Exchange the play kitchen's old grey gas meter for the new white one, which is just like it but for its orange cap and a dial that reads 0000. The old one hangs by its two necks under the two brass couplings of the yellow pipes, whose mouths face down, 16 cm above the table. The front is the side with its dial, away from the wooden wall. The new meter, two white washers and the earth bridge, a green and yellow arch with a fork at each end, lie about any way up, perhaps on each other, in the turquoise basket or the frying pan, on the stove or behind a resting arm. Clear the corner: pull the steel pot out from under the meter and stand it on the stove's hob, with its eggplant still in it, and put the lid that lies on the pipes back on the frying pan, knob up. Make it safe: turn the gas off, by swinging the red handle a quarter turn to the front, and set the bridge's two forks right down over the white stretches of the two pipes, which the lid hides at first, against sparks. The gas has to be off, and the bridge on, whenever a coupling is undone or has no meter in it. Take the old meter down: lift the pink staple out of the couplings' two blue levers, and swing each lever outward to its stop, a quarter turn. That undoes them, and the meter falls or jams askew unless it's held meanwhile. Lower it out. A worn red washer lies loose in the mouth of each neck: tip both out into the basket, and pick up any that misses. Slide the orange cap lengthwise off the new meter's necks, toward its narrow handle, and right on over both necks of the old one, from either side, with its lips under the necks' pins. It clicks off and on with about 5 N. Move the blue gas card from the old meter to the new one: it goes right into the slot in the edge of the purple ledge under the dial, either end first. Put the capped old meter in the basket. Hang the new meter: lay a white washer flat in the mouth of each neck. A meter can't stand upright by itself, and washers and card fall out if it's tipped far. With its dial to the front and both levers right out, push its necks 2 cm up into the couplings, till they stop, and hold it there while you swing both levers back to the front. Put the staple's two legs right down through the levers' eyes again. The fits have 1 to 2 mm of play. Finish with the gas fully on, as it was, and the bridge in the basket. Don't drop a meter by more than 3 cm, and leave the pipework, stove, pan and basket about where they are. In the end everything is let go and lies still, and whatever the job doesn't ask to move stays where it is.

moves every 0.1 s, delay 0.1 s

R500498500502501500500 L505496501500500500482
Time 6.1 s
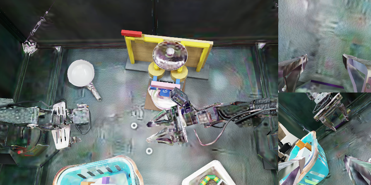C568 R493671278404521482500435424068 L431696286525597503479502598067

R499496500503501499500 L509493503500500500482
R499493500505501499500 L514488504500500498490
R498489498506501500500 L517486506
R497486497505500502500 L515487505
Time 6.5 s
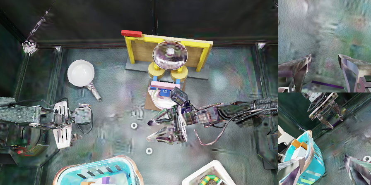C568 R494673280404525485495437422068 L433694287525597503480502598050

R497486496505500502500 L516487506
R497484497506500502500 L516486506
R497484496506500501500 L517486507
R497485496506500501500 L517486507500500497500
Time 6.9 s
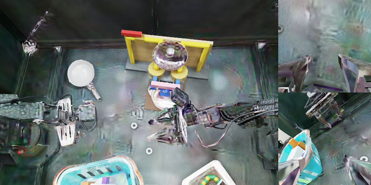C568 R494673280405528488493441419068 L437691288525597503480502598050

R497485496506500501500 L518485507500500497500
R497484497506501501500 L518485507
R497484496506501501500 L517485507
R497484496504500501500 L513487506
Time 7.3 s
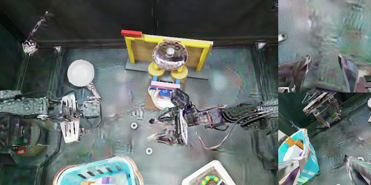C568 R495672280405531491490447416068 L441688290525597503481502598050

R498485496504500501500 L513487506
R499484496505500501500 L515487507499499497500
R499484495505500500500 L517486508499500497500
R499484495505499500500 L517485509500500497500
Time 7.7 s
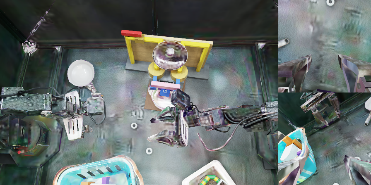C568 R496671280406535494487451414068 L445685292526597502482503598050

R500484496506500500500 L517485509500499497500
R500484496506500500500 L517484509500499497500
R499483494505500500500 L517484509500499497500
R499484495505499501500 L515485509500500497500
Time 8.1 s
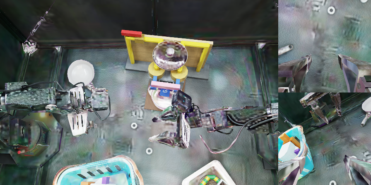C568 R497670280408539498484457411068 L450682294527596502482503598050

R500484495505499500500 L515486509500500497500
R501485496505499500500 L515486510500500497500
R502484496505500499500 L516484510500499497500
R502484495505499499500 L516484511501499497500
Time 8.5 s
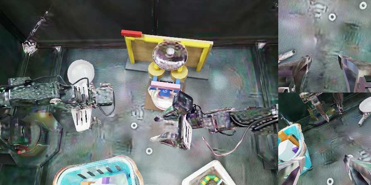C568 R498669280409542500482462409068 L453679296527596501483503598050

R502485495505499499500 L516484510501500496500
R502484495505499500500 L516484511500500497500
R502484496505500500500 L516484511500500497500
R501484495504500500500 L514485510500499497500
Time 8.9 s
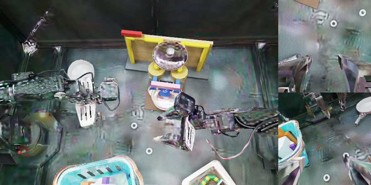C568 R501668280411546503480468407068 L457676299528596501484503599050

R502485496503500499500 L514485510501500496500
R504485496503499499500 L515484511501500496500
R505485497504499499500 L515484512500500496500
R505485497504499499500 L514484513500500497500
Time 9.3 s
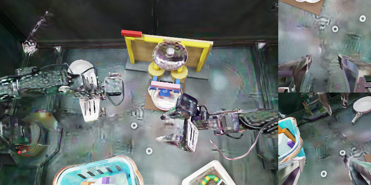C568 R503667281414550506478473406068 L461674302530595501485503599050

R505485498504499498500 L514484513500500497500
R505485497504499498500 L515483513501500496500
R505486497503499498500 L515483512501500496500
R504486497503499499500 L513484511501499496500
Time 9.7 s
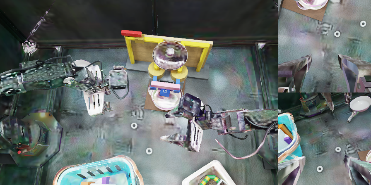C568 R507665281417555509476479405068 L465670306531595501486503599050

R505486497503499499500 L513484512500499496500
R506486497503499498500 L513484512500500497500
R507485498503499498500 L514483513501500496500
R507486499503499498500 L514483513501500496500
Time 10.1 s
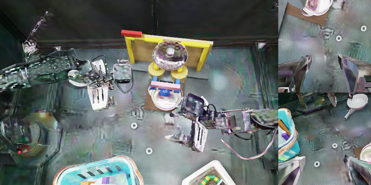C568 R510665282420559511475483405068 L469668308532595501486504599050

R508487499503499498500 L514483513501500496500
R508487498503499497500 L514482514501500496500
R508487498503499497500 L513482514501500496500
R506487498503498498500 L512483513501500496500
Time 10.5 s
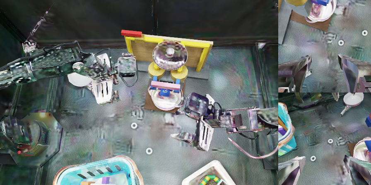C568 R514664283424563513473487405068 L472665312533594501487503599050

R507487499502498498500 L512484512500500496500
R508487499502499498500 L513483513501501496500
R510487501502499497500 L513482514501500496500
R510487501502499497500 L512482514501500496500
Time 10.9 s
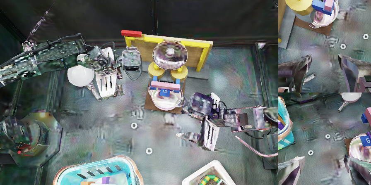C568 R519663283427567514473491404068 L476663316534594501489503599050

R510488502502499497500 L512483514501500496500
R511489503502500497500 L513482514501500495500
R511489503502500497500 L513482514501500495500
R508488503502500498500 L511481513501500495500
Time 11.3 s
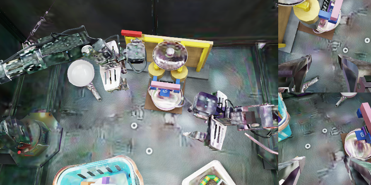C568 R525662284433572516473496404068 L480660320536593501490503599050

R509488503501499498500 L511481513501501496500
R511488503501499497500 L512481512501501496500
R512489503501499496500 L513482513502501495500
R512489503501500496500 L513481514502500495500
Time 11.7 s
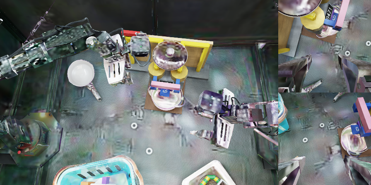C568 R530661285437576516474498404068 L484658324537593500492503600050

R512489502501499497500 L513481514502500495500
R512489502500499497500 L513480514501500495500
R512489503500499497500 L512480514501501495500
R510490503501500497500 L510481512501501495500
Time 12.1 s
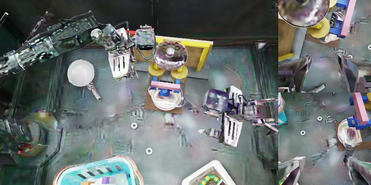C568 R535660286442580516474500403068 L487656327538592500493503600050

R511491501500499497500 L512481511502501495500
R512490500500498497500 L513480511502501495500
R513490500500499497500 L514480511502501495500
R513490501500499497500 L513479512501501494500
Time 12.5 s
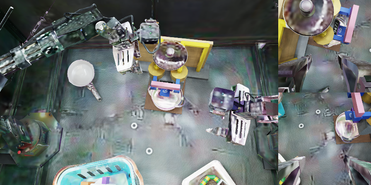C568 R540659286446583515475502403068 L491654330540592500495502600050

R512490501500498496500 L513479512501501494500
R513491501500498496500 L513479512502501494500
R513491501500499496500 L513479511502501494500
R510491501 L512479509502501495500
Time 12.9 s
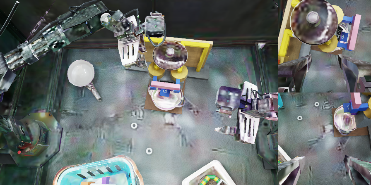C568 R547658286452587514477503403068 L496652334543590499498502600050

R510491500500498498500 L513480510502501495500
R511492498499498497500 L514480510502501494500
R513491498499498496500 L514480510502501494500
R513491498499498497500 L514479510502501494500
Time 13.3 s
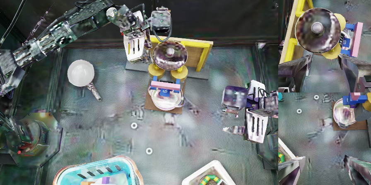C568 R551657286456589513478503402068 L500650336544590499499501600050

R513491498499497497500 L514479511502502494500
R513491498499497497500 L514479510502502494500
R511492498499498497500 L512479510502501494500
R510492498499498497500 L512482507502501494500
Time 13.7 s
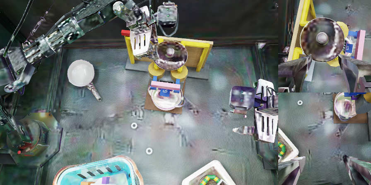C568 R557656285461591510481503402068 L505649339547588499502501600050

R509493497499498498500 L511486504502501494500
R508492497499497498500 L511487503501501495500
R506493498499497499500 L510487504502500495500
R506493498500498499500 L510486502502500495500
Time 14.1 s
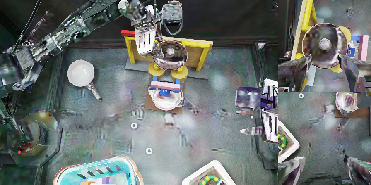C568 R562655284464593508483502401068 L509650341548588498503500600050

R505493498500499499500 L509485502502500494500
R504494498499498499500 L509485500502501495500
R502494498 L507484500502501495500
R501494498 L506484498502501495500
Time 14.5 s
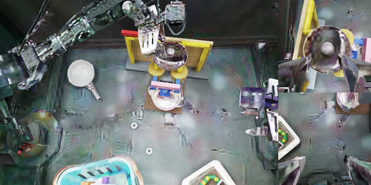C568 R565655284466594507485502401068 L511652342549587498503500600050

R500494499500499500500 L504485498501501496500
R499494499 L504486498501501496500
R500495499500498499500 L503487498501500496500
R500495499 L504486497501500496500
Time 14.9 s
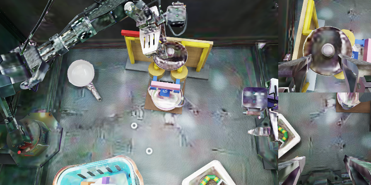C568 R566655283468594507485502401068 L512653342549587498504500600050

R500495499 L503488497501500496500
R499494499 L503489497501500497500
R499494499500499500500 L503490496501500497500
R499495499 L502490496
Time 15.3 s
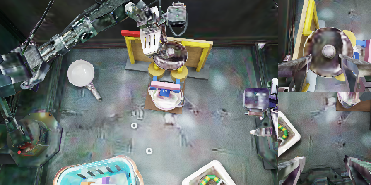C568 R567654283468595506486502401068 L512654342549587498503500600050

R498495499 L502488496501501497500
R498496499 L501486498501500497500
R497496498499498501500 L500485499502500497500
R497497498 L500484500502500497500
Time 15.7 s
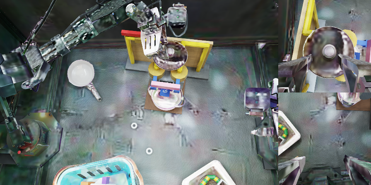C568 R568654283469595506486502401068 L512655342549587498503500600050

R497497498 L500484500502500497500
R497498499 L501483498502500497500
R497498500 L501483498501500497500
R497498500 L501483498501500497500
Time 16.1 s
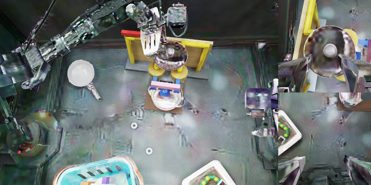C568 R568654283468595505487501401068 L512655343548588499503500600050

R497497499 L501482499502500496500
R497498500 L502482498502500496500
R497498500 L502482498501500496500
R497497500 L501482498501500496500
R497498500 L501482498501500496500
R497498500 L502482497501500496500
R497498500 L502482497501500496500
R497497500 L502482497501500496500
R497498500 L502482497501500496500
R497497500 L502482497501500496500
R497497500 L501483499502500496500
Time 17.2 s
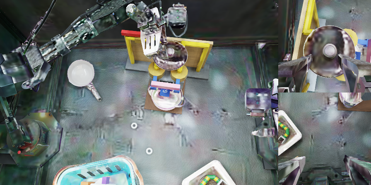C568 R568654282468595505487501401068 L512655342548588498503500600050

R497497500 L500484498502500497500
R497497500 L499485499502500497500
R498498500 L500485499502500497500
R498498500 L499485499501500497500
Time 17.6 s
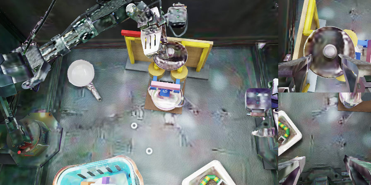C568 R568654282468595505487501401068 L512655343549587498503500600050

R498498500 L499485499501500497500
R498498500 L500485498502500497500
R498498500 L499485499502500497500
R498499500 L500484499502500497500
L499486499
L499485499502500497500
L499485499502500497500
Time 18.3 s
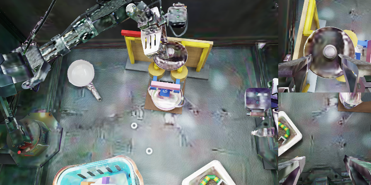C568 R567653283468595505488501401068 L513655343549587499503500600050

L502484498502500496500
L505485497502500496500
L505486496502500496500
L504489496501501497500
L503492496
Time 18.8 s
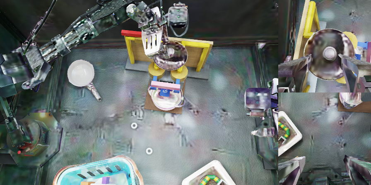C568 R567653283468595505488501401068 L514654342550586499503499600050

L503494497
L503496497
L502497496500500499500
L502500495
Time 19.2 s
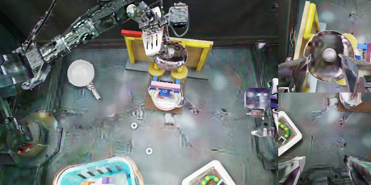C568 R567653283468595505488501401068 L514654342551586499503499600050

L502501495
L501503496
L501503496499501501500
L501502496
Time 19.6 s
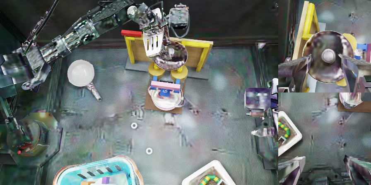C568 R567653283468595505488501401068 L515655342551586499503499600050

L503502496
L504503496
L504503497
L503501498501500499500
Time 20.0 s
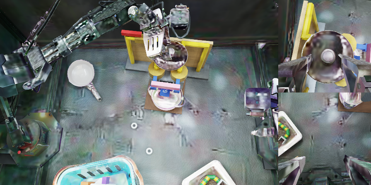C568 R567653283468595505488501401068 L515655342551586499504500600050

L503499499
L502499498
L501500498
L501499498
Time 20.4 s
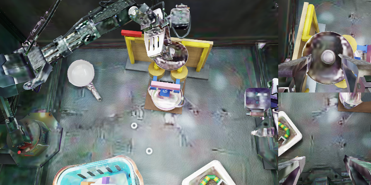C568 R567653283468595505488501401068 L516655342552586499503499600050

L501500498
L501500498
L501500498
L501500498
L501501499
L501503498
L501504498499501501500
L501506499
L500507499
L500508499
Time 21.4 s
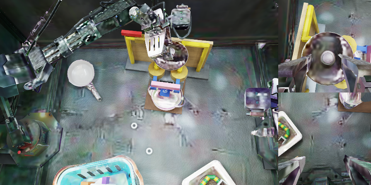C568 R567653283468595505488501401068 L516655342552586499504499600050

L500510499
L500511499498501502500
L499510499
L499508499499501502500
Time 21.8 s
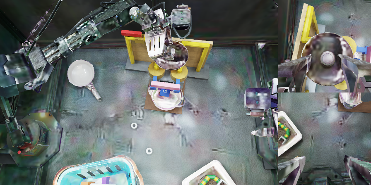C568 R567653283468595505488501401068 L517655341552585498504500600050

L498508500
L498509500
L498508500
L498509500
L498508500
L498509500
L498509500
L498509500
L498509500
L498509500
L498509500
L498509500
L498509500
L498509500
L498509500
L498510500
L497512500499501503500
L497512500499500503500
L497513500499500503500
L497514500499501504500
L497512500499501503500
L497510500
L497511500499500503500
L497512500499500503500
L497512500499500503500
L497511500499501503500
L497512500499501503500
L497512500499500503500
L497511500499500503500
L497511500499500503500
L497511500499501503500
L497512500499501503500
L497512500499500503500
L497512500499500503500
L497511500499500503500
L497511500499501503500
L497511500499501503500
L497514500499500504500
L497515500499500504500
L497514500499501504500
L496515500499501504500
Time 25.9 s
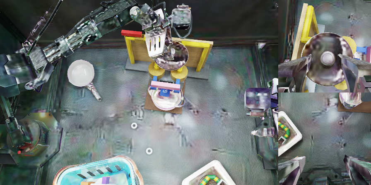C568 R567653283468595505488501401068 L517655341552586498503500600050

L496517501499501504500
L497514500499500504500
L497511501500500503500
L497513500499501503500
L497515500499501504500
L497514500499501504500
L497515500499501504500
L497514500499501503500
L497515500499501504500
L497515500499501504500
L497515500499501504500
L497515500499501503500
L497515500499501503500
L497514500499501503500
L496514500499500504500
L496514500499500504500
L497514500499500503500
L497514500499501503500
L496514500499501503500
L496514500499500504460
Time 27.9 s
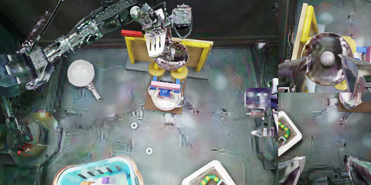C568 R567653283468595505488501401068 L517655341552586498504500600050

L496514500499500504460
L496514503500500504463
L495515504500500504474
L495515503499500504474
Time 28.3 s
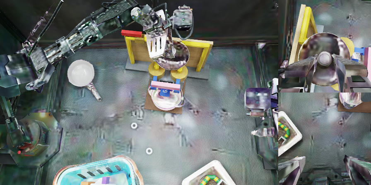C568 R567653283468595505488501401068 L517655340552586498504500600026

L495514503499500503474
L495514503499500503490
L495515504500500504490
L495514504500500504490
L495515503499500504490
L495515503499500504490
L495515504500500504490
L495515504500500504490
L495515504500500504490
L495515503500500504490
L494515504499500504490
L494514504499500504490
L494515504499500504490
L495515504500500504490
L495509504500500504490
L495503505500500504490
L494497506499500504490
L494497506500500503490
L492493506
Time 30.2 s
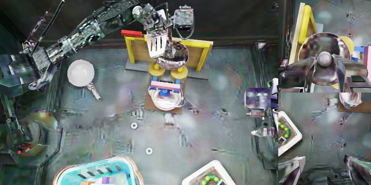C568 R567653283468595505488501401068 L516655340548587496505501600026

L490488506501500501490
L489483507502501501490
L487479508
L487476508503501499490
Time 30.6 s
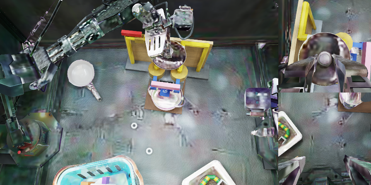C568 R567653283468595505488501401068 L514654340546589496507501600026

L487475508
L484474507503501498490
L481475507503502499490
L478477507503502499490
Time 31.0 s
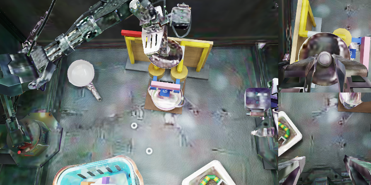C568 R567653283468595505488501401068 L511652340544590496509500600026

L477481506503502500490
L477482505503503500490
L476483504502503500490
L476483504502502500490
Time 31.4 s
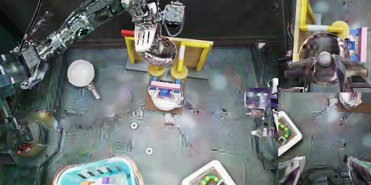C568 R567653283468595505488501401068 L505649341541591495515498599026

L478485505502502500490
L479484504502502500490
L478484503502502500490
L477484503503503500490
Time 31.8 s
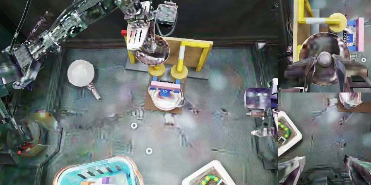C568 R567653283468595505488501401068 L501647341539592495518498598026

L477484504503503500490
L477484503502503500490
L477484504502502500490
L477485503502502500490
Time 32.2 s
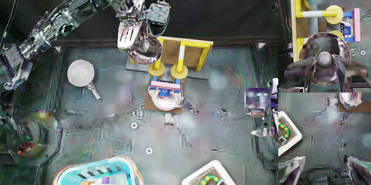C568 R567653283468595505488501401068 L495645340537593495523496597026

L479486503502502500490
L478487502502503500490
L477489502501503500490
L476489503501503500490
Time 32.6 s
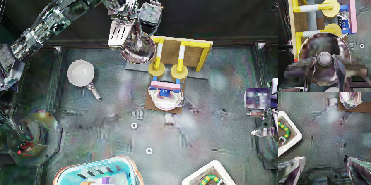C568 R567653283468595505488501401068 L489643340535594494527496596026

L476489503501503500490
L477489502501503500490
L477490501501503500490
L477490500501503500490
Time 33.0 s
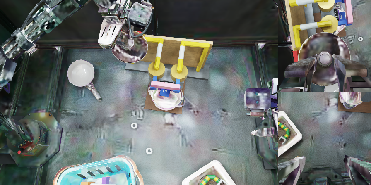C568 R567653283468595505488501401068 L483642340533594493533495594026

L479491501500502500490
L479492501500503500490
L478494501500504500490
L477495501500504500490
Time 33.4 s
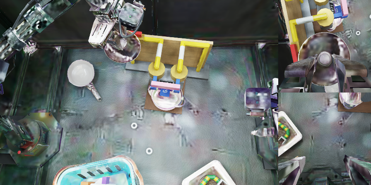C568 R567653283468595505488501401068 L477641340531595492538496592026

L477496501499503500490
L477496502499503500490
L478496501499504500490
L478496501499504500490
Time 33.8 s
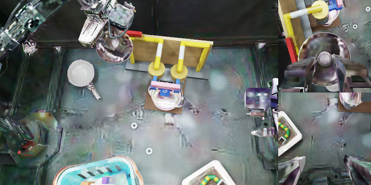C568 R567653283468595505488501401068 L472641340529595490542497591026

L480496500499503500490
L480498502499503500490
L480501502498504499490
L479503503498504499490
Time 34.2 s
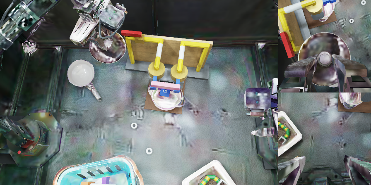C568 R567653283468595505488501401068 L466642340527595487548498588026

L479502504498504499490
L479503503497504499490
L479503502497504499490
L480503502497504499490
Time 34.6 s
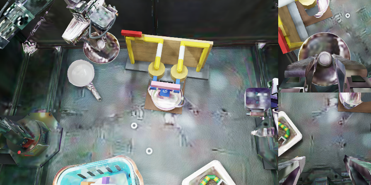C568 R567653283468595505488501401068 L460644341526595482553501585026

L482502502498503499490
L484504502498503499490
L485507503498504499490
L485508503499504499490
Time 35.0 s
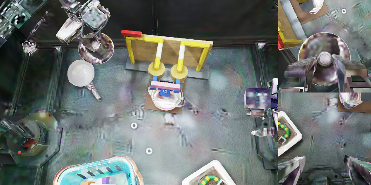C568 R567653283468595505488501401068 L456646342525594479558503582026

L485509503499504499490
L484509503498504499490
L485509504498504499490
L485510504498504499490
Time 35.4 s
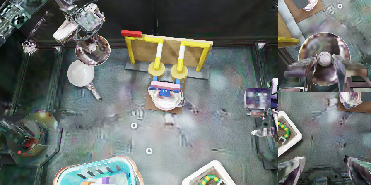C568 R567653283468594505488501401068 L451651344524594476564504577026

L485511504498504500490
L489508502
L489509503499502500490
L489512503499504500490
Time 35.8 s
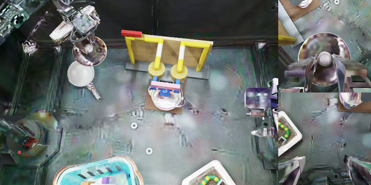C568 R567653283468594505488501401068 L448653344523594474567504574026

L487514504499504500490
L486515504499504501490
L485516503498504501490
L486517503498505501490
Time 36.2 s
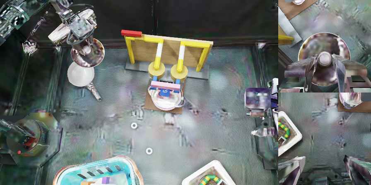C568 R567653283468594505488501401068 L445657345521594473572504569026

L486517504498504501490
L487516503499504501490
L486517502498504501490
L487517502498504501490
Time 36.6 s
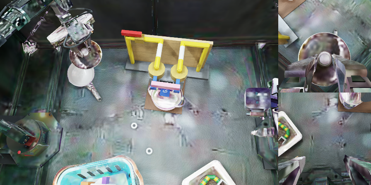C568 R567653283468594505488501401068 L442662346518594472577505563026

L486517502498504501490
L486518502499505501490
L486518501499505502490
L486518501498505502490
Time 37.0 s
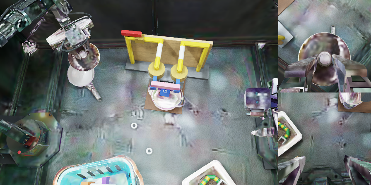C568 R567653283468594505488501401068 L439666347515594471581505559026

L487518501498505501490
L488514501498504501490
L488514500498504501490
L486516498498504501490
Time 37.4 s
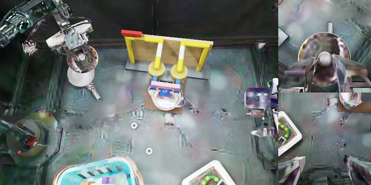C568 R567653283468594505488501401068 L436671347512595470585506552026

L485517498498505501490
L485517499498505502490
L486517498498505502490
L486518498497505501490
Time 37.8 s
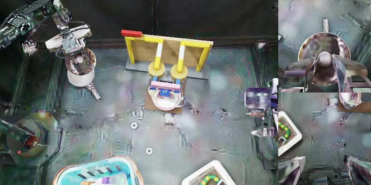C568 R567653283468594505488501401068 L432676347509595469589507546026

L486517498497505501490
L485516498497505501490
L485517497497506501490
L485517496497506502490
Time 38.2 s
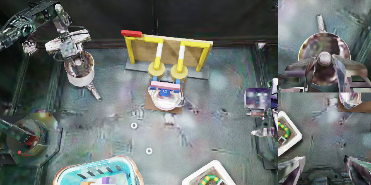C568 R567653283468594505488501401068 L429681347506594468592508539026

L484517495497505502490
L485517495497505501490
L485517496497506501490
L488512497498503501490
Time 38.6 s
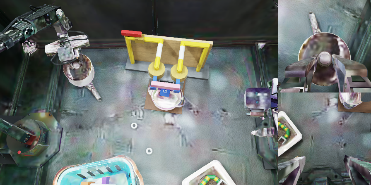C568 R567653283468594505488501401068 L426685346502594466595509531026

L490513496498502501490
L490514496497502500490
L490516496497502500490
L490515495497501501490
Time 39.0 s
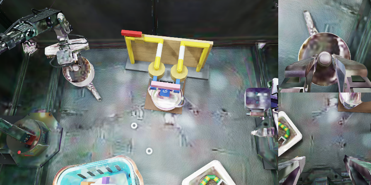C568 R567653283468594505488501401068 L424690346501594466596509526026

L491514495
L492513496498501501490
L493510496
L494510496
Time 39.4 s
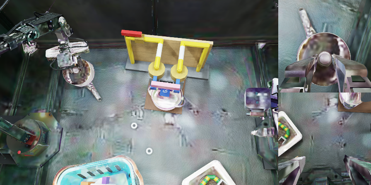C568 R567653283468594505488501401068 L423693345499594466596510525026

L494509497
L494510496
L494510496
L494509497
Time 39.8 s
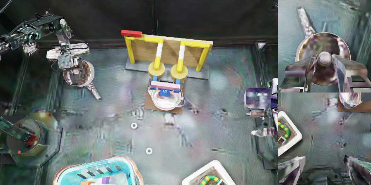C568 R567653283468594505488501401068 L423695345499594466596510525026

L497503500499499499490
L500497505501499498490
L502494507502499497490
L501495507502499498490
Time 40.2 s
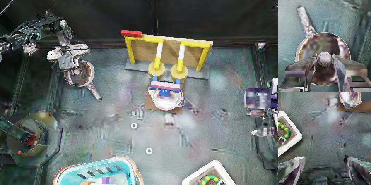C568 R567653283468594505488501401068 L423696346500594467597509524026

L500496504
L498496502
L498497502
L498497501
L498497501
L498497501
L498497500
L497497501
L498497500
L498497500
L498497500
L497497501
L498498500500499498490
L498500499
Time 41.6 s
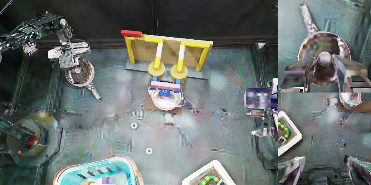C568 R567653283468594505488501401068 L424695347501595468597507525026

L497501499500499497490
L497502497
L497503497500500497490
L498503497
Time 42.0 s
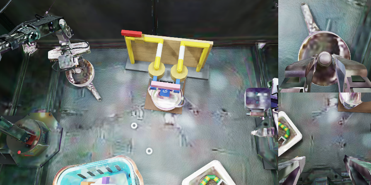C568 R567653283468594505488501401068 L424697347504595469597504525026

L498503496500500497490
L498502497
L497503497500499497490
L497503497
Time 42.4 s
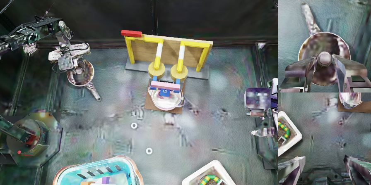C568 R567653283468594505488501401068 L425698347506595469597501524026

L497502497
L498502498500500499490
L499502499
L498502498
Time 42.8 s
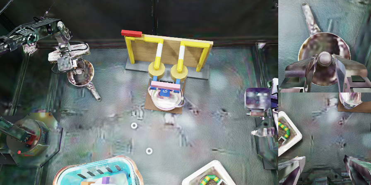C568 R567653283468594505488501401068 L425698347508595470597500524026

L498502498
L498502498499500500524
L498502497499500500524
L498502497499500500520
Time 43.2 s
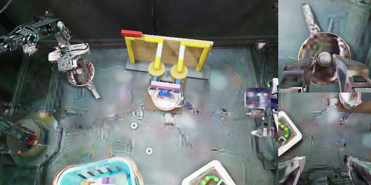C568 R567653283468594505488501401068 L425698347508595471597499524046

L497502497
L497502496
L497502496
L497502496
L497502496
L497502496
L498501497
L498501497
L498501497
L498501497
L498501497
L498501497
L498501497
L498501497
L498501497
L498501497
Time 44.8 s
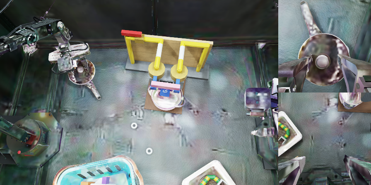C568 R567653283468594505488501401068 L425698347508595471597499524048

L498501498
hold
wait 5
L499494502
L499489504
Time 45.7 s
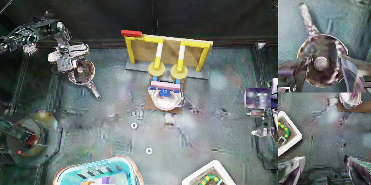C568 R567653283468594505488501401068 L424698346508595469597500524048

L499484507
L500481510
L501483510503500499500
L502483510503499499460
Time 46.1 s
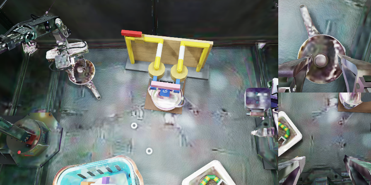C568 R567653283468594505488501401068 L424695347508594468597500524048

L503481510503498499460
L504480510503498499465
L504479511503497499484
L505479510503497499500
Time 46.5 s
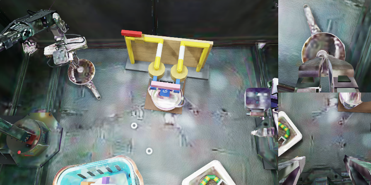C568 R567653283468594505488501401068 L424689349508595469597499525000

L504483509502497499500
L507484509503497499500
L510485509503495498500
L513483510503494498500
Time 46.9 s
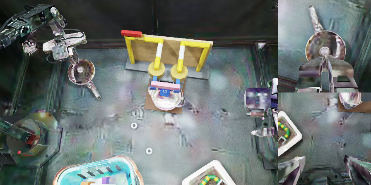C568 R567653283468594505488501401068 L426685351510595471596499529000

L515483510503495498500
L516483509504495498500
L517484508504495497500
L517483508504496497500
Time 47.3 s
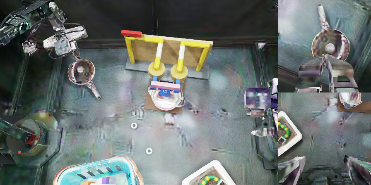C568 R567653283468594505488501401068 L428682353513595473593497535000

L514485507503497498500
L515486506502497498500
L516485507502496497500
L518484507503495497500
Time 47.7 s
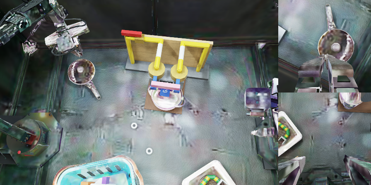C568 R567653283468594505488501401068 L432678355516596475591495540000

L518485507502495497500
L519484506502495497500
L519485507502495497500
L518486506502495498500
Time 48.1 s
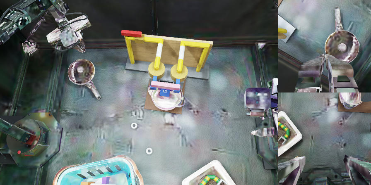C568 R567653283468594505488501401068 L436673358521595478588492547000

L518486506502495497500
L518486505501495497500
L518485505501495497500
L518485505501495497500
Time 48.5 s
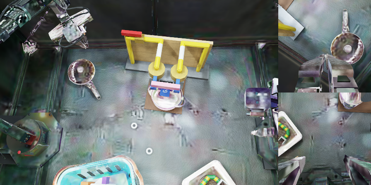C568 R567653283468594505488501401068 L440669359524595481584489553000

L519486504501495497500
L519486505501496497500
L519486504501496497500
L516488504501496497500
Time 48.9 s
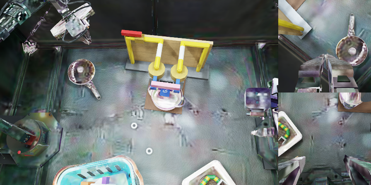C568 R567653283468594505488501401068 L444664361528594483580487559000

L517488504501496497500
L518487503501496497500
L519486503501496497500
L519486503501496497500
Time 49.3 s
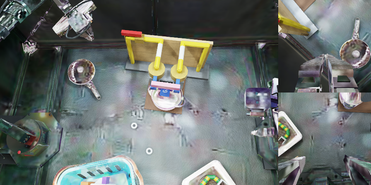C568 R567653283468594505488501401068 L447661362531594485576485563000

L519486503500496496500
L519485503500495496500
L519486503500495496500
L518487503501496497500
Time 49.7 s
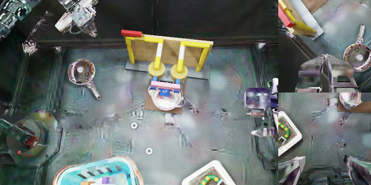C568 R567653283468594505488501401068 L451657363535593487572482567000

L519488503501496497500
L520488503501496497500
L521487504501496496500
L522487504501496496500
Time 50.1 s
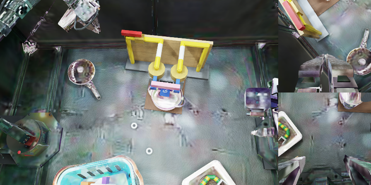C568 R567653283468594505488501401068 L456653364538592489567480572000

L522486504501495496500
L522486504501495496500
L522486504501496495500
L520488503500496496500
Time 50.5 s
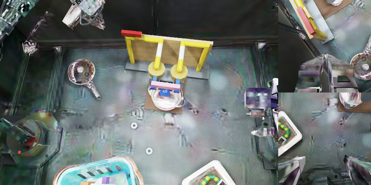C568 R567653283468594505488501401068 L460650365541591492562479576000

L521490504501496496500
L522492506501496496500
L524493506501496496500
L524494506501496496500
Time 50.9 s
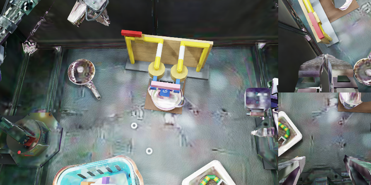C568 R567653283468594505488501401068 L465648366544589494557477579000

L525494506501496497500
L524494506501496497500
L522494505502496497500
L520496505502497497500
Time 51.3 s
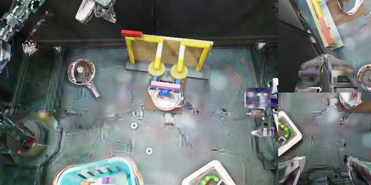C568 R567653283468594505488501401068 L471647369547588496552476582000

L519497504502498497500
L518499503502498497500
L517499502502498497500
L516499502501498498500
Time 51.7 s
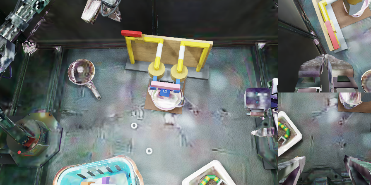C568 R567653283468594505488501401068 L474648370548588498549474583000

L515499502
L515498502501499498500
L514497501502499498500
L512496501502499498500
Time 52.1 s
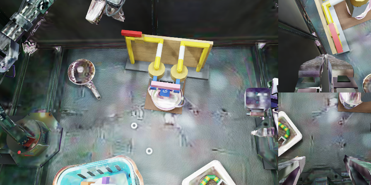C568 R567653283468594505488501401068 L477649371549587499547475584000

L510498500
L509500499
L509501499
L509502498
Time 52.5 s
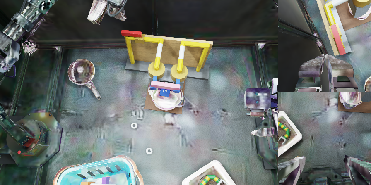C568 R567653283468594505488501401068 L478649371549587500546473584000

L508503498500500499500
L508503498
L508504497
L508505497499500500500
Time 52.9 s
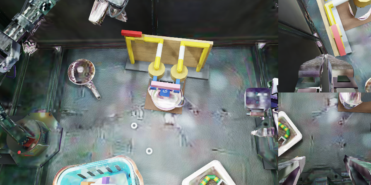C568 R567653283468594505488501401068 L478650371549587500546474585000

L509504496
L508503497
L507501497
L505500498
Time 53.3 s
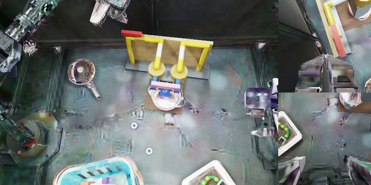C568 R567653283468594505488501401068 L479652371549587499546475585000

L504500499
L504499499
L505499498
L505497499
L505497499
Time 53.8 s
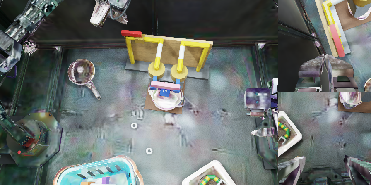C568 R567653283468594505488501401068 L479652371549587499546475585000

L505497499
L506496499
L505497499
L505497499
L506497499
L505497499
L505497499
L505497499
L506496499
L506502498501501500500
L506509497
L507514496
L507513496
L504509492
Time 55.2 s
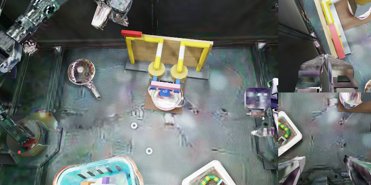C568 R567653283468594505488501401068 L479656370548588499547475585000

L502507487
L501503483
L501495484502501497500
L503494482502501497500
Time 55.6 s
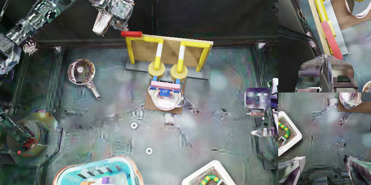C568 R567653283468594505488501401068 L478660367548588498546476585000

L504495480
L505495478
L508497475
L509498476
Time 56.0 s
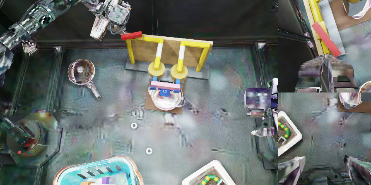C568 R567653283468594505488501401068 L477660364549587501545474586000

L513497474
L517497472500503499500
L521496471500503499500
L524495468500504498500
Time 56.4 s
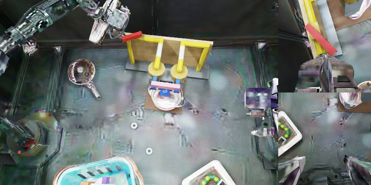C568 R567653283468594505488501401068 L476661361547588502543475587000

L524495469500505498500
L527494473500505498500
L521491484501502497500
L518492490
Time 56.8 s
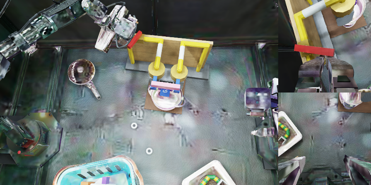C568 R567653283468594505488501401068 L482661353548588499547476585000

L519492491
L519492491
L515494492
L510497493500501499500
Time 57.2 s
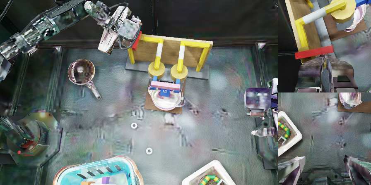C568 R567653283468594505488501401068 L485660351548587500546475585000

L505492496
L501487498501501498500
L499482501
L500482502502500497500
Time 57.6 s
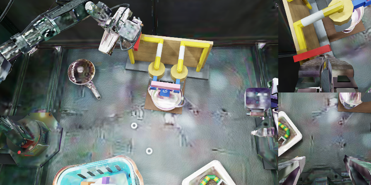C568 R567653283468594505488501401068 L485660350548588498547476585000

L500477502502500497500
L499474503503499498500
L499474504503499498500
L499476504502499497500
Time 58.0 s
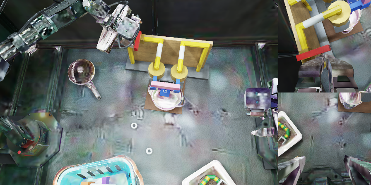C568 R567653283468594505488501401068 L484656350548588498548476584000

L499478504502499497500
L500482503502499497500
L500488502
L501491501501499498500
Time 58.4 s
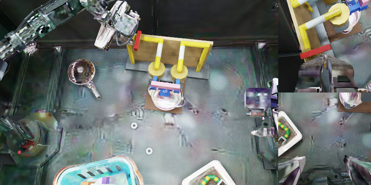C568 R567653283468594505488501401068 L484653350548588498548475584000

L501492501
L501492501
L501492502
L501492502
L501492502
L501492502
L501492502
L501492502
L500494501
L500496502
L500498502
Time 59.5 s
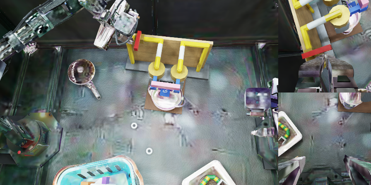C568 R567653283468594505488501401068 L484652350549587499548474584000

hold
hold
hold
R498502496500501499478 L499499495499499501500
R494504493499502498478 L498498488498498501500
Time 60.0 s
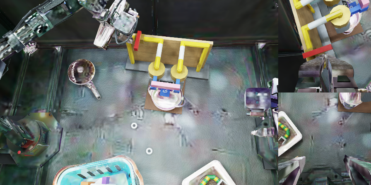C568 R567653282468595505487501401059 L484651350550587499546474585000

R492505490499503497487 L497498483498498502500
R492506490498503497500 L497499479498499503500
R493504492499502498500 L498503479498501503500
R492503492499503498500 L497504479498501503500
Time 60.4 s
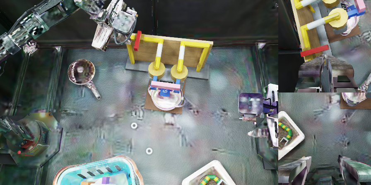C568 R565656279472596504484499401046 L482649346549587500543476587000

R491504491499504497500 L496503479498500503500
R491505489498504497500 L496502478498499503500
R491505489498504497500 L496503477498500503500
R491505489498504497500 L496503477498500503500
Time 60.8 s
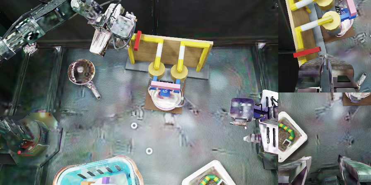C568 R563658276476597504479498402046 L481648342548588499541478588000

R491505489499503497500 L496504477497500504500
R491505489499503497500 L495504477497499504500
R493503492499503499500 L496505482498500503500
R493503492499503498500 L496505482499500503500
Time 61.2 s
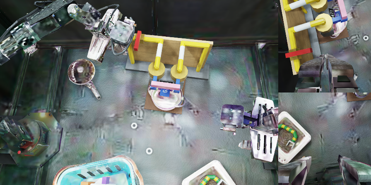C568 R560661272481598503475498403046 L480647336546589499539481590000

R493503491498503498500 L495506482498500503500
R492504489498504497500 L494505480498499503500
R491505488498504497500 L493505479498499503500
R491505487498504497500 L493506479498499504500
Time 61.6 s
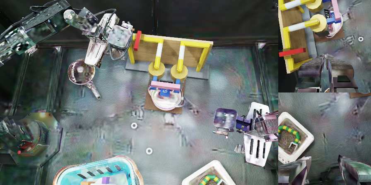C568 R558663269486599502470497405046 L478646331545589499536483592000

R491505487498504497500 L494506479498500504500
R492504487497504497500 L493506479498499504500
R493503489498503498500 L494506481498499503500
R493504490498503498500 L493507482498500503500
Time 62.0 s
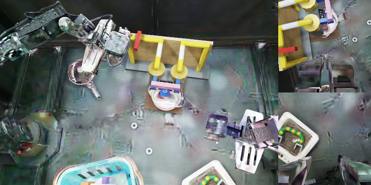C568 R556666265491600500465497406046 L475646325544590499533485593000

R492504489498503498500 L492508482498500504500
R491504488497504497500 L491507481498499504500
R492504487497504497500 L491508480498499504500
R491504487498504497500 L491508481498499504500
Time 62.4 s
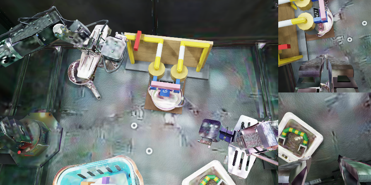C568 R553669261496600497460496408046 L473645320543590498530487594000

R491504488498504497500 L491508481498499504500
R492504487498504497500 L491508481498499504500
R493503489498503498500 L492508483499499504500
R493503489498503498500 L491509484499499505500
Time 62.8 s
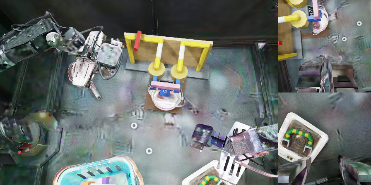C568 R551672257501600496456496410046 L470645315542591498527489596000

R492503488497504498500 L490510484498499505500
R492503488497504498500 L489510483498499504500
R492504487497504497500 L488510483498499504500
R491504487498504497500 L489510482499499504500
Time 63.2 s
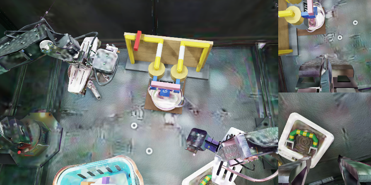C568 R549674254504600493452496412046 L467645311540591498524491597000

R492504487498504497500 L489510483499498505500
R492503488498503497500 L489511483499499505500
R493502489498503498500 L490511486499499504500
R493502489497503498500 L490511486499499504500
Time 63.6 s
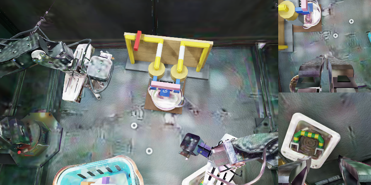C568 R546677250510599490447497415046 L463645306539592499520493598000

R493502488497504498500 L489511487499498505500
R492502487498504497500 L488512486499498505500
R492503487498504497500 L487512486499498505500
R493503487497503497500 L487512486499499504500
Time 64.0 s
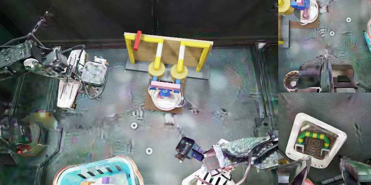C568 R544680246514598488443498418046 L459646302538593499515494599000

R493502488497504497500 L487512486499499505500
R492502488497504497500 L487513486499498505500
R494501489498504498500 L488513488499499505500
R494501488498503498500 L488513489499499504500
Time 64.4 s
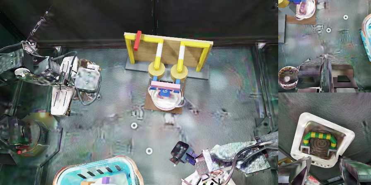C568 R542682242518597484440498420046 L455646298537593500512496599000

R494502487498503497500 L487513490499498505500
R493503486497504497500 L486514489500497505500
R493503487497504497500 L485514489500498505500
R492502487497504497500 L485514489500498505500
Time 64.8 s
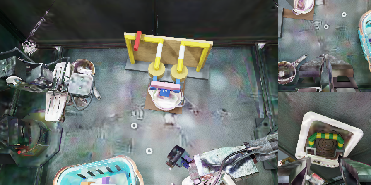C568 R540685238522596481436500423046 L451647295536593500507497600000

R492502486497504498500 L485514490499498505500
R493502487498504498500 L486514490500498505500
R496503489498503498500 L488515492500498505500
R498504491 L489515493500499505500
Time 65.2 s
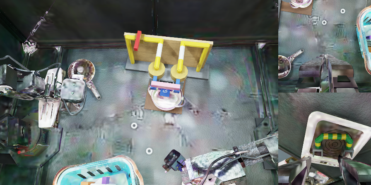C568 R538688235525594478432501426046 L446649292536593501502498600000

R500505492499501500500 L490514495500499505500
R500504493499501500500 L491513495500499505500
R502505494499501499500 L492513495500500505500
R503504496 L492513496501500505500
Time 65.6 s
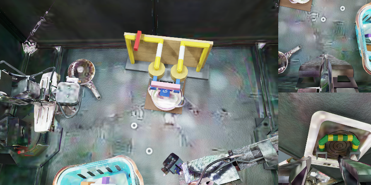C568 R537691232526594477431501427046 L443650290535594502499499600000

R504504496499501499500 L493513497501500505500
R504503496 L494513497501500505500
R504503497500501499500 L495513497500500505500
R504501498 L496512497500500505500
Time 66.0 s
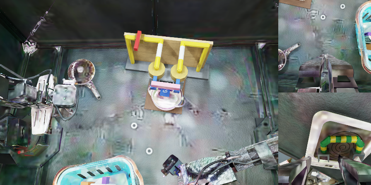C568 R537693231527593476431501428046 L440651289535594502497499600000

R505501498 L496511498501500505500
R505501499 L496511498501501505500
R505501498 L495512498501501505500
R505501498 L495512498501500504500
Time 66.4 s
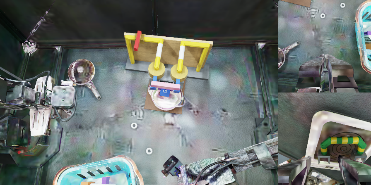C568 R537695230527593476430502428046 L439651288534594502495499600000

R505502498 L495512498501500505500
R505501498 L495512498501501505500
R505501499 L496512499501501505500
R505500499 L497512499500501505500
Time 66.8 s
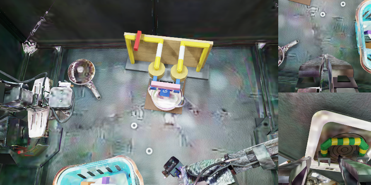C568 R538697230527593476430502428046 L438652287534594503494499600000

R502498500 L499509499500501504500
R500496500 L500508498500501503500
R499495500500500502500 L500507498500502503500
R497494501 L501507498500502503500
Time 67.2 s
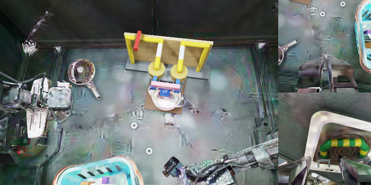C568 R538698230528593476430503428046 L437652287535594502493500600000

R497493500 L501507499500502503500
R498493500 L500508499501502504500
R498493500 L501508500501502504500
R499493500 L501508500501501504500
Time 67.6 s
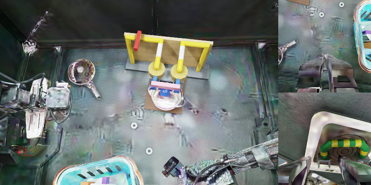C568 R538698230527593476430502428046 L437651287536593502494501600000

R498493500 L501509500501501504500
R498493500 L501508500501502504500
R498493500 L501509500501502504500
R498493500 L501508500501502504500
R498493500 L501508500501502504500
R499494500 L501508500501502504500
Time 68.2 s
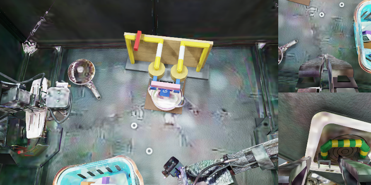C568 R537698230527593476430502428046 L437651287536593502493501600000

R499495500 L501509500501502504500
R500497500 L501509500501502504500
R500497500 L501508500501501503500
R500497500 L500508500501501504500
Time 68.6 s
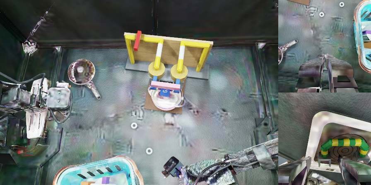C568 R537697230527593476430502428046 L437651287535593502494500600000

R500498500 L500508500501501504500
R500498500 L500508501501501504500
R499498500 L501508500500501503500
R499498500 L501508500500501503500
R500498500 L500508500500501504500
R500498500 L500508501501501504500
R500498500 L500508501501501504500
R500498500 L501507500501501503500
R504505498500500499500 L500507501501501503500
R506511497 L500507501500501503500
R507511497 L501508500500501503500
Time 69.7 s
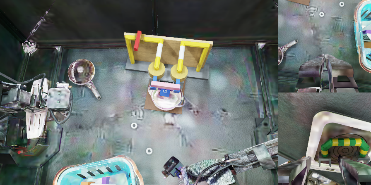C568 R537697230526594476430501429046 L437651287535594502494500600000

R509514497 L501508500500501503500
R509515497500500497500 L500508501501500504500
R509515497501500496500 L500508501501500503500
R510515497501499496500 L500508500500501503500
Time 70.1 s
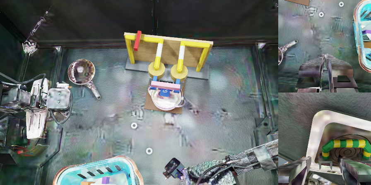C568 R538699229525594476430500429046 L437651287535594502494500600000

R510515498501499497500 L500508500500501504500
R509515498501499497500 L500507500500501504500
R506511500 L500507501501501503500
R504506500500500498500 L501507501501501503500
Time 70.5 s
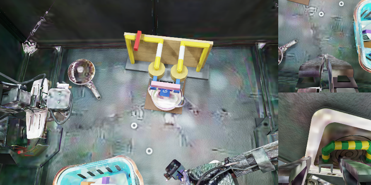C568 R539701228526594476430501429046 L437652286535594502494500600000

R504506501 L501507501501500503500
R504506501 L501507501501500503500
R504506501 L501507501500501503500
R504506501 L501507500500501503500
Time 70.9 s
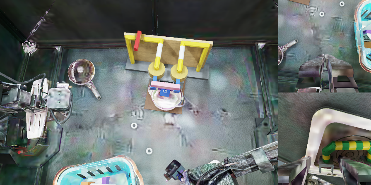C568 R539702228526594476430501429046 L437652287535594502494500600000

R504506501 L501507500500501503500
R504506501 L501507501501501503500
R504506501 L501507501501501503500
R504506501 L501507501500500503500
R504505501 L501507501500500503500
R503504501 L501507501501501503500
R504504501 L501507501501501503500
R503504502 L501507501501501503500
R504504501 L501507501500500503500
R504504501 L501507501500500503500
R504504501 L501507501501501503500
R504504501 L501507501501501503500
R503504502 L501507501500500503500
R503504501 L501507501500500503500
R502504501 L501507500500501503500
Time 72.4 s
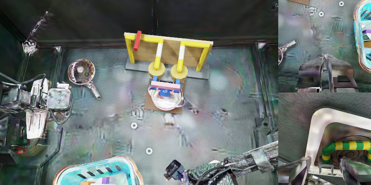C568 R539702228526593475429501429046 L437652286535594502494500600000

R503505502 L501507501501501503500
R504506502501499498500 L501507501501500503500
R504507502 L501507501501500503500
R504507502502499498500 L501507501500501503500
R503506502 L501507500500501503500
R503505501501499498500 L501507500500501503500
R504505501 L501507501501500503500
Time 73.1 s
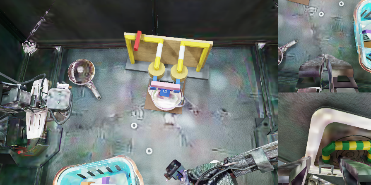C568 R539702228526593475429501429046 L437652286535594502495500600000

R504506502 L501507501501500503500
R503506502 L501507501500501503500
R503505501 L501507501501501503500
R503506502 L501507500500501503500
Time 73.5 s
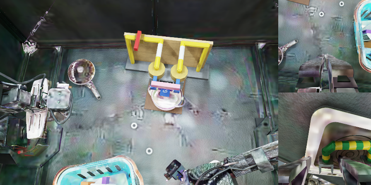C568 R539702228526593475429501429046 L437652286535594502495500600000

R503506502 L501507501501500503500
R503506502 L501507501500500503500
R503506502 L501507501500501503500
R503506502 L501507501500501503500
R503506502 L501507501501500503500
R503506502 L501507502501500503500
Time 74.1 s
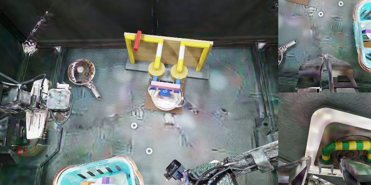C568 R539702228526593475429501429046 L437652286535594502495500600000

R503506502 L501507501501500503500
R503505501 L501507501501500503500
R503506502 L501507501500500503500
R503506502 L501507501500501503500
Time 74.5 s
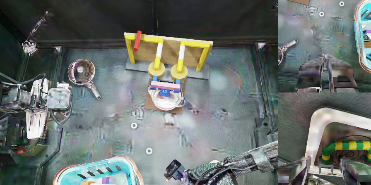C568 R539702228526593475429501429046 L437652287535594502494500600000

R503506502501499498460 L501507501500501503500
R503506502501499498460 L501507501501501503500
R503506502501499499467 L501507501501500503500
R503505502501499499475 L501507501500500503500
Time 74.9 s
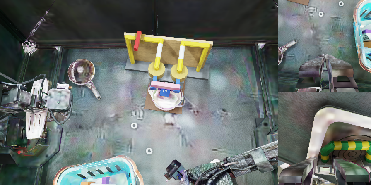C568 R539702227527593475429501429025 L437652286535594502495500600000

R502505502501499499475 L501507501500500503500
R502505502501499499475 L501507501500500503500
R502505502 L501507501501500503500
R503506502 L501507501501500503500
R502505502 L501507501501501503500
R502505502 L501507501501501503500
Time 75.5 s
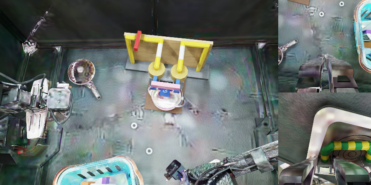C568 R539702227527593475429501429025 L437652287535594502494500600000

R502505502 L501507501500501503500
R502505502 L501507501500501503500
R503506502 L501507501500501503500
R502505502 L501507501501500503500
R503506502 L501507501501500503500
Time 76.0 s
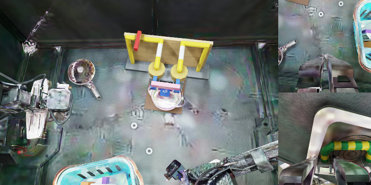C568 R539702227527593475429501429025 L437652286535594502495500600000

R503506502 L501507501501500503500
R502505502 L501507501500500503500
R502505502 L501507500500500503500
R502505502 L501507501500501503500
R503506502 L501507500500501503500
R502505502 L501507501501500503500
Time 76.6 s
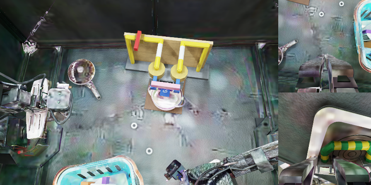C568 R539702227527593475429501429025 L437652286535594502495500600000

R502505502 L501507501501500503500
R502505502 L501507501501501503500
R502505502 L501507501500501503500
R503506502 L501507501500501503500
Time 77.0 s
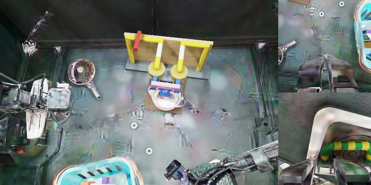C568 R539702227527593475429501429025 L437652287535594502494500600000

R501493501 L501507500500501503500
R500481501502498500490 L501507501501500503500
R494469504505499501490 L501507502501500503500
R486459507508501504490 L501507501501500503500
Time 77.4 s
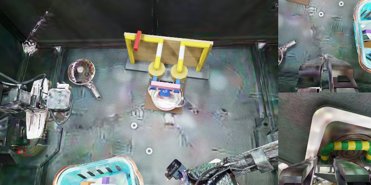C568 R540699229530593478430506429025 L437652286535594502495500600000

R476460512513503506490 L501507501500500503500
R470465517517504507490 L501507501500501503500
R477476512513503506490 L501507500500501503500
R477477514514504507490 L501507501501501503500
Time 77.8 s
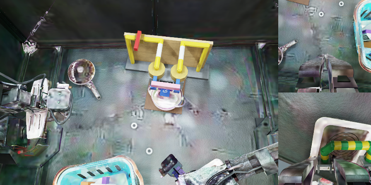C568 R533688234525597493427514434025 L437652286535594502495500600000

R474474518516506508490 L501507502501500503500
R472472524517508509490 L501507501500500503500
R473474528516508509490 L501507501501500503500
R477479525513507508490 L501507501501500503500
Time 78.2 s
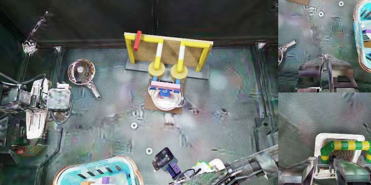C568 R525681242517598510420520443025 L437652286535594502495500600000

R479479528512507509490 L501507501500501503500
R479478533512508510490 L501507501500501503500
R479476535512508510490 L501507500500501503500
R480475538512508510490 L501507501501500503500
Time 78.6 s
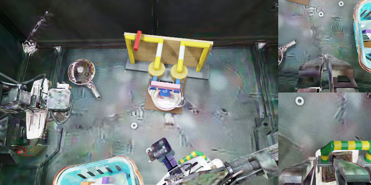C568 R519676251511597523415521452025 L437652286535594502495500600000

R481476540512508510490 L501507501501500503500
R482475542512508511490 L501507501501500503500
R487479531508506509490 L501507501500500503500
R489477531508506509490 L501507501500501503500
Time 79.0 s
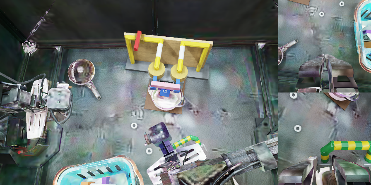C568 R515673262507594534411521460025 L437652287535594502494500600000

R488473534510506509490 L501507501501501503500
R487471540512507510490 L501507501501501503500
R490474532509506509490 L501507501500501503500
R492473532509506509490 L501507501500500503500
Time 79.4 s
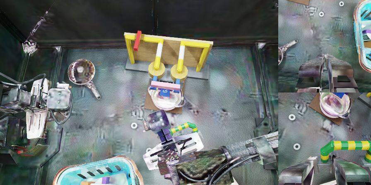C568 R512668274503589545407519468025 L437652286535594502495500600000

R492470535510507510490 L501507501501500503500
R492467540512508511490 L501507501501500503500
R493472532509506509490 L501507501500501503500
R494467539512507510490 L501507501500501503500
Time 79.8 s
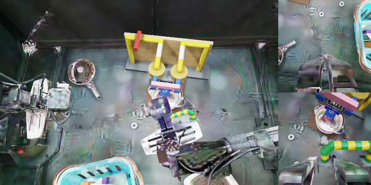C568 R511662285501584555404517476025 L437652286535594502495500600000

R495459549515509512490 L501507500500501503500
R497451557518511513490 L501507501501500503500
R500447562519513513490 L501507502501500503500
R500453556519512512490 L501507501501500503500
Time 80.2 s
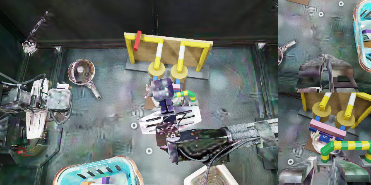C568 R510652301500572569401511488025 L437652286535594502495500600000

R500461549517510510490 L501507501500500503500
R500467541515508509490 L501507501500500503500
R499472541515508508490 L501507500500501503500
R497475543515508507490 L501507501501501503500
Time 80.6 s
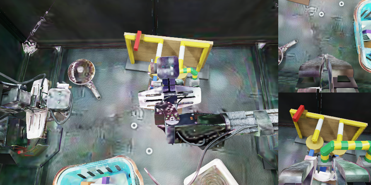C568 R510644313502560580400506499025 L437652286535594502494500600000

R497479542515508506490 L501507501501500503500
R496486544515508504490 L501507501500500503500
R494491545515508503490 L501507501500501503500
R493493546516508502490 L501507500500501503500
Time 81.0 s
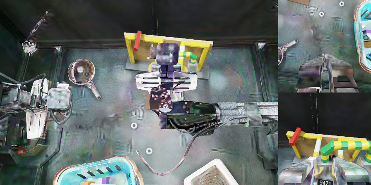C568 R510641327508547588400502508025 L437652286535594502494500600000

R494496547515507502490 L501507501501500503500
R494498546515506501490 L501507502501500503500
R495498542514505501490 L501507501501501503500
R497494527510503502490 L501507501501501503500
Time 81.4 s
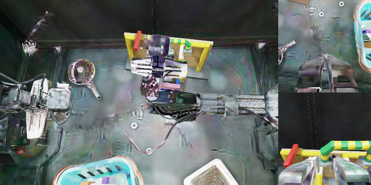C568 R508643342515533593401502515025 L437652286535594502494500600000

R499497520508502502490 L501507501500501503500
R499501516507502501490 L501507501500500503500
R499505516506502500490 L501507501501500503500
R501506516505502499490 L501507501501500503500
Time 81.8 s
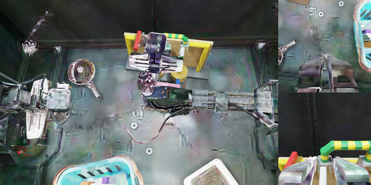C568 R507646348517526595402501518025 L437652286535594502495500600000

R502501513504502500490 L501507501500501503500
R501500508504501500490 L501507501500501503500
R501500505503500501490 L501507500500501503500
R501502504503500501490 L501507501501500503500
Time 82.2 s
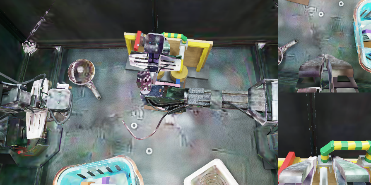C568 R507649351519524595402502519025 L437652286535594502495500600000

R501501504503501501490 L501507502501500503500
R502500502501501502490 L501507501501500503500
R502499499498501503490 L501507501500500503500
R502497499499501503490 L501507501500500503500
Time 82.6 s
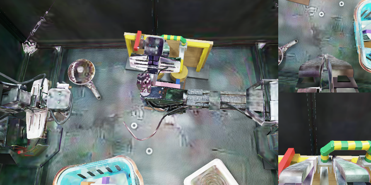C568 R507652350519525595402502519025 L437652287535594502494500600000

R502493501 L501507500500501503500
R502491502 L501507501501501503500
R501491502 L501507501501500503500
R501490502 L500507500500500503500
R501490502 L501507501500501503500
R501490502 L501507501500501503500
R501490502 L501507501501501503500
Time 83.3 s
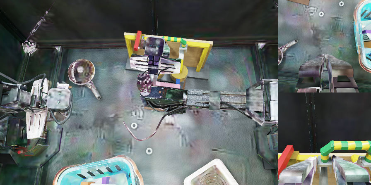C568 R507653350519526595402502519025 L437652286535594502495500600000

R501490502 L501507501501500503500
R501491502 L500507501501500503500
R501492502 L501507501500500503500
R501493501 L501507501500501503500
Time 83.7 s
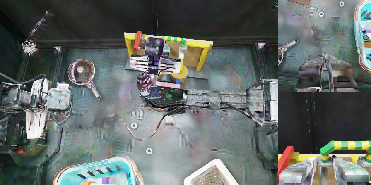C568 R507653350519526595402501519025 L437652286535594502494500600000

R501493501 L501507500500501503500
R501493501 L501507501501500503500
R501493501 L501507502501500503500
R501493501 L501507501501501503500
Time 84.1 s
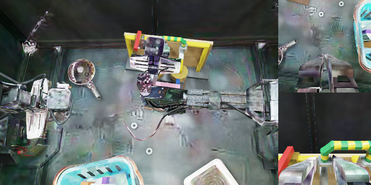C568 R507652350519526595402501519025 L437652286535594502494500600000

R501493501 L501507501501501503500
R501495501 L500507500500501503500
R500497501 L501507501500500503500
R501497500 L501507501500501503500
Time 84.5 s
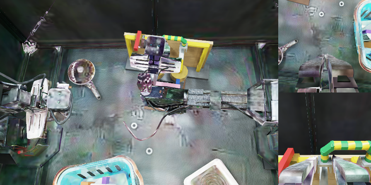C568 R507651350519525595402500519025 L437652286535594502495500600000

L501507501501500503500
R500498501 L501507501501500503500
R500498501 L501507501501500503500
L501507501501501503500
L500507500500501503500
L501507501500501503500
R499501500498501499490 L501507501500501503500
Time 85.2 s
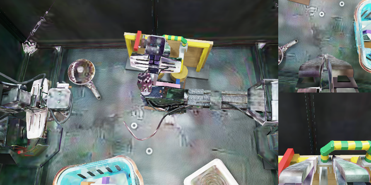C568 R507651351519525595402500519025 L437652286535594502494500600000

R498504498497502498490 L501507501501501503500
R498506498496502498490 L501507501501500503500
R496511497496501497490 L500507501500500503500
R497516498497501496490 L501507501500500503500
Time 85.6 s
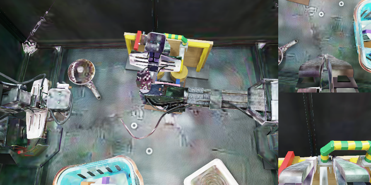C568 R507649350520528594402499521025 L437652286535594502495500600000

R498520500497501496490 L501507501501500503500
R498520500498501496490 L501507501501500503500
R499520501498501496490 L501507501501501503500
R499518501498501497490 L500507500500501503500
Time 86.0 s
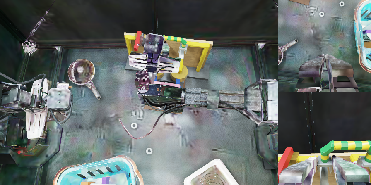C568 R507653350522529593403502523025 L437652287535594502494500600000

R499516500498501497490 L501507501500501503500
R498517498499499498490 L501507500500501503500
R498517497500498499490 L501507501501501503500
R498516497 L501507501501500503500
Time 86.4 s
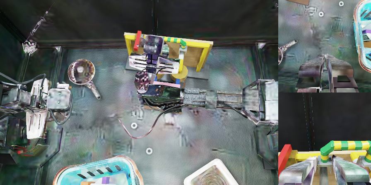C568 R507655350522530593403502523025 L437652286535594502495500600000

R499515497 L501507501501500503500
R499514497501499498490 L501507501500500503500
R499514498 L501507501500501503500
R499513498 L501507500500501503500
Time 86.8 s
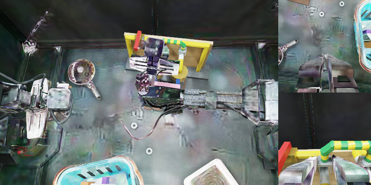C568 R507656351522529593403500522025 L437652287535594502494500600000

R499513498 L501507501501500503500
R499512498 L501507501501500503500
R499512498499500497520 L501507501501501503500
R499512498499500497520 L501507501500501503500
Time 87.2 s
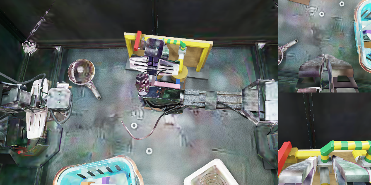C568 R507656351521528593402500522026 L437652287535594502494500600000

R499513498499500497517 L501507501500501503500
R499513498 L501507501500501503500
R499513498 L501507501501500503500
R499512498 L501507501501500503500
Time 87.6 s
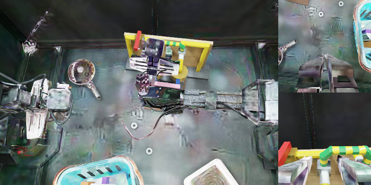C568 R507656351522528593403500522043 L437652286535594502495500600000

R499513498 L501507501501500503500
R499513498 L501507501500500503500
R499512498 L501507501500501503500
R499512498 L500507501500501503500
R499513498 L501507501501501503500
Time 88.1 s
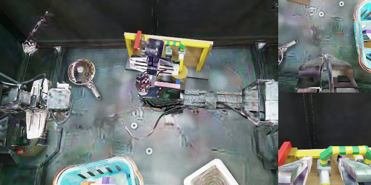C568 R507656351522528593403500522043 L437652286535594502495500600000

R499512498 L501507501501500503500
R499512498 L500507501500500503500
R499512498 L501507501500500503500
R499512498 L501507501501500503500
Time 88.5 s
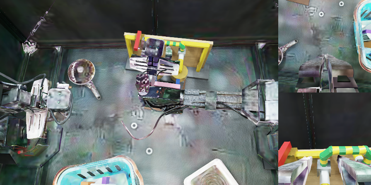C568 R507656351522528593403500522043 L437652286535594502495500600000

R499512498 L501507501501500503500
R499510498 L500507501501501503500
R499508498 L500507500500501503500
R500505498 L501507500500501503500
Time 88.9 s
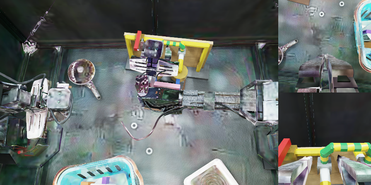C568 R507658351522528593403502522043 L437652287535594502494500600000

R500503498 L501507500500501503500
R500503498 L501507501501501503500
R500503498 L501507501501501503500
R500503498 L501507501500501503500
R499503498 L501507501500500503500
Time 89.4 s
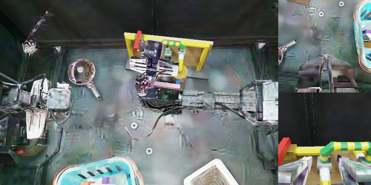C568 R507659351522528593403502522043 L437652286535594502495500600000

R500503498 L501507501501500503500
R499503498 L501507501501500503500
R499503498 L501507501501501503500
R499503498 L501507501500501503500
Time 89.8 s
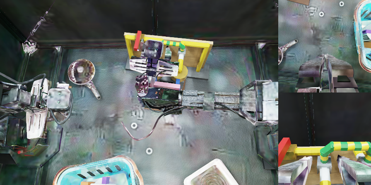C568 R507659351522528593403502522043 L437652286535594502495500600000

R499503498 L501507501500500503500
R499502498 L501507501501501503500
R500502498 L501507501501500503500
R499502498 L501507501501500503500
L501507501500500503500
L500507500500501503500
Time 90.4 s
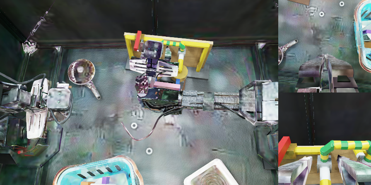C568 R507659350522529593403503522043 L437652287535594502494500600000

L501507500500501503500
L501507501501501503500
L501507501501501503500
L501507501501501503500
L501507501501501503500
L501507501501501503500
R498492489 L501507501500501503500
R494484479500499501500 L501507501500501503500
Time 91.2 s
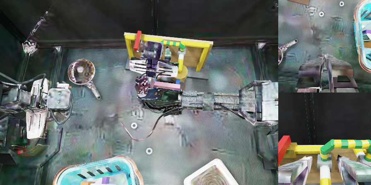C568 R507659350523529593403503523043 L437652286535594502495500600000

R488474468500495502486 L501507501501501503500
R483464463500491504486 L501507501501500503500
R479464464500485504492 L500507501501500503500
R476467466500481503500 L501507501500500503500
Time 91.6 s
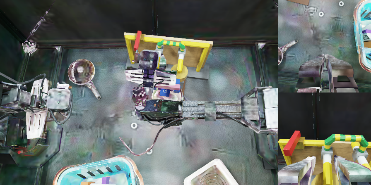C568 R501653338514529595401503513030 L437652286535594502495500600000

R483477479500485502500 L501507501500500503500
R483484479501486500500 L500507501500501503500
R481488475501486500500 L500507501501501503500
R479489472501485500500 L500507501501500503500
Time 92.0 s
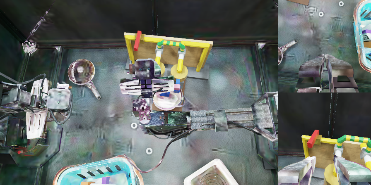C568 R495650330499529596400504497030 L437652286535594502495500600000

R479491468501484500500 L500507501500500503500
R479493467501484499500 L500507501500500503500
R480494467500485498500 L501507500500501503500
R483501466501484496500 L501507501501500503500
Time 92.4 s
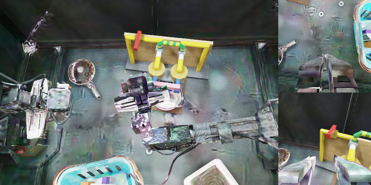C568 R486651318480529593403507477030 L437652286535594502495500600000

R485508467501483495500 L501507501501500503500
R490506475501486496500 L501507501501501503500
R496511480501486493500 L501507501501501503500
R500518483501486490500 L501507501500500503500
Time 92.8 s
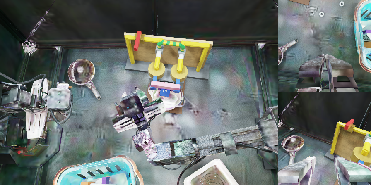C568 R482657309467531589409514462030 L437652287535594502494500600000

R501513488500489493500 L501507501500500503500
R506516491500490492500 L501507501500501503500
R511521495501490490500 L501507501501501503500
R512521496501490490500 L501507501501501503500
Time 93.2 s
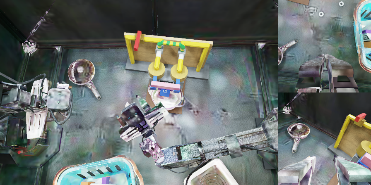C568 R483668305460536584418527449030 L437652286535594502495500600000

R514522498500491491500 L501507501501500503500
R518524500499492490500 L501507501500500503500
R521527502500492489500 L501507501500500503500
R523527504499493489500 L501507500500501503500
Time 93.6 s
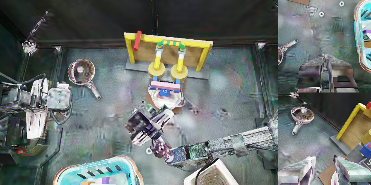C568 R488677303457542580427536442030 L437652286535594502494500600000

R524527505499493489500 L501507501500501503500
R524525506499494490500 L501507501501500503500
R516514507499496494500 L500507501501500503500
R512509510499498497500 L501507501501500503500
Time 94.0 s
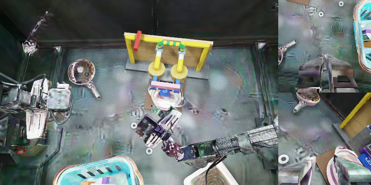C568 R496689303456549575439545435030 L437652286535594502495500600000

R511507514499499498500 L501507501500501503500
R511506516 L501507501500501503500
R509505515500500499500 L501507500500501503500
R506502510 L500507501501500503500
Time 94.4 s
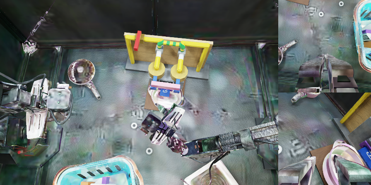C568 R500693306456551574443547433030 L437652286535594502495500600000

R504500510 L501507502501500503500
R503499510 L501507501501500503500
R504499512 L500507501500500503500
R503498512 L501507501500501503500
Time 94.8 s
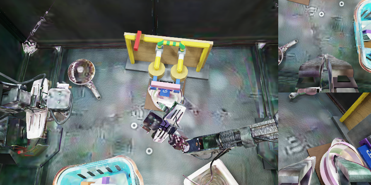C568 R501695309456551574444548433030 L437652287535594502494500600000

R500495508 L501507500500501503500
R496492504500500503500 L500507501501500503500
R497492503 L501507502501500503500
R498493503 L501507501501501503500
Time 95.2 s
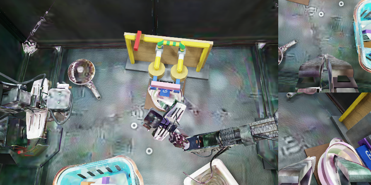C568 R501695310456551574444548433030 L437652286535594502495500600000

R498493504 L501507501501501503500
R499494504 L500507500500500503500
R500494504 L501507501500500503500
R500495503 L501507501501501503500
R499494503 L501507501500501503500
R499494503 L500507500500500503500
R500495504 L501507501501500503500
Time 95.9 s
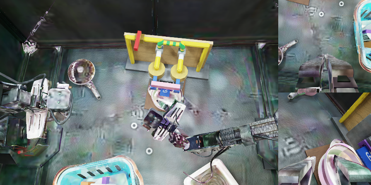C568 R501695310455551574444548433030 L437652286535594502495500600000

R500494504 L501507501501500503500
R500494504 L501507501501501503500
R499494503 L501507501500501503500
R499494503 L501507500500501503500
R503502507499502501500 L501507500500501503500
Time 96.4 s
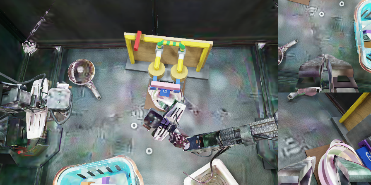C568 R501694310455551574444548433030 L437652286535594502495500600000

R507509511 L501507501501500503500
R509512512 L501507501501500503500
R509515513 L500507501501501503500
R508514512 L501507501500501503500
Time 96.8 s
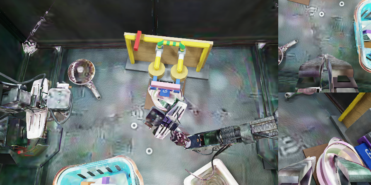C568 R502697312455550574442546433030 L437652287535594502494500600000

R507512510500502499500 L501507500500501503500
R503506507500502499488 L501507500500501503500
R500501503500501500488 L501507501501500503500
R499500498497501503493 L501507501501500503500
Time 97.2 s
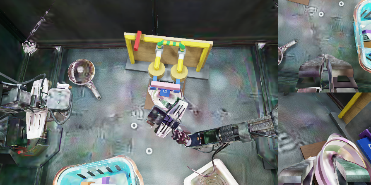C568 R503699313455550574443547433023 L437652286535594502495500600000

R500501492494501505500 L501507501501501503500
R499500488492501507500 L500507500500501503500
R497499484491500508500 L500507500500501503500
R496499482490500508500 L501507500500501503500
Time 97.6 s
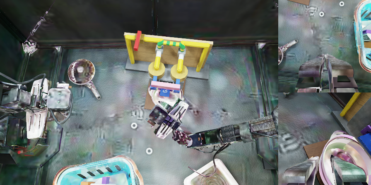C568 R503699311452552571439538431019 L437652286535594502494500600000

R496501480490499508500 L501507501501501503500
R496501478490499508500 L501507501501501503500
R496502477490499507500 L501507501500501503500
R496504475490498507500 L501507501500500503500
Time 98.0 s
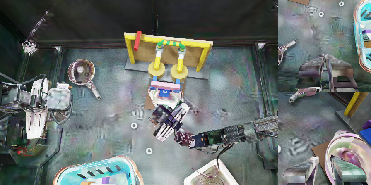C568 R501699307448554566434524429019 L437652286535594502495500600000

R497505474490498507500 L501507501501500503500
R498506477493497504500 L501507501501500503500
R498507477493496502500 L501507501501501503500
R498505481494497503500 L500507501500501503500
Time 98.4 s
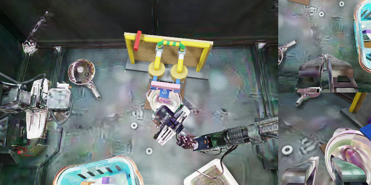C568 R500699302443555561434514426019 L437652286535594502494500600000

R498502489494500504500 L501507501500501503500
R500500493496500503500 L501507501501501503500
R500500493496500503500 L501507501501500503500
R499498492496500503500 L501507501501500503500
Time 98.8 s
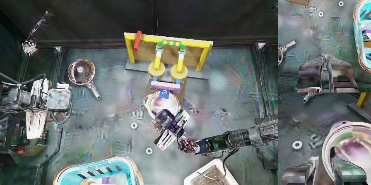C568 R500701298441557557434507425019 L437652286535594502495500600000

R497498493497499503480 L501507501500500503500
R497499495499499502480 L500507501500500503500
R498500497499500501488 L500507501500501503500
R500503497499500499490 L501507501501500503500
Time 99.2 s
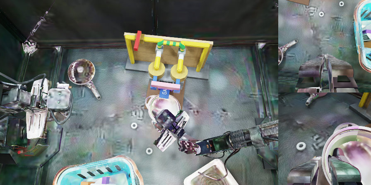C568 R499700297439556556435504424010 L437652286535594502495500600000

R501504497499500499490 L501507501501500503500
R500503496499500500490 L501507501501500503500
R500503497 L501507501500501503500
R500502497 L501507501500501503500
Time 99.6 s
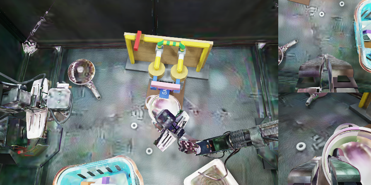C568 R499700297439556556435504424010 L437652287535594502494500600000

R500503497 L501507500500501503500
R500504497 L501507501501500503500
R500504497 L500507502501500503500
R500504496 L501507501500501503500
R500503496 L500507501500500503500
R500503497 L501507501500500503500
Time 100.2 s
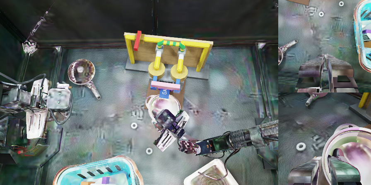C568 R499700297438556556435504424009 L437652286535594502495500600000

R500504497 L500507501501500503500
R501503497 L501507501501500503500
R499492487 L501507501501500503500
R497480478498499501491 L500507501501501503500
R503478466498495500491 L500507500500501503500
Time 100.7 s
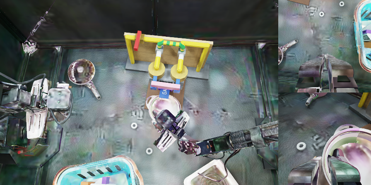C568 R499699294439557555435504424008 L437652287535594502494500600000

R509478463499492500492 L501507500500501503500
R515480464500492500493 L501507501500501503500
R519482468500492500493 L501507501501501503500
R520482469501491500493 L501507501501500503500
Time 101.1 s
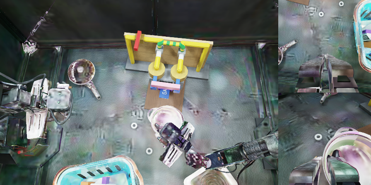C568 R502694282435559549441502419007 L437652286535594502495500600000

R520483468501490500493 L500507501501500503500
R515487479501493501493 L500507501500500503500
R516487479501492501493 L500507500500501503500
R520487477501491500493 L500507500500501503500
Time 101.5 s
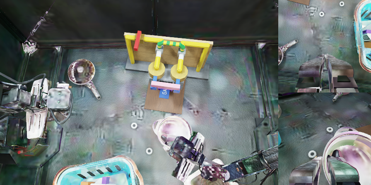C568 R508690271430559541450502413007 L437652287535594502494500600000

R523485472501489500493 L501507501501501503500
R517490479501492500493 L501507501501501503500
R518491481502492500493 L500507501501501503500
R522491479502490500493 L501507501500500503500
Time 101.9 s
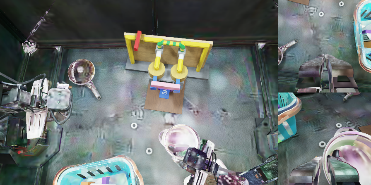C568 R515687261426559533460502408007 L437652286535594502494500600000

R527489473501488500493 L500507501500500503500
R520492480501491500493 L500507501501501503500
R520494482501491500493 L501507501501501503500
R523495480502489500493 L501507501500501503500
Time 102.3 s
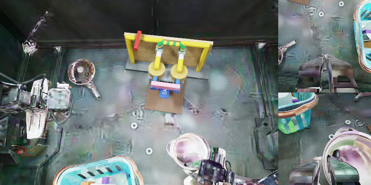C568 R523684252423559523473502404007 L437652286535594502494500600000

R527494475502487500493 L500507501500501503500
R520496481502490500493 L501507501501500503500
R520498481502490500493 L501507502501500503500
R523499479502489500493 L501507501501500503500
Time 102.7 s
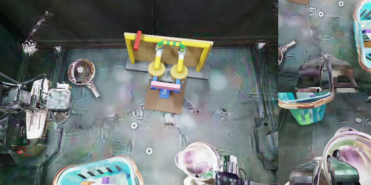C568 R530683244420559513485502401007 L437652286535594502495500600000

R527498473502486500493 L501507501500500503500
R519499481502490500493 L500507501500500503500
R519500481502490500493 L501507501500501503500
R521500478502488500493 L501507501501501503500
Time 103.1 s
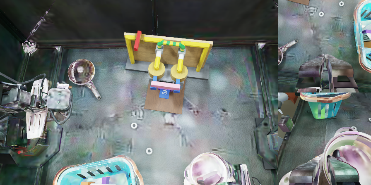C568 R539682235419559501500502400007 L437652286535594502495500600000

R524500473502486500493 L500507501501500503500
R515501483502491500493 L500507501501500503500
R511509490502494500493 L501506501
R509515494502495500493 L501507501500501503500
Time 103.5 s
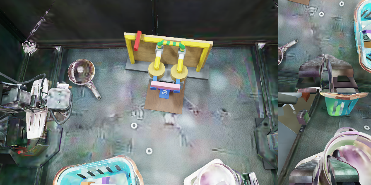C568 R545682227420559491512502401007 L437652287535594502494500600000

R508517494503495500493 L501507500500501503500
R507516494503495500493 L500507500500501503500
R503514498503497500493 L501507501501500503500
R501513501503499500493 L501507501501500503500
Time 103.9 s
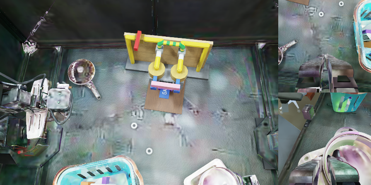C568 R548687225420559487517502401007 L437652286535594502495500600000

R500513502 L501507501501501503500
R499509502 L501507501500501503500
R497501501502499502493 L501507500500501503500
R495495501501500503493 L500507500500501503500
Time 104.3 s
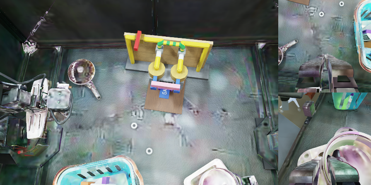C568 R548689224420559487517502402007 L437652286535594502495500600000

R496496502 L500507501501500503500
R497498502 L500507501501500503500
R497498501 L500507501501501503500
R497498501 L500507501500501503500
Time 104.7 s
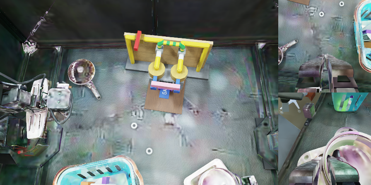C568 R548688224419558487517502402007 L437652287535594502494500600000

R498499501 L500507500500501503500
R498499501 L500507501501500503500
R498499501 L501507501501500503500
R498499501 L500507501500501503500
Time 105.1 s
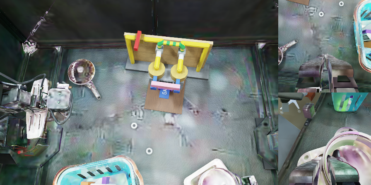C568 R548688224419558488517502401007 L437652286535594502494500600000

R498499501 L501507501500501503500
R498499501 L501507500500501503500
L501507501501500503500
L500507501501500503500
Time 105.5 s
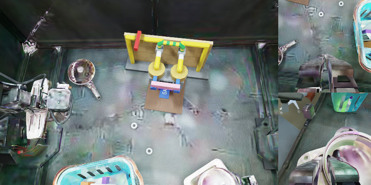C568 R548688225419557488517503401007 L437652286535594502495500600000

L500507501501500503500
L500507501500500503500
L500507501500501503500
L501507500500501503500
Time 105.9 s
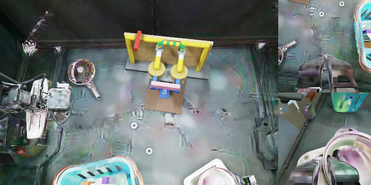C568 R548688225419557488517503401007 L437652286535594502495500600000

L501507501501501503500
L501507501501500503500
R500505500499500499493 L501507501501500503500
R500509501499500498493 L500507501500500503500
R501511501 L501507501501501503500
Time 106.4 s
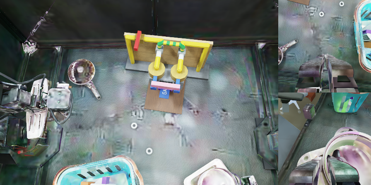C568 R547689224419557487518502402007 L437652287535594502494500600000

R502511503499501497493 L501506501501501503500
R502510502499501497493 L500507500500501503500
R502512502498501497493 L501507501500501503500
R503512503498501497493 L501507500501501503500
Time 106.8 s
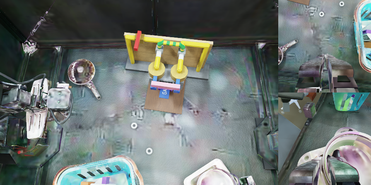C568 R547690224419558486518501402007 L437652286535594502495500600000

R504509502499501497493 L501507501501500503500
R503506501499501498493 L501507501500500503500
R504506501 L501507501500501503500
R504506501 L501507500500501503500
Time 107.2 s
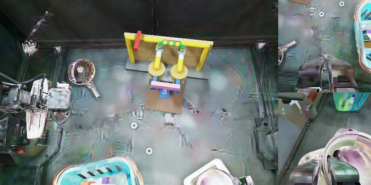C568 R546690224419557485518500402007 L437652286535594502494500600000

R504506501499501497523 L501507501501500503500
R504506501499501497523 L501507501501500503500
R503506501499501498517 L500507501501500503500
R502505502 L501507501500501503500
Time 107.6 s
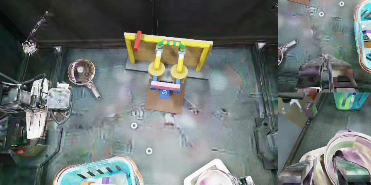C568 R547691223420558485518499402027 L437652287535594502494500600000

R502505502 L500507500500501503500
R502504502 L501507500500501503500
R502504502 L501507501501500503500
R502504502 L500507501501500503500
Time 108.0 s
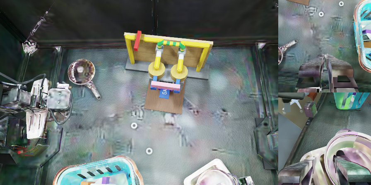C568 R547691223420558485518499402028 L437652286535594502495500600000

R502504502 L500507501501501503500
R502504502 L501507501501501503500
R502504502 L501506501500501503500
R502504502 L500507500500501503500
R502504502 L501507500500501503500
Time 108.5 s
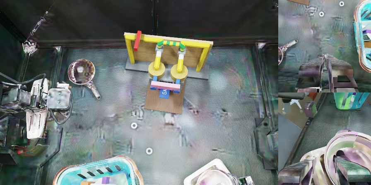C568 R547691223420558485518499402028 L437652286535594502495500600000

R502504502 L500507501501500503500
R502504502 L500507501501500503500
R502504502 L501507501500501503500
R502504502 L501507501500501503500
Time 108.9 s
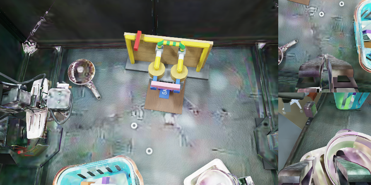C568 R547691223420558485518499402028 L437652287535594502494500600000

R502504502 L501507500500501503500
R502504502 L500507501501500503500
R502504502 L501507501501500503500
R502504502 L501507501501500503500
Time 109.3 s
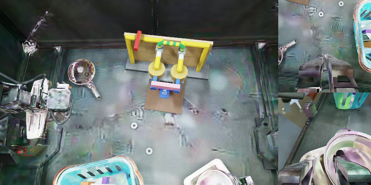C568 R547691223420559485517499402028 L437652286535594502495500600000

R502503501 L500507501500500503500
R501502501 L500507501500501503500
R501502501 L501507500500501503500
R501502501 L501507501501501503500
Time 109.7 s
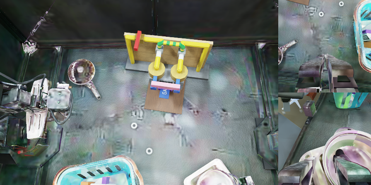C568 R547691224420559485517498401028 L437652286535594502495500600000

R501502501 L500507502501500503500
R501496500 L500509495501501502540
R501491499 L499512490501501500540
R501486498499500501500 L499513485501502499535
R500482495 L498513485501503499515
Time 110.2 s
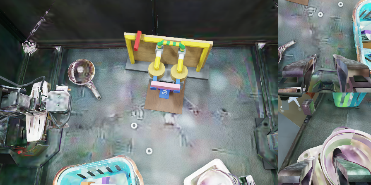C568 R548691225421560487516500401028 L437653284537593502494500600035

R502480494 L499513485501503499505
R505480495 L499513486501502498500
R507480495 L499513485502502498500
R508480495 L499512485502503498500
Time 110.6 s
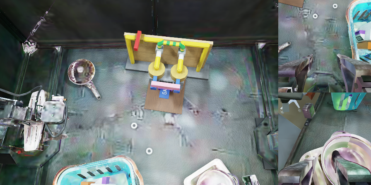C568 R549686225421560487516500401028 L437655279542591501496501600045

R508480495 L499512484502503498500
R506484495 L500511489502502499500
R507486496 L500511489503502499500
R508487496 L500512489503502498500
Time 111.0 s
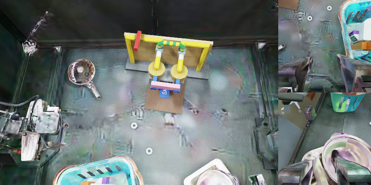C568 R551682225421559487516499401028 L436656274546589500497501600045

R510486495 L500512486503503498500
R510486496 L500512485503503498500
R509488496 L500511488504503498500
R506489496 L500511488504503498500
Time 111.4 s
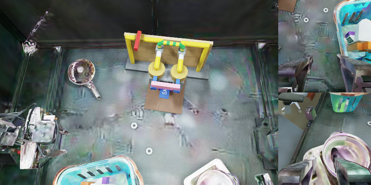C568 R555680226421559487515499401028 L436658269550586500498501600045

R505491495 L500512487504503497500
R505491495 L500512486504503497500
R505491495 L500512485505503497500
R504491495 L501511489505502498500
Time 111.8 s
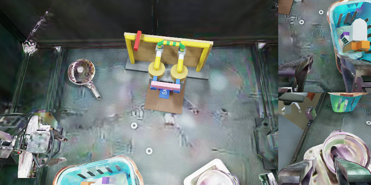C568 R557678226420559487515499401028 L436660263556583499500501600045

R502493496 L501511489505503497500
R501495496 L501511488505502496500
R501496496 L500511486505503496500
R501497497500498500500 L500511485505504496500
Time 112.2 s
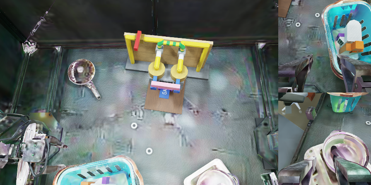C568 R557678226420559487515499401028 L436661259560580499501501600045

R501498498 L501511488505503496500
R500498498 L501510488505502496500
R500498498 L500510487505502495500
R500498499 L500511486505503495500
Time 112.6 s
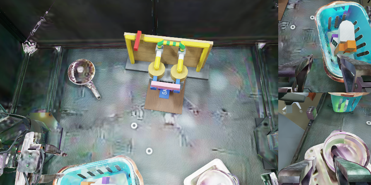C568 R558678226421559486516499401028 L435662253564577498502501600045

R500498499 L500511486506503495500
R500498499 L501511486506503494500
R500498499 L501508490505502495500
R500498499 L501509491505502495500
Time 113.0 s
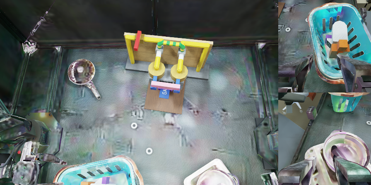C568 R558678226421559486516499401028 L435664247569573496505501600045

R499498498 L502510489505502495500
R499499498 L502511487505503495500
R499499498 L502510486505504494500
R500498498 L502510487505503494500
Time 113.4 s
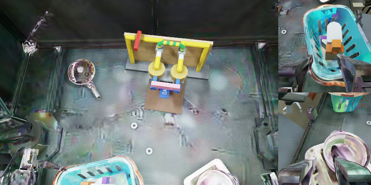C568 R558678226421559486516499401028 L435666243572569496505501600045

R500498499 L501510487505503495500
R499498499 L501508491505502496500
R499498499 L504509495505502497500
R500498498 L507510497504502497500
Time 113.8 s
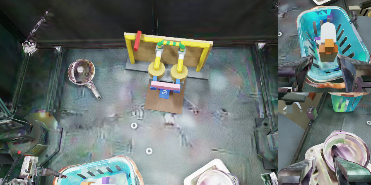C568 R558678226421560486516499401028 L435667239575566495507500600045

R500498498 L508511498504502497500
R499498499 L508512500504500497500
R499499498 L508511500505500498500
R499498499 L508511501505500498500
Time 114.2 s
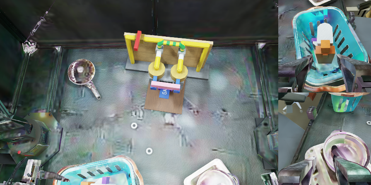C568 R558678226421560486516499401028 L437669236576565494509500600045

R500498499 L508510502504500498500
R500498499 L507510502504500498500
R499498499 L506508502504500498500
R499498499 L505508503504500499500
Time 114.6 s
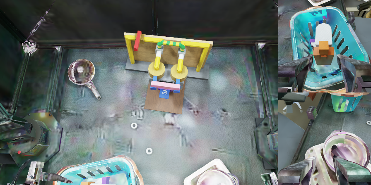C568 R558678226421560486516499401028 L438671235576564493508500600045

R499498499 L506508504505500499500
R500498498 L506509505505500499500
R500498499 L507509505505500499500
R499498499 L507509505504500499500
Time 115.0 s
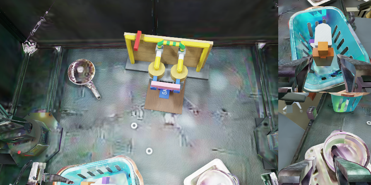C568 R558678226421560486517499401028 L439672235576564494509500600045

R499499498 L507509505504500499500
R500498498 L505508505505500499500
R500498499 L503506503503500499500
R499498499 L501504502
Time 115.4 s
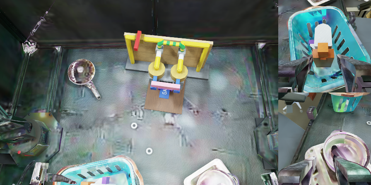C568 R558678226421560486517499401028 L440673235576564493508500600045

R499498499 L500504502501500500500
R499498499 L500503501
R500498499 L500503502
R500498499 L501503502
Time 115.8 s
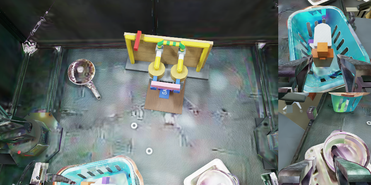C568 R558678226421559486517499401028 L440673235576565493508501600045

R500498498 L501502502
L501503502
L501503502
L501503502
L501503502
L501503502
L501503502
R499498499 L501503502
L501503502
L501503502
L501503502
L503506503503501500500
L506509503503500500500
L507511505504500500500
L508512507505500500500
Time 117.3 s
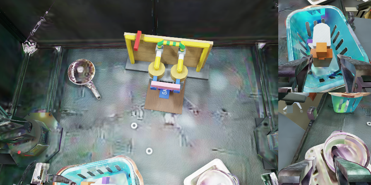C568 R557677226421559486517499401028 L440673234576565492508503600045

L506510506505500499500
L506510506505500499500
L506511505505500499500
L507510505504500500500
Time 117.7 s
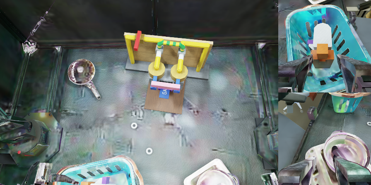C568 R558677226421559486517499401028 L442675235576565493508502600045

L507510505504500500500
L506510506505500499500
L505510506505500499500
L505509505505500499500
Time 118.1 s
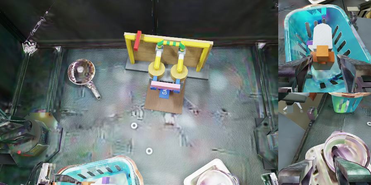C568 R557677225421559486517499401028 L444676235576565493508502600045

L505509506504500500500
L505510506504500500500
L505510506504500500500
L505509505505500500500
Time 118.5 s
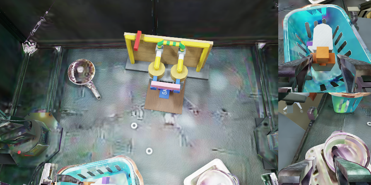C568 R557677225421559486517499401028 L445677235576565493508502600045

L504506504504500499500
L503503502503501499500
L503503502503501499500
L502503503503500499500
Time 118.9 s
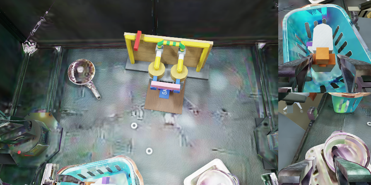C568 R557677225421559486517499401028 L445678234576565493508502600045

L502503503503500499500
L502503503503500499500
L502503503503500499500
L502503503503500499500
L502504503503500500500
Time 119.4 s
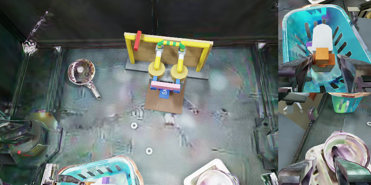C568 R557677225421559486517499401028 L445678234576565493508502600045

L502504503504501500500
L502503503503501499500
L502503503503500499500
L502503503503500499500
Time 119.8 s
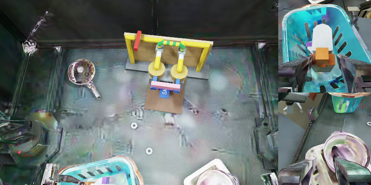C568 R557677225421559486517499401028 L445678234576565493508502600045

L502504503503500500500
L502504503503500500500
L502503503503500499460
L502504504504501499460
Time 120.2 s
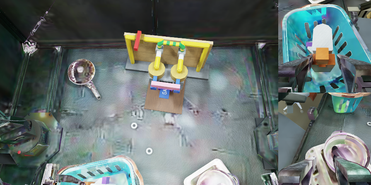C568 R557677225421559486517499401028 L445678234576565493508502600038

L502503503504501499468
L501504503503500500478
L501504503503500500478
L502503503503501499478
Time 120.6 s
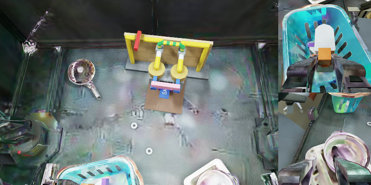C568 R557677225421559486517499401028 L446678234576565493508502600022

L502503503503501499490
L502503503503501499490
L502503504504500499490
L502503504504500499490
L502503503504501499490
L501504503503501500490
L501503502503501499490
L502503503503500499490
L502503503503500499490
L502503503503501499490
L502503503503501499490
L501504503503500500490
L502503504504500499490
L502503504503500499490
L502503503503501499490
R497496503499502500538 L502498502503501499490
R494492505499503500538 L502492502503500499490
R492488507498504501525 L503486502
R491487508498504501507 L503484501
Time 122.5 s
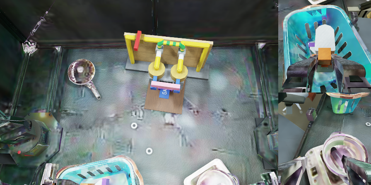C568 R556676227420559487515498401063 L445676235576565493508501600022

R493489506498503501500 L504486501
R492490507499503501500 L504487501
R492489508499504501500 L504486500
R491488510499504500500 L505485501
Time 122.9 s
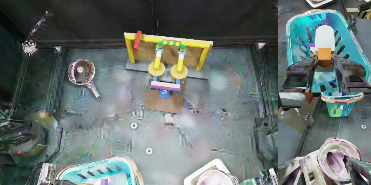C568 R554672229419558489511497401066 L445671234575565493508501600022

R491487510499504501500 L505485500
R491488510499504501500 L505485501502500498490
R491488509498504501500 L505484501502500497490
R491488509498504500500 L505485501502500497490
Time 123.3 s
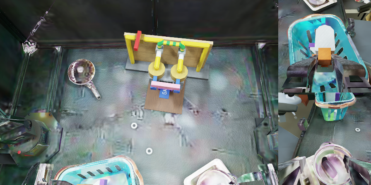C568 R551668233418557492507496400066 L446667234575565493508501600022

R491489509499504500500 L505483500
R491488508499504501500 L505482499
R491488508499504501500 L505481499
R491488508498503501500 L506481500502499498490
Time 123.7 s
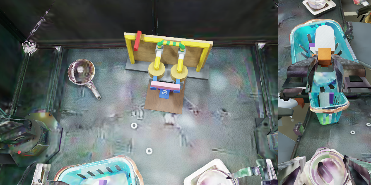C568 R548665236418557495502496400066 L446662234576565493508501600022

R492488508498503501500 L506480500502499498490
R491487508498504501500 L506480500502499497490
R491487507498504501500 L506481500502499497490
R492489508499503500500 L506482500
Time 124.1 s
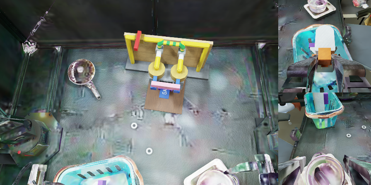C568 R545661240417556499498494400066 L447656233577564495507500600022

R492489508499503500500 L504482500
R492488507499503501500 L504480501
R491488508498503501500 L504480501
R491488508498503501500 L504480501
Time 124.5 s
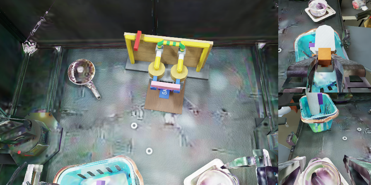C568 R542657243417555502494494400066 L447650233577564495507500600022

R491488508498504501500 L504480502
R491488507499504501500 L504480502
R491488507499503501500 L504480502
R491489508499503501500 L504481502502500499490
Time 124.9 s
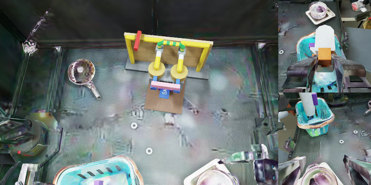C568 R540654246416555504490492401066 L447645233577564495507500600022

R491489508499503501500 L505481502504501499490
R490489508499503500500 L506482503505502499490
R490488508499504500500 L507483503506502499490
R489489508499504501500 L507483503506502499490
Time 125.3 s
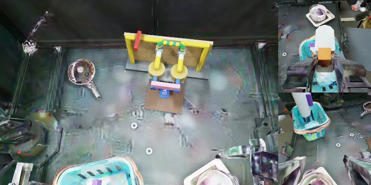C568 R537650250416554508485491402066 L448638233576565495510496599022

R489489508499504501500 L507483502506502499490
R490489508499503500500 L507485502506502499490
R489488509499504500500 L507486502507502499490
R492492505 L507490501506501499490
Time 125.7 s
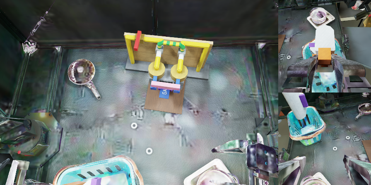C568 R534647253416554511481491402066 L448633234576565495513492599022

R492492505499502501500 L508494501506501499490
R492491506499503501500 L510497502507501499490
R491489508499503501500 L511497501508502498490
R490489509499503500500 L511497501509502498490
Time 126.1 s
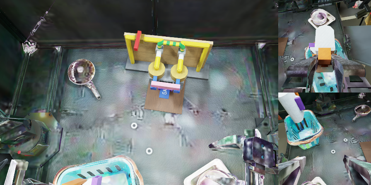C568 R531644255416553514477490403066 L449631234575566496515487598022

R490489509499504500500 L511497501509503498490
R490488509499504501500 L512497502509502498490
R492490506499503501500 L511497502508501498490
R491490506499503501500 L513497502509502498490
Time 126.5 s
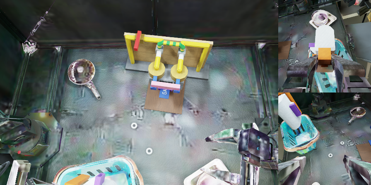C568 R529640259417553517473489404066 L451631235575566499519480596022

R491489507499503501500 L515497501511504498490
R490489509499503501500 L517497502512504498490
R490488509499503501500 L517497502512504498490
R493491505 L514497501509503498490
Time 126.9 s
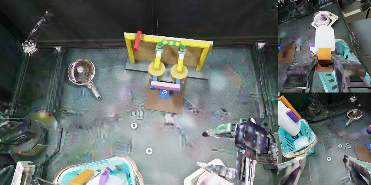C568 R526637262417552520469488406066 L454630235575566502524470592022

R494492504499502501500 L516497502511504498490
R494493504 L519497503514505498490
R493493504499502500500 L520498503514505499490
R496496503 L521498504515505499490
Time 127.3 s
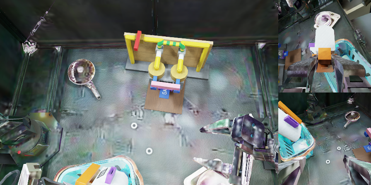C568 R524634264418552522467487407066 L458630236576565505530459586022

R499500501 L521498504515506499490
R500502500500500499500 L521499505515506499490
L522498505515506500490
L522498506515506500490
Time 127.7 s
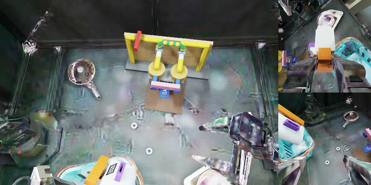C568 R524634265418553523466487407066 L464630237575565509538445574022

L522498506515505500490
L521499506515505500490
L521499506515506501490
L522498507515506501490
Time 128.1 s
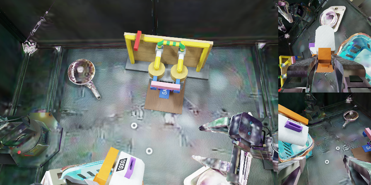C568 R524634265418553523466487407066 L470630239575565514546435560022

L517498506510503500490
L516499505510503500490
L517499506512504500490
L520499507514506501490
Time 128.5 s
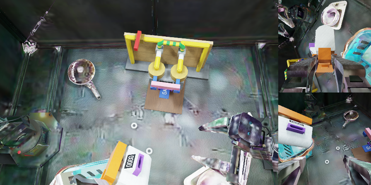C568 R524634265418553523466487407066 L473630240574565517550430551022

L517498507510504500490
L517498507510503500490
L518498507511504501490
L520500508513505502490
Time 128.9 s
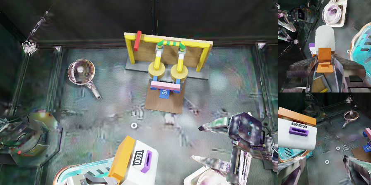C568 R524634265418553523466487407066 L478631242573565521556426537022

L516499508510504501490
L516499508510504501490
L517499508511505502490
L519500509513505502490
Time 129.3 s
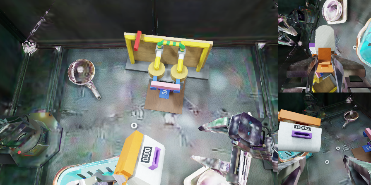C568 R524634265418553523466487407066 L483631244572565524560424524022

L516499508510503501490
L516500509510503501490
L517499509511504502490
L519500511512505502490
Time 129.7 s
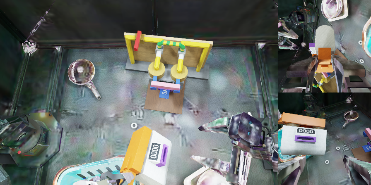C568 R524634265418553523466487407066 L486632246571565527564424514022

L517499511510504502490
L515499510510503502490
L514500509509503502490
L513499508508503501490
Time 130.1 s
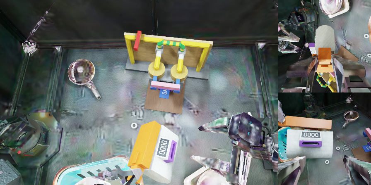C568 R524634265418553523466487407066 L491633248570565529568427502022

L513499508508503501490
L512499508507502501490
L510499507506502500490
L509499507506501500490
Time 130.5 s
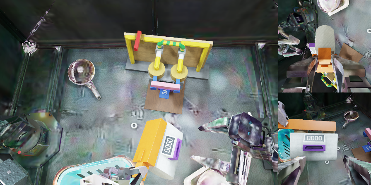C568 R524634265418553523466487407066 L494633250569565531570429493022

L510498507506501500490
L509498506506502500490
L509498507505501500490
L509497507505501500490
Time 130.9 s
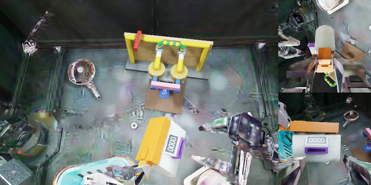C568 R524634265418553523466487407066 L495634251569565533571431489022

L509497507505501500490
L507498506504501500490
L507498506504501500490
L508498506504501500490
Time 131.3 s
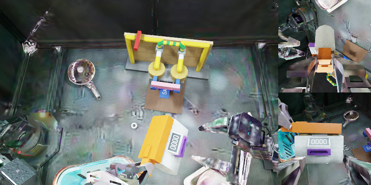C568 R524634265418553523466487407066 L496634252568565534572432485022

L508498506505501500490
L507498505504501500490
L504499504
L502499504
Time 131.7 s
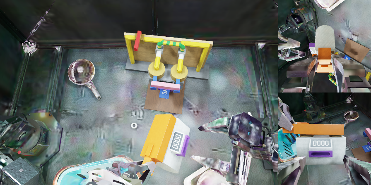C568 R524634265418553523466487407066 L498634253568565534573434482022

L500501504502499500490
L500502505
L500501504
L501500503
L501501504
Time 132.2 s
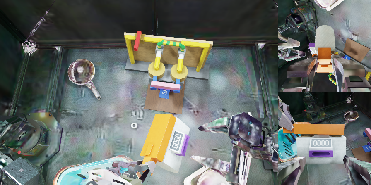C568 R524634265418553523466487407066 L497634253567565535573434482022

L501501503
L501501503
L501501503
L501501503
L501500502
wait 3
L501500502
hold
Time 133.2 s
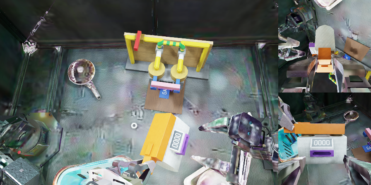C568 R524634265418553523466487407066 L497634254568565535573434481022

hold
hold
R496506501
R491512501501501500500
R488515502
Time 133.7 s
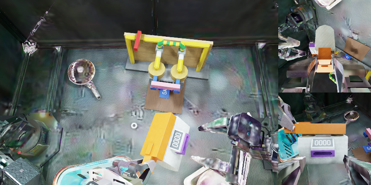C568 R523635265418553523466487407066 L498634254568564536573434481022

R488517502501501500500
R489515502
R491513502
R493512502501500500500
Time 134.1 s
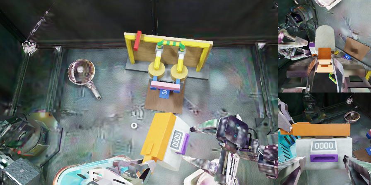C568 R518638265418552524465488407066 L498634254568564536573434481022

R494511502
R495511501
R495509501
R497506500500500500500
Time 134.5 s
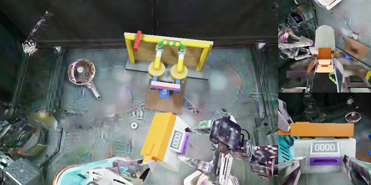C568 R516640265417551524466488407066 L498634254568564536573434481022

R499501500499500501500
hold
R501502500
R502502501
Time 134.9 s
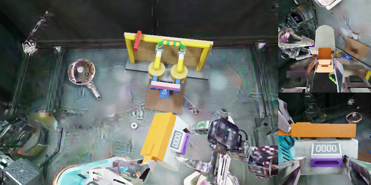C568 R515641265417550523466488407066 L498634254568564536573434481022

R502502501
R502502501
R501501501
R501501501
R501501501
R502502501
R501501501
R502501501
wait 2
R501500501500501500460
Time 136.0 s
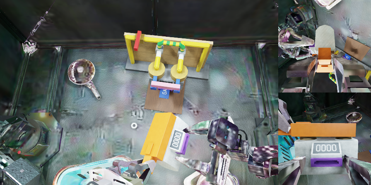C568 R515641265417550523466487407066 L498635254568564536573434481022

R501501501500501500460
R501500501500500500460
R501501500500500500460
R501501500500500500460
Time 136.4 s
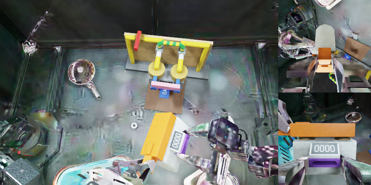C568 R515641265417550524466487407052 L498634254568564536573434481022

R501501500500500500460
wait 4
R503501505 L498499495
R505502510 L496498490
R506503514 L494498485
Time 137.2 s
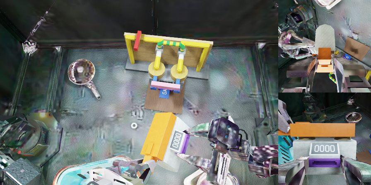C568 R515641265417550523466487407052 L498635254567564536573434481022

R507503517 L493497481
R507503518 L491495476
R507504518 L490496472
R504502511 L493497479
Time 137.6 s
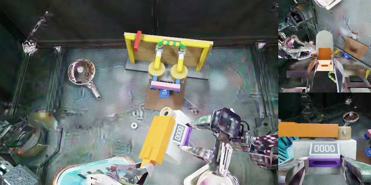C568 R517642271417550524465487407052 L496634251567564537573434481022

R503501508 L497498486
R503500507 L497498488
R503499508 L497497488
R502500507 L496497487
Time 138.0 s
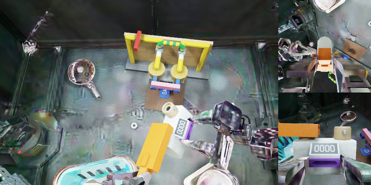C568 R519643274417551524465487407052 L494634247567564537573434481022

R502500505 L497497488
R502500505 L497498488
R502499504 L497498489
R501500504 L497498490
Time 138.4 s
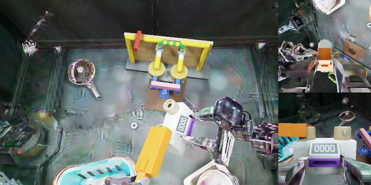C568 R520643276417551524465487407052 L494633244567564537573434481022

R501499504 L498498490
R501498503 L499498491
R500498502 L498498492
R500499502 L498498492
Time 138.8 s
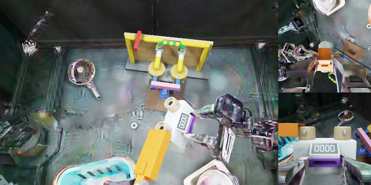C568 R520644278418551524465487407052 L493633243567564537573434481022

R501498504 L498498490
R501498504 L497498490
R501498504 L497498490
R501498503 L498498490
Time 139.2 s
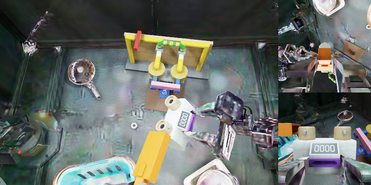C568 R521644279418551524465487407052 L493633242567564537573434481022

R501498503 L498498491
R500499502 L498499493
R500498501 L499499493
R499497500 L499500494
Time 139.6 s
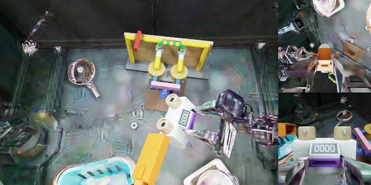C568 R522644280418551524465487407052 L492633241567564537573434481022

R499497500 L499499495
R499497499 L499499495
R499497499 L499499495
R499497499 L499499495
R499497499 L499499495
R499498499 L499499495
R499498499 L499499495
R499498499 L499499495
R499498499 L499499495
R499498499 L499499496
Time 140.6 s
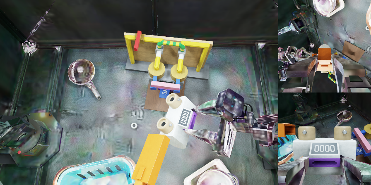C568 R522644280418551524465487407052 L492633240567564537573434481022

R499498500 L499499497
R499498500 L499500498
hold
hold
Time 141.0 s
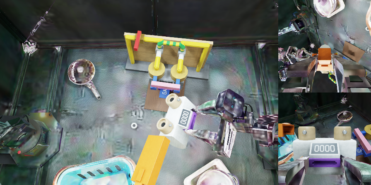C568 R522644280417551524465487407052 L492632239568564537573434481022

R500504499497503498490 L497502498496497500490
R500510497494505496490 L494503496493494500490
R502514497492508495490 L491503496492492500490
R502515494492508495490 L490503497492492500490
R503514494493508495490 L490502498492492500490
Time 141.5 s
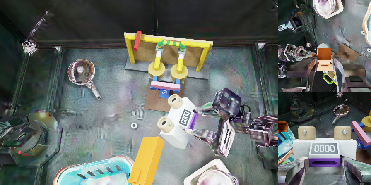C568 R523648281422556526458483411052 L490633239565566537573432492022

R502512495494506496490 L491501499493494500490
R502511495494507496490 L491501500493493500490
R503512495494508495490 L490501500492492500490
R505514495494509494490 L489501501491491500490
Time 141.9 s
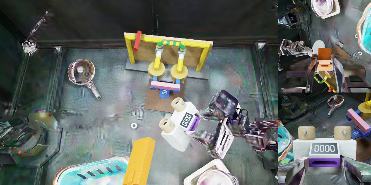C568 R524653280427562529449479417052 L487635238562569537573432505022

R504512495495508495490 L490500501492493500490
R504511497495508496490 L490501506493493501490
R504511498495509496490 L490501510493492501490
R505511498495509496490 L489502515493491501490
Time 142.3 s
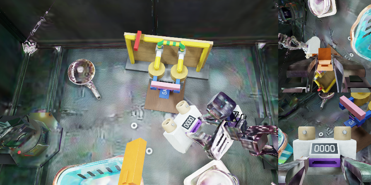C568 R527658280435569533437477426052 L484636238557574536573434519022

R506512498495509495490 L489504518494491502490
R503507497497506497490 L492501516496493502490
R503506499498505497490 L493500517496494501490
R504506500497506497490 L492500519495493501490
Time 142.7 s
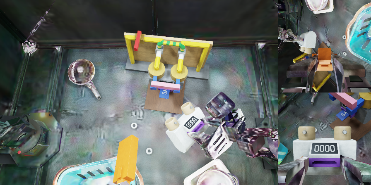C568 R529662280442573535430477432052 L481638242553577537572437528022

R505508502497508497490 L492500522494492501490
R505509503496509496490 L492501523494492501490
R505508503497508496490 L492502521494492501490
R505507504497508497490 L492501521494493501490
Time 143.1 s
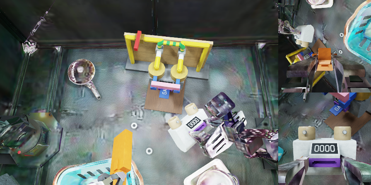C568 R531665280447577536424477439052 L479639246549579536570439537022

R505507505497508497490 L492502520495493501490
R505508505497508497490 L491501521494493501490
R506508505498508496490 L491502520494494501490
R506508505498508496490 L492501521494494501490
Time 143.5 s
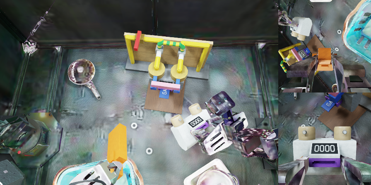C568 R533667281453580538419478446052 L477639252546582535568443546022

R506507505498508496490 L493502520495494501490
R505507505497508497490 L492503519495493501490
R505506505497508497490 L490504519495493501490
R506507506497508496490 L490504519495493501490
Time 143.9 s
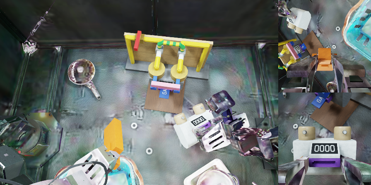C568 R535670283460583539414480454052 L475640257542584533565447554022

R507507506497508496490 L489503519495493501490
R506506507497508497490 L489503519495493501490
R505506506497507497490 L491503517495494500490
R507508506497507496490 L490505517495494501490
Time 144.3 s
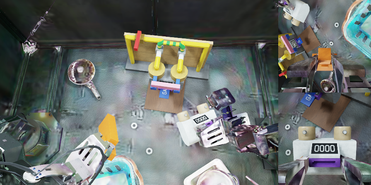C568 R538673285467586538409481463052 L471641263539587531561451562022

R509509506497508496490 L489505516494494501490
R510510507497509495490 L488505517494493501490
R511511507496508495490 L488504517494492500490
R512512507496508494490 L488505517494492501490
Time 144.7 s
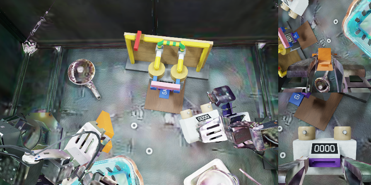C568 R541675286473589537406484471052 L468642267536589528556455570022

R511511506497506495490 L490504513496495501490
R511511505497507495490 L490505512496495500490
R512511505497507495490 L488506512495494500490
R513512506496508494490 L487506514494492500490
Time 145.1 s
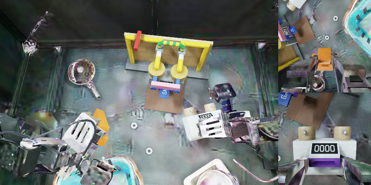C568 R543678288479591535403486479052 L465643271535590526551459575022

R513511506496509494490 L486507515494492501490
R513511506496509494490 L487507515494492501490
R513511504496509494490 L486507513494493501490
R513511504495509494490 L486507512493492501490
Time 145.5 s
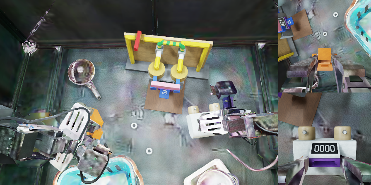C568 R546680289486594532401489487052 L461644275532592523545464582022

R513510504495509495490 L485508511493492500490
R513510504495510495490 L485508512493492500490
R513510503495508495490 L487508510494493501490
R512510502495508495490 L487509509494493501490
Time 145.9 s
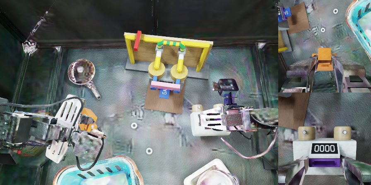C568 R549682291492596527400492499052 L456645279531593518536471588022

R513510502495508494490 L486509508494492500490
R513510502494509494490 L485509509493491500490
R513510501494509494490 L484509509493491500490
R511508501496507495490 L489509507495494501490
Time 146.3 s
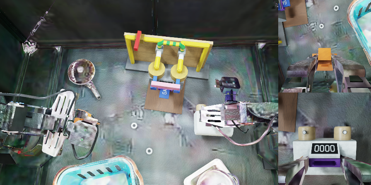C568 R551684291498598521400496508052 L452647281530594515529476593022

R510512500497505496490 L488509505494494501490
R509516499497505496490 L487509505494493500490
R508518500496506496490 L485510506493491500490
R508517500497506496490 L487510506493492500490
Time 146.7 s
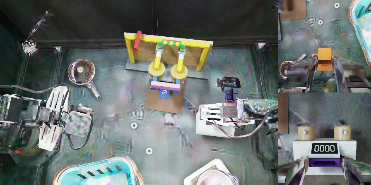C568 R553688291502599517401499514052 L448649283530595511519483597022

R508514500498504497490 L490509504495494501490
R507512499499502498490 L491508503495494501490
R506510499 L491509502495494500490
R506510500499502497490 L490509502495494500490
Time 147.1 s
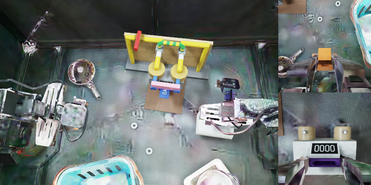C568 R554690292502599516401500516052 L445650284530595508513488598022

R505510500499502497490 L491509502495494500490
R506510500500502497490 L492508502495494501490
R506509499 L493508502496495501490
R505506500500501498490 L493508501496496501490
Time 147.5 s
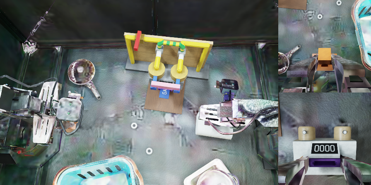C568 R554693292503599515401500517052 L442651285531595505505493600022

R503504500 L493508501496496501490
R503502500500500499490 L494508501496496500490
R502501500 L495508501496496500490
R501501499 L495508500497496501490
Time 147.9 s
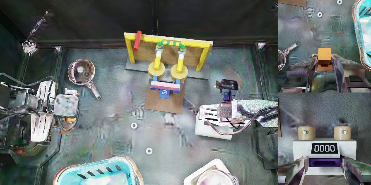C568 R553693292503599515401500517052 L440652285532595503501497600022

R501500500500500500490 L495508500497497501490
L497507500498498501490
L497507501497497501490
L496507500497497501490
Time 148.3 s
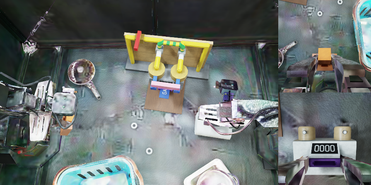C568 R553693292502599515401499517052 L439653285532595502498498600022

R502500500 L496507501497497501490
R502500500 L497505501
R502500499 L498504502500499501490
L498502503
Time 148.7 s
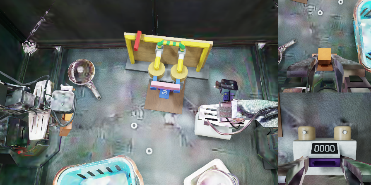C568 R553693292502599515401499517052 L438653286533594502495500600022

L499502503501500501490
L499503502
L500504501
L500504500
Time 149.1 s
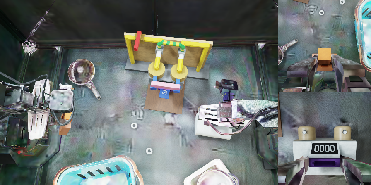C568 R553693292502599515401500517052 L437653286533594503495499600022

L500504500
L500504500
L500504500
L500504500
L500504500
L500504500
L500503500
L500503500
L500503500
L500503499
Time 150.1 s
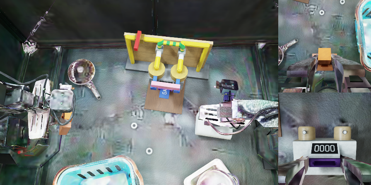C568 R554693292502599515401500517052 L437653287533594503495499600022

hold
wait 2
R501505500
R501509500501500499490
R502512499
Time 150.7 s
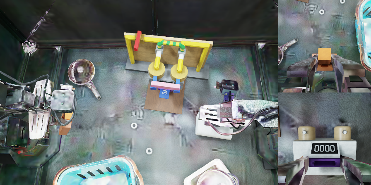C568 R554694292503599516401500517052 L437653287532595503495499600022

R502511499
R501510498
R500510499
R500510499
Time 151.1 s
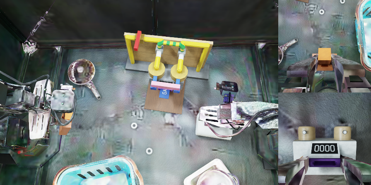C568 R555697292503599516402500517052 L437653287532595503495499600022

R498506498501499500490
R497503499
R497503499
R497503500
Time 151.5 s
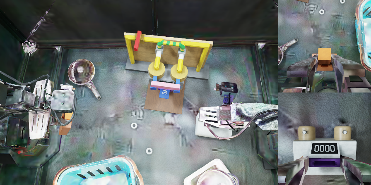C568 R554697292503599517402500517052 L437653287532595503495499600022

R497503500500500500516
R497503499500500500516
R498503500500500500514
R499502499
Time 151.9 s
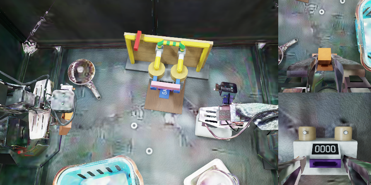C568 R554697292502598517401499517066 L437653287532595503495499600022

R499502499
R499502499
R500502499
R500502499
R500502499
R500502499
R500502499
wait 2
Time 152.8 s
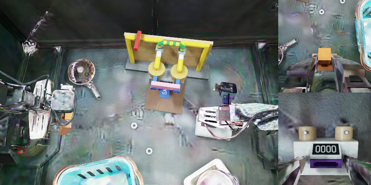C568 R554698292502599517402499517066 L437653287532595502495499600022

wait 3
R499494499 L502501499499499502490
R498488499 L505501498498499504490
R496483498 L507501498498499505490
R493479498500499503500 L508498498498499505490
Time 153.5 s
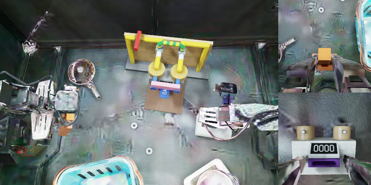C568 R555696291505598517402502518066 L438655286528596501495500600022

R493478497500499504500 L509500497497498507490
R494478498500500503500 L511502496497497509490
R494477498 L512504496497497511490
R495480498 L510502496498498509490
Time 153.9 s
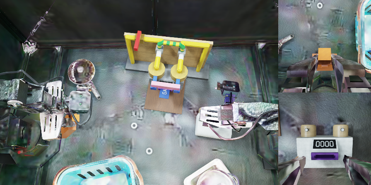C568 R554691291504598517402501518066 L441657285518598499492503600022

R495483499 L510503496498498509490
R495486498 L511505496498498510490
R495486498 L513506496497498511490
R495487499 L511504496497498509490
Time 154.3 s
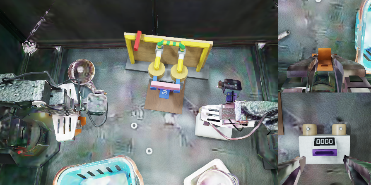C568 R554687290504598517402501518066 L445660284503600496488504599022

R495491500 L511504496498498509490
R497494500 L510505496498498509490
R497496501 L511507496498498510490
R498496501500499501500 L511506496498498510490
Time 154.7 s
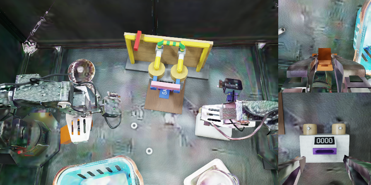C568 R554687290504598517402501518066 L448663283491599494485505599022

R498497501 L510507496499497510490
R498497501 L510507496499498509490
R498497501 L510507497499498509490
R498497501 L510507497499498509490
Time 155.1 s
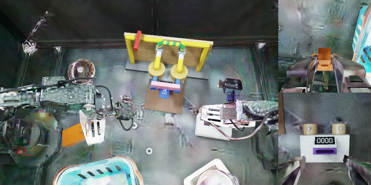C568 R554687290504598517402500518066 L451668282478597492482505598022

R498497501 L508504498499498507490
R498497501 L508504499499498506490
R498497501 L508506500499498506490
R498497500 L509508501499498507490
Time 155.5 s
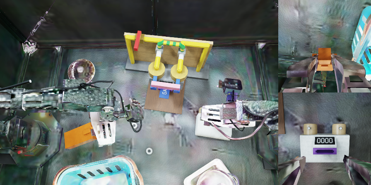C568 R554687290504598517401501517066 L454672281468594490479504598022

R498497501 L509507501499498508490
R498497501 L509507502499497508490
R498497501 L508507503499497507490
R498497500 L508508505499497506490
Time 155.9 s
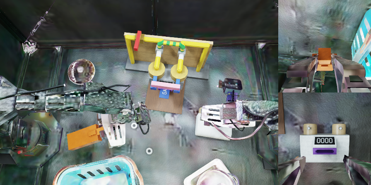C568 R554687290504598517401501517066 L457677280458590488478503597022

R498497501 L508508506499497506490
R498497501 L508507506499497506490
R498497500 L507507506500497506490
R498497500 L507507506500497506490
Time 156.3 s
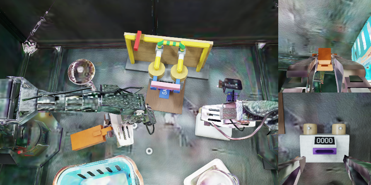C568 R554687290504598517401501517066 L459682281449585486476501597022

R498497501 L505503505500497504490
R498497501 L505503506499497503490
R498497501 L505505507499497503490
R497497500 L505506508499497504490
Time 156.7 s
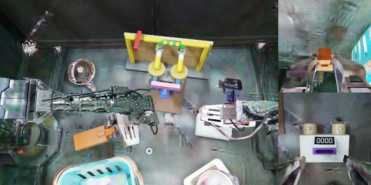C568 R554686290504598517401501517066 L461687282444581485474500597022

R497497500 L505507508499498504490
R499498501 L505507507499498504490
R498498501 L506507507499498504490
R498498500 L506506508499497504490
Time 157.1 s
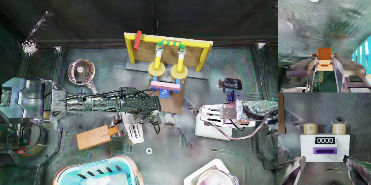C568 R554686290503598517401500517066 L462692283439578483473500596022

L504501507499498502490
L503501506499498501490
L502502505
L503503505499499500490
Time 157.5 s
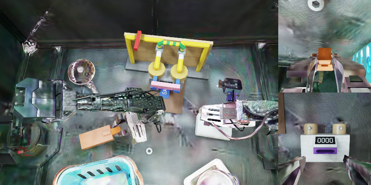C568 R554686290503598517401500517066 L463696284436574481471499596022

L503503505500499500490
L503502505
L503501505500498499490
L503500505
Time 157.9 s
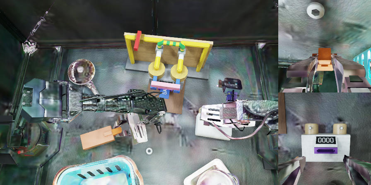C568 R553686290503598517401500517066 L463700285434573481471499596022

L503499505499498499490
L504496505
L502496504
L502496504500499499490
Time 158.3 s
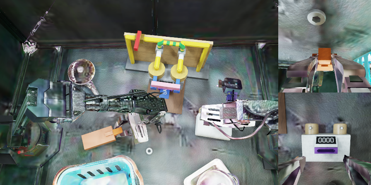C568 R553686290503598517401500517066 L464702285434572480470499595022

L500497503
L500496503
L500496503
L499497503
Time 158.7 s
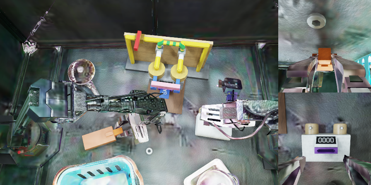C568 R553686290503598517401500517066 L464704285434572480470499595022

L498497503500500500490
L497497503
L498496503
L500495503
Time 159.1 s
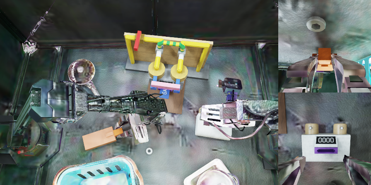C568 R553686290503598517401500517066 L463705285433572480470499595022

L502493504500500498490
L504493504501499497490
L505492504501500496490
L505491504501500497490
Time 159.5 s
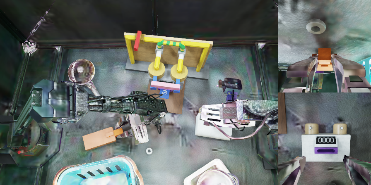C568 R553686290503598517401500517066 L464706285434572480470499595022

L504491504
L503490503
L503491503
L503491503
L502491503
L502491503
L502491503
L503491503
L502491503
L502491502
L503491502
L502491502
L503493503
L503496503
L503497503
L502498502
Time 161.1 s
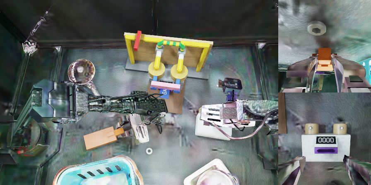C568 R553686290503598517401500517066 L464706285434573481470499596022

L501499502
L500500501
L498500500
L498500500
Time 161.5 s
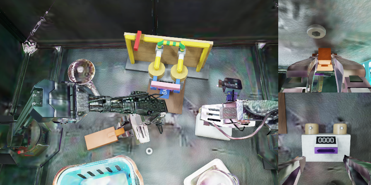C568 R553686290503598517401500517066 L465707285435574481470499595022

L497500500499500501490
L497500499
L497500499
L498501499
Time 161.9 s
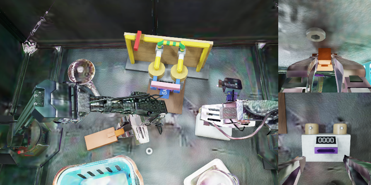C568 R553686290503598517401500517066 L464708285435573480470499596022

hold
L500499500
L501499501500500499490
L502498502
L502498501
L502498501
L502498501501500499518
L502498501501500499518
L502498501500500499515
L502496501
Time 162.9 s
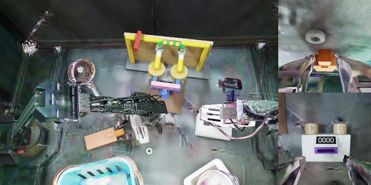C568 R553686290503598517401500517066 L464709285435573480471499596038

L502496501
L502496501
L502495501
L502495501
L502495501
L502495501
L502495501
L502495501
L502496501
L502496501
L502496501
L501496501
L501496501
L501496501
L501496501
L501497501
L501496501
L501497501
L501497501
L501497501
L504492502
L508487504501500498500
L510484504
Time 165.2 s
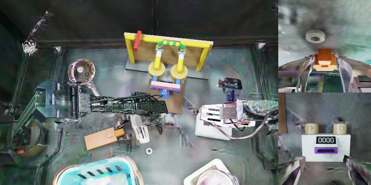C568 R553686290503598517401500517066 L465708285435573480471499596038

L511484505
L510485505
L508484503
L506483501501500498500
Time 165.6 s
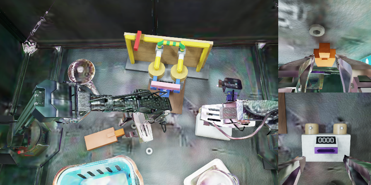C568 R553686290503598517401500517066 L468703286435574481471500596038

L506482500
L506481499501501498500
L506481498
L506481497
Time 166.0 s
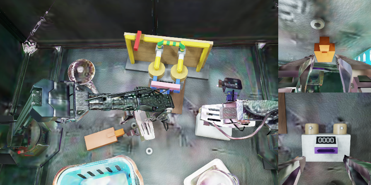C568 R553686290503598517401500517066 L470698287436574481471500596038

R498500501501500500483 L503481496501502497500
R496499502502500499483 L499481495501503495500
R494498504503500498490 L497481494501503494500
R492498503503500498500 L494483494501503495500
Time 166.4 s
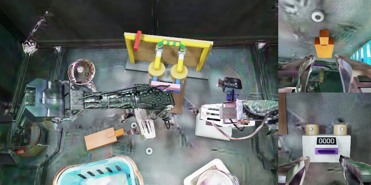C568 R553685291503598519402500517050 L471691286439577482472500596038

R491498502503499498500 L494484495501503495500
R492498502504499498500 L494484495501503495500
R491498502504499498500 L494484494501504495500
R494499501503499499500 L495489495500503496500
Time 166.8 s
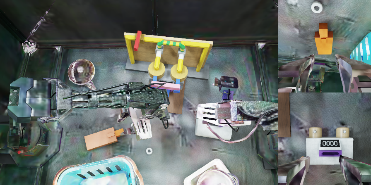C568 R550684292506597523401502517050 L469686286444581484474501597038

R491498502504499498500 L494489496500503495500
R488497503505500498500 L493488497501502494500
R486496504507500497500 L493486497501503493500
R485496504507499497500 L493486497501503493500
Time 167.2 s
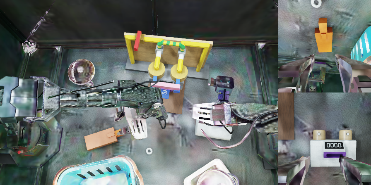C568 R547683294508596528402503517050 L467681285450585485476502597038

R485496504507499497500 L493486497501503493500
R485496505507499498500 L492486497501503493500
R490497503505499499500 L494491497501502496500
R489497502506499499500 L494492497501502495500
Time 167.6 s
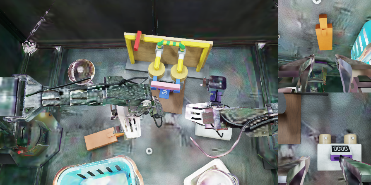C568 R543682296510593535402505517050 L465676285457589487478503597038

R486496502507500498500 L493492498501503494500
R483495503508500498500 L491489498501503492500
R482495503509499498500 L491488498501503492500
R482495503509499498500 L491488498502502492500
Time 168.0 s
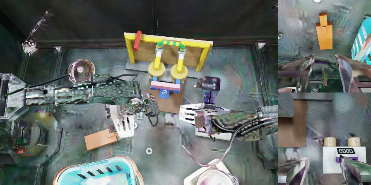C568 R539681297512590541402506518050 L463672286463592488479504598038

R484495502508499499500 L493492498502502494500
R484495502508500500500 L492493498501503494500
R483495501508500500500 L491494498501503494500
R482494501509500500500 L490493499502503493500
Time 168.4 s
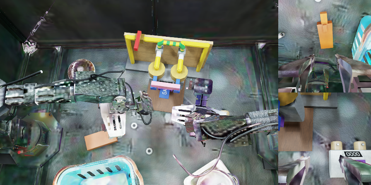C568 R534680299514586549402506518050 L461668286472595490481505598038

R482494500509499500500 L490493499502503493500
R481493500509499500500 L491492498501503493500
R485495500508500500500 L493495498501503494500
R484494500508500501500 L492496498501502494500
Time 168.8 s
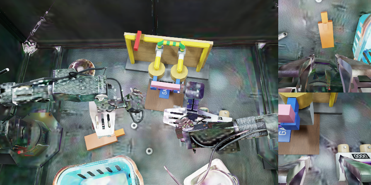C568 R528678299515580558402505519050 L457663286482598492483505598038

R484494500509500501500 L491497499502502493500
R482494499510500501500 L490496499502503493500
R482494499510500501500 L490496499502503493500
R481494498510500501500 L490496499502503493500
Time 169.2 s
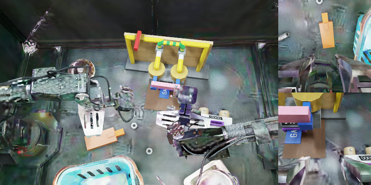C568 R523677300515574565402503520050 L454660286491599494485505599038

R486494498507500501500 L493499498501503495500
R487494500508500501500 L492500498502503495500
R485495502510500501500 L491500499502503493500
R483495503511500500500 L489498499502503491500
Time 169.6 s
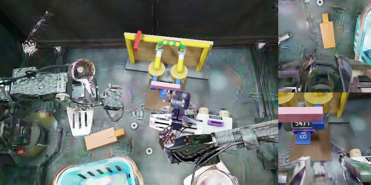C568 R519676300516568572402501520050 L450657286500600496487504599038

R482495503512500500500 L488498499502503491500
R486495501509499501500 L492501500502503495500
R487496502509499501500 L492502500502503494500
R486497504511500500500 L491502500502503493500
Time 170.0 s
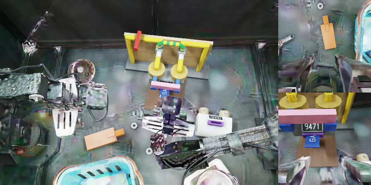C568 R513676302516558579402500520050 L446655286512599498490503599038

R485497506512500499500 L489501500503503491500
R486496505511500500500 L491502500503503493500
R491498505508500500500 L494504500502502495500
R495499506505500501500 L497506499501502498500
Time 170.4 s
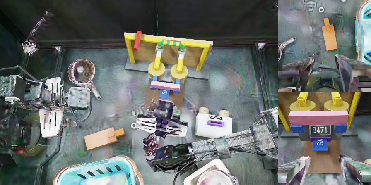C568 R509677305518548586402500521050 L442653287524597501492501600038

R497500508504500501500 L498507499501502499500
R498500509503500501500 L499507499501502499500
R499501510503500501500 L500507500
R500501510503501500500 L500507500501502500500
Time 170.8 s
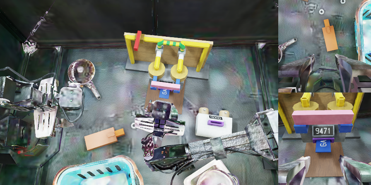C568 R508678306517546587402500520050 L440652287528596501493501600038

R501502509503501500500 L500508500501502500500
R502501509 L501507499
R502500507503500500500 L501507499501501501500
R502500508 L501507500501501501500
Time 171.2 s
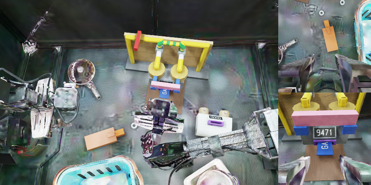C568 R508679309518544588402499520050 L439652287531595502494500600038

R503500506 L501507500501501501500
R503499507 L502507499
R503498507 L502508499500501501500
R503498507 L502508499500502501500
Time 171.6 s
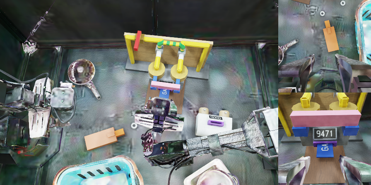C568 R508680310518544588402500520050 L438652287533594503494500600038

R503497508501500501500 L502508499500502501500
R503497506 L502508499
R502497503 L502508499
R501498501500501502500 L502508499
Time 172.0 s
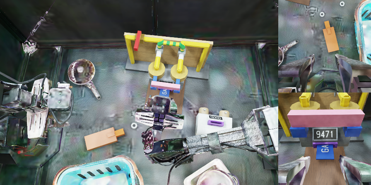C568 R509681312518544588402500520050 L437652287535594503495499600038

R501498499 L502507499500500503500
R500499499500500501500 L501507499500500503500
R500500499 L501507498500500504500
L502508499500500504500
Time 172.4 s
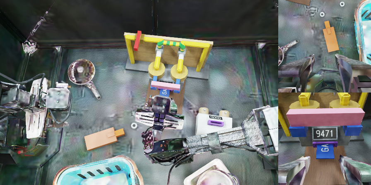C568 R508681312518544588402499520050 L437652287535594503494499600038

L503508499500501503500
L504507499500501503500
L503508499499501503500
L504507499499501503500
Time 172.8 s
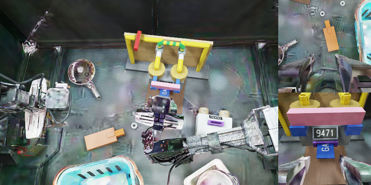C568 R508681312518544588402499520050 L436652287535594503494499600038

L504507499500501503500
R500498500 L504507500500500503500
L504508500500500503500
R500498500 L504507500500501503500
L504507499500501503500
R500498500 L504507499500500503500
R500498500 L504507499500500503500
R500498500 L504507500500500503500
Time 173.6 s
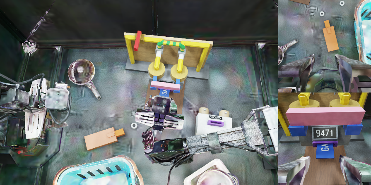C568 R508681312518544588402499520050 L436652287535594503494499600038

L504507499500501503500
L504507499500501503500
R502502504499501500500 L504507499500501503500
R503505508 L504507499500501503500
R504507510499500499500 L504507499500501503500
R503505508 L504507499500501503500
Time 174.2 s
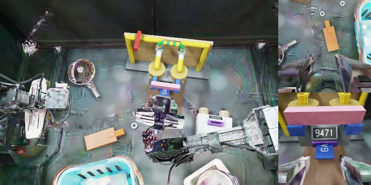C568 R509683313518544588402500520050 L436652287535594503494499600038

R502503507 L504507499500501503500
R501503506 L504507499500501503500
R501504506500500500500 L504507499500501503500
R501504506 L504507499500501503500
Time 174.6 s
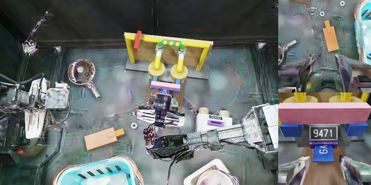C568 R510684315518544588402501520050 L436652287535594503494499600038

R500500504 L504508499500501503500
R499498501 L504507499500501503500
R498498500 L503507500500501503500
L503507500
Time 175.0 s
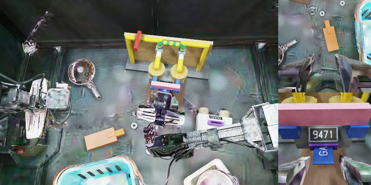C568 R510684316519544588402501521050 L437652287535594503494499600038

R498499500 L503506500
R498499501 L503507499
R497499500 L503506499
R497499500 L503506499
R498499500 L503506500
R498499500 L503506500
R498499500 L503506500
R497499500 L503506499
R497499500 L503506499
R498499500 L502505499
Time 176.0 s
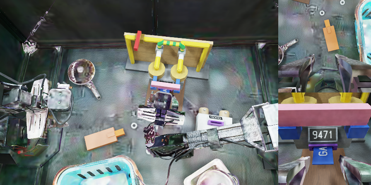C568 R510684316519544588402501521050 L437652287534594503494499600038

R498499500 L502504500
R498499500 L502504500
R498499500 L502504499
R498499500 L502504499
L502504500
L502504500
L502504500
L502504499
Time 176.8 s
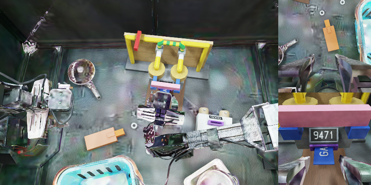C568 R510684316519544588402500521050 L437652287534594503495499600038

L502504499
L501503499
L501503499
L501502499
L501502500
L501502500
L501502500
L501502500
L501502499
hold
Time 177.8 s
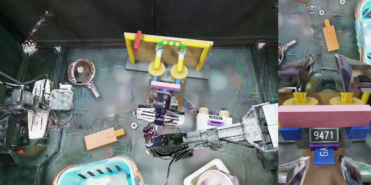C568 R510684316519544588402500521050 L437653287533594502495499600038

R500501500500500501460
R500501499500500501460
R500501500500500500463
R501500500500500500467
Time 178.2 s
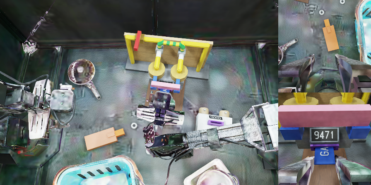C568 R510684316518544588402500520033 L437653287533594502495499600038

R500500500500500500467
R500500500500500500467
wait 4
R498500491
R496501483
R496501477
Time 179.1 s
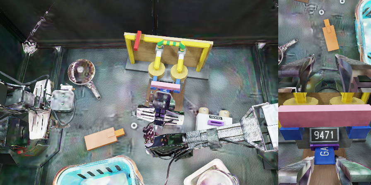C568 R509684315519544587402500522033 L437653287533595502495499600038

R494501471
R492501464500498501490
R489500459500496502490
R491500467499496502490
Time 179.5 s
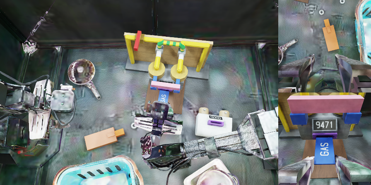C568 R507684305518545588402500520033 L437653287533595502495499600038

R508485468492498502490
R525471467486500503490
R538458467480502504490
R544457467478501503490
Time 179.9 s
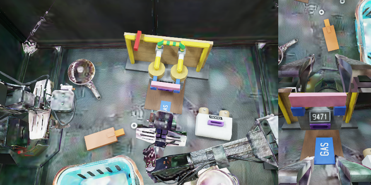C568 R512677294516557581402499520033 L437653287533595502495499600038

R545468476477502501490
R544478483478502498490
R531489490485501498490
R530496495485501497490
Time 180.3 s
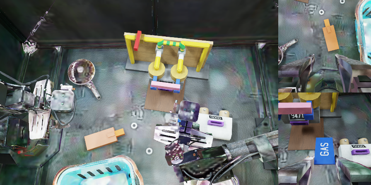C568 R524668288516574565402503522033 L437653287533595502495499600038

R533501496481501495490
R534504497478502494490
R533507499478502493490
R529511499477502494490
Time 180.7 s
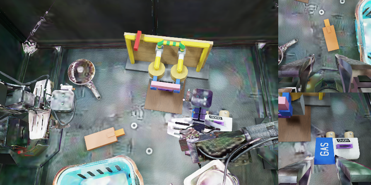C568 R534668286522586547403513521033 L437653287533595502495499600038

R527513499477502494490
R524513498477502496490
R523512496476503497490
R520510494476503500490
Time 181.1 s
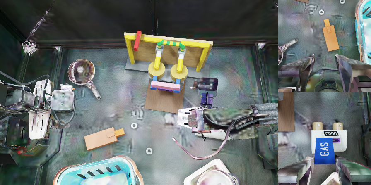C568 R543672286528594517405525517033 L437653287533595502495499600038

R518509492476503501490
R515506491476504503490
R512505490477504505490
R509502490477505507490
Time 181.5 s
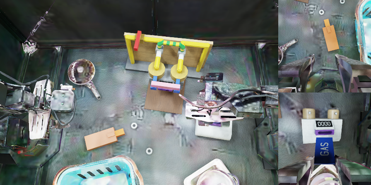C568 R548674284525596492405526514033 L437653287533595502495499600038

R507500490478505509490
R504498491479505511490
R502497491480506512490
R500495492480506513490
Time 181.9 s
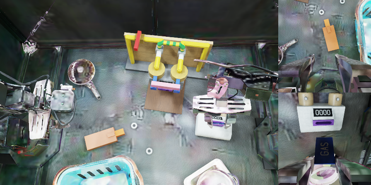C568 R550673282513594467402518513033 L437653287533595502495499600038

R499494493481506514490
R500494494481506513490
R501494494481506512490
R504502494482505508490
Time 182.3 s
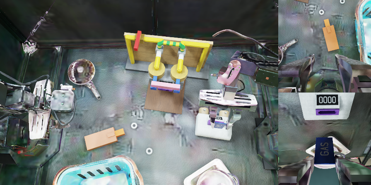C568 R550670281492584446402502517033 L437653287533595502495499600038

R505508494484503504490
R504510493488501501490
R502511494492501500490
R501512495495501500490
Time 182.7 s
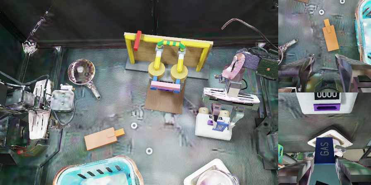C568 R551672280487576436402500519033 L437653287533595502495499600038

R501512496496501499490
R500512497497501499490
R502509498499500499490
R504505500501498499490
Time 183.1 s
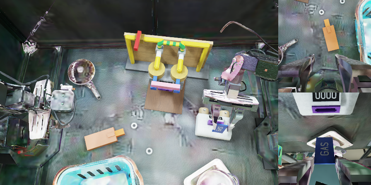C568 R551674280487576436402500520033 L437653287533595502495499600038

R504504499
R502502498
R501501498
R500501497
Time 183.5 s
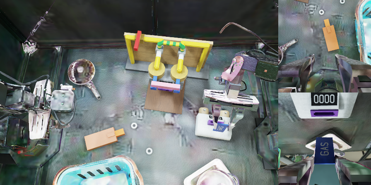C568 R552675281489577437402500518033 L437653287533595502495499600038

R500501498
R500501497
R500501497
R499501497
R499501497
R499501497
R500501497
R500501498
R500501498
R500501497
R500501497
R500501497
R501506502502500499490
R502511507506500498490
R503514510509500497490
R503513510508500497490
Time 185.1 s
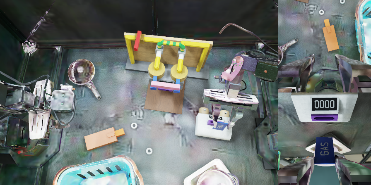C568 R553677283489581442402500518033 L437653287533595502495499600038

R503510505506499497490
R502507503504499498490
R502507503504499498490
R502507504504500498490
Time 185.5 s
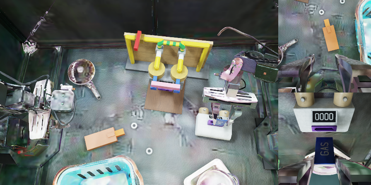C568 R554680286491585448401501517033 L437653287533595502495499600038

R501506503504500498490
R501506503504499499490
R501504501
R501503499
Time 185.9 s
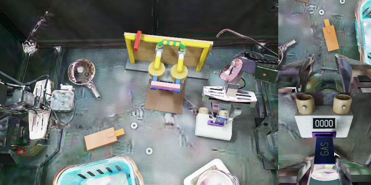C568 R554681288492588452401501517033 L437653287533595502495499600038

R501501497499500499490
R500501496
R500501496
R500501496
R500501496
R500501496
R500501496
R500501496
R500501497
hold
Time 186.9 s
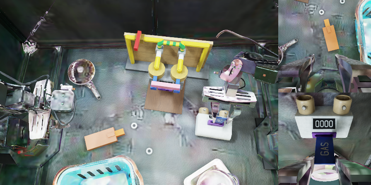C568 R554681288493587452401501517033 L437653287533595502495499600038

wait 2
R501501501
R502502502501500499490
R502505502
R501507502500500498490
R500507501
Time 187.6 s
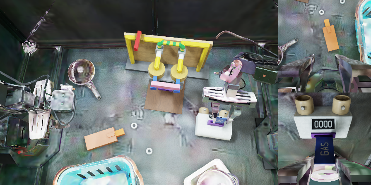C568 R554682288493588452401502517033 L437653287533595502495499600038

R500507501498500497490
R501509500498500497490
R501510500497500496490
R502509500498500496490
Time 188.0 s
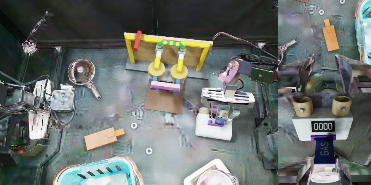C568 R554684288496587450402505517033 L437653287533595502495499600038

R502508500498500497490
R501506502
R501505503501499499490
R501504504
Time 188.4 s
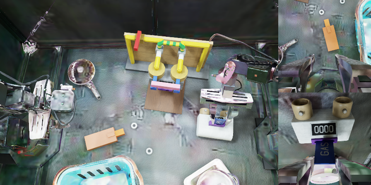C568 R554686288497586449402507517033 L437653287533595502495499600038

R500503504
R499501501
R499500499499500500490
R499499498
R499499498498500501490
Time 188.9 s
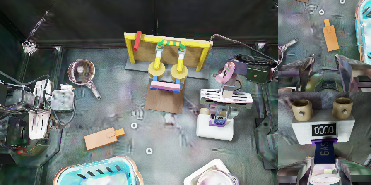C568 R554686288497586449402507517033 L437653287533595502495499600038

R499500500
R499502502500500501490
R499502504
R500503504502500500490
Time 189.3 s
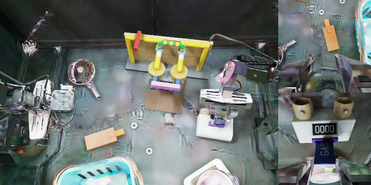C568 R554686287496586449402506517033 L437653287533595502495499600038

R500502504
R500501502
hold
R500501502
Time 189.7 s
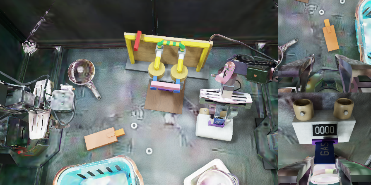C568 R554686288496587450402506517033 L437653287533595502495499600038

R500501502
R500501502
R500501502
R500501502
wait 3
R501507500499500501490
R503513499
R503512499
R503511499500501501490
R503511499
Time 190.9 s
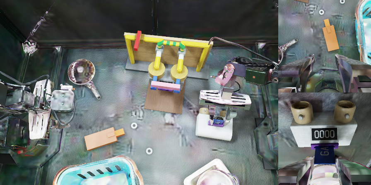C568 R554690288496587450402505517033 L437653287533595502495499600038

R503510499500501502490
R503510499
R504510499500501501490
R503510499
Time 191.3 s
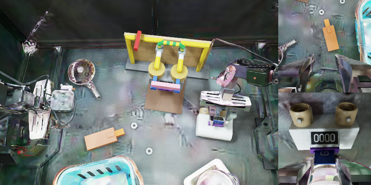C568 R554691288492587451402502518033 L437653287533595502495499600038

R502508500501500501490
R500506501
R501506501
R501506501
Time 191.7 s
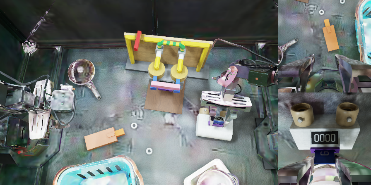C568 R554691288491587451402500518033 L437653287533595502495499600038

R501506501501499500517
R501506501501500500517
R501506501501500499515
R502503499
R502503498
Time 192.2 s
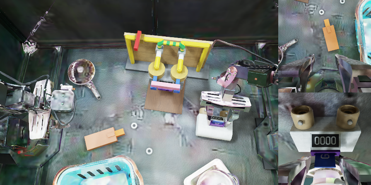C568 R554692288491587452402500518048 L437653287533595502495499600038

R502503499
R502503499
R502503499
R502503499
R502503499
R502503499
R502503499
R502503499
R502503499
R502503499
R502503499
R502503499
R502503499
R502503499
R502503499
R501489500
R500475501501499500500
R503466502504494499491
R505462503507489498491
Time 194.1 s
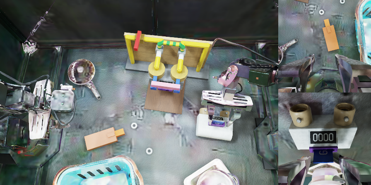C568 R555687289494588453401502516046 L437653287533595502495499600038

R508468504510485495494
R510474506513483494500
R510477509514482493500
R510477512515483493500
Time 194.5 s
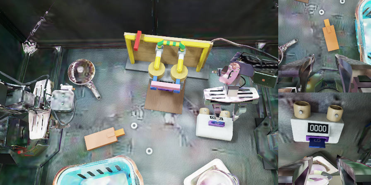C568 R559679290510593464400510497040 L437653287533595502495499600038

R508478514516484492500
R506480515516484491500
R503480516516484492500
R500481516516484492500
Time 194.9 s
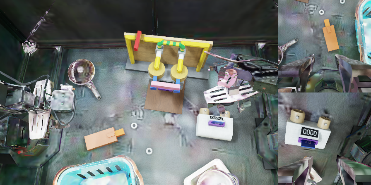C568 R562674295524595482404521483040 L437653287533595502495499600038

R497482516516484492500
R494483515516484492500
R490485514516483493500
R487487513515482493500
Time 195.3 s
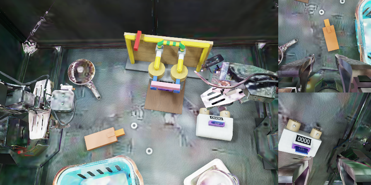C568 R562669300536593505411535470040 L437653287533595502495499600038

R484489511515482493500
R481490510515482493500
R478490507515482493500
R477489506515482494500
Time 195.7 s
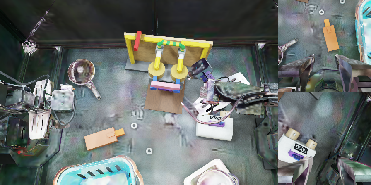C568 R556666304541585532425551458040 L437653287533595502495499600038

R475488504515482494500
R473487502515483494500
R471485499515483495500
R470484497516483496500
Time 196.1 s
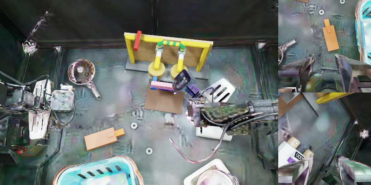C568 R548664304539576551438563453040 L437653287533595502495499600038

R470483493516483497500
R469482491516482497500
R469482490517483497500
R469483490518484497500
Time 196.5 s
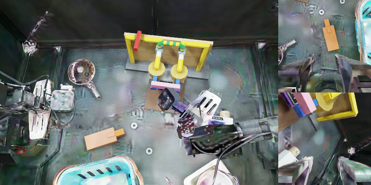C568 R537659302529561574455577454040 L437653287533595502495499600038

R470485491518485497500
R471486493518485497500
R473490496519485496500
R475493498519486495500
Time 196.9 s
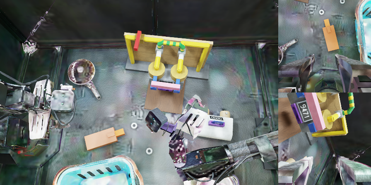C568 R528657299519545587467587463040 L437653287533595502495499600038

R476497501519487493500
R478499504520487492500
R479502508519487491500
R479503509519488491500
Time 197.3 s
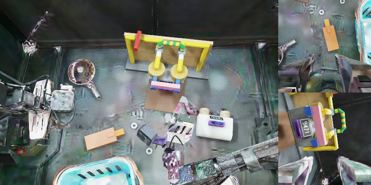C568 R519658300506521598483597481040 L437653287533595502495499600038

R480505508518488491500
R480505508517489491500
R484503515513491493500
R489500520509494496500
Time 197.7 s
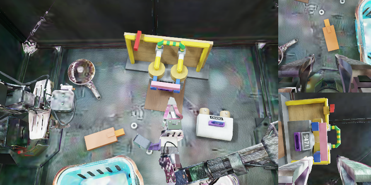C568 R512662302495504600496600496040 L437653287533595502495499600038

R494498522506497498500
R497496516504498499500
R499494512
R500492511
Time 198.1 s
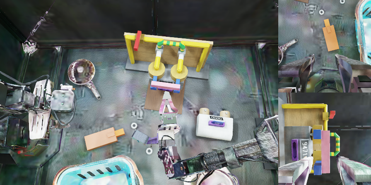C568 R510663308490499600500600501040 L437653287533595502495499600038

R500490511501500502500
R501489511501501503500
R502492507500501502500
R503495504499501502500
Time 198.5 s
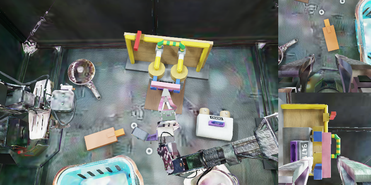C568 R509663311490498600501600502040 L437653287533595502495499600038

R503498501498501501500
R503497502
R502495502
R502494502
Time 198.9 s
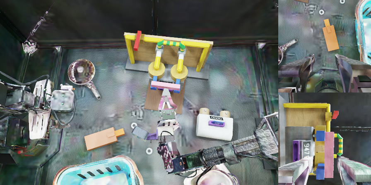C568 R510665311491501600501600500040 L437653287533595502495499600038

R501493501
R502494502
R502493502
R502493502
R501494501
R502493502
R501493501
R502493502
R502493502
R501493501
R502494502
R501493501
R502494502
R501493501
R502494502
R501494501
R502493506
R502492511
R503492513
R503491512501501502500
R503490510501501503500
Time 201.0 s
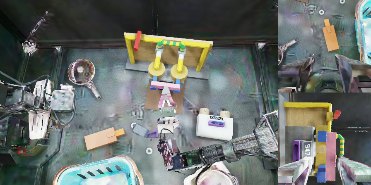C568 R510665314491501600503600499040 L437653287533595502495499600038

R502489510501501503500
R502489512500501504500
R503489512500502504500
R503490510500502503500
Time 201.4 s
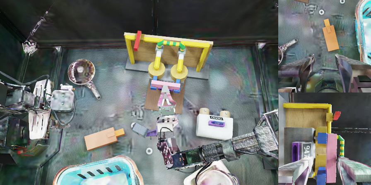C568 R509665314490501599502600500040 L437653287533595502495499600038

R503491509501502503500
R503491509501502503500
R503491509500502503500
R504491509500503503500
R504491509500503503500
R503491509500502503500
R503491509500502503500
R504491509500503503500
R504491509500503503500
R504491509500503503500
R504491509500503503500
R504491509500503503500
R504491509500503503500
R504491509500503503500
R504491509500503503500
R504491508501502503500
R503494508
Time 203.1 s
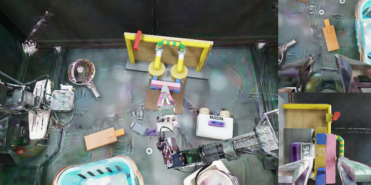C568 R509665314490501599502600499040 L437653287533595502495499600038

R503494508
R503494508
R502494506
R498497496
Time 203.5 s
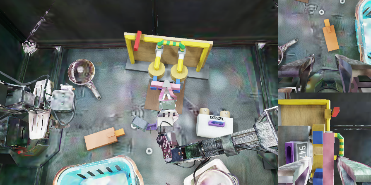C568 R511664318494500600501600500040 L437653287533595502495499600038

R496498490
R496498490
R496498490
R496499490
R496499490
R496500492
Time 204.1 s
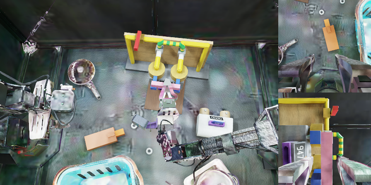C568 R511663319494500600500600500040 L437653287533595502495499600038

R497499493
R497500494
R497500494
R497500491
R495500489499497500500
R495500488499496500500
R494501488499496500500
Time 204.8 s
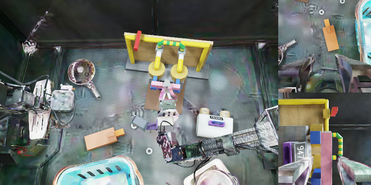C568 R510663318493500600500600500040 L437653287533595502495499600038

R496500491
R498501495500499500500
R498501494
R497500492500498500500
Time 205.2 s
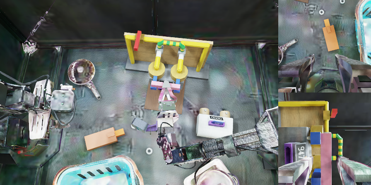C568 R510663317492500600500600500040 L437653287533595502495499600038

R496501492
R496501492
R496501492
R496501492
R497501493
R497501494
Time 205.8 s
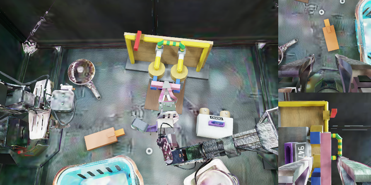C568 R510663316491500600500600500040 L437653287533595502495499600038

R498501497
R499501498
R499502498
R499501498
R499501498
R499501498
R499501498
R499500498
R498501498
hold
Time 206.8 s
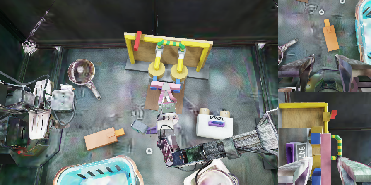C568 R509663315490500600500600500040 L437653287533595502495499600038

R500501502
R501501505499501499500
R502501507
R502501507
R503501506
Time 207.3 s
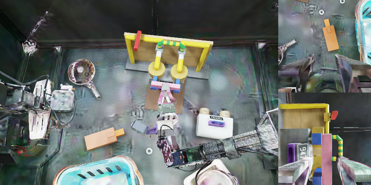C568 R509663315490501599500600499040 L437653287533595502495499600038

R502500504
R502499503
R502500504
R502500504
R502500504
R502500504
R502500504
R502500504
R502499504
R502500503
R502500502
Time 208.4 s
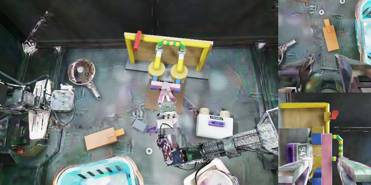C568 R509663316491501600500600499040 L437653287533595502495499600038

R501500501
R501500501500501500460
R501500501501501500460
R501500501500501500474
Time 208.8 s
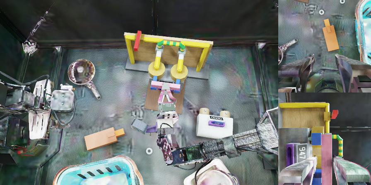C568 R510663316491501600500600499022 L437653287533595502495499600038

R501503501500501499483
R501503501500501499483
R501504501500501499483
R501504501
R501503501
R501503501
R501503501
R500504501
R501504501
R500503501
R500503501
R500503501
R500503501
R500503501
R501503501
R500503501
R500503500
R500503500
R500503501
R500503500
R499493501499500500490
R499483501
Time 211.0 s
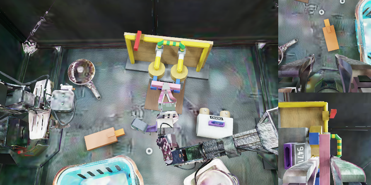C568 R510662316492500600500600500018 L437653287533595502495499600038

R496473495498498504490
R492463489497497508490
R492476482492497512490
R493493476487498515490
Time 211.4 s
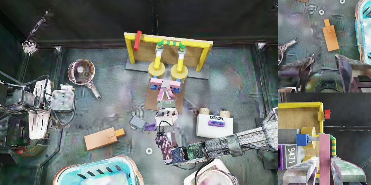C568 R509655315492504600495600496018 L437653287533595502495499600038

R498512474483500515490
R502521475481502515490
R505528477481503513490
R506530477482504512490
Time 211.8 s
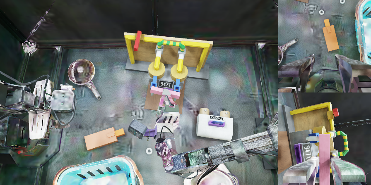C568 R509662309493521598481596478018 L437653287533595502495499600038

R504521482487503508490
R507522481488504507490
R510526479487505507490
R508522481489504506490
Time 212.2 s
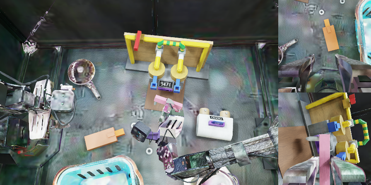C568 R512672304497537593470588464018 L437653287533595502495499600038

R509524478488505506490
R511528475485508508490
R509521480489505505490
R510520480488506505490
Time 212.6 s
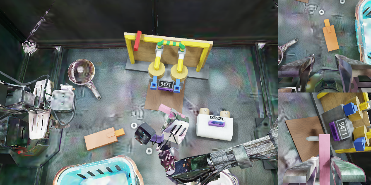C568 R515681297502552585457578454018 L437653287533595502495499600038

R510521477485507508490
R512524477482510509490
R512523478482510509490
R511520481481511509490
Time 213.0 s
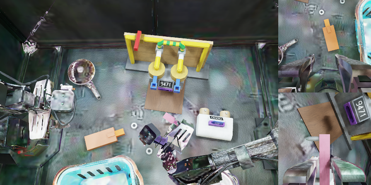C568 R519689291506565576447566447018 L437653287533595502495499600038

R510518483481511510490
R508515487481511510490
R507513489481510511490
R504510492482510512490
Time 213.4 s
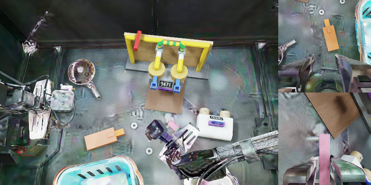C568 R522697284506583556431544442018 L437653287533595502495499600038

R503507494482510513490
R501504494482510513490
R499503495483510513490
R498501496484510514490
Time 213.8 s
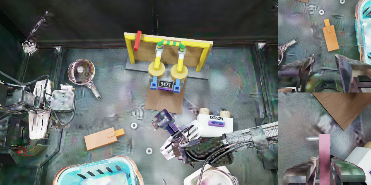C568 R522699283499593537419521445018 L437653287533595502495499600038

R498500496485510514490
R498507496489508511490
R500514497493505506490
R500517498496503504490
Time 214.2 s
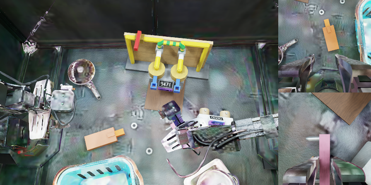C568 R521701282491596525413504452018 L437653287533595502495499600038

R501516498497502503490
R502516499
R502515499
R503515499
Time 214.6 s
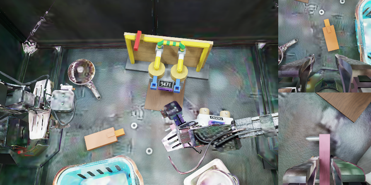C568 R521705282487597522411499454018 L437653287533595502495499600038

R503513499
R502507500
R501502501501499499490
R502501501
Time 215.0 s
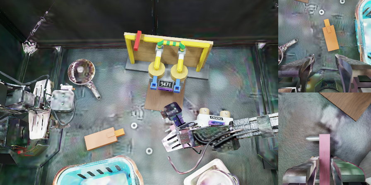C568 R521706282487597522411499454018 L437653287533595502495499600038

R501502501
hold
hold
hold
R499502499
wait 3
R501506500
R502509500
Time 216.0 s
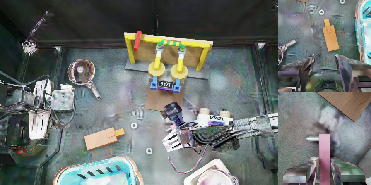C568 R521707282488597523411500454018 L437653287533595502495499600038

R504511500
R505509499
R505510500
R505511502
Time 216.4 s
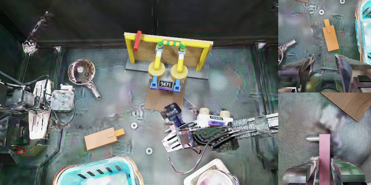C568 R521709282487597523412499453018 L437653287533595502495499600038

R505509502501501498490
R502503501500501499490
R501501499
R502502499
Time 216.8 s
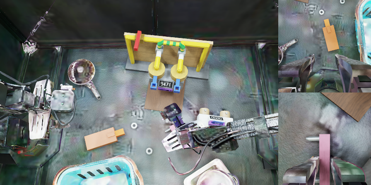C568 R521710282487596523411499454018 L437653287533595502495499600038

hold
R501502499500500500518
R501502499500500500518
R501501499500500500515
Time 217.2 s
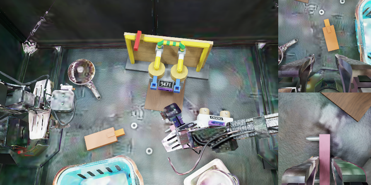C568 R521710282487596523411499454026 L437653287533595502495499600038

R502501500
R502501500
R502501500
R502501499
R502501499
R502501500
R502501500
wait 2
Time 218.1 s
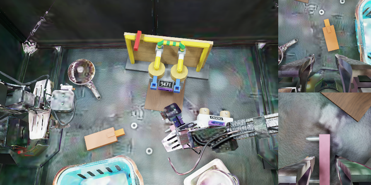C568 R521710283487596523411499454034 L437653287533595502495499600038

hold
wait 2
R499494498 L501500502500498501528
R499488497 L504500504501497502528
R499483496 L505500505502495502516
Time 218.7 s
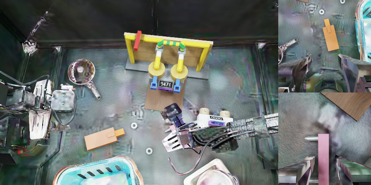C568 R522710283489597523411501455034 L438654287531595503494499600064

R495478495500499503500 L506499506502495502500
R494479494500498503500 L506498504502496501500
R495478494499498503500 L506498505502496502500
R496477495499497502500 L507499506503495502500
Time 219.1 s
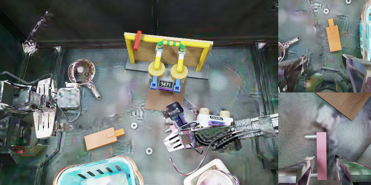C568 R523705282489597523411500455034 L439654289528596507488496599066

R497477495499497502500 L508499507503494502500
R497477496500497502500 L508500507503494502500
R498476496500497502500 L508499507503493502500
R497479495500497502500 L507499506503494502500
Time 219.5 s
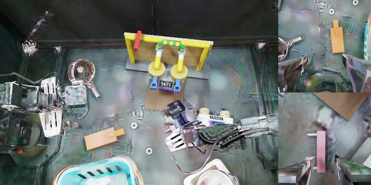C568 R524699282488597523412500453034 L442655291524596512480493598066

R500480497500496501500 L507498505503495502500
R502480499499494501500 L507498505503495501500
R504480500499494501500 L507499506503495501500
R505481502499494501500 L507499506504495501500
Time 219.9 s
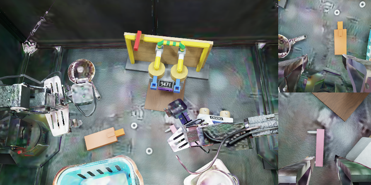C568 R525695281487597522414500449034 L443655293521596516475489596066

R507482504500495501500 L507498506504495501500
R509484505500495500500 L507498505504495500500
R510484505500495499500 L507498506503495500500
R509487504500496499500 L506498505503496501500
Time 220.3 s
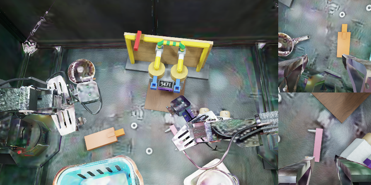C568 R527689282486597521418500443034 L445656294518596521469485594066

R509488503499495500500 L507498505503496501500
R509487502499494500500 L507498505504495500500
R510485503500494500500 L508498505504495500500
R510485503500494500500 L508498505504495500500
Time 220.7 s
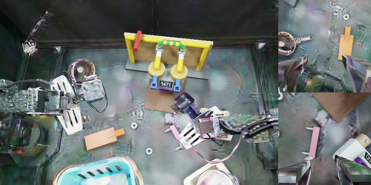C568 R531685283485597520422500438034 L448656296515595526463481591066

R510485503499493500500 L508498506504495500500
R510486503499494500500 L508498506505495500500
R510486503500494500500 L508497505505495500500
R507490501500495500500 L507497504504496499500
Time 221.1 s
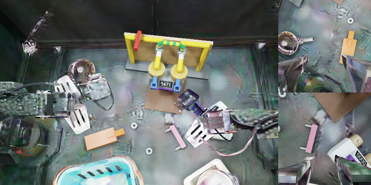C568 R534680284483597518427500432034 L450657298512594531458476587066

R508490501499495500500 L507498504504496499500
R510490501499494500500 L508498505504495499500
R511487502500493500500 L510497505505495499500
R511487502500493500500 L510497505505495499500
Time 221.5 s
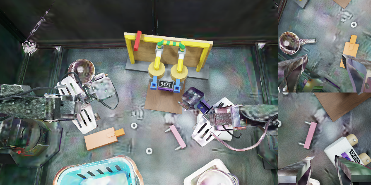C568 R537676284482597517431500427034 L452657299510593535454473584066

R511487501500493500500 L510497505505495499500
R511488501499493500500 L510497505505495498500
R509490501499494500500 L508497505505495499500
R510491501499494500500 L509497504505495498500
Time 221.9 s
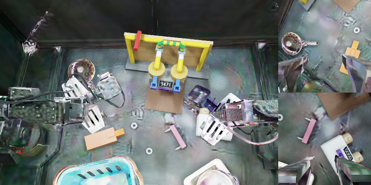C568 R541671285480597515438499421034 L456658300508591541448469579066

R511490500500493500500 L510497504506495498500
R513489500500493500500 L512497505506495497500
R512489499500493500500 L512498505506495498500
R512490500500492500500 L512497505507495498500
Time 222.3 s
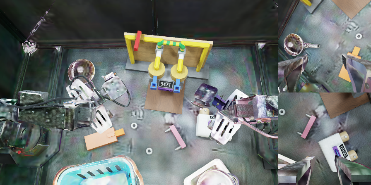C568 R545668285478597514444499417034 L459659301506588546443465575066

R512490500500492500500 L511497504507495498500
R508494500499495500500 L508496503505496498500
R508494499499495500500 L508496503505496497500
R510494499500493500500 L510496504506496496500
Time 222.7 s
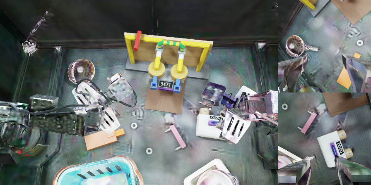C568 R549664285476596512452499413034 L462659302504585552438461568066

R512492499500492500500 L512497504507495496500
R513492499500492500500 L514497503507495496500
R513491499500492501500 L514497504507495496500
R510493498500493500500 L511496503506496496500
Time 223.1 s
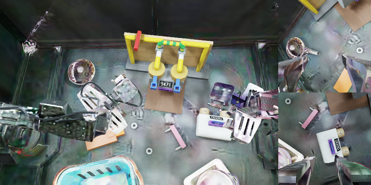C568 R554661285474596510460499408034 L467660303504581559433459562066

R510494498500493500500 L512496503507496496500
R512494497500492500500 L514496502508496495500
R513494497500491501500 L516497502508495494500
R513494497500491500500 L517496502509495494500
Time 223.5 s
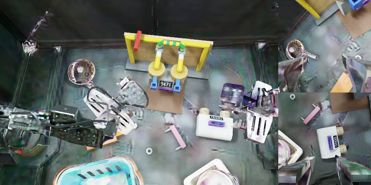C568 R558658284472596509468499405034 L471661304504577564429457556066

R511495498500492500500 L515496502508496495500
R509496497500493500500 L515496500508496494500
R508497497500494500500 L515496500508496493500
R508497497500494500500 L516496500509496493500
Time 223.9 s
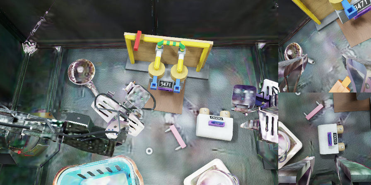C568 R562656284469595507477500403034 L476662304504571571424456548066

R508497497500493499500 L517496501509496493500
R506498498499495499500 L515496501507497493500
R504500498499496499500 L514495501507497493500
R503501498499497499500 L515495500508497492500
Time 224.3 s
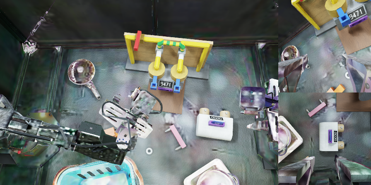C568 R566654283468595506483500401034 L482664303505564577418458540066

R502501498500496499500 L516496500509497491500
R502500498500496499500 L517496500509497491500
R501501498499497499500 L513495500507498493500
R500501499 L513495500507498492500
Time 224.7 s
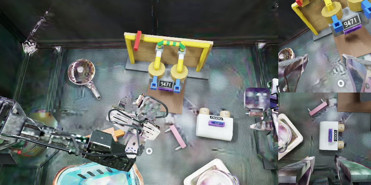C568 R567653282467594505487501401034 L487666303507556583414461534066

R499501499500499499500 L514495501507498491500
R499500499 L516496501508498490500
R498499499 L516496501509498490500
R498500499 L511494501506498492500
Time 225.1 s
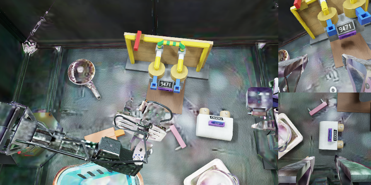C568 R568653283467594506487501401034 L491668303509550586411466529066

R497501498 L511494501506498492500
R497500498 L513494503507498490500
R497500499 L515497503508498489500
R497500498 L515497503508498489500
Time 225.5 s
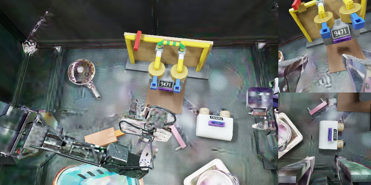C568 R568653283467594506487501401034 L496670303512541590407473524066

R496500498 L514496505508498489500
R496500498 L513496507508498489500
R496500498 L513496508508498489500
R496500498 L513496509508498489500
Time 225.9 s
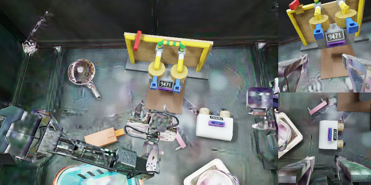C568 R568653283467594506487501401034 L501672304514534593404481521066

R496500498 L508494508506498492500
R497500499 L508494509506499492500
R497499499 L509495512506498490500
R498498500 L511496513506498489500
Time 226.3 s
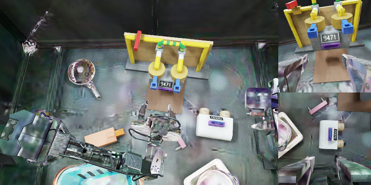C568 R568654283468595505487501401034 L505675305516525595403489519066

R498499499 L510496513506498489500
R498499499 L507493511505499492500
R498499500 L504491512504499494500
R498499500 L504490513503499495500
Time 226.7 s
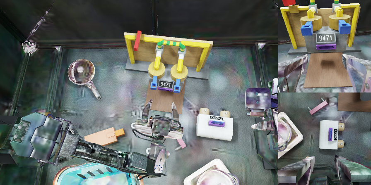C568 R567654283468595505487501401034 L508677307518519597402496519066

R499498500 L504491515502499495500
R499498500 L503491516502499496500
R499498500 L503491514502499496500
R499498500 L503491513502499496500
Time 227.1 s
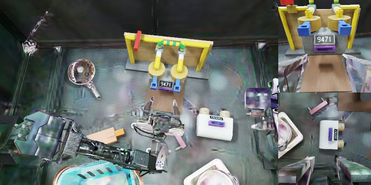C568 R567654283468595505487501401034 L509678310518517597402497519066

R498498500 L503491512502499496500
L503490512502499496500
L502490510501499496500
L501489510501499497500
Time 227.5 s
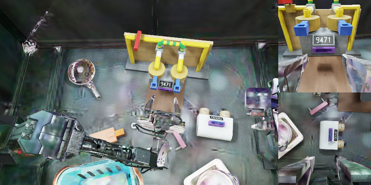C568 R567653283468595505487501401034 L510680313519516597402499519066

L501488510501499497500
L501488511501499497500
L501488511501499497500
L500489511501499497500
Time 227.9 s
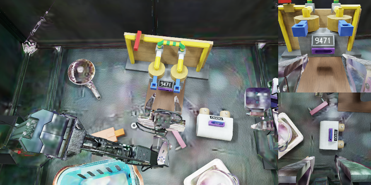C568 R567653283468595505487501401034 L510680314519516597402499519066

L500489511501499497500
L500489510
L499491508
L499492506499499498500
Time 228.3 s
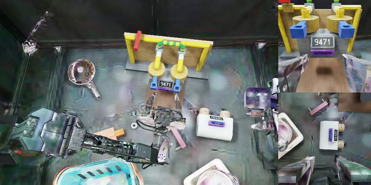C568 R567653282468595505487501401034 L511680316519516597402500519066

L498493505
L498493504499499499500
L497492505
L497491504
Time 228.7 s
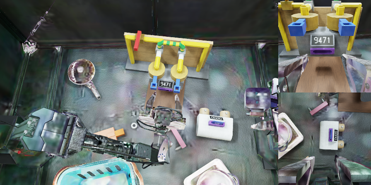C568 R567653282468595505487501401034 L511681316519518597402500520066

L498490504
L498490505
L498490505
L498490505
L498490504
L498490504
L498491504
L499491503
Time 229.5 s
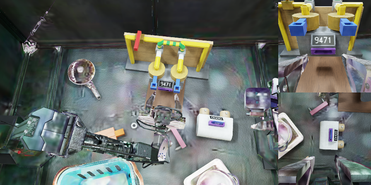C568 R567653282468595505487501401034 L511681316518518597402500519066

L499493502
L499494501
L500493500
L500493500
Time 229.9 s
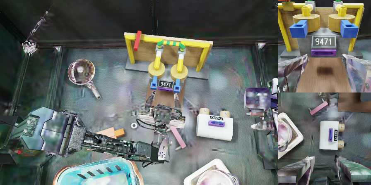C568 R567653282468595505487501401034 L510680317518517597402500519066

L500495500
L500496500
L500496500
L500496500
L500496500
L500496500
L500496500
L500496500
L500496500
L500496500
L500496500
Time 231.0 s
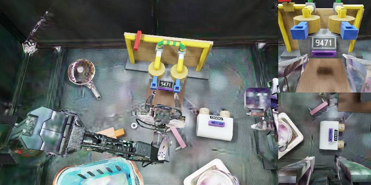C568 R567653282468595505487501401034 L510680317518517597402500519066

L500497500
L500498500
hold
hold
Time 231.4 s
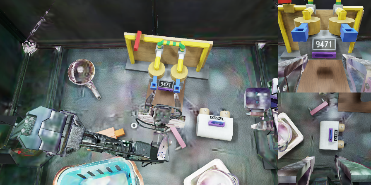C568 R567653282468595505487501401034 L510679317518517597402501519066

hold
L501501503
L502502505
L502504507
L503505507
L503505505
L503506505
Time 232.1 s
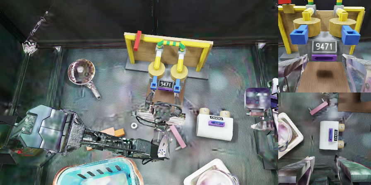C568 R567653282468595505487501401034 L511679319518517597402501518066

L503507505
L503507505
L503508505
L503509505
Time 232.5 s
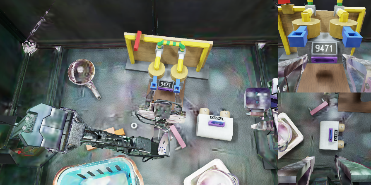C568 R567653282468595505487501401034 L511679320518517597402501518066

L503508504
L503509503
L503510503
L503510504
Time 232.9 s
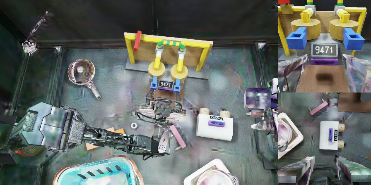C568 R567653282468595505487501401034 L511679322518517597402501518066

L503511504500500502500
L503511505
L503510504
L502510501
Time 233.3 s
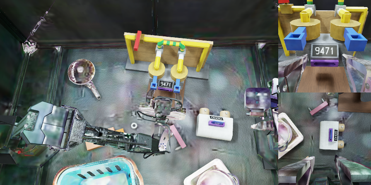C568 R567653282468595505487501401034 L511679323518517597402501518066

L501510499
L501510499
L501510499
L501510499
L501510499
L501510499
L501510499
L501510499
L501508499
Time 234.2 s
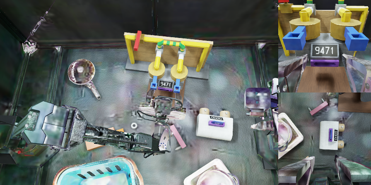C568 R567653282468595505487501401034 L511680323518517597402500518066

L501505499
L501502499
hold
hold
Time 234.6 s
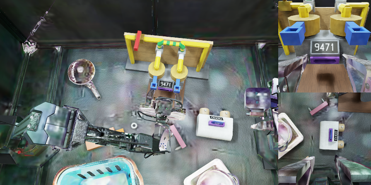C568 R567653282468595505487501401034 L511681323518517597402499518066

hold
L501500499500500500460
L501499499500501500460
L501500499500500500460
L501500499500500500460
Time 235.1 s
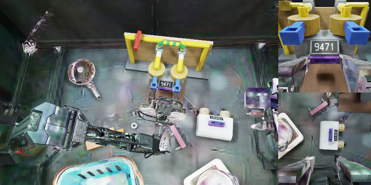C568 R567653282468595505487501401034 L511682323518517597402499518052

L501500499500500500460
L500500500500500500460
hold
L499500500
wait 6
R490493507498505501465
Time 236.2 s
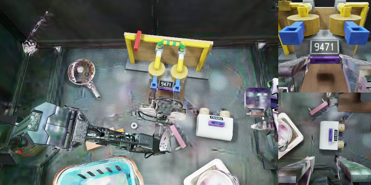C568 R567653282468594505487501401034 L511682323518517597402499518052

R480487513496509501465
R472483522495512501479
R470482525495513501500
R471483527495514501500
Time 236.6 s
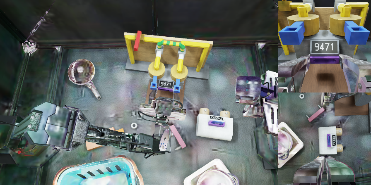C568 R560649287468595504478496403000 L511682323518517597402499518052

R472485528495514502500
R473487530494514502500
R473487532494514503500
R480489523496510502500
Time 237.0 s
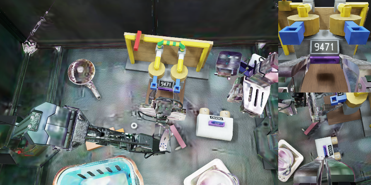C568 R550646297467595503463490408000 L511682323518517597402499518052

R480492523496511502500
R476493525496512503500
R473494531495515503500
R470497530494516504500
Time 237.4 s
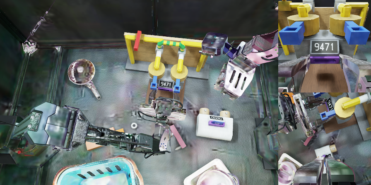C568 R541644307466594502449484415000 L511682323518517597402499518052

R468500527494517504500
R471500522495515503500
R469503515495514503500
R466505509495514503500
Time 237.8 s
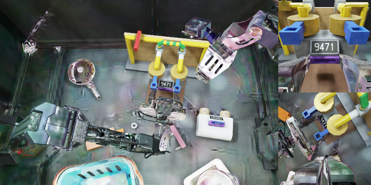C568 R530647315465594502435477428000 L511682323518517597402499518052

R467506505495513503500
R465507499496512503500
R464508497496513503500
R467507496496512503500
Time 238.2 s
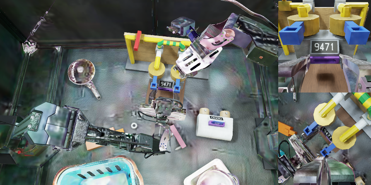C568 R519651316464593502425472441000 L511682323518517597402499518052

R473507496497509503500
R479506497498506503500
R483505498499505503500
R487502498500504503500
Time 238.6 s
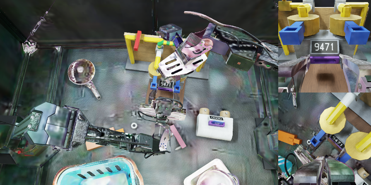C568 R510657316463593501419469451000 L511682323518517597402499518052

R492500498500502502500
R496500498
R498500498
R499501498
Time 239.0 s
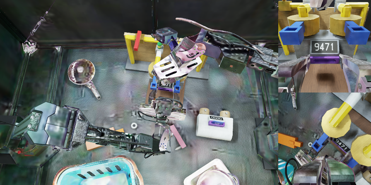C568 R507660316462593502418468453000 L511682323518517597402499518052

R500503497
R501502496
R502498497
R501495498
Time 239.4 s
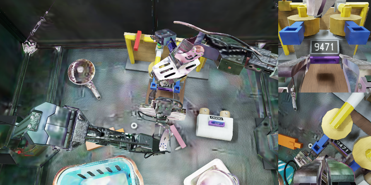C568 R507662316462593502418467453000 L511682323518517597402499518052

R502494498
R502494498
R501493498
R501493498
R501493498
R501493498
R501493498
R501493499
R501492499
R501493499
R501493500
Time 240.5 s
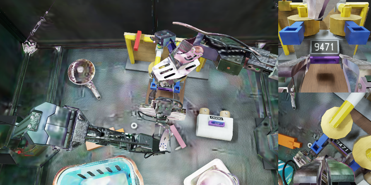C568 R507662316463593501418468453000 L511682323518517597402499518052

R500493500
R501493500
R501502498
R500512497500501501500
R491515498500503501500
R483515500500506501500
R477511502500509500500
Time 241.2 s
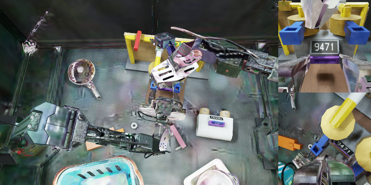C568 R504667315462593502416467456000 L511682323518517597402499518052

R473504502500511501500
R472499505501512501500
R474499508501513501500
R476498512501513501500
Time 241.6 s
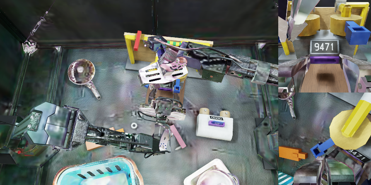C568 R497668316463593507411467468000 L511682323518517597402499518052

R478498515501513501500
R481499521501514500500
R484498526501514500500
R488498525501513500500
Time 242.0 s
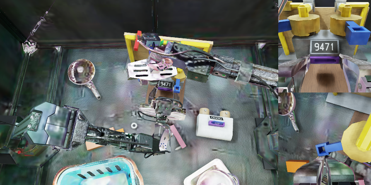C568 R488668322465593514407467486000 L511682323518517597402499518052

R492497524502511500500
R496497524502509500500
R499496526501508501500
R502497526501508501500
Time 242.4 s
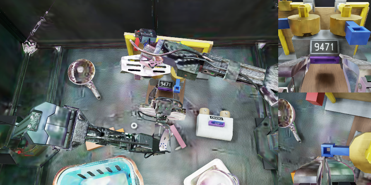C568 R485669326467593518406467495000 L511682323518517597402499518052

R503495526501507501500
R503500519501505499500
R503504512500503499500
R502492504501502500500
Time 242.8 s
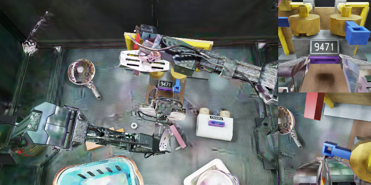C568 R485669329467593518406467499000 L511682323518517597402499518052

R501480497503502502500
R501475497503501501500
R500471497
R500471498
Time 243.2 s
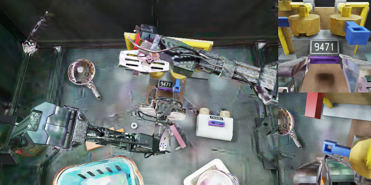C568 R485667329469593520405468501000 L511682323518517597402499518052

R500475499
R501484501501501501500
R501492500
R501498501500500500500
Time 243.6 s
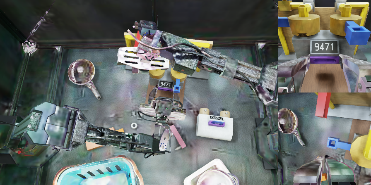C568 R485662328469593520405468501000 L511682323518517597402499518052

R501498501
R501498501
R501497501
R501497501
R501497501
R501497501
R501497502
R501498501
R501499501
R501499501
R501498501
R501498501
R501498501
R500498501
R500498501
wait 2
R511494497498500499500
R522489493497501498500
R533485488495501496500
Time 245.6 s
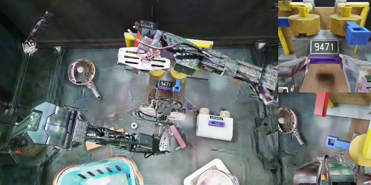C568 R486661327469593519405469501000 L511682323518517597402499518052

R539485486494501495500
R537489487494500495500
R536496485492500494500
R536501483491500493500
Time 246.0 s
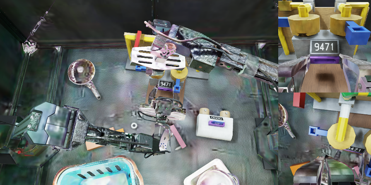C568 R498657322474596513404474503000 L511682323518517597402499518052

R533503485492500493500
R528508487493500495500
R522511489493500496500
R517513491494500496500
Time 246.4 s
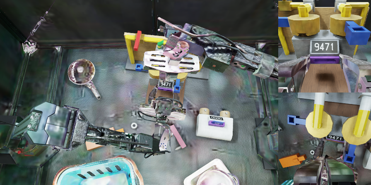C568 R509658316481598503402481504000 L511682323518517597402499518052

R510509495496500498500
R505510496
R502511497499500499500
R501511498
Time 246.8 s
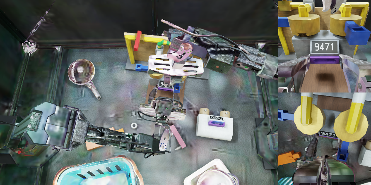C568 R511661315483599500402483504000 L511682323518517597402499518052

R501511498499500498500
R501510498
R501504500500500499500
R500500501500501500500
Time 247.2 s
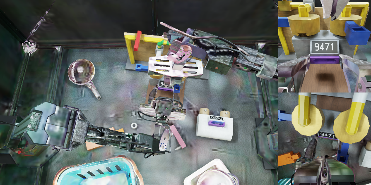C568 R511662315483599500402483504000 L511682323518517597402499518052

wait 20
R501510500
R501520498
R512522496501499500500
R521519492
R532510492503500499500
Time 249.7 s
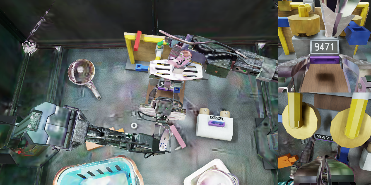C568 R513669314483598501402483505000 L511682323518517597402499518052

R538505495504500498500
R542505501504500497500
R542506507504500497500
R537505515504500498500
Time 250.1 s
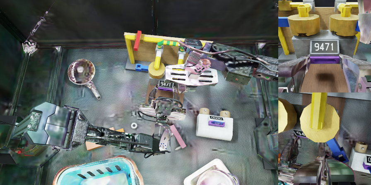C568 R525669312484599505401483504000 L511682323518517597402500518052

R532505520504500498500
R524505520502501498500
R518505518502500498500
R513504516
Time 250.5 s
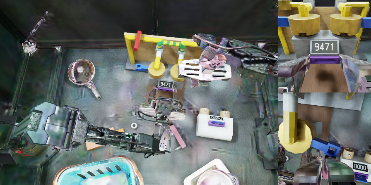C568 R533670318484598508401484504000 L511682323518517597402499518052

R511504514
R507502509
R504501507
R503495501
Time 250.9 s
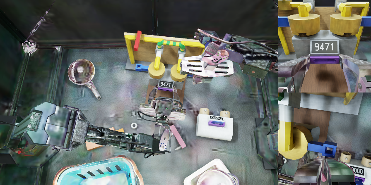C568 R534670320484598508401484503000 L511682323518517597402499518052

R501489496502500499500
R499482496
R498477495
R498480496
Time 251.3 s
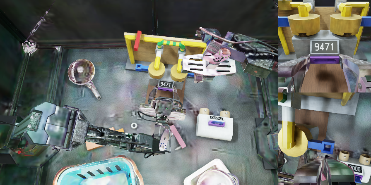C568 R535666320486599510401485504000 L511682323518517597402499518052

R499485497
R500492498
R500498498500500500500
R500499498
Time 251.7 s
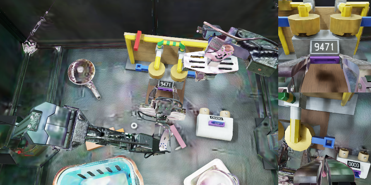C568 R535662319486598510401485504000 L511682323518517597402499518052

hold
R500500498
hold
hold
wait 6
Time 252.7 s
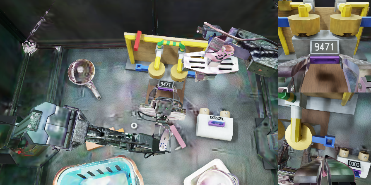C568 R535662319485598510401485504000 L511682323518517597402499518052

hold
L501505500
L502508500
L502510500
L503510500
L503507500
L503506500
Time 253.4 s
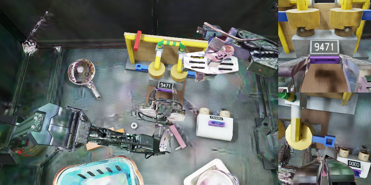C568 R535662319485598510401485504000 L511685323518517597402498518052

L503506501
L503507501
L503506501
L502506501
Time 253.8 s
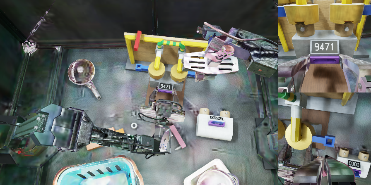C568 R535662319485598510401485504000 L511687323518517597402498518052

L502506502
L502506502
L502504502
L502504502
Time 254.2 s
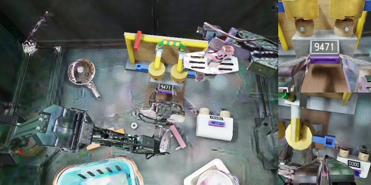C568 R535662319485598510401485504000 L511689323518517597402498518052

L502505502
L502506502
L502506502
L502505502
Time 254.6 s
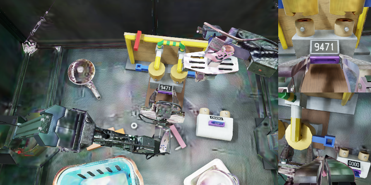C568 R535662319485598510401485504000 L511690323518517597402498519052

L502505502
L502502502
L501500501
hold
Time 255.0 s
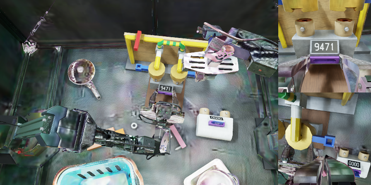C568 R535662319485598510401485504000 L511691323518517597402498518052

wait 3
L500499495496500500490
L498498489493500501490
L498496485492500501490
L498491482491500500490
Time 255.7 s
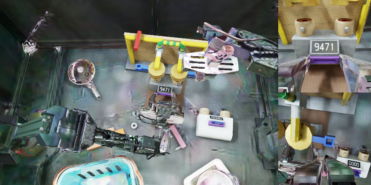C568 R535662319485598510401485504000 L511693323517522596402498518052

L499490480491501500490
L498489480491501500490
L498491483492501500490
L499490483495501499490
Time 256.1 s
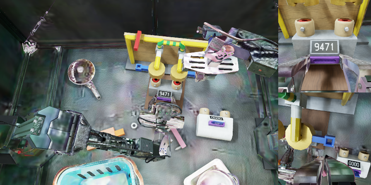C568 R535662319485598510401485504000 L510692317516531594402498518052

L499489483497501499490
L500487481
L500486480498501499490
L501486481
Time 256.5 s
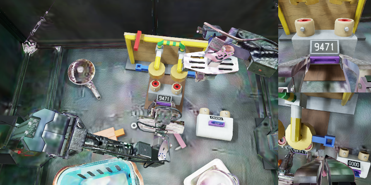C568 R535662319485598510401485504000 L509691312517534592402498518052

L502485481498502498490
L503484481498502498490
L503486485498501498490
L501483487499503498490
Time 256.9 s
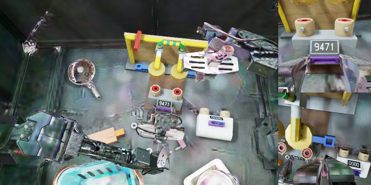C568 R535662319485598510401485504000 L509690306518536592402498520052

L499480488500504499490
L498479487501505500490
L497480486501506500490
L496480486501506500490
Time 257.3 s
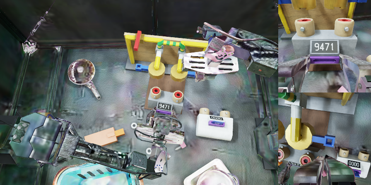C568 R535662319485598510401485504000 L509685302522536591403498524052

L496479487501506500490
L496480487501506501490
L497484491501505500490
L497485491501505500490
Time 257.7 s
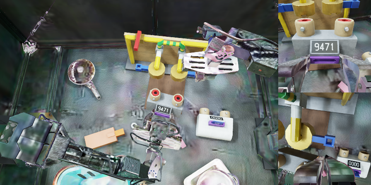C568 R535662319485598510401485504000 L508681299526535590404497529052

L497484491501505500490
L496482489501506500490
L496481487501506500490
L495481487501506500490
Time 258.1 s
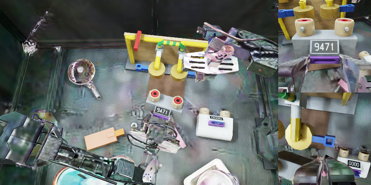C568 R535662319485598510401485504000 L506677296531534589406496534052

L495481488501506500490
L495481488501506500490
L496483490501505500490
L495484490501505500490
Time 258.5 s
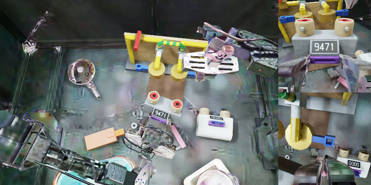C568 R535662319485598510401485504000 L505672292535534587408496538052

L494484490501506500490
L493483489501507500490
L493483488501507500490
L493483489501506501490
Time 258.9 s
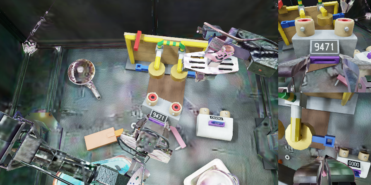C568 R535662319485598510401485504000 L503668290540533586410495544052

L493483489502506501490
L493484489502506500490
L494486491501505500490
L493487491501506500490
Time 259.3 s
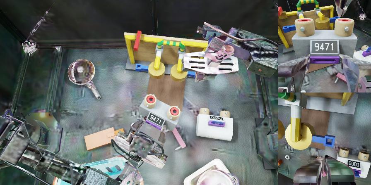C568 R535662319485598510401485504000 L501664286545532584413494549052

L492486491501506500490
L491485490502507501490
L491485489502507501490
L491486489502507501490
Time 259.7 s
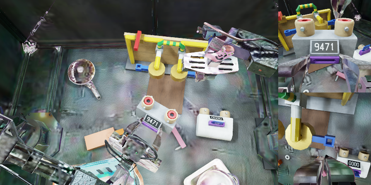C568 R535662319485598510401485504000 L498659283549531581416493554052

L491486489502507500490
L491487490502507500490
L492488491502506500490
L492491490502506501490
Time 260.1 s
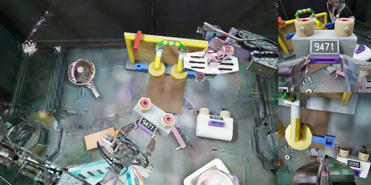C568 R535662319485598510401485504000 L495655280556530578420492560052

L491493488502506501490
L489495486502506501490
L489495486502506501490
L489495486502507501490
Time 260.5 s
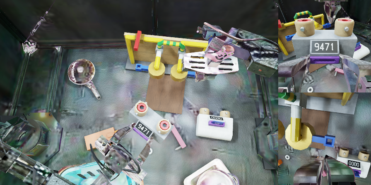C568 R535662319485598510401485504000 L492653276560529575424490565052

L489495486502507501490
L489495486502507501490
L491496488502505501490
L490497489502505501490
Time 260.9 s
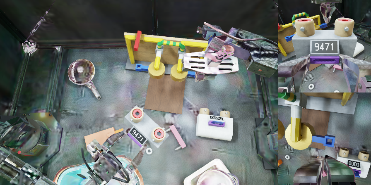C568 R535662319485598510401485504000 L489651272564529571428489569052

L489499489502506502490
L488499487502507502490
L488500486502507502490
L488500485502507501490
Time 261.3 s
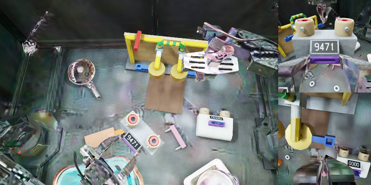C568 R535662319485598510401485504000 L485650268569528567434487574052

L488500487502506501490
L488500487503506501490
L490500489502505501490
L489500489502506501490
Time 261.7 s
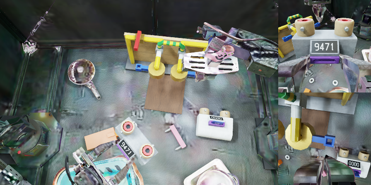C568 R535662319485598510401485504000 L481650263573528562439486578052

L488501490503506502490
L487501489503507502490
L486501488503507502490
L486501488503507501490
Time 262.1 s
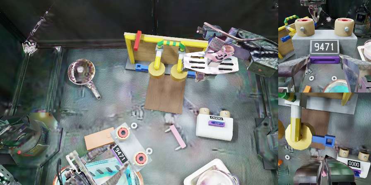C568 R535662319485598510401485504000 L478649260576528558444485581052

L486502488503507501490
L486502489503507501490
L486503489503507501490
L485503490503508502490
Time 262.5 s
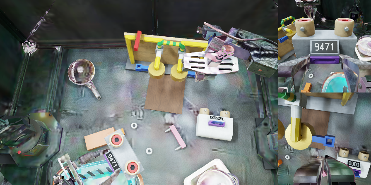C568 R535662319485598510401485504000 L472649256581527552451483586052

L485503491503508502490
L485503490503508502490
L485504490503508501490
L485504490503508501490
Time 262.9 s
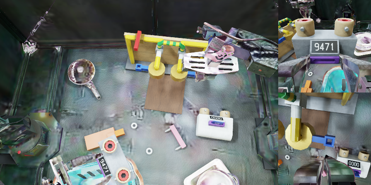C568 R535662319485598510401485504000 L467649253585527545459481589052

L489504493503505501490
L489504494504505501490
L488505494504506501490
L486505494504507502490
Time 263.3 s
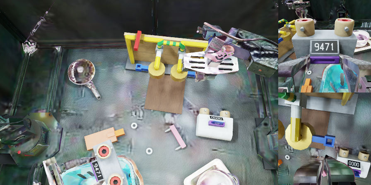C568 R535662319485598510401485504000 L464650251588526540464480591052

L487505493504507502490
L489505495504506501490
L490506495503506501490
L491506496503505501490
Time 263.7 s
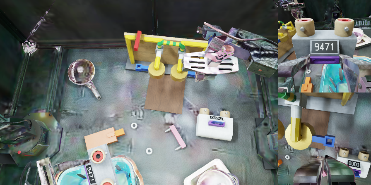C568 R535662319485598510401485504000 L459650249590526534472478593052

L492504496503505501490
L492505496503505501490
L493505497503504501490
L493505497503504501490
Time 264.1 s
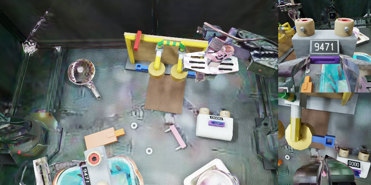C568 R535662319485598510401485504000 L457650248592526530476477594052

L494505497503503501490
L495505498504503501490
L495505498504503501490
L495505498503503501490
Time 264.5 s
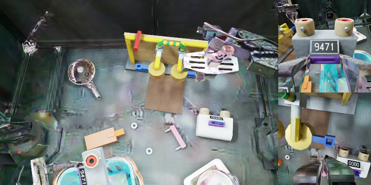C568 R535662319485598510401485504000 L455651247593526526480476595052

L495505498503503501490
L495505498503503501490
L495505498503503501490
L495506498503503500490
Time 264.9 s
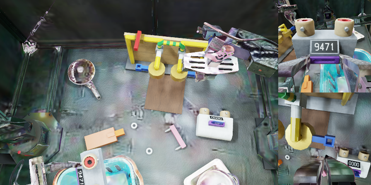C568 R535662319485598510401485504000 L453651247594526524483476595052

L495506498504503501490
L496505498503502500490
L498504498513504503490
L499504499523507505490
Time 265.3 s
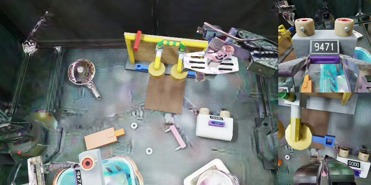C568 R535662319485598510401485504000 L452651246594526522486471595052

L499504499539511509490
L499505498549514511490
L499505498555515513490
L500506498557515513490
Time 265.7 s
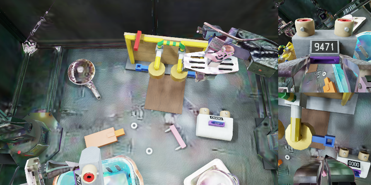C568 R535662319485598510401485504000 L452651247594526522505425566052

L500506498557515513490
L500506497556515513490
L499506497556516513490
L499506498556516513490
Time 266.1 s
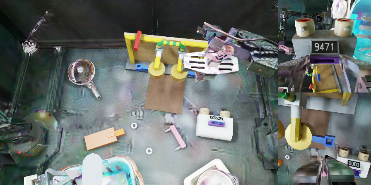C568 R535662319485598510401485504000 L452651246594526522524403509052

L499506498556515513490
L500507498556515513490
L499506499556515513490
L499507499556515513490
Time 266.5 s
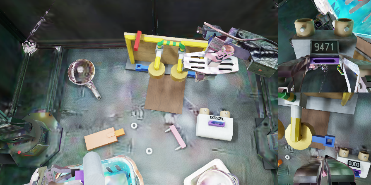C568 R535662319485598510401485504000 L452651246594526522534434433052

L499506499546513510490
L499506499536510508490
L499503499519505505490
L499501500507502502490
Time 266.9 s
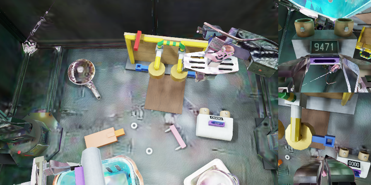C568 R535662319485598510401485504000 L452652246594526522528474408052

hold
L500502499
L500503499
L500504499
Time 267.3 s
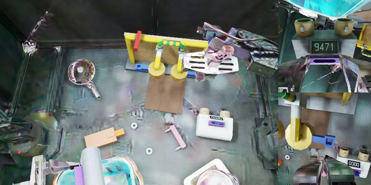C568 R535662319485598510401485504000 L452651247594526522528474408052

L500503498
L499504498
L500503498
L500503498
L500504499
L499504498
L499504498
L500503498
L500503498
L500504498
L500503498
L500503498
L500503498492498499490
L500503498482495496490
L500503498467490493490
L500504497457488491490
L500503496453486490490
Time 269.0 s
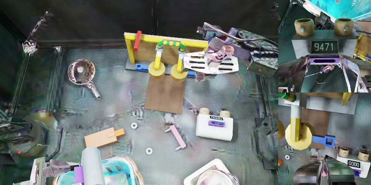C568 R535662319485598510401485504000 L452651247594526522533439428052

L500504495452486489490
L500504496452486489490
L501504497452486489490
L501503496451486489490
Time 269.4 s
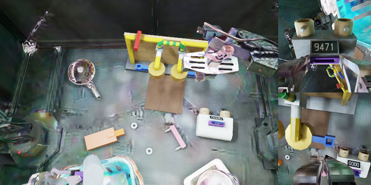C568 R535662319485598510401485504000 L452651247594526522530407478052

L501502496451486489490
L501502496451486489490
L501502497451485489490
L502501498460488491490
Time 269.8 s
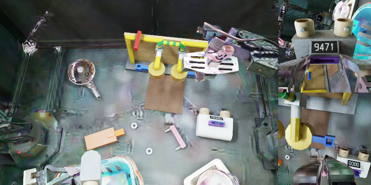C568 R535662319485598510401485504000 L451651246594526521512415551052

L502501499469490493490
L502501500483494497490
L502501499494497499490
L502501499
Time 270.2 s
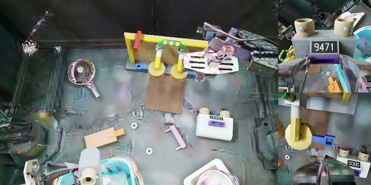C568 R535662319485598510401485504000 L452651246594526521503431572052

L501502499
L501502499
L501502499
L501502499
L502502499
L501502499
L501502499
L501502499
L501502499
L501502499
R489501496498504502540 L501502499
R477501491496507505540 L501502499
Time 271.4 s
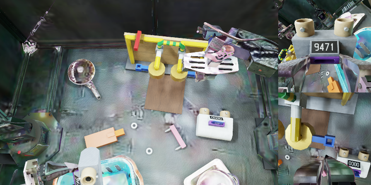C568 R535662318485598509401485505010 L452651246594526521502432573052

R466503485494511507534 L501502499
R460503482494513508514 L501502499
R466503484495511507500
R466502483494511507500 L501502500
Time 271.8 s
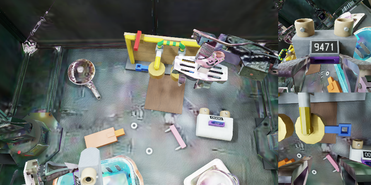C568 R524663313479598506405478521042 L452651246594526521502432573052

R464502482492513507500
R467502483493511506500
R466502480493511506500
R465502478492513506500
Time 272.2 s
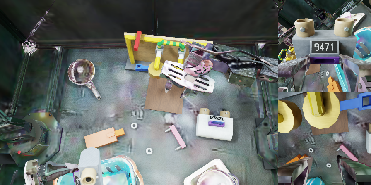C568 R515665307473596502410474536042 L452651246594526522502432573052

R469502480492511506500
R469502478492511505500
R467502476490512505500
R471501477492510505500
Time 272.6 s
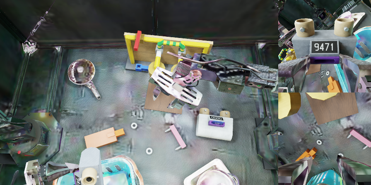C568 R505666300468595497419474552042 L452652246594526522502431572052

R471502475491511505500
R469503474489513505500
R473503478491511504500
R472505477490510504500
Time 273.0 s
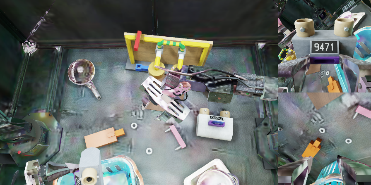C568 R495668292462592492429477566042 L452652246594526522502431572052

R470507476488512504500
R474507481490510503500
R476513483490510503500
R476521484489512502500
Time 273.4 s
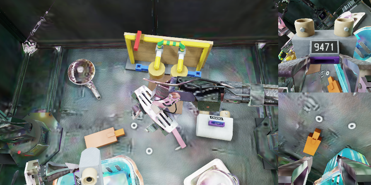C568 R487672285458590486439484578042 L452652246594526522502431572052

R479521486490511502500
R481526494491510502500
R481531502491511503500
R482535507490513503500
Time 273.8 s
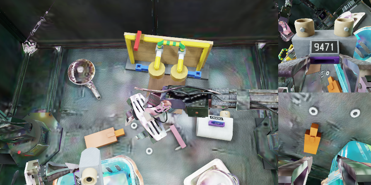C568 R479679281453587482450491586042 L452652246594526522502431572052

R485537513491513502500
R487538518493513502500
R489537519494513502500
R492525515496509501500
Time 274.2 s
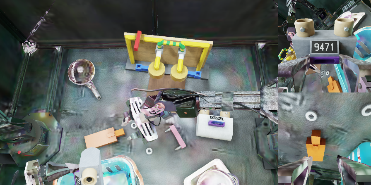C568 R474692284448583481463498593042 L452652246594526522502431572052

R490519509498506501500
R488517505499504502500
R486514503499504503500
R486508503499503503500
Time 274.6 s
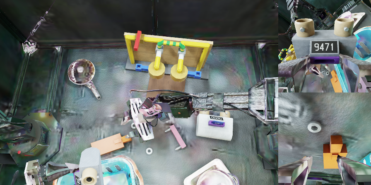C568 R471700286446582482470500595042 L452652246594526522502431572052

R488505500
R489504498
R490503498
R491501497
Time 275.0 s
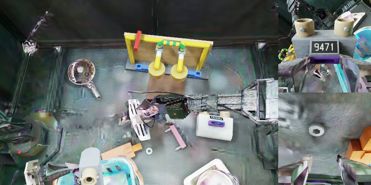C568 R468704287445582483472501596042 L452652246594526522502431572052

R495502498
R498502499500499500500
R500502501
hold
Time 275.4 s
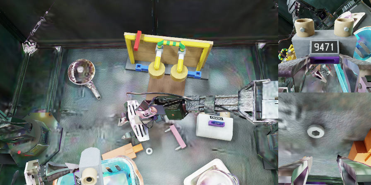C568 R468706287445582483471501596042 L452652246594526522502431572052

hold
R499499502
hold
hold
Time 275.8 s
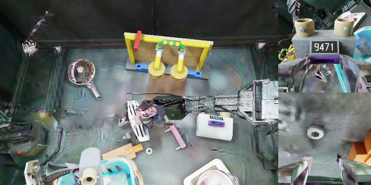C568 R468706287445582482471501596042 L452652246594526522502431572052

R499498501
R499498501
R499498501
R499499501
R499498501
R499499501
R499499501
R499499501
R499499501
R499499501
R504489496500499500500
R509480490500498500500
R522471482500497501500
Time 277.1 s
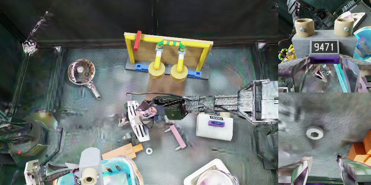C568 R469705286446582482470501595042 L452652246594526522502431572052

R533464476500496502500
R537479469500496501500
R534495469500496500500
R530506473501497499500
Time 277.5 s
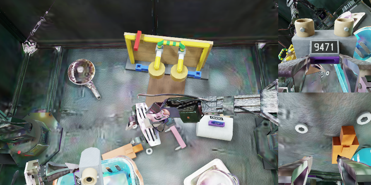C568 R478698280446582480467501594042 L452652246594526522502431572052

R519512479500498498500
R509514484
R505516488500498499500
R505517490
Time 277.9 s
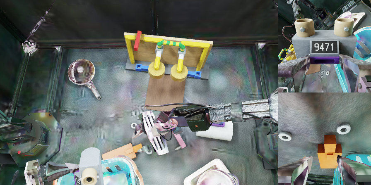C568 R483701273446582480465500594042 L452652246594526522502431572052

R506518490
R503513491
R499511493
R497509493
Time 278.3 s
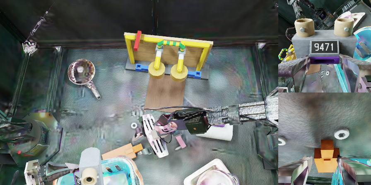C568 R483705272447582479464501593042 L452652246594526522502431572052

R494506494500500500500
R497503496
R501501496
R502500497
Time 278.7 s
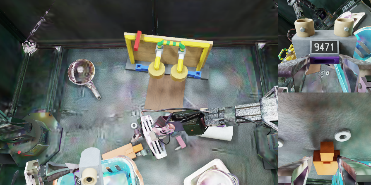C568 R481706272447582480464500593042 L452652246594526522502431572052

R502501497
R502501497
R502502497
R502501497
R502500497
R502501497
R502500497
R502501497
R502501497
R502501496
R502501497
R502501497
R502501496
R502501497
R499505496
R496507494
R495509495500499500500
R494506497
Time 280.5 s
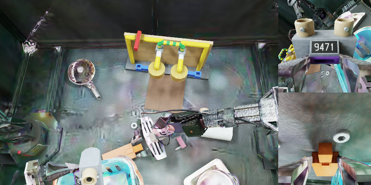C568 R481707270447582479464500593042 L452652246594526522502431572052

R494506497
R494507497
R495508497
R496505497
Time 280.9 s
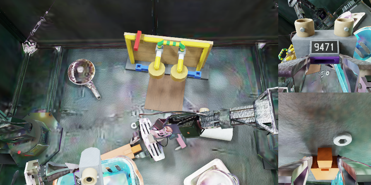C568 R480709270447582479464500593042 L452652246594526522502431572052

R498503499
R500502500
R501503500
R500502500
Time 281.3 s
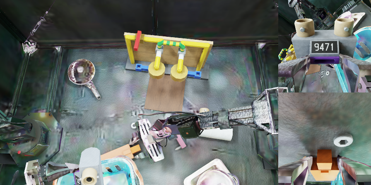C568 R479710270446582479464500593042 L452652246594526522502431572052

R501503500
R501503501
R501503501
R501503500
R501503501
R501502500
R501503500
R501503501
R501503500
R501502500
R501503500
R501503500500499499460
R501503500500499499460
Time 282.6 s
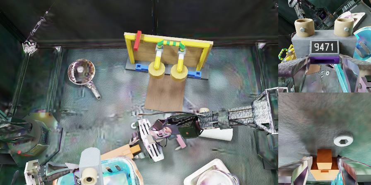C568 R479710270446582479463500593036 L452652246594526522502431572052

R500502501500499499471
R501502501500500499479
R500501501500500500479
R500501502500500500478
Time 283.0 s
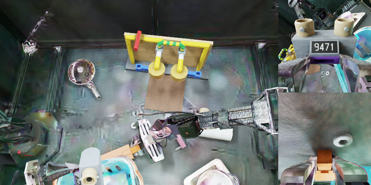C568 R479710269447582478463500593022 L452652246594526522502431572052

hold
R501503502
R501502502
R500501502
R500501502
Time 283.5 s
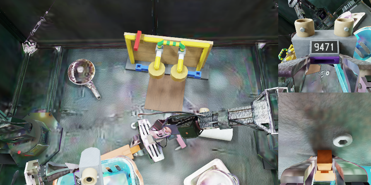C568 R479710269447582478463500593022 L452652246594526522502431573052

R500501502
R500501502
R501502502
R501502502
R501502501
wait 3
R500495501
R499490501
R498484500
R497479500500500502490
R496478501
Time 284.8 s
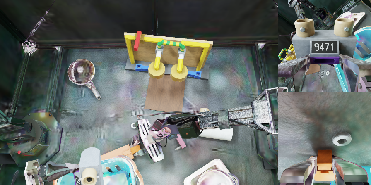C568 R480709269448583478463501593022 L452652246594526522502431573052

R495473502501500503490
R495470504500501503490
R494467505500501503490
R493467507500501504490
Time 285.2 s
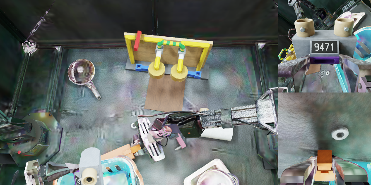C568 R480706269449583478462501593022 L452652246594526522502431573052

R494472505500501504490
R494475509500501503490
R493475513500502503490
R493475517501502503490
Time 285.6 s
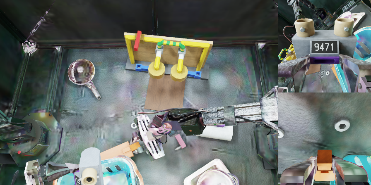C568 R480701272449583479462501593022 L452652246594526522502431573052

R493475518501502504490
R493475517500502504490
R493475517500502504490
R494477512501501504490
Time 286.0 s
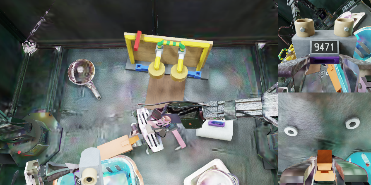C568 R479698278449583480465501594022 L452652246594526522502431573052

R496477511501501504490
R497476512501501503490
R498474514501501503490
R498473517501501504490
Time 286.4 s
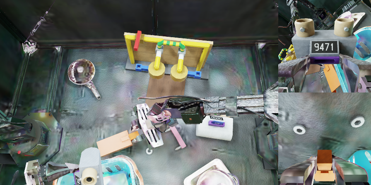C568 R479696281449584481465500594022 L452652246594526522502431573052

R499473516500501504490
R499473516501500504490
R498475513501500504490
R501475509501500503490
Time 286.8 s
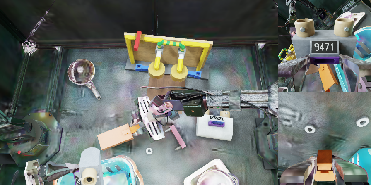C568 R480693285448584481466500594022 L452652246594526522502431573052

R504474507
R507472506
R509474507500499502490
R512478507
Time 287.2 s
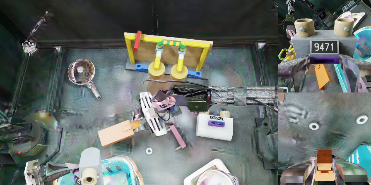C568 R483687288448583481465499594022 L452652246594526522502431573052

R513480508
R513480504501499501490
R512479502
R513479500501498502490
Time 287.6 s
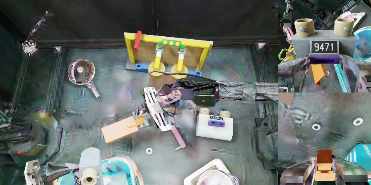C568 R487683289449584480464500593022 L452652246594526522502431573052

R513479500501498502490
R513479501501498502490
R513480501500498501490
R511484500
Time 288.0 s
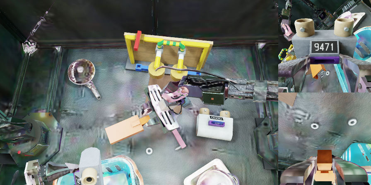C568 R491679289449584479461499592022 L452652246594526522502431573052

R511483502501498501490 L504499500498500501490
R512483502501497501490 L508498501497499501490
R513482503501497501490 L510496502496499501490
R514482504501498500490 L511495501495499501490
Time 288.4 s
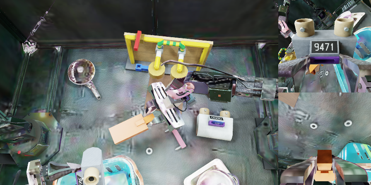C568 R494675289450584478458499591022 L453652246593528522502432574052

R514482504501497500490 L511494500495499501490
R514483503501497500490 L512493500495499501490
R511485504 L509494500496500501490
R509484505502498501490 L511495501496500501490
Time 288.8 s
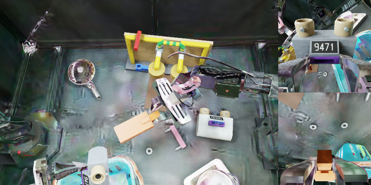C568 R498671290452585477455499589022 L457651247592530523502436576052

R508484506502497501490 L513494502495500501490
R509483507502497501490 L516493503494500501490
R508481509502497502490 L517493502494500501490
R507479509502497502490 L518492501494500501490
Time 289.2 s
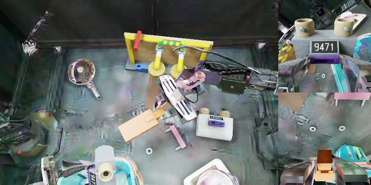C568 R502669292454586476451498587022 L462651248591534522504440580052

R506478508502497502490 L517493501495500501490
R506478508503497502490 L517493501495500501490
R505479507503497502490 L515496501496500501490
R505481508502497502490 L515496501496501501490
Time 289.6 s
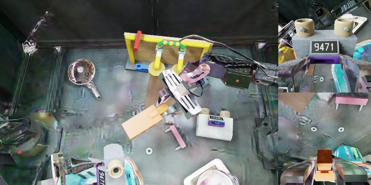C568 R505665294456586476449497586022 L467649249591536521504444582052

R506482509502497502490 L516496500496502501490
R507482510502497502490 L517497501496502501490
R507482509502497501490 L517496501496502501490
R506481510502497501490 L517496501497502501490
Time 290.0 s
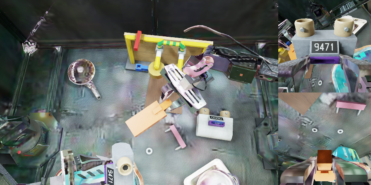C568 R508662297458587475445497583022 L473649250590539518506447585052

R507482509502497501490 L518495500496502501490
R507483509502497501490 L518496500496502501490
R507483509502497501490 L518495500496503500490
R508483510503497501490 L517497501496503500490
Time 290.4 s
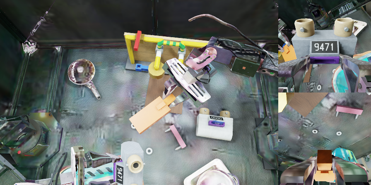C568 R511659299460588475441497581022 L479649250590541515509450586052

R508482510503497502490 L518497501496504500490
R508482509503497502490 L518498501497504500490
R509483509502497501490 L518497500497504500490
R509483509502497501490 L518497500497504500490
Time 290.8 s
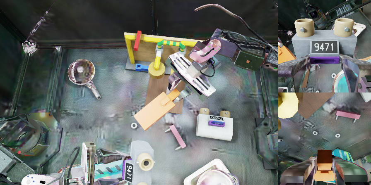C568 R514657302462589474438496578022 L485650252590543510512453588052

R509483509502497501490 L518497499497505500490
R509484510502497501490 L518496501497504500490
R508484509502497501490 L517496500497504500490
R509484509503497500490 L516497501496504499490
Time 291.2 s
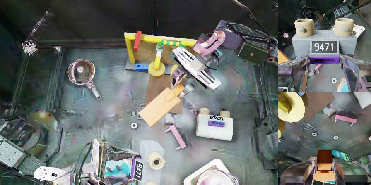C568 R517654305464589474435496576022 L490650252590544506517455588052

R509484508503497500490 L516498501496505499490
R510484508502497500490 L517499502496506499490
R511484509502497501490 L517498501496506499490
R512484510502497501490 L517498501496506500490
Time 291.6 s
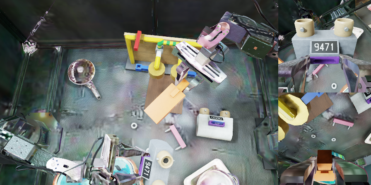C568 R520651307467591473432497573022 L496652253590545499521458588052

R512483509502497501490 L517497501497505500490
R511483508503497500490 L518497502496505499490
R507486506 L512496500496504498490
R508486505502498501490 L511496502496504498490
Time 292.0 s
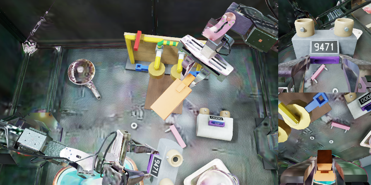C568 R524649310469591473429497571022 L501653255589546493527460588052

R510485506502497501490 L512496502496505498490
R513484507502497501490 L515496505495505498490
R514483508502497500490 L516496506495506498490
R514483508502497500490 L516496505495506498490
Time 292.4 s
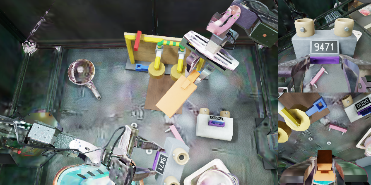C568 R528646312472592473426498568022 L506655257588545486533463587052

R514484508502497500490 L515496505495506498490
R511486506502497500490 L512494503495505497490
R512486506502498500490 L511493505495505496490
R513486505502497500490 L511492507494505496490
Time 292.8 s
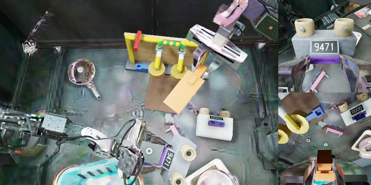C568 R532643314475593472424499565022 L510657259587544479538465585052

R515485505502497500490 L512492510493504496490
R515484506502497500490 L512490511494504495490
R515484506502497500490 L512490510494505495490
R515484506502497500490 L512490509494505495490
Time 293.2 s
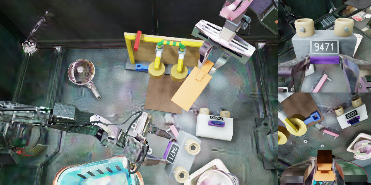C568 R537640315477593471421500562022 L513658263587541473541469585052

R512487504 L510490508495505495490
R511487503501498500490 L508488509495504494490
R510488503 L507487511495504494490
R511488503502498500490 L507486513494504493490
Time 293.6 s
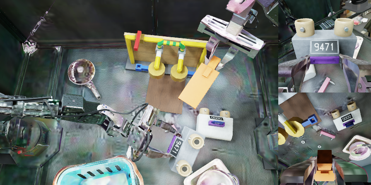C568 R541637316480593470419501559022 L516658267586537466545471584052

R511488504 L507486515494504493490
R512487503502498500490 L507486515494504493490
R512487503 L507486515494504493490
R510489502501498500490 L506485511496503494490
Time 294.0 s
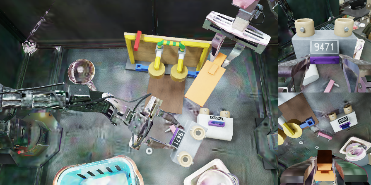C568 R545635317482594470418502557022 L518658272586531460548474584052

R508490502 L504484510496503493490
R507491502 L503485510496503493490
R506492502502499501490 L502484511496503493490
R506492501 L502484512496502493490
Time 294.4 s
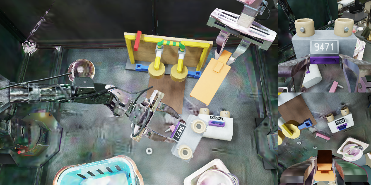C568 R547634318483594470417503556022 L519657276586527456550474583052

R506492501 L502484510496501493490
R505492501501499500490 L502485509496501494490
R504492501 L502484507497501494490
R503494501 L501485508497501494490
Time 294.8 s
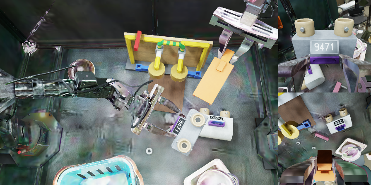C568 R548632318483594470417503555022 L519656279586523454551474582052

R501496500 L501485507497501494490
R500497500 L501484507497501494490
R500497500 L501484506497500495490
R500497500 L501484505497500495490
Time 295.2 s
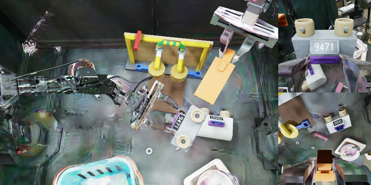C568 R549632318484594470416503555022 L519656282586521453551475582052

R500497500501500502490 L501485504498500495490
R500497500 L501487502499501495490
R500497500 L501489502499500496490
R501497499 L500491500499500497490
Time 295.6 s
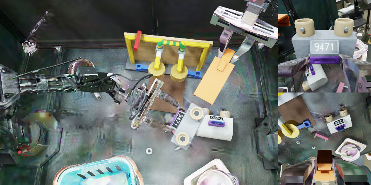C568 R548632318483594470416502554022 L519656283586519452552474582052

R501497499 L500492500499500498490
R501497499 L500493499
R501497499 L500494500500500498490
R501497499 L500494500500500499490
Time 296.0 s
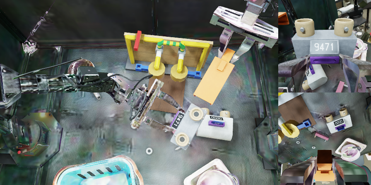C568 R548632318483594470416502554022 L519657283585520452552474581052

R501498500 L499494499
L499493499
L500491500
L500491499
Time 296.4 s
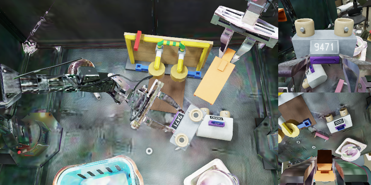C568 R548631318482594470416501555022 L519658283585522452553473581052

L500490499
L500490499
L500490499
L500490499
L500491499
L499493499
L499495499
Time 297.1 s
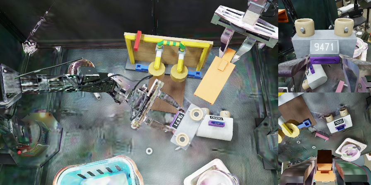C568 R548631318482594470416501555022 L519657283585520452552474581052

L499495499
L499494499
L499495499
L499495499
L499495499
L499495499
L499496499
L499496500
L499496499
L499496499
L499496499
L500497500
L500497500
L500497500
L500497500
L500497500
L500497500
L500497500
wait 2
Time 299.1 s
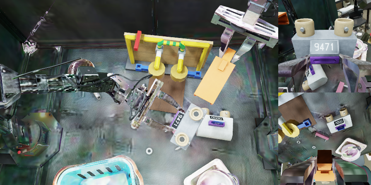C568 R548631318482594471416501555022 L519656283585520452552474581052

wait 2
R498500498501499500490
R496501496
R495501495501498500490
R493501493501497500490
R493501493502497500490
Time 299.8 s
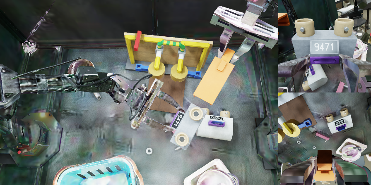C568 R548632317482594471416501554022 L519656283585519452552474581052

R496501494
R497500496
R499500498
R499500497
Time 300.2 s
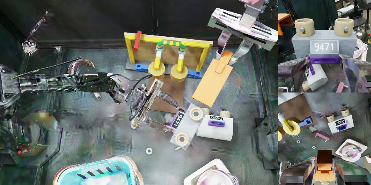C568 R547632316483595472415500552022 L519656283585520452552474581052

R499500497
R499500497
R499500497
R499500497
R499501498
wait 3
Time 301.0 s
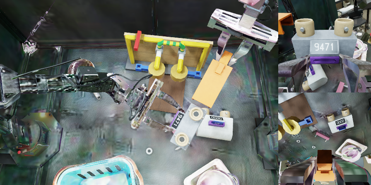C568 R546632316483595473414499552022 L519656283585520452552474581052

R498501497499499499490
R496501493500498499490
R495501493
R495501494
R496501495501499500490
R496501495
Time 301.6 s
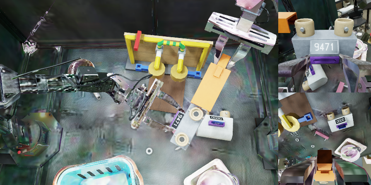C568 R545632314484595473413499550022 L519656283585520452552474581052

R497501495
R497502496500500498490
R497503496
R496503495502500497490
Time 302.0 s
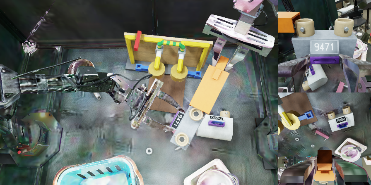C568 R543632312484595474413499549022 L519656283585520452552474581052

R496503496502500498490
R496503497
R500505496499502500490
R503507494497504502490
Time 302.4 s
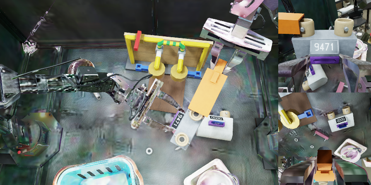C568 R542632311486596475412500548022 L519656283585520452552474581052

R505506493497504503490
R505506494497504503490
R501504496498503501490
R497503497
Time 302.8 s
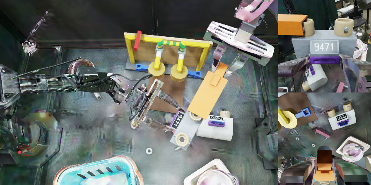C568 R543634309481595474415497553022 L519656283585519452552474581052

R495502497499501500490
R494502497500502500490
R495502496500501500490
R497502494499500499490
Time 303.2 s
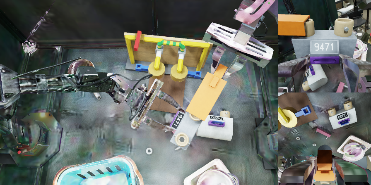C568 R542634308481595475415497553022 L519656283585519452552474581052

R498502495
R498502494499500499490
R495504489
R492506484498500500490
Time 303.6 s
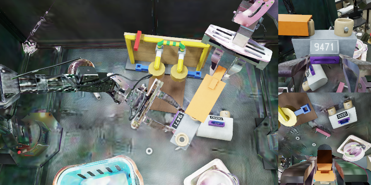C568 R541635306481595475415497553022 L519656283585519452552474581052

R493506487
R494505489
R494504489
R494505489
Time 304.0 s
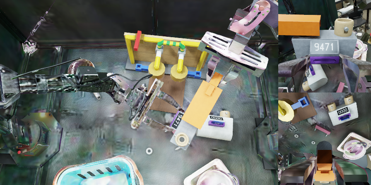C568 R539636302481595474415498553022 L519656283585519452552473581052

R495504491499500501490
R496503492
R496504492
R495504492
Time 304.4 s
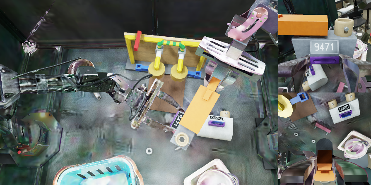C568 R537637300480595474415497553022 L519656283585519452552473581052

R496503493
R498502497
R499501499
hold
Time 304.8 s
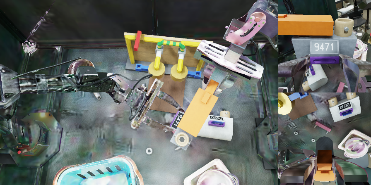C568 R537638298480594474415497553022 L519656283585519452552473581052

hold
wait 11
R499499500499501500490
R498498498498501501490
R498498498
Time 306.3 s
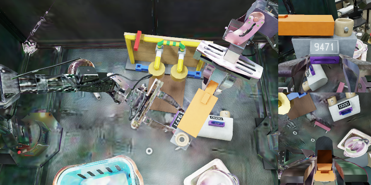C568 R536638298481594473415498553022 L519655283585519452552473581052

R499498499
R499498498
R499499499
R499498499
R499499499
R499499499
R499499499
R499499499
R499499499
R499499499
R500499499
hold
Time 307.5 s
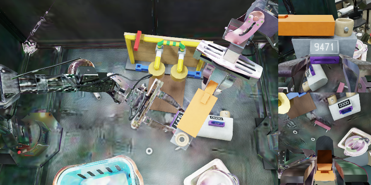C568 R536638298480594472416498554022 L519655283585519452552473581052

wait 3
R498501496
R494503493498499499490
R493504491
R492504490
R493504491499497500490
R493504491499496500490
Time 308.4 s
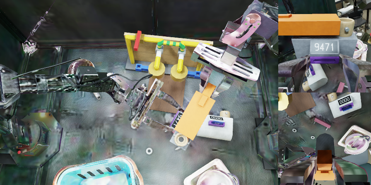C568 R535638296480593470416499554022 L519655283585519452552473581052

R494505492499495500490
R494505492499495500490
R497503492500500500490
R499502491501503500490
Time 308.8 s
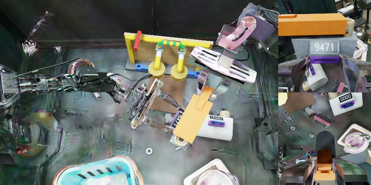C568 R533639295480593468414499552022 L519656283585519452552473581052

R499503491501505500490
R500501492501504501490
R497501493
R494501492501500500490
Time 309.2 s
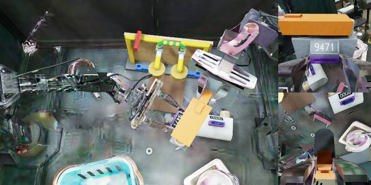C568 R533639292478593470417498556022 L519656283585519452552473581052

R492502492501498500490
R492501493
R491502492
R491502492500497500490
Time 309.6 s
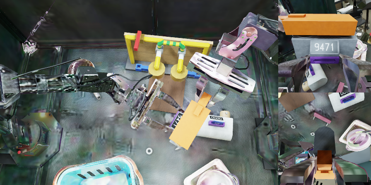C568 R531640290478593469417498555022 L519655282585519452552473581052

R492501492500497500490
R495501495
R497502495501498499490
R497502496
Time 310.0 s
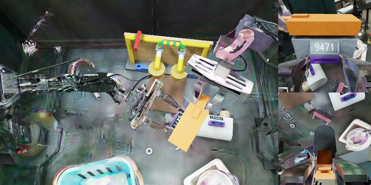C568 R531640290479593469416499555022 L519656282585519451552473581052

R497502495
R497502495
R497502495
R497502495
R497502495
R497501496
R497501497
R498501497
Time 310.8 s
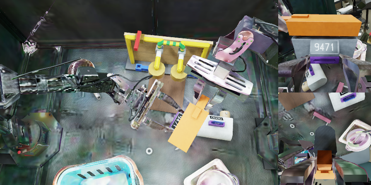C568 R530640289479593470416499554022 L518656282585520451553473581052

R497501497
R497501497
R497501497
R498501496
R498501496
R497501497
R498501496 L500499502
R498501496
R498501497500499500522
R498501497500499500523
R498501497500499500519
R499501497
R499501497
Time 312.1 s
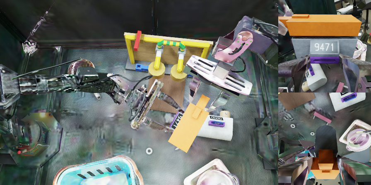C568 R530640289479593470416498554043 L519656282585519451552473581052

R499501497
R499501497
R500492500
R502483503
R504477505
R506475509
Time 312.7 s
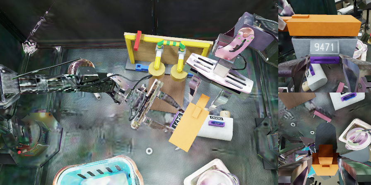C568 R530637289479593469415499553043 L519656283586519452552474582052

R507480511 L500501497
R507486513 L500501489502503500490
R506493512 L500500487502503500490
R505498510 L500501487501504500490
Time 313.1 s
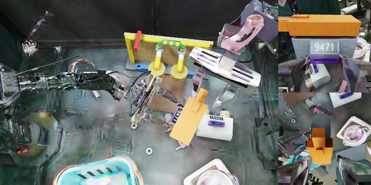C568 R531630289480593468414499551043 L519656286587519455549474583052

R504501509 L499500487501504500490
R504501509 L499499487501504500490
R504500509 L500500487501503500490
R504501509 L500499487501503500490
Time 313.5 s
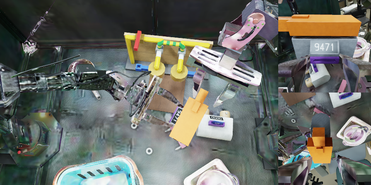C568 R531630289480593468414499551043 L519656286587520454550474583052

R504501509 L500499487501503500490
R504500509 L500499487501504499490
R504501509 L500498487501504499490
R504501509 L500498487501504499490
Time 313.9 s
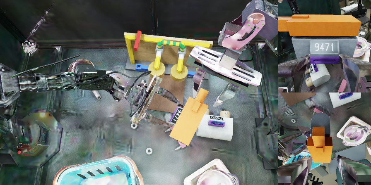C568 R531630289480593468414499551043 L519656286587520455549474583052

R504500509 L500498487501503500490
R504500509 L500499487501503500490
R504501509 L500499486501504499490
R504501509 L500498487501504499490
R504501509 L500498487501504499490
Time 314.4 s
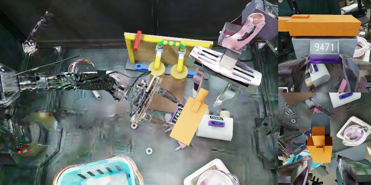C568 R531630289480593468414499551043 L519656286587520455549474583052

R504500509 L500499487501504499490
R504501509 L500498487501504499490
R504501507 L500498487501503499490
R503500506 L500499487501503500490
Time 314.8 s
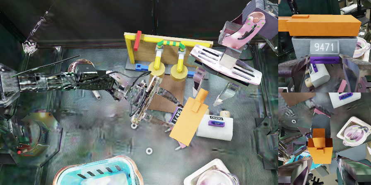C568 R531630290480593468414499552043 L519656286587520454550474583052

R503500506 L500499487501503500490
R503501506 L500499487502504499490
R503501506 L500499487501504499490
R503500506 L500499487501504499490
R503500506 L500498486501504499490
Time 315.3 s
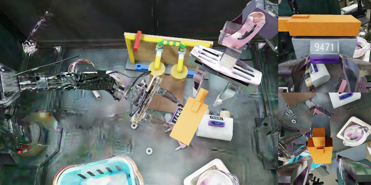C568 R531630290480593468414499552043 L519656286587520455549474583052

R503501506 L500499487501504500490
R503500506 L500499487501504500490
R503500506 L500499487501504499490
R503500506 L500498487502503499490
R503501506 L500498488501503499490
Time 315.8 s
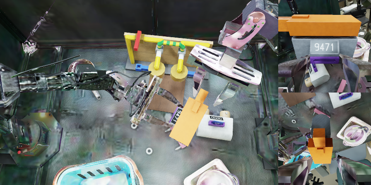C568 R531630290480593468414499552043 L519656286587520454550475583052

R503501506 L499499481501504499490
R503500505 L498499476501505499490
R502500504 L497499470501507500490
R502500504 L496498467501507500490
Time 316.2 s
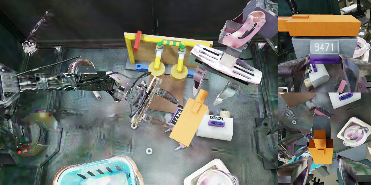C568 R531630291480593469415499552043 L518657284586520453551475583052

R502500504 L495498467501507499490
R502500504 L495497473502506499490
R502500504 L496495473502505499490
R502500504 L497494472502504498490
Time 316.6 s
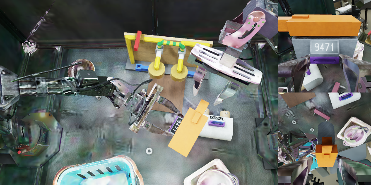C568 R531630291480593469415499552043 L518657279585521451553475581052

R502500504 L497495468501504498490
R502500504 L497495467501504498490
R502500504 L497494468501504498490
R502500504 L497493469501504498490
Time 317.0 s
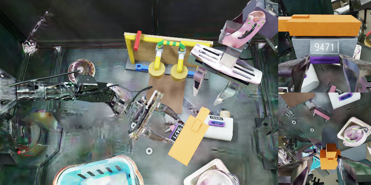C568 R531630291480593469415499552043 L518657273584521451553475581052

R502500502 L496495470501504499490
L496495469502504498490
L497494475502504498490
L500492476504502498490
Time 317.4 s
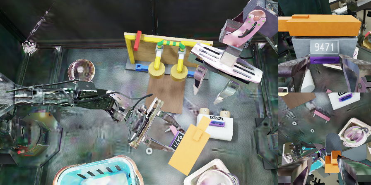C568 R532630291480593469415499553043 L518657268584520450554475580052

L504490478506499498490
L507488476507497497490
L508485473507497497490
L507484475506498496490
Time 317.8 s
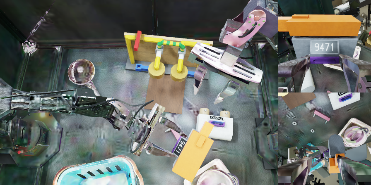C568 R532630291480593469415499553043 L520657264587524457549470582052

L509482482510495498490
L512481489514491499490
L511479492517489501490
L507479493518489503490
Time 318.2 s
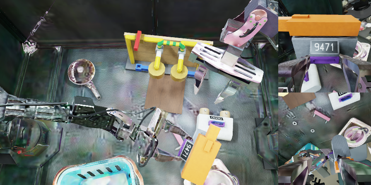C568 R532630291479593469415499553043 L524655264591531473539459582052

L502478494518490505490
L498478495517490507490
L491478493516492508490
L487479490515494510490
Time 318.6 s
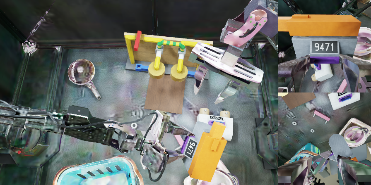C568 R532630291480593469415499553043 L524653266590544492532447578052

L489480488510496507490
L488482486508498506490
L486483486508500505490
L484482486508500506490
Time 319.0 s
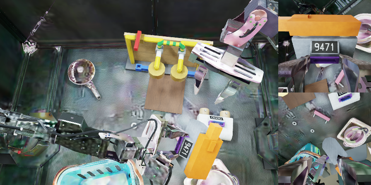C568 R532630291480593469415499553043 L518652267582557507534442574052

L487482486507501505490
L487482485506502505490
L486484486506502505490
L485483484506503504490
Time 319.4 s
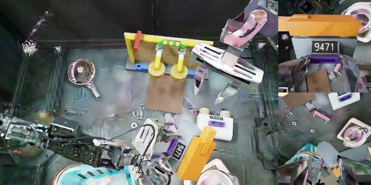C568 R532630291480593469415499553043 L513651265575565512539442572052

L485483484505503504490
L486483485505503504490
L486484486505503504490
L486484486505504504490
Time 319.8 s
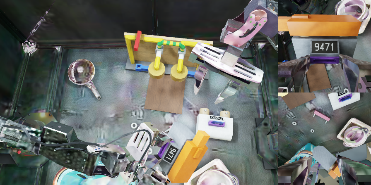C568 R532630291480593469415499553043 L507650264568572516544443569052

L485485485505504504490
L485484485504504504490
L485484485504504504490
L487485487504504503490
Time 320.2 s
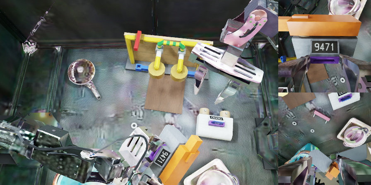C568 R532630291480593469415499553043 L502650262562577517550445567052

L488485487504504503490
L487485487504505503490
L485486487503505503490
L485485487503505503490
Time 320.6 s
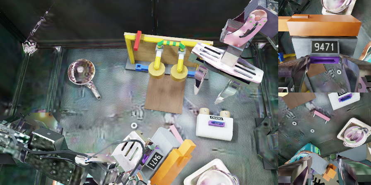C568 R532630291480593469415499553043 L497649260555581518555448565052

L485486488504505503490
L485486488504505504490
L491487490503504501490
L491487489502505501490
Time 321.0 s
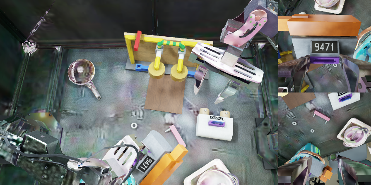C568 R532630291480593469415499553043 L491648258549585519561451563052

L489487489503505502490
L486487488503506503490
L485488488503506503490
L485488488503506503490
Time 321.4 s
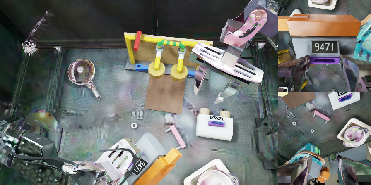C568 R532630291480593469415499553043 L486648256543588519566455560052

L485488489503506504490
L490488490503505501490
L490489490503505501490
L489490490503506502490
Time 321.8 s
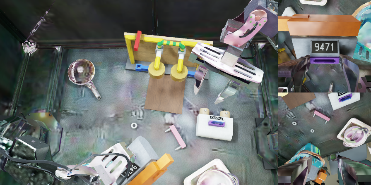C568 R532630291480593469415499553043 L481647254537591519571459557052

L486491489503507504490
L485491489503507504490
L485491489502507504490
L486492489502506503490
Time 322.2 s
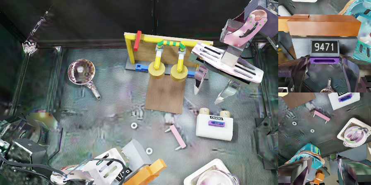C568 R532630291480593469415499553043 L476647253530593519576464554052

L487494489503506503490
L487496488503507504490
L486497488503508505490
L486499488503508505490
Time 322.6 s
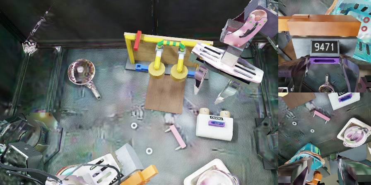C568 R532630291480593469415499553043 L471647250524595519581470550052

L486500488503508505490
L491499490503507503490
L491502490503507503490
L491505490503507504490
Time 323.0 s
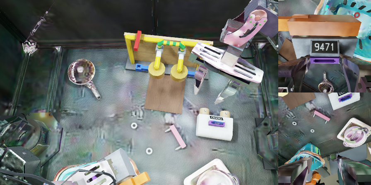C568 R532630291480593469415499553043 L466648248518597518586476545052

L489508490504508505490
L488511490504508506490
L487513490505508507490
L488513491505508507490
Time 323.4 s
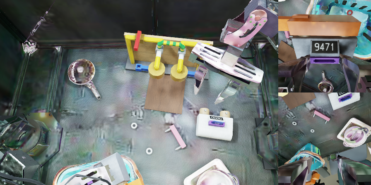C568 R532630291480593469415499553043 L462650246512598518590481539052

L489513491504508506490
L489514490504508506490
L488515490504508506490
L488515490504509506490
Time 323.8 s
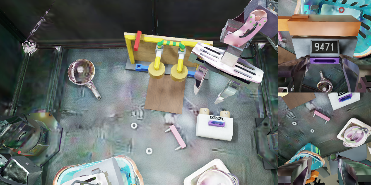C568 R532630291480593469415499553043 L459653244507598519593487535052

L488516490504509506490
L488516491504509506490
L491513493504507504490
L493513494504506504490
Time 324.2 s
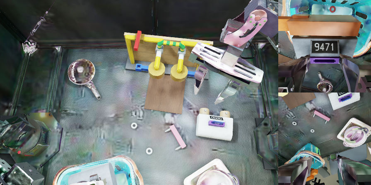C568 R532630291480593469415499553043 L455657241502598519596493529052

L493516494504506503490
L493519493503507503490
L493519493503507503490
L493519493503507503490
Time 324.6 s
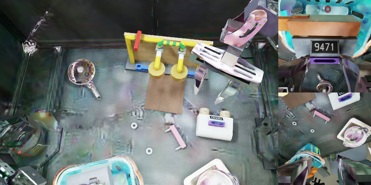C568 R532630291480593469415499553043 L453661240498598520597496525052

L493517494503507503490
L495518495503506502490
L497520497503504501490
L498521498503504501490
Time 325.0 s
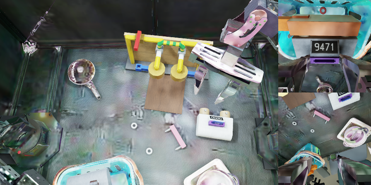C568 R532630291480593469415499553043 L451666239496598520597499522052

L498521498503504501490
L498515497503504500490
L498515498503504500490
L499517499503504500490
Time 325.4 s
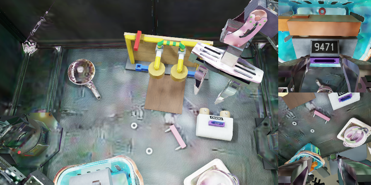C568 R532630291480593469415499553043 L451672239496598520598500522052

L498519499503503500490
L499519498503503500490
L499515498504503500490
L499514499504504500490
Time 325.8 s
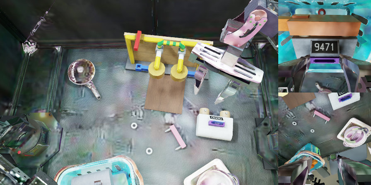C568 R532630291480593469415499553043 L451677239495598520598500522052

L499513499503504500490
L498513499503504499490
L498513499503504499490
L498513499503504500490
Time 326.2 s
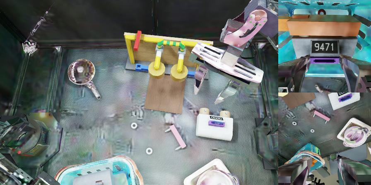C568 R532630291480593469415499553043 L451680239496598520598500522052

L498512498503504500490
L498510498503504500490
L498509499503503500490
L499509499503504500490
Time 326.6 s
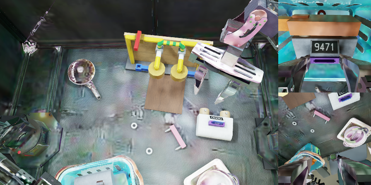C568 R532630291480593469415499553043 L451682239496598520598500522052

L499509499503504500490
L498509499503504500490
L498508499503504500490
L498509499503504500490
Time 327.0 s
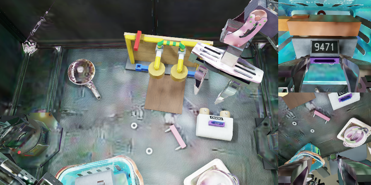C568 R532630291480593469415499553043 L451684239495598521598500522052

L498509499503503500490
L498509500503504500490
L498507499503504500490
L500504498501503499490
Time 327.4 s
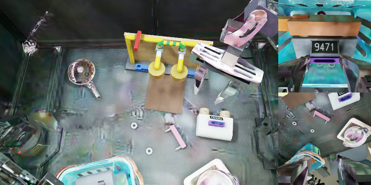C568 R532630291480593469415499553043 L451686239496598520598500522052

L502500497499501499490
L501500497
hold
L502500500502502499490
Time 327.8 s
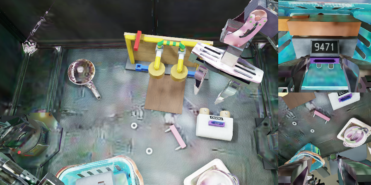C568 R532630291480593469415499553043 L451686238495598519597501522052

L502500500502502499490
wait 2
L500504500502502499490
L500508500502502499490
L498511500503503500490
L497511501503503501490
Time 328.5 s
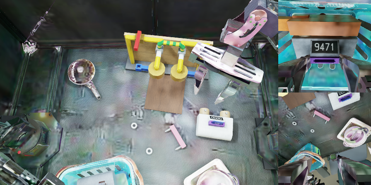C568 R532630291480593469415499553043 L452687238497598519597499522052

L497511501503503501490
L497511500502502500490
L496512500502502500490
L496510500502502501490
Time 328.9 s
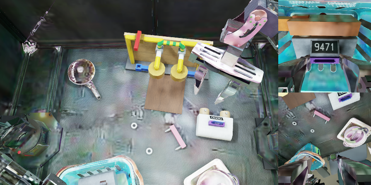C568 R532630291480593469415499553043 L452689239497598520597499522052

L496510500503503501490
L497509500503503501490
L497509499502503500490
L496509500502503500490
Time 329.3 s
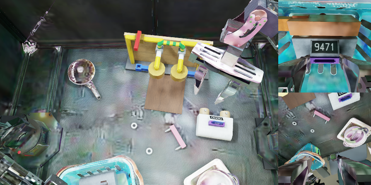C568 R532630291480593469415499553043 L452691239497598521598499522052

L496509500502503500490
L496508500502502501490
L496507500502502501490
L496508500502502501490
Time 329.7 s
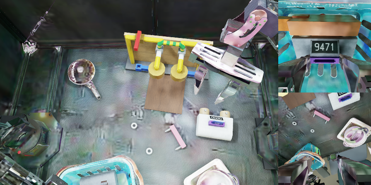C568 R532630291480593469415499553043 L452693239497598521598498521052

L496509500502502501490
L496509500502502501490
L497505499
L499502499501502500490
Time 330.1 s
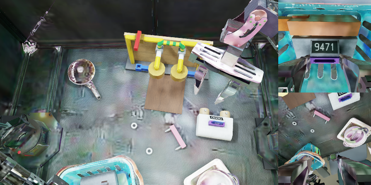C568 R532630291480593469415499553043 L452694239497598521598499521052

L499501499
L499501499
L498501498501502500514
L498501498501502500513
L499501498501502500511
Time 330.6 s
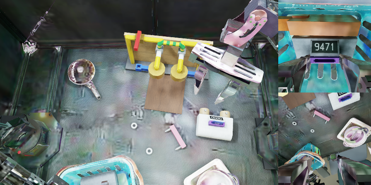C568 R532630291480593469415499553043 L452694239497598521598499521063

L498501498
L499501498
L499501498
L499501498
L499501498
L499501498
L499501499
L499502499
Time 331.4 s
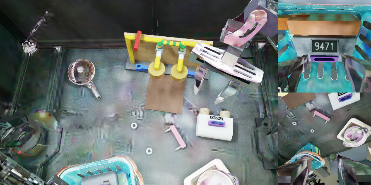C568 R532630291480593469415499553043 L452694239497598521598498521063

L499502500
hold
hold
L499502499
L499502500
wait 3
R502505500500498500524 L500495499
R505511502501498499524 L500490498
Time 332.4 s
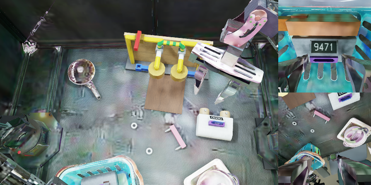C568 R532630291480593469415499553053 L452694238497598522598498520063

R507515502501497499514 L501485498499500499500
R509516502502497499500 L501483497
R508514501 L501483497
R508514501502498499500 L501484498
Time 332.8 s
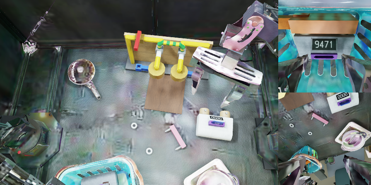C568 R535635292482594470413499550066 L452691238497597522598499520063

R507514502502497500500 L500485498
R507516502502497499500 L501485499
R508516502502497499500 L501485498
R508517502502497499500 L500485498
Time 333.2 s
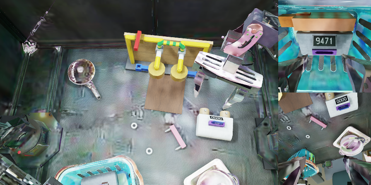C568 R537639292483594471412499547066 L452688238497597522598499520063

R508517501502496499500 L500485499
R508517501502496499500 L500485499
R507514501501497499500 L500486499
R507514501501498499500 L500486499
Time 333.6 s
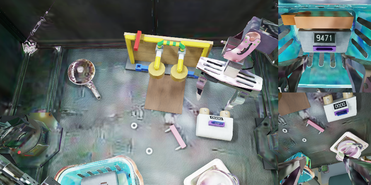C568 R539645292486595472410499543066 L452685238497597522598499520063

R508515502502497499500 L501486499
R508516502502497499500 L501486499
R508516501502497499500 L501486499
R508517501502497499500 L501485500
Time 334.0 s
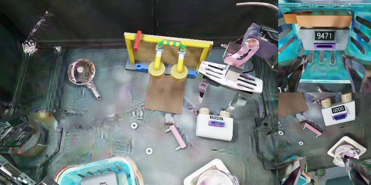C568 R542650292488596474408499539066 L452682238497597523598499520063

R508517501502496499500 L500485500
R508517501502496499500 L501485500
R508517501502496499500 L501486500
R508517501502497499500 L501486500
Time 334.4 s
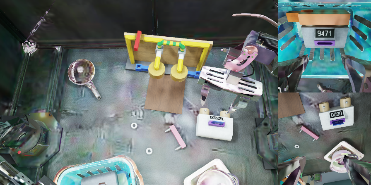C568 R544655292489596475407499536066 L452679238497597523598499520063

R508517502502497499500 L501486500
R508517502502497499500 L501486500
R508517502502496499500 L501486500
R508517501502496498500 L501487500
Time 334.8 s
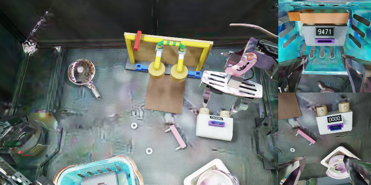C568 R547660293491597477405499532066 L452676238497597523598499520063

R508517501502497498500 L501486501
R508517501502497499500 L501486500
R508517501502496499500 L500486500
R508518501501496499500 L501488501
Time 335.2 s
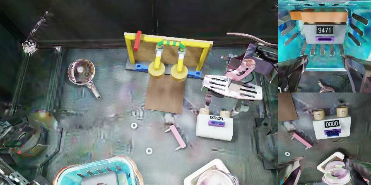C568 R550666293493598479404499528066 L452673238497597523598499520063

R508518500501496498500 L500489501
R508518500502496498500 L500490501
R508518500502497499500 L500490500
R507518500502496499500 L501490500
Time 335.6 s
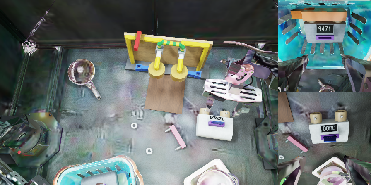C568 R552672293495598480403500524066 L452672238497597523598499520063

R507518499502496499500 L501490501
R507518499501496498500 L501490501
R505513498501497499500 L501491500
R504513497501497499500 L500493501
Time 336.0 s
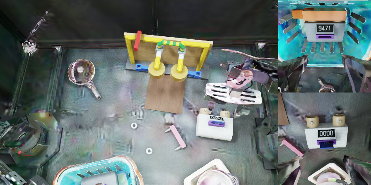C568 R554677293496598482402500521066 L452670238497597523598499520063

R503514497 L500495501
R503514497 L500495501
R502513498500498498500 L499496501
R502513498500498498500 L499497502
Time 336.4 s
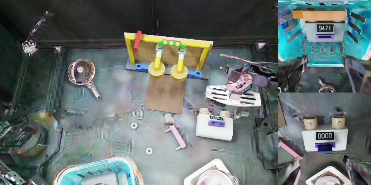C568 R555680293496598483402500520066 L452670238497597522598498520063

R502513497500498498500 L499497502
R502513497500497498500 L498498502
R502512497499497498500 L498498503
R502512497499498498500 L498498503
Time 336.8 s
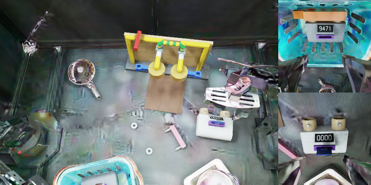C568 R555682293497598483402500519066 L452670238498598522598498520063

R502510498 L498498502500499500500
R502509497 L498497502
R501509496 L498498502
R501510496 L498498502
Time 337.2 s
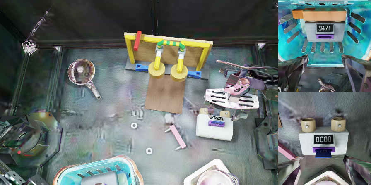C568 R556684293497599483402500519066 L452670238497597522598498520063

R501510496 L499498501
R501510496 L499498501
R501509496 L499498501
R501509496 L499498501
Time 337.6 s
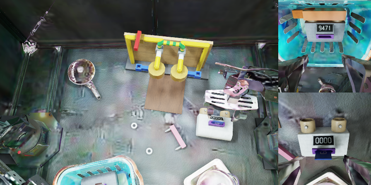C568 R556686292497599483402500519066 L452670238497597522598498520063

R500507497 L499498501
R499504498499499500500 L499498501
R499501498 L499498502
R499501498 L499499502
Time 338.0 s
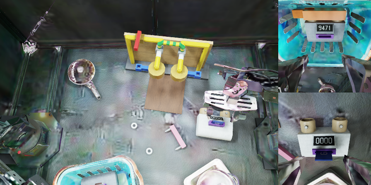C568 R555686292497598483402500519066 L452670238497597522598498520063

hold
hold
hold
hold
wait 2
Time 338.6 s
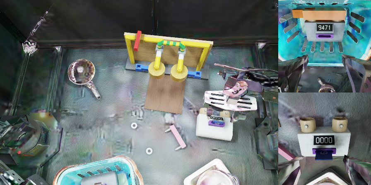C568 R555687292497598482402500519066 L452670238497598522598498520063

hold
hold
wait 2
R501508499
R502515497500500499500
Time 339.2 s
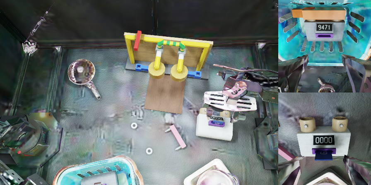C568 R555687292497598482402500518066 L451670238497598522598498520063

R503520495
R502520495
R502518495
R502516496
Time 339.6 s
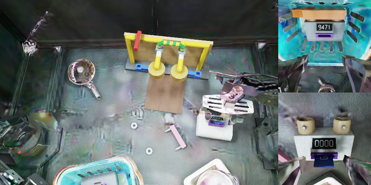C568 R555692291498598483401501517066 L451670238497598522598498520063

R502514497
R503512497
R503511497
R503510497
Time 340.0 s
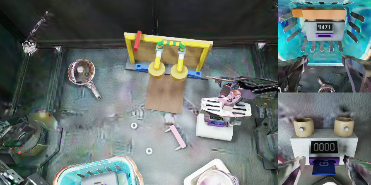C568 R555696290498598483402501517066 L451670238497598522598498520063

R502506499
R501502501500501500500
hold
hold
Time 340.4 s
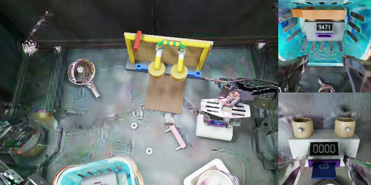C568 R555698290497598483402501517066 L451670238497598522598498520063

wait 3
R501500501500500500460
R501500500500500500460
R501500500500500500460
R501500500500500500460
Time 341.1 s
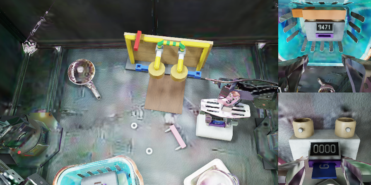C568 R555698290497598483402500517052 L452670238497598522598498520063

R501500500500501500460
R501500500500501500460
hold
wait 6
R500494501 L502497503498499500478
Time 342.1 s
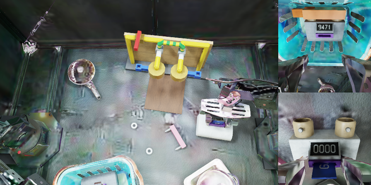C568 R555698290497598483402500518052 L452670238497598522598498520063

R499488501500500501490 L503494506496499500478
R497483502 L505492509495498499487
R494479503502500503490 L505492510494498499500
R493483503502500503490 L503495506496499499500
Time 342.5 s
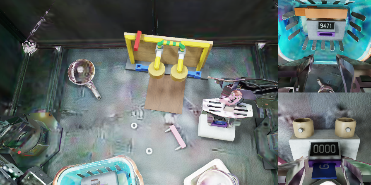C568 R556695289498598482402501518052 L453668241497599517597499523042

R492484502503499503490 L504495507495499499500
R492484502504498503490 L505495509494498499500
R491482500505497503490 L507493513492498499500
R491481499505496503490 L508493514492497499500
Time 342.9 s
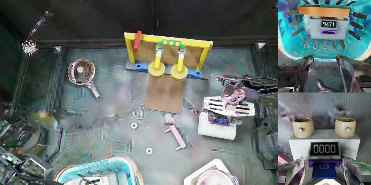C568 R556691290497599485402500518052 L455666244498599510597499525042

R491482498505496503490 L507494513492497499500
R492486499504497503490 L504497508495499499500
R492490499505496503490 L505498509495499499500
R492492499507496504490 L505499510493499499500
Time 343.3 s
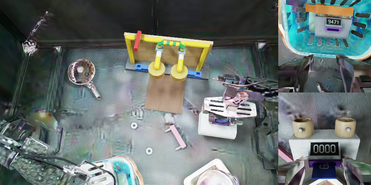C568 R555689289497599488401499516052 L456664247499600503596500528042

R491493497508495504490 L507499514492498499500
R491494496508494504490 L508499515492497499500
R493496496508494503490 L507500514492498499500
R495497497507496503490 L506500511493499499500
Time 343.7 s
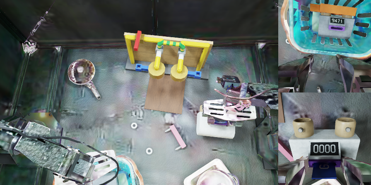C568 R553687288495600496401495511052 L459664252500600494595501531042

R495496497507496503490 L506501511494498499500
R494496498507495503490 L506503512494498498500
R494495497507494503490 L506504513493498498500
R494495497508495503490 L507505514492498498500
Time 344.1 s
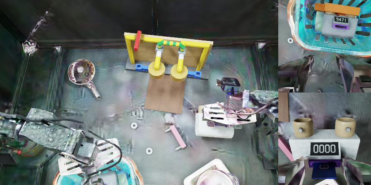C568 R552687288493600504401492507052 L461664256502599487594502533042

R493495497508495503490 L507505514492498498500
R493495497508495503490 L507503514493498498500
R494496498505496503490 L504503509495499499500
R495496498505496502490 L504504508495499499500
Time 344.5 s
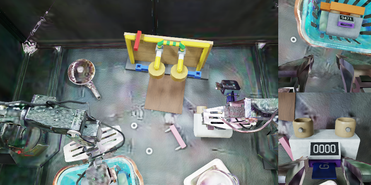C568 R551686287490599512401490502052 L463665262505597478593503536042

R494496498506496503490 L504506509495498498500
R494496497506495503490 L505507512494497498500
R494495497507495503490 L506507513494497497500
R494495497507496503490 L506508513494498498500
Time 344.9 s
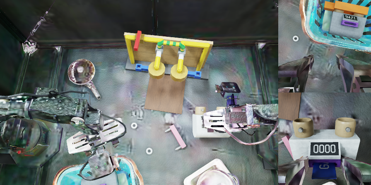C568 R550686286488598516401488499052 L465667265508596473593503538042

R494495497507495503490 L506508513494498498500
R493495497507495503490 L506509512494498498500
R493495497507495502490 L505510512494497498500
R494496497507495502490 L505511512495497499500
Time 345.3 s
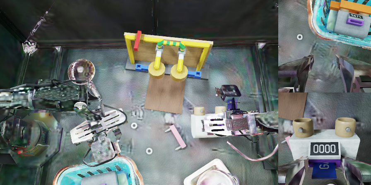C568 R549685286485596524401486494052 L467669271514593467591501541042

R494496497506495502490 L505512513495497499500
R494497497506495502490 L505513512494497499500
R494497498507496502490 L505513513494497498500
R494497497507496502490 L505513513494497498500
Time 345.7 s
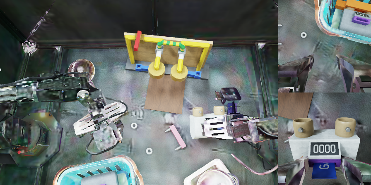C568 R548684285482594529402485490052 L468671275518591463590500544042

R494497497507495501490 L505513513494497498500
R495498498506496500490 L504511509496498499500
R495498498506496501490 L503512508496498500500
R494497498506496501490 L503513507495499499500
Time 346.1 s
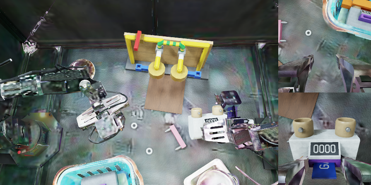C568 R547684284480592535402484486052 L470673280522588459588499547042

R494497497506495502490 L503515510495498499500
R494497497507495502490 L503515512494497499500
R494497497507495502490 L504516511494497499500
R494497497507495501490 L504515511494497499500
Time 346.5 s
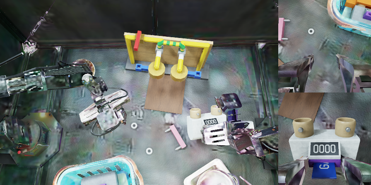C568 R545683283476589539403482482052 L471677284526585455587499549042

R494497497507496501490 L504515511495497498500
R495497498506496501490 L503513508495498499500
R495497497506496501490 L502514507495498499500
R494497498507496502490 L501516506495498499500
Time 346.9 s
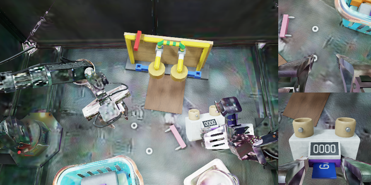C568 R545683283474587543404482478052 L472680288530583453586498551042

R494497497507496502490 L502518507495498499500
R494496497507495501490 L502519508494498499500
R494496497507495501490 L502519508494498500500
R494496497508495502490 L501518507494498500500
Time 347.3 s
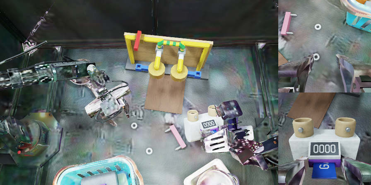C568 R543682282472583548405482474052 L473684291533580450585498553042

R493496497507495502490 L501518507494498499500
R494496497506496502490 L501515505495498499500
R495497498507496501490 L501515505496497499500
R494496497507496502490 L501517504496497499500
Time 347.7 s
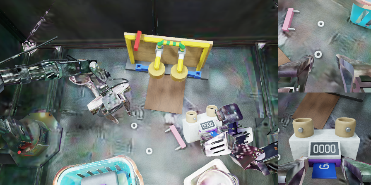C568 R542681282468579552406482470052 L473689294537577447583499556042

R493496496508495502490 L500519505495497499500
R493495496508495502490 L500519506495497499500
R493496496508495502490 L500519506495497499500
R493495496508495502490 L500519505495497499500
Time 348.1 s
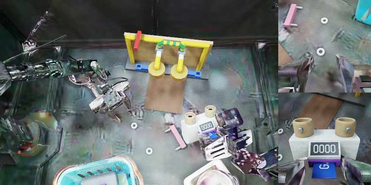C568 R541680281465575556408482466052 L474693297540574446581499558042

R494495496507496502490 L500516504496498500500
R493495495509495502490 L501517500496498500500
R492494495510494503490 L503518495497499500500
R492494494511493503490 L504519493
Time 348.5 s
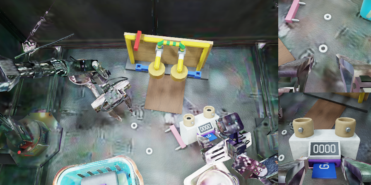C568 R540680280461570560409483461052 L475698298543572445579499561042

R492493494511494503490 L504519491497500500500
R493495496509495502490 L502516491
R492493494511494503490 L503513488
R490492493514492505490 L503512487
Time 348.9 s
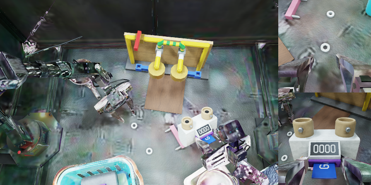C568 R538678278456562565412485454052 L476703298545571445578499563042

R490492491515492505490 L503511487
R490492491514492504490 L502508491
R490492492513493504490 L501505494500501500500
R491492493512493504490 L501504496
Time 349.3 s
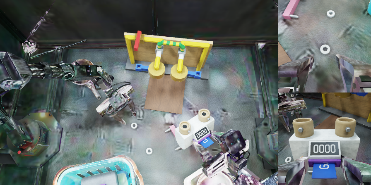C568 R535677276449551569416488447052 L477705297545571445578499563042

R492492493512493504490 L501503497
R494493494508495503490 L500502496
R494494494507496503490 L500502496
R494494494508496503490 L500502495
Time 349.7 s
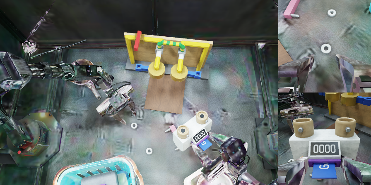C568 R534675275444543571419492441052 L477705298545571446578499563042

R494494493509495503490 L501502495
R494494493508495503490 L501502495
R494494493508495503490 L501502495
R495494494507496503490 L501502495
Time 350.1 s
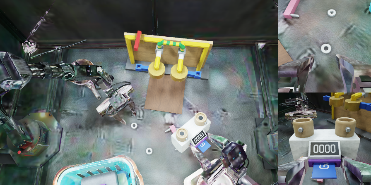C568 R532675274441536572422494438052 L477705298545571446578499563042

R495494494507496503490 L500502494
R494493494507496503490 L500501496
R494493493508495503490 L501501497
R495494494508495503490 L501501497
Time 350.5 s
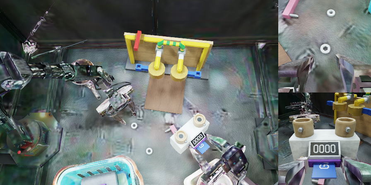C568 R531674273438530572424497435052 L477705297544571445578499562042

R495494493507495503490 L501501497
R495494493507496503490 L501501497
R496496493503497502490 L501501497
R497498494500499501490 L501501497
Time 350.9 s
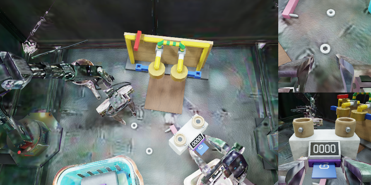C568 R530673272435525572426500433052 L477705297544571445578499562042

R498498495 L501501497
R498497496 L501500497
R497496495 L501500498
R497496495
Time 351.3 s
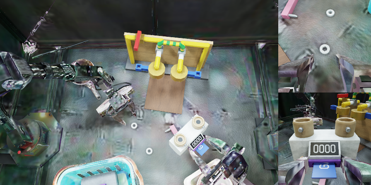C568 R530674272435526572426500433052 L477705297544571445579499562042

R497496495
R497496495
R497496495
R497495496
R497496497
R498497498
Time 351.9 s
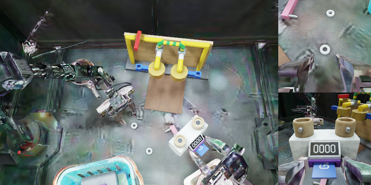C568 R530673271435525571426500432052 L477705297544571445579499562042

R499498499
R499498499
R499498499
R498498498
R498498498
R498498498
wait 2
R499498499
R499498499
R499498499
hold
L500503497
L501506495
L500509494500500501500
L499510493
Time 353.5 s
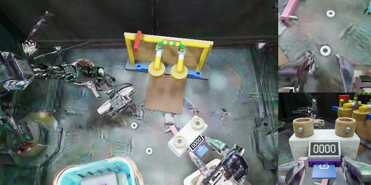C568 R530673271434525571426499432052 L478706296544571445579499561042

L498509494
L498508494
L498508495
L499508495
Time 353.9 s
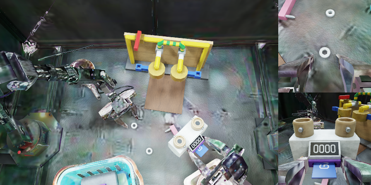C568 R529673271434525571426499432052 L479708294544571445579499561042

L499507496
L499506495
L498506496
L498507495
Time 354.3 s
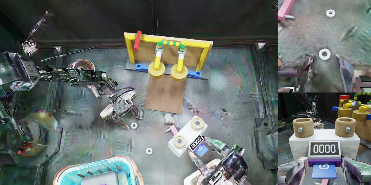C568 R529673271434525571426499432052 L480709293545570444579499562042

L497509495499501502500
L497510495
L497511495
L497513494501501503500
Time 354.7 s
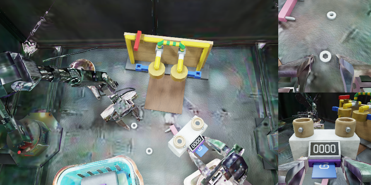C568 R529673271434525571426499432052 L481709293546569444578500562042

L498511496502501502500
L498508499502501502500
L497509499502502502500
L497509499502501502500
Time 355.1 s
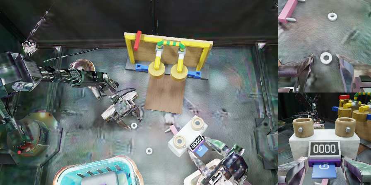C568 R529673271434525571426499432052 L482709292546569444578499562042

L496509499
L495510499502501502500
L495510500
L496509500
L496509500
L495509499
L495510500
L496509500
L495510500
L495510500
L496509500
L495510500
L495510500
L494511500503501503500
L494512500503501504500
L493512500504502505500
L493513500504502505500
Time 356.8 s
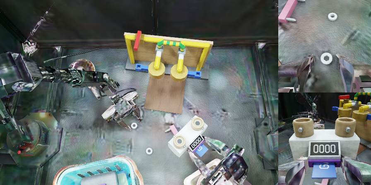C568 R529673271434525571426499432052 L482709292545570444578500562042

L493512501503502503500
L493511501502501503500
L493513501503501503460
L492514502504501503460
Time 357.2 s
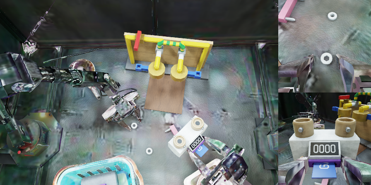C568 R529673271434525571426499432052 L482709292544570444579500562028

L492514505504500503472
L492514505503500503478
L492514505503500503478
L492514504503500503478
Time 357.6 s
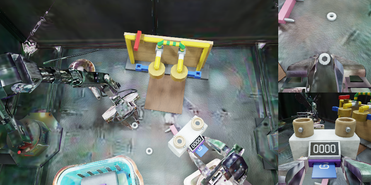C568 R529673271434525571427499432052 L482709292544571445579499561022

L493513504503500503490
L492514504503500503490
L493513504503500503490
L492513505503500503490
L493513504503500503490
L493513504503500503490
L492514504503500503490
L492513505503500503490
L492513505503500503490
L493513504503500503490
L491508505503500503490
L490502505504500504490
L489498506504499504490
L491492505503499503490
L496487504
L499482504
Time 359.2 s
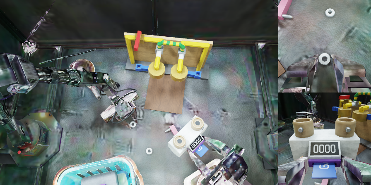C568 R529673271434525571427499432052 L480709293541574447579500561022

L502480504501500499490
L504478504
L504481504502500498490
L504481504502499498490
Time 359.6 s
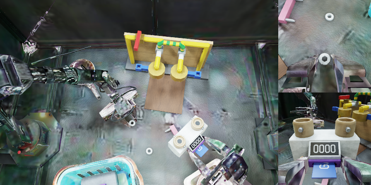C568 R529673271434525571427499432052 L480704293540575447579501561022

L504480505502498498490
L505477504502498498490
L505477504
L505477503
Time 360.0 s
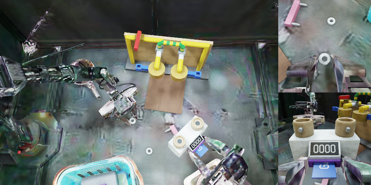C568 R529673271434525571427499432052 L481699294541575448578500562022

L506477503502498499490
L506477503502498499490
L504482503
L506484502502498499490
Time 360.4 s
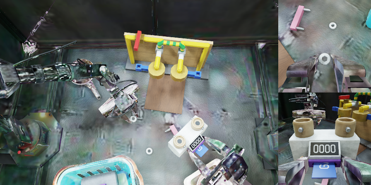C568 R529673271434525571427499432052 L482693294541576449578500563022

L510483503502497499490
L513481503502496498490
L513481503502495498490
L513480503502495498490
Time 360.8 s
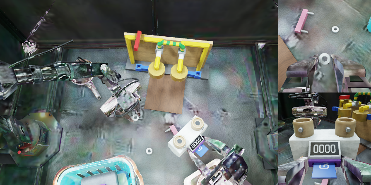C568 R529673271434525571427499432052 L485689294542576451575500566022

L514480503503495499490
L514480503503496498490
L513480504503496498490
L514480503502495498490
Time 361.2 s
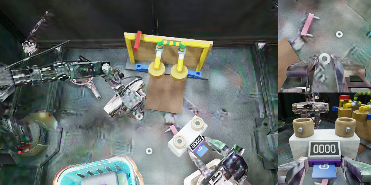C568 R529673271434525571427499432052 L489685294544577454572500569022

L514480502502495497490
L515480501502495497490
L515479501501495497490
L515480501501495497490
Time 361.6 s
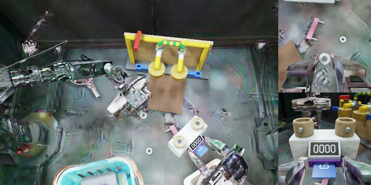C568 R529673271434525571427499432052 L493681294546577457569500573022

L515480502502495497490
L515479502502495497490
L515480502502495497490
L514479501501495496490
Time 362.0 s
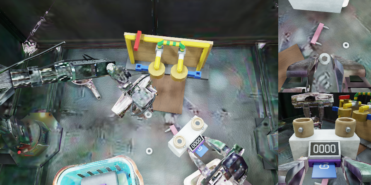C568 R529673271434525571427499432052 L497677294549577459565499576022

L514478500501495496490
L514478500501494496490
L514476499501494496490
L514476500501495496490
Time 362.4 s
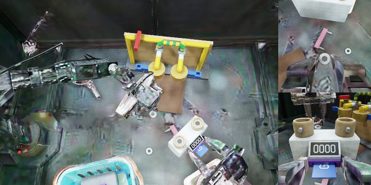C568 R529673271434525571427499432052 L501674293551577462560499580022

L514475500501495496490
L513476500501495495490
L513476500501495495490
L512476500500495495490
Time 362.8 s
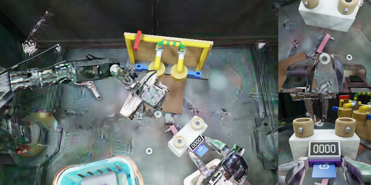C568 R529673271434525571427499432052 L505670292554576464557499582022

L512475499500495495490
L512474498500495495490
L512473498500495495490
L512473498500495495490
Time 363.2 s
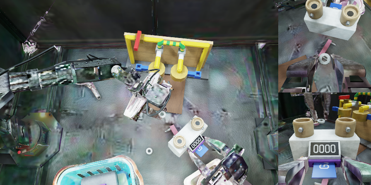C568 R529673271434525571427499432052 L508666290557575465553499585022

L512473498500495495490
L512473498500495495490
L511474498500495495490
L512475499500496494490
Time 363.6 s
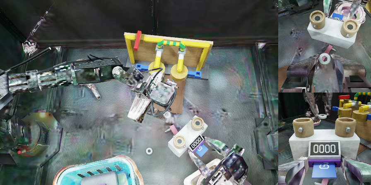C568 R529673271434525571427499432052 L512661289559573467549500587022

L512475499500496494490
L513474498499495495490
L513475497499495495490
L514477497499496495490
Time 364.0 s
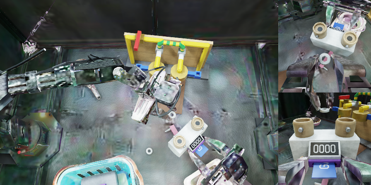C568 R529673271434525571427499432052 L515656287563571468545500589022

L514479498499496495490
L514481498499496496490
L511486499499497497490
L513489500500498497490
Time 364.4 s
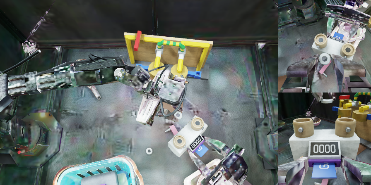C568 R529673271434525571427499432052 L519651285566568469542500591022

L516491501
L518490501500499497490
L519490500
L519490500499500497490
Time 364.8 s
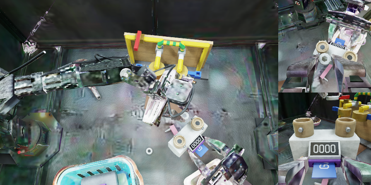C568 R529673271434525571427499432052 L524649284567567469542500591022

L519489499499500497490
L515491500
L513494501
L512498501500499497490
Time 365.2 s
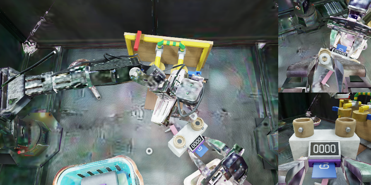C568 R529673271434525571427499432052 L529648284567567468543500590022

L512500502
L512500501500500497490
L512499501501500497490
L511497502501500497490
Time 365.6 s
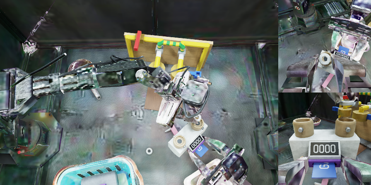C568 R529673271434525571427499432052 L532651284567566467544500590022

L507497501501500497490
L504499502
L502499502
L501502502
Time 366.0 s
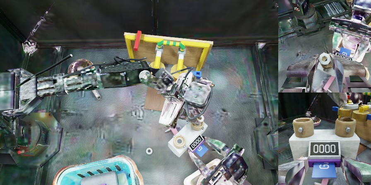C568 R529673271434525571427499432052 L534652283568566467545499589022

L500503502500498500490
L500502502
L500503502
L500502502
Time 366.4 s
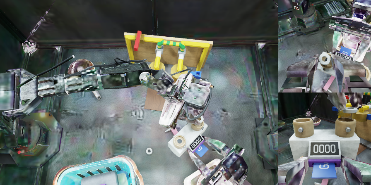C568 R529673271434525571427499432052 L533654283568566467544499590022

L500502502
L497498499499500500490
L495493496498502501490
L495493497
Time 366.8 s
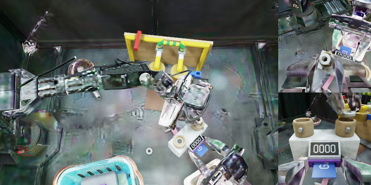C568 R529673271434525571427499432052 L532655282566567466545501589022

L498491501
L501490503
L502490503500499497490
L502489503500499497490
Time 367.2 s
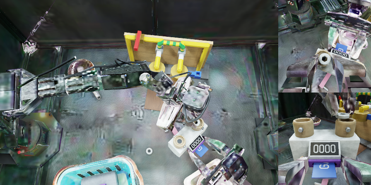C568 R529673271434525571427499432052 L531655281564568464547503588022

L502490504500499497490
L502491504500499497490
L502490503501499497490
L502492504
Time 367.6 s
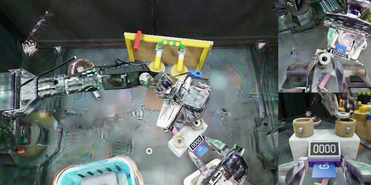C568 R529673271434525571427499432052 L531655281564567463547503588022

L502492504
L502490505500498498490
L501491504500498498490
L502490504500498497490
L502492504501498498490
L502491505501498498490
L501492504
L502490504500499497490
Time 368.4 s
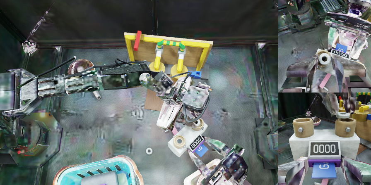C568 R529673271434524571427499432052 L531655281564568464547503588022

L502491504
L502491503
L502490504500498497490
L501492503
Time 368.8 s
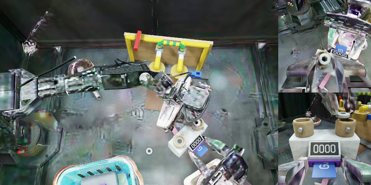C568 R529673271434524571427499432052 L531655281565567464547503588022

L501492503
L500492503
L500493503
L500493503
L500493503
L500493503
L500493503
L499493502
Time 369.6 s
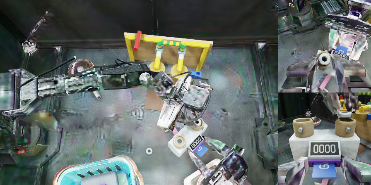C568 R529673271434524571427499432052 L532655281565566464546503589022

L499493502
L499495502
L499496502
L499495502
L499495502
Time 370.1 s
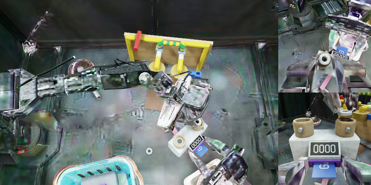C568 R529673271434524571427499432052 L532654281566566464546502589022

L499496502
L500499502
L500501502
L500501502
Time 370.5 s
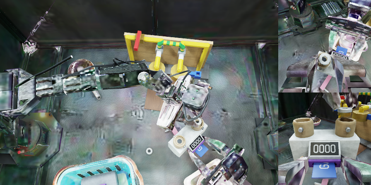C568 R529673271434524571427499432052 L532653281567566464546502589022

L500501502
L500501502
L500502502
L501504502
L502506502
L502507502
L503507501
L502508501
L502510501
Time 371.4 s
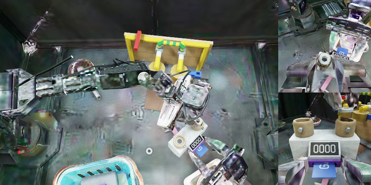C568 R529673271434524571427499432052 L532653282567565465545501589022

L503511501
L503513501
L503511501
L502511501
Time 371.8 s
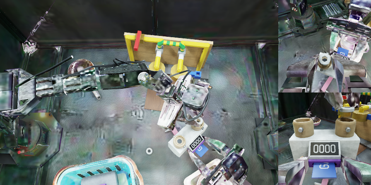C568 R529673271434524571427499432052 L533653282568564465545501589022

L502511501
L502511501
L502511501
L502511501
L502507501
L501504501
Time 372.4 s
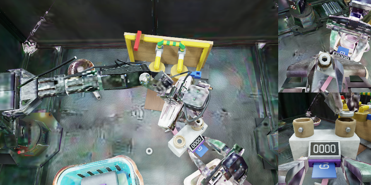C568 R529673271434524571427499432052 L533655282567566465546502589022

L501502501
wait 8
L501499500500500500514
L500498500500501500510
L500500500500501500508
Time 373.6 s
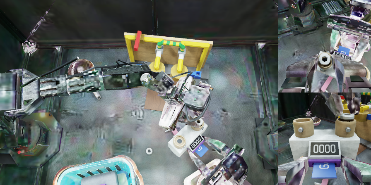C568 R529673271434524571427499432052 L533655282567566465546502589032

hold
hold
hold
hold
hold
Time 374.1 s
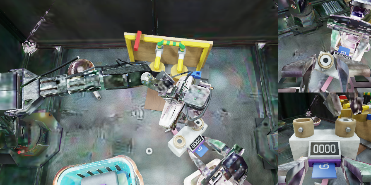C568 R529673271434524571427499432052 L533655282567565464546502589032

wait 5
L497495501
L496490503
L494484505
L494478506501499498500
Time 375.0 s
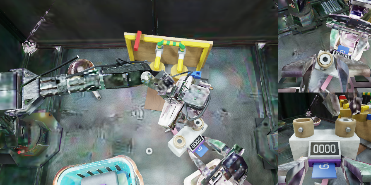C568 R529673271434524571427499432052 L533655282565566464547502588032

L494478505
L490478503501500498510
L485482502500501499510
L482484503500502499506
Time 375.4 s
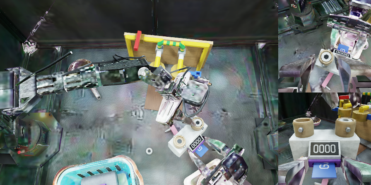C568 R529673271434524571427499432052 L531652284565567464547502588038

L480487504500502500500
L480489503500503500500
L480493500500504500500
L480497499501504500500
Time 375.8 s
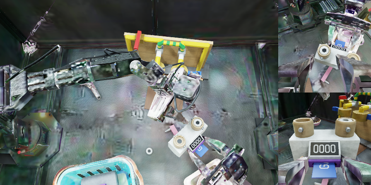C568 R529673271434524571427499432052 L525650285564567462550502587041

L480500498500505500500
L480500498500505500500
L480501498500505500500
L480501498500505499500
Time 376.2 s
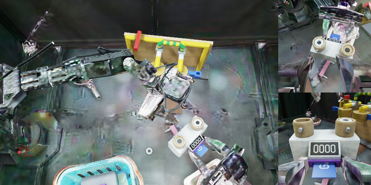C568 R529673271434524571427499432052 L520651285560568458555502584041

L480501498500505499500
L483500499500503500500
L487504499500503500500
L489507497500505500500
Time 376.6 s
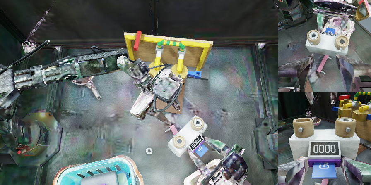C568 R529673271434524571427499432052 L514653285558568455560502580041

L489510496500505501500
L489512497500505501500
L489515497501505502500
L489516497501505502500
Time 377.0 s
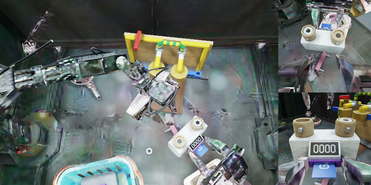C568 R529673271434524571427499432052 L512656285555569453564501576041

L490518498500505502500
L491517498500505502500
L491519498500504503500
L491521497500504503500
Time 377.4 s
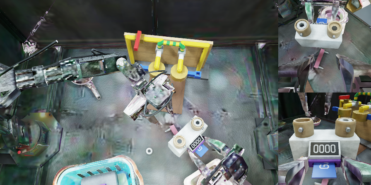C568 R529673271434524571427499432052 L509661284552570450569500572041

L492522496499505503500
L492522497499505503500
L492522497500505503500
L491522497500505503500
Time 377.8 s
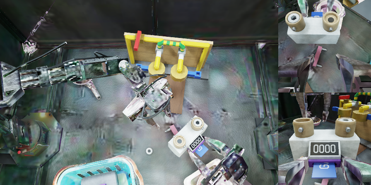C568 R529673271434524571427499432052 L507667284548571448574500567041

L491522496500505503500
L493517497499504502500
L492517496499504502500
L491518496499505503500
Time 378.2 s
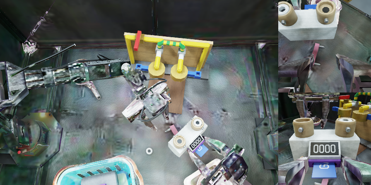C568 R529673271434524571427499432052 L506671283545572446577499563041

L490520496499505503500
L489521496499505503500
L489521496499505502500
L489521495499506503500
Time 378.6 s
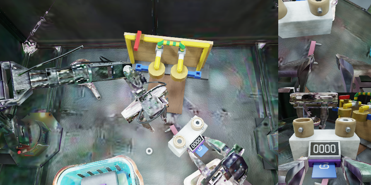C568 R529673271434524571427499432052 L504677283540572444582500558041

L489520495499506503500
L491517495499504502500
L490517496499504502500
L489517495499505502500
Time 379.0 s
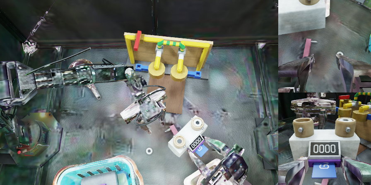C568 R529673271434524571427499432052 L502681282537573442585500553041

L487519495498505502500
L486520494498505503500
L487520494498505503500
L487519494498506502500
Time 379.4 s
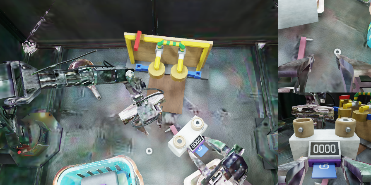C568 R529673271434524571427499432052 L499687281532573439588500547041

L486519494498506502500
L488515495498504503500
L489515494498504502500
L488516491498505502500
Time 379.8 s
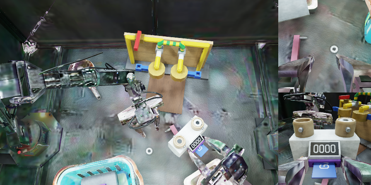C568 R529673271434524571427499432052 L497691280529572437591500541041

L487518491498505502500
L486518490498505502500
L486518489498505502500
L487517489498505502500
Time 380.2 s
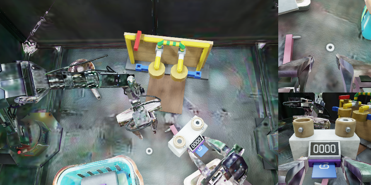C568 R529673271434524571427499432052 L494696279525572435593500536041

L488516490498505502500
L491514489498504502500
L492514488498503503500
L493513487498502502500
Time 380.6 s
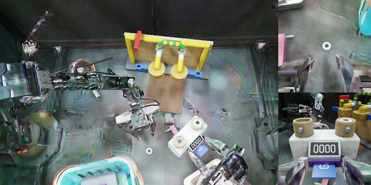C568 R529673271434524571427499432052 L492700278523571433595500533041

L493513487499502502500
L494511485499502502500
L493511486499502502500
L493510487499502502500
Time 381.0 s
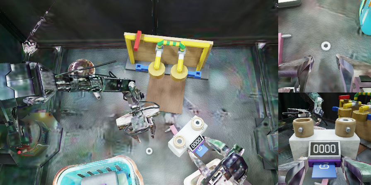C568 R529673271434524571427499432052 L492702276523571433595500532041

L493508489498502502500
L494508488498502503500
L495507489499502503500
L494507488
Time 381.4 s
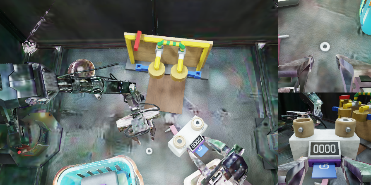C568 R529673271434524571427499432052 L492704275522571433595500531041

L495506489
L496507489
L495506489
L496504491499501501500
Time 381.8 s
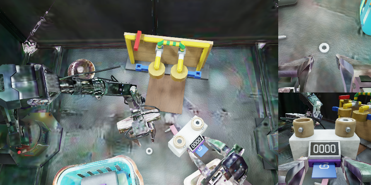C568 R529673271434524571427499432052 L492705273521571433595501531041

L497502493
L498501494499501500500
L499501495
L499500496500500500500
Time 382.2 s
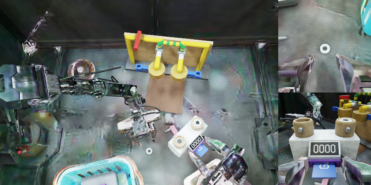C568 R529673271434524571427499432052 L493705273522571433595500531041

L500499496
L500499496
L498499495
L498499495
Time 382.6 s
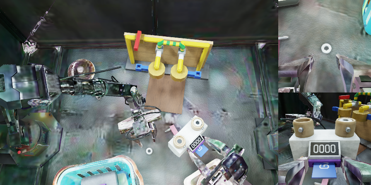C568 R529673271434524571427499432052 L494705274523571433595499532041

L497499494
L497500494
L497500494
L497499495
L497500494
L497500494
L497500494
L497499494
L497500495
L497500495
L497500495
L497500495
L497500495
L497504492
L496507490
L496509488
L494511487499502502500
L494509489499502503500
L494509490499501503500
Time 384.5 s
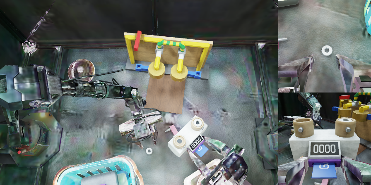C568 R529673271434524571427499432052 L494707272523571434595498532041

L494509490
L495509489
L494509489
L494509490
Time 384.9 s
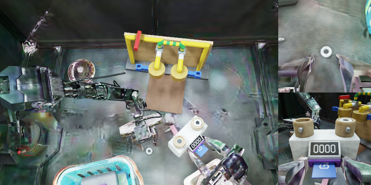C568 R529673271434524571427499432052 L494709271523571434595499532041

L494507491
L494508491
L494509490499502502500
L493511489499503502500
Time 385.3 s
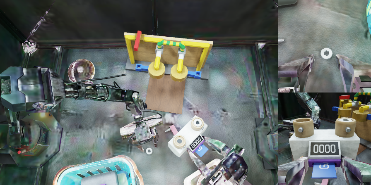C568 R529673271434524571427499432052 L495709270524570433594499533041

L493511489500503502500
L492513489501503503500
L491514489501503503500
L494511491501503502500
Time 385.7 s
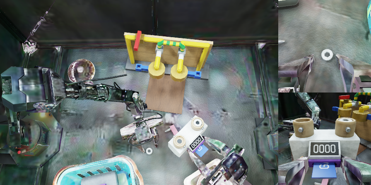C568 R529673271434524571427499432052 L496709269524570432594499533041

L496509493501503501500
L495509492501503502500
L494509493501503502500
L494509494501502502500
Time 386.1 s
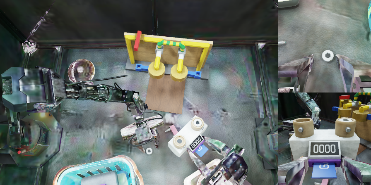C568 R529673271434524571427499432052 L496709269525570432594499533042

L493510493501502502500
L493510493501502502500
L493510493501503502500
L493509493501503502500
L493510493501503502500
L493510494501503502500
L493510493501503502500
L493510494501503502500
L493510494501503502500
L493510494501503502500
L493510493501503502500
L493510493501503502500
L492510492502503503500
L491511491502504504500
L490512490503505504500
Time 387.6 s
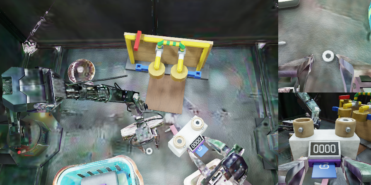C568 R529673270434524571427499432052 L496709269524570433594499533042

L489512489503505504500
L488513488503505504500
L488512489503505503500
L488511490502504503500
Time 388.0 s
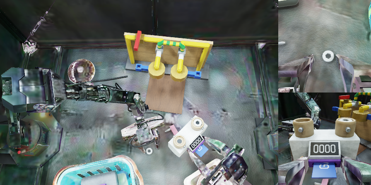C568 R529673270434524571427499432052 L496709269524571434595499532042

L488512489502505504460
L487513488501505504460
L500500500500500500472
L500500500500500500478
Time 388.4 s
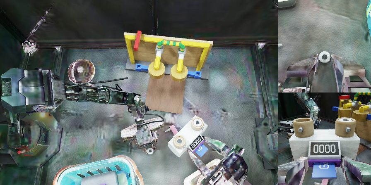C568 R529673270434524571427499432052 L496709268522571434595499531022

L499501500500500500478
L498502499500500501478
hold
L499495499
L500489499500501500490
L501484500
L501481500500500499485
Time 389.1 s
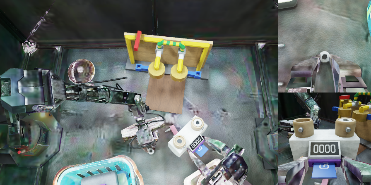C568 R529673270434524571427499432052 L496708268522572434595500531000

L502481500
L501479500
L500500500500500500500
L500500500
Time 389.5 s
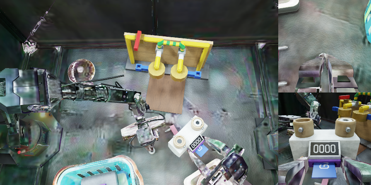C568 R529673270434524571427499432052 L496704268522572434595499531000

hold
hold
hold
L498500499
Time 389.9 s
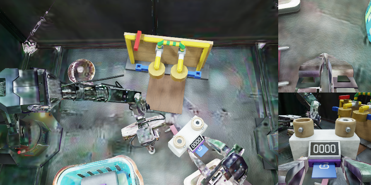C568 R529673270434524571427499432052 L497705268522572434595499531000

L499500500500500500540
L499500500500500500540
L499500499500500500531
L499500500500500500511
hold
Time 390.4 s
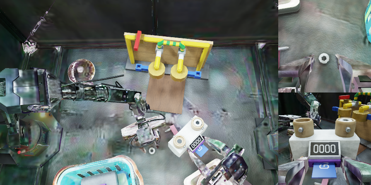C568 R529673270434524571427499432052 L497705268522572434595499531040

hold
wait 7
L499503499
L500506499
L500507498
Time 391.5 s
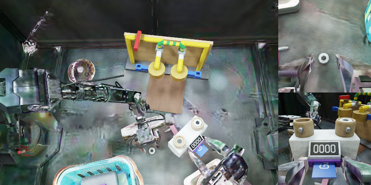C568 R529673270434524571427499432052 L497705268523572434595498531041

L499508497499500502500
L499510497
L499510497
L500508497
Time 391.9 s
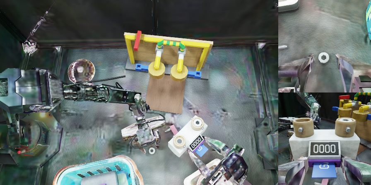C568 R529673270434524571427499432052 L496707268522572434595500531041

L501507497
L500508497
L501508497
L500507497
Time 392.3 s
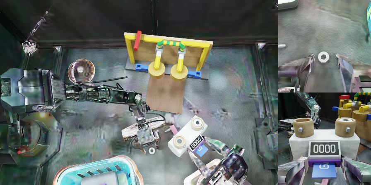C568 R529673270434524571427499432052 L497708268522572434595500531041

L500507496
L500508496
L500509496
L499508497
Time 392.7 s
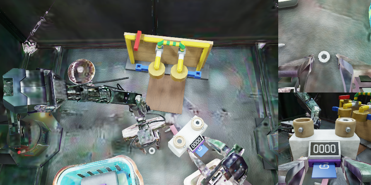C568 R529673270434524571427499432052 L497709268523571434595499532041

L499507498
L499506499
L498506498
L499506498
L498506498
L499506498
L499506498
L498507498
L499506498
L499506498
L499506498
L498506499
L498506499
L498506499
L498506498
L498506498500501501460
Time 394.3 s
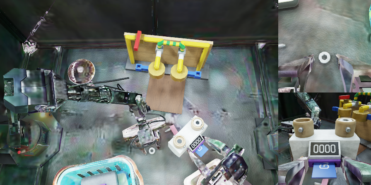C568 R529673270434524571427499432052 L497709268523571433595499531041

L498506498500501501460
L498506499500501501473
L499506499500501501478
L499506499500501501478
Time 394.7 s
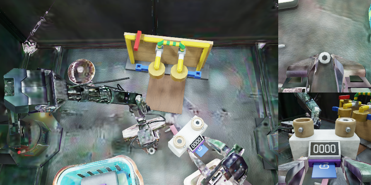C568 R529673270434524571427499432052 L497709267522570433595500531022

L499506499501501501478
L499506499
L499506499
L499506499
L499506499
L499506500
L499506500
L499506500
L499506499
L499506499
L499506500
L499506500
L499506500
L499506499
L499506499
L500500500
L501494500501500500490
L502488500
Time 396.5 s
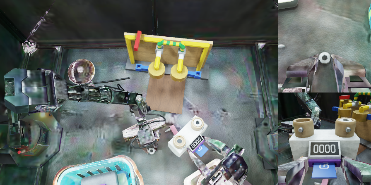C568 R529673270434524571427499432052 L497709267522571433595500531022

L502484499
L503479500
L504476501500499498490
L505473502500498498490
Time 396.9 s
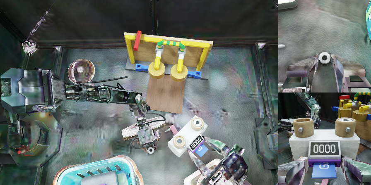C568 R529673270434524571427499432052 L496707268521572433595501531022

L505473502501498498490
L505475503501498498490
L504475504500496498490
L504474504500495498490
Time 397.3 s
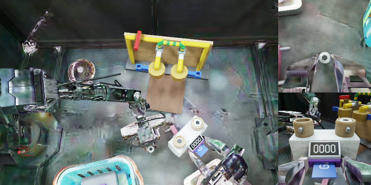C568 R529673270434524571427499432052 L497701268522572434594502534022

L502474504500494499490
L500476505500494500490
L499477506500493500490
L498478506500493501490
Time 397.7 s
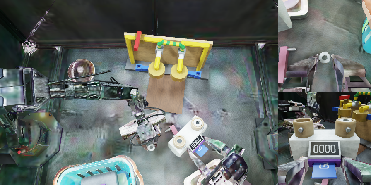C568 R529673270434524571427499432052 L497694269526572436592502540022

L499482505501494500490
L500482505501495499490
L500480505500494499490
L500478505500494499490
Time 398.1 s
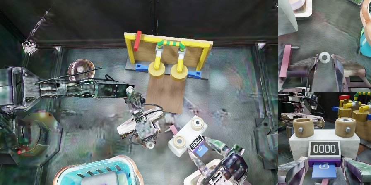C568 R529673270434524571427499432052 L497689270530573438589503546022

L500478506500494499490
L499479506500494499490
L500478506500493499490
L500478505500493499490
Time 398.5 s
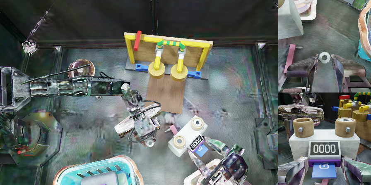C568 R529673270434524571427499432052 L496684271533573440586503550022

L500482505500495499490
L500482504499495499490
L501481504499495499490
L501479505499494499490
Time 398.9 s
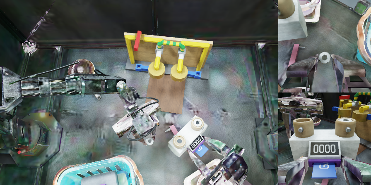C568 R529673270434524571427499432052 L496679272536573442583503555022

L502478504500494498490
L503476505500494497490
L503476505500495497490
L503476505500495498490
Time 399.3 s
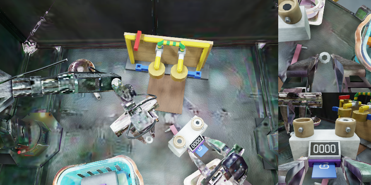C568 R529673270434524571427499432052 L496673272539572443580504560022

L504475505500494497490
L504480505500495497490
L505479504500496497490
L506478503499496498490
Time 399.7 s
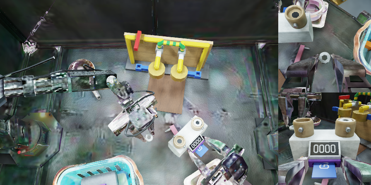C568 R529673270434524571427499432052 L496668273543572445577503564022

L506475502499496497490
L506474501499495497490
L505474500499495497490
L505475500500496497490
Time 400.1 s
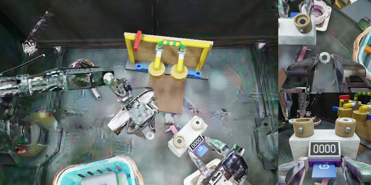C568 R529673270434524571427499432052 L497663274546571446573504568022

L505474499500497497490
L505478498500497497490
L508480497499498497490
L512481495499499497490
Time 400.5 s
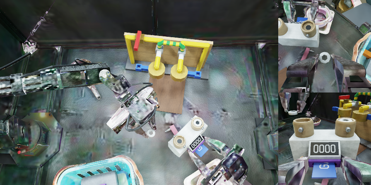C568 R529673270434524571427499432052 L499657274549570448570504572022

L515480495499500497490
L515483494
L516486494499500498490
L516487495
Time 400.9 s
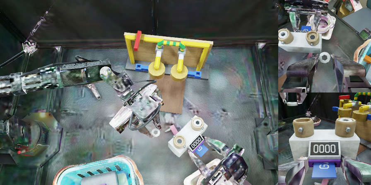C568 R529673270434524571427499432052 L503652273551568448569503572022

L516486495499499498490
L517489494
L518492493500501498490
L520494493
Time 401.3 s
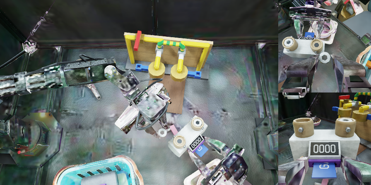C568 R529673270434524571427499432052 L507649273553567448569502572022

L520494493499502498490
L519494493499502498490
L519493493499502498490
L515494493
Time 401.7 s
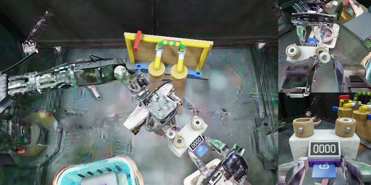C568 R529673270434524571427499432052 L513647271552566447571501571022

L513497494500502498490
L512501494
L512504494
L512503494
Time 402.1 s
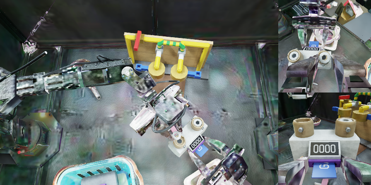C568 R529673270434524571427499432052 L516649270552566446571501570022

L512502494500502498490
L511502495499502497490
L509500495
L506500496
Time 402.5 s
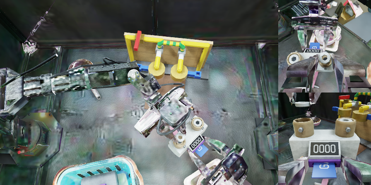C568 R529673270434524571427499432052 L518651270552566445572501569022

L504501497500500499490
L503502497
L502504496
L501506496500500501490
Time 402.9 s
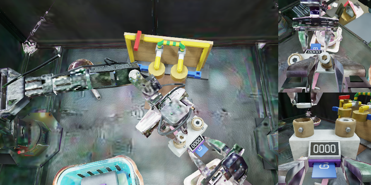C568 R529673270434524571427499432052 L519651270552565445572500569022

L500506496
L500507496
L500507496
L501507496
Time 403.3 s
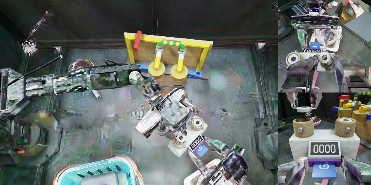C568 R529673270434524571427499432052 L519653270552566445572500569022

L501504495
L499499495
L498495496499502500490
L498494497
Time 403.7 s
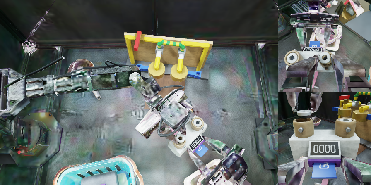C568 R529673270434524571427499432052 L518654269551566445573501569022

L500494497
L502494498
L502494498
L502494498
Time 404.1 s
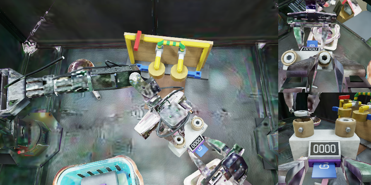C568 R529673270434524571427499432052 L517654269550566444573502568022

L503493498
L503493498
L502494498
L503493498
L502494498
L502494498
L502494498
L502494498
L503494498
L503494498
L503495499
L503495499
L502496500
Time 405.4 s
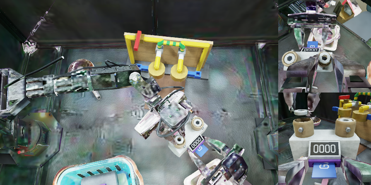C568 R529673270434524571427499432052 L518653269550566444573501568022

L501498499
L501498499
hold
L501498499
L501498499
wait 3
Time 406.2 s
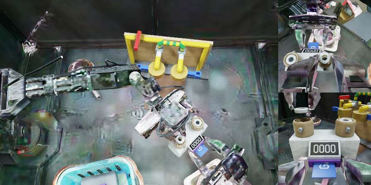C568 R529673270434524571427499432052 L518652269551565444573501568022

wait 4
L500503500
L500504499
L500506499
L499508499500501502490
L499510498
L499510498
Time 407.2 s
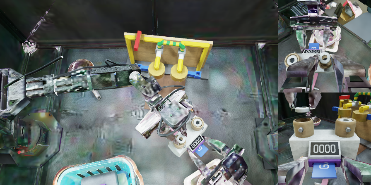C568 R529673270434524571427499432052 L519653269551565444573501568022

L499509499
L499509498500501502490
L499510498
L499508498
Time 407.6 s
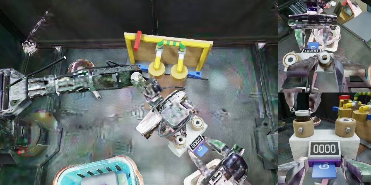C568 R529673270434524571427499432052 L519654269550566444573502568022

L498505498
L498504498
L499504499
L499504499
L499504499
L499504499
L499504499
L499504499
L499504499
L499504499
L499504499
L499503499
L499503500
L499503500
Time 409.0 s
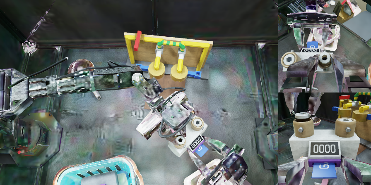C568 R529673270434524571427499432052 L519655268549566444574503567022

L499502500
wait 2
L499500499500501500514
L500500500500501500510
L500501500500500500508
hold
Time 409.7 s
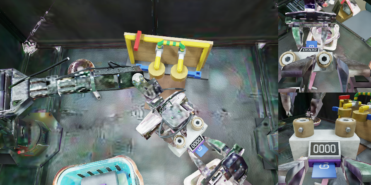C568 R529673270434524571427499432052 L518656268548567443574503567032

hold
hold
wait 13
R498500502500502500490 L499494502
R495500504500504500490 L497488504
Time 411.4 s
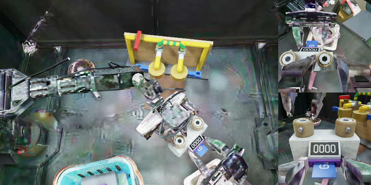C568 R529673270434524571427499432052 L518656268549566443574503567032

R493500504499506500490 L496483507
R492500506500507500490 L497478509501499498500
R493500505500506500490 L498478511501498497500
R492499507500507500490 L494482513501497498500
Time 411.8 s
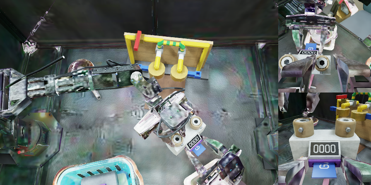C568 R527673272439525575422499437052 L517652268547567443575503566032

R491500508500508500490 L490485513501496500500
R490501509500508500490 L486488513501495502500
R489501509499509500490 L484491513501495503500
R490501509499509500490 L484493513501495503500
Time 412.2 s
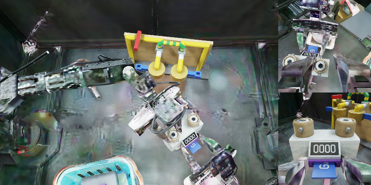C568 R524673274445525580417498444052 L513648270549568445573503568032

R492500508500508500490 L487493512501496502500
R493500508500507500490 L486497510501495502500
R493501507500506500490 L485500509501494503500
R492501508500507500490 L483501509501493503500
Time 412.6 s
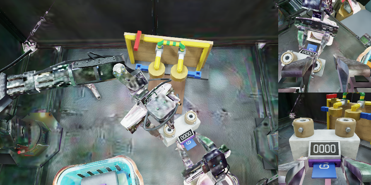C568 R522674276451525584413498450052 L509647272549570447571504571032

R492501509499507500490 L483501509502493503500
R492501510499508500490 L483502509502493503500
R493500509499507500490 L484502508502493503500
R493501509500507500490 L483503507502493503500
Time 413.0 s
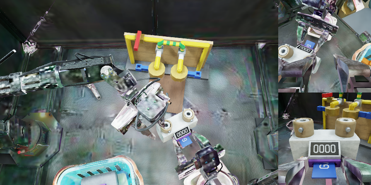C568 R520675279459526587409498458052 L502647273550572452565506576032

R494500506500505500490 L489502506502495502500
R494500506500505500490 L489502505502496502500
R494500508499506500490 L487503506501495503500
R494501510499507500490 L484504505501494503500
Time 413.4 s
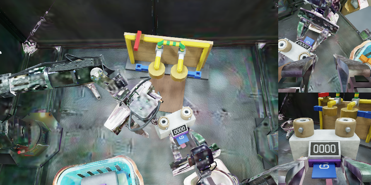C568 R518675281463526589407498463052 L498648275550574456561506579032

R494502511499507500490 L484504506502493503500
R494502510500507500490 L484504506502493503500
R493502510499507500490 L483504506502494504500
R493501509499507500490 L483504505502495504500
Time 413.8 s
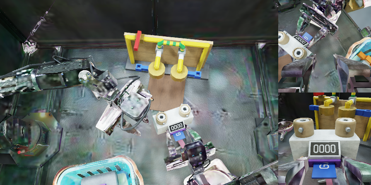C568 R516677284470527592405498470052 L492648276551577461555506583032

R494500508499506500490 L488504503502496503500
R495501508500506500490 L488504503501496503500
R495502509499506501490 L486506503501495504500
R495502511499507501490 L485505504502494504500
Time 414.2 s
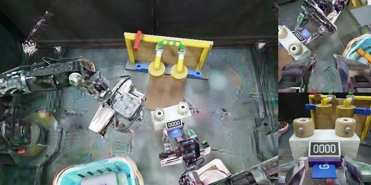C568 R515678287477528593403498476052 L487649277550579465550507586032

R495502511499507500490 L484506504502494504500
R495502511499507500490 L484506504502495504500
R494502511499507500490 L484506505502495504500
R494502511499507500490 L483506505502495504500
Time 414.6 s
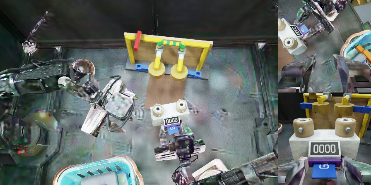C568 R513680290484528595401498484052 L482649278550581469544507589032

R495501509499506501490 L487506504502496504500
R496501509499506501490 L487506504502495504500
R496501511499506501490 L486507504502495504500
R496502512499507500490 L484506504502495504500
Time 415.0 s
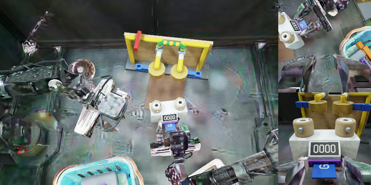C568 R512681293490529595400498490052 L476650279549583474539506592032

R496502513499507500490 L484507505502494505500
R496503513499507500490 L484507505502494505500
R495502512499507501490 L484507505502495505500
R495502512499507501490 L484507505502495504500
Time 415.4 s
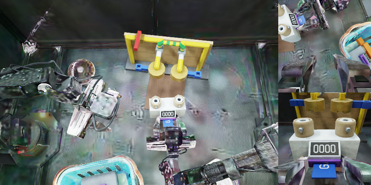C568 R511683297498530595400499498052 L471650280547585478533506594032

R496500510499505501490 L488507505501496504500
R497501511499505500490 L488506504501495504500
R497502513498506500490 L486507505502495505500
R497502515498507501490 L484507505502494505500
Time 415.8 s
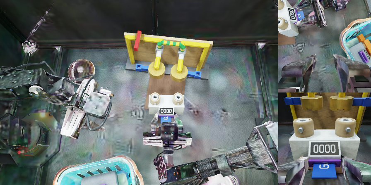C568 R510685300505531595400499505052 L465651282546587483526505596032

R497502517499507501490 L484507505502494505500
R497502516499506501490 L484507505502494505500
R497502516499506500490 L484508505502495505500
R497502516499507500490 L484507505502495505500
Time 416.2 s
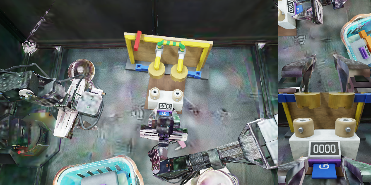C568 R509687305511532594401499512052 L460651282544589486521505598032

R497500513499505501490 L489507505502496504500
R499499514500503501490 L489507505502495504500
R500498514501501500490 L487508505502495505500
R500497516502501500490 L485507506502494505500
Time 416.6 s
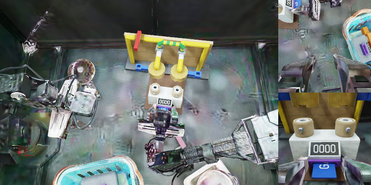C568 R509689309516532593401500517052 L455652283542590490515504599032

R501497518 L484507506503494506500
R502498519503501500490 L484508506503494506500
R503499518503500499490 L485508505503495506500
R503499516503500499490 L486508506502495505500
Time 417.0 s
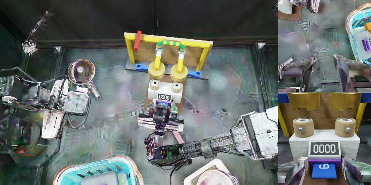C568 R510689315517529594402501517052 L448652284539592495508502600032

R503499514503500500490 L488507506502495505500
R503498513504500500490 L489507506502495505500
R503497512504501500490 L490507505502496504500
R503497510504501500490 L491507504502496504500
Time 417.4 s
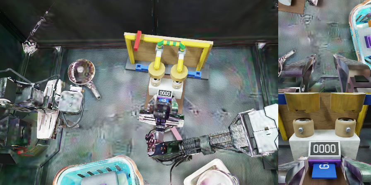C568 R510689318517526595401501517052 L444653285537593498503501600032

R503497510504501500490 L493506505502497504500
R503497509503501500490 L493506504501497504500
R503497509503501500490 L494506505501497504500
R503497509 L494507505501497504500
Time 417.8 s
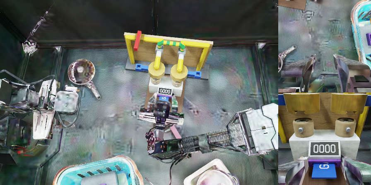C568 R511689320517523596402501517052 L441653286535593500501500600032

R503497508 L496506505501497504500
R503497507502500500490 L497506504501497504500
R503497507503500500490 L497506505502497504500
R502497507 L497506505502497504500
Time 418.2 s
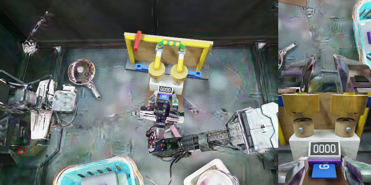C568 R511689322517521596402501517052 L439653286534594501498499600032

R502497507 L496506504502497504500
R503497507503501501490 L496506504501498504500
R503498507503501500490 L496506504501498503500
R503498507 L497506504501498503500
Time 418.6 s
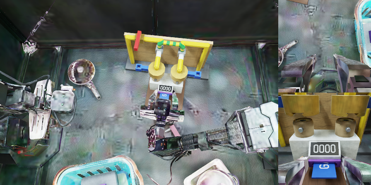C568 R511689323517519597402501517052 L438653286533594502497499600032

R502498505 L499505503501498503500
R501498503 L501503502500498502500
R500498502 L502501501
R500497501 L502500501500499501500
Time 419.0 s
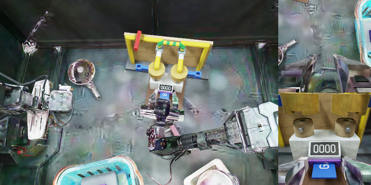C568 R511690324518518597402502518052 L437653286533594502496499600032

R500497501 L502501501
R500495502 L503502502
R499496502 L504502502
R499496502 L503503503
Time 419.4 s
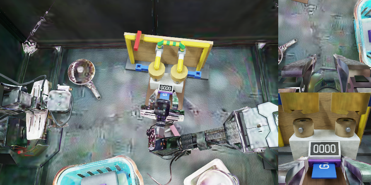C568 R511690324518517597402502518052 L437653286534594502496499600032

R499496502 L503503503
R499495502 L503503503
R499494502 L504502503
R499495501 L503503503
R499496501 L503502502
R499496501 L503502502
R500497501 L503502502
R500497501 L503502502
R500497501 L503502502
R500497501 L503502502
R500497501 L503501502
R500497501 L502499502
R500497501
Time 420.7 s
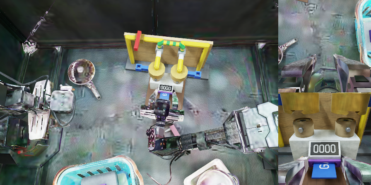C568 R511690324518517597402502518052 L437654286532595502495499600032

R500497501
R500497501
R500497501
R500497501
R500497500
R500498500
R499496500499500502490
R499495500498500503490
R499494500498500503490
R500495500
R500493500
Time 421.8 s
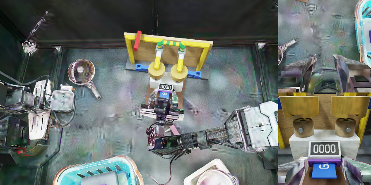C568 R511689324518518597402500518052 L437653286532595502495499600032

R500491500
R500490500
R501489500
R501490500
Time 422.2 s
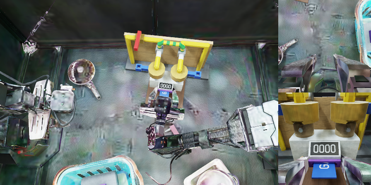C568 R511687324518519597402499518052 L437653286532595502495499600032

R500492499
R500490500
R500486500
R499484501
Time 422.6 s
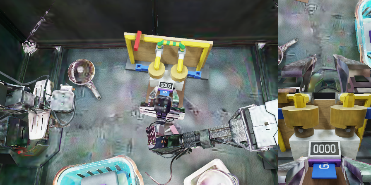C568 R511685324518520596402500518052 L437653286532595502495499600032

R499483502
R499486502
R500488502
R500493501
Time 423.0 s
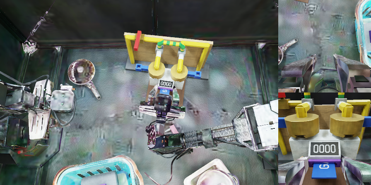C568 R511681324518519596402500518052 L437653287532595503495499600032

R501498501
R500497501
R501498501
R500497501
R500497501
R501498501
R500497501
R501498501
R501498501
R500497501
R500497501
R500497501
R500497501
R501498501
R500498501 L505497502500498499468
R500499500 L509493504500496499468
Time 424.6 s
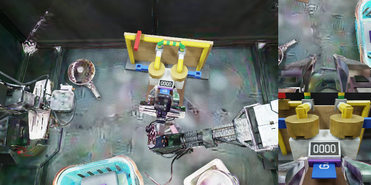C568 R511681324518519596402500518052 L438653287533594503495499600018

L512491506500494498482
R500500500 L513490506500494498500
R500501500499501500490 L513490506500494498500
L513491506500494499500
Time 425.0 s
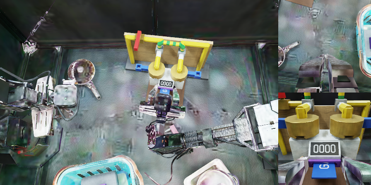C568 R511681324518519596402500518052 L441650288534594505490499599000

L513491506500494499500
L514492506500494499500
L514492506500494498500
L514492506500494498500
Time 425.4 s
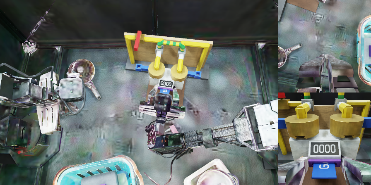C568 R511681324518520596402499519052 L446647290535593507483499599000

L514491507500494498500
L514491507500494498500
L512492506500494499500
L512493506500494499500
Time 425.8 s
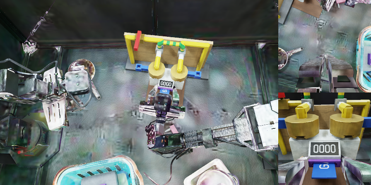C568 R511681324518520596402499519052 L451644292537593509477499597000

L513493506500494498500
L514494507500494498500
L515493507501494498500
L515493507501494498500
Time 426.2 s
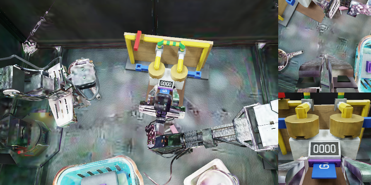C568 R511681323518520596402499519052 L456642294538592512470500595000

L514493507500494498500
L515493506500494498500
L514492506500494497500
L510494505500496498500
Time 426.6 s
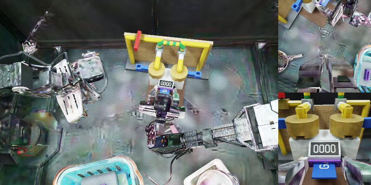C568 R511681323518520596402500519052 L461640297538591515463500593000

L510496505500496498500
L512495506500495498500
L514495507500494497500
L515494507500494497500
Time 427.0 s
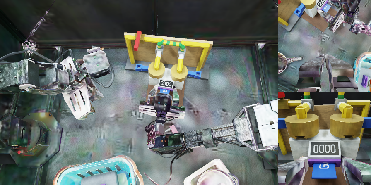C568 R511681323518520596402500519052 L466639299540590517458501591000

L514495507501495498500
L515495507501495498500
L515494507500494497500
L515494507500494497500
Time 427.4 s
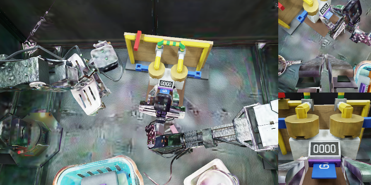C568 R511681323518520596402500519052 L471637301540589520453502588000

L509495506500496498500
L509497506500496498500
L511496507500495497500
L514497507500495497500
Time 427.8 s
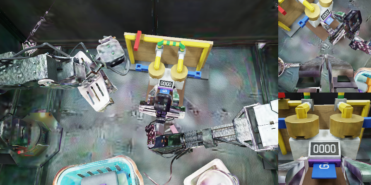C568 R511681323518520596402500519052 L475637303541589521448503586000

L515496507501495497500
L515496508501495497500
L515495508500495497500
L515495507500495497500
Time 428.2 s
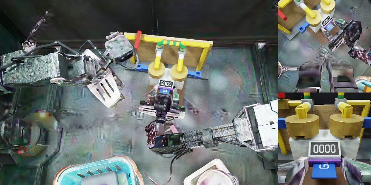C568 R511681323518520596402500519052 L481637305542588524444504583000

L514495508500494496500
L514496508500494496500
L514497508500495496500
L514497508501495497500
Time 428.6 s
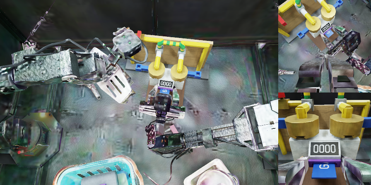C568 R511681323518520596402500519052 L486637307543587526440506579000

L515497508501495497500
L514496508500495497500
L514496508500495496500
L514496509500495496500
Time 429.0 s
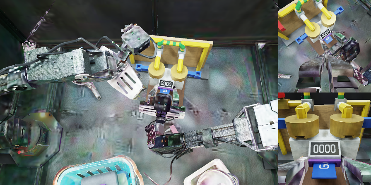C568 R511681323518520596402500519052 L491637310543586528436508576000

L514496508501495496500
L514497508501495496500
L514497508500495496500
L514497508500496496500
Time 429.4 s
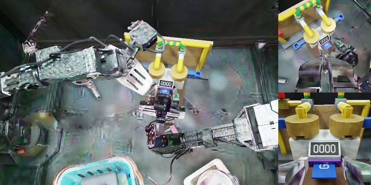C568 R511681323518520596402500519052 L498638313545584531431510572000

L513497508500495496500
L513496508501495496500
L513496508501495496500
L514495508501496496500
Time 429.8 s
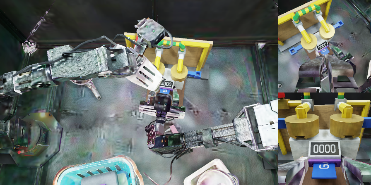C568 R511681323518520596402500519052 L503639315545583533428512568000

L513496508500496496500
L513496509500495496500
L512497509500495496500
L513497509501495496500
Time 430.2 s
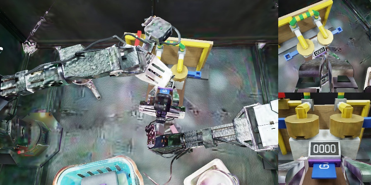C568 R511681323518520596402500519052 L508641318546582535425515564000

L513496509501495495500
L513496509501496495500
L512496509500496496500
L513495509500495495500
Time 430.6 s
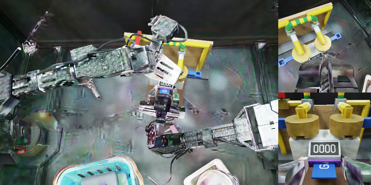C568 R511681324518520596402500519052 L513643320547580537422517561000

L512495508500495495500
L512496508501496495500
L511496509501496496500
L512496509501496496500
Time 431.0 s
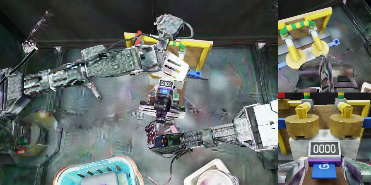C568 R511681324518520596402500519052 L518645323548579539420520557000

L512496509501495495500
L512496509501495495500
L512496508500496495500
L512495508500496495500
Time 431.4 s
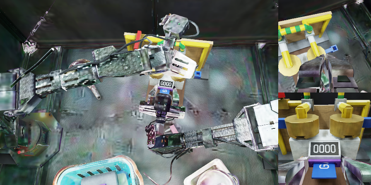C568 R511681324518520596402500519052 L523647325548578541418523553000

L511495509501496495500
L511496509501496495500
L511495509501496495500
L511497508500496495500
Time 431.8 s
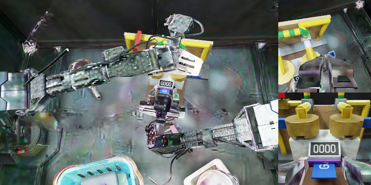C568 R511681324518520596402500519052 L528650328549576543416526548000

L511496508500496495500
L511496509501496495500
L511495509501496495500
L511495508501496495500
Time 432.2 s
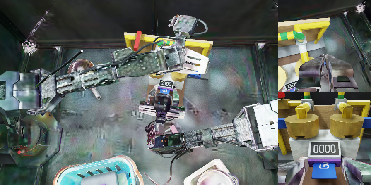C568 R511681324518520596402500519052 L533653331549575545415529544000

L507493507501497495500
L506492507501498496500
L506492507501498496500
L506493507501498496500
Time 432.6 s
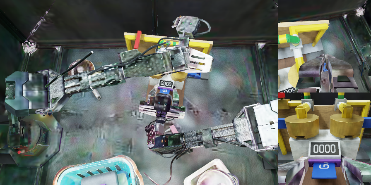C568 R511681324518520596402500519052 L535655333550574546415531542000

L505492506501498496500
L504492505501498496500
L504492505501498497500
L504491504501499497500
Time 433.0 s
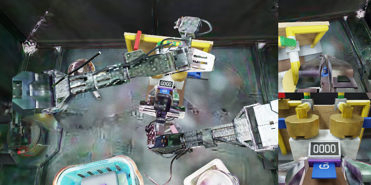C568 R511681324518520596402500519052 L538657334550573547415533540000

L503489505501499497500
L502489504501499497500
L501489504501499497500
L501488503501499497500
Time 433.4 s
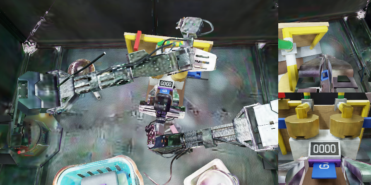C568 R511681324518520596402500519052 L539659335550573547415533540000

L501488503501499497500
L501488504501499497500
L502488503501500497500
L501488504501499497500
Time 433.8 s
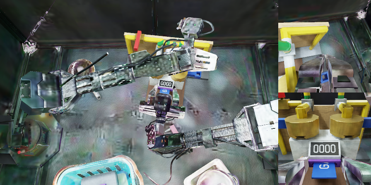C568 R511681324518520596402500519052 L540660336550573547414534539000

L501489503501499497500
L500488502
L499487501
L498488499501500498500
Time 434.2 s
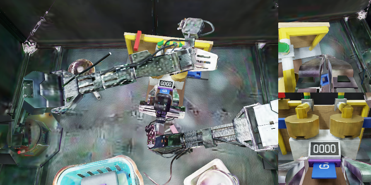C568 R511681324518520596402500519052 L541661337550572547414534539000

L498488498500500498500
L497490498
L497489498
L497490499
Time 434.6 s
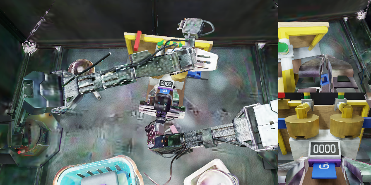C568 R511681324518520596402500519052 L541661337551572547415535539000

L497489499
L497489499
L497488499
L498487499
L498486499
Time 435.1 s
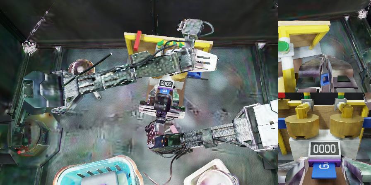C568 R511681324518520596402500519052 L541662336550573547414534539000

L499486499
L499486499
L499486499
L499486499
L499486499
L499486499
L499490499
L499495499
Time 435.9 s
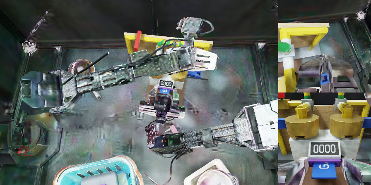C568 R511681324518520596402500519052 L541660337551572547415535538000

L500498499
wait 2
L500505499500500501500
L500511499
L500518499499500502500
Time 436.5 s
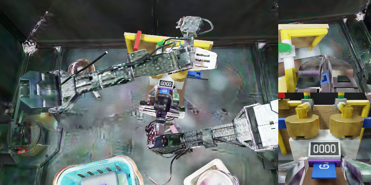C568 R511681324518520596402500519052 L540660337551572547415535538000

L500521499
L501520499
L501520497499501502500
L501521494499503503500
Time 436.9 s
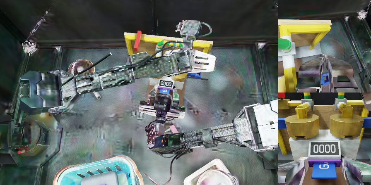C568 R511681324518520596402500519052 L540663336551572547415535538000

L501524491498503503500
L501522492498503503500
L502515487497505503500
L502509483496507503500
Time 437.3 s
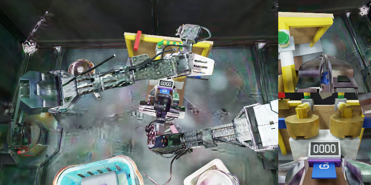C568 R511681324518520596402500519052 L540667335551574544415535540000

L501507480495509504500
L500505484496507503500
L498503484494508503500
L498502482493510503500
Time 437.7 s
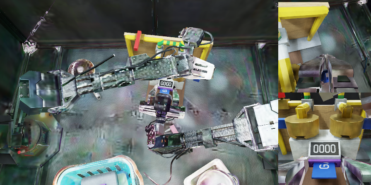C568 R511681324518520596402500519052 L540669330552578535418534546000

L496501479492511503500
L496502478492511503500
L496502482493509503500
L494503482493509503500
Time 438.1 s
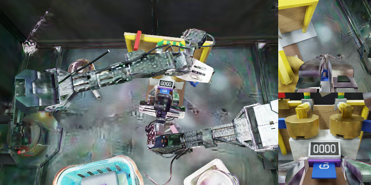C568 R511681324518520596402500519052 L539668325553581524423535553000

L493503481493509503500
L493504484494508503500
L492504484493509503500
L490503484493510503500
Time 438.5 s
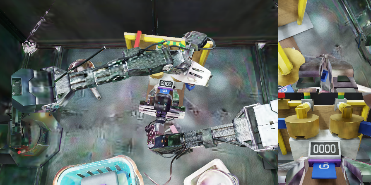C568 R511681324518520596402500519052 L537668319553584512428537559000

L491503486494508503500
L490503486493508503500
L488504485493510503500
L490504486494508503500
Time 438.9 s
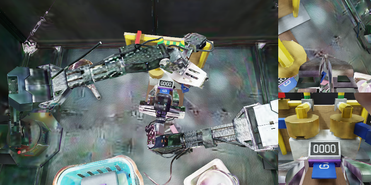C568 R511681324518520596402500519052 L534668316551586502433538563000

L491503488494507503500
L491503487494508502500
L489504488494508502500
L489503489494507502500
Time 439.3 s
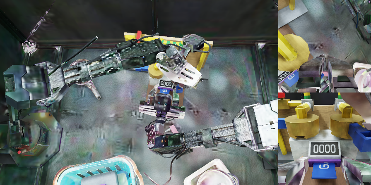C568 R511681324518520596402500519052 L530668314549587493438540567000

L490503489495506502500
L490504490495505502500
L494505490497504502500
L497506491499503502500
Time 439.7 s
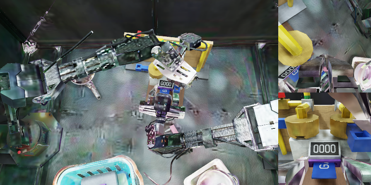C568 R511681324518520596402500519052 L528667314549586488441543569000

L502504489499503503500
L507500486498503503500
L510498484497503502500
L510498487497502502500
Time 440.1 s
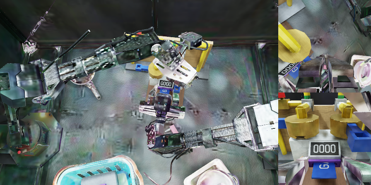C568 R511681324518520596402500519052 L528664313548587487442542569000

L508496492498502501500
L506497494
L505499495
L505501495
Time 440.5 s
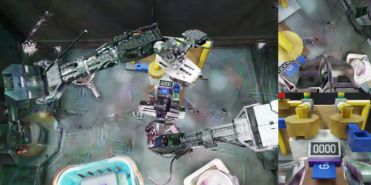C568 R511681324518520596402500519052 L529660312548587486443543570000

L504505497
L503508498500500502500
L503510499
L503509499
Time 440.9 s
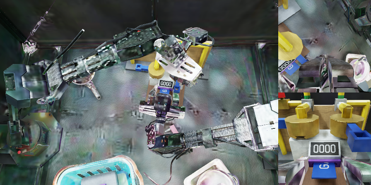C568 R511681324518520596402500519052 L529658312548587487442542570000

L503509497
L504509496
L504510497
L503509497
L503509497
L504510497
L504510496
L504509496
L504509496
L504509496
L503509496
L504509496
L503508497
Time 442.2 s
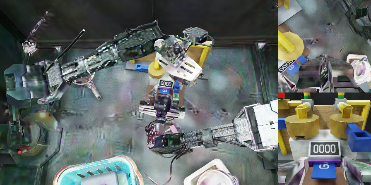C568 R511681324518520596402500519052 L529659312547587487442542570000

L503507497
L503506496
L503506497
L503506496
L502508496
L502507496
L502507496
L502508496
L502507496
L502506497
L502505498
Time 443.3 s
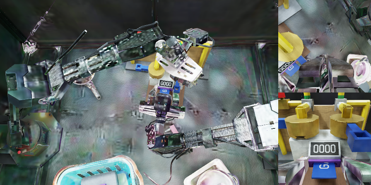C568 R511681324518520596402500519052 L529660312547587487442542570000

L501503499
hold
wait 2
L496499501501500502500
L490497504502499503500
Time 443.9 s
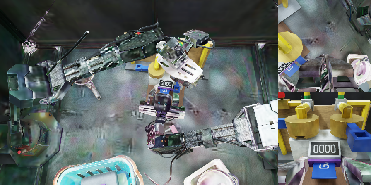C568 R511681324518520596402500519052 L529660312546588487442541570000

L486495505503499504500
L483493506504498504500
L485491505503499503500
L485487506504499502500
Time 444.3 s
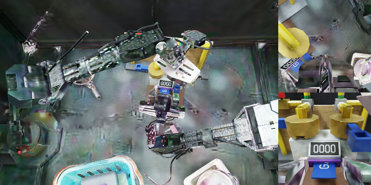C568 R511681324518520596402500519052 L525662313541591490438536570000

L483487506505498503500
L481487506506498505500
L481487506506498505500
L481488507506498505500
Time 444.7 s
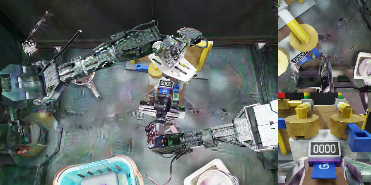C568 R511681324518520596402500519052 L521660315537593495435530570000

L484487505504498503500
L484487505505498504500
L483486507507498505500
L483485507508497505500
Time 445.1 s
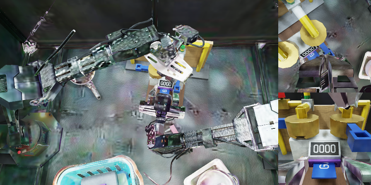C568 R511681324518520596402500519052 L516659317529596501432520570000

L483482508509497504500
L488483507507498502500
L487486507508497504500
L485488508510496507500
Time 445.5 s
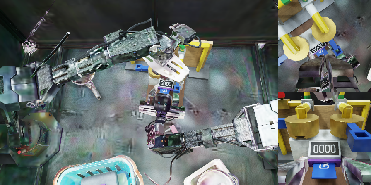C568 R511681324518520596402500519052 L512658319524597509429511570000

L483490508511496508500
L484491510511495507500
L484491512510494507500
L484491514510494506500
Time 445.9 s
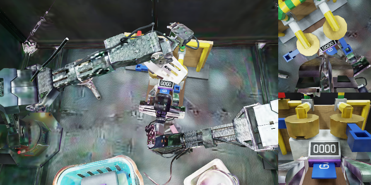C568 R511681324518520596402500519052 L506656322513597522425495566000

L487492512509495505500
L488495512507495504500
L487497513507495505500
L485499515506495505500
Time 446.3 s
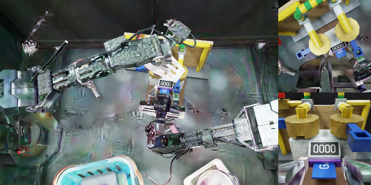C568 R511681324518520596402500519052 L503655326506595531422485561000

L485501515506495505500
L485502517506494505500
L486501515506495505500
L485502516505495505500
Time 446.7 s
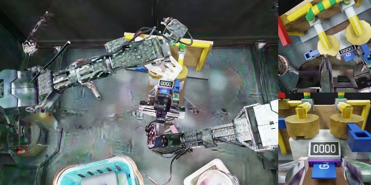C568 R511681324518520596402500519052 L500655329501593536421479557000

L485504518505495504500
L486505519505494504500
L485503522505494504500
L484502523505494504500
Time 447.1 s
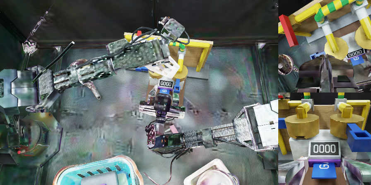C568 R511681324518520596402500519052 L497656333496591542420472553000

L485504521505494504500
L487504518504495503500
L488505516504496503500
L489506515503497502500
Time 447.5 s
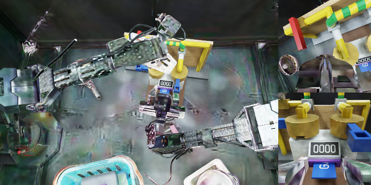C568 R511681324518520596402500519052 L494658337492589545419468549000

L489506515503497502500
L489505515503496502500
L489503514503496502500
L489502513502496502500
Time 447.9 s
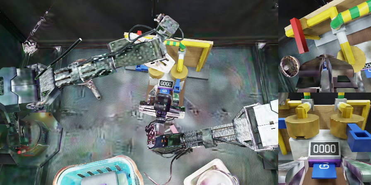C568 R511681324518520596402500519052 L493660340490588546419466547000

L490502513502497502500
L490502512502497501500
L492502510502497501500
L492502509502498501500
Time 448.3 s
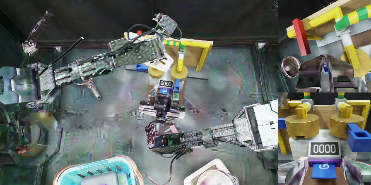C568 R511681324518520596402500519052 L492661342489587547418465545000

L493502509
L492502510
L492502510
L492502510501497501500
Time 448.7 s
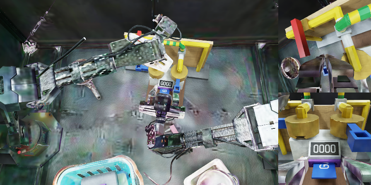C568 R511681324518520596402500519052 L492663342488587548419464546000

L492501510501497501500
L492501509501497501500
L495498505500498499500
L498495503500499498500
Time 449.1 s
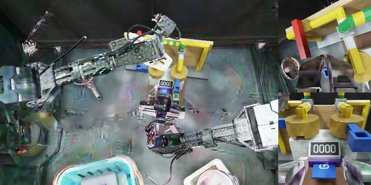C568 R511681324518520596402500519052 L491663343488587548418464545000

L497496503
L496495504
L495495504
L495495504
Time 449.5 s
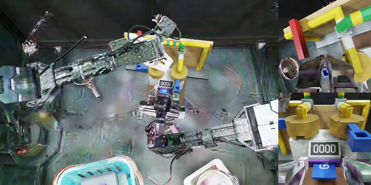C568 R511681324518520596402500519052 L492663343489588547418466546000

L495495504
L495495504
L495495504
L495495504
L495495504
L495495504
L495496504
L496497504
L498499502
hold
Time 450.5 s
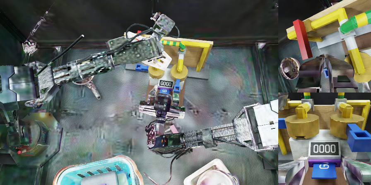C568 R511681324518520596402500519052 L491663344489587547417466545000

hold
L500498501
hold
L499505502
L499511503
L499515504500499501500
L499516504
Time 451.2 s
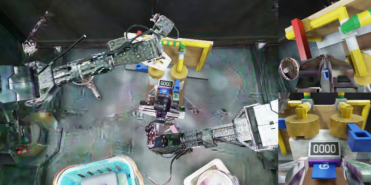C568 R511681324518520596402500519052 L491665344489587547417466544000

L499514503
L497513497497499499500
L494511492494498497500
L494508488493498496500
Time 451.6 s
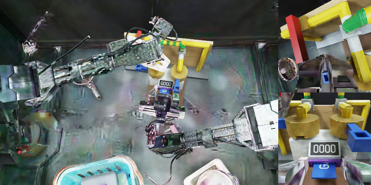C568 R511681324518520596402500519052 L490669343489589545416468544000

L493503486492497495500
L493503484491497495500
L494503484491498496500
L496503483490497496500
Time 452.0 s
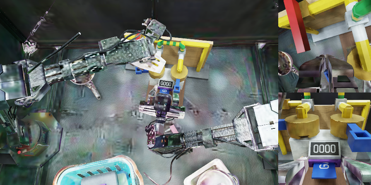C568 R511681324518520596402500519052 L487669339493593536413477543000

L497504481490497495500
L499503482491498495500
L500503480491498495500
L501503480490498496500
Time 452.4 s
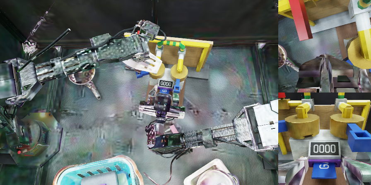C568 R511681324518520596402500519052 L485669335498596527410486541000

L502503480490498496500
L504503479490498495500
L506503479490498495500
L507503481491498495500
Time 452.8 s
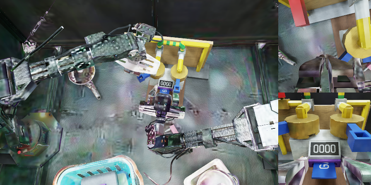C568 R511681324518520596402500519052 L486669330502598518408494539000

L509501482491498495500
L512498483491498494500
L514497484491498494500
L515498484490498494500
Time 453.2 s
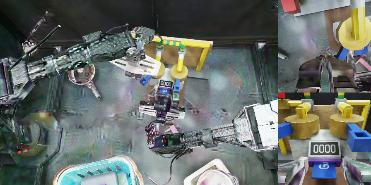C568 R511681324518520596402500519052 L488669325507599508407503536000

L517500484490498494500
L515503487491498495500
L515504489492498496500
L516504489492498496500
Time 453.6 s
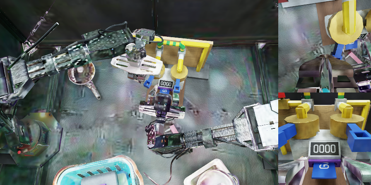C568 R511681324518520596402500519052 L491668320513599498406513532000

L516506490492499497500
L517506491493499497500
L515506492494499497500
L514506493494499497500
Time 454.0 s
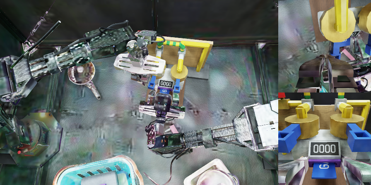C568 R511681324518520596402500519052 L495668318517598492406519528000

L509506495496500499500
L505507497499501501500
L500502497499501501500
L496498496497501501500
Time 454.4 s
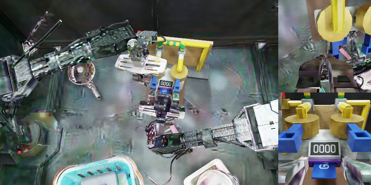C568 R511681324518520596402500519052 L495668317518598490406520527000

L495496495497501500500
L498490497
L500486500
L503484500500501498500
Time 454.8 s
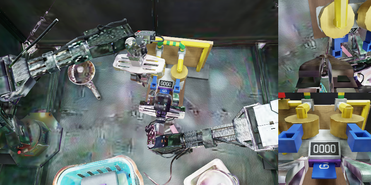C568 R511681324518520596402500519052 L493666316517598488406520527000

L504486501
L503487500
L503488500
L502492501
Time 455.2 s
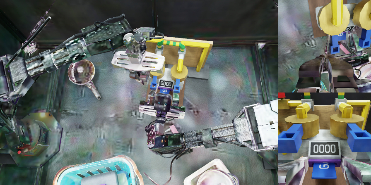C568 R511681324518520596402500519052 L494662316518598488406521527000

L501497501500500500500
L501500502501500500500
L501501501
L502500500
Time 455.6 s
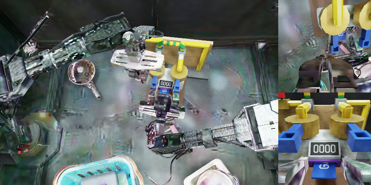C568 R511681324518520596402500519052 L493661317518598489406520527000

L502500499
L502501499
L502500498
L502501498
L502500498
L502500498
L502501498
L502501499
L502501499
L502501499
L502501498
L502501499
L502501499
L502501499
L502501498
R500500500500500500504 L502501499
R499502499 L502501499
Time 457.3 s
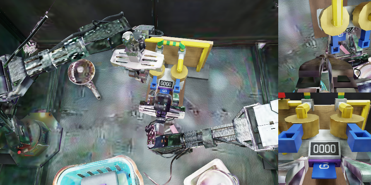C568 R511681324518520596402500519052 L493661317518598490406520527000

R500501500500500501507 L502501499
L502501498
L502501499
L502501499
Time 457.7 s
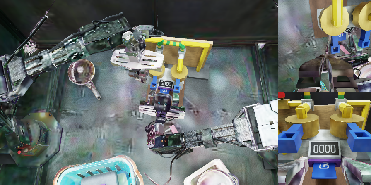C568 R511681324518520596402499519052 L493661317518598490406520527000

L502500498
R500501500500500500514 L502501498
L502501499
R499502498500499499495 L502501498
R498502496499499499488 L502500498
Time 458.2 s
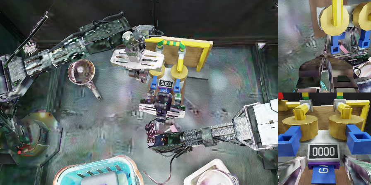C568 R512681325519520596402498520062 L493661317518598490406520527000

R498502495499499499492 L502501498
R498502495 L502501498
R498502495 L502501498
R499503495 L502501498
R499503495499499499515 L502501499
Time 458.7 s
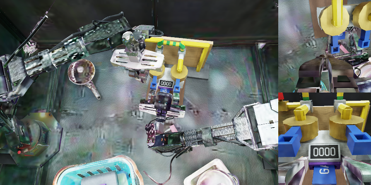C568 R511681325519519596402498520052 L493661317518598490406520527000

R499502496499499499515 L502501498
R498502496499499499509 L502501499
R498502496 L502501499
R499503496 L502501499
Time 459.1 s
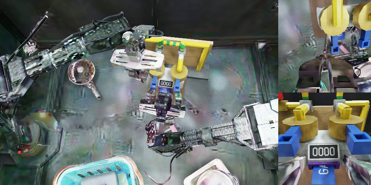C568 R512681325519520596402498520066 L493661317518598490406520527000

R498502496 L502501499
R498502496 L502500498
R497500486 L502501498
R495499477 L502501498
R494499477 L502502498
R492500474499497499500
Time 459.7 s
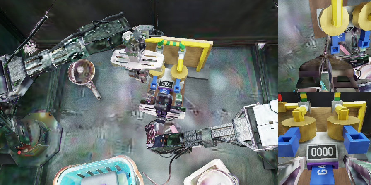C568 R512680322521519596402498522066 L493661317518598490406520527000

R492500474499497499500 L501501499
R492500474499497499500
R493501476499497499500
R493501478499497499500
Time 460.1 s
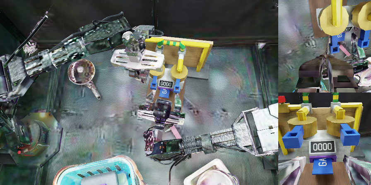C568 R511679317521519596402497522066 L493661317518598489406521527000

R493501480498497499500
R493501481498497499500
R494501480499496499500
R494502481499496499500
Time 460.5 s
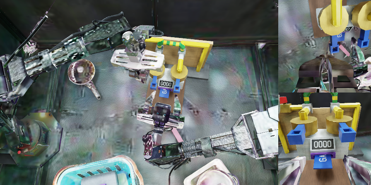C568 R510678315521519596402497522066 L493661317518598489406521527000

R494502483499496499500
R495502486499497499500
R495503488499497499500
R495502489499497499500
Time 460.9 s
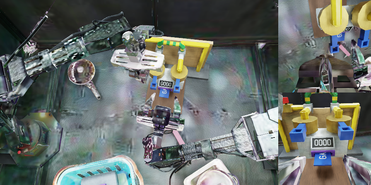C568 R510678313521519596402498522066 L493661317518598489406521527000

R495503488498497499500
R495502488498497499500
R496502489499497499500
R496503489499497499500
R496502489499497499500
R496503489499497499500
R496503489499497499500
R495502489499497499500
R496502489499497499500
R495502489499497499500
R495502489499497499500
R493501483496497500483 L496499497501503500500
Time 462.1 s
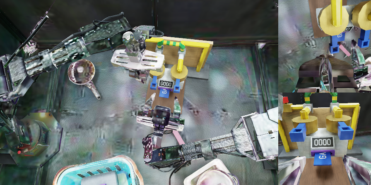C568 R510678313521519596402498522066 L493661317518598489406521527000

R491501478494496500483 L492499495502505500500
R490500473492496501490 L488498492503507500500
R491499475493496501500 L490494492503506499500
R494500483494496501500 L489492491503507498500
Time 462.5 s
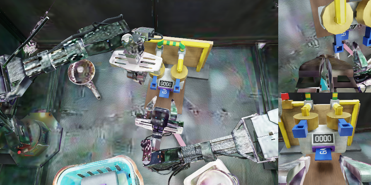C568 R509679310521524595402498522050 L491663317516598489407519532000

R496502491495496500500 L486492490503508497500
R498502495495496500500 L484492488504509497500
R500503498495497500500 L484492488504509497500
R501501498496498500500 L487493490504508498500
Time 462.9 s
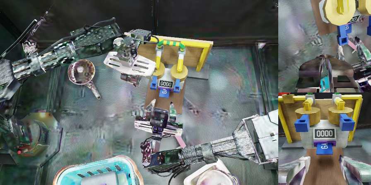C568 R508680309519528594402499520050 L487662314517598491411520541000

R500500498497498500500 L487494490503508498500
R499499498498497500500 L486494490504508498500
R499499497499497500500 L484494489504509498500
R499498497499497500500 L484494488504510498500
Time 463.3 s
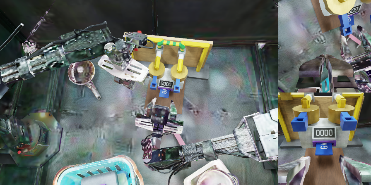C568 R509682310519530593402500520050 L482661312518598493415519550000

R499498497499497500500 L486495489504509498500
R498498495499497500500 L485495490504508498500
R497497494499497500500 L485495489504509498500
R497496493 L484496489504509498500
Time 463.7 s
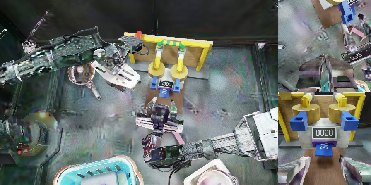C568 R509682311519530593402500520050 L478660309519598494421518559000

R497497493 L484497489503509498500
R497497493 L486496490503508498500
R497497493 L486497490503509498500
R497497493 L486497490504509498500
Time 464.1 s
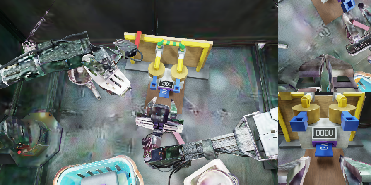C568 R509682311519530593402500520050 L472659306520598496429518568000

R497497493 L485498489504510498500
R498497494 L484497489504510498500
R498497494 L486498490503508499500
R499498495 L486498490503508499500
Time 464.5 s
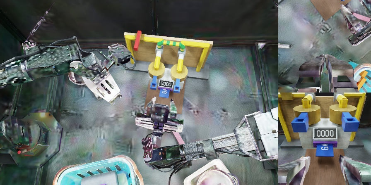C568 R508681311518531593402500519050 L467658303522598497437516576000

R499499496 L485499490503509499500
R499500496 L484499489504510498500
R499500496 L484499489504510498500
R499500496 L486500491503508499500
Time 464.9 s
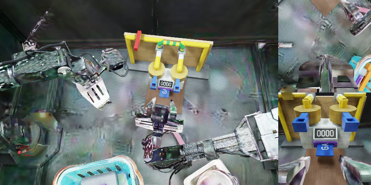C568 R508681311518531593402500519050 L463657301523597499444515582000

R499500496 L486500491503508499500
R499499496 L485500490503509499500
R500500497 L485500489503509499500
L485501489503509500500
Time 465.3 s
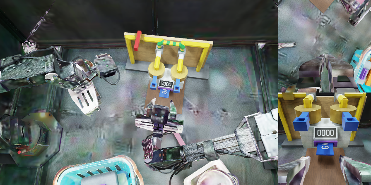C568 R508681310517531594402500518050 L458656298525597500453513587000

L485501491503509500500
L485501491503509500500
L484501490503509500500
L484501490504510500500
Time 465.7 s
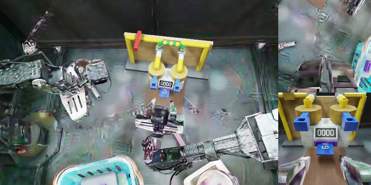C568 R508681310517531594402500518050 L453656296527596501462510592000

L484502489504510500500
L486502491503509500500
L487502491502508500500
L487502492502507500500
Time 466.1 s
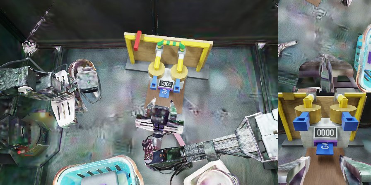C568 R508681310517531594402500518050 L448655293528596502472507596000

L487502492503507500500
L488503493503507501500
L490503494502507501500
L491503494502506501500
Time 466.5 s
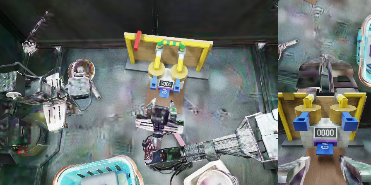C568 R508681310517531594402500518050 L444654291530595502480504598000

L493504495501504501500
L494504494501504501500
L494504495501504501500
L494504495501505501500
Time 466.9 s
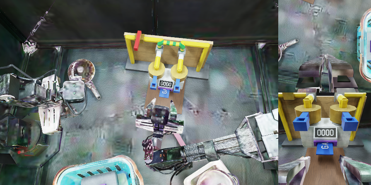C568 R508681310517531594402500518050 L442654290531595502484503599000

L494504496501504502500
L494504496501504502500
L494504496501504501500
L495504496501504501500
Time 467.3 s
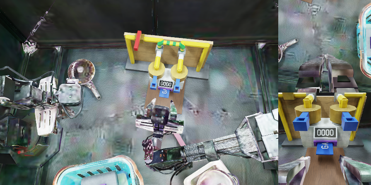C568 R508681310517531594402500518050 L440653288531595502489501599000

L496504496501503501500
L496504496501503502500
L495505496501503502500
L495505497501503502500
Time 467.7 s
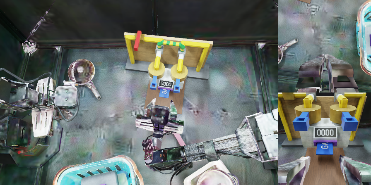C568 R508681310517531594402500518050 L439653288532595502491500600000

L495505497501504501500
L496505497501503502500
L498503498501502501500
L499501498500501500500
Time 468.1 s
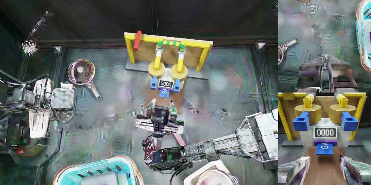C568 R508681310517531594402500518050 L437653287533595503494499600000

L500501498
L500503498
L501504498
L501504498
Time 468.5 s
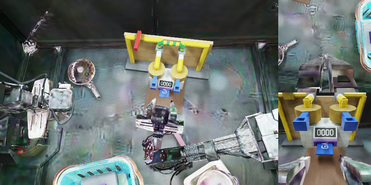C568 R508681310517531594402500518050 L437652287534594503495499600000

L501504498
L501504498
L501504498
L501504499
L500504499
L501504499
L501504499
L500504499
L500504499
L500504499
L500504499
R502501506 L500504499
R503501512500501500500 L501504499
R503500512 L500504499
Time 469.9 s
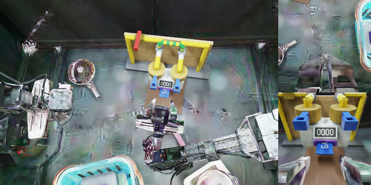C568 R508682310517531594402501517050 L437652287534594503495499600000

R503501514501502501500 L500503499
R504502514 L500503499
R503502513 L501503499
R502500510 L500503499
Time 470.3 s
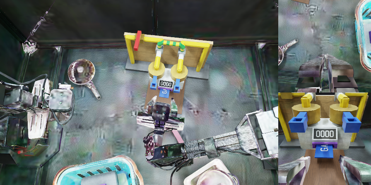C568 R509682313517531594402501518050 L437653287534594503495499600000

R502501509501502501500 L500503499
R502501510 L500503499
R503502511 L500503499
R501502508 L500503499
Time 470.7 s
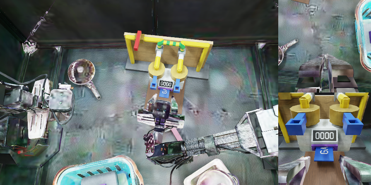C568 R510683315518530594402500519050 L437653287534594503495499600000

R500501505 L500503499
R500501503 L500503499
R500501503 L501503500
R500501503 L501502500
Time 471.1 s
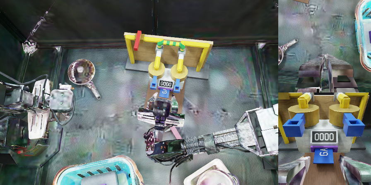C568 R510683316518530594402500519050 L437653287533594503495499600000

R500501503
R500501503
R499501503
R500501503
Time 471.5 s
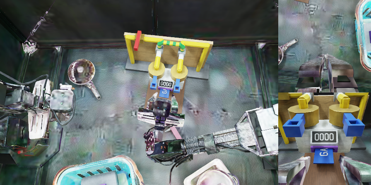C568 R510683316518530594402500519050 L437653287533594503495499600000

R499501502
hold
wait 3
R500502501
hold
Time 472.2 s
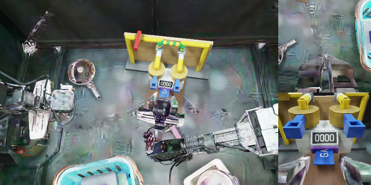C568 R510682317518530594402499519050 L437653287533595503495499600000

R500501501500500500460
R500501500500500500460
R500502500500500500463
R500501500500500500467
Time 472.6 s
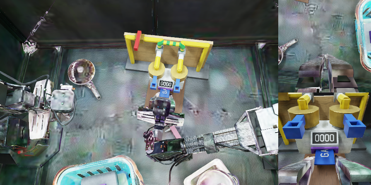C568 R510682317518530594402499520033 L437653287533595503495499600000

R500501500500500500467
R500501500500500499467
hold
R500500500
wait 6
R501500502
R502500505
R502500506
R502500506
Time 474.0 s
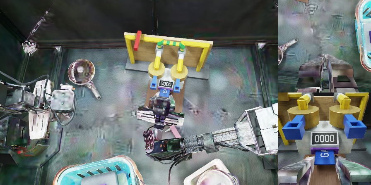C568 R510682318519530594402499520033 L437653287533595503495499600000

R503500506
R502500503
R502500502
R502500502
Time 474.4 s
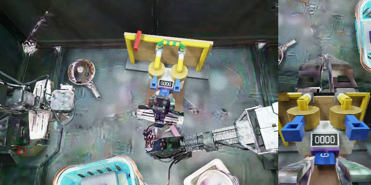C568 R510683318519530594402499520033 L437653287533595503495499600000

R502500502
R502500502500500500517
R502500502500500500517
R502500502500500500515
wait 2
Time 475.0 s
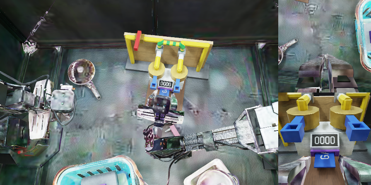C568 R510683319519530594402499520048 L437653287533595503495499600000

hold
hold
hold
R500498500
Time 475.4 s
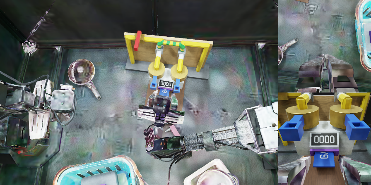C568 R510683319519530594402500520049 L437653287533595503495499600000

hold
hold
hold
hold
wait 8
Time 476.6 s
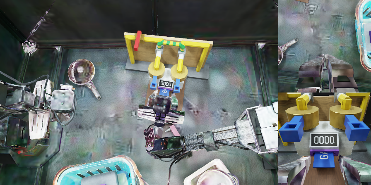C568 R510683319519530594402500520049 L437653287533595503495499600000

hold
R497500487
R494501474499500500500
R497504463494496499491
R500510457488491497491
R505513462483488496494
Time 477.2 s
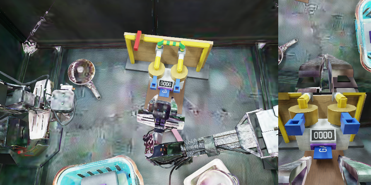C568 R510683310516535592401501517041 L437653287533595503495499600000

R508511470481487497500
R510513475480487497500
R510513476480487497500
R511515475479487496500
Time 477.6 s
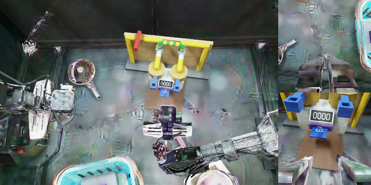C568 R512686303506553584400506504040 L437653287533595503495499600000

R511515475479487496500
R511515475479487496500
R511515475479487497500
R511514476479488497500
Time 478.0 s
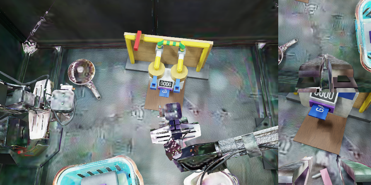C568 R516689295496573569401508486040 L437653287533595503495499600000

R511515476479488496500
R511515477479488496500
R511515476479488497500
R510515477480489497500
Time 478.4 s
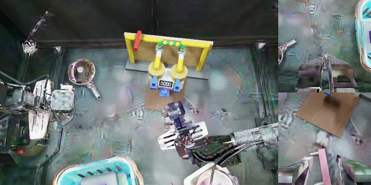C568 R520693286490589545406506467040 L437653287533595503495499600000

R510515477480489497500
R507522483485492497500
R505526490490496498500
R503526494493498498500
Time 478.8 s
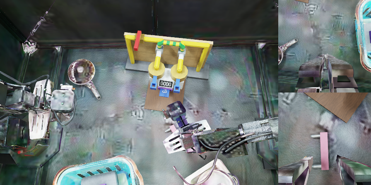C568 R522697280487596526410500457040 L437653287533595503495499600000

R503525496495498497500
R502524498497499497500
R502522499498499497500
R502521500499499497500
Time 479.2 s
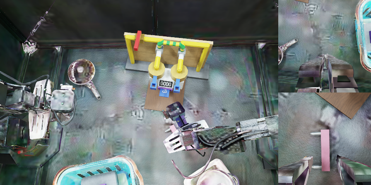C568 R522701280487596523410498456040 L437653287533595503495499600000

R502520501500500497500
R501514500500499498500
R501508500501499498500
R501507500
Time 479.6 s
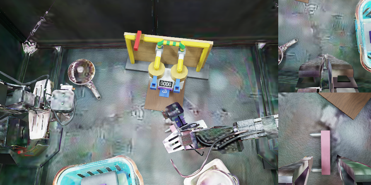C568 R521703281487596523411498455040 L437653287533595503495499600000

R501507499
R500507499
R501507498
R501507498
R500507498
R500507498
R500508498
R500507498
R500508498
R500507498
R500507498
R500507498
R500514500
R501520502499500498500
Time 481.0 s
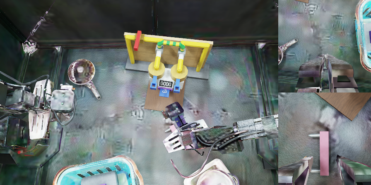C568 R521704281487596524411499454040 L437653287533595503495499600000

R503523503500501497500
R504519502500501497500
R504517501
R503517501
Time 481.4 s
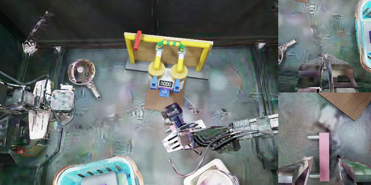C568 R521707282488596524411500455040 L437653287533595503495499600000

R503517502
R502516501
R501511500
R500506498499500499500
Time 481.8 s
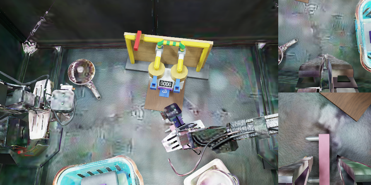C568 R521710283488596524411500455040 L437653287533595503495499600000

R500505498
R500505499
R500505499
R500505499
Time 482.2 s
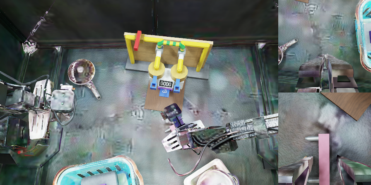C568 R521710282488597523411500455040 L437653287533595503495499600000

R500505498
R500505499
R500505498
R500505499
R500505499
R500504499
R500504499
R500504499
R500504499
R500504499500500499460
R500503499500500499460
R500503499500500499473
R500503500500500499483
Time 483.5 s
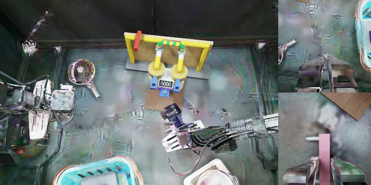C568 R521710282489597523411500455018 L437653287533595503495499600000

R500503500500500500483
R501503500500500499483
R500503500
R501503500
R501503499
R501503499
R501503500
R501503500
R501503500
R501503500
R501503500
R501503500
R501503499
R501503499
R501503500
R499490500500500500490
R497478499
R494467502503497500490
R491460504506493500490
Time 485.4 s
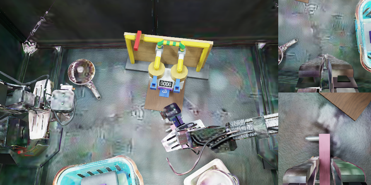C568 R521706283490597524411503454018 L437653287533595503495499600000

R489466507510489498490
R487473508514485496490
R485475510516484496490
R484476511517484495490
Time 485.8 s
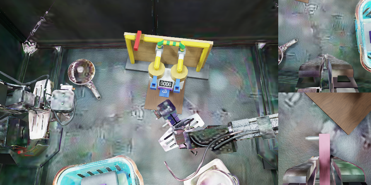C568 R518697286491593534418512444018 L437653287533595503495499600000

R483474511518485495490
R483472511519485495490
R482468510520486495490
R481466511520487495490
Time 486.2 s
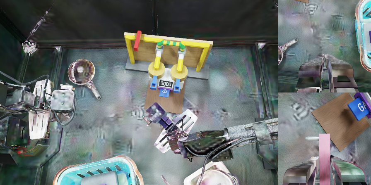C568 R513687292489584554432533434018 L437653287533595503495499600000

R481463510521488495490
R482461509521489495490
R484459508521491495490
R486459509522492495490
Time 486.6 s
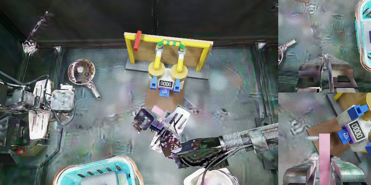C568 R507675296487570571445554437018 L437653287533595502495499600000

R489460509522493494490
R491462510522493494490
R493464510522494493490
R495465510522495493490
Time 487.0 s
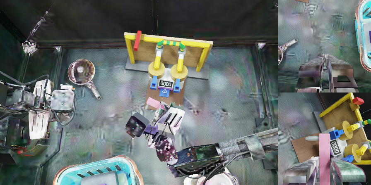C568 R505663301487551585457574449018 L437653287533595502495499600000

R499470510522495491490
R501475511521495490490
R503479512521496489490
R504482514521497488490
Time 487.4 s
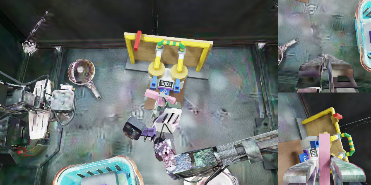C568 R505654305487531594470589466018 L437653287533595503495499600000

R505482514521498487490
R504482514521498487490
R506486516520499487490
R507488518519500487490
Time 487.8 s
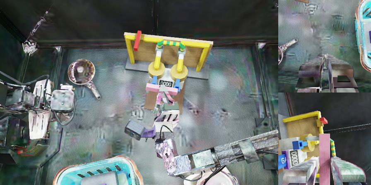C568 R506648309487511599487598488018 L437653287533595502495499600000

R508498518514502489490
R508505516509503493490
R507508513505503495490
R506508511504503496490
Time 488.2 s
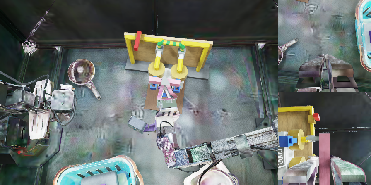C568 R509649315490501600497600499018 L437653287533595502495499600000

R505505507503502498490
R504505504
R503506502
R502507501
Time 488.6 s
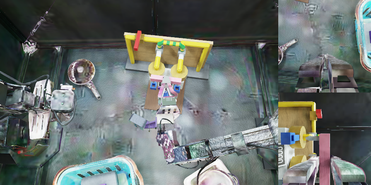C568 R510651317492500600500600500018 L437653287533595502495499600000

R502507502
R502506502
R500504500500500500490
R499502499499500501490
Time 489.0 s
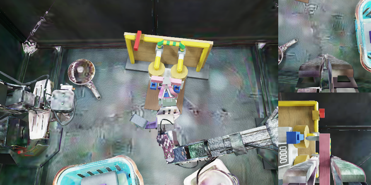C568 R510653317492500600500600500018 L437653287533595502495499600000

hold
hold
R500498499
R500498499
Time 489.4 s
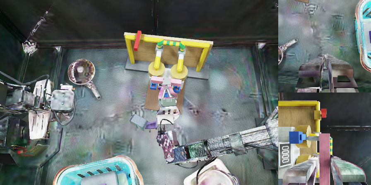C568 R510654317492501600500600499018 L437653287533595502495499600000

R500498500
R500498500
hold
R500498500
hold
hold
hold
R500498500
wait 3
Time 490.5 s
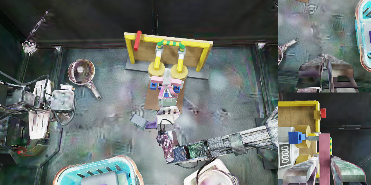C568 R510654317492500600499600499018 L437653287533595502495499600000

R499501501
R499503501498500500490
R499503501
R499503501
R500507501
R500512499500499500490
R500514499
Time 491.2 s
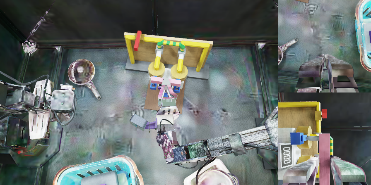C568 R509656317492501600498600499018 L437653287533595502495499600000

R501515500501499498490
R502513500502500497490
R502511499
R501511501500500499490
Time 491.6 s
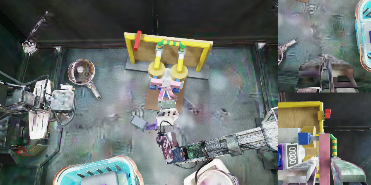C568 R510659317492500600499600500018 L437653287533595502495499600000

R499511501499500500490
R500512501
R502512501
R502512501500499498490
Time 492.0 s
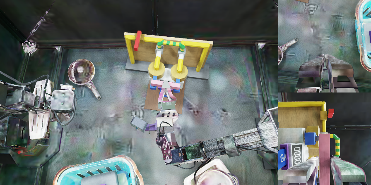C568 R510661317492500600498600500018 L437653287533595502495499600000

R502512501
R501505500
R500502499499500500490
R500502499
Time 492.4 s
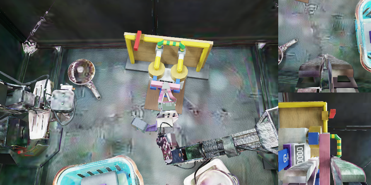C568 R510662317492499600499600501018 L437653287533595502495499600000

R501503500
R501503500499500499518
R501502500499500499519
R501503500499500500516
R501502500
R501502500
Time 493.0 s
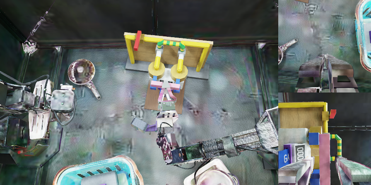C568 R509662317491500600498600500035 L437653287533595502495499600000

R501502500
R501502500
R501502500
R501502500
R501502500
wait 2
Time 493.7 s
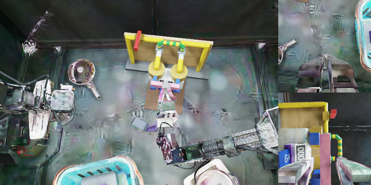C568 R510663317492500600498600500035 L437653287533595502495499600000

hold
R501502496 L504497503
R501501492 L509494505
R501500488 L513490507501500499500
R499500486 L514489509
R499501487 L512491507
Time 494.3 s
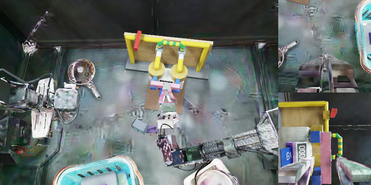C568 R510663315492500600499600499035 L440652287532595502496499600000

R499500489 L513491509
R499500490 L514490510502500498500
R499499490 L514490511
R499499490 L515490511
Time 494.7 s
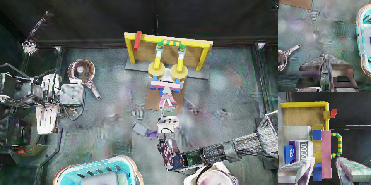C568 R510663312492500600499600499035 L445649290533594503497498600000

R499499490 L515490512
R499499490 L515490512502499499500
R499500490 L515490511
R499500492 L510492508
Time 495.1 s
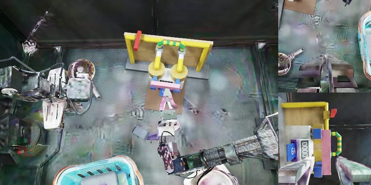C568 R510663310492500600499600499035 L450647292533594504497497600000

R498499493 L509493510
R499499494 L511492512
R499499494 L513492513502499499500
R499500494 L513492513
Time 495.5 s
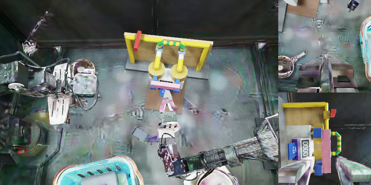C568 R511663309492500600499600499035 L453646295533594505496496600000

R499500494 L513492513
R499499494 L514491514502500498500
R498499493 L514490514
R498500494 L512491512
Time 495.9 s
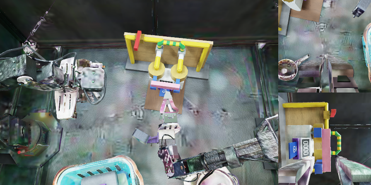C568 R511663308492500600498600499035 L457644298533594506497494600000

R499499495 L511492512
R499499497 L512492513502499499500
R499499497 L512493515
R499499497 L512492515
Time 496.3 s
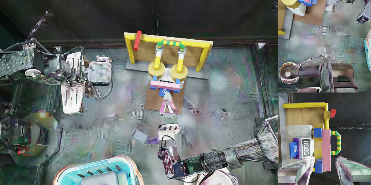C568 R510663307492500600498600499035 L461643301533594507498493600000

R499499497 L512492516502499498500
R500499498 L512492515
R500499498 L512493515
R500499498 L510493513
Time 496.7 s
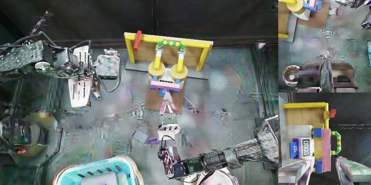C568 R510663307492500600498600499035 L466642305534594508498492600000

R500499498 L510493514502500498500
R500499498 L510493515
R500499498 L511493516
L511493517502499498500
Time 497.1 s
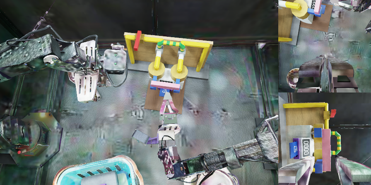C568 R510663307492500600498600499035 L470642309534594509499491600000

L511492517502499498500
L511493517
L511492517502499498500
L509493515
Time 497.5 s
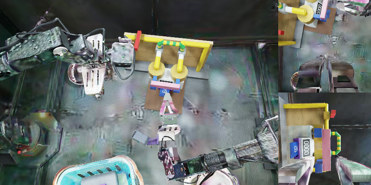C568 R510663307492500600498600499035 L474641313534594510499490599000

L509493515
L508493516502499498500
L509494517
L509494518502500498500
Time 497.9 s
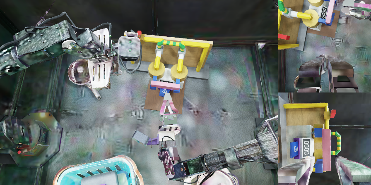C568 R510663307491500600499600499035 L478641317534593511498489599000

L510493518503500498500
L509493519502499498500
L510493518502499498500
L506493516
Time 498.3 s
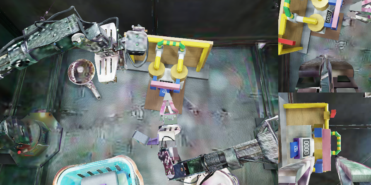C568 R510663307492500600499600500035 L481642322534593512499487599000

L505493516
L506494516502500498500
L506494518503499498500
L507494519503499498500
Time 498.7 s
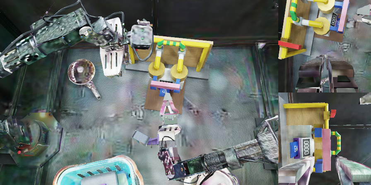C568 R510663307492500600499600500035 L484642326534593513499487599000

L508493519502499498500
L507494520502499498500
L506494520502500498500
L504493517
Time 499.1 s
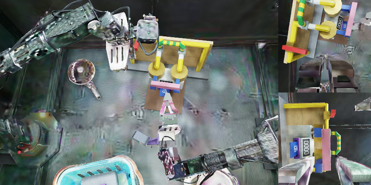C568 R511663307492500600499600500035 L487643332534593514500485599000

L504493516502499498500
L505493516502499498500
L505494518503499498500
L505494520503499498500
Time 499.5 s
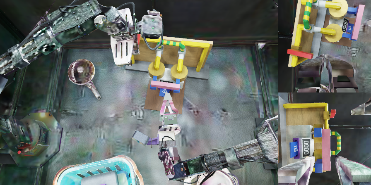C568 R510663307492500600499600500035 L490644335534593515500484599000

L504494520503499498500
L504494520502500498500
L503492518502499498500
L503494516502499498500
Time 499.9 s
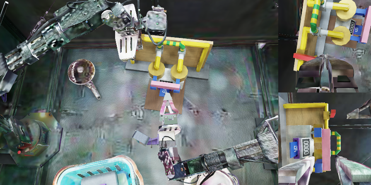C568 R511663307492500600499600500035 L492646341533593516501483598000

L502495513502499498500
L502495512502500497500
L502495513502499497500
L502494512502499497500
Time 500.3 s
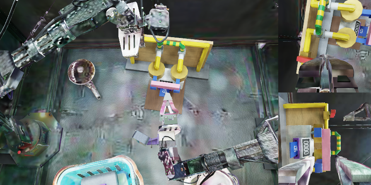C568 R511663307492500600499600500035 L494648344533593517501482598000

L501494511502499498500
L501493510502499498500
L500492509502499498500
L499493507502499497500
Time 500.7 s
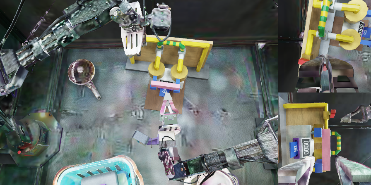C568 R511663307492500600499600500035 L495650346533593517501482598000

L498493507502499498500
L497495505
L497496505
L497498504
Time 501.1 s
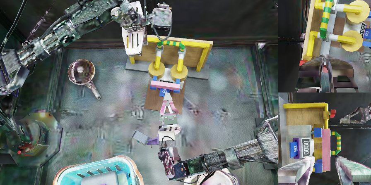C568 R511663307492500600499600500035 L496650347534593518500481598000

L496498504
L496498504
L496497504500499499500
L496497504
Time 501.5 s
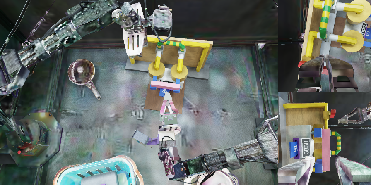C568 R511663307492500600499600500035 L496652347533593518500481598000

L496496504
L496493504
L497491504
L497490504502500499500
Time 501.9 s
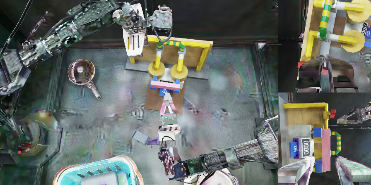C568 R511663307492500600499600500035 L496653347533593517500482598000

L497489504
L497488504502499498500
L497489504
L497489503
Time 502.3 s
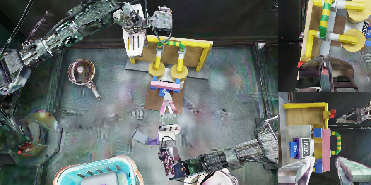C568 R511663307492500600499600500035 L495653347532593517501481598000

L498488504
L498488504
L498489503
L497489503
L497489503
L498489503
L497489503
L498489503
L497489503
L497495504
L497501503
L495506504
L495502503
L491499504
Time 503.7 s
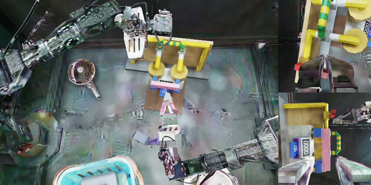C568 R511663307492500600499600500035 L496657347532593517501482598000

L486498504
L483497504501499498500
L485491504501499497500
L483488506501498497500
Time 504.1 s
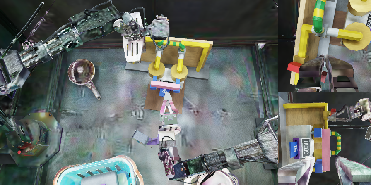C568 R511663307492500600499600500035 L493662347532593516502482598000

L478486509502498497500
L476486510502498497500
L475486510502498498500
L475485510502498498500
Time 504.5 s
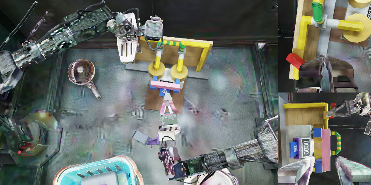C568 R511663307492500600499600500035 L488662348532593516502483598000

L480485509502497497500
L483483512502498497500
L485482514502498497500
L483480518502498497500
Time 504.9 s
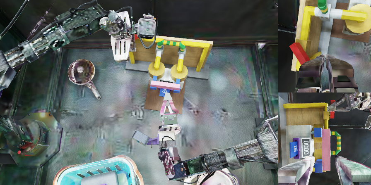C568 R511663307492500600499600500035 L485661349532593516502483598000

L482479519503498497500
L483477519503498496500
L486479520503498496500
L488481522503498497500
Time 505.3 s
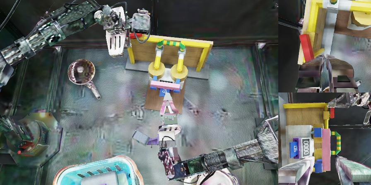C568 R511663307492500600499600500035 L480661354532593516501483599000

L490483521502498498500
L492485521502498498500
L494489520502498498500
L494490515502499498500
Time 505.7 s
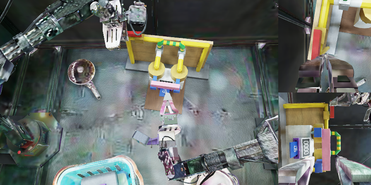C568 R511663307492500600499600500035 L479659359532593516501483598000

L494490510
L493487505502498498500
L491483501502498499500
L491481498502498499500
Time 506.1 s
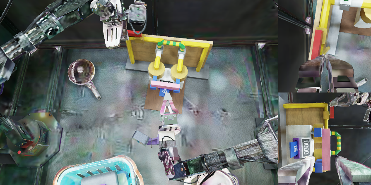C568 R511663307492500600499600500035 L479659359532593516502483598000

L493474498502498498500
L496468499503498496500
L498465500504499495500
L499466501504499495500
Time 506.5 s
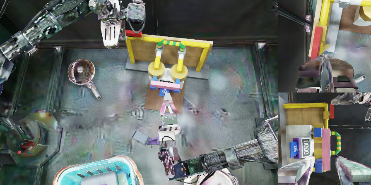C568 R511663307492500600499600500035 L477656358531594516501483599000

L498468500503499496500
L498469499503499496500
L498476499503499497500
L498481499502500497500
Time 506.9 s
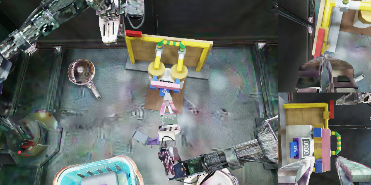C568 R510663307492500600499600500035 L477652358531593517500482598000

L497485499502500497500
L497485500502499497500
L498485500502500497500
L498485500502500498500
L498485499502500498500
L498485500502500497500
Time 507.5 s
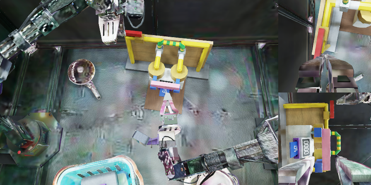C568 R510663307492500600499600500035 L477652358531594516500483599000

L498486500503500497500
L499485500503500497500
L498486500502500497500
L498486499502500497500
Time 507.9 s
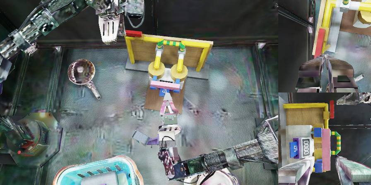C568 R510663307492500600499600500035 L477652358532593517500482598000

L498486499502500498500
L497486500502499498500
L497487499502499498500
L498486500502500497500
L499486499502500497500
R498509501498500500464 L498486500502500497500
R496521503496501500464 L498486500502500497500
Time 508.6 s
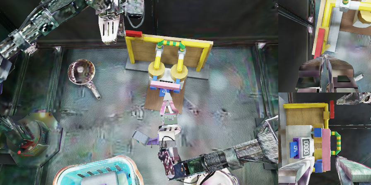C568 R510663307491501600499600499029 L477652358531594516500483598000

R494531504494501500478 L498486500503499497500
R494535506493501499500 L498486499503500497500
R495530505494501500500 L498486499502500498500
R498526506496501499500 L497486499
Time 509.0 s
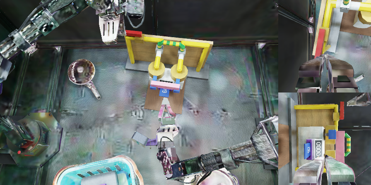C568 R509672307491508599499600492000 L477652358532593517500482598000

R499523506 L497486499502499498500
R500520507498501499500 L498486500502500497500
R501518507 L498485500502500497500
R502516506 L498485500502499497500
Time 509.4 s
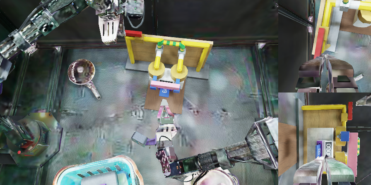C568 R509677308491510599499599490000 L477652358531594516500483598000

R502515506 L498485500503500497500
R502515506 L498486500502500497500
R502514507 L498485500502500497500
R501510505 L498485499502500497500
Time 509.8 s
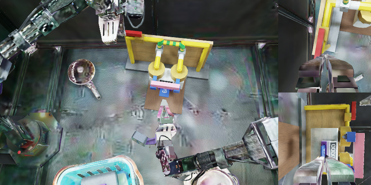C568 R509680309491511599499599489000 L477652358531594516500483598000

R499506503500501500500 L498485500502499498500
R499505502 L498485500502500498500
R499505502 L498486500502500497500
R499505502 L499486500502500497500
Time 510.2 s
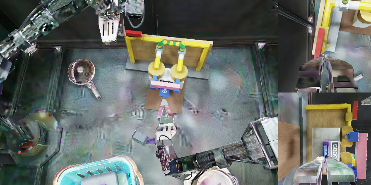C568 R509680309491511599499599489000 L477652358531594516500483599000

R499505503 L499486500503500497500
R499505503 L498487500502499497500
R499505503 L498487500502500498500
R499502502 L497487499502500498500
R500501502 L497487500502500498500
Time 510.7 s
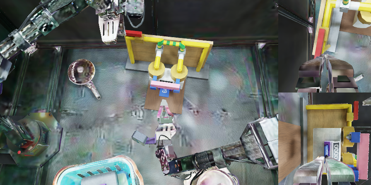C568 R509681310492511599499599489000 L477651358531594516500483598000

L498487500502500497500
L498487500502499497500
L497487500502499498500
L497487499502500498500
L497487499502500498500
R501501504 L498487499502500498500
R503500507500500499500 L498487499502499498500
R503500509 L498487499502500497500
R504499509 L498487499502500497500
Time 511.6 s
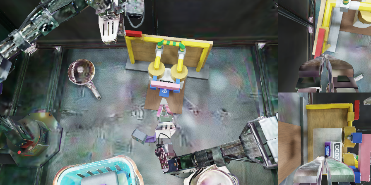C568 R509682312492511599499599489000 L477651358531593517500482598000

R503498508 L498486500502499497500
R503497508 L497486499502500498500
R501497504 L497487499
R501497502 L497487499
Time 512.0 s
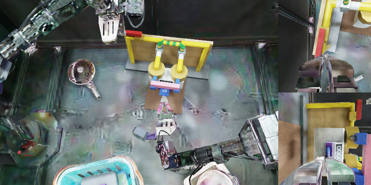C568 R509683313492511599500599489000 L477651358531593517500482598000

R501495501 L498487499502500497500
R501495501 L498487499502500497500
R500496499 L498487499502499498500
R499496497 L497489499
R499496496 L498489499
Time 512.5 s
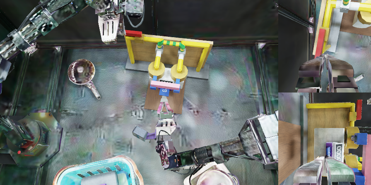C568 R509683313492511599500599489000 L477651358532593517500482598000

R499497494 L498489500
R499497494 L499489499
R499499493 L498489499
R498498492 L499489499
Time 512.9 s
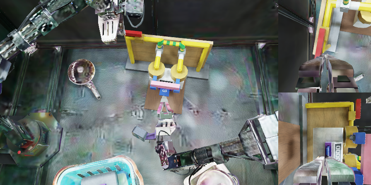C568 R509682313493511599499599489000 L477651358532593517500482598000

R498498492 L498490500
R498499493 L499491500
R500499495 L499491500
R500498496 L499491499
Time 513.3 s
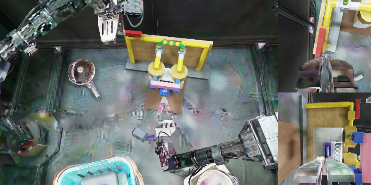C568 R509682312493511599499599489000 L477650358532593517500482598000

R500498497 L499491500
R499499497 L499491500
R499499496 L499491500
R500499496 L499491500
R500499496 L499491500
R500498496 L499493500
R500499496 L500495500
R499499496
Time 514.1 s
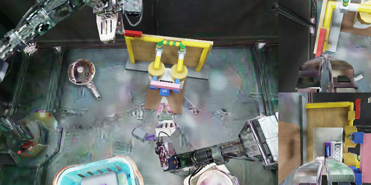C568 R509682312493511599499599489000 L477649358533593518499481598000

R499499497
R500499497
R500499498
hold
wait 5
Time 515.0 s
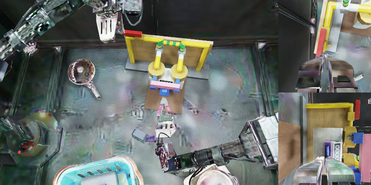C568 R509682311492511599500599489000 L477648358533593518499481598000

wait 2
R505497497 L501499497500499500540
R509494494 L503498494500497501540
R512492491 L504499491501495502535
R514491491 L505500488501496503515
R511493493 L504499491501497503505
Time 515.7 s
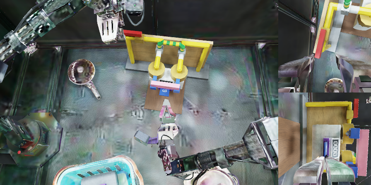C568 R511680309492511599501599489000 L478648357531593521494480598042

R511494493498500501540 L503500492500497503500
R511494492496500502540 L502501492501495503500
R512493490495500502540 L503503491501494503500
R512493489495500502538 L504503489501495504500
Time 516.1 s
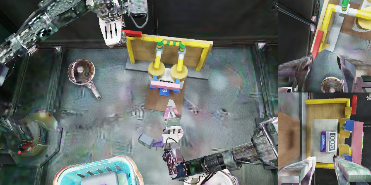C568 R515678305492514599500599486042 L479647354527593524488478597045

R512494489496500502525 L503503489501495504500
R512493489496500502511 L503503490501495504500
R511495492496500501500 L503504492500495503500
R512495492495500501500 L503504492501495503500
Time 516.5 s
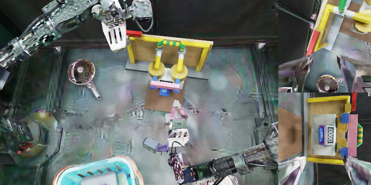C568 R518675301492519598498598481066 L480646350523593527482477595045

R513496492494501501500 L504503492502494503500
R514495491493500501500 L504503490502494503500
R514497491492500500500 L504503490502494503500
R514496491492500501500 L504504490503494504500
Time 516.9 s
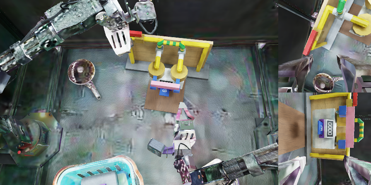C568 R522674299492525597496597475066 L481645348520593531475474593045

R514497491492500501500 L504502491503493503500
R515497492492501500500 L505502490503493503500
R516498493492501499500 L504502491504492502500
R517498495491501499500 L505503490504492502500
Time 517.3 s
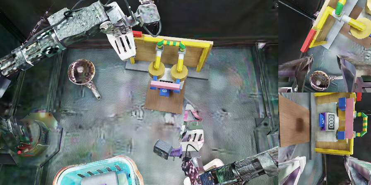C568 R528672295493535593495593464066 L482643344516591537465470589045

R517498495491501499500 L505503490504492502500
R516499495491502499500 L505502490504493502500
R516500497491502499500 L505502491505492502500
R517500499490502499500 L505502491506492501500
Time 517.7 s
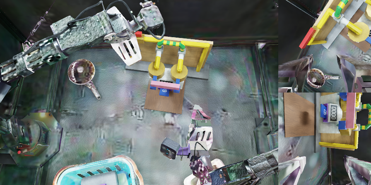C568 R532671294495544590494589456066 L483641340514589543456467584045

R517500500490502499500 L505502491506491501500
R518500501489503499500 L505502491506491501500
R513502502493503498500 L504504494504494502500
R513502504492503498500 L504506495505494501500
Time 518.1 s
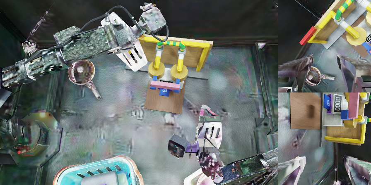C568 R538669292496555584493583445066 L484639337511586550447463576045

R515502504491503498500 L503507496506492501500
R517501505489504498500 L503509493507491501500
R516501505490504498500 L502511493506492502500
R516502505489504498500 L503511495506492501500
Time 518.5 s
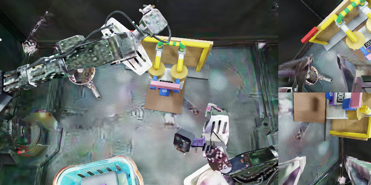C568 R543669293500564577493577436066 L486637335510582557437461567045

R516502505488504499500 L503511497507491500500
R517502505487504499500 L504511498508490500500
R513502505490503499500 L503511498507493501500
R513501503489503499500 L504512500508493500500
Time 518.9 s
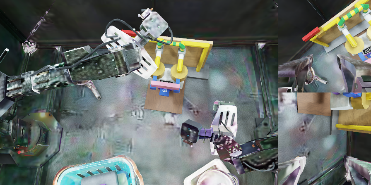C568 R548668294503574567490567426066 L487637333507577563428460557045

R514501501487502500500 L505513502509491498500
R516500501486503501500 L506513502510491497500
R510502501490502500500 L504512501507495500500
R510502499490502501500 L505514503508495500500
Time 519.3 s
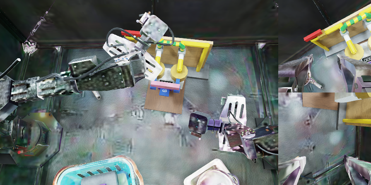C568 R554666294503584554487554417066 L489637333506570571419461544045

R511500497488501502500 L505516505509493498500
R513499497486501503500 L506517505510492497500
R512498496486501504500 L508518505511493496500
R511498494486500504500 L508519507512493496500
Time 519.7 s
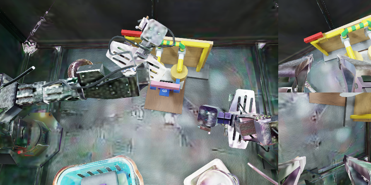C568 R558664292499590543485542411066 L490639334504563577413465534045

R509497493486499505500 L508520507512494496500
R508496492487499506500 L508520507512495495500
R507496491487499507500 L509519506512496495500
R506495490487498507500 L510519505512497495500
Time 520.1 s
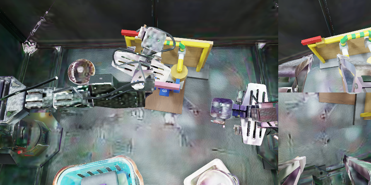C568 R562661289491596528484526405066 L493642336504552585406472522045

R503499494491499504500 L507516503508498498500
R502498494492499505500 L507516502508499497500
R501497492492498506500 L509517502510499495500
R502494491491498508500 L511520501511499493500
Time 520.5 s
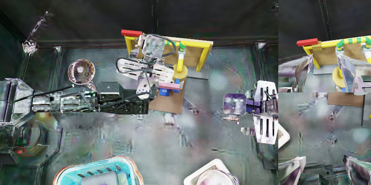C568 R564658286482597517485514402066 L496645337506544590403481516045

R500498494494499505500 L508517500508500498500
R499499495495499504500 L508516500508502498500
R498500495495499503500 L509517500508502496500
R499499495494499504500 L511519499509502495500
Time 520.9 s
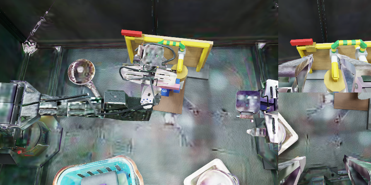C568 R566655283472596509486505401066 L500648338511534594401492514045

R498500497495499503500 L508517499507502498500
R496502498497500501500 L506516503505502500500
R496504498498500500500 L504514508504501501500
R495505498 L503514510504501502500
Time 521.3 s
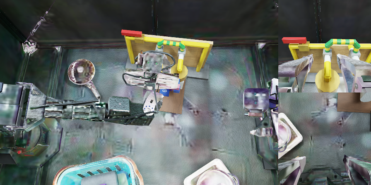C568 R566653283468595506487502401066 L503650337515529595401499516045

R496504498498499500500 L501514512504500502500
R496505498 L499514513503500502500
R495504499 L499514513503499503500
R495505500498500499500 L499514512503499503500
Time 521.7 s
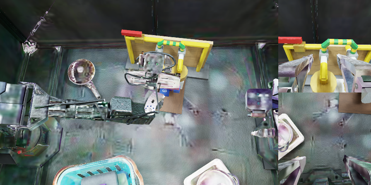C568 R567653282466594505488501401066 L505652339518526595402501518045

R495505500 L498512511503499503500
R496505501 L498510511502499503500
R497505501 L498509511502499503500
R497505502 L498509511502499503500
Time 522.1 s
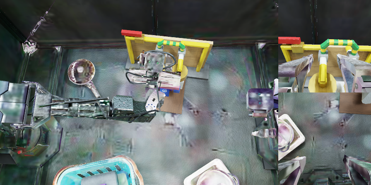C568 R567652282465594504488500401066 L505653341518525595402502518045

R497505502500501498500 L499507511502499503500
R498505502 L499507510502499503500
R498505502 L499506510502499503500
R498505501500500497500 L500506510502499502500
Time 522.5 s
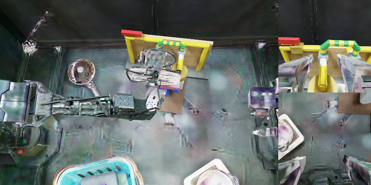C568 R568652282465593505488501401066 L506653343518525595402502518045

R497506501500500497500 L500506509502499502500
R496506501 L499507507501499503500
R495505500 L498508505500499503500
R495506500 L497511504499499503500
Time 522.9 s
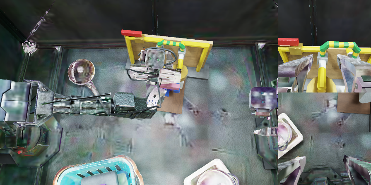C568 R568652283465594506488502401066 L506654343518525595402503518045

R495506500 L497511504499499503500
R495506500 L497511504500499503500
R495506500 L496509504501499504500
R495506500 L496508504501499504500
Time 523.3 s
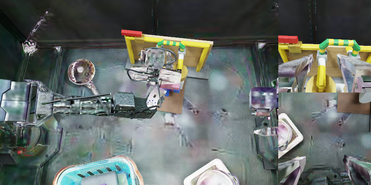C568 R568652283466594506488502401066 L506655343519527594402504518045

R495506500 L496508504501499504500
R496505500 L496508504501499504500
R497503500 L497508504501499504500
R498502500 L497507504501499504500
R498501500 L497507505502499504500
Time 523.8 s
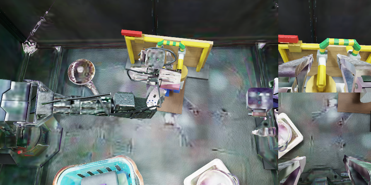C568 R567653283467594505488501401066 L506655343518528594402504518045

L497507505502499503500
L497507505502499503500
L497507505502499504500
L497507505502499504500
L497507505502499504500
L497507505502499503500
L497507505502499503500
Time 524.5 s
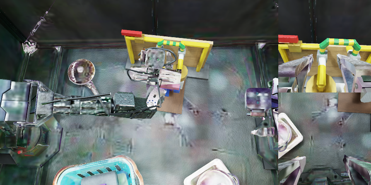C568 R567653283467594505488501401066 L506655343518527594402504518045

L497507505501499504500
L497509507502499504500
L497511510502500505500
L497513512502500505500
L496514513502499505500
L496514512502499505500
L497512511502499505500
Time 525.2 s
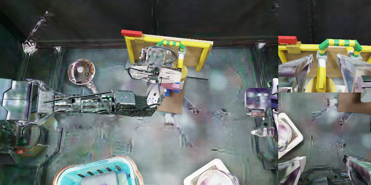C568 R567653283467594505488501401066 L507656345519527594402503519045

L498510510502499504500
L498508510502499503500
L499507510502499503500
L499506510
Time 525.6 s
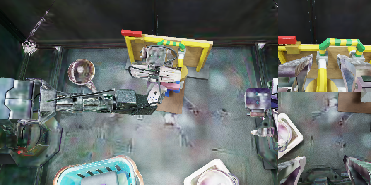C568 R567653283467594505488501401066 L507657346519527595402502519045

L499506511502499502500
L499505510
L499506510502500503500
L499507509502500503500
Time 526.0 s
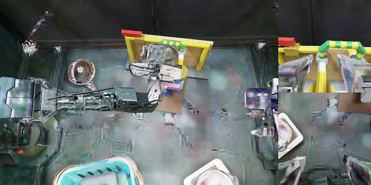C568 R567653283467594505488501401066 L508657348519526595402503519045

L498508510502499503500
L498508510502499503500
L498508509501499503500
L497506507501499503500
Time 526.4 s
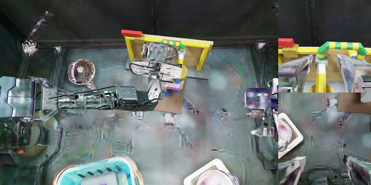C568 R567653283467594505488501401066 L508657349519526595402503519045

L496506505501499503500
L496507504501499504460
L496506504501499503460
L497506504502499503468
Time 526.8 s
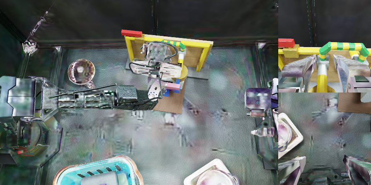C568 R567653283467594505488501401066 L507657351518527595402502518025

L500506500501501503476
L500506500501501503476
L499506500501500503476
L499506500502500503490
L499505500502500503490
L499506500501500503490
L499506500501500503490
L500505500502500503490
L499506500502500503490
L499506500501501503490
L499506500501501503490
L499506500502500503490
L499506500502500503490
L499506500502500503490
L500506500501501503490
L500506500501501503490
L499500500502500503490
L500494499502500503490
L500488499502501503490
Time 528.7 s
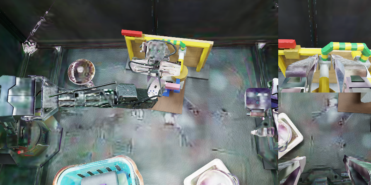C568 R567653283467594505488501401066 L507657351518527595402502518024

L501484498
L501483498
L501482494
L501482489501502501490
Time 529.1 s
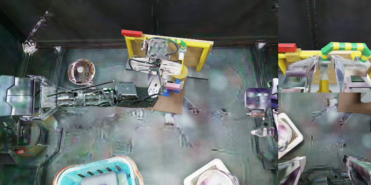C568 R567653283467594505488501401066 L507654351518527595402500518024

L501481486500502502490
L500482486500502503490
L499482486501501503490
L499484487501501503490
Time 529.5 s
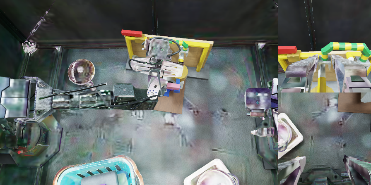C568 R567653283467594505488501401066 L508650347519529594402498521024

L499485486500502503490
L498487486500502503490
L497488484500502503490
L497489484500502504490
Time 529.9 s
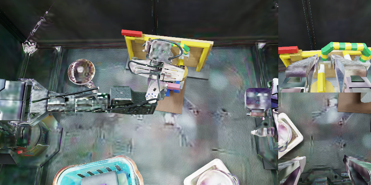C568 R567653283467594505488501401066 L508647341520531593403495523024

L498489483500502504490
L498489483500502504490
L498490484500502504490
L498490486500502503490
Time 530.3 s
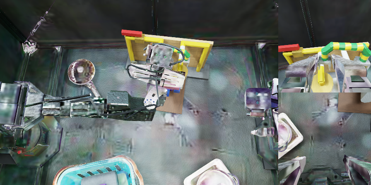C568 R567653283467594505488501401066 L508645336521534592404492525024

L497491486499503503490
L497491485499503504490
L496491484499503504490
L496491484500503504490
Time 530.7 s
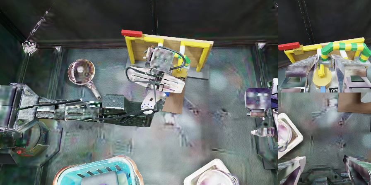C568 R567653283467594505488501401066 L507643331523537590405489529024

L496492484500503504490
L496492484499503504490
L496492483499503504490
L497492485500502504490
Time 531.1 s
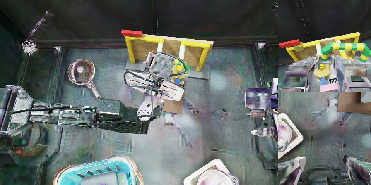C568 R567653283467594505488501401066 L506642324525541588407485533024

L496493485499503504490
L496494485499503505490
L495494485499503505490
L495495484499504505490
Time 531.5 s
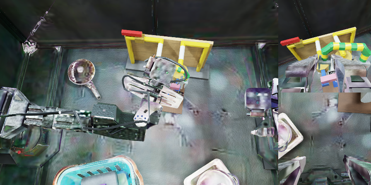C568 R567653283467594505488501401066 L506641319526545586409482537024

L495495484499504505490
L495495484499504505490
L495496484499503505490
L495496484498503505490
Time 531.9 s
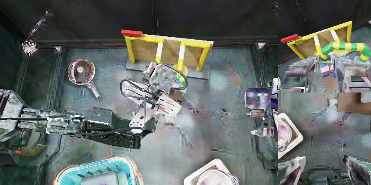C568 R567653283467594505488501401066 L505640314527548583412479541024

L494498484498504506490
L494498484498505506490
L494498484498505506490
L494499484498504506490
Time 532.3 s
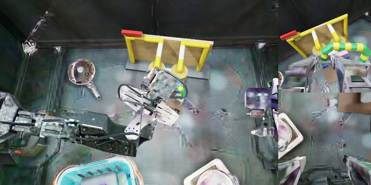C568 R567653283467594505488501401066 L503640308528554580415475547024

L494498485499504505490
L494500485499504506490
L493501485498505506490
L493502485498505507490
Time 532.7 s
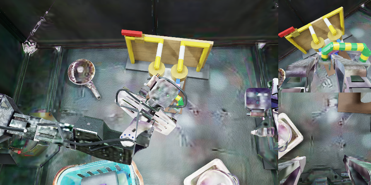C568 R567653283467594505488501401066 L501641301529559575420471553024

L493502485498505507490
L493503486498505507490
L495501489498504505490
L495501490498503505490
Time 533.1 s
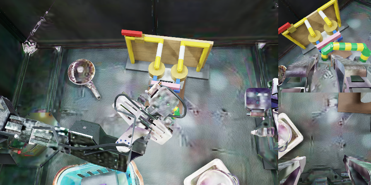C568 R567653283467594505488501401066 L500642297529564572425468558024

L494504489498504506490
L493505486498505507490
L493505485498506507490
L493506486498505507490
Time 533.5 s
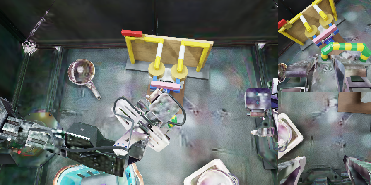C568 R567653283467594505488501401066 L498643292528569567430466563024

L492507487498505507490
L491509489498505508490
L491510489498505508490
L490511489498505509490
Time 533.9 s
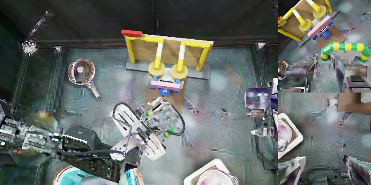C568 R567653283467594505488501401066 L496645287527574562437465569024

L489512489499505509490
L491511492500504507490
L491509492499504507490
L491509490498505508490
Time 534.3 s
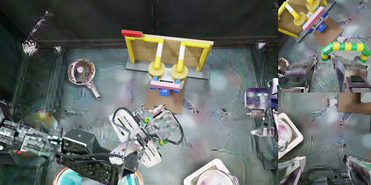C568 R567653283467594505488501401066 L494649282524578558444463574024

L490510488498505508490
L490510488498505508490
L490510488498506508490
L490509489498506508490
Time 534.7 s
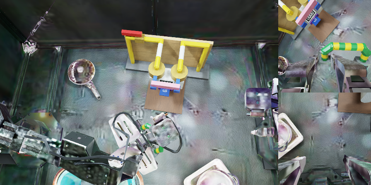C568 R567653283467594505488501401066 L492651278522582552452462579024

L489509488498506508490
L489509488497506508490
L489509488497506508490
L489509489498506508490
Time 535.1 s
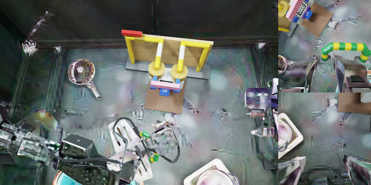C568 R567653283467594505488501401066 L489653273519587546461463584024

L489509488498506508490
L488509488498506508490
L488509488497506508490
L488510488497506508490
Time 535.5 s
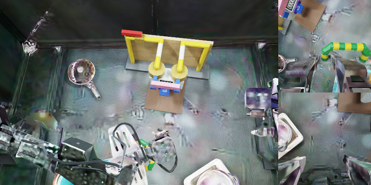C568 R567653283467594505488501401066 L487655268516589542468465588024

L489509490498506508490
L488509490498506508490
L487510490498507508490
L487510489497507508490
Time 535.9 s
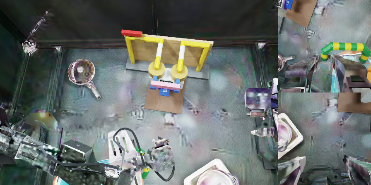C568 R567653283467594505488501401066 L484657264512592536477467592024

L487510488497507508490
L488509491498506507490
L488510492498506508490
L487512493498506508490
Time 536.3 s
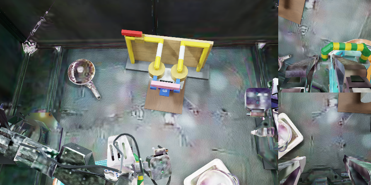C568 R567653283467594505488501401066 L481659259508595530488471595024

L486514492498506509490
L486514491498507509490
L487513492498506509490
L487514493498506509490
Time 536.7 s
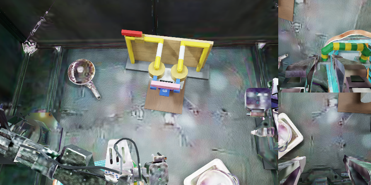C568 R567653283467594505488501401066 L478662256504597526495474597024

L486515493498507510490
L484517493498507510490
L484518493498507510490
L487515495499506509490
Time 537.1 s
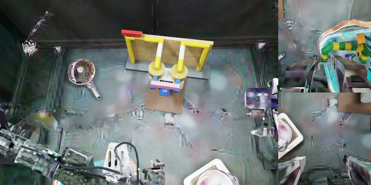C568 R567653283467594505488501401066 L474664253498598521504479598024

L487515496498506509490
L485518497498506510490
L484520496497506511490
L484520496497506511490
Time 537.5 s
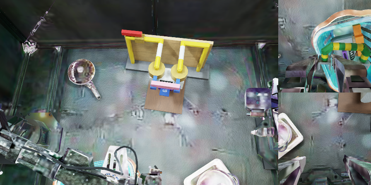C568 R567653283467594505488501401066 L470667250491598516514485598024

L488517498498504509490
L487518499499504509490
L486519498498505510490
L485520497497506510490
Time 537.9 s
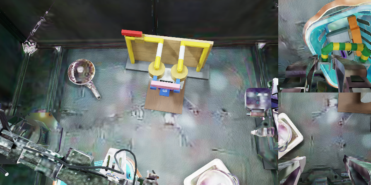C568 R567653283467594505488501401066 L467669248486598513519490598024

L484520498497506510490
L488517500499504509490
L490517501499503507490
L491519502500502506490
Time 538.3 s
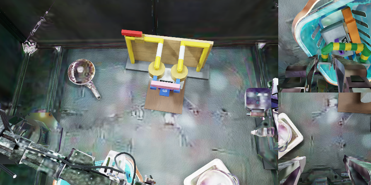C568 R567653283467594505488501401066 L463672246481598509526496596024

L492520502500501506490
L492519502500501506490
L492519502500502506490
L493518503501502506490
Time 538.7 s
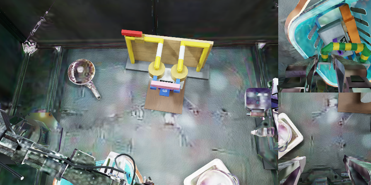C568 R567653283467594505488501401066 L462676245478597507528499596024

L493517503501501506490
L493515503501501505490
L494515504501501505490
L495515504501501504490
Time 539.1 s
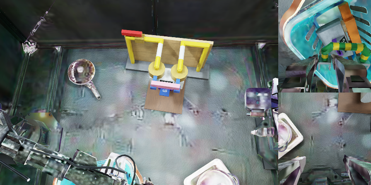C568 R567653283467594505488501401066 L461678245477597507529500596024

L495515504501500504490
L495515504501500504490
L494515505502500505490
L495515505502500505490
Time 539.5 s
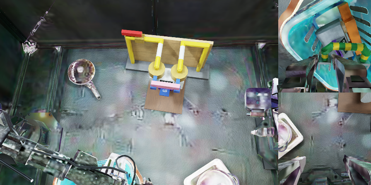C568 R567653283467594505488501401066 L461680245477597507529500596024

L495514505502500504490
L497508505502501502490
L499502504502501501490
L498502504
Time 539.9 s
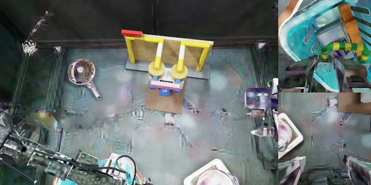C568 R567653283467594505488501401066 L461681245477597507529500596024

L497503503
L497503502
L498502502
L498503503
L498503503
L497503502
L497503502
L497503502
L498503503
L498503503
L498503502
L498503502
L497507502
L496511502501500502490
L496514503502500503490
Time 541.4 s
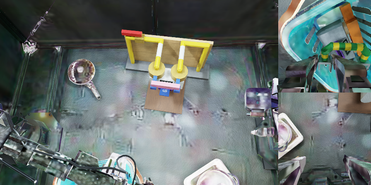C568 R567653283467594505488501401066 L462681245478597508529499596024

L495514504502500503490
L495515503502500504490
L495516503502499504490
L495516503502499504490
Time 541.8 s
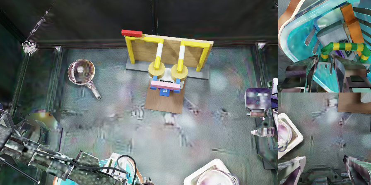C568 R567653283467594505488501401066 L462683246478597508529499596024

L495515503502499503490
L495514503502499503490
L495514503502499503490
L495514503502499504490
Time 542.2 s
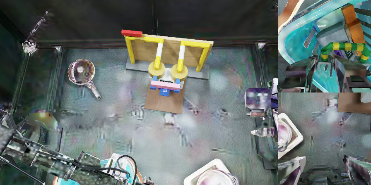C568 R567653283467594505488501401066 L462685246478597508528498596024

L495514503502499504490
L495514503502499503490
L495513503502500503490
L494512503501500504490
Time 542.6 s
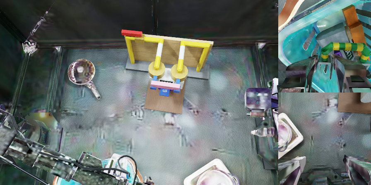C568 R567653283467594505488501401066 L462687246478597508527498596024

L494513503502500504490
L494513503502499504490
L495513503501499503490
L496510502
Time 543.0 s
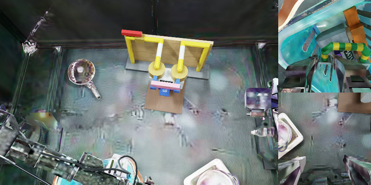C568 R567653283467594505488501401066 L462688246477597508527498596024

L497506501
L497505502
L497506502
L498506502501500502514
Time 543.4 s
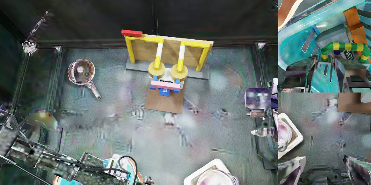C568 R567653283467594505488501401066 L461689246477597508527498596024

L498506502501500502513
L498506501501500502511
L498506502
L498506501
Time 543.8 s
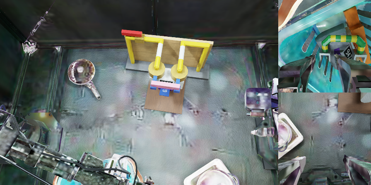C568 R567653283467594505488501401066 L462689246477597508527498596036

L497506501
L497505502
L497506502
L497506502
L497505502
L497506502
L497506502
L497506502
L497506502
L497506502
L497505502
L497504501
L497503501
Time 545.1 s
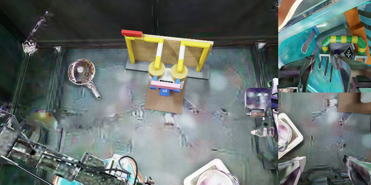C568 R567653283467594505488501401066 L462689246476597508527498596036

L498503501
L498502501
L498502501
L498502501
L498502501
L498502501
L498502501
L498502501
L498502501
L498502501
L498501501
L498501501
L499501501
L499495501
L499489501
L501485500499500499500
L504481500
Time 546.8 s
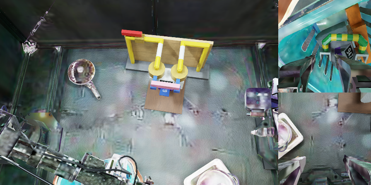C568 R567653283467594505488501401066 L461689246474596510527498596036

L505478499499499497500
L504476501499499497500
L503476503498499497500
L503476504498499496500
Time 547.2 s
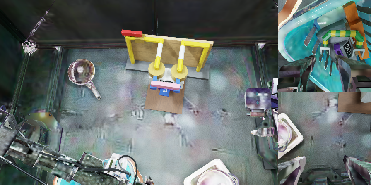C568 R567653283467594505488501401066 L461683246475596509527498596036

L503476505498499496500
L504476506498499496500
L504475506498499496500
L503476506499499497500
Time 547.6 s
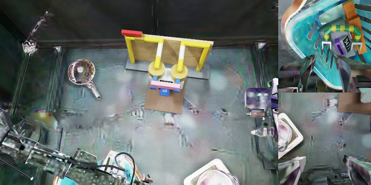C568 R567653283467594505488501401066 L461678247476597508526498597036

L503481505499499497500
L502484508498498496500
L501485513498497495500
L499485516497497494500
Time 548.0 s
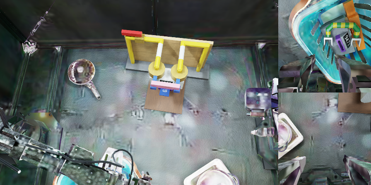C568 R567653283467594505488501401066 L461673249479597507525498597036

L497486517498497494500
L496488517498497495500
L496488517498497495500
L496489518498497495500
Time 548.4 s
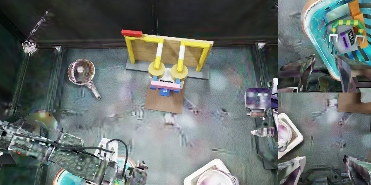C568 R567653283467594505488501401066 L459670254483598505522499598036

L497489516498497495500
L496490515498497495500
L496490515498497495500
L495490516498497494500
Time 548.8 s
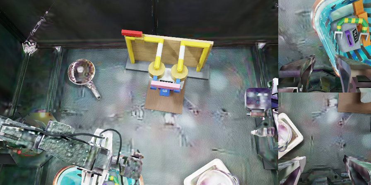C568 R567653283467594505488501401066 L458667258487599502519500598036

L495490516499497494500
L495490516499497494500
L495490516499497494500
L494490517499497494500
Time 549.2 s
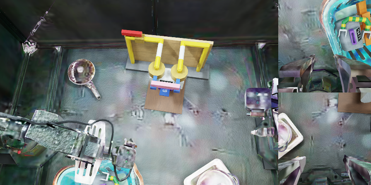C568 R567653283467594505488501401066 L456664262493600501516500599036

L495491515499497495500
L494493515499497495500
L493494515499497495500
L493493515499497494500
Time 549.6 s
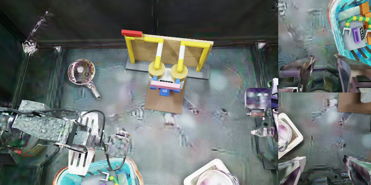C568 R567653283467594505488501401066 L454661267499600499513501599036

L492493515499497494500
L493494516499497494500
L492494516499497494500
L492494516499496494500
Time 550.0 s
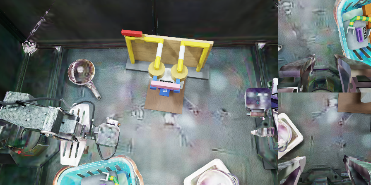C568 R567653283467594505488501401066 L451659272507600498509501600036

L494496512500497495500
L493497512500497496500
L492497512500497495500
L491497514500497494500
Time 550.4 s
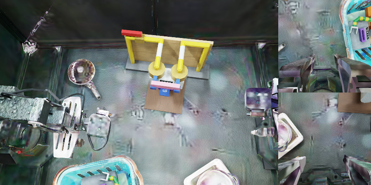C568 R567653283467594505488501401066 L448657276513599498506501600036

L490497514501497494500
L491498513501497495500
L492499512500497496500
L494499511500497496500
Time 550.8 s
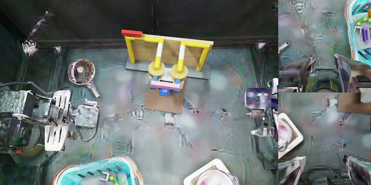C568 R567653283467594505488501401066 L444655280520598499503500600036

L496499508500498497500
L497500506500498497500
L496501507500498498500
L495501508500498497500
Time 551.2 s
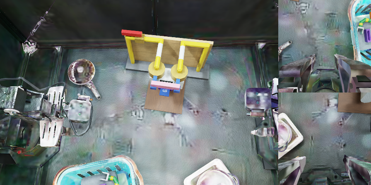C568 R567653283467594505488501401066 L443654282523597500500500600036

L495501508501498497500
L496501506500498498500
L497501506500498498500
L497502506
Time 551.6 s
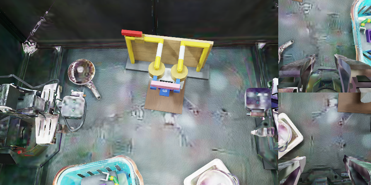C568 R567653283467594505488501401066 L440654284527596501498500600036

L498502505500499499500
L498502504500499499500
L499501503
L499502503500499499500
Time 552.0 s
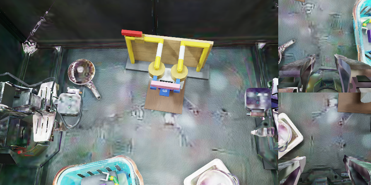C568 R567653283467594505488501401066 L439654285529596501497500600036

L499502504
L498502504500499499500
L498502505500498499500
L498502505501498498500
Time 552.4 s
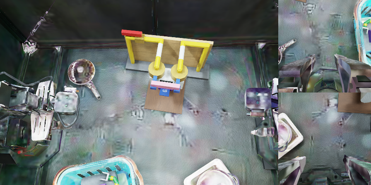C568 R567653283467594505488501401066 L438654286531595502496499600036

L499503504
L500501502
L499499501
hold
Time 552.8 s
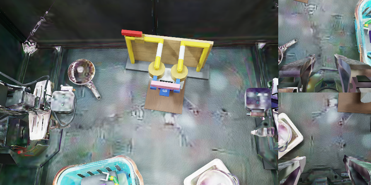C568 R567653283467594505488501401066 L437653286533595503495499600036

hold
L502500501
L503500501
L503500501
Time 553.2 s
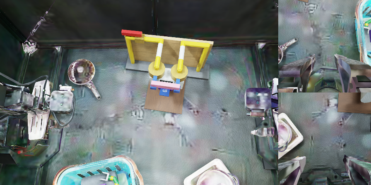C568 R567653283467594505488501401066 L437653286532595503495499600036

L503500501
L503500501
L503500501
L502500500
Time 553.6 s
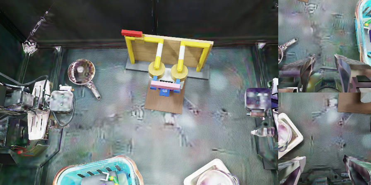C568 R567653283467594505488501401066 L437653286532595503495499600036

L503500501
L503500501
L503500501
L503500501
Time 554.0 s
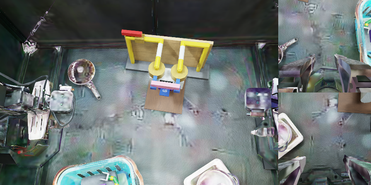C568 R567653283467594505488501401066 L437653286532595503495499600036

L503500501
L503500501
L503500501
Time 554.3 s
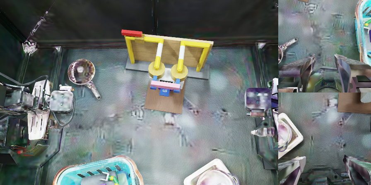C568 R567653283467594505488501401066 L437653286532595503495499600036

L503500501
L503500501
L503500501
L503500501
L503500501
L503500501
L503500501
done
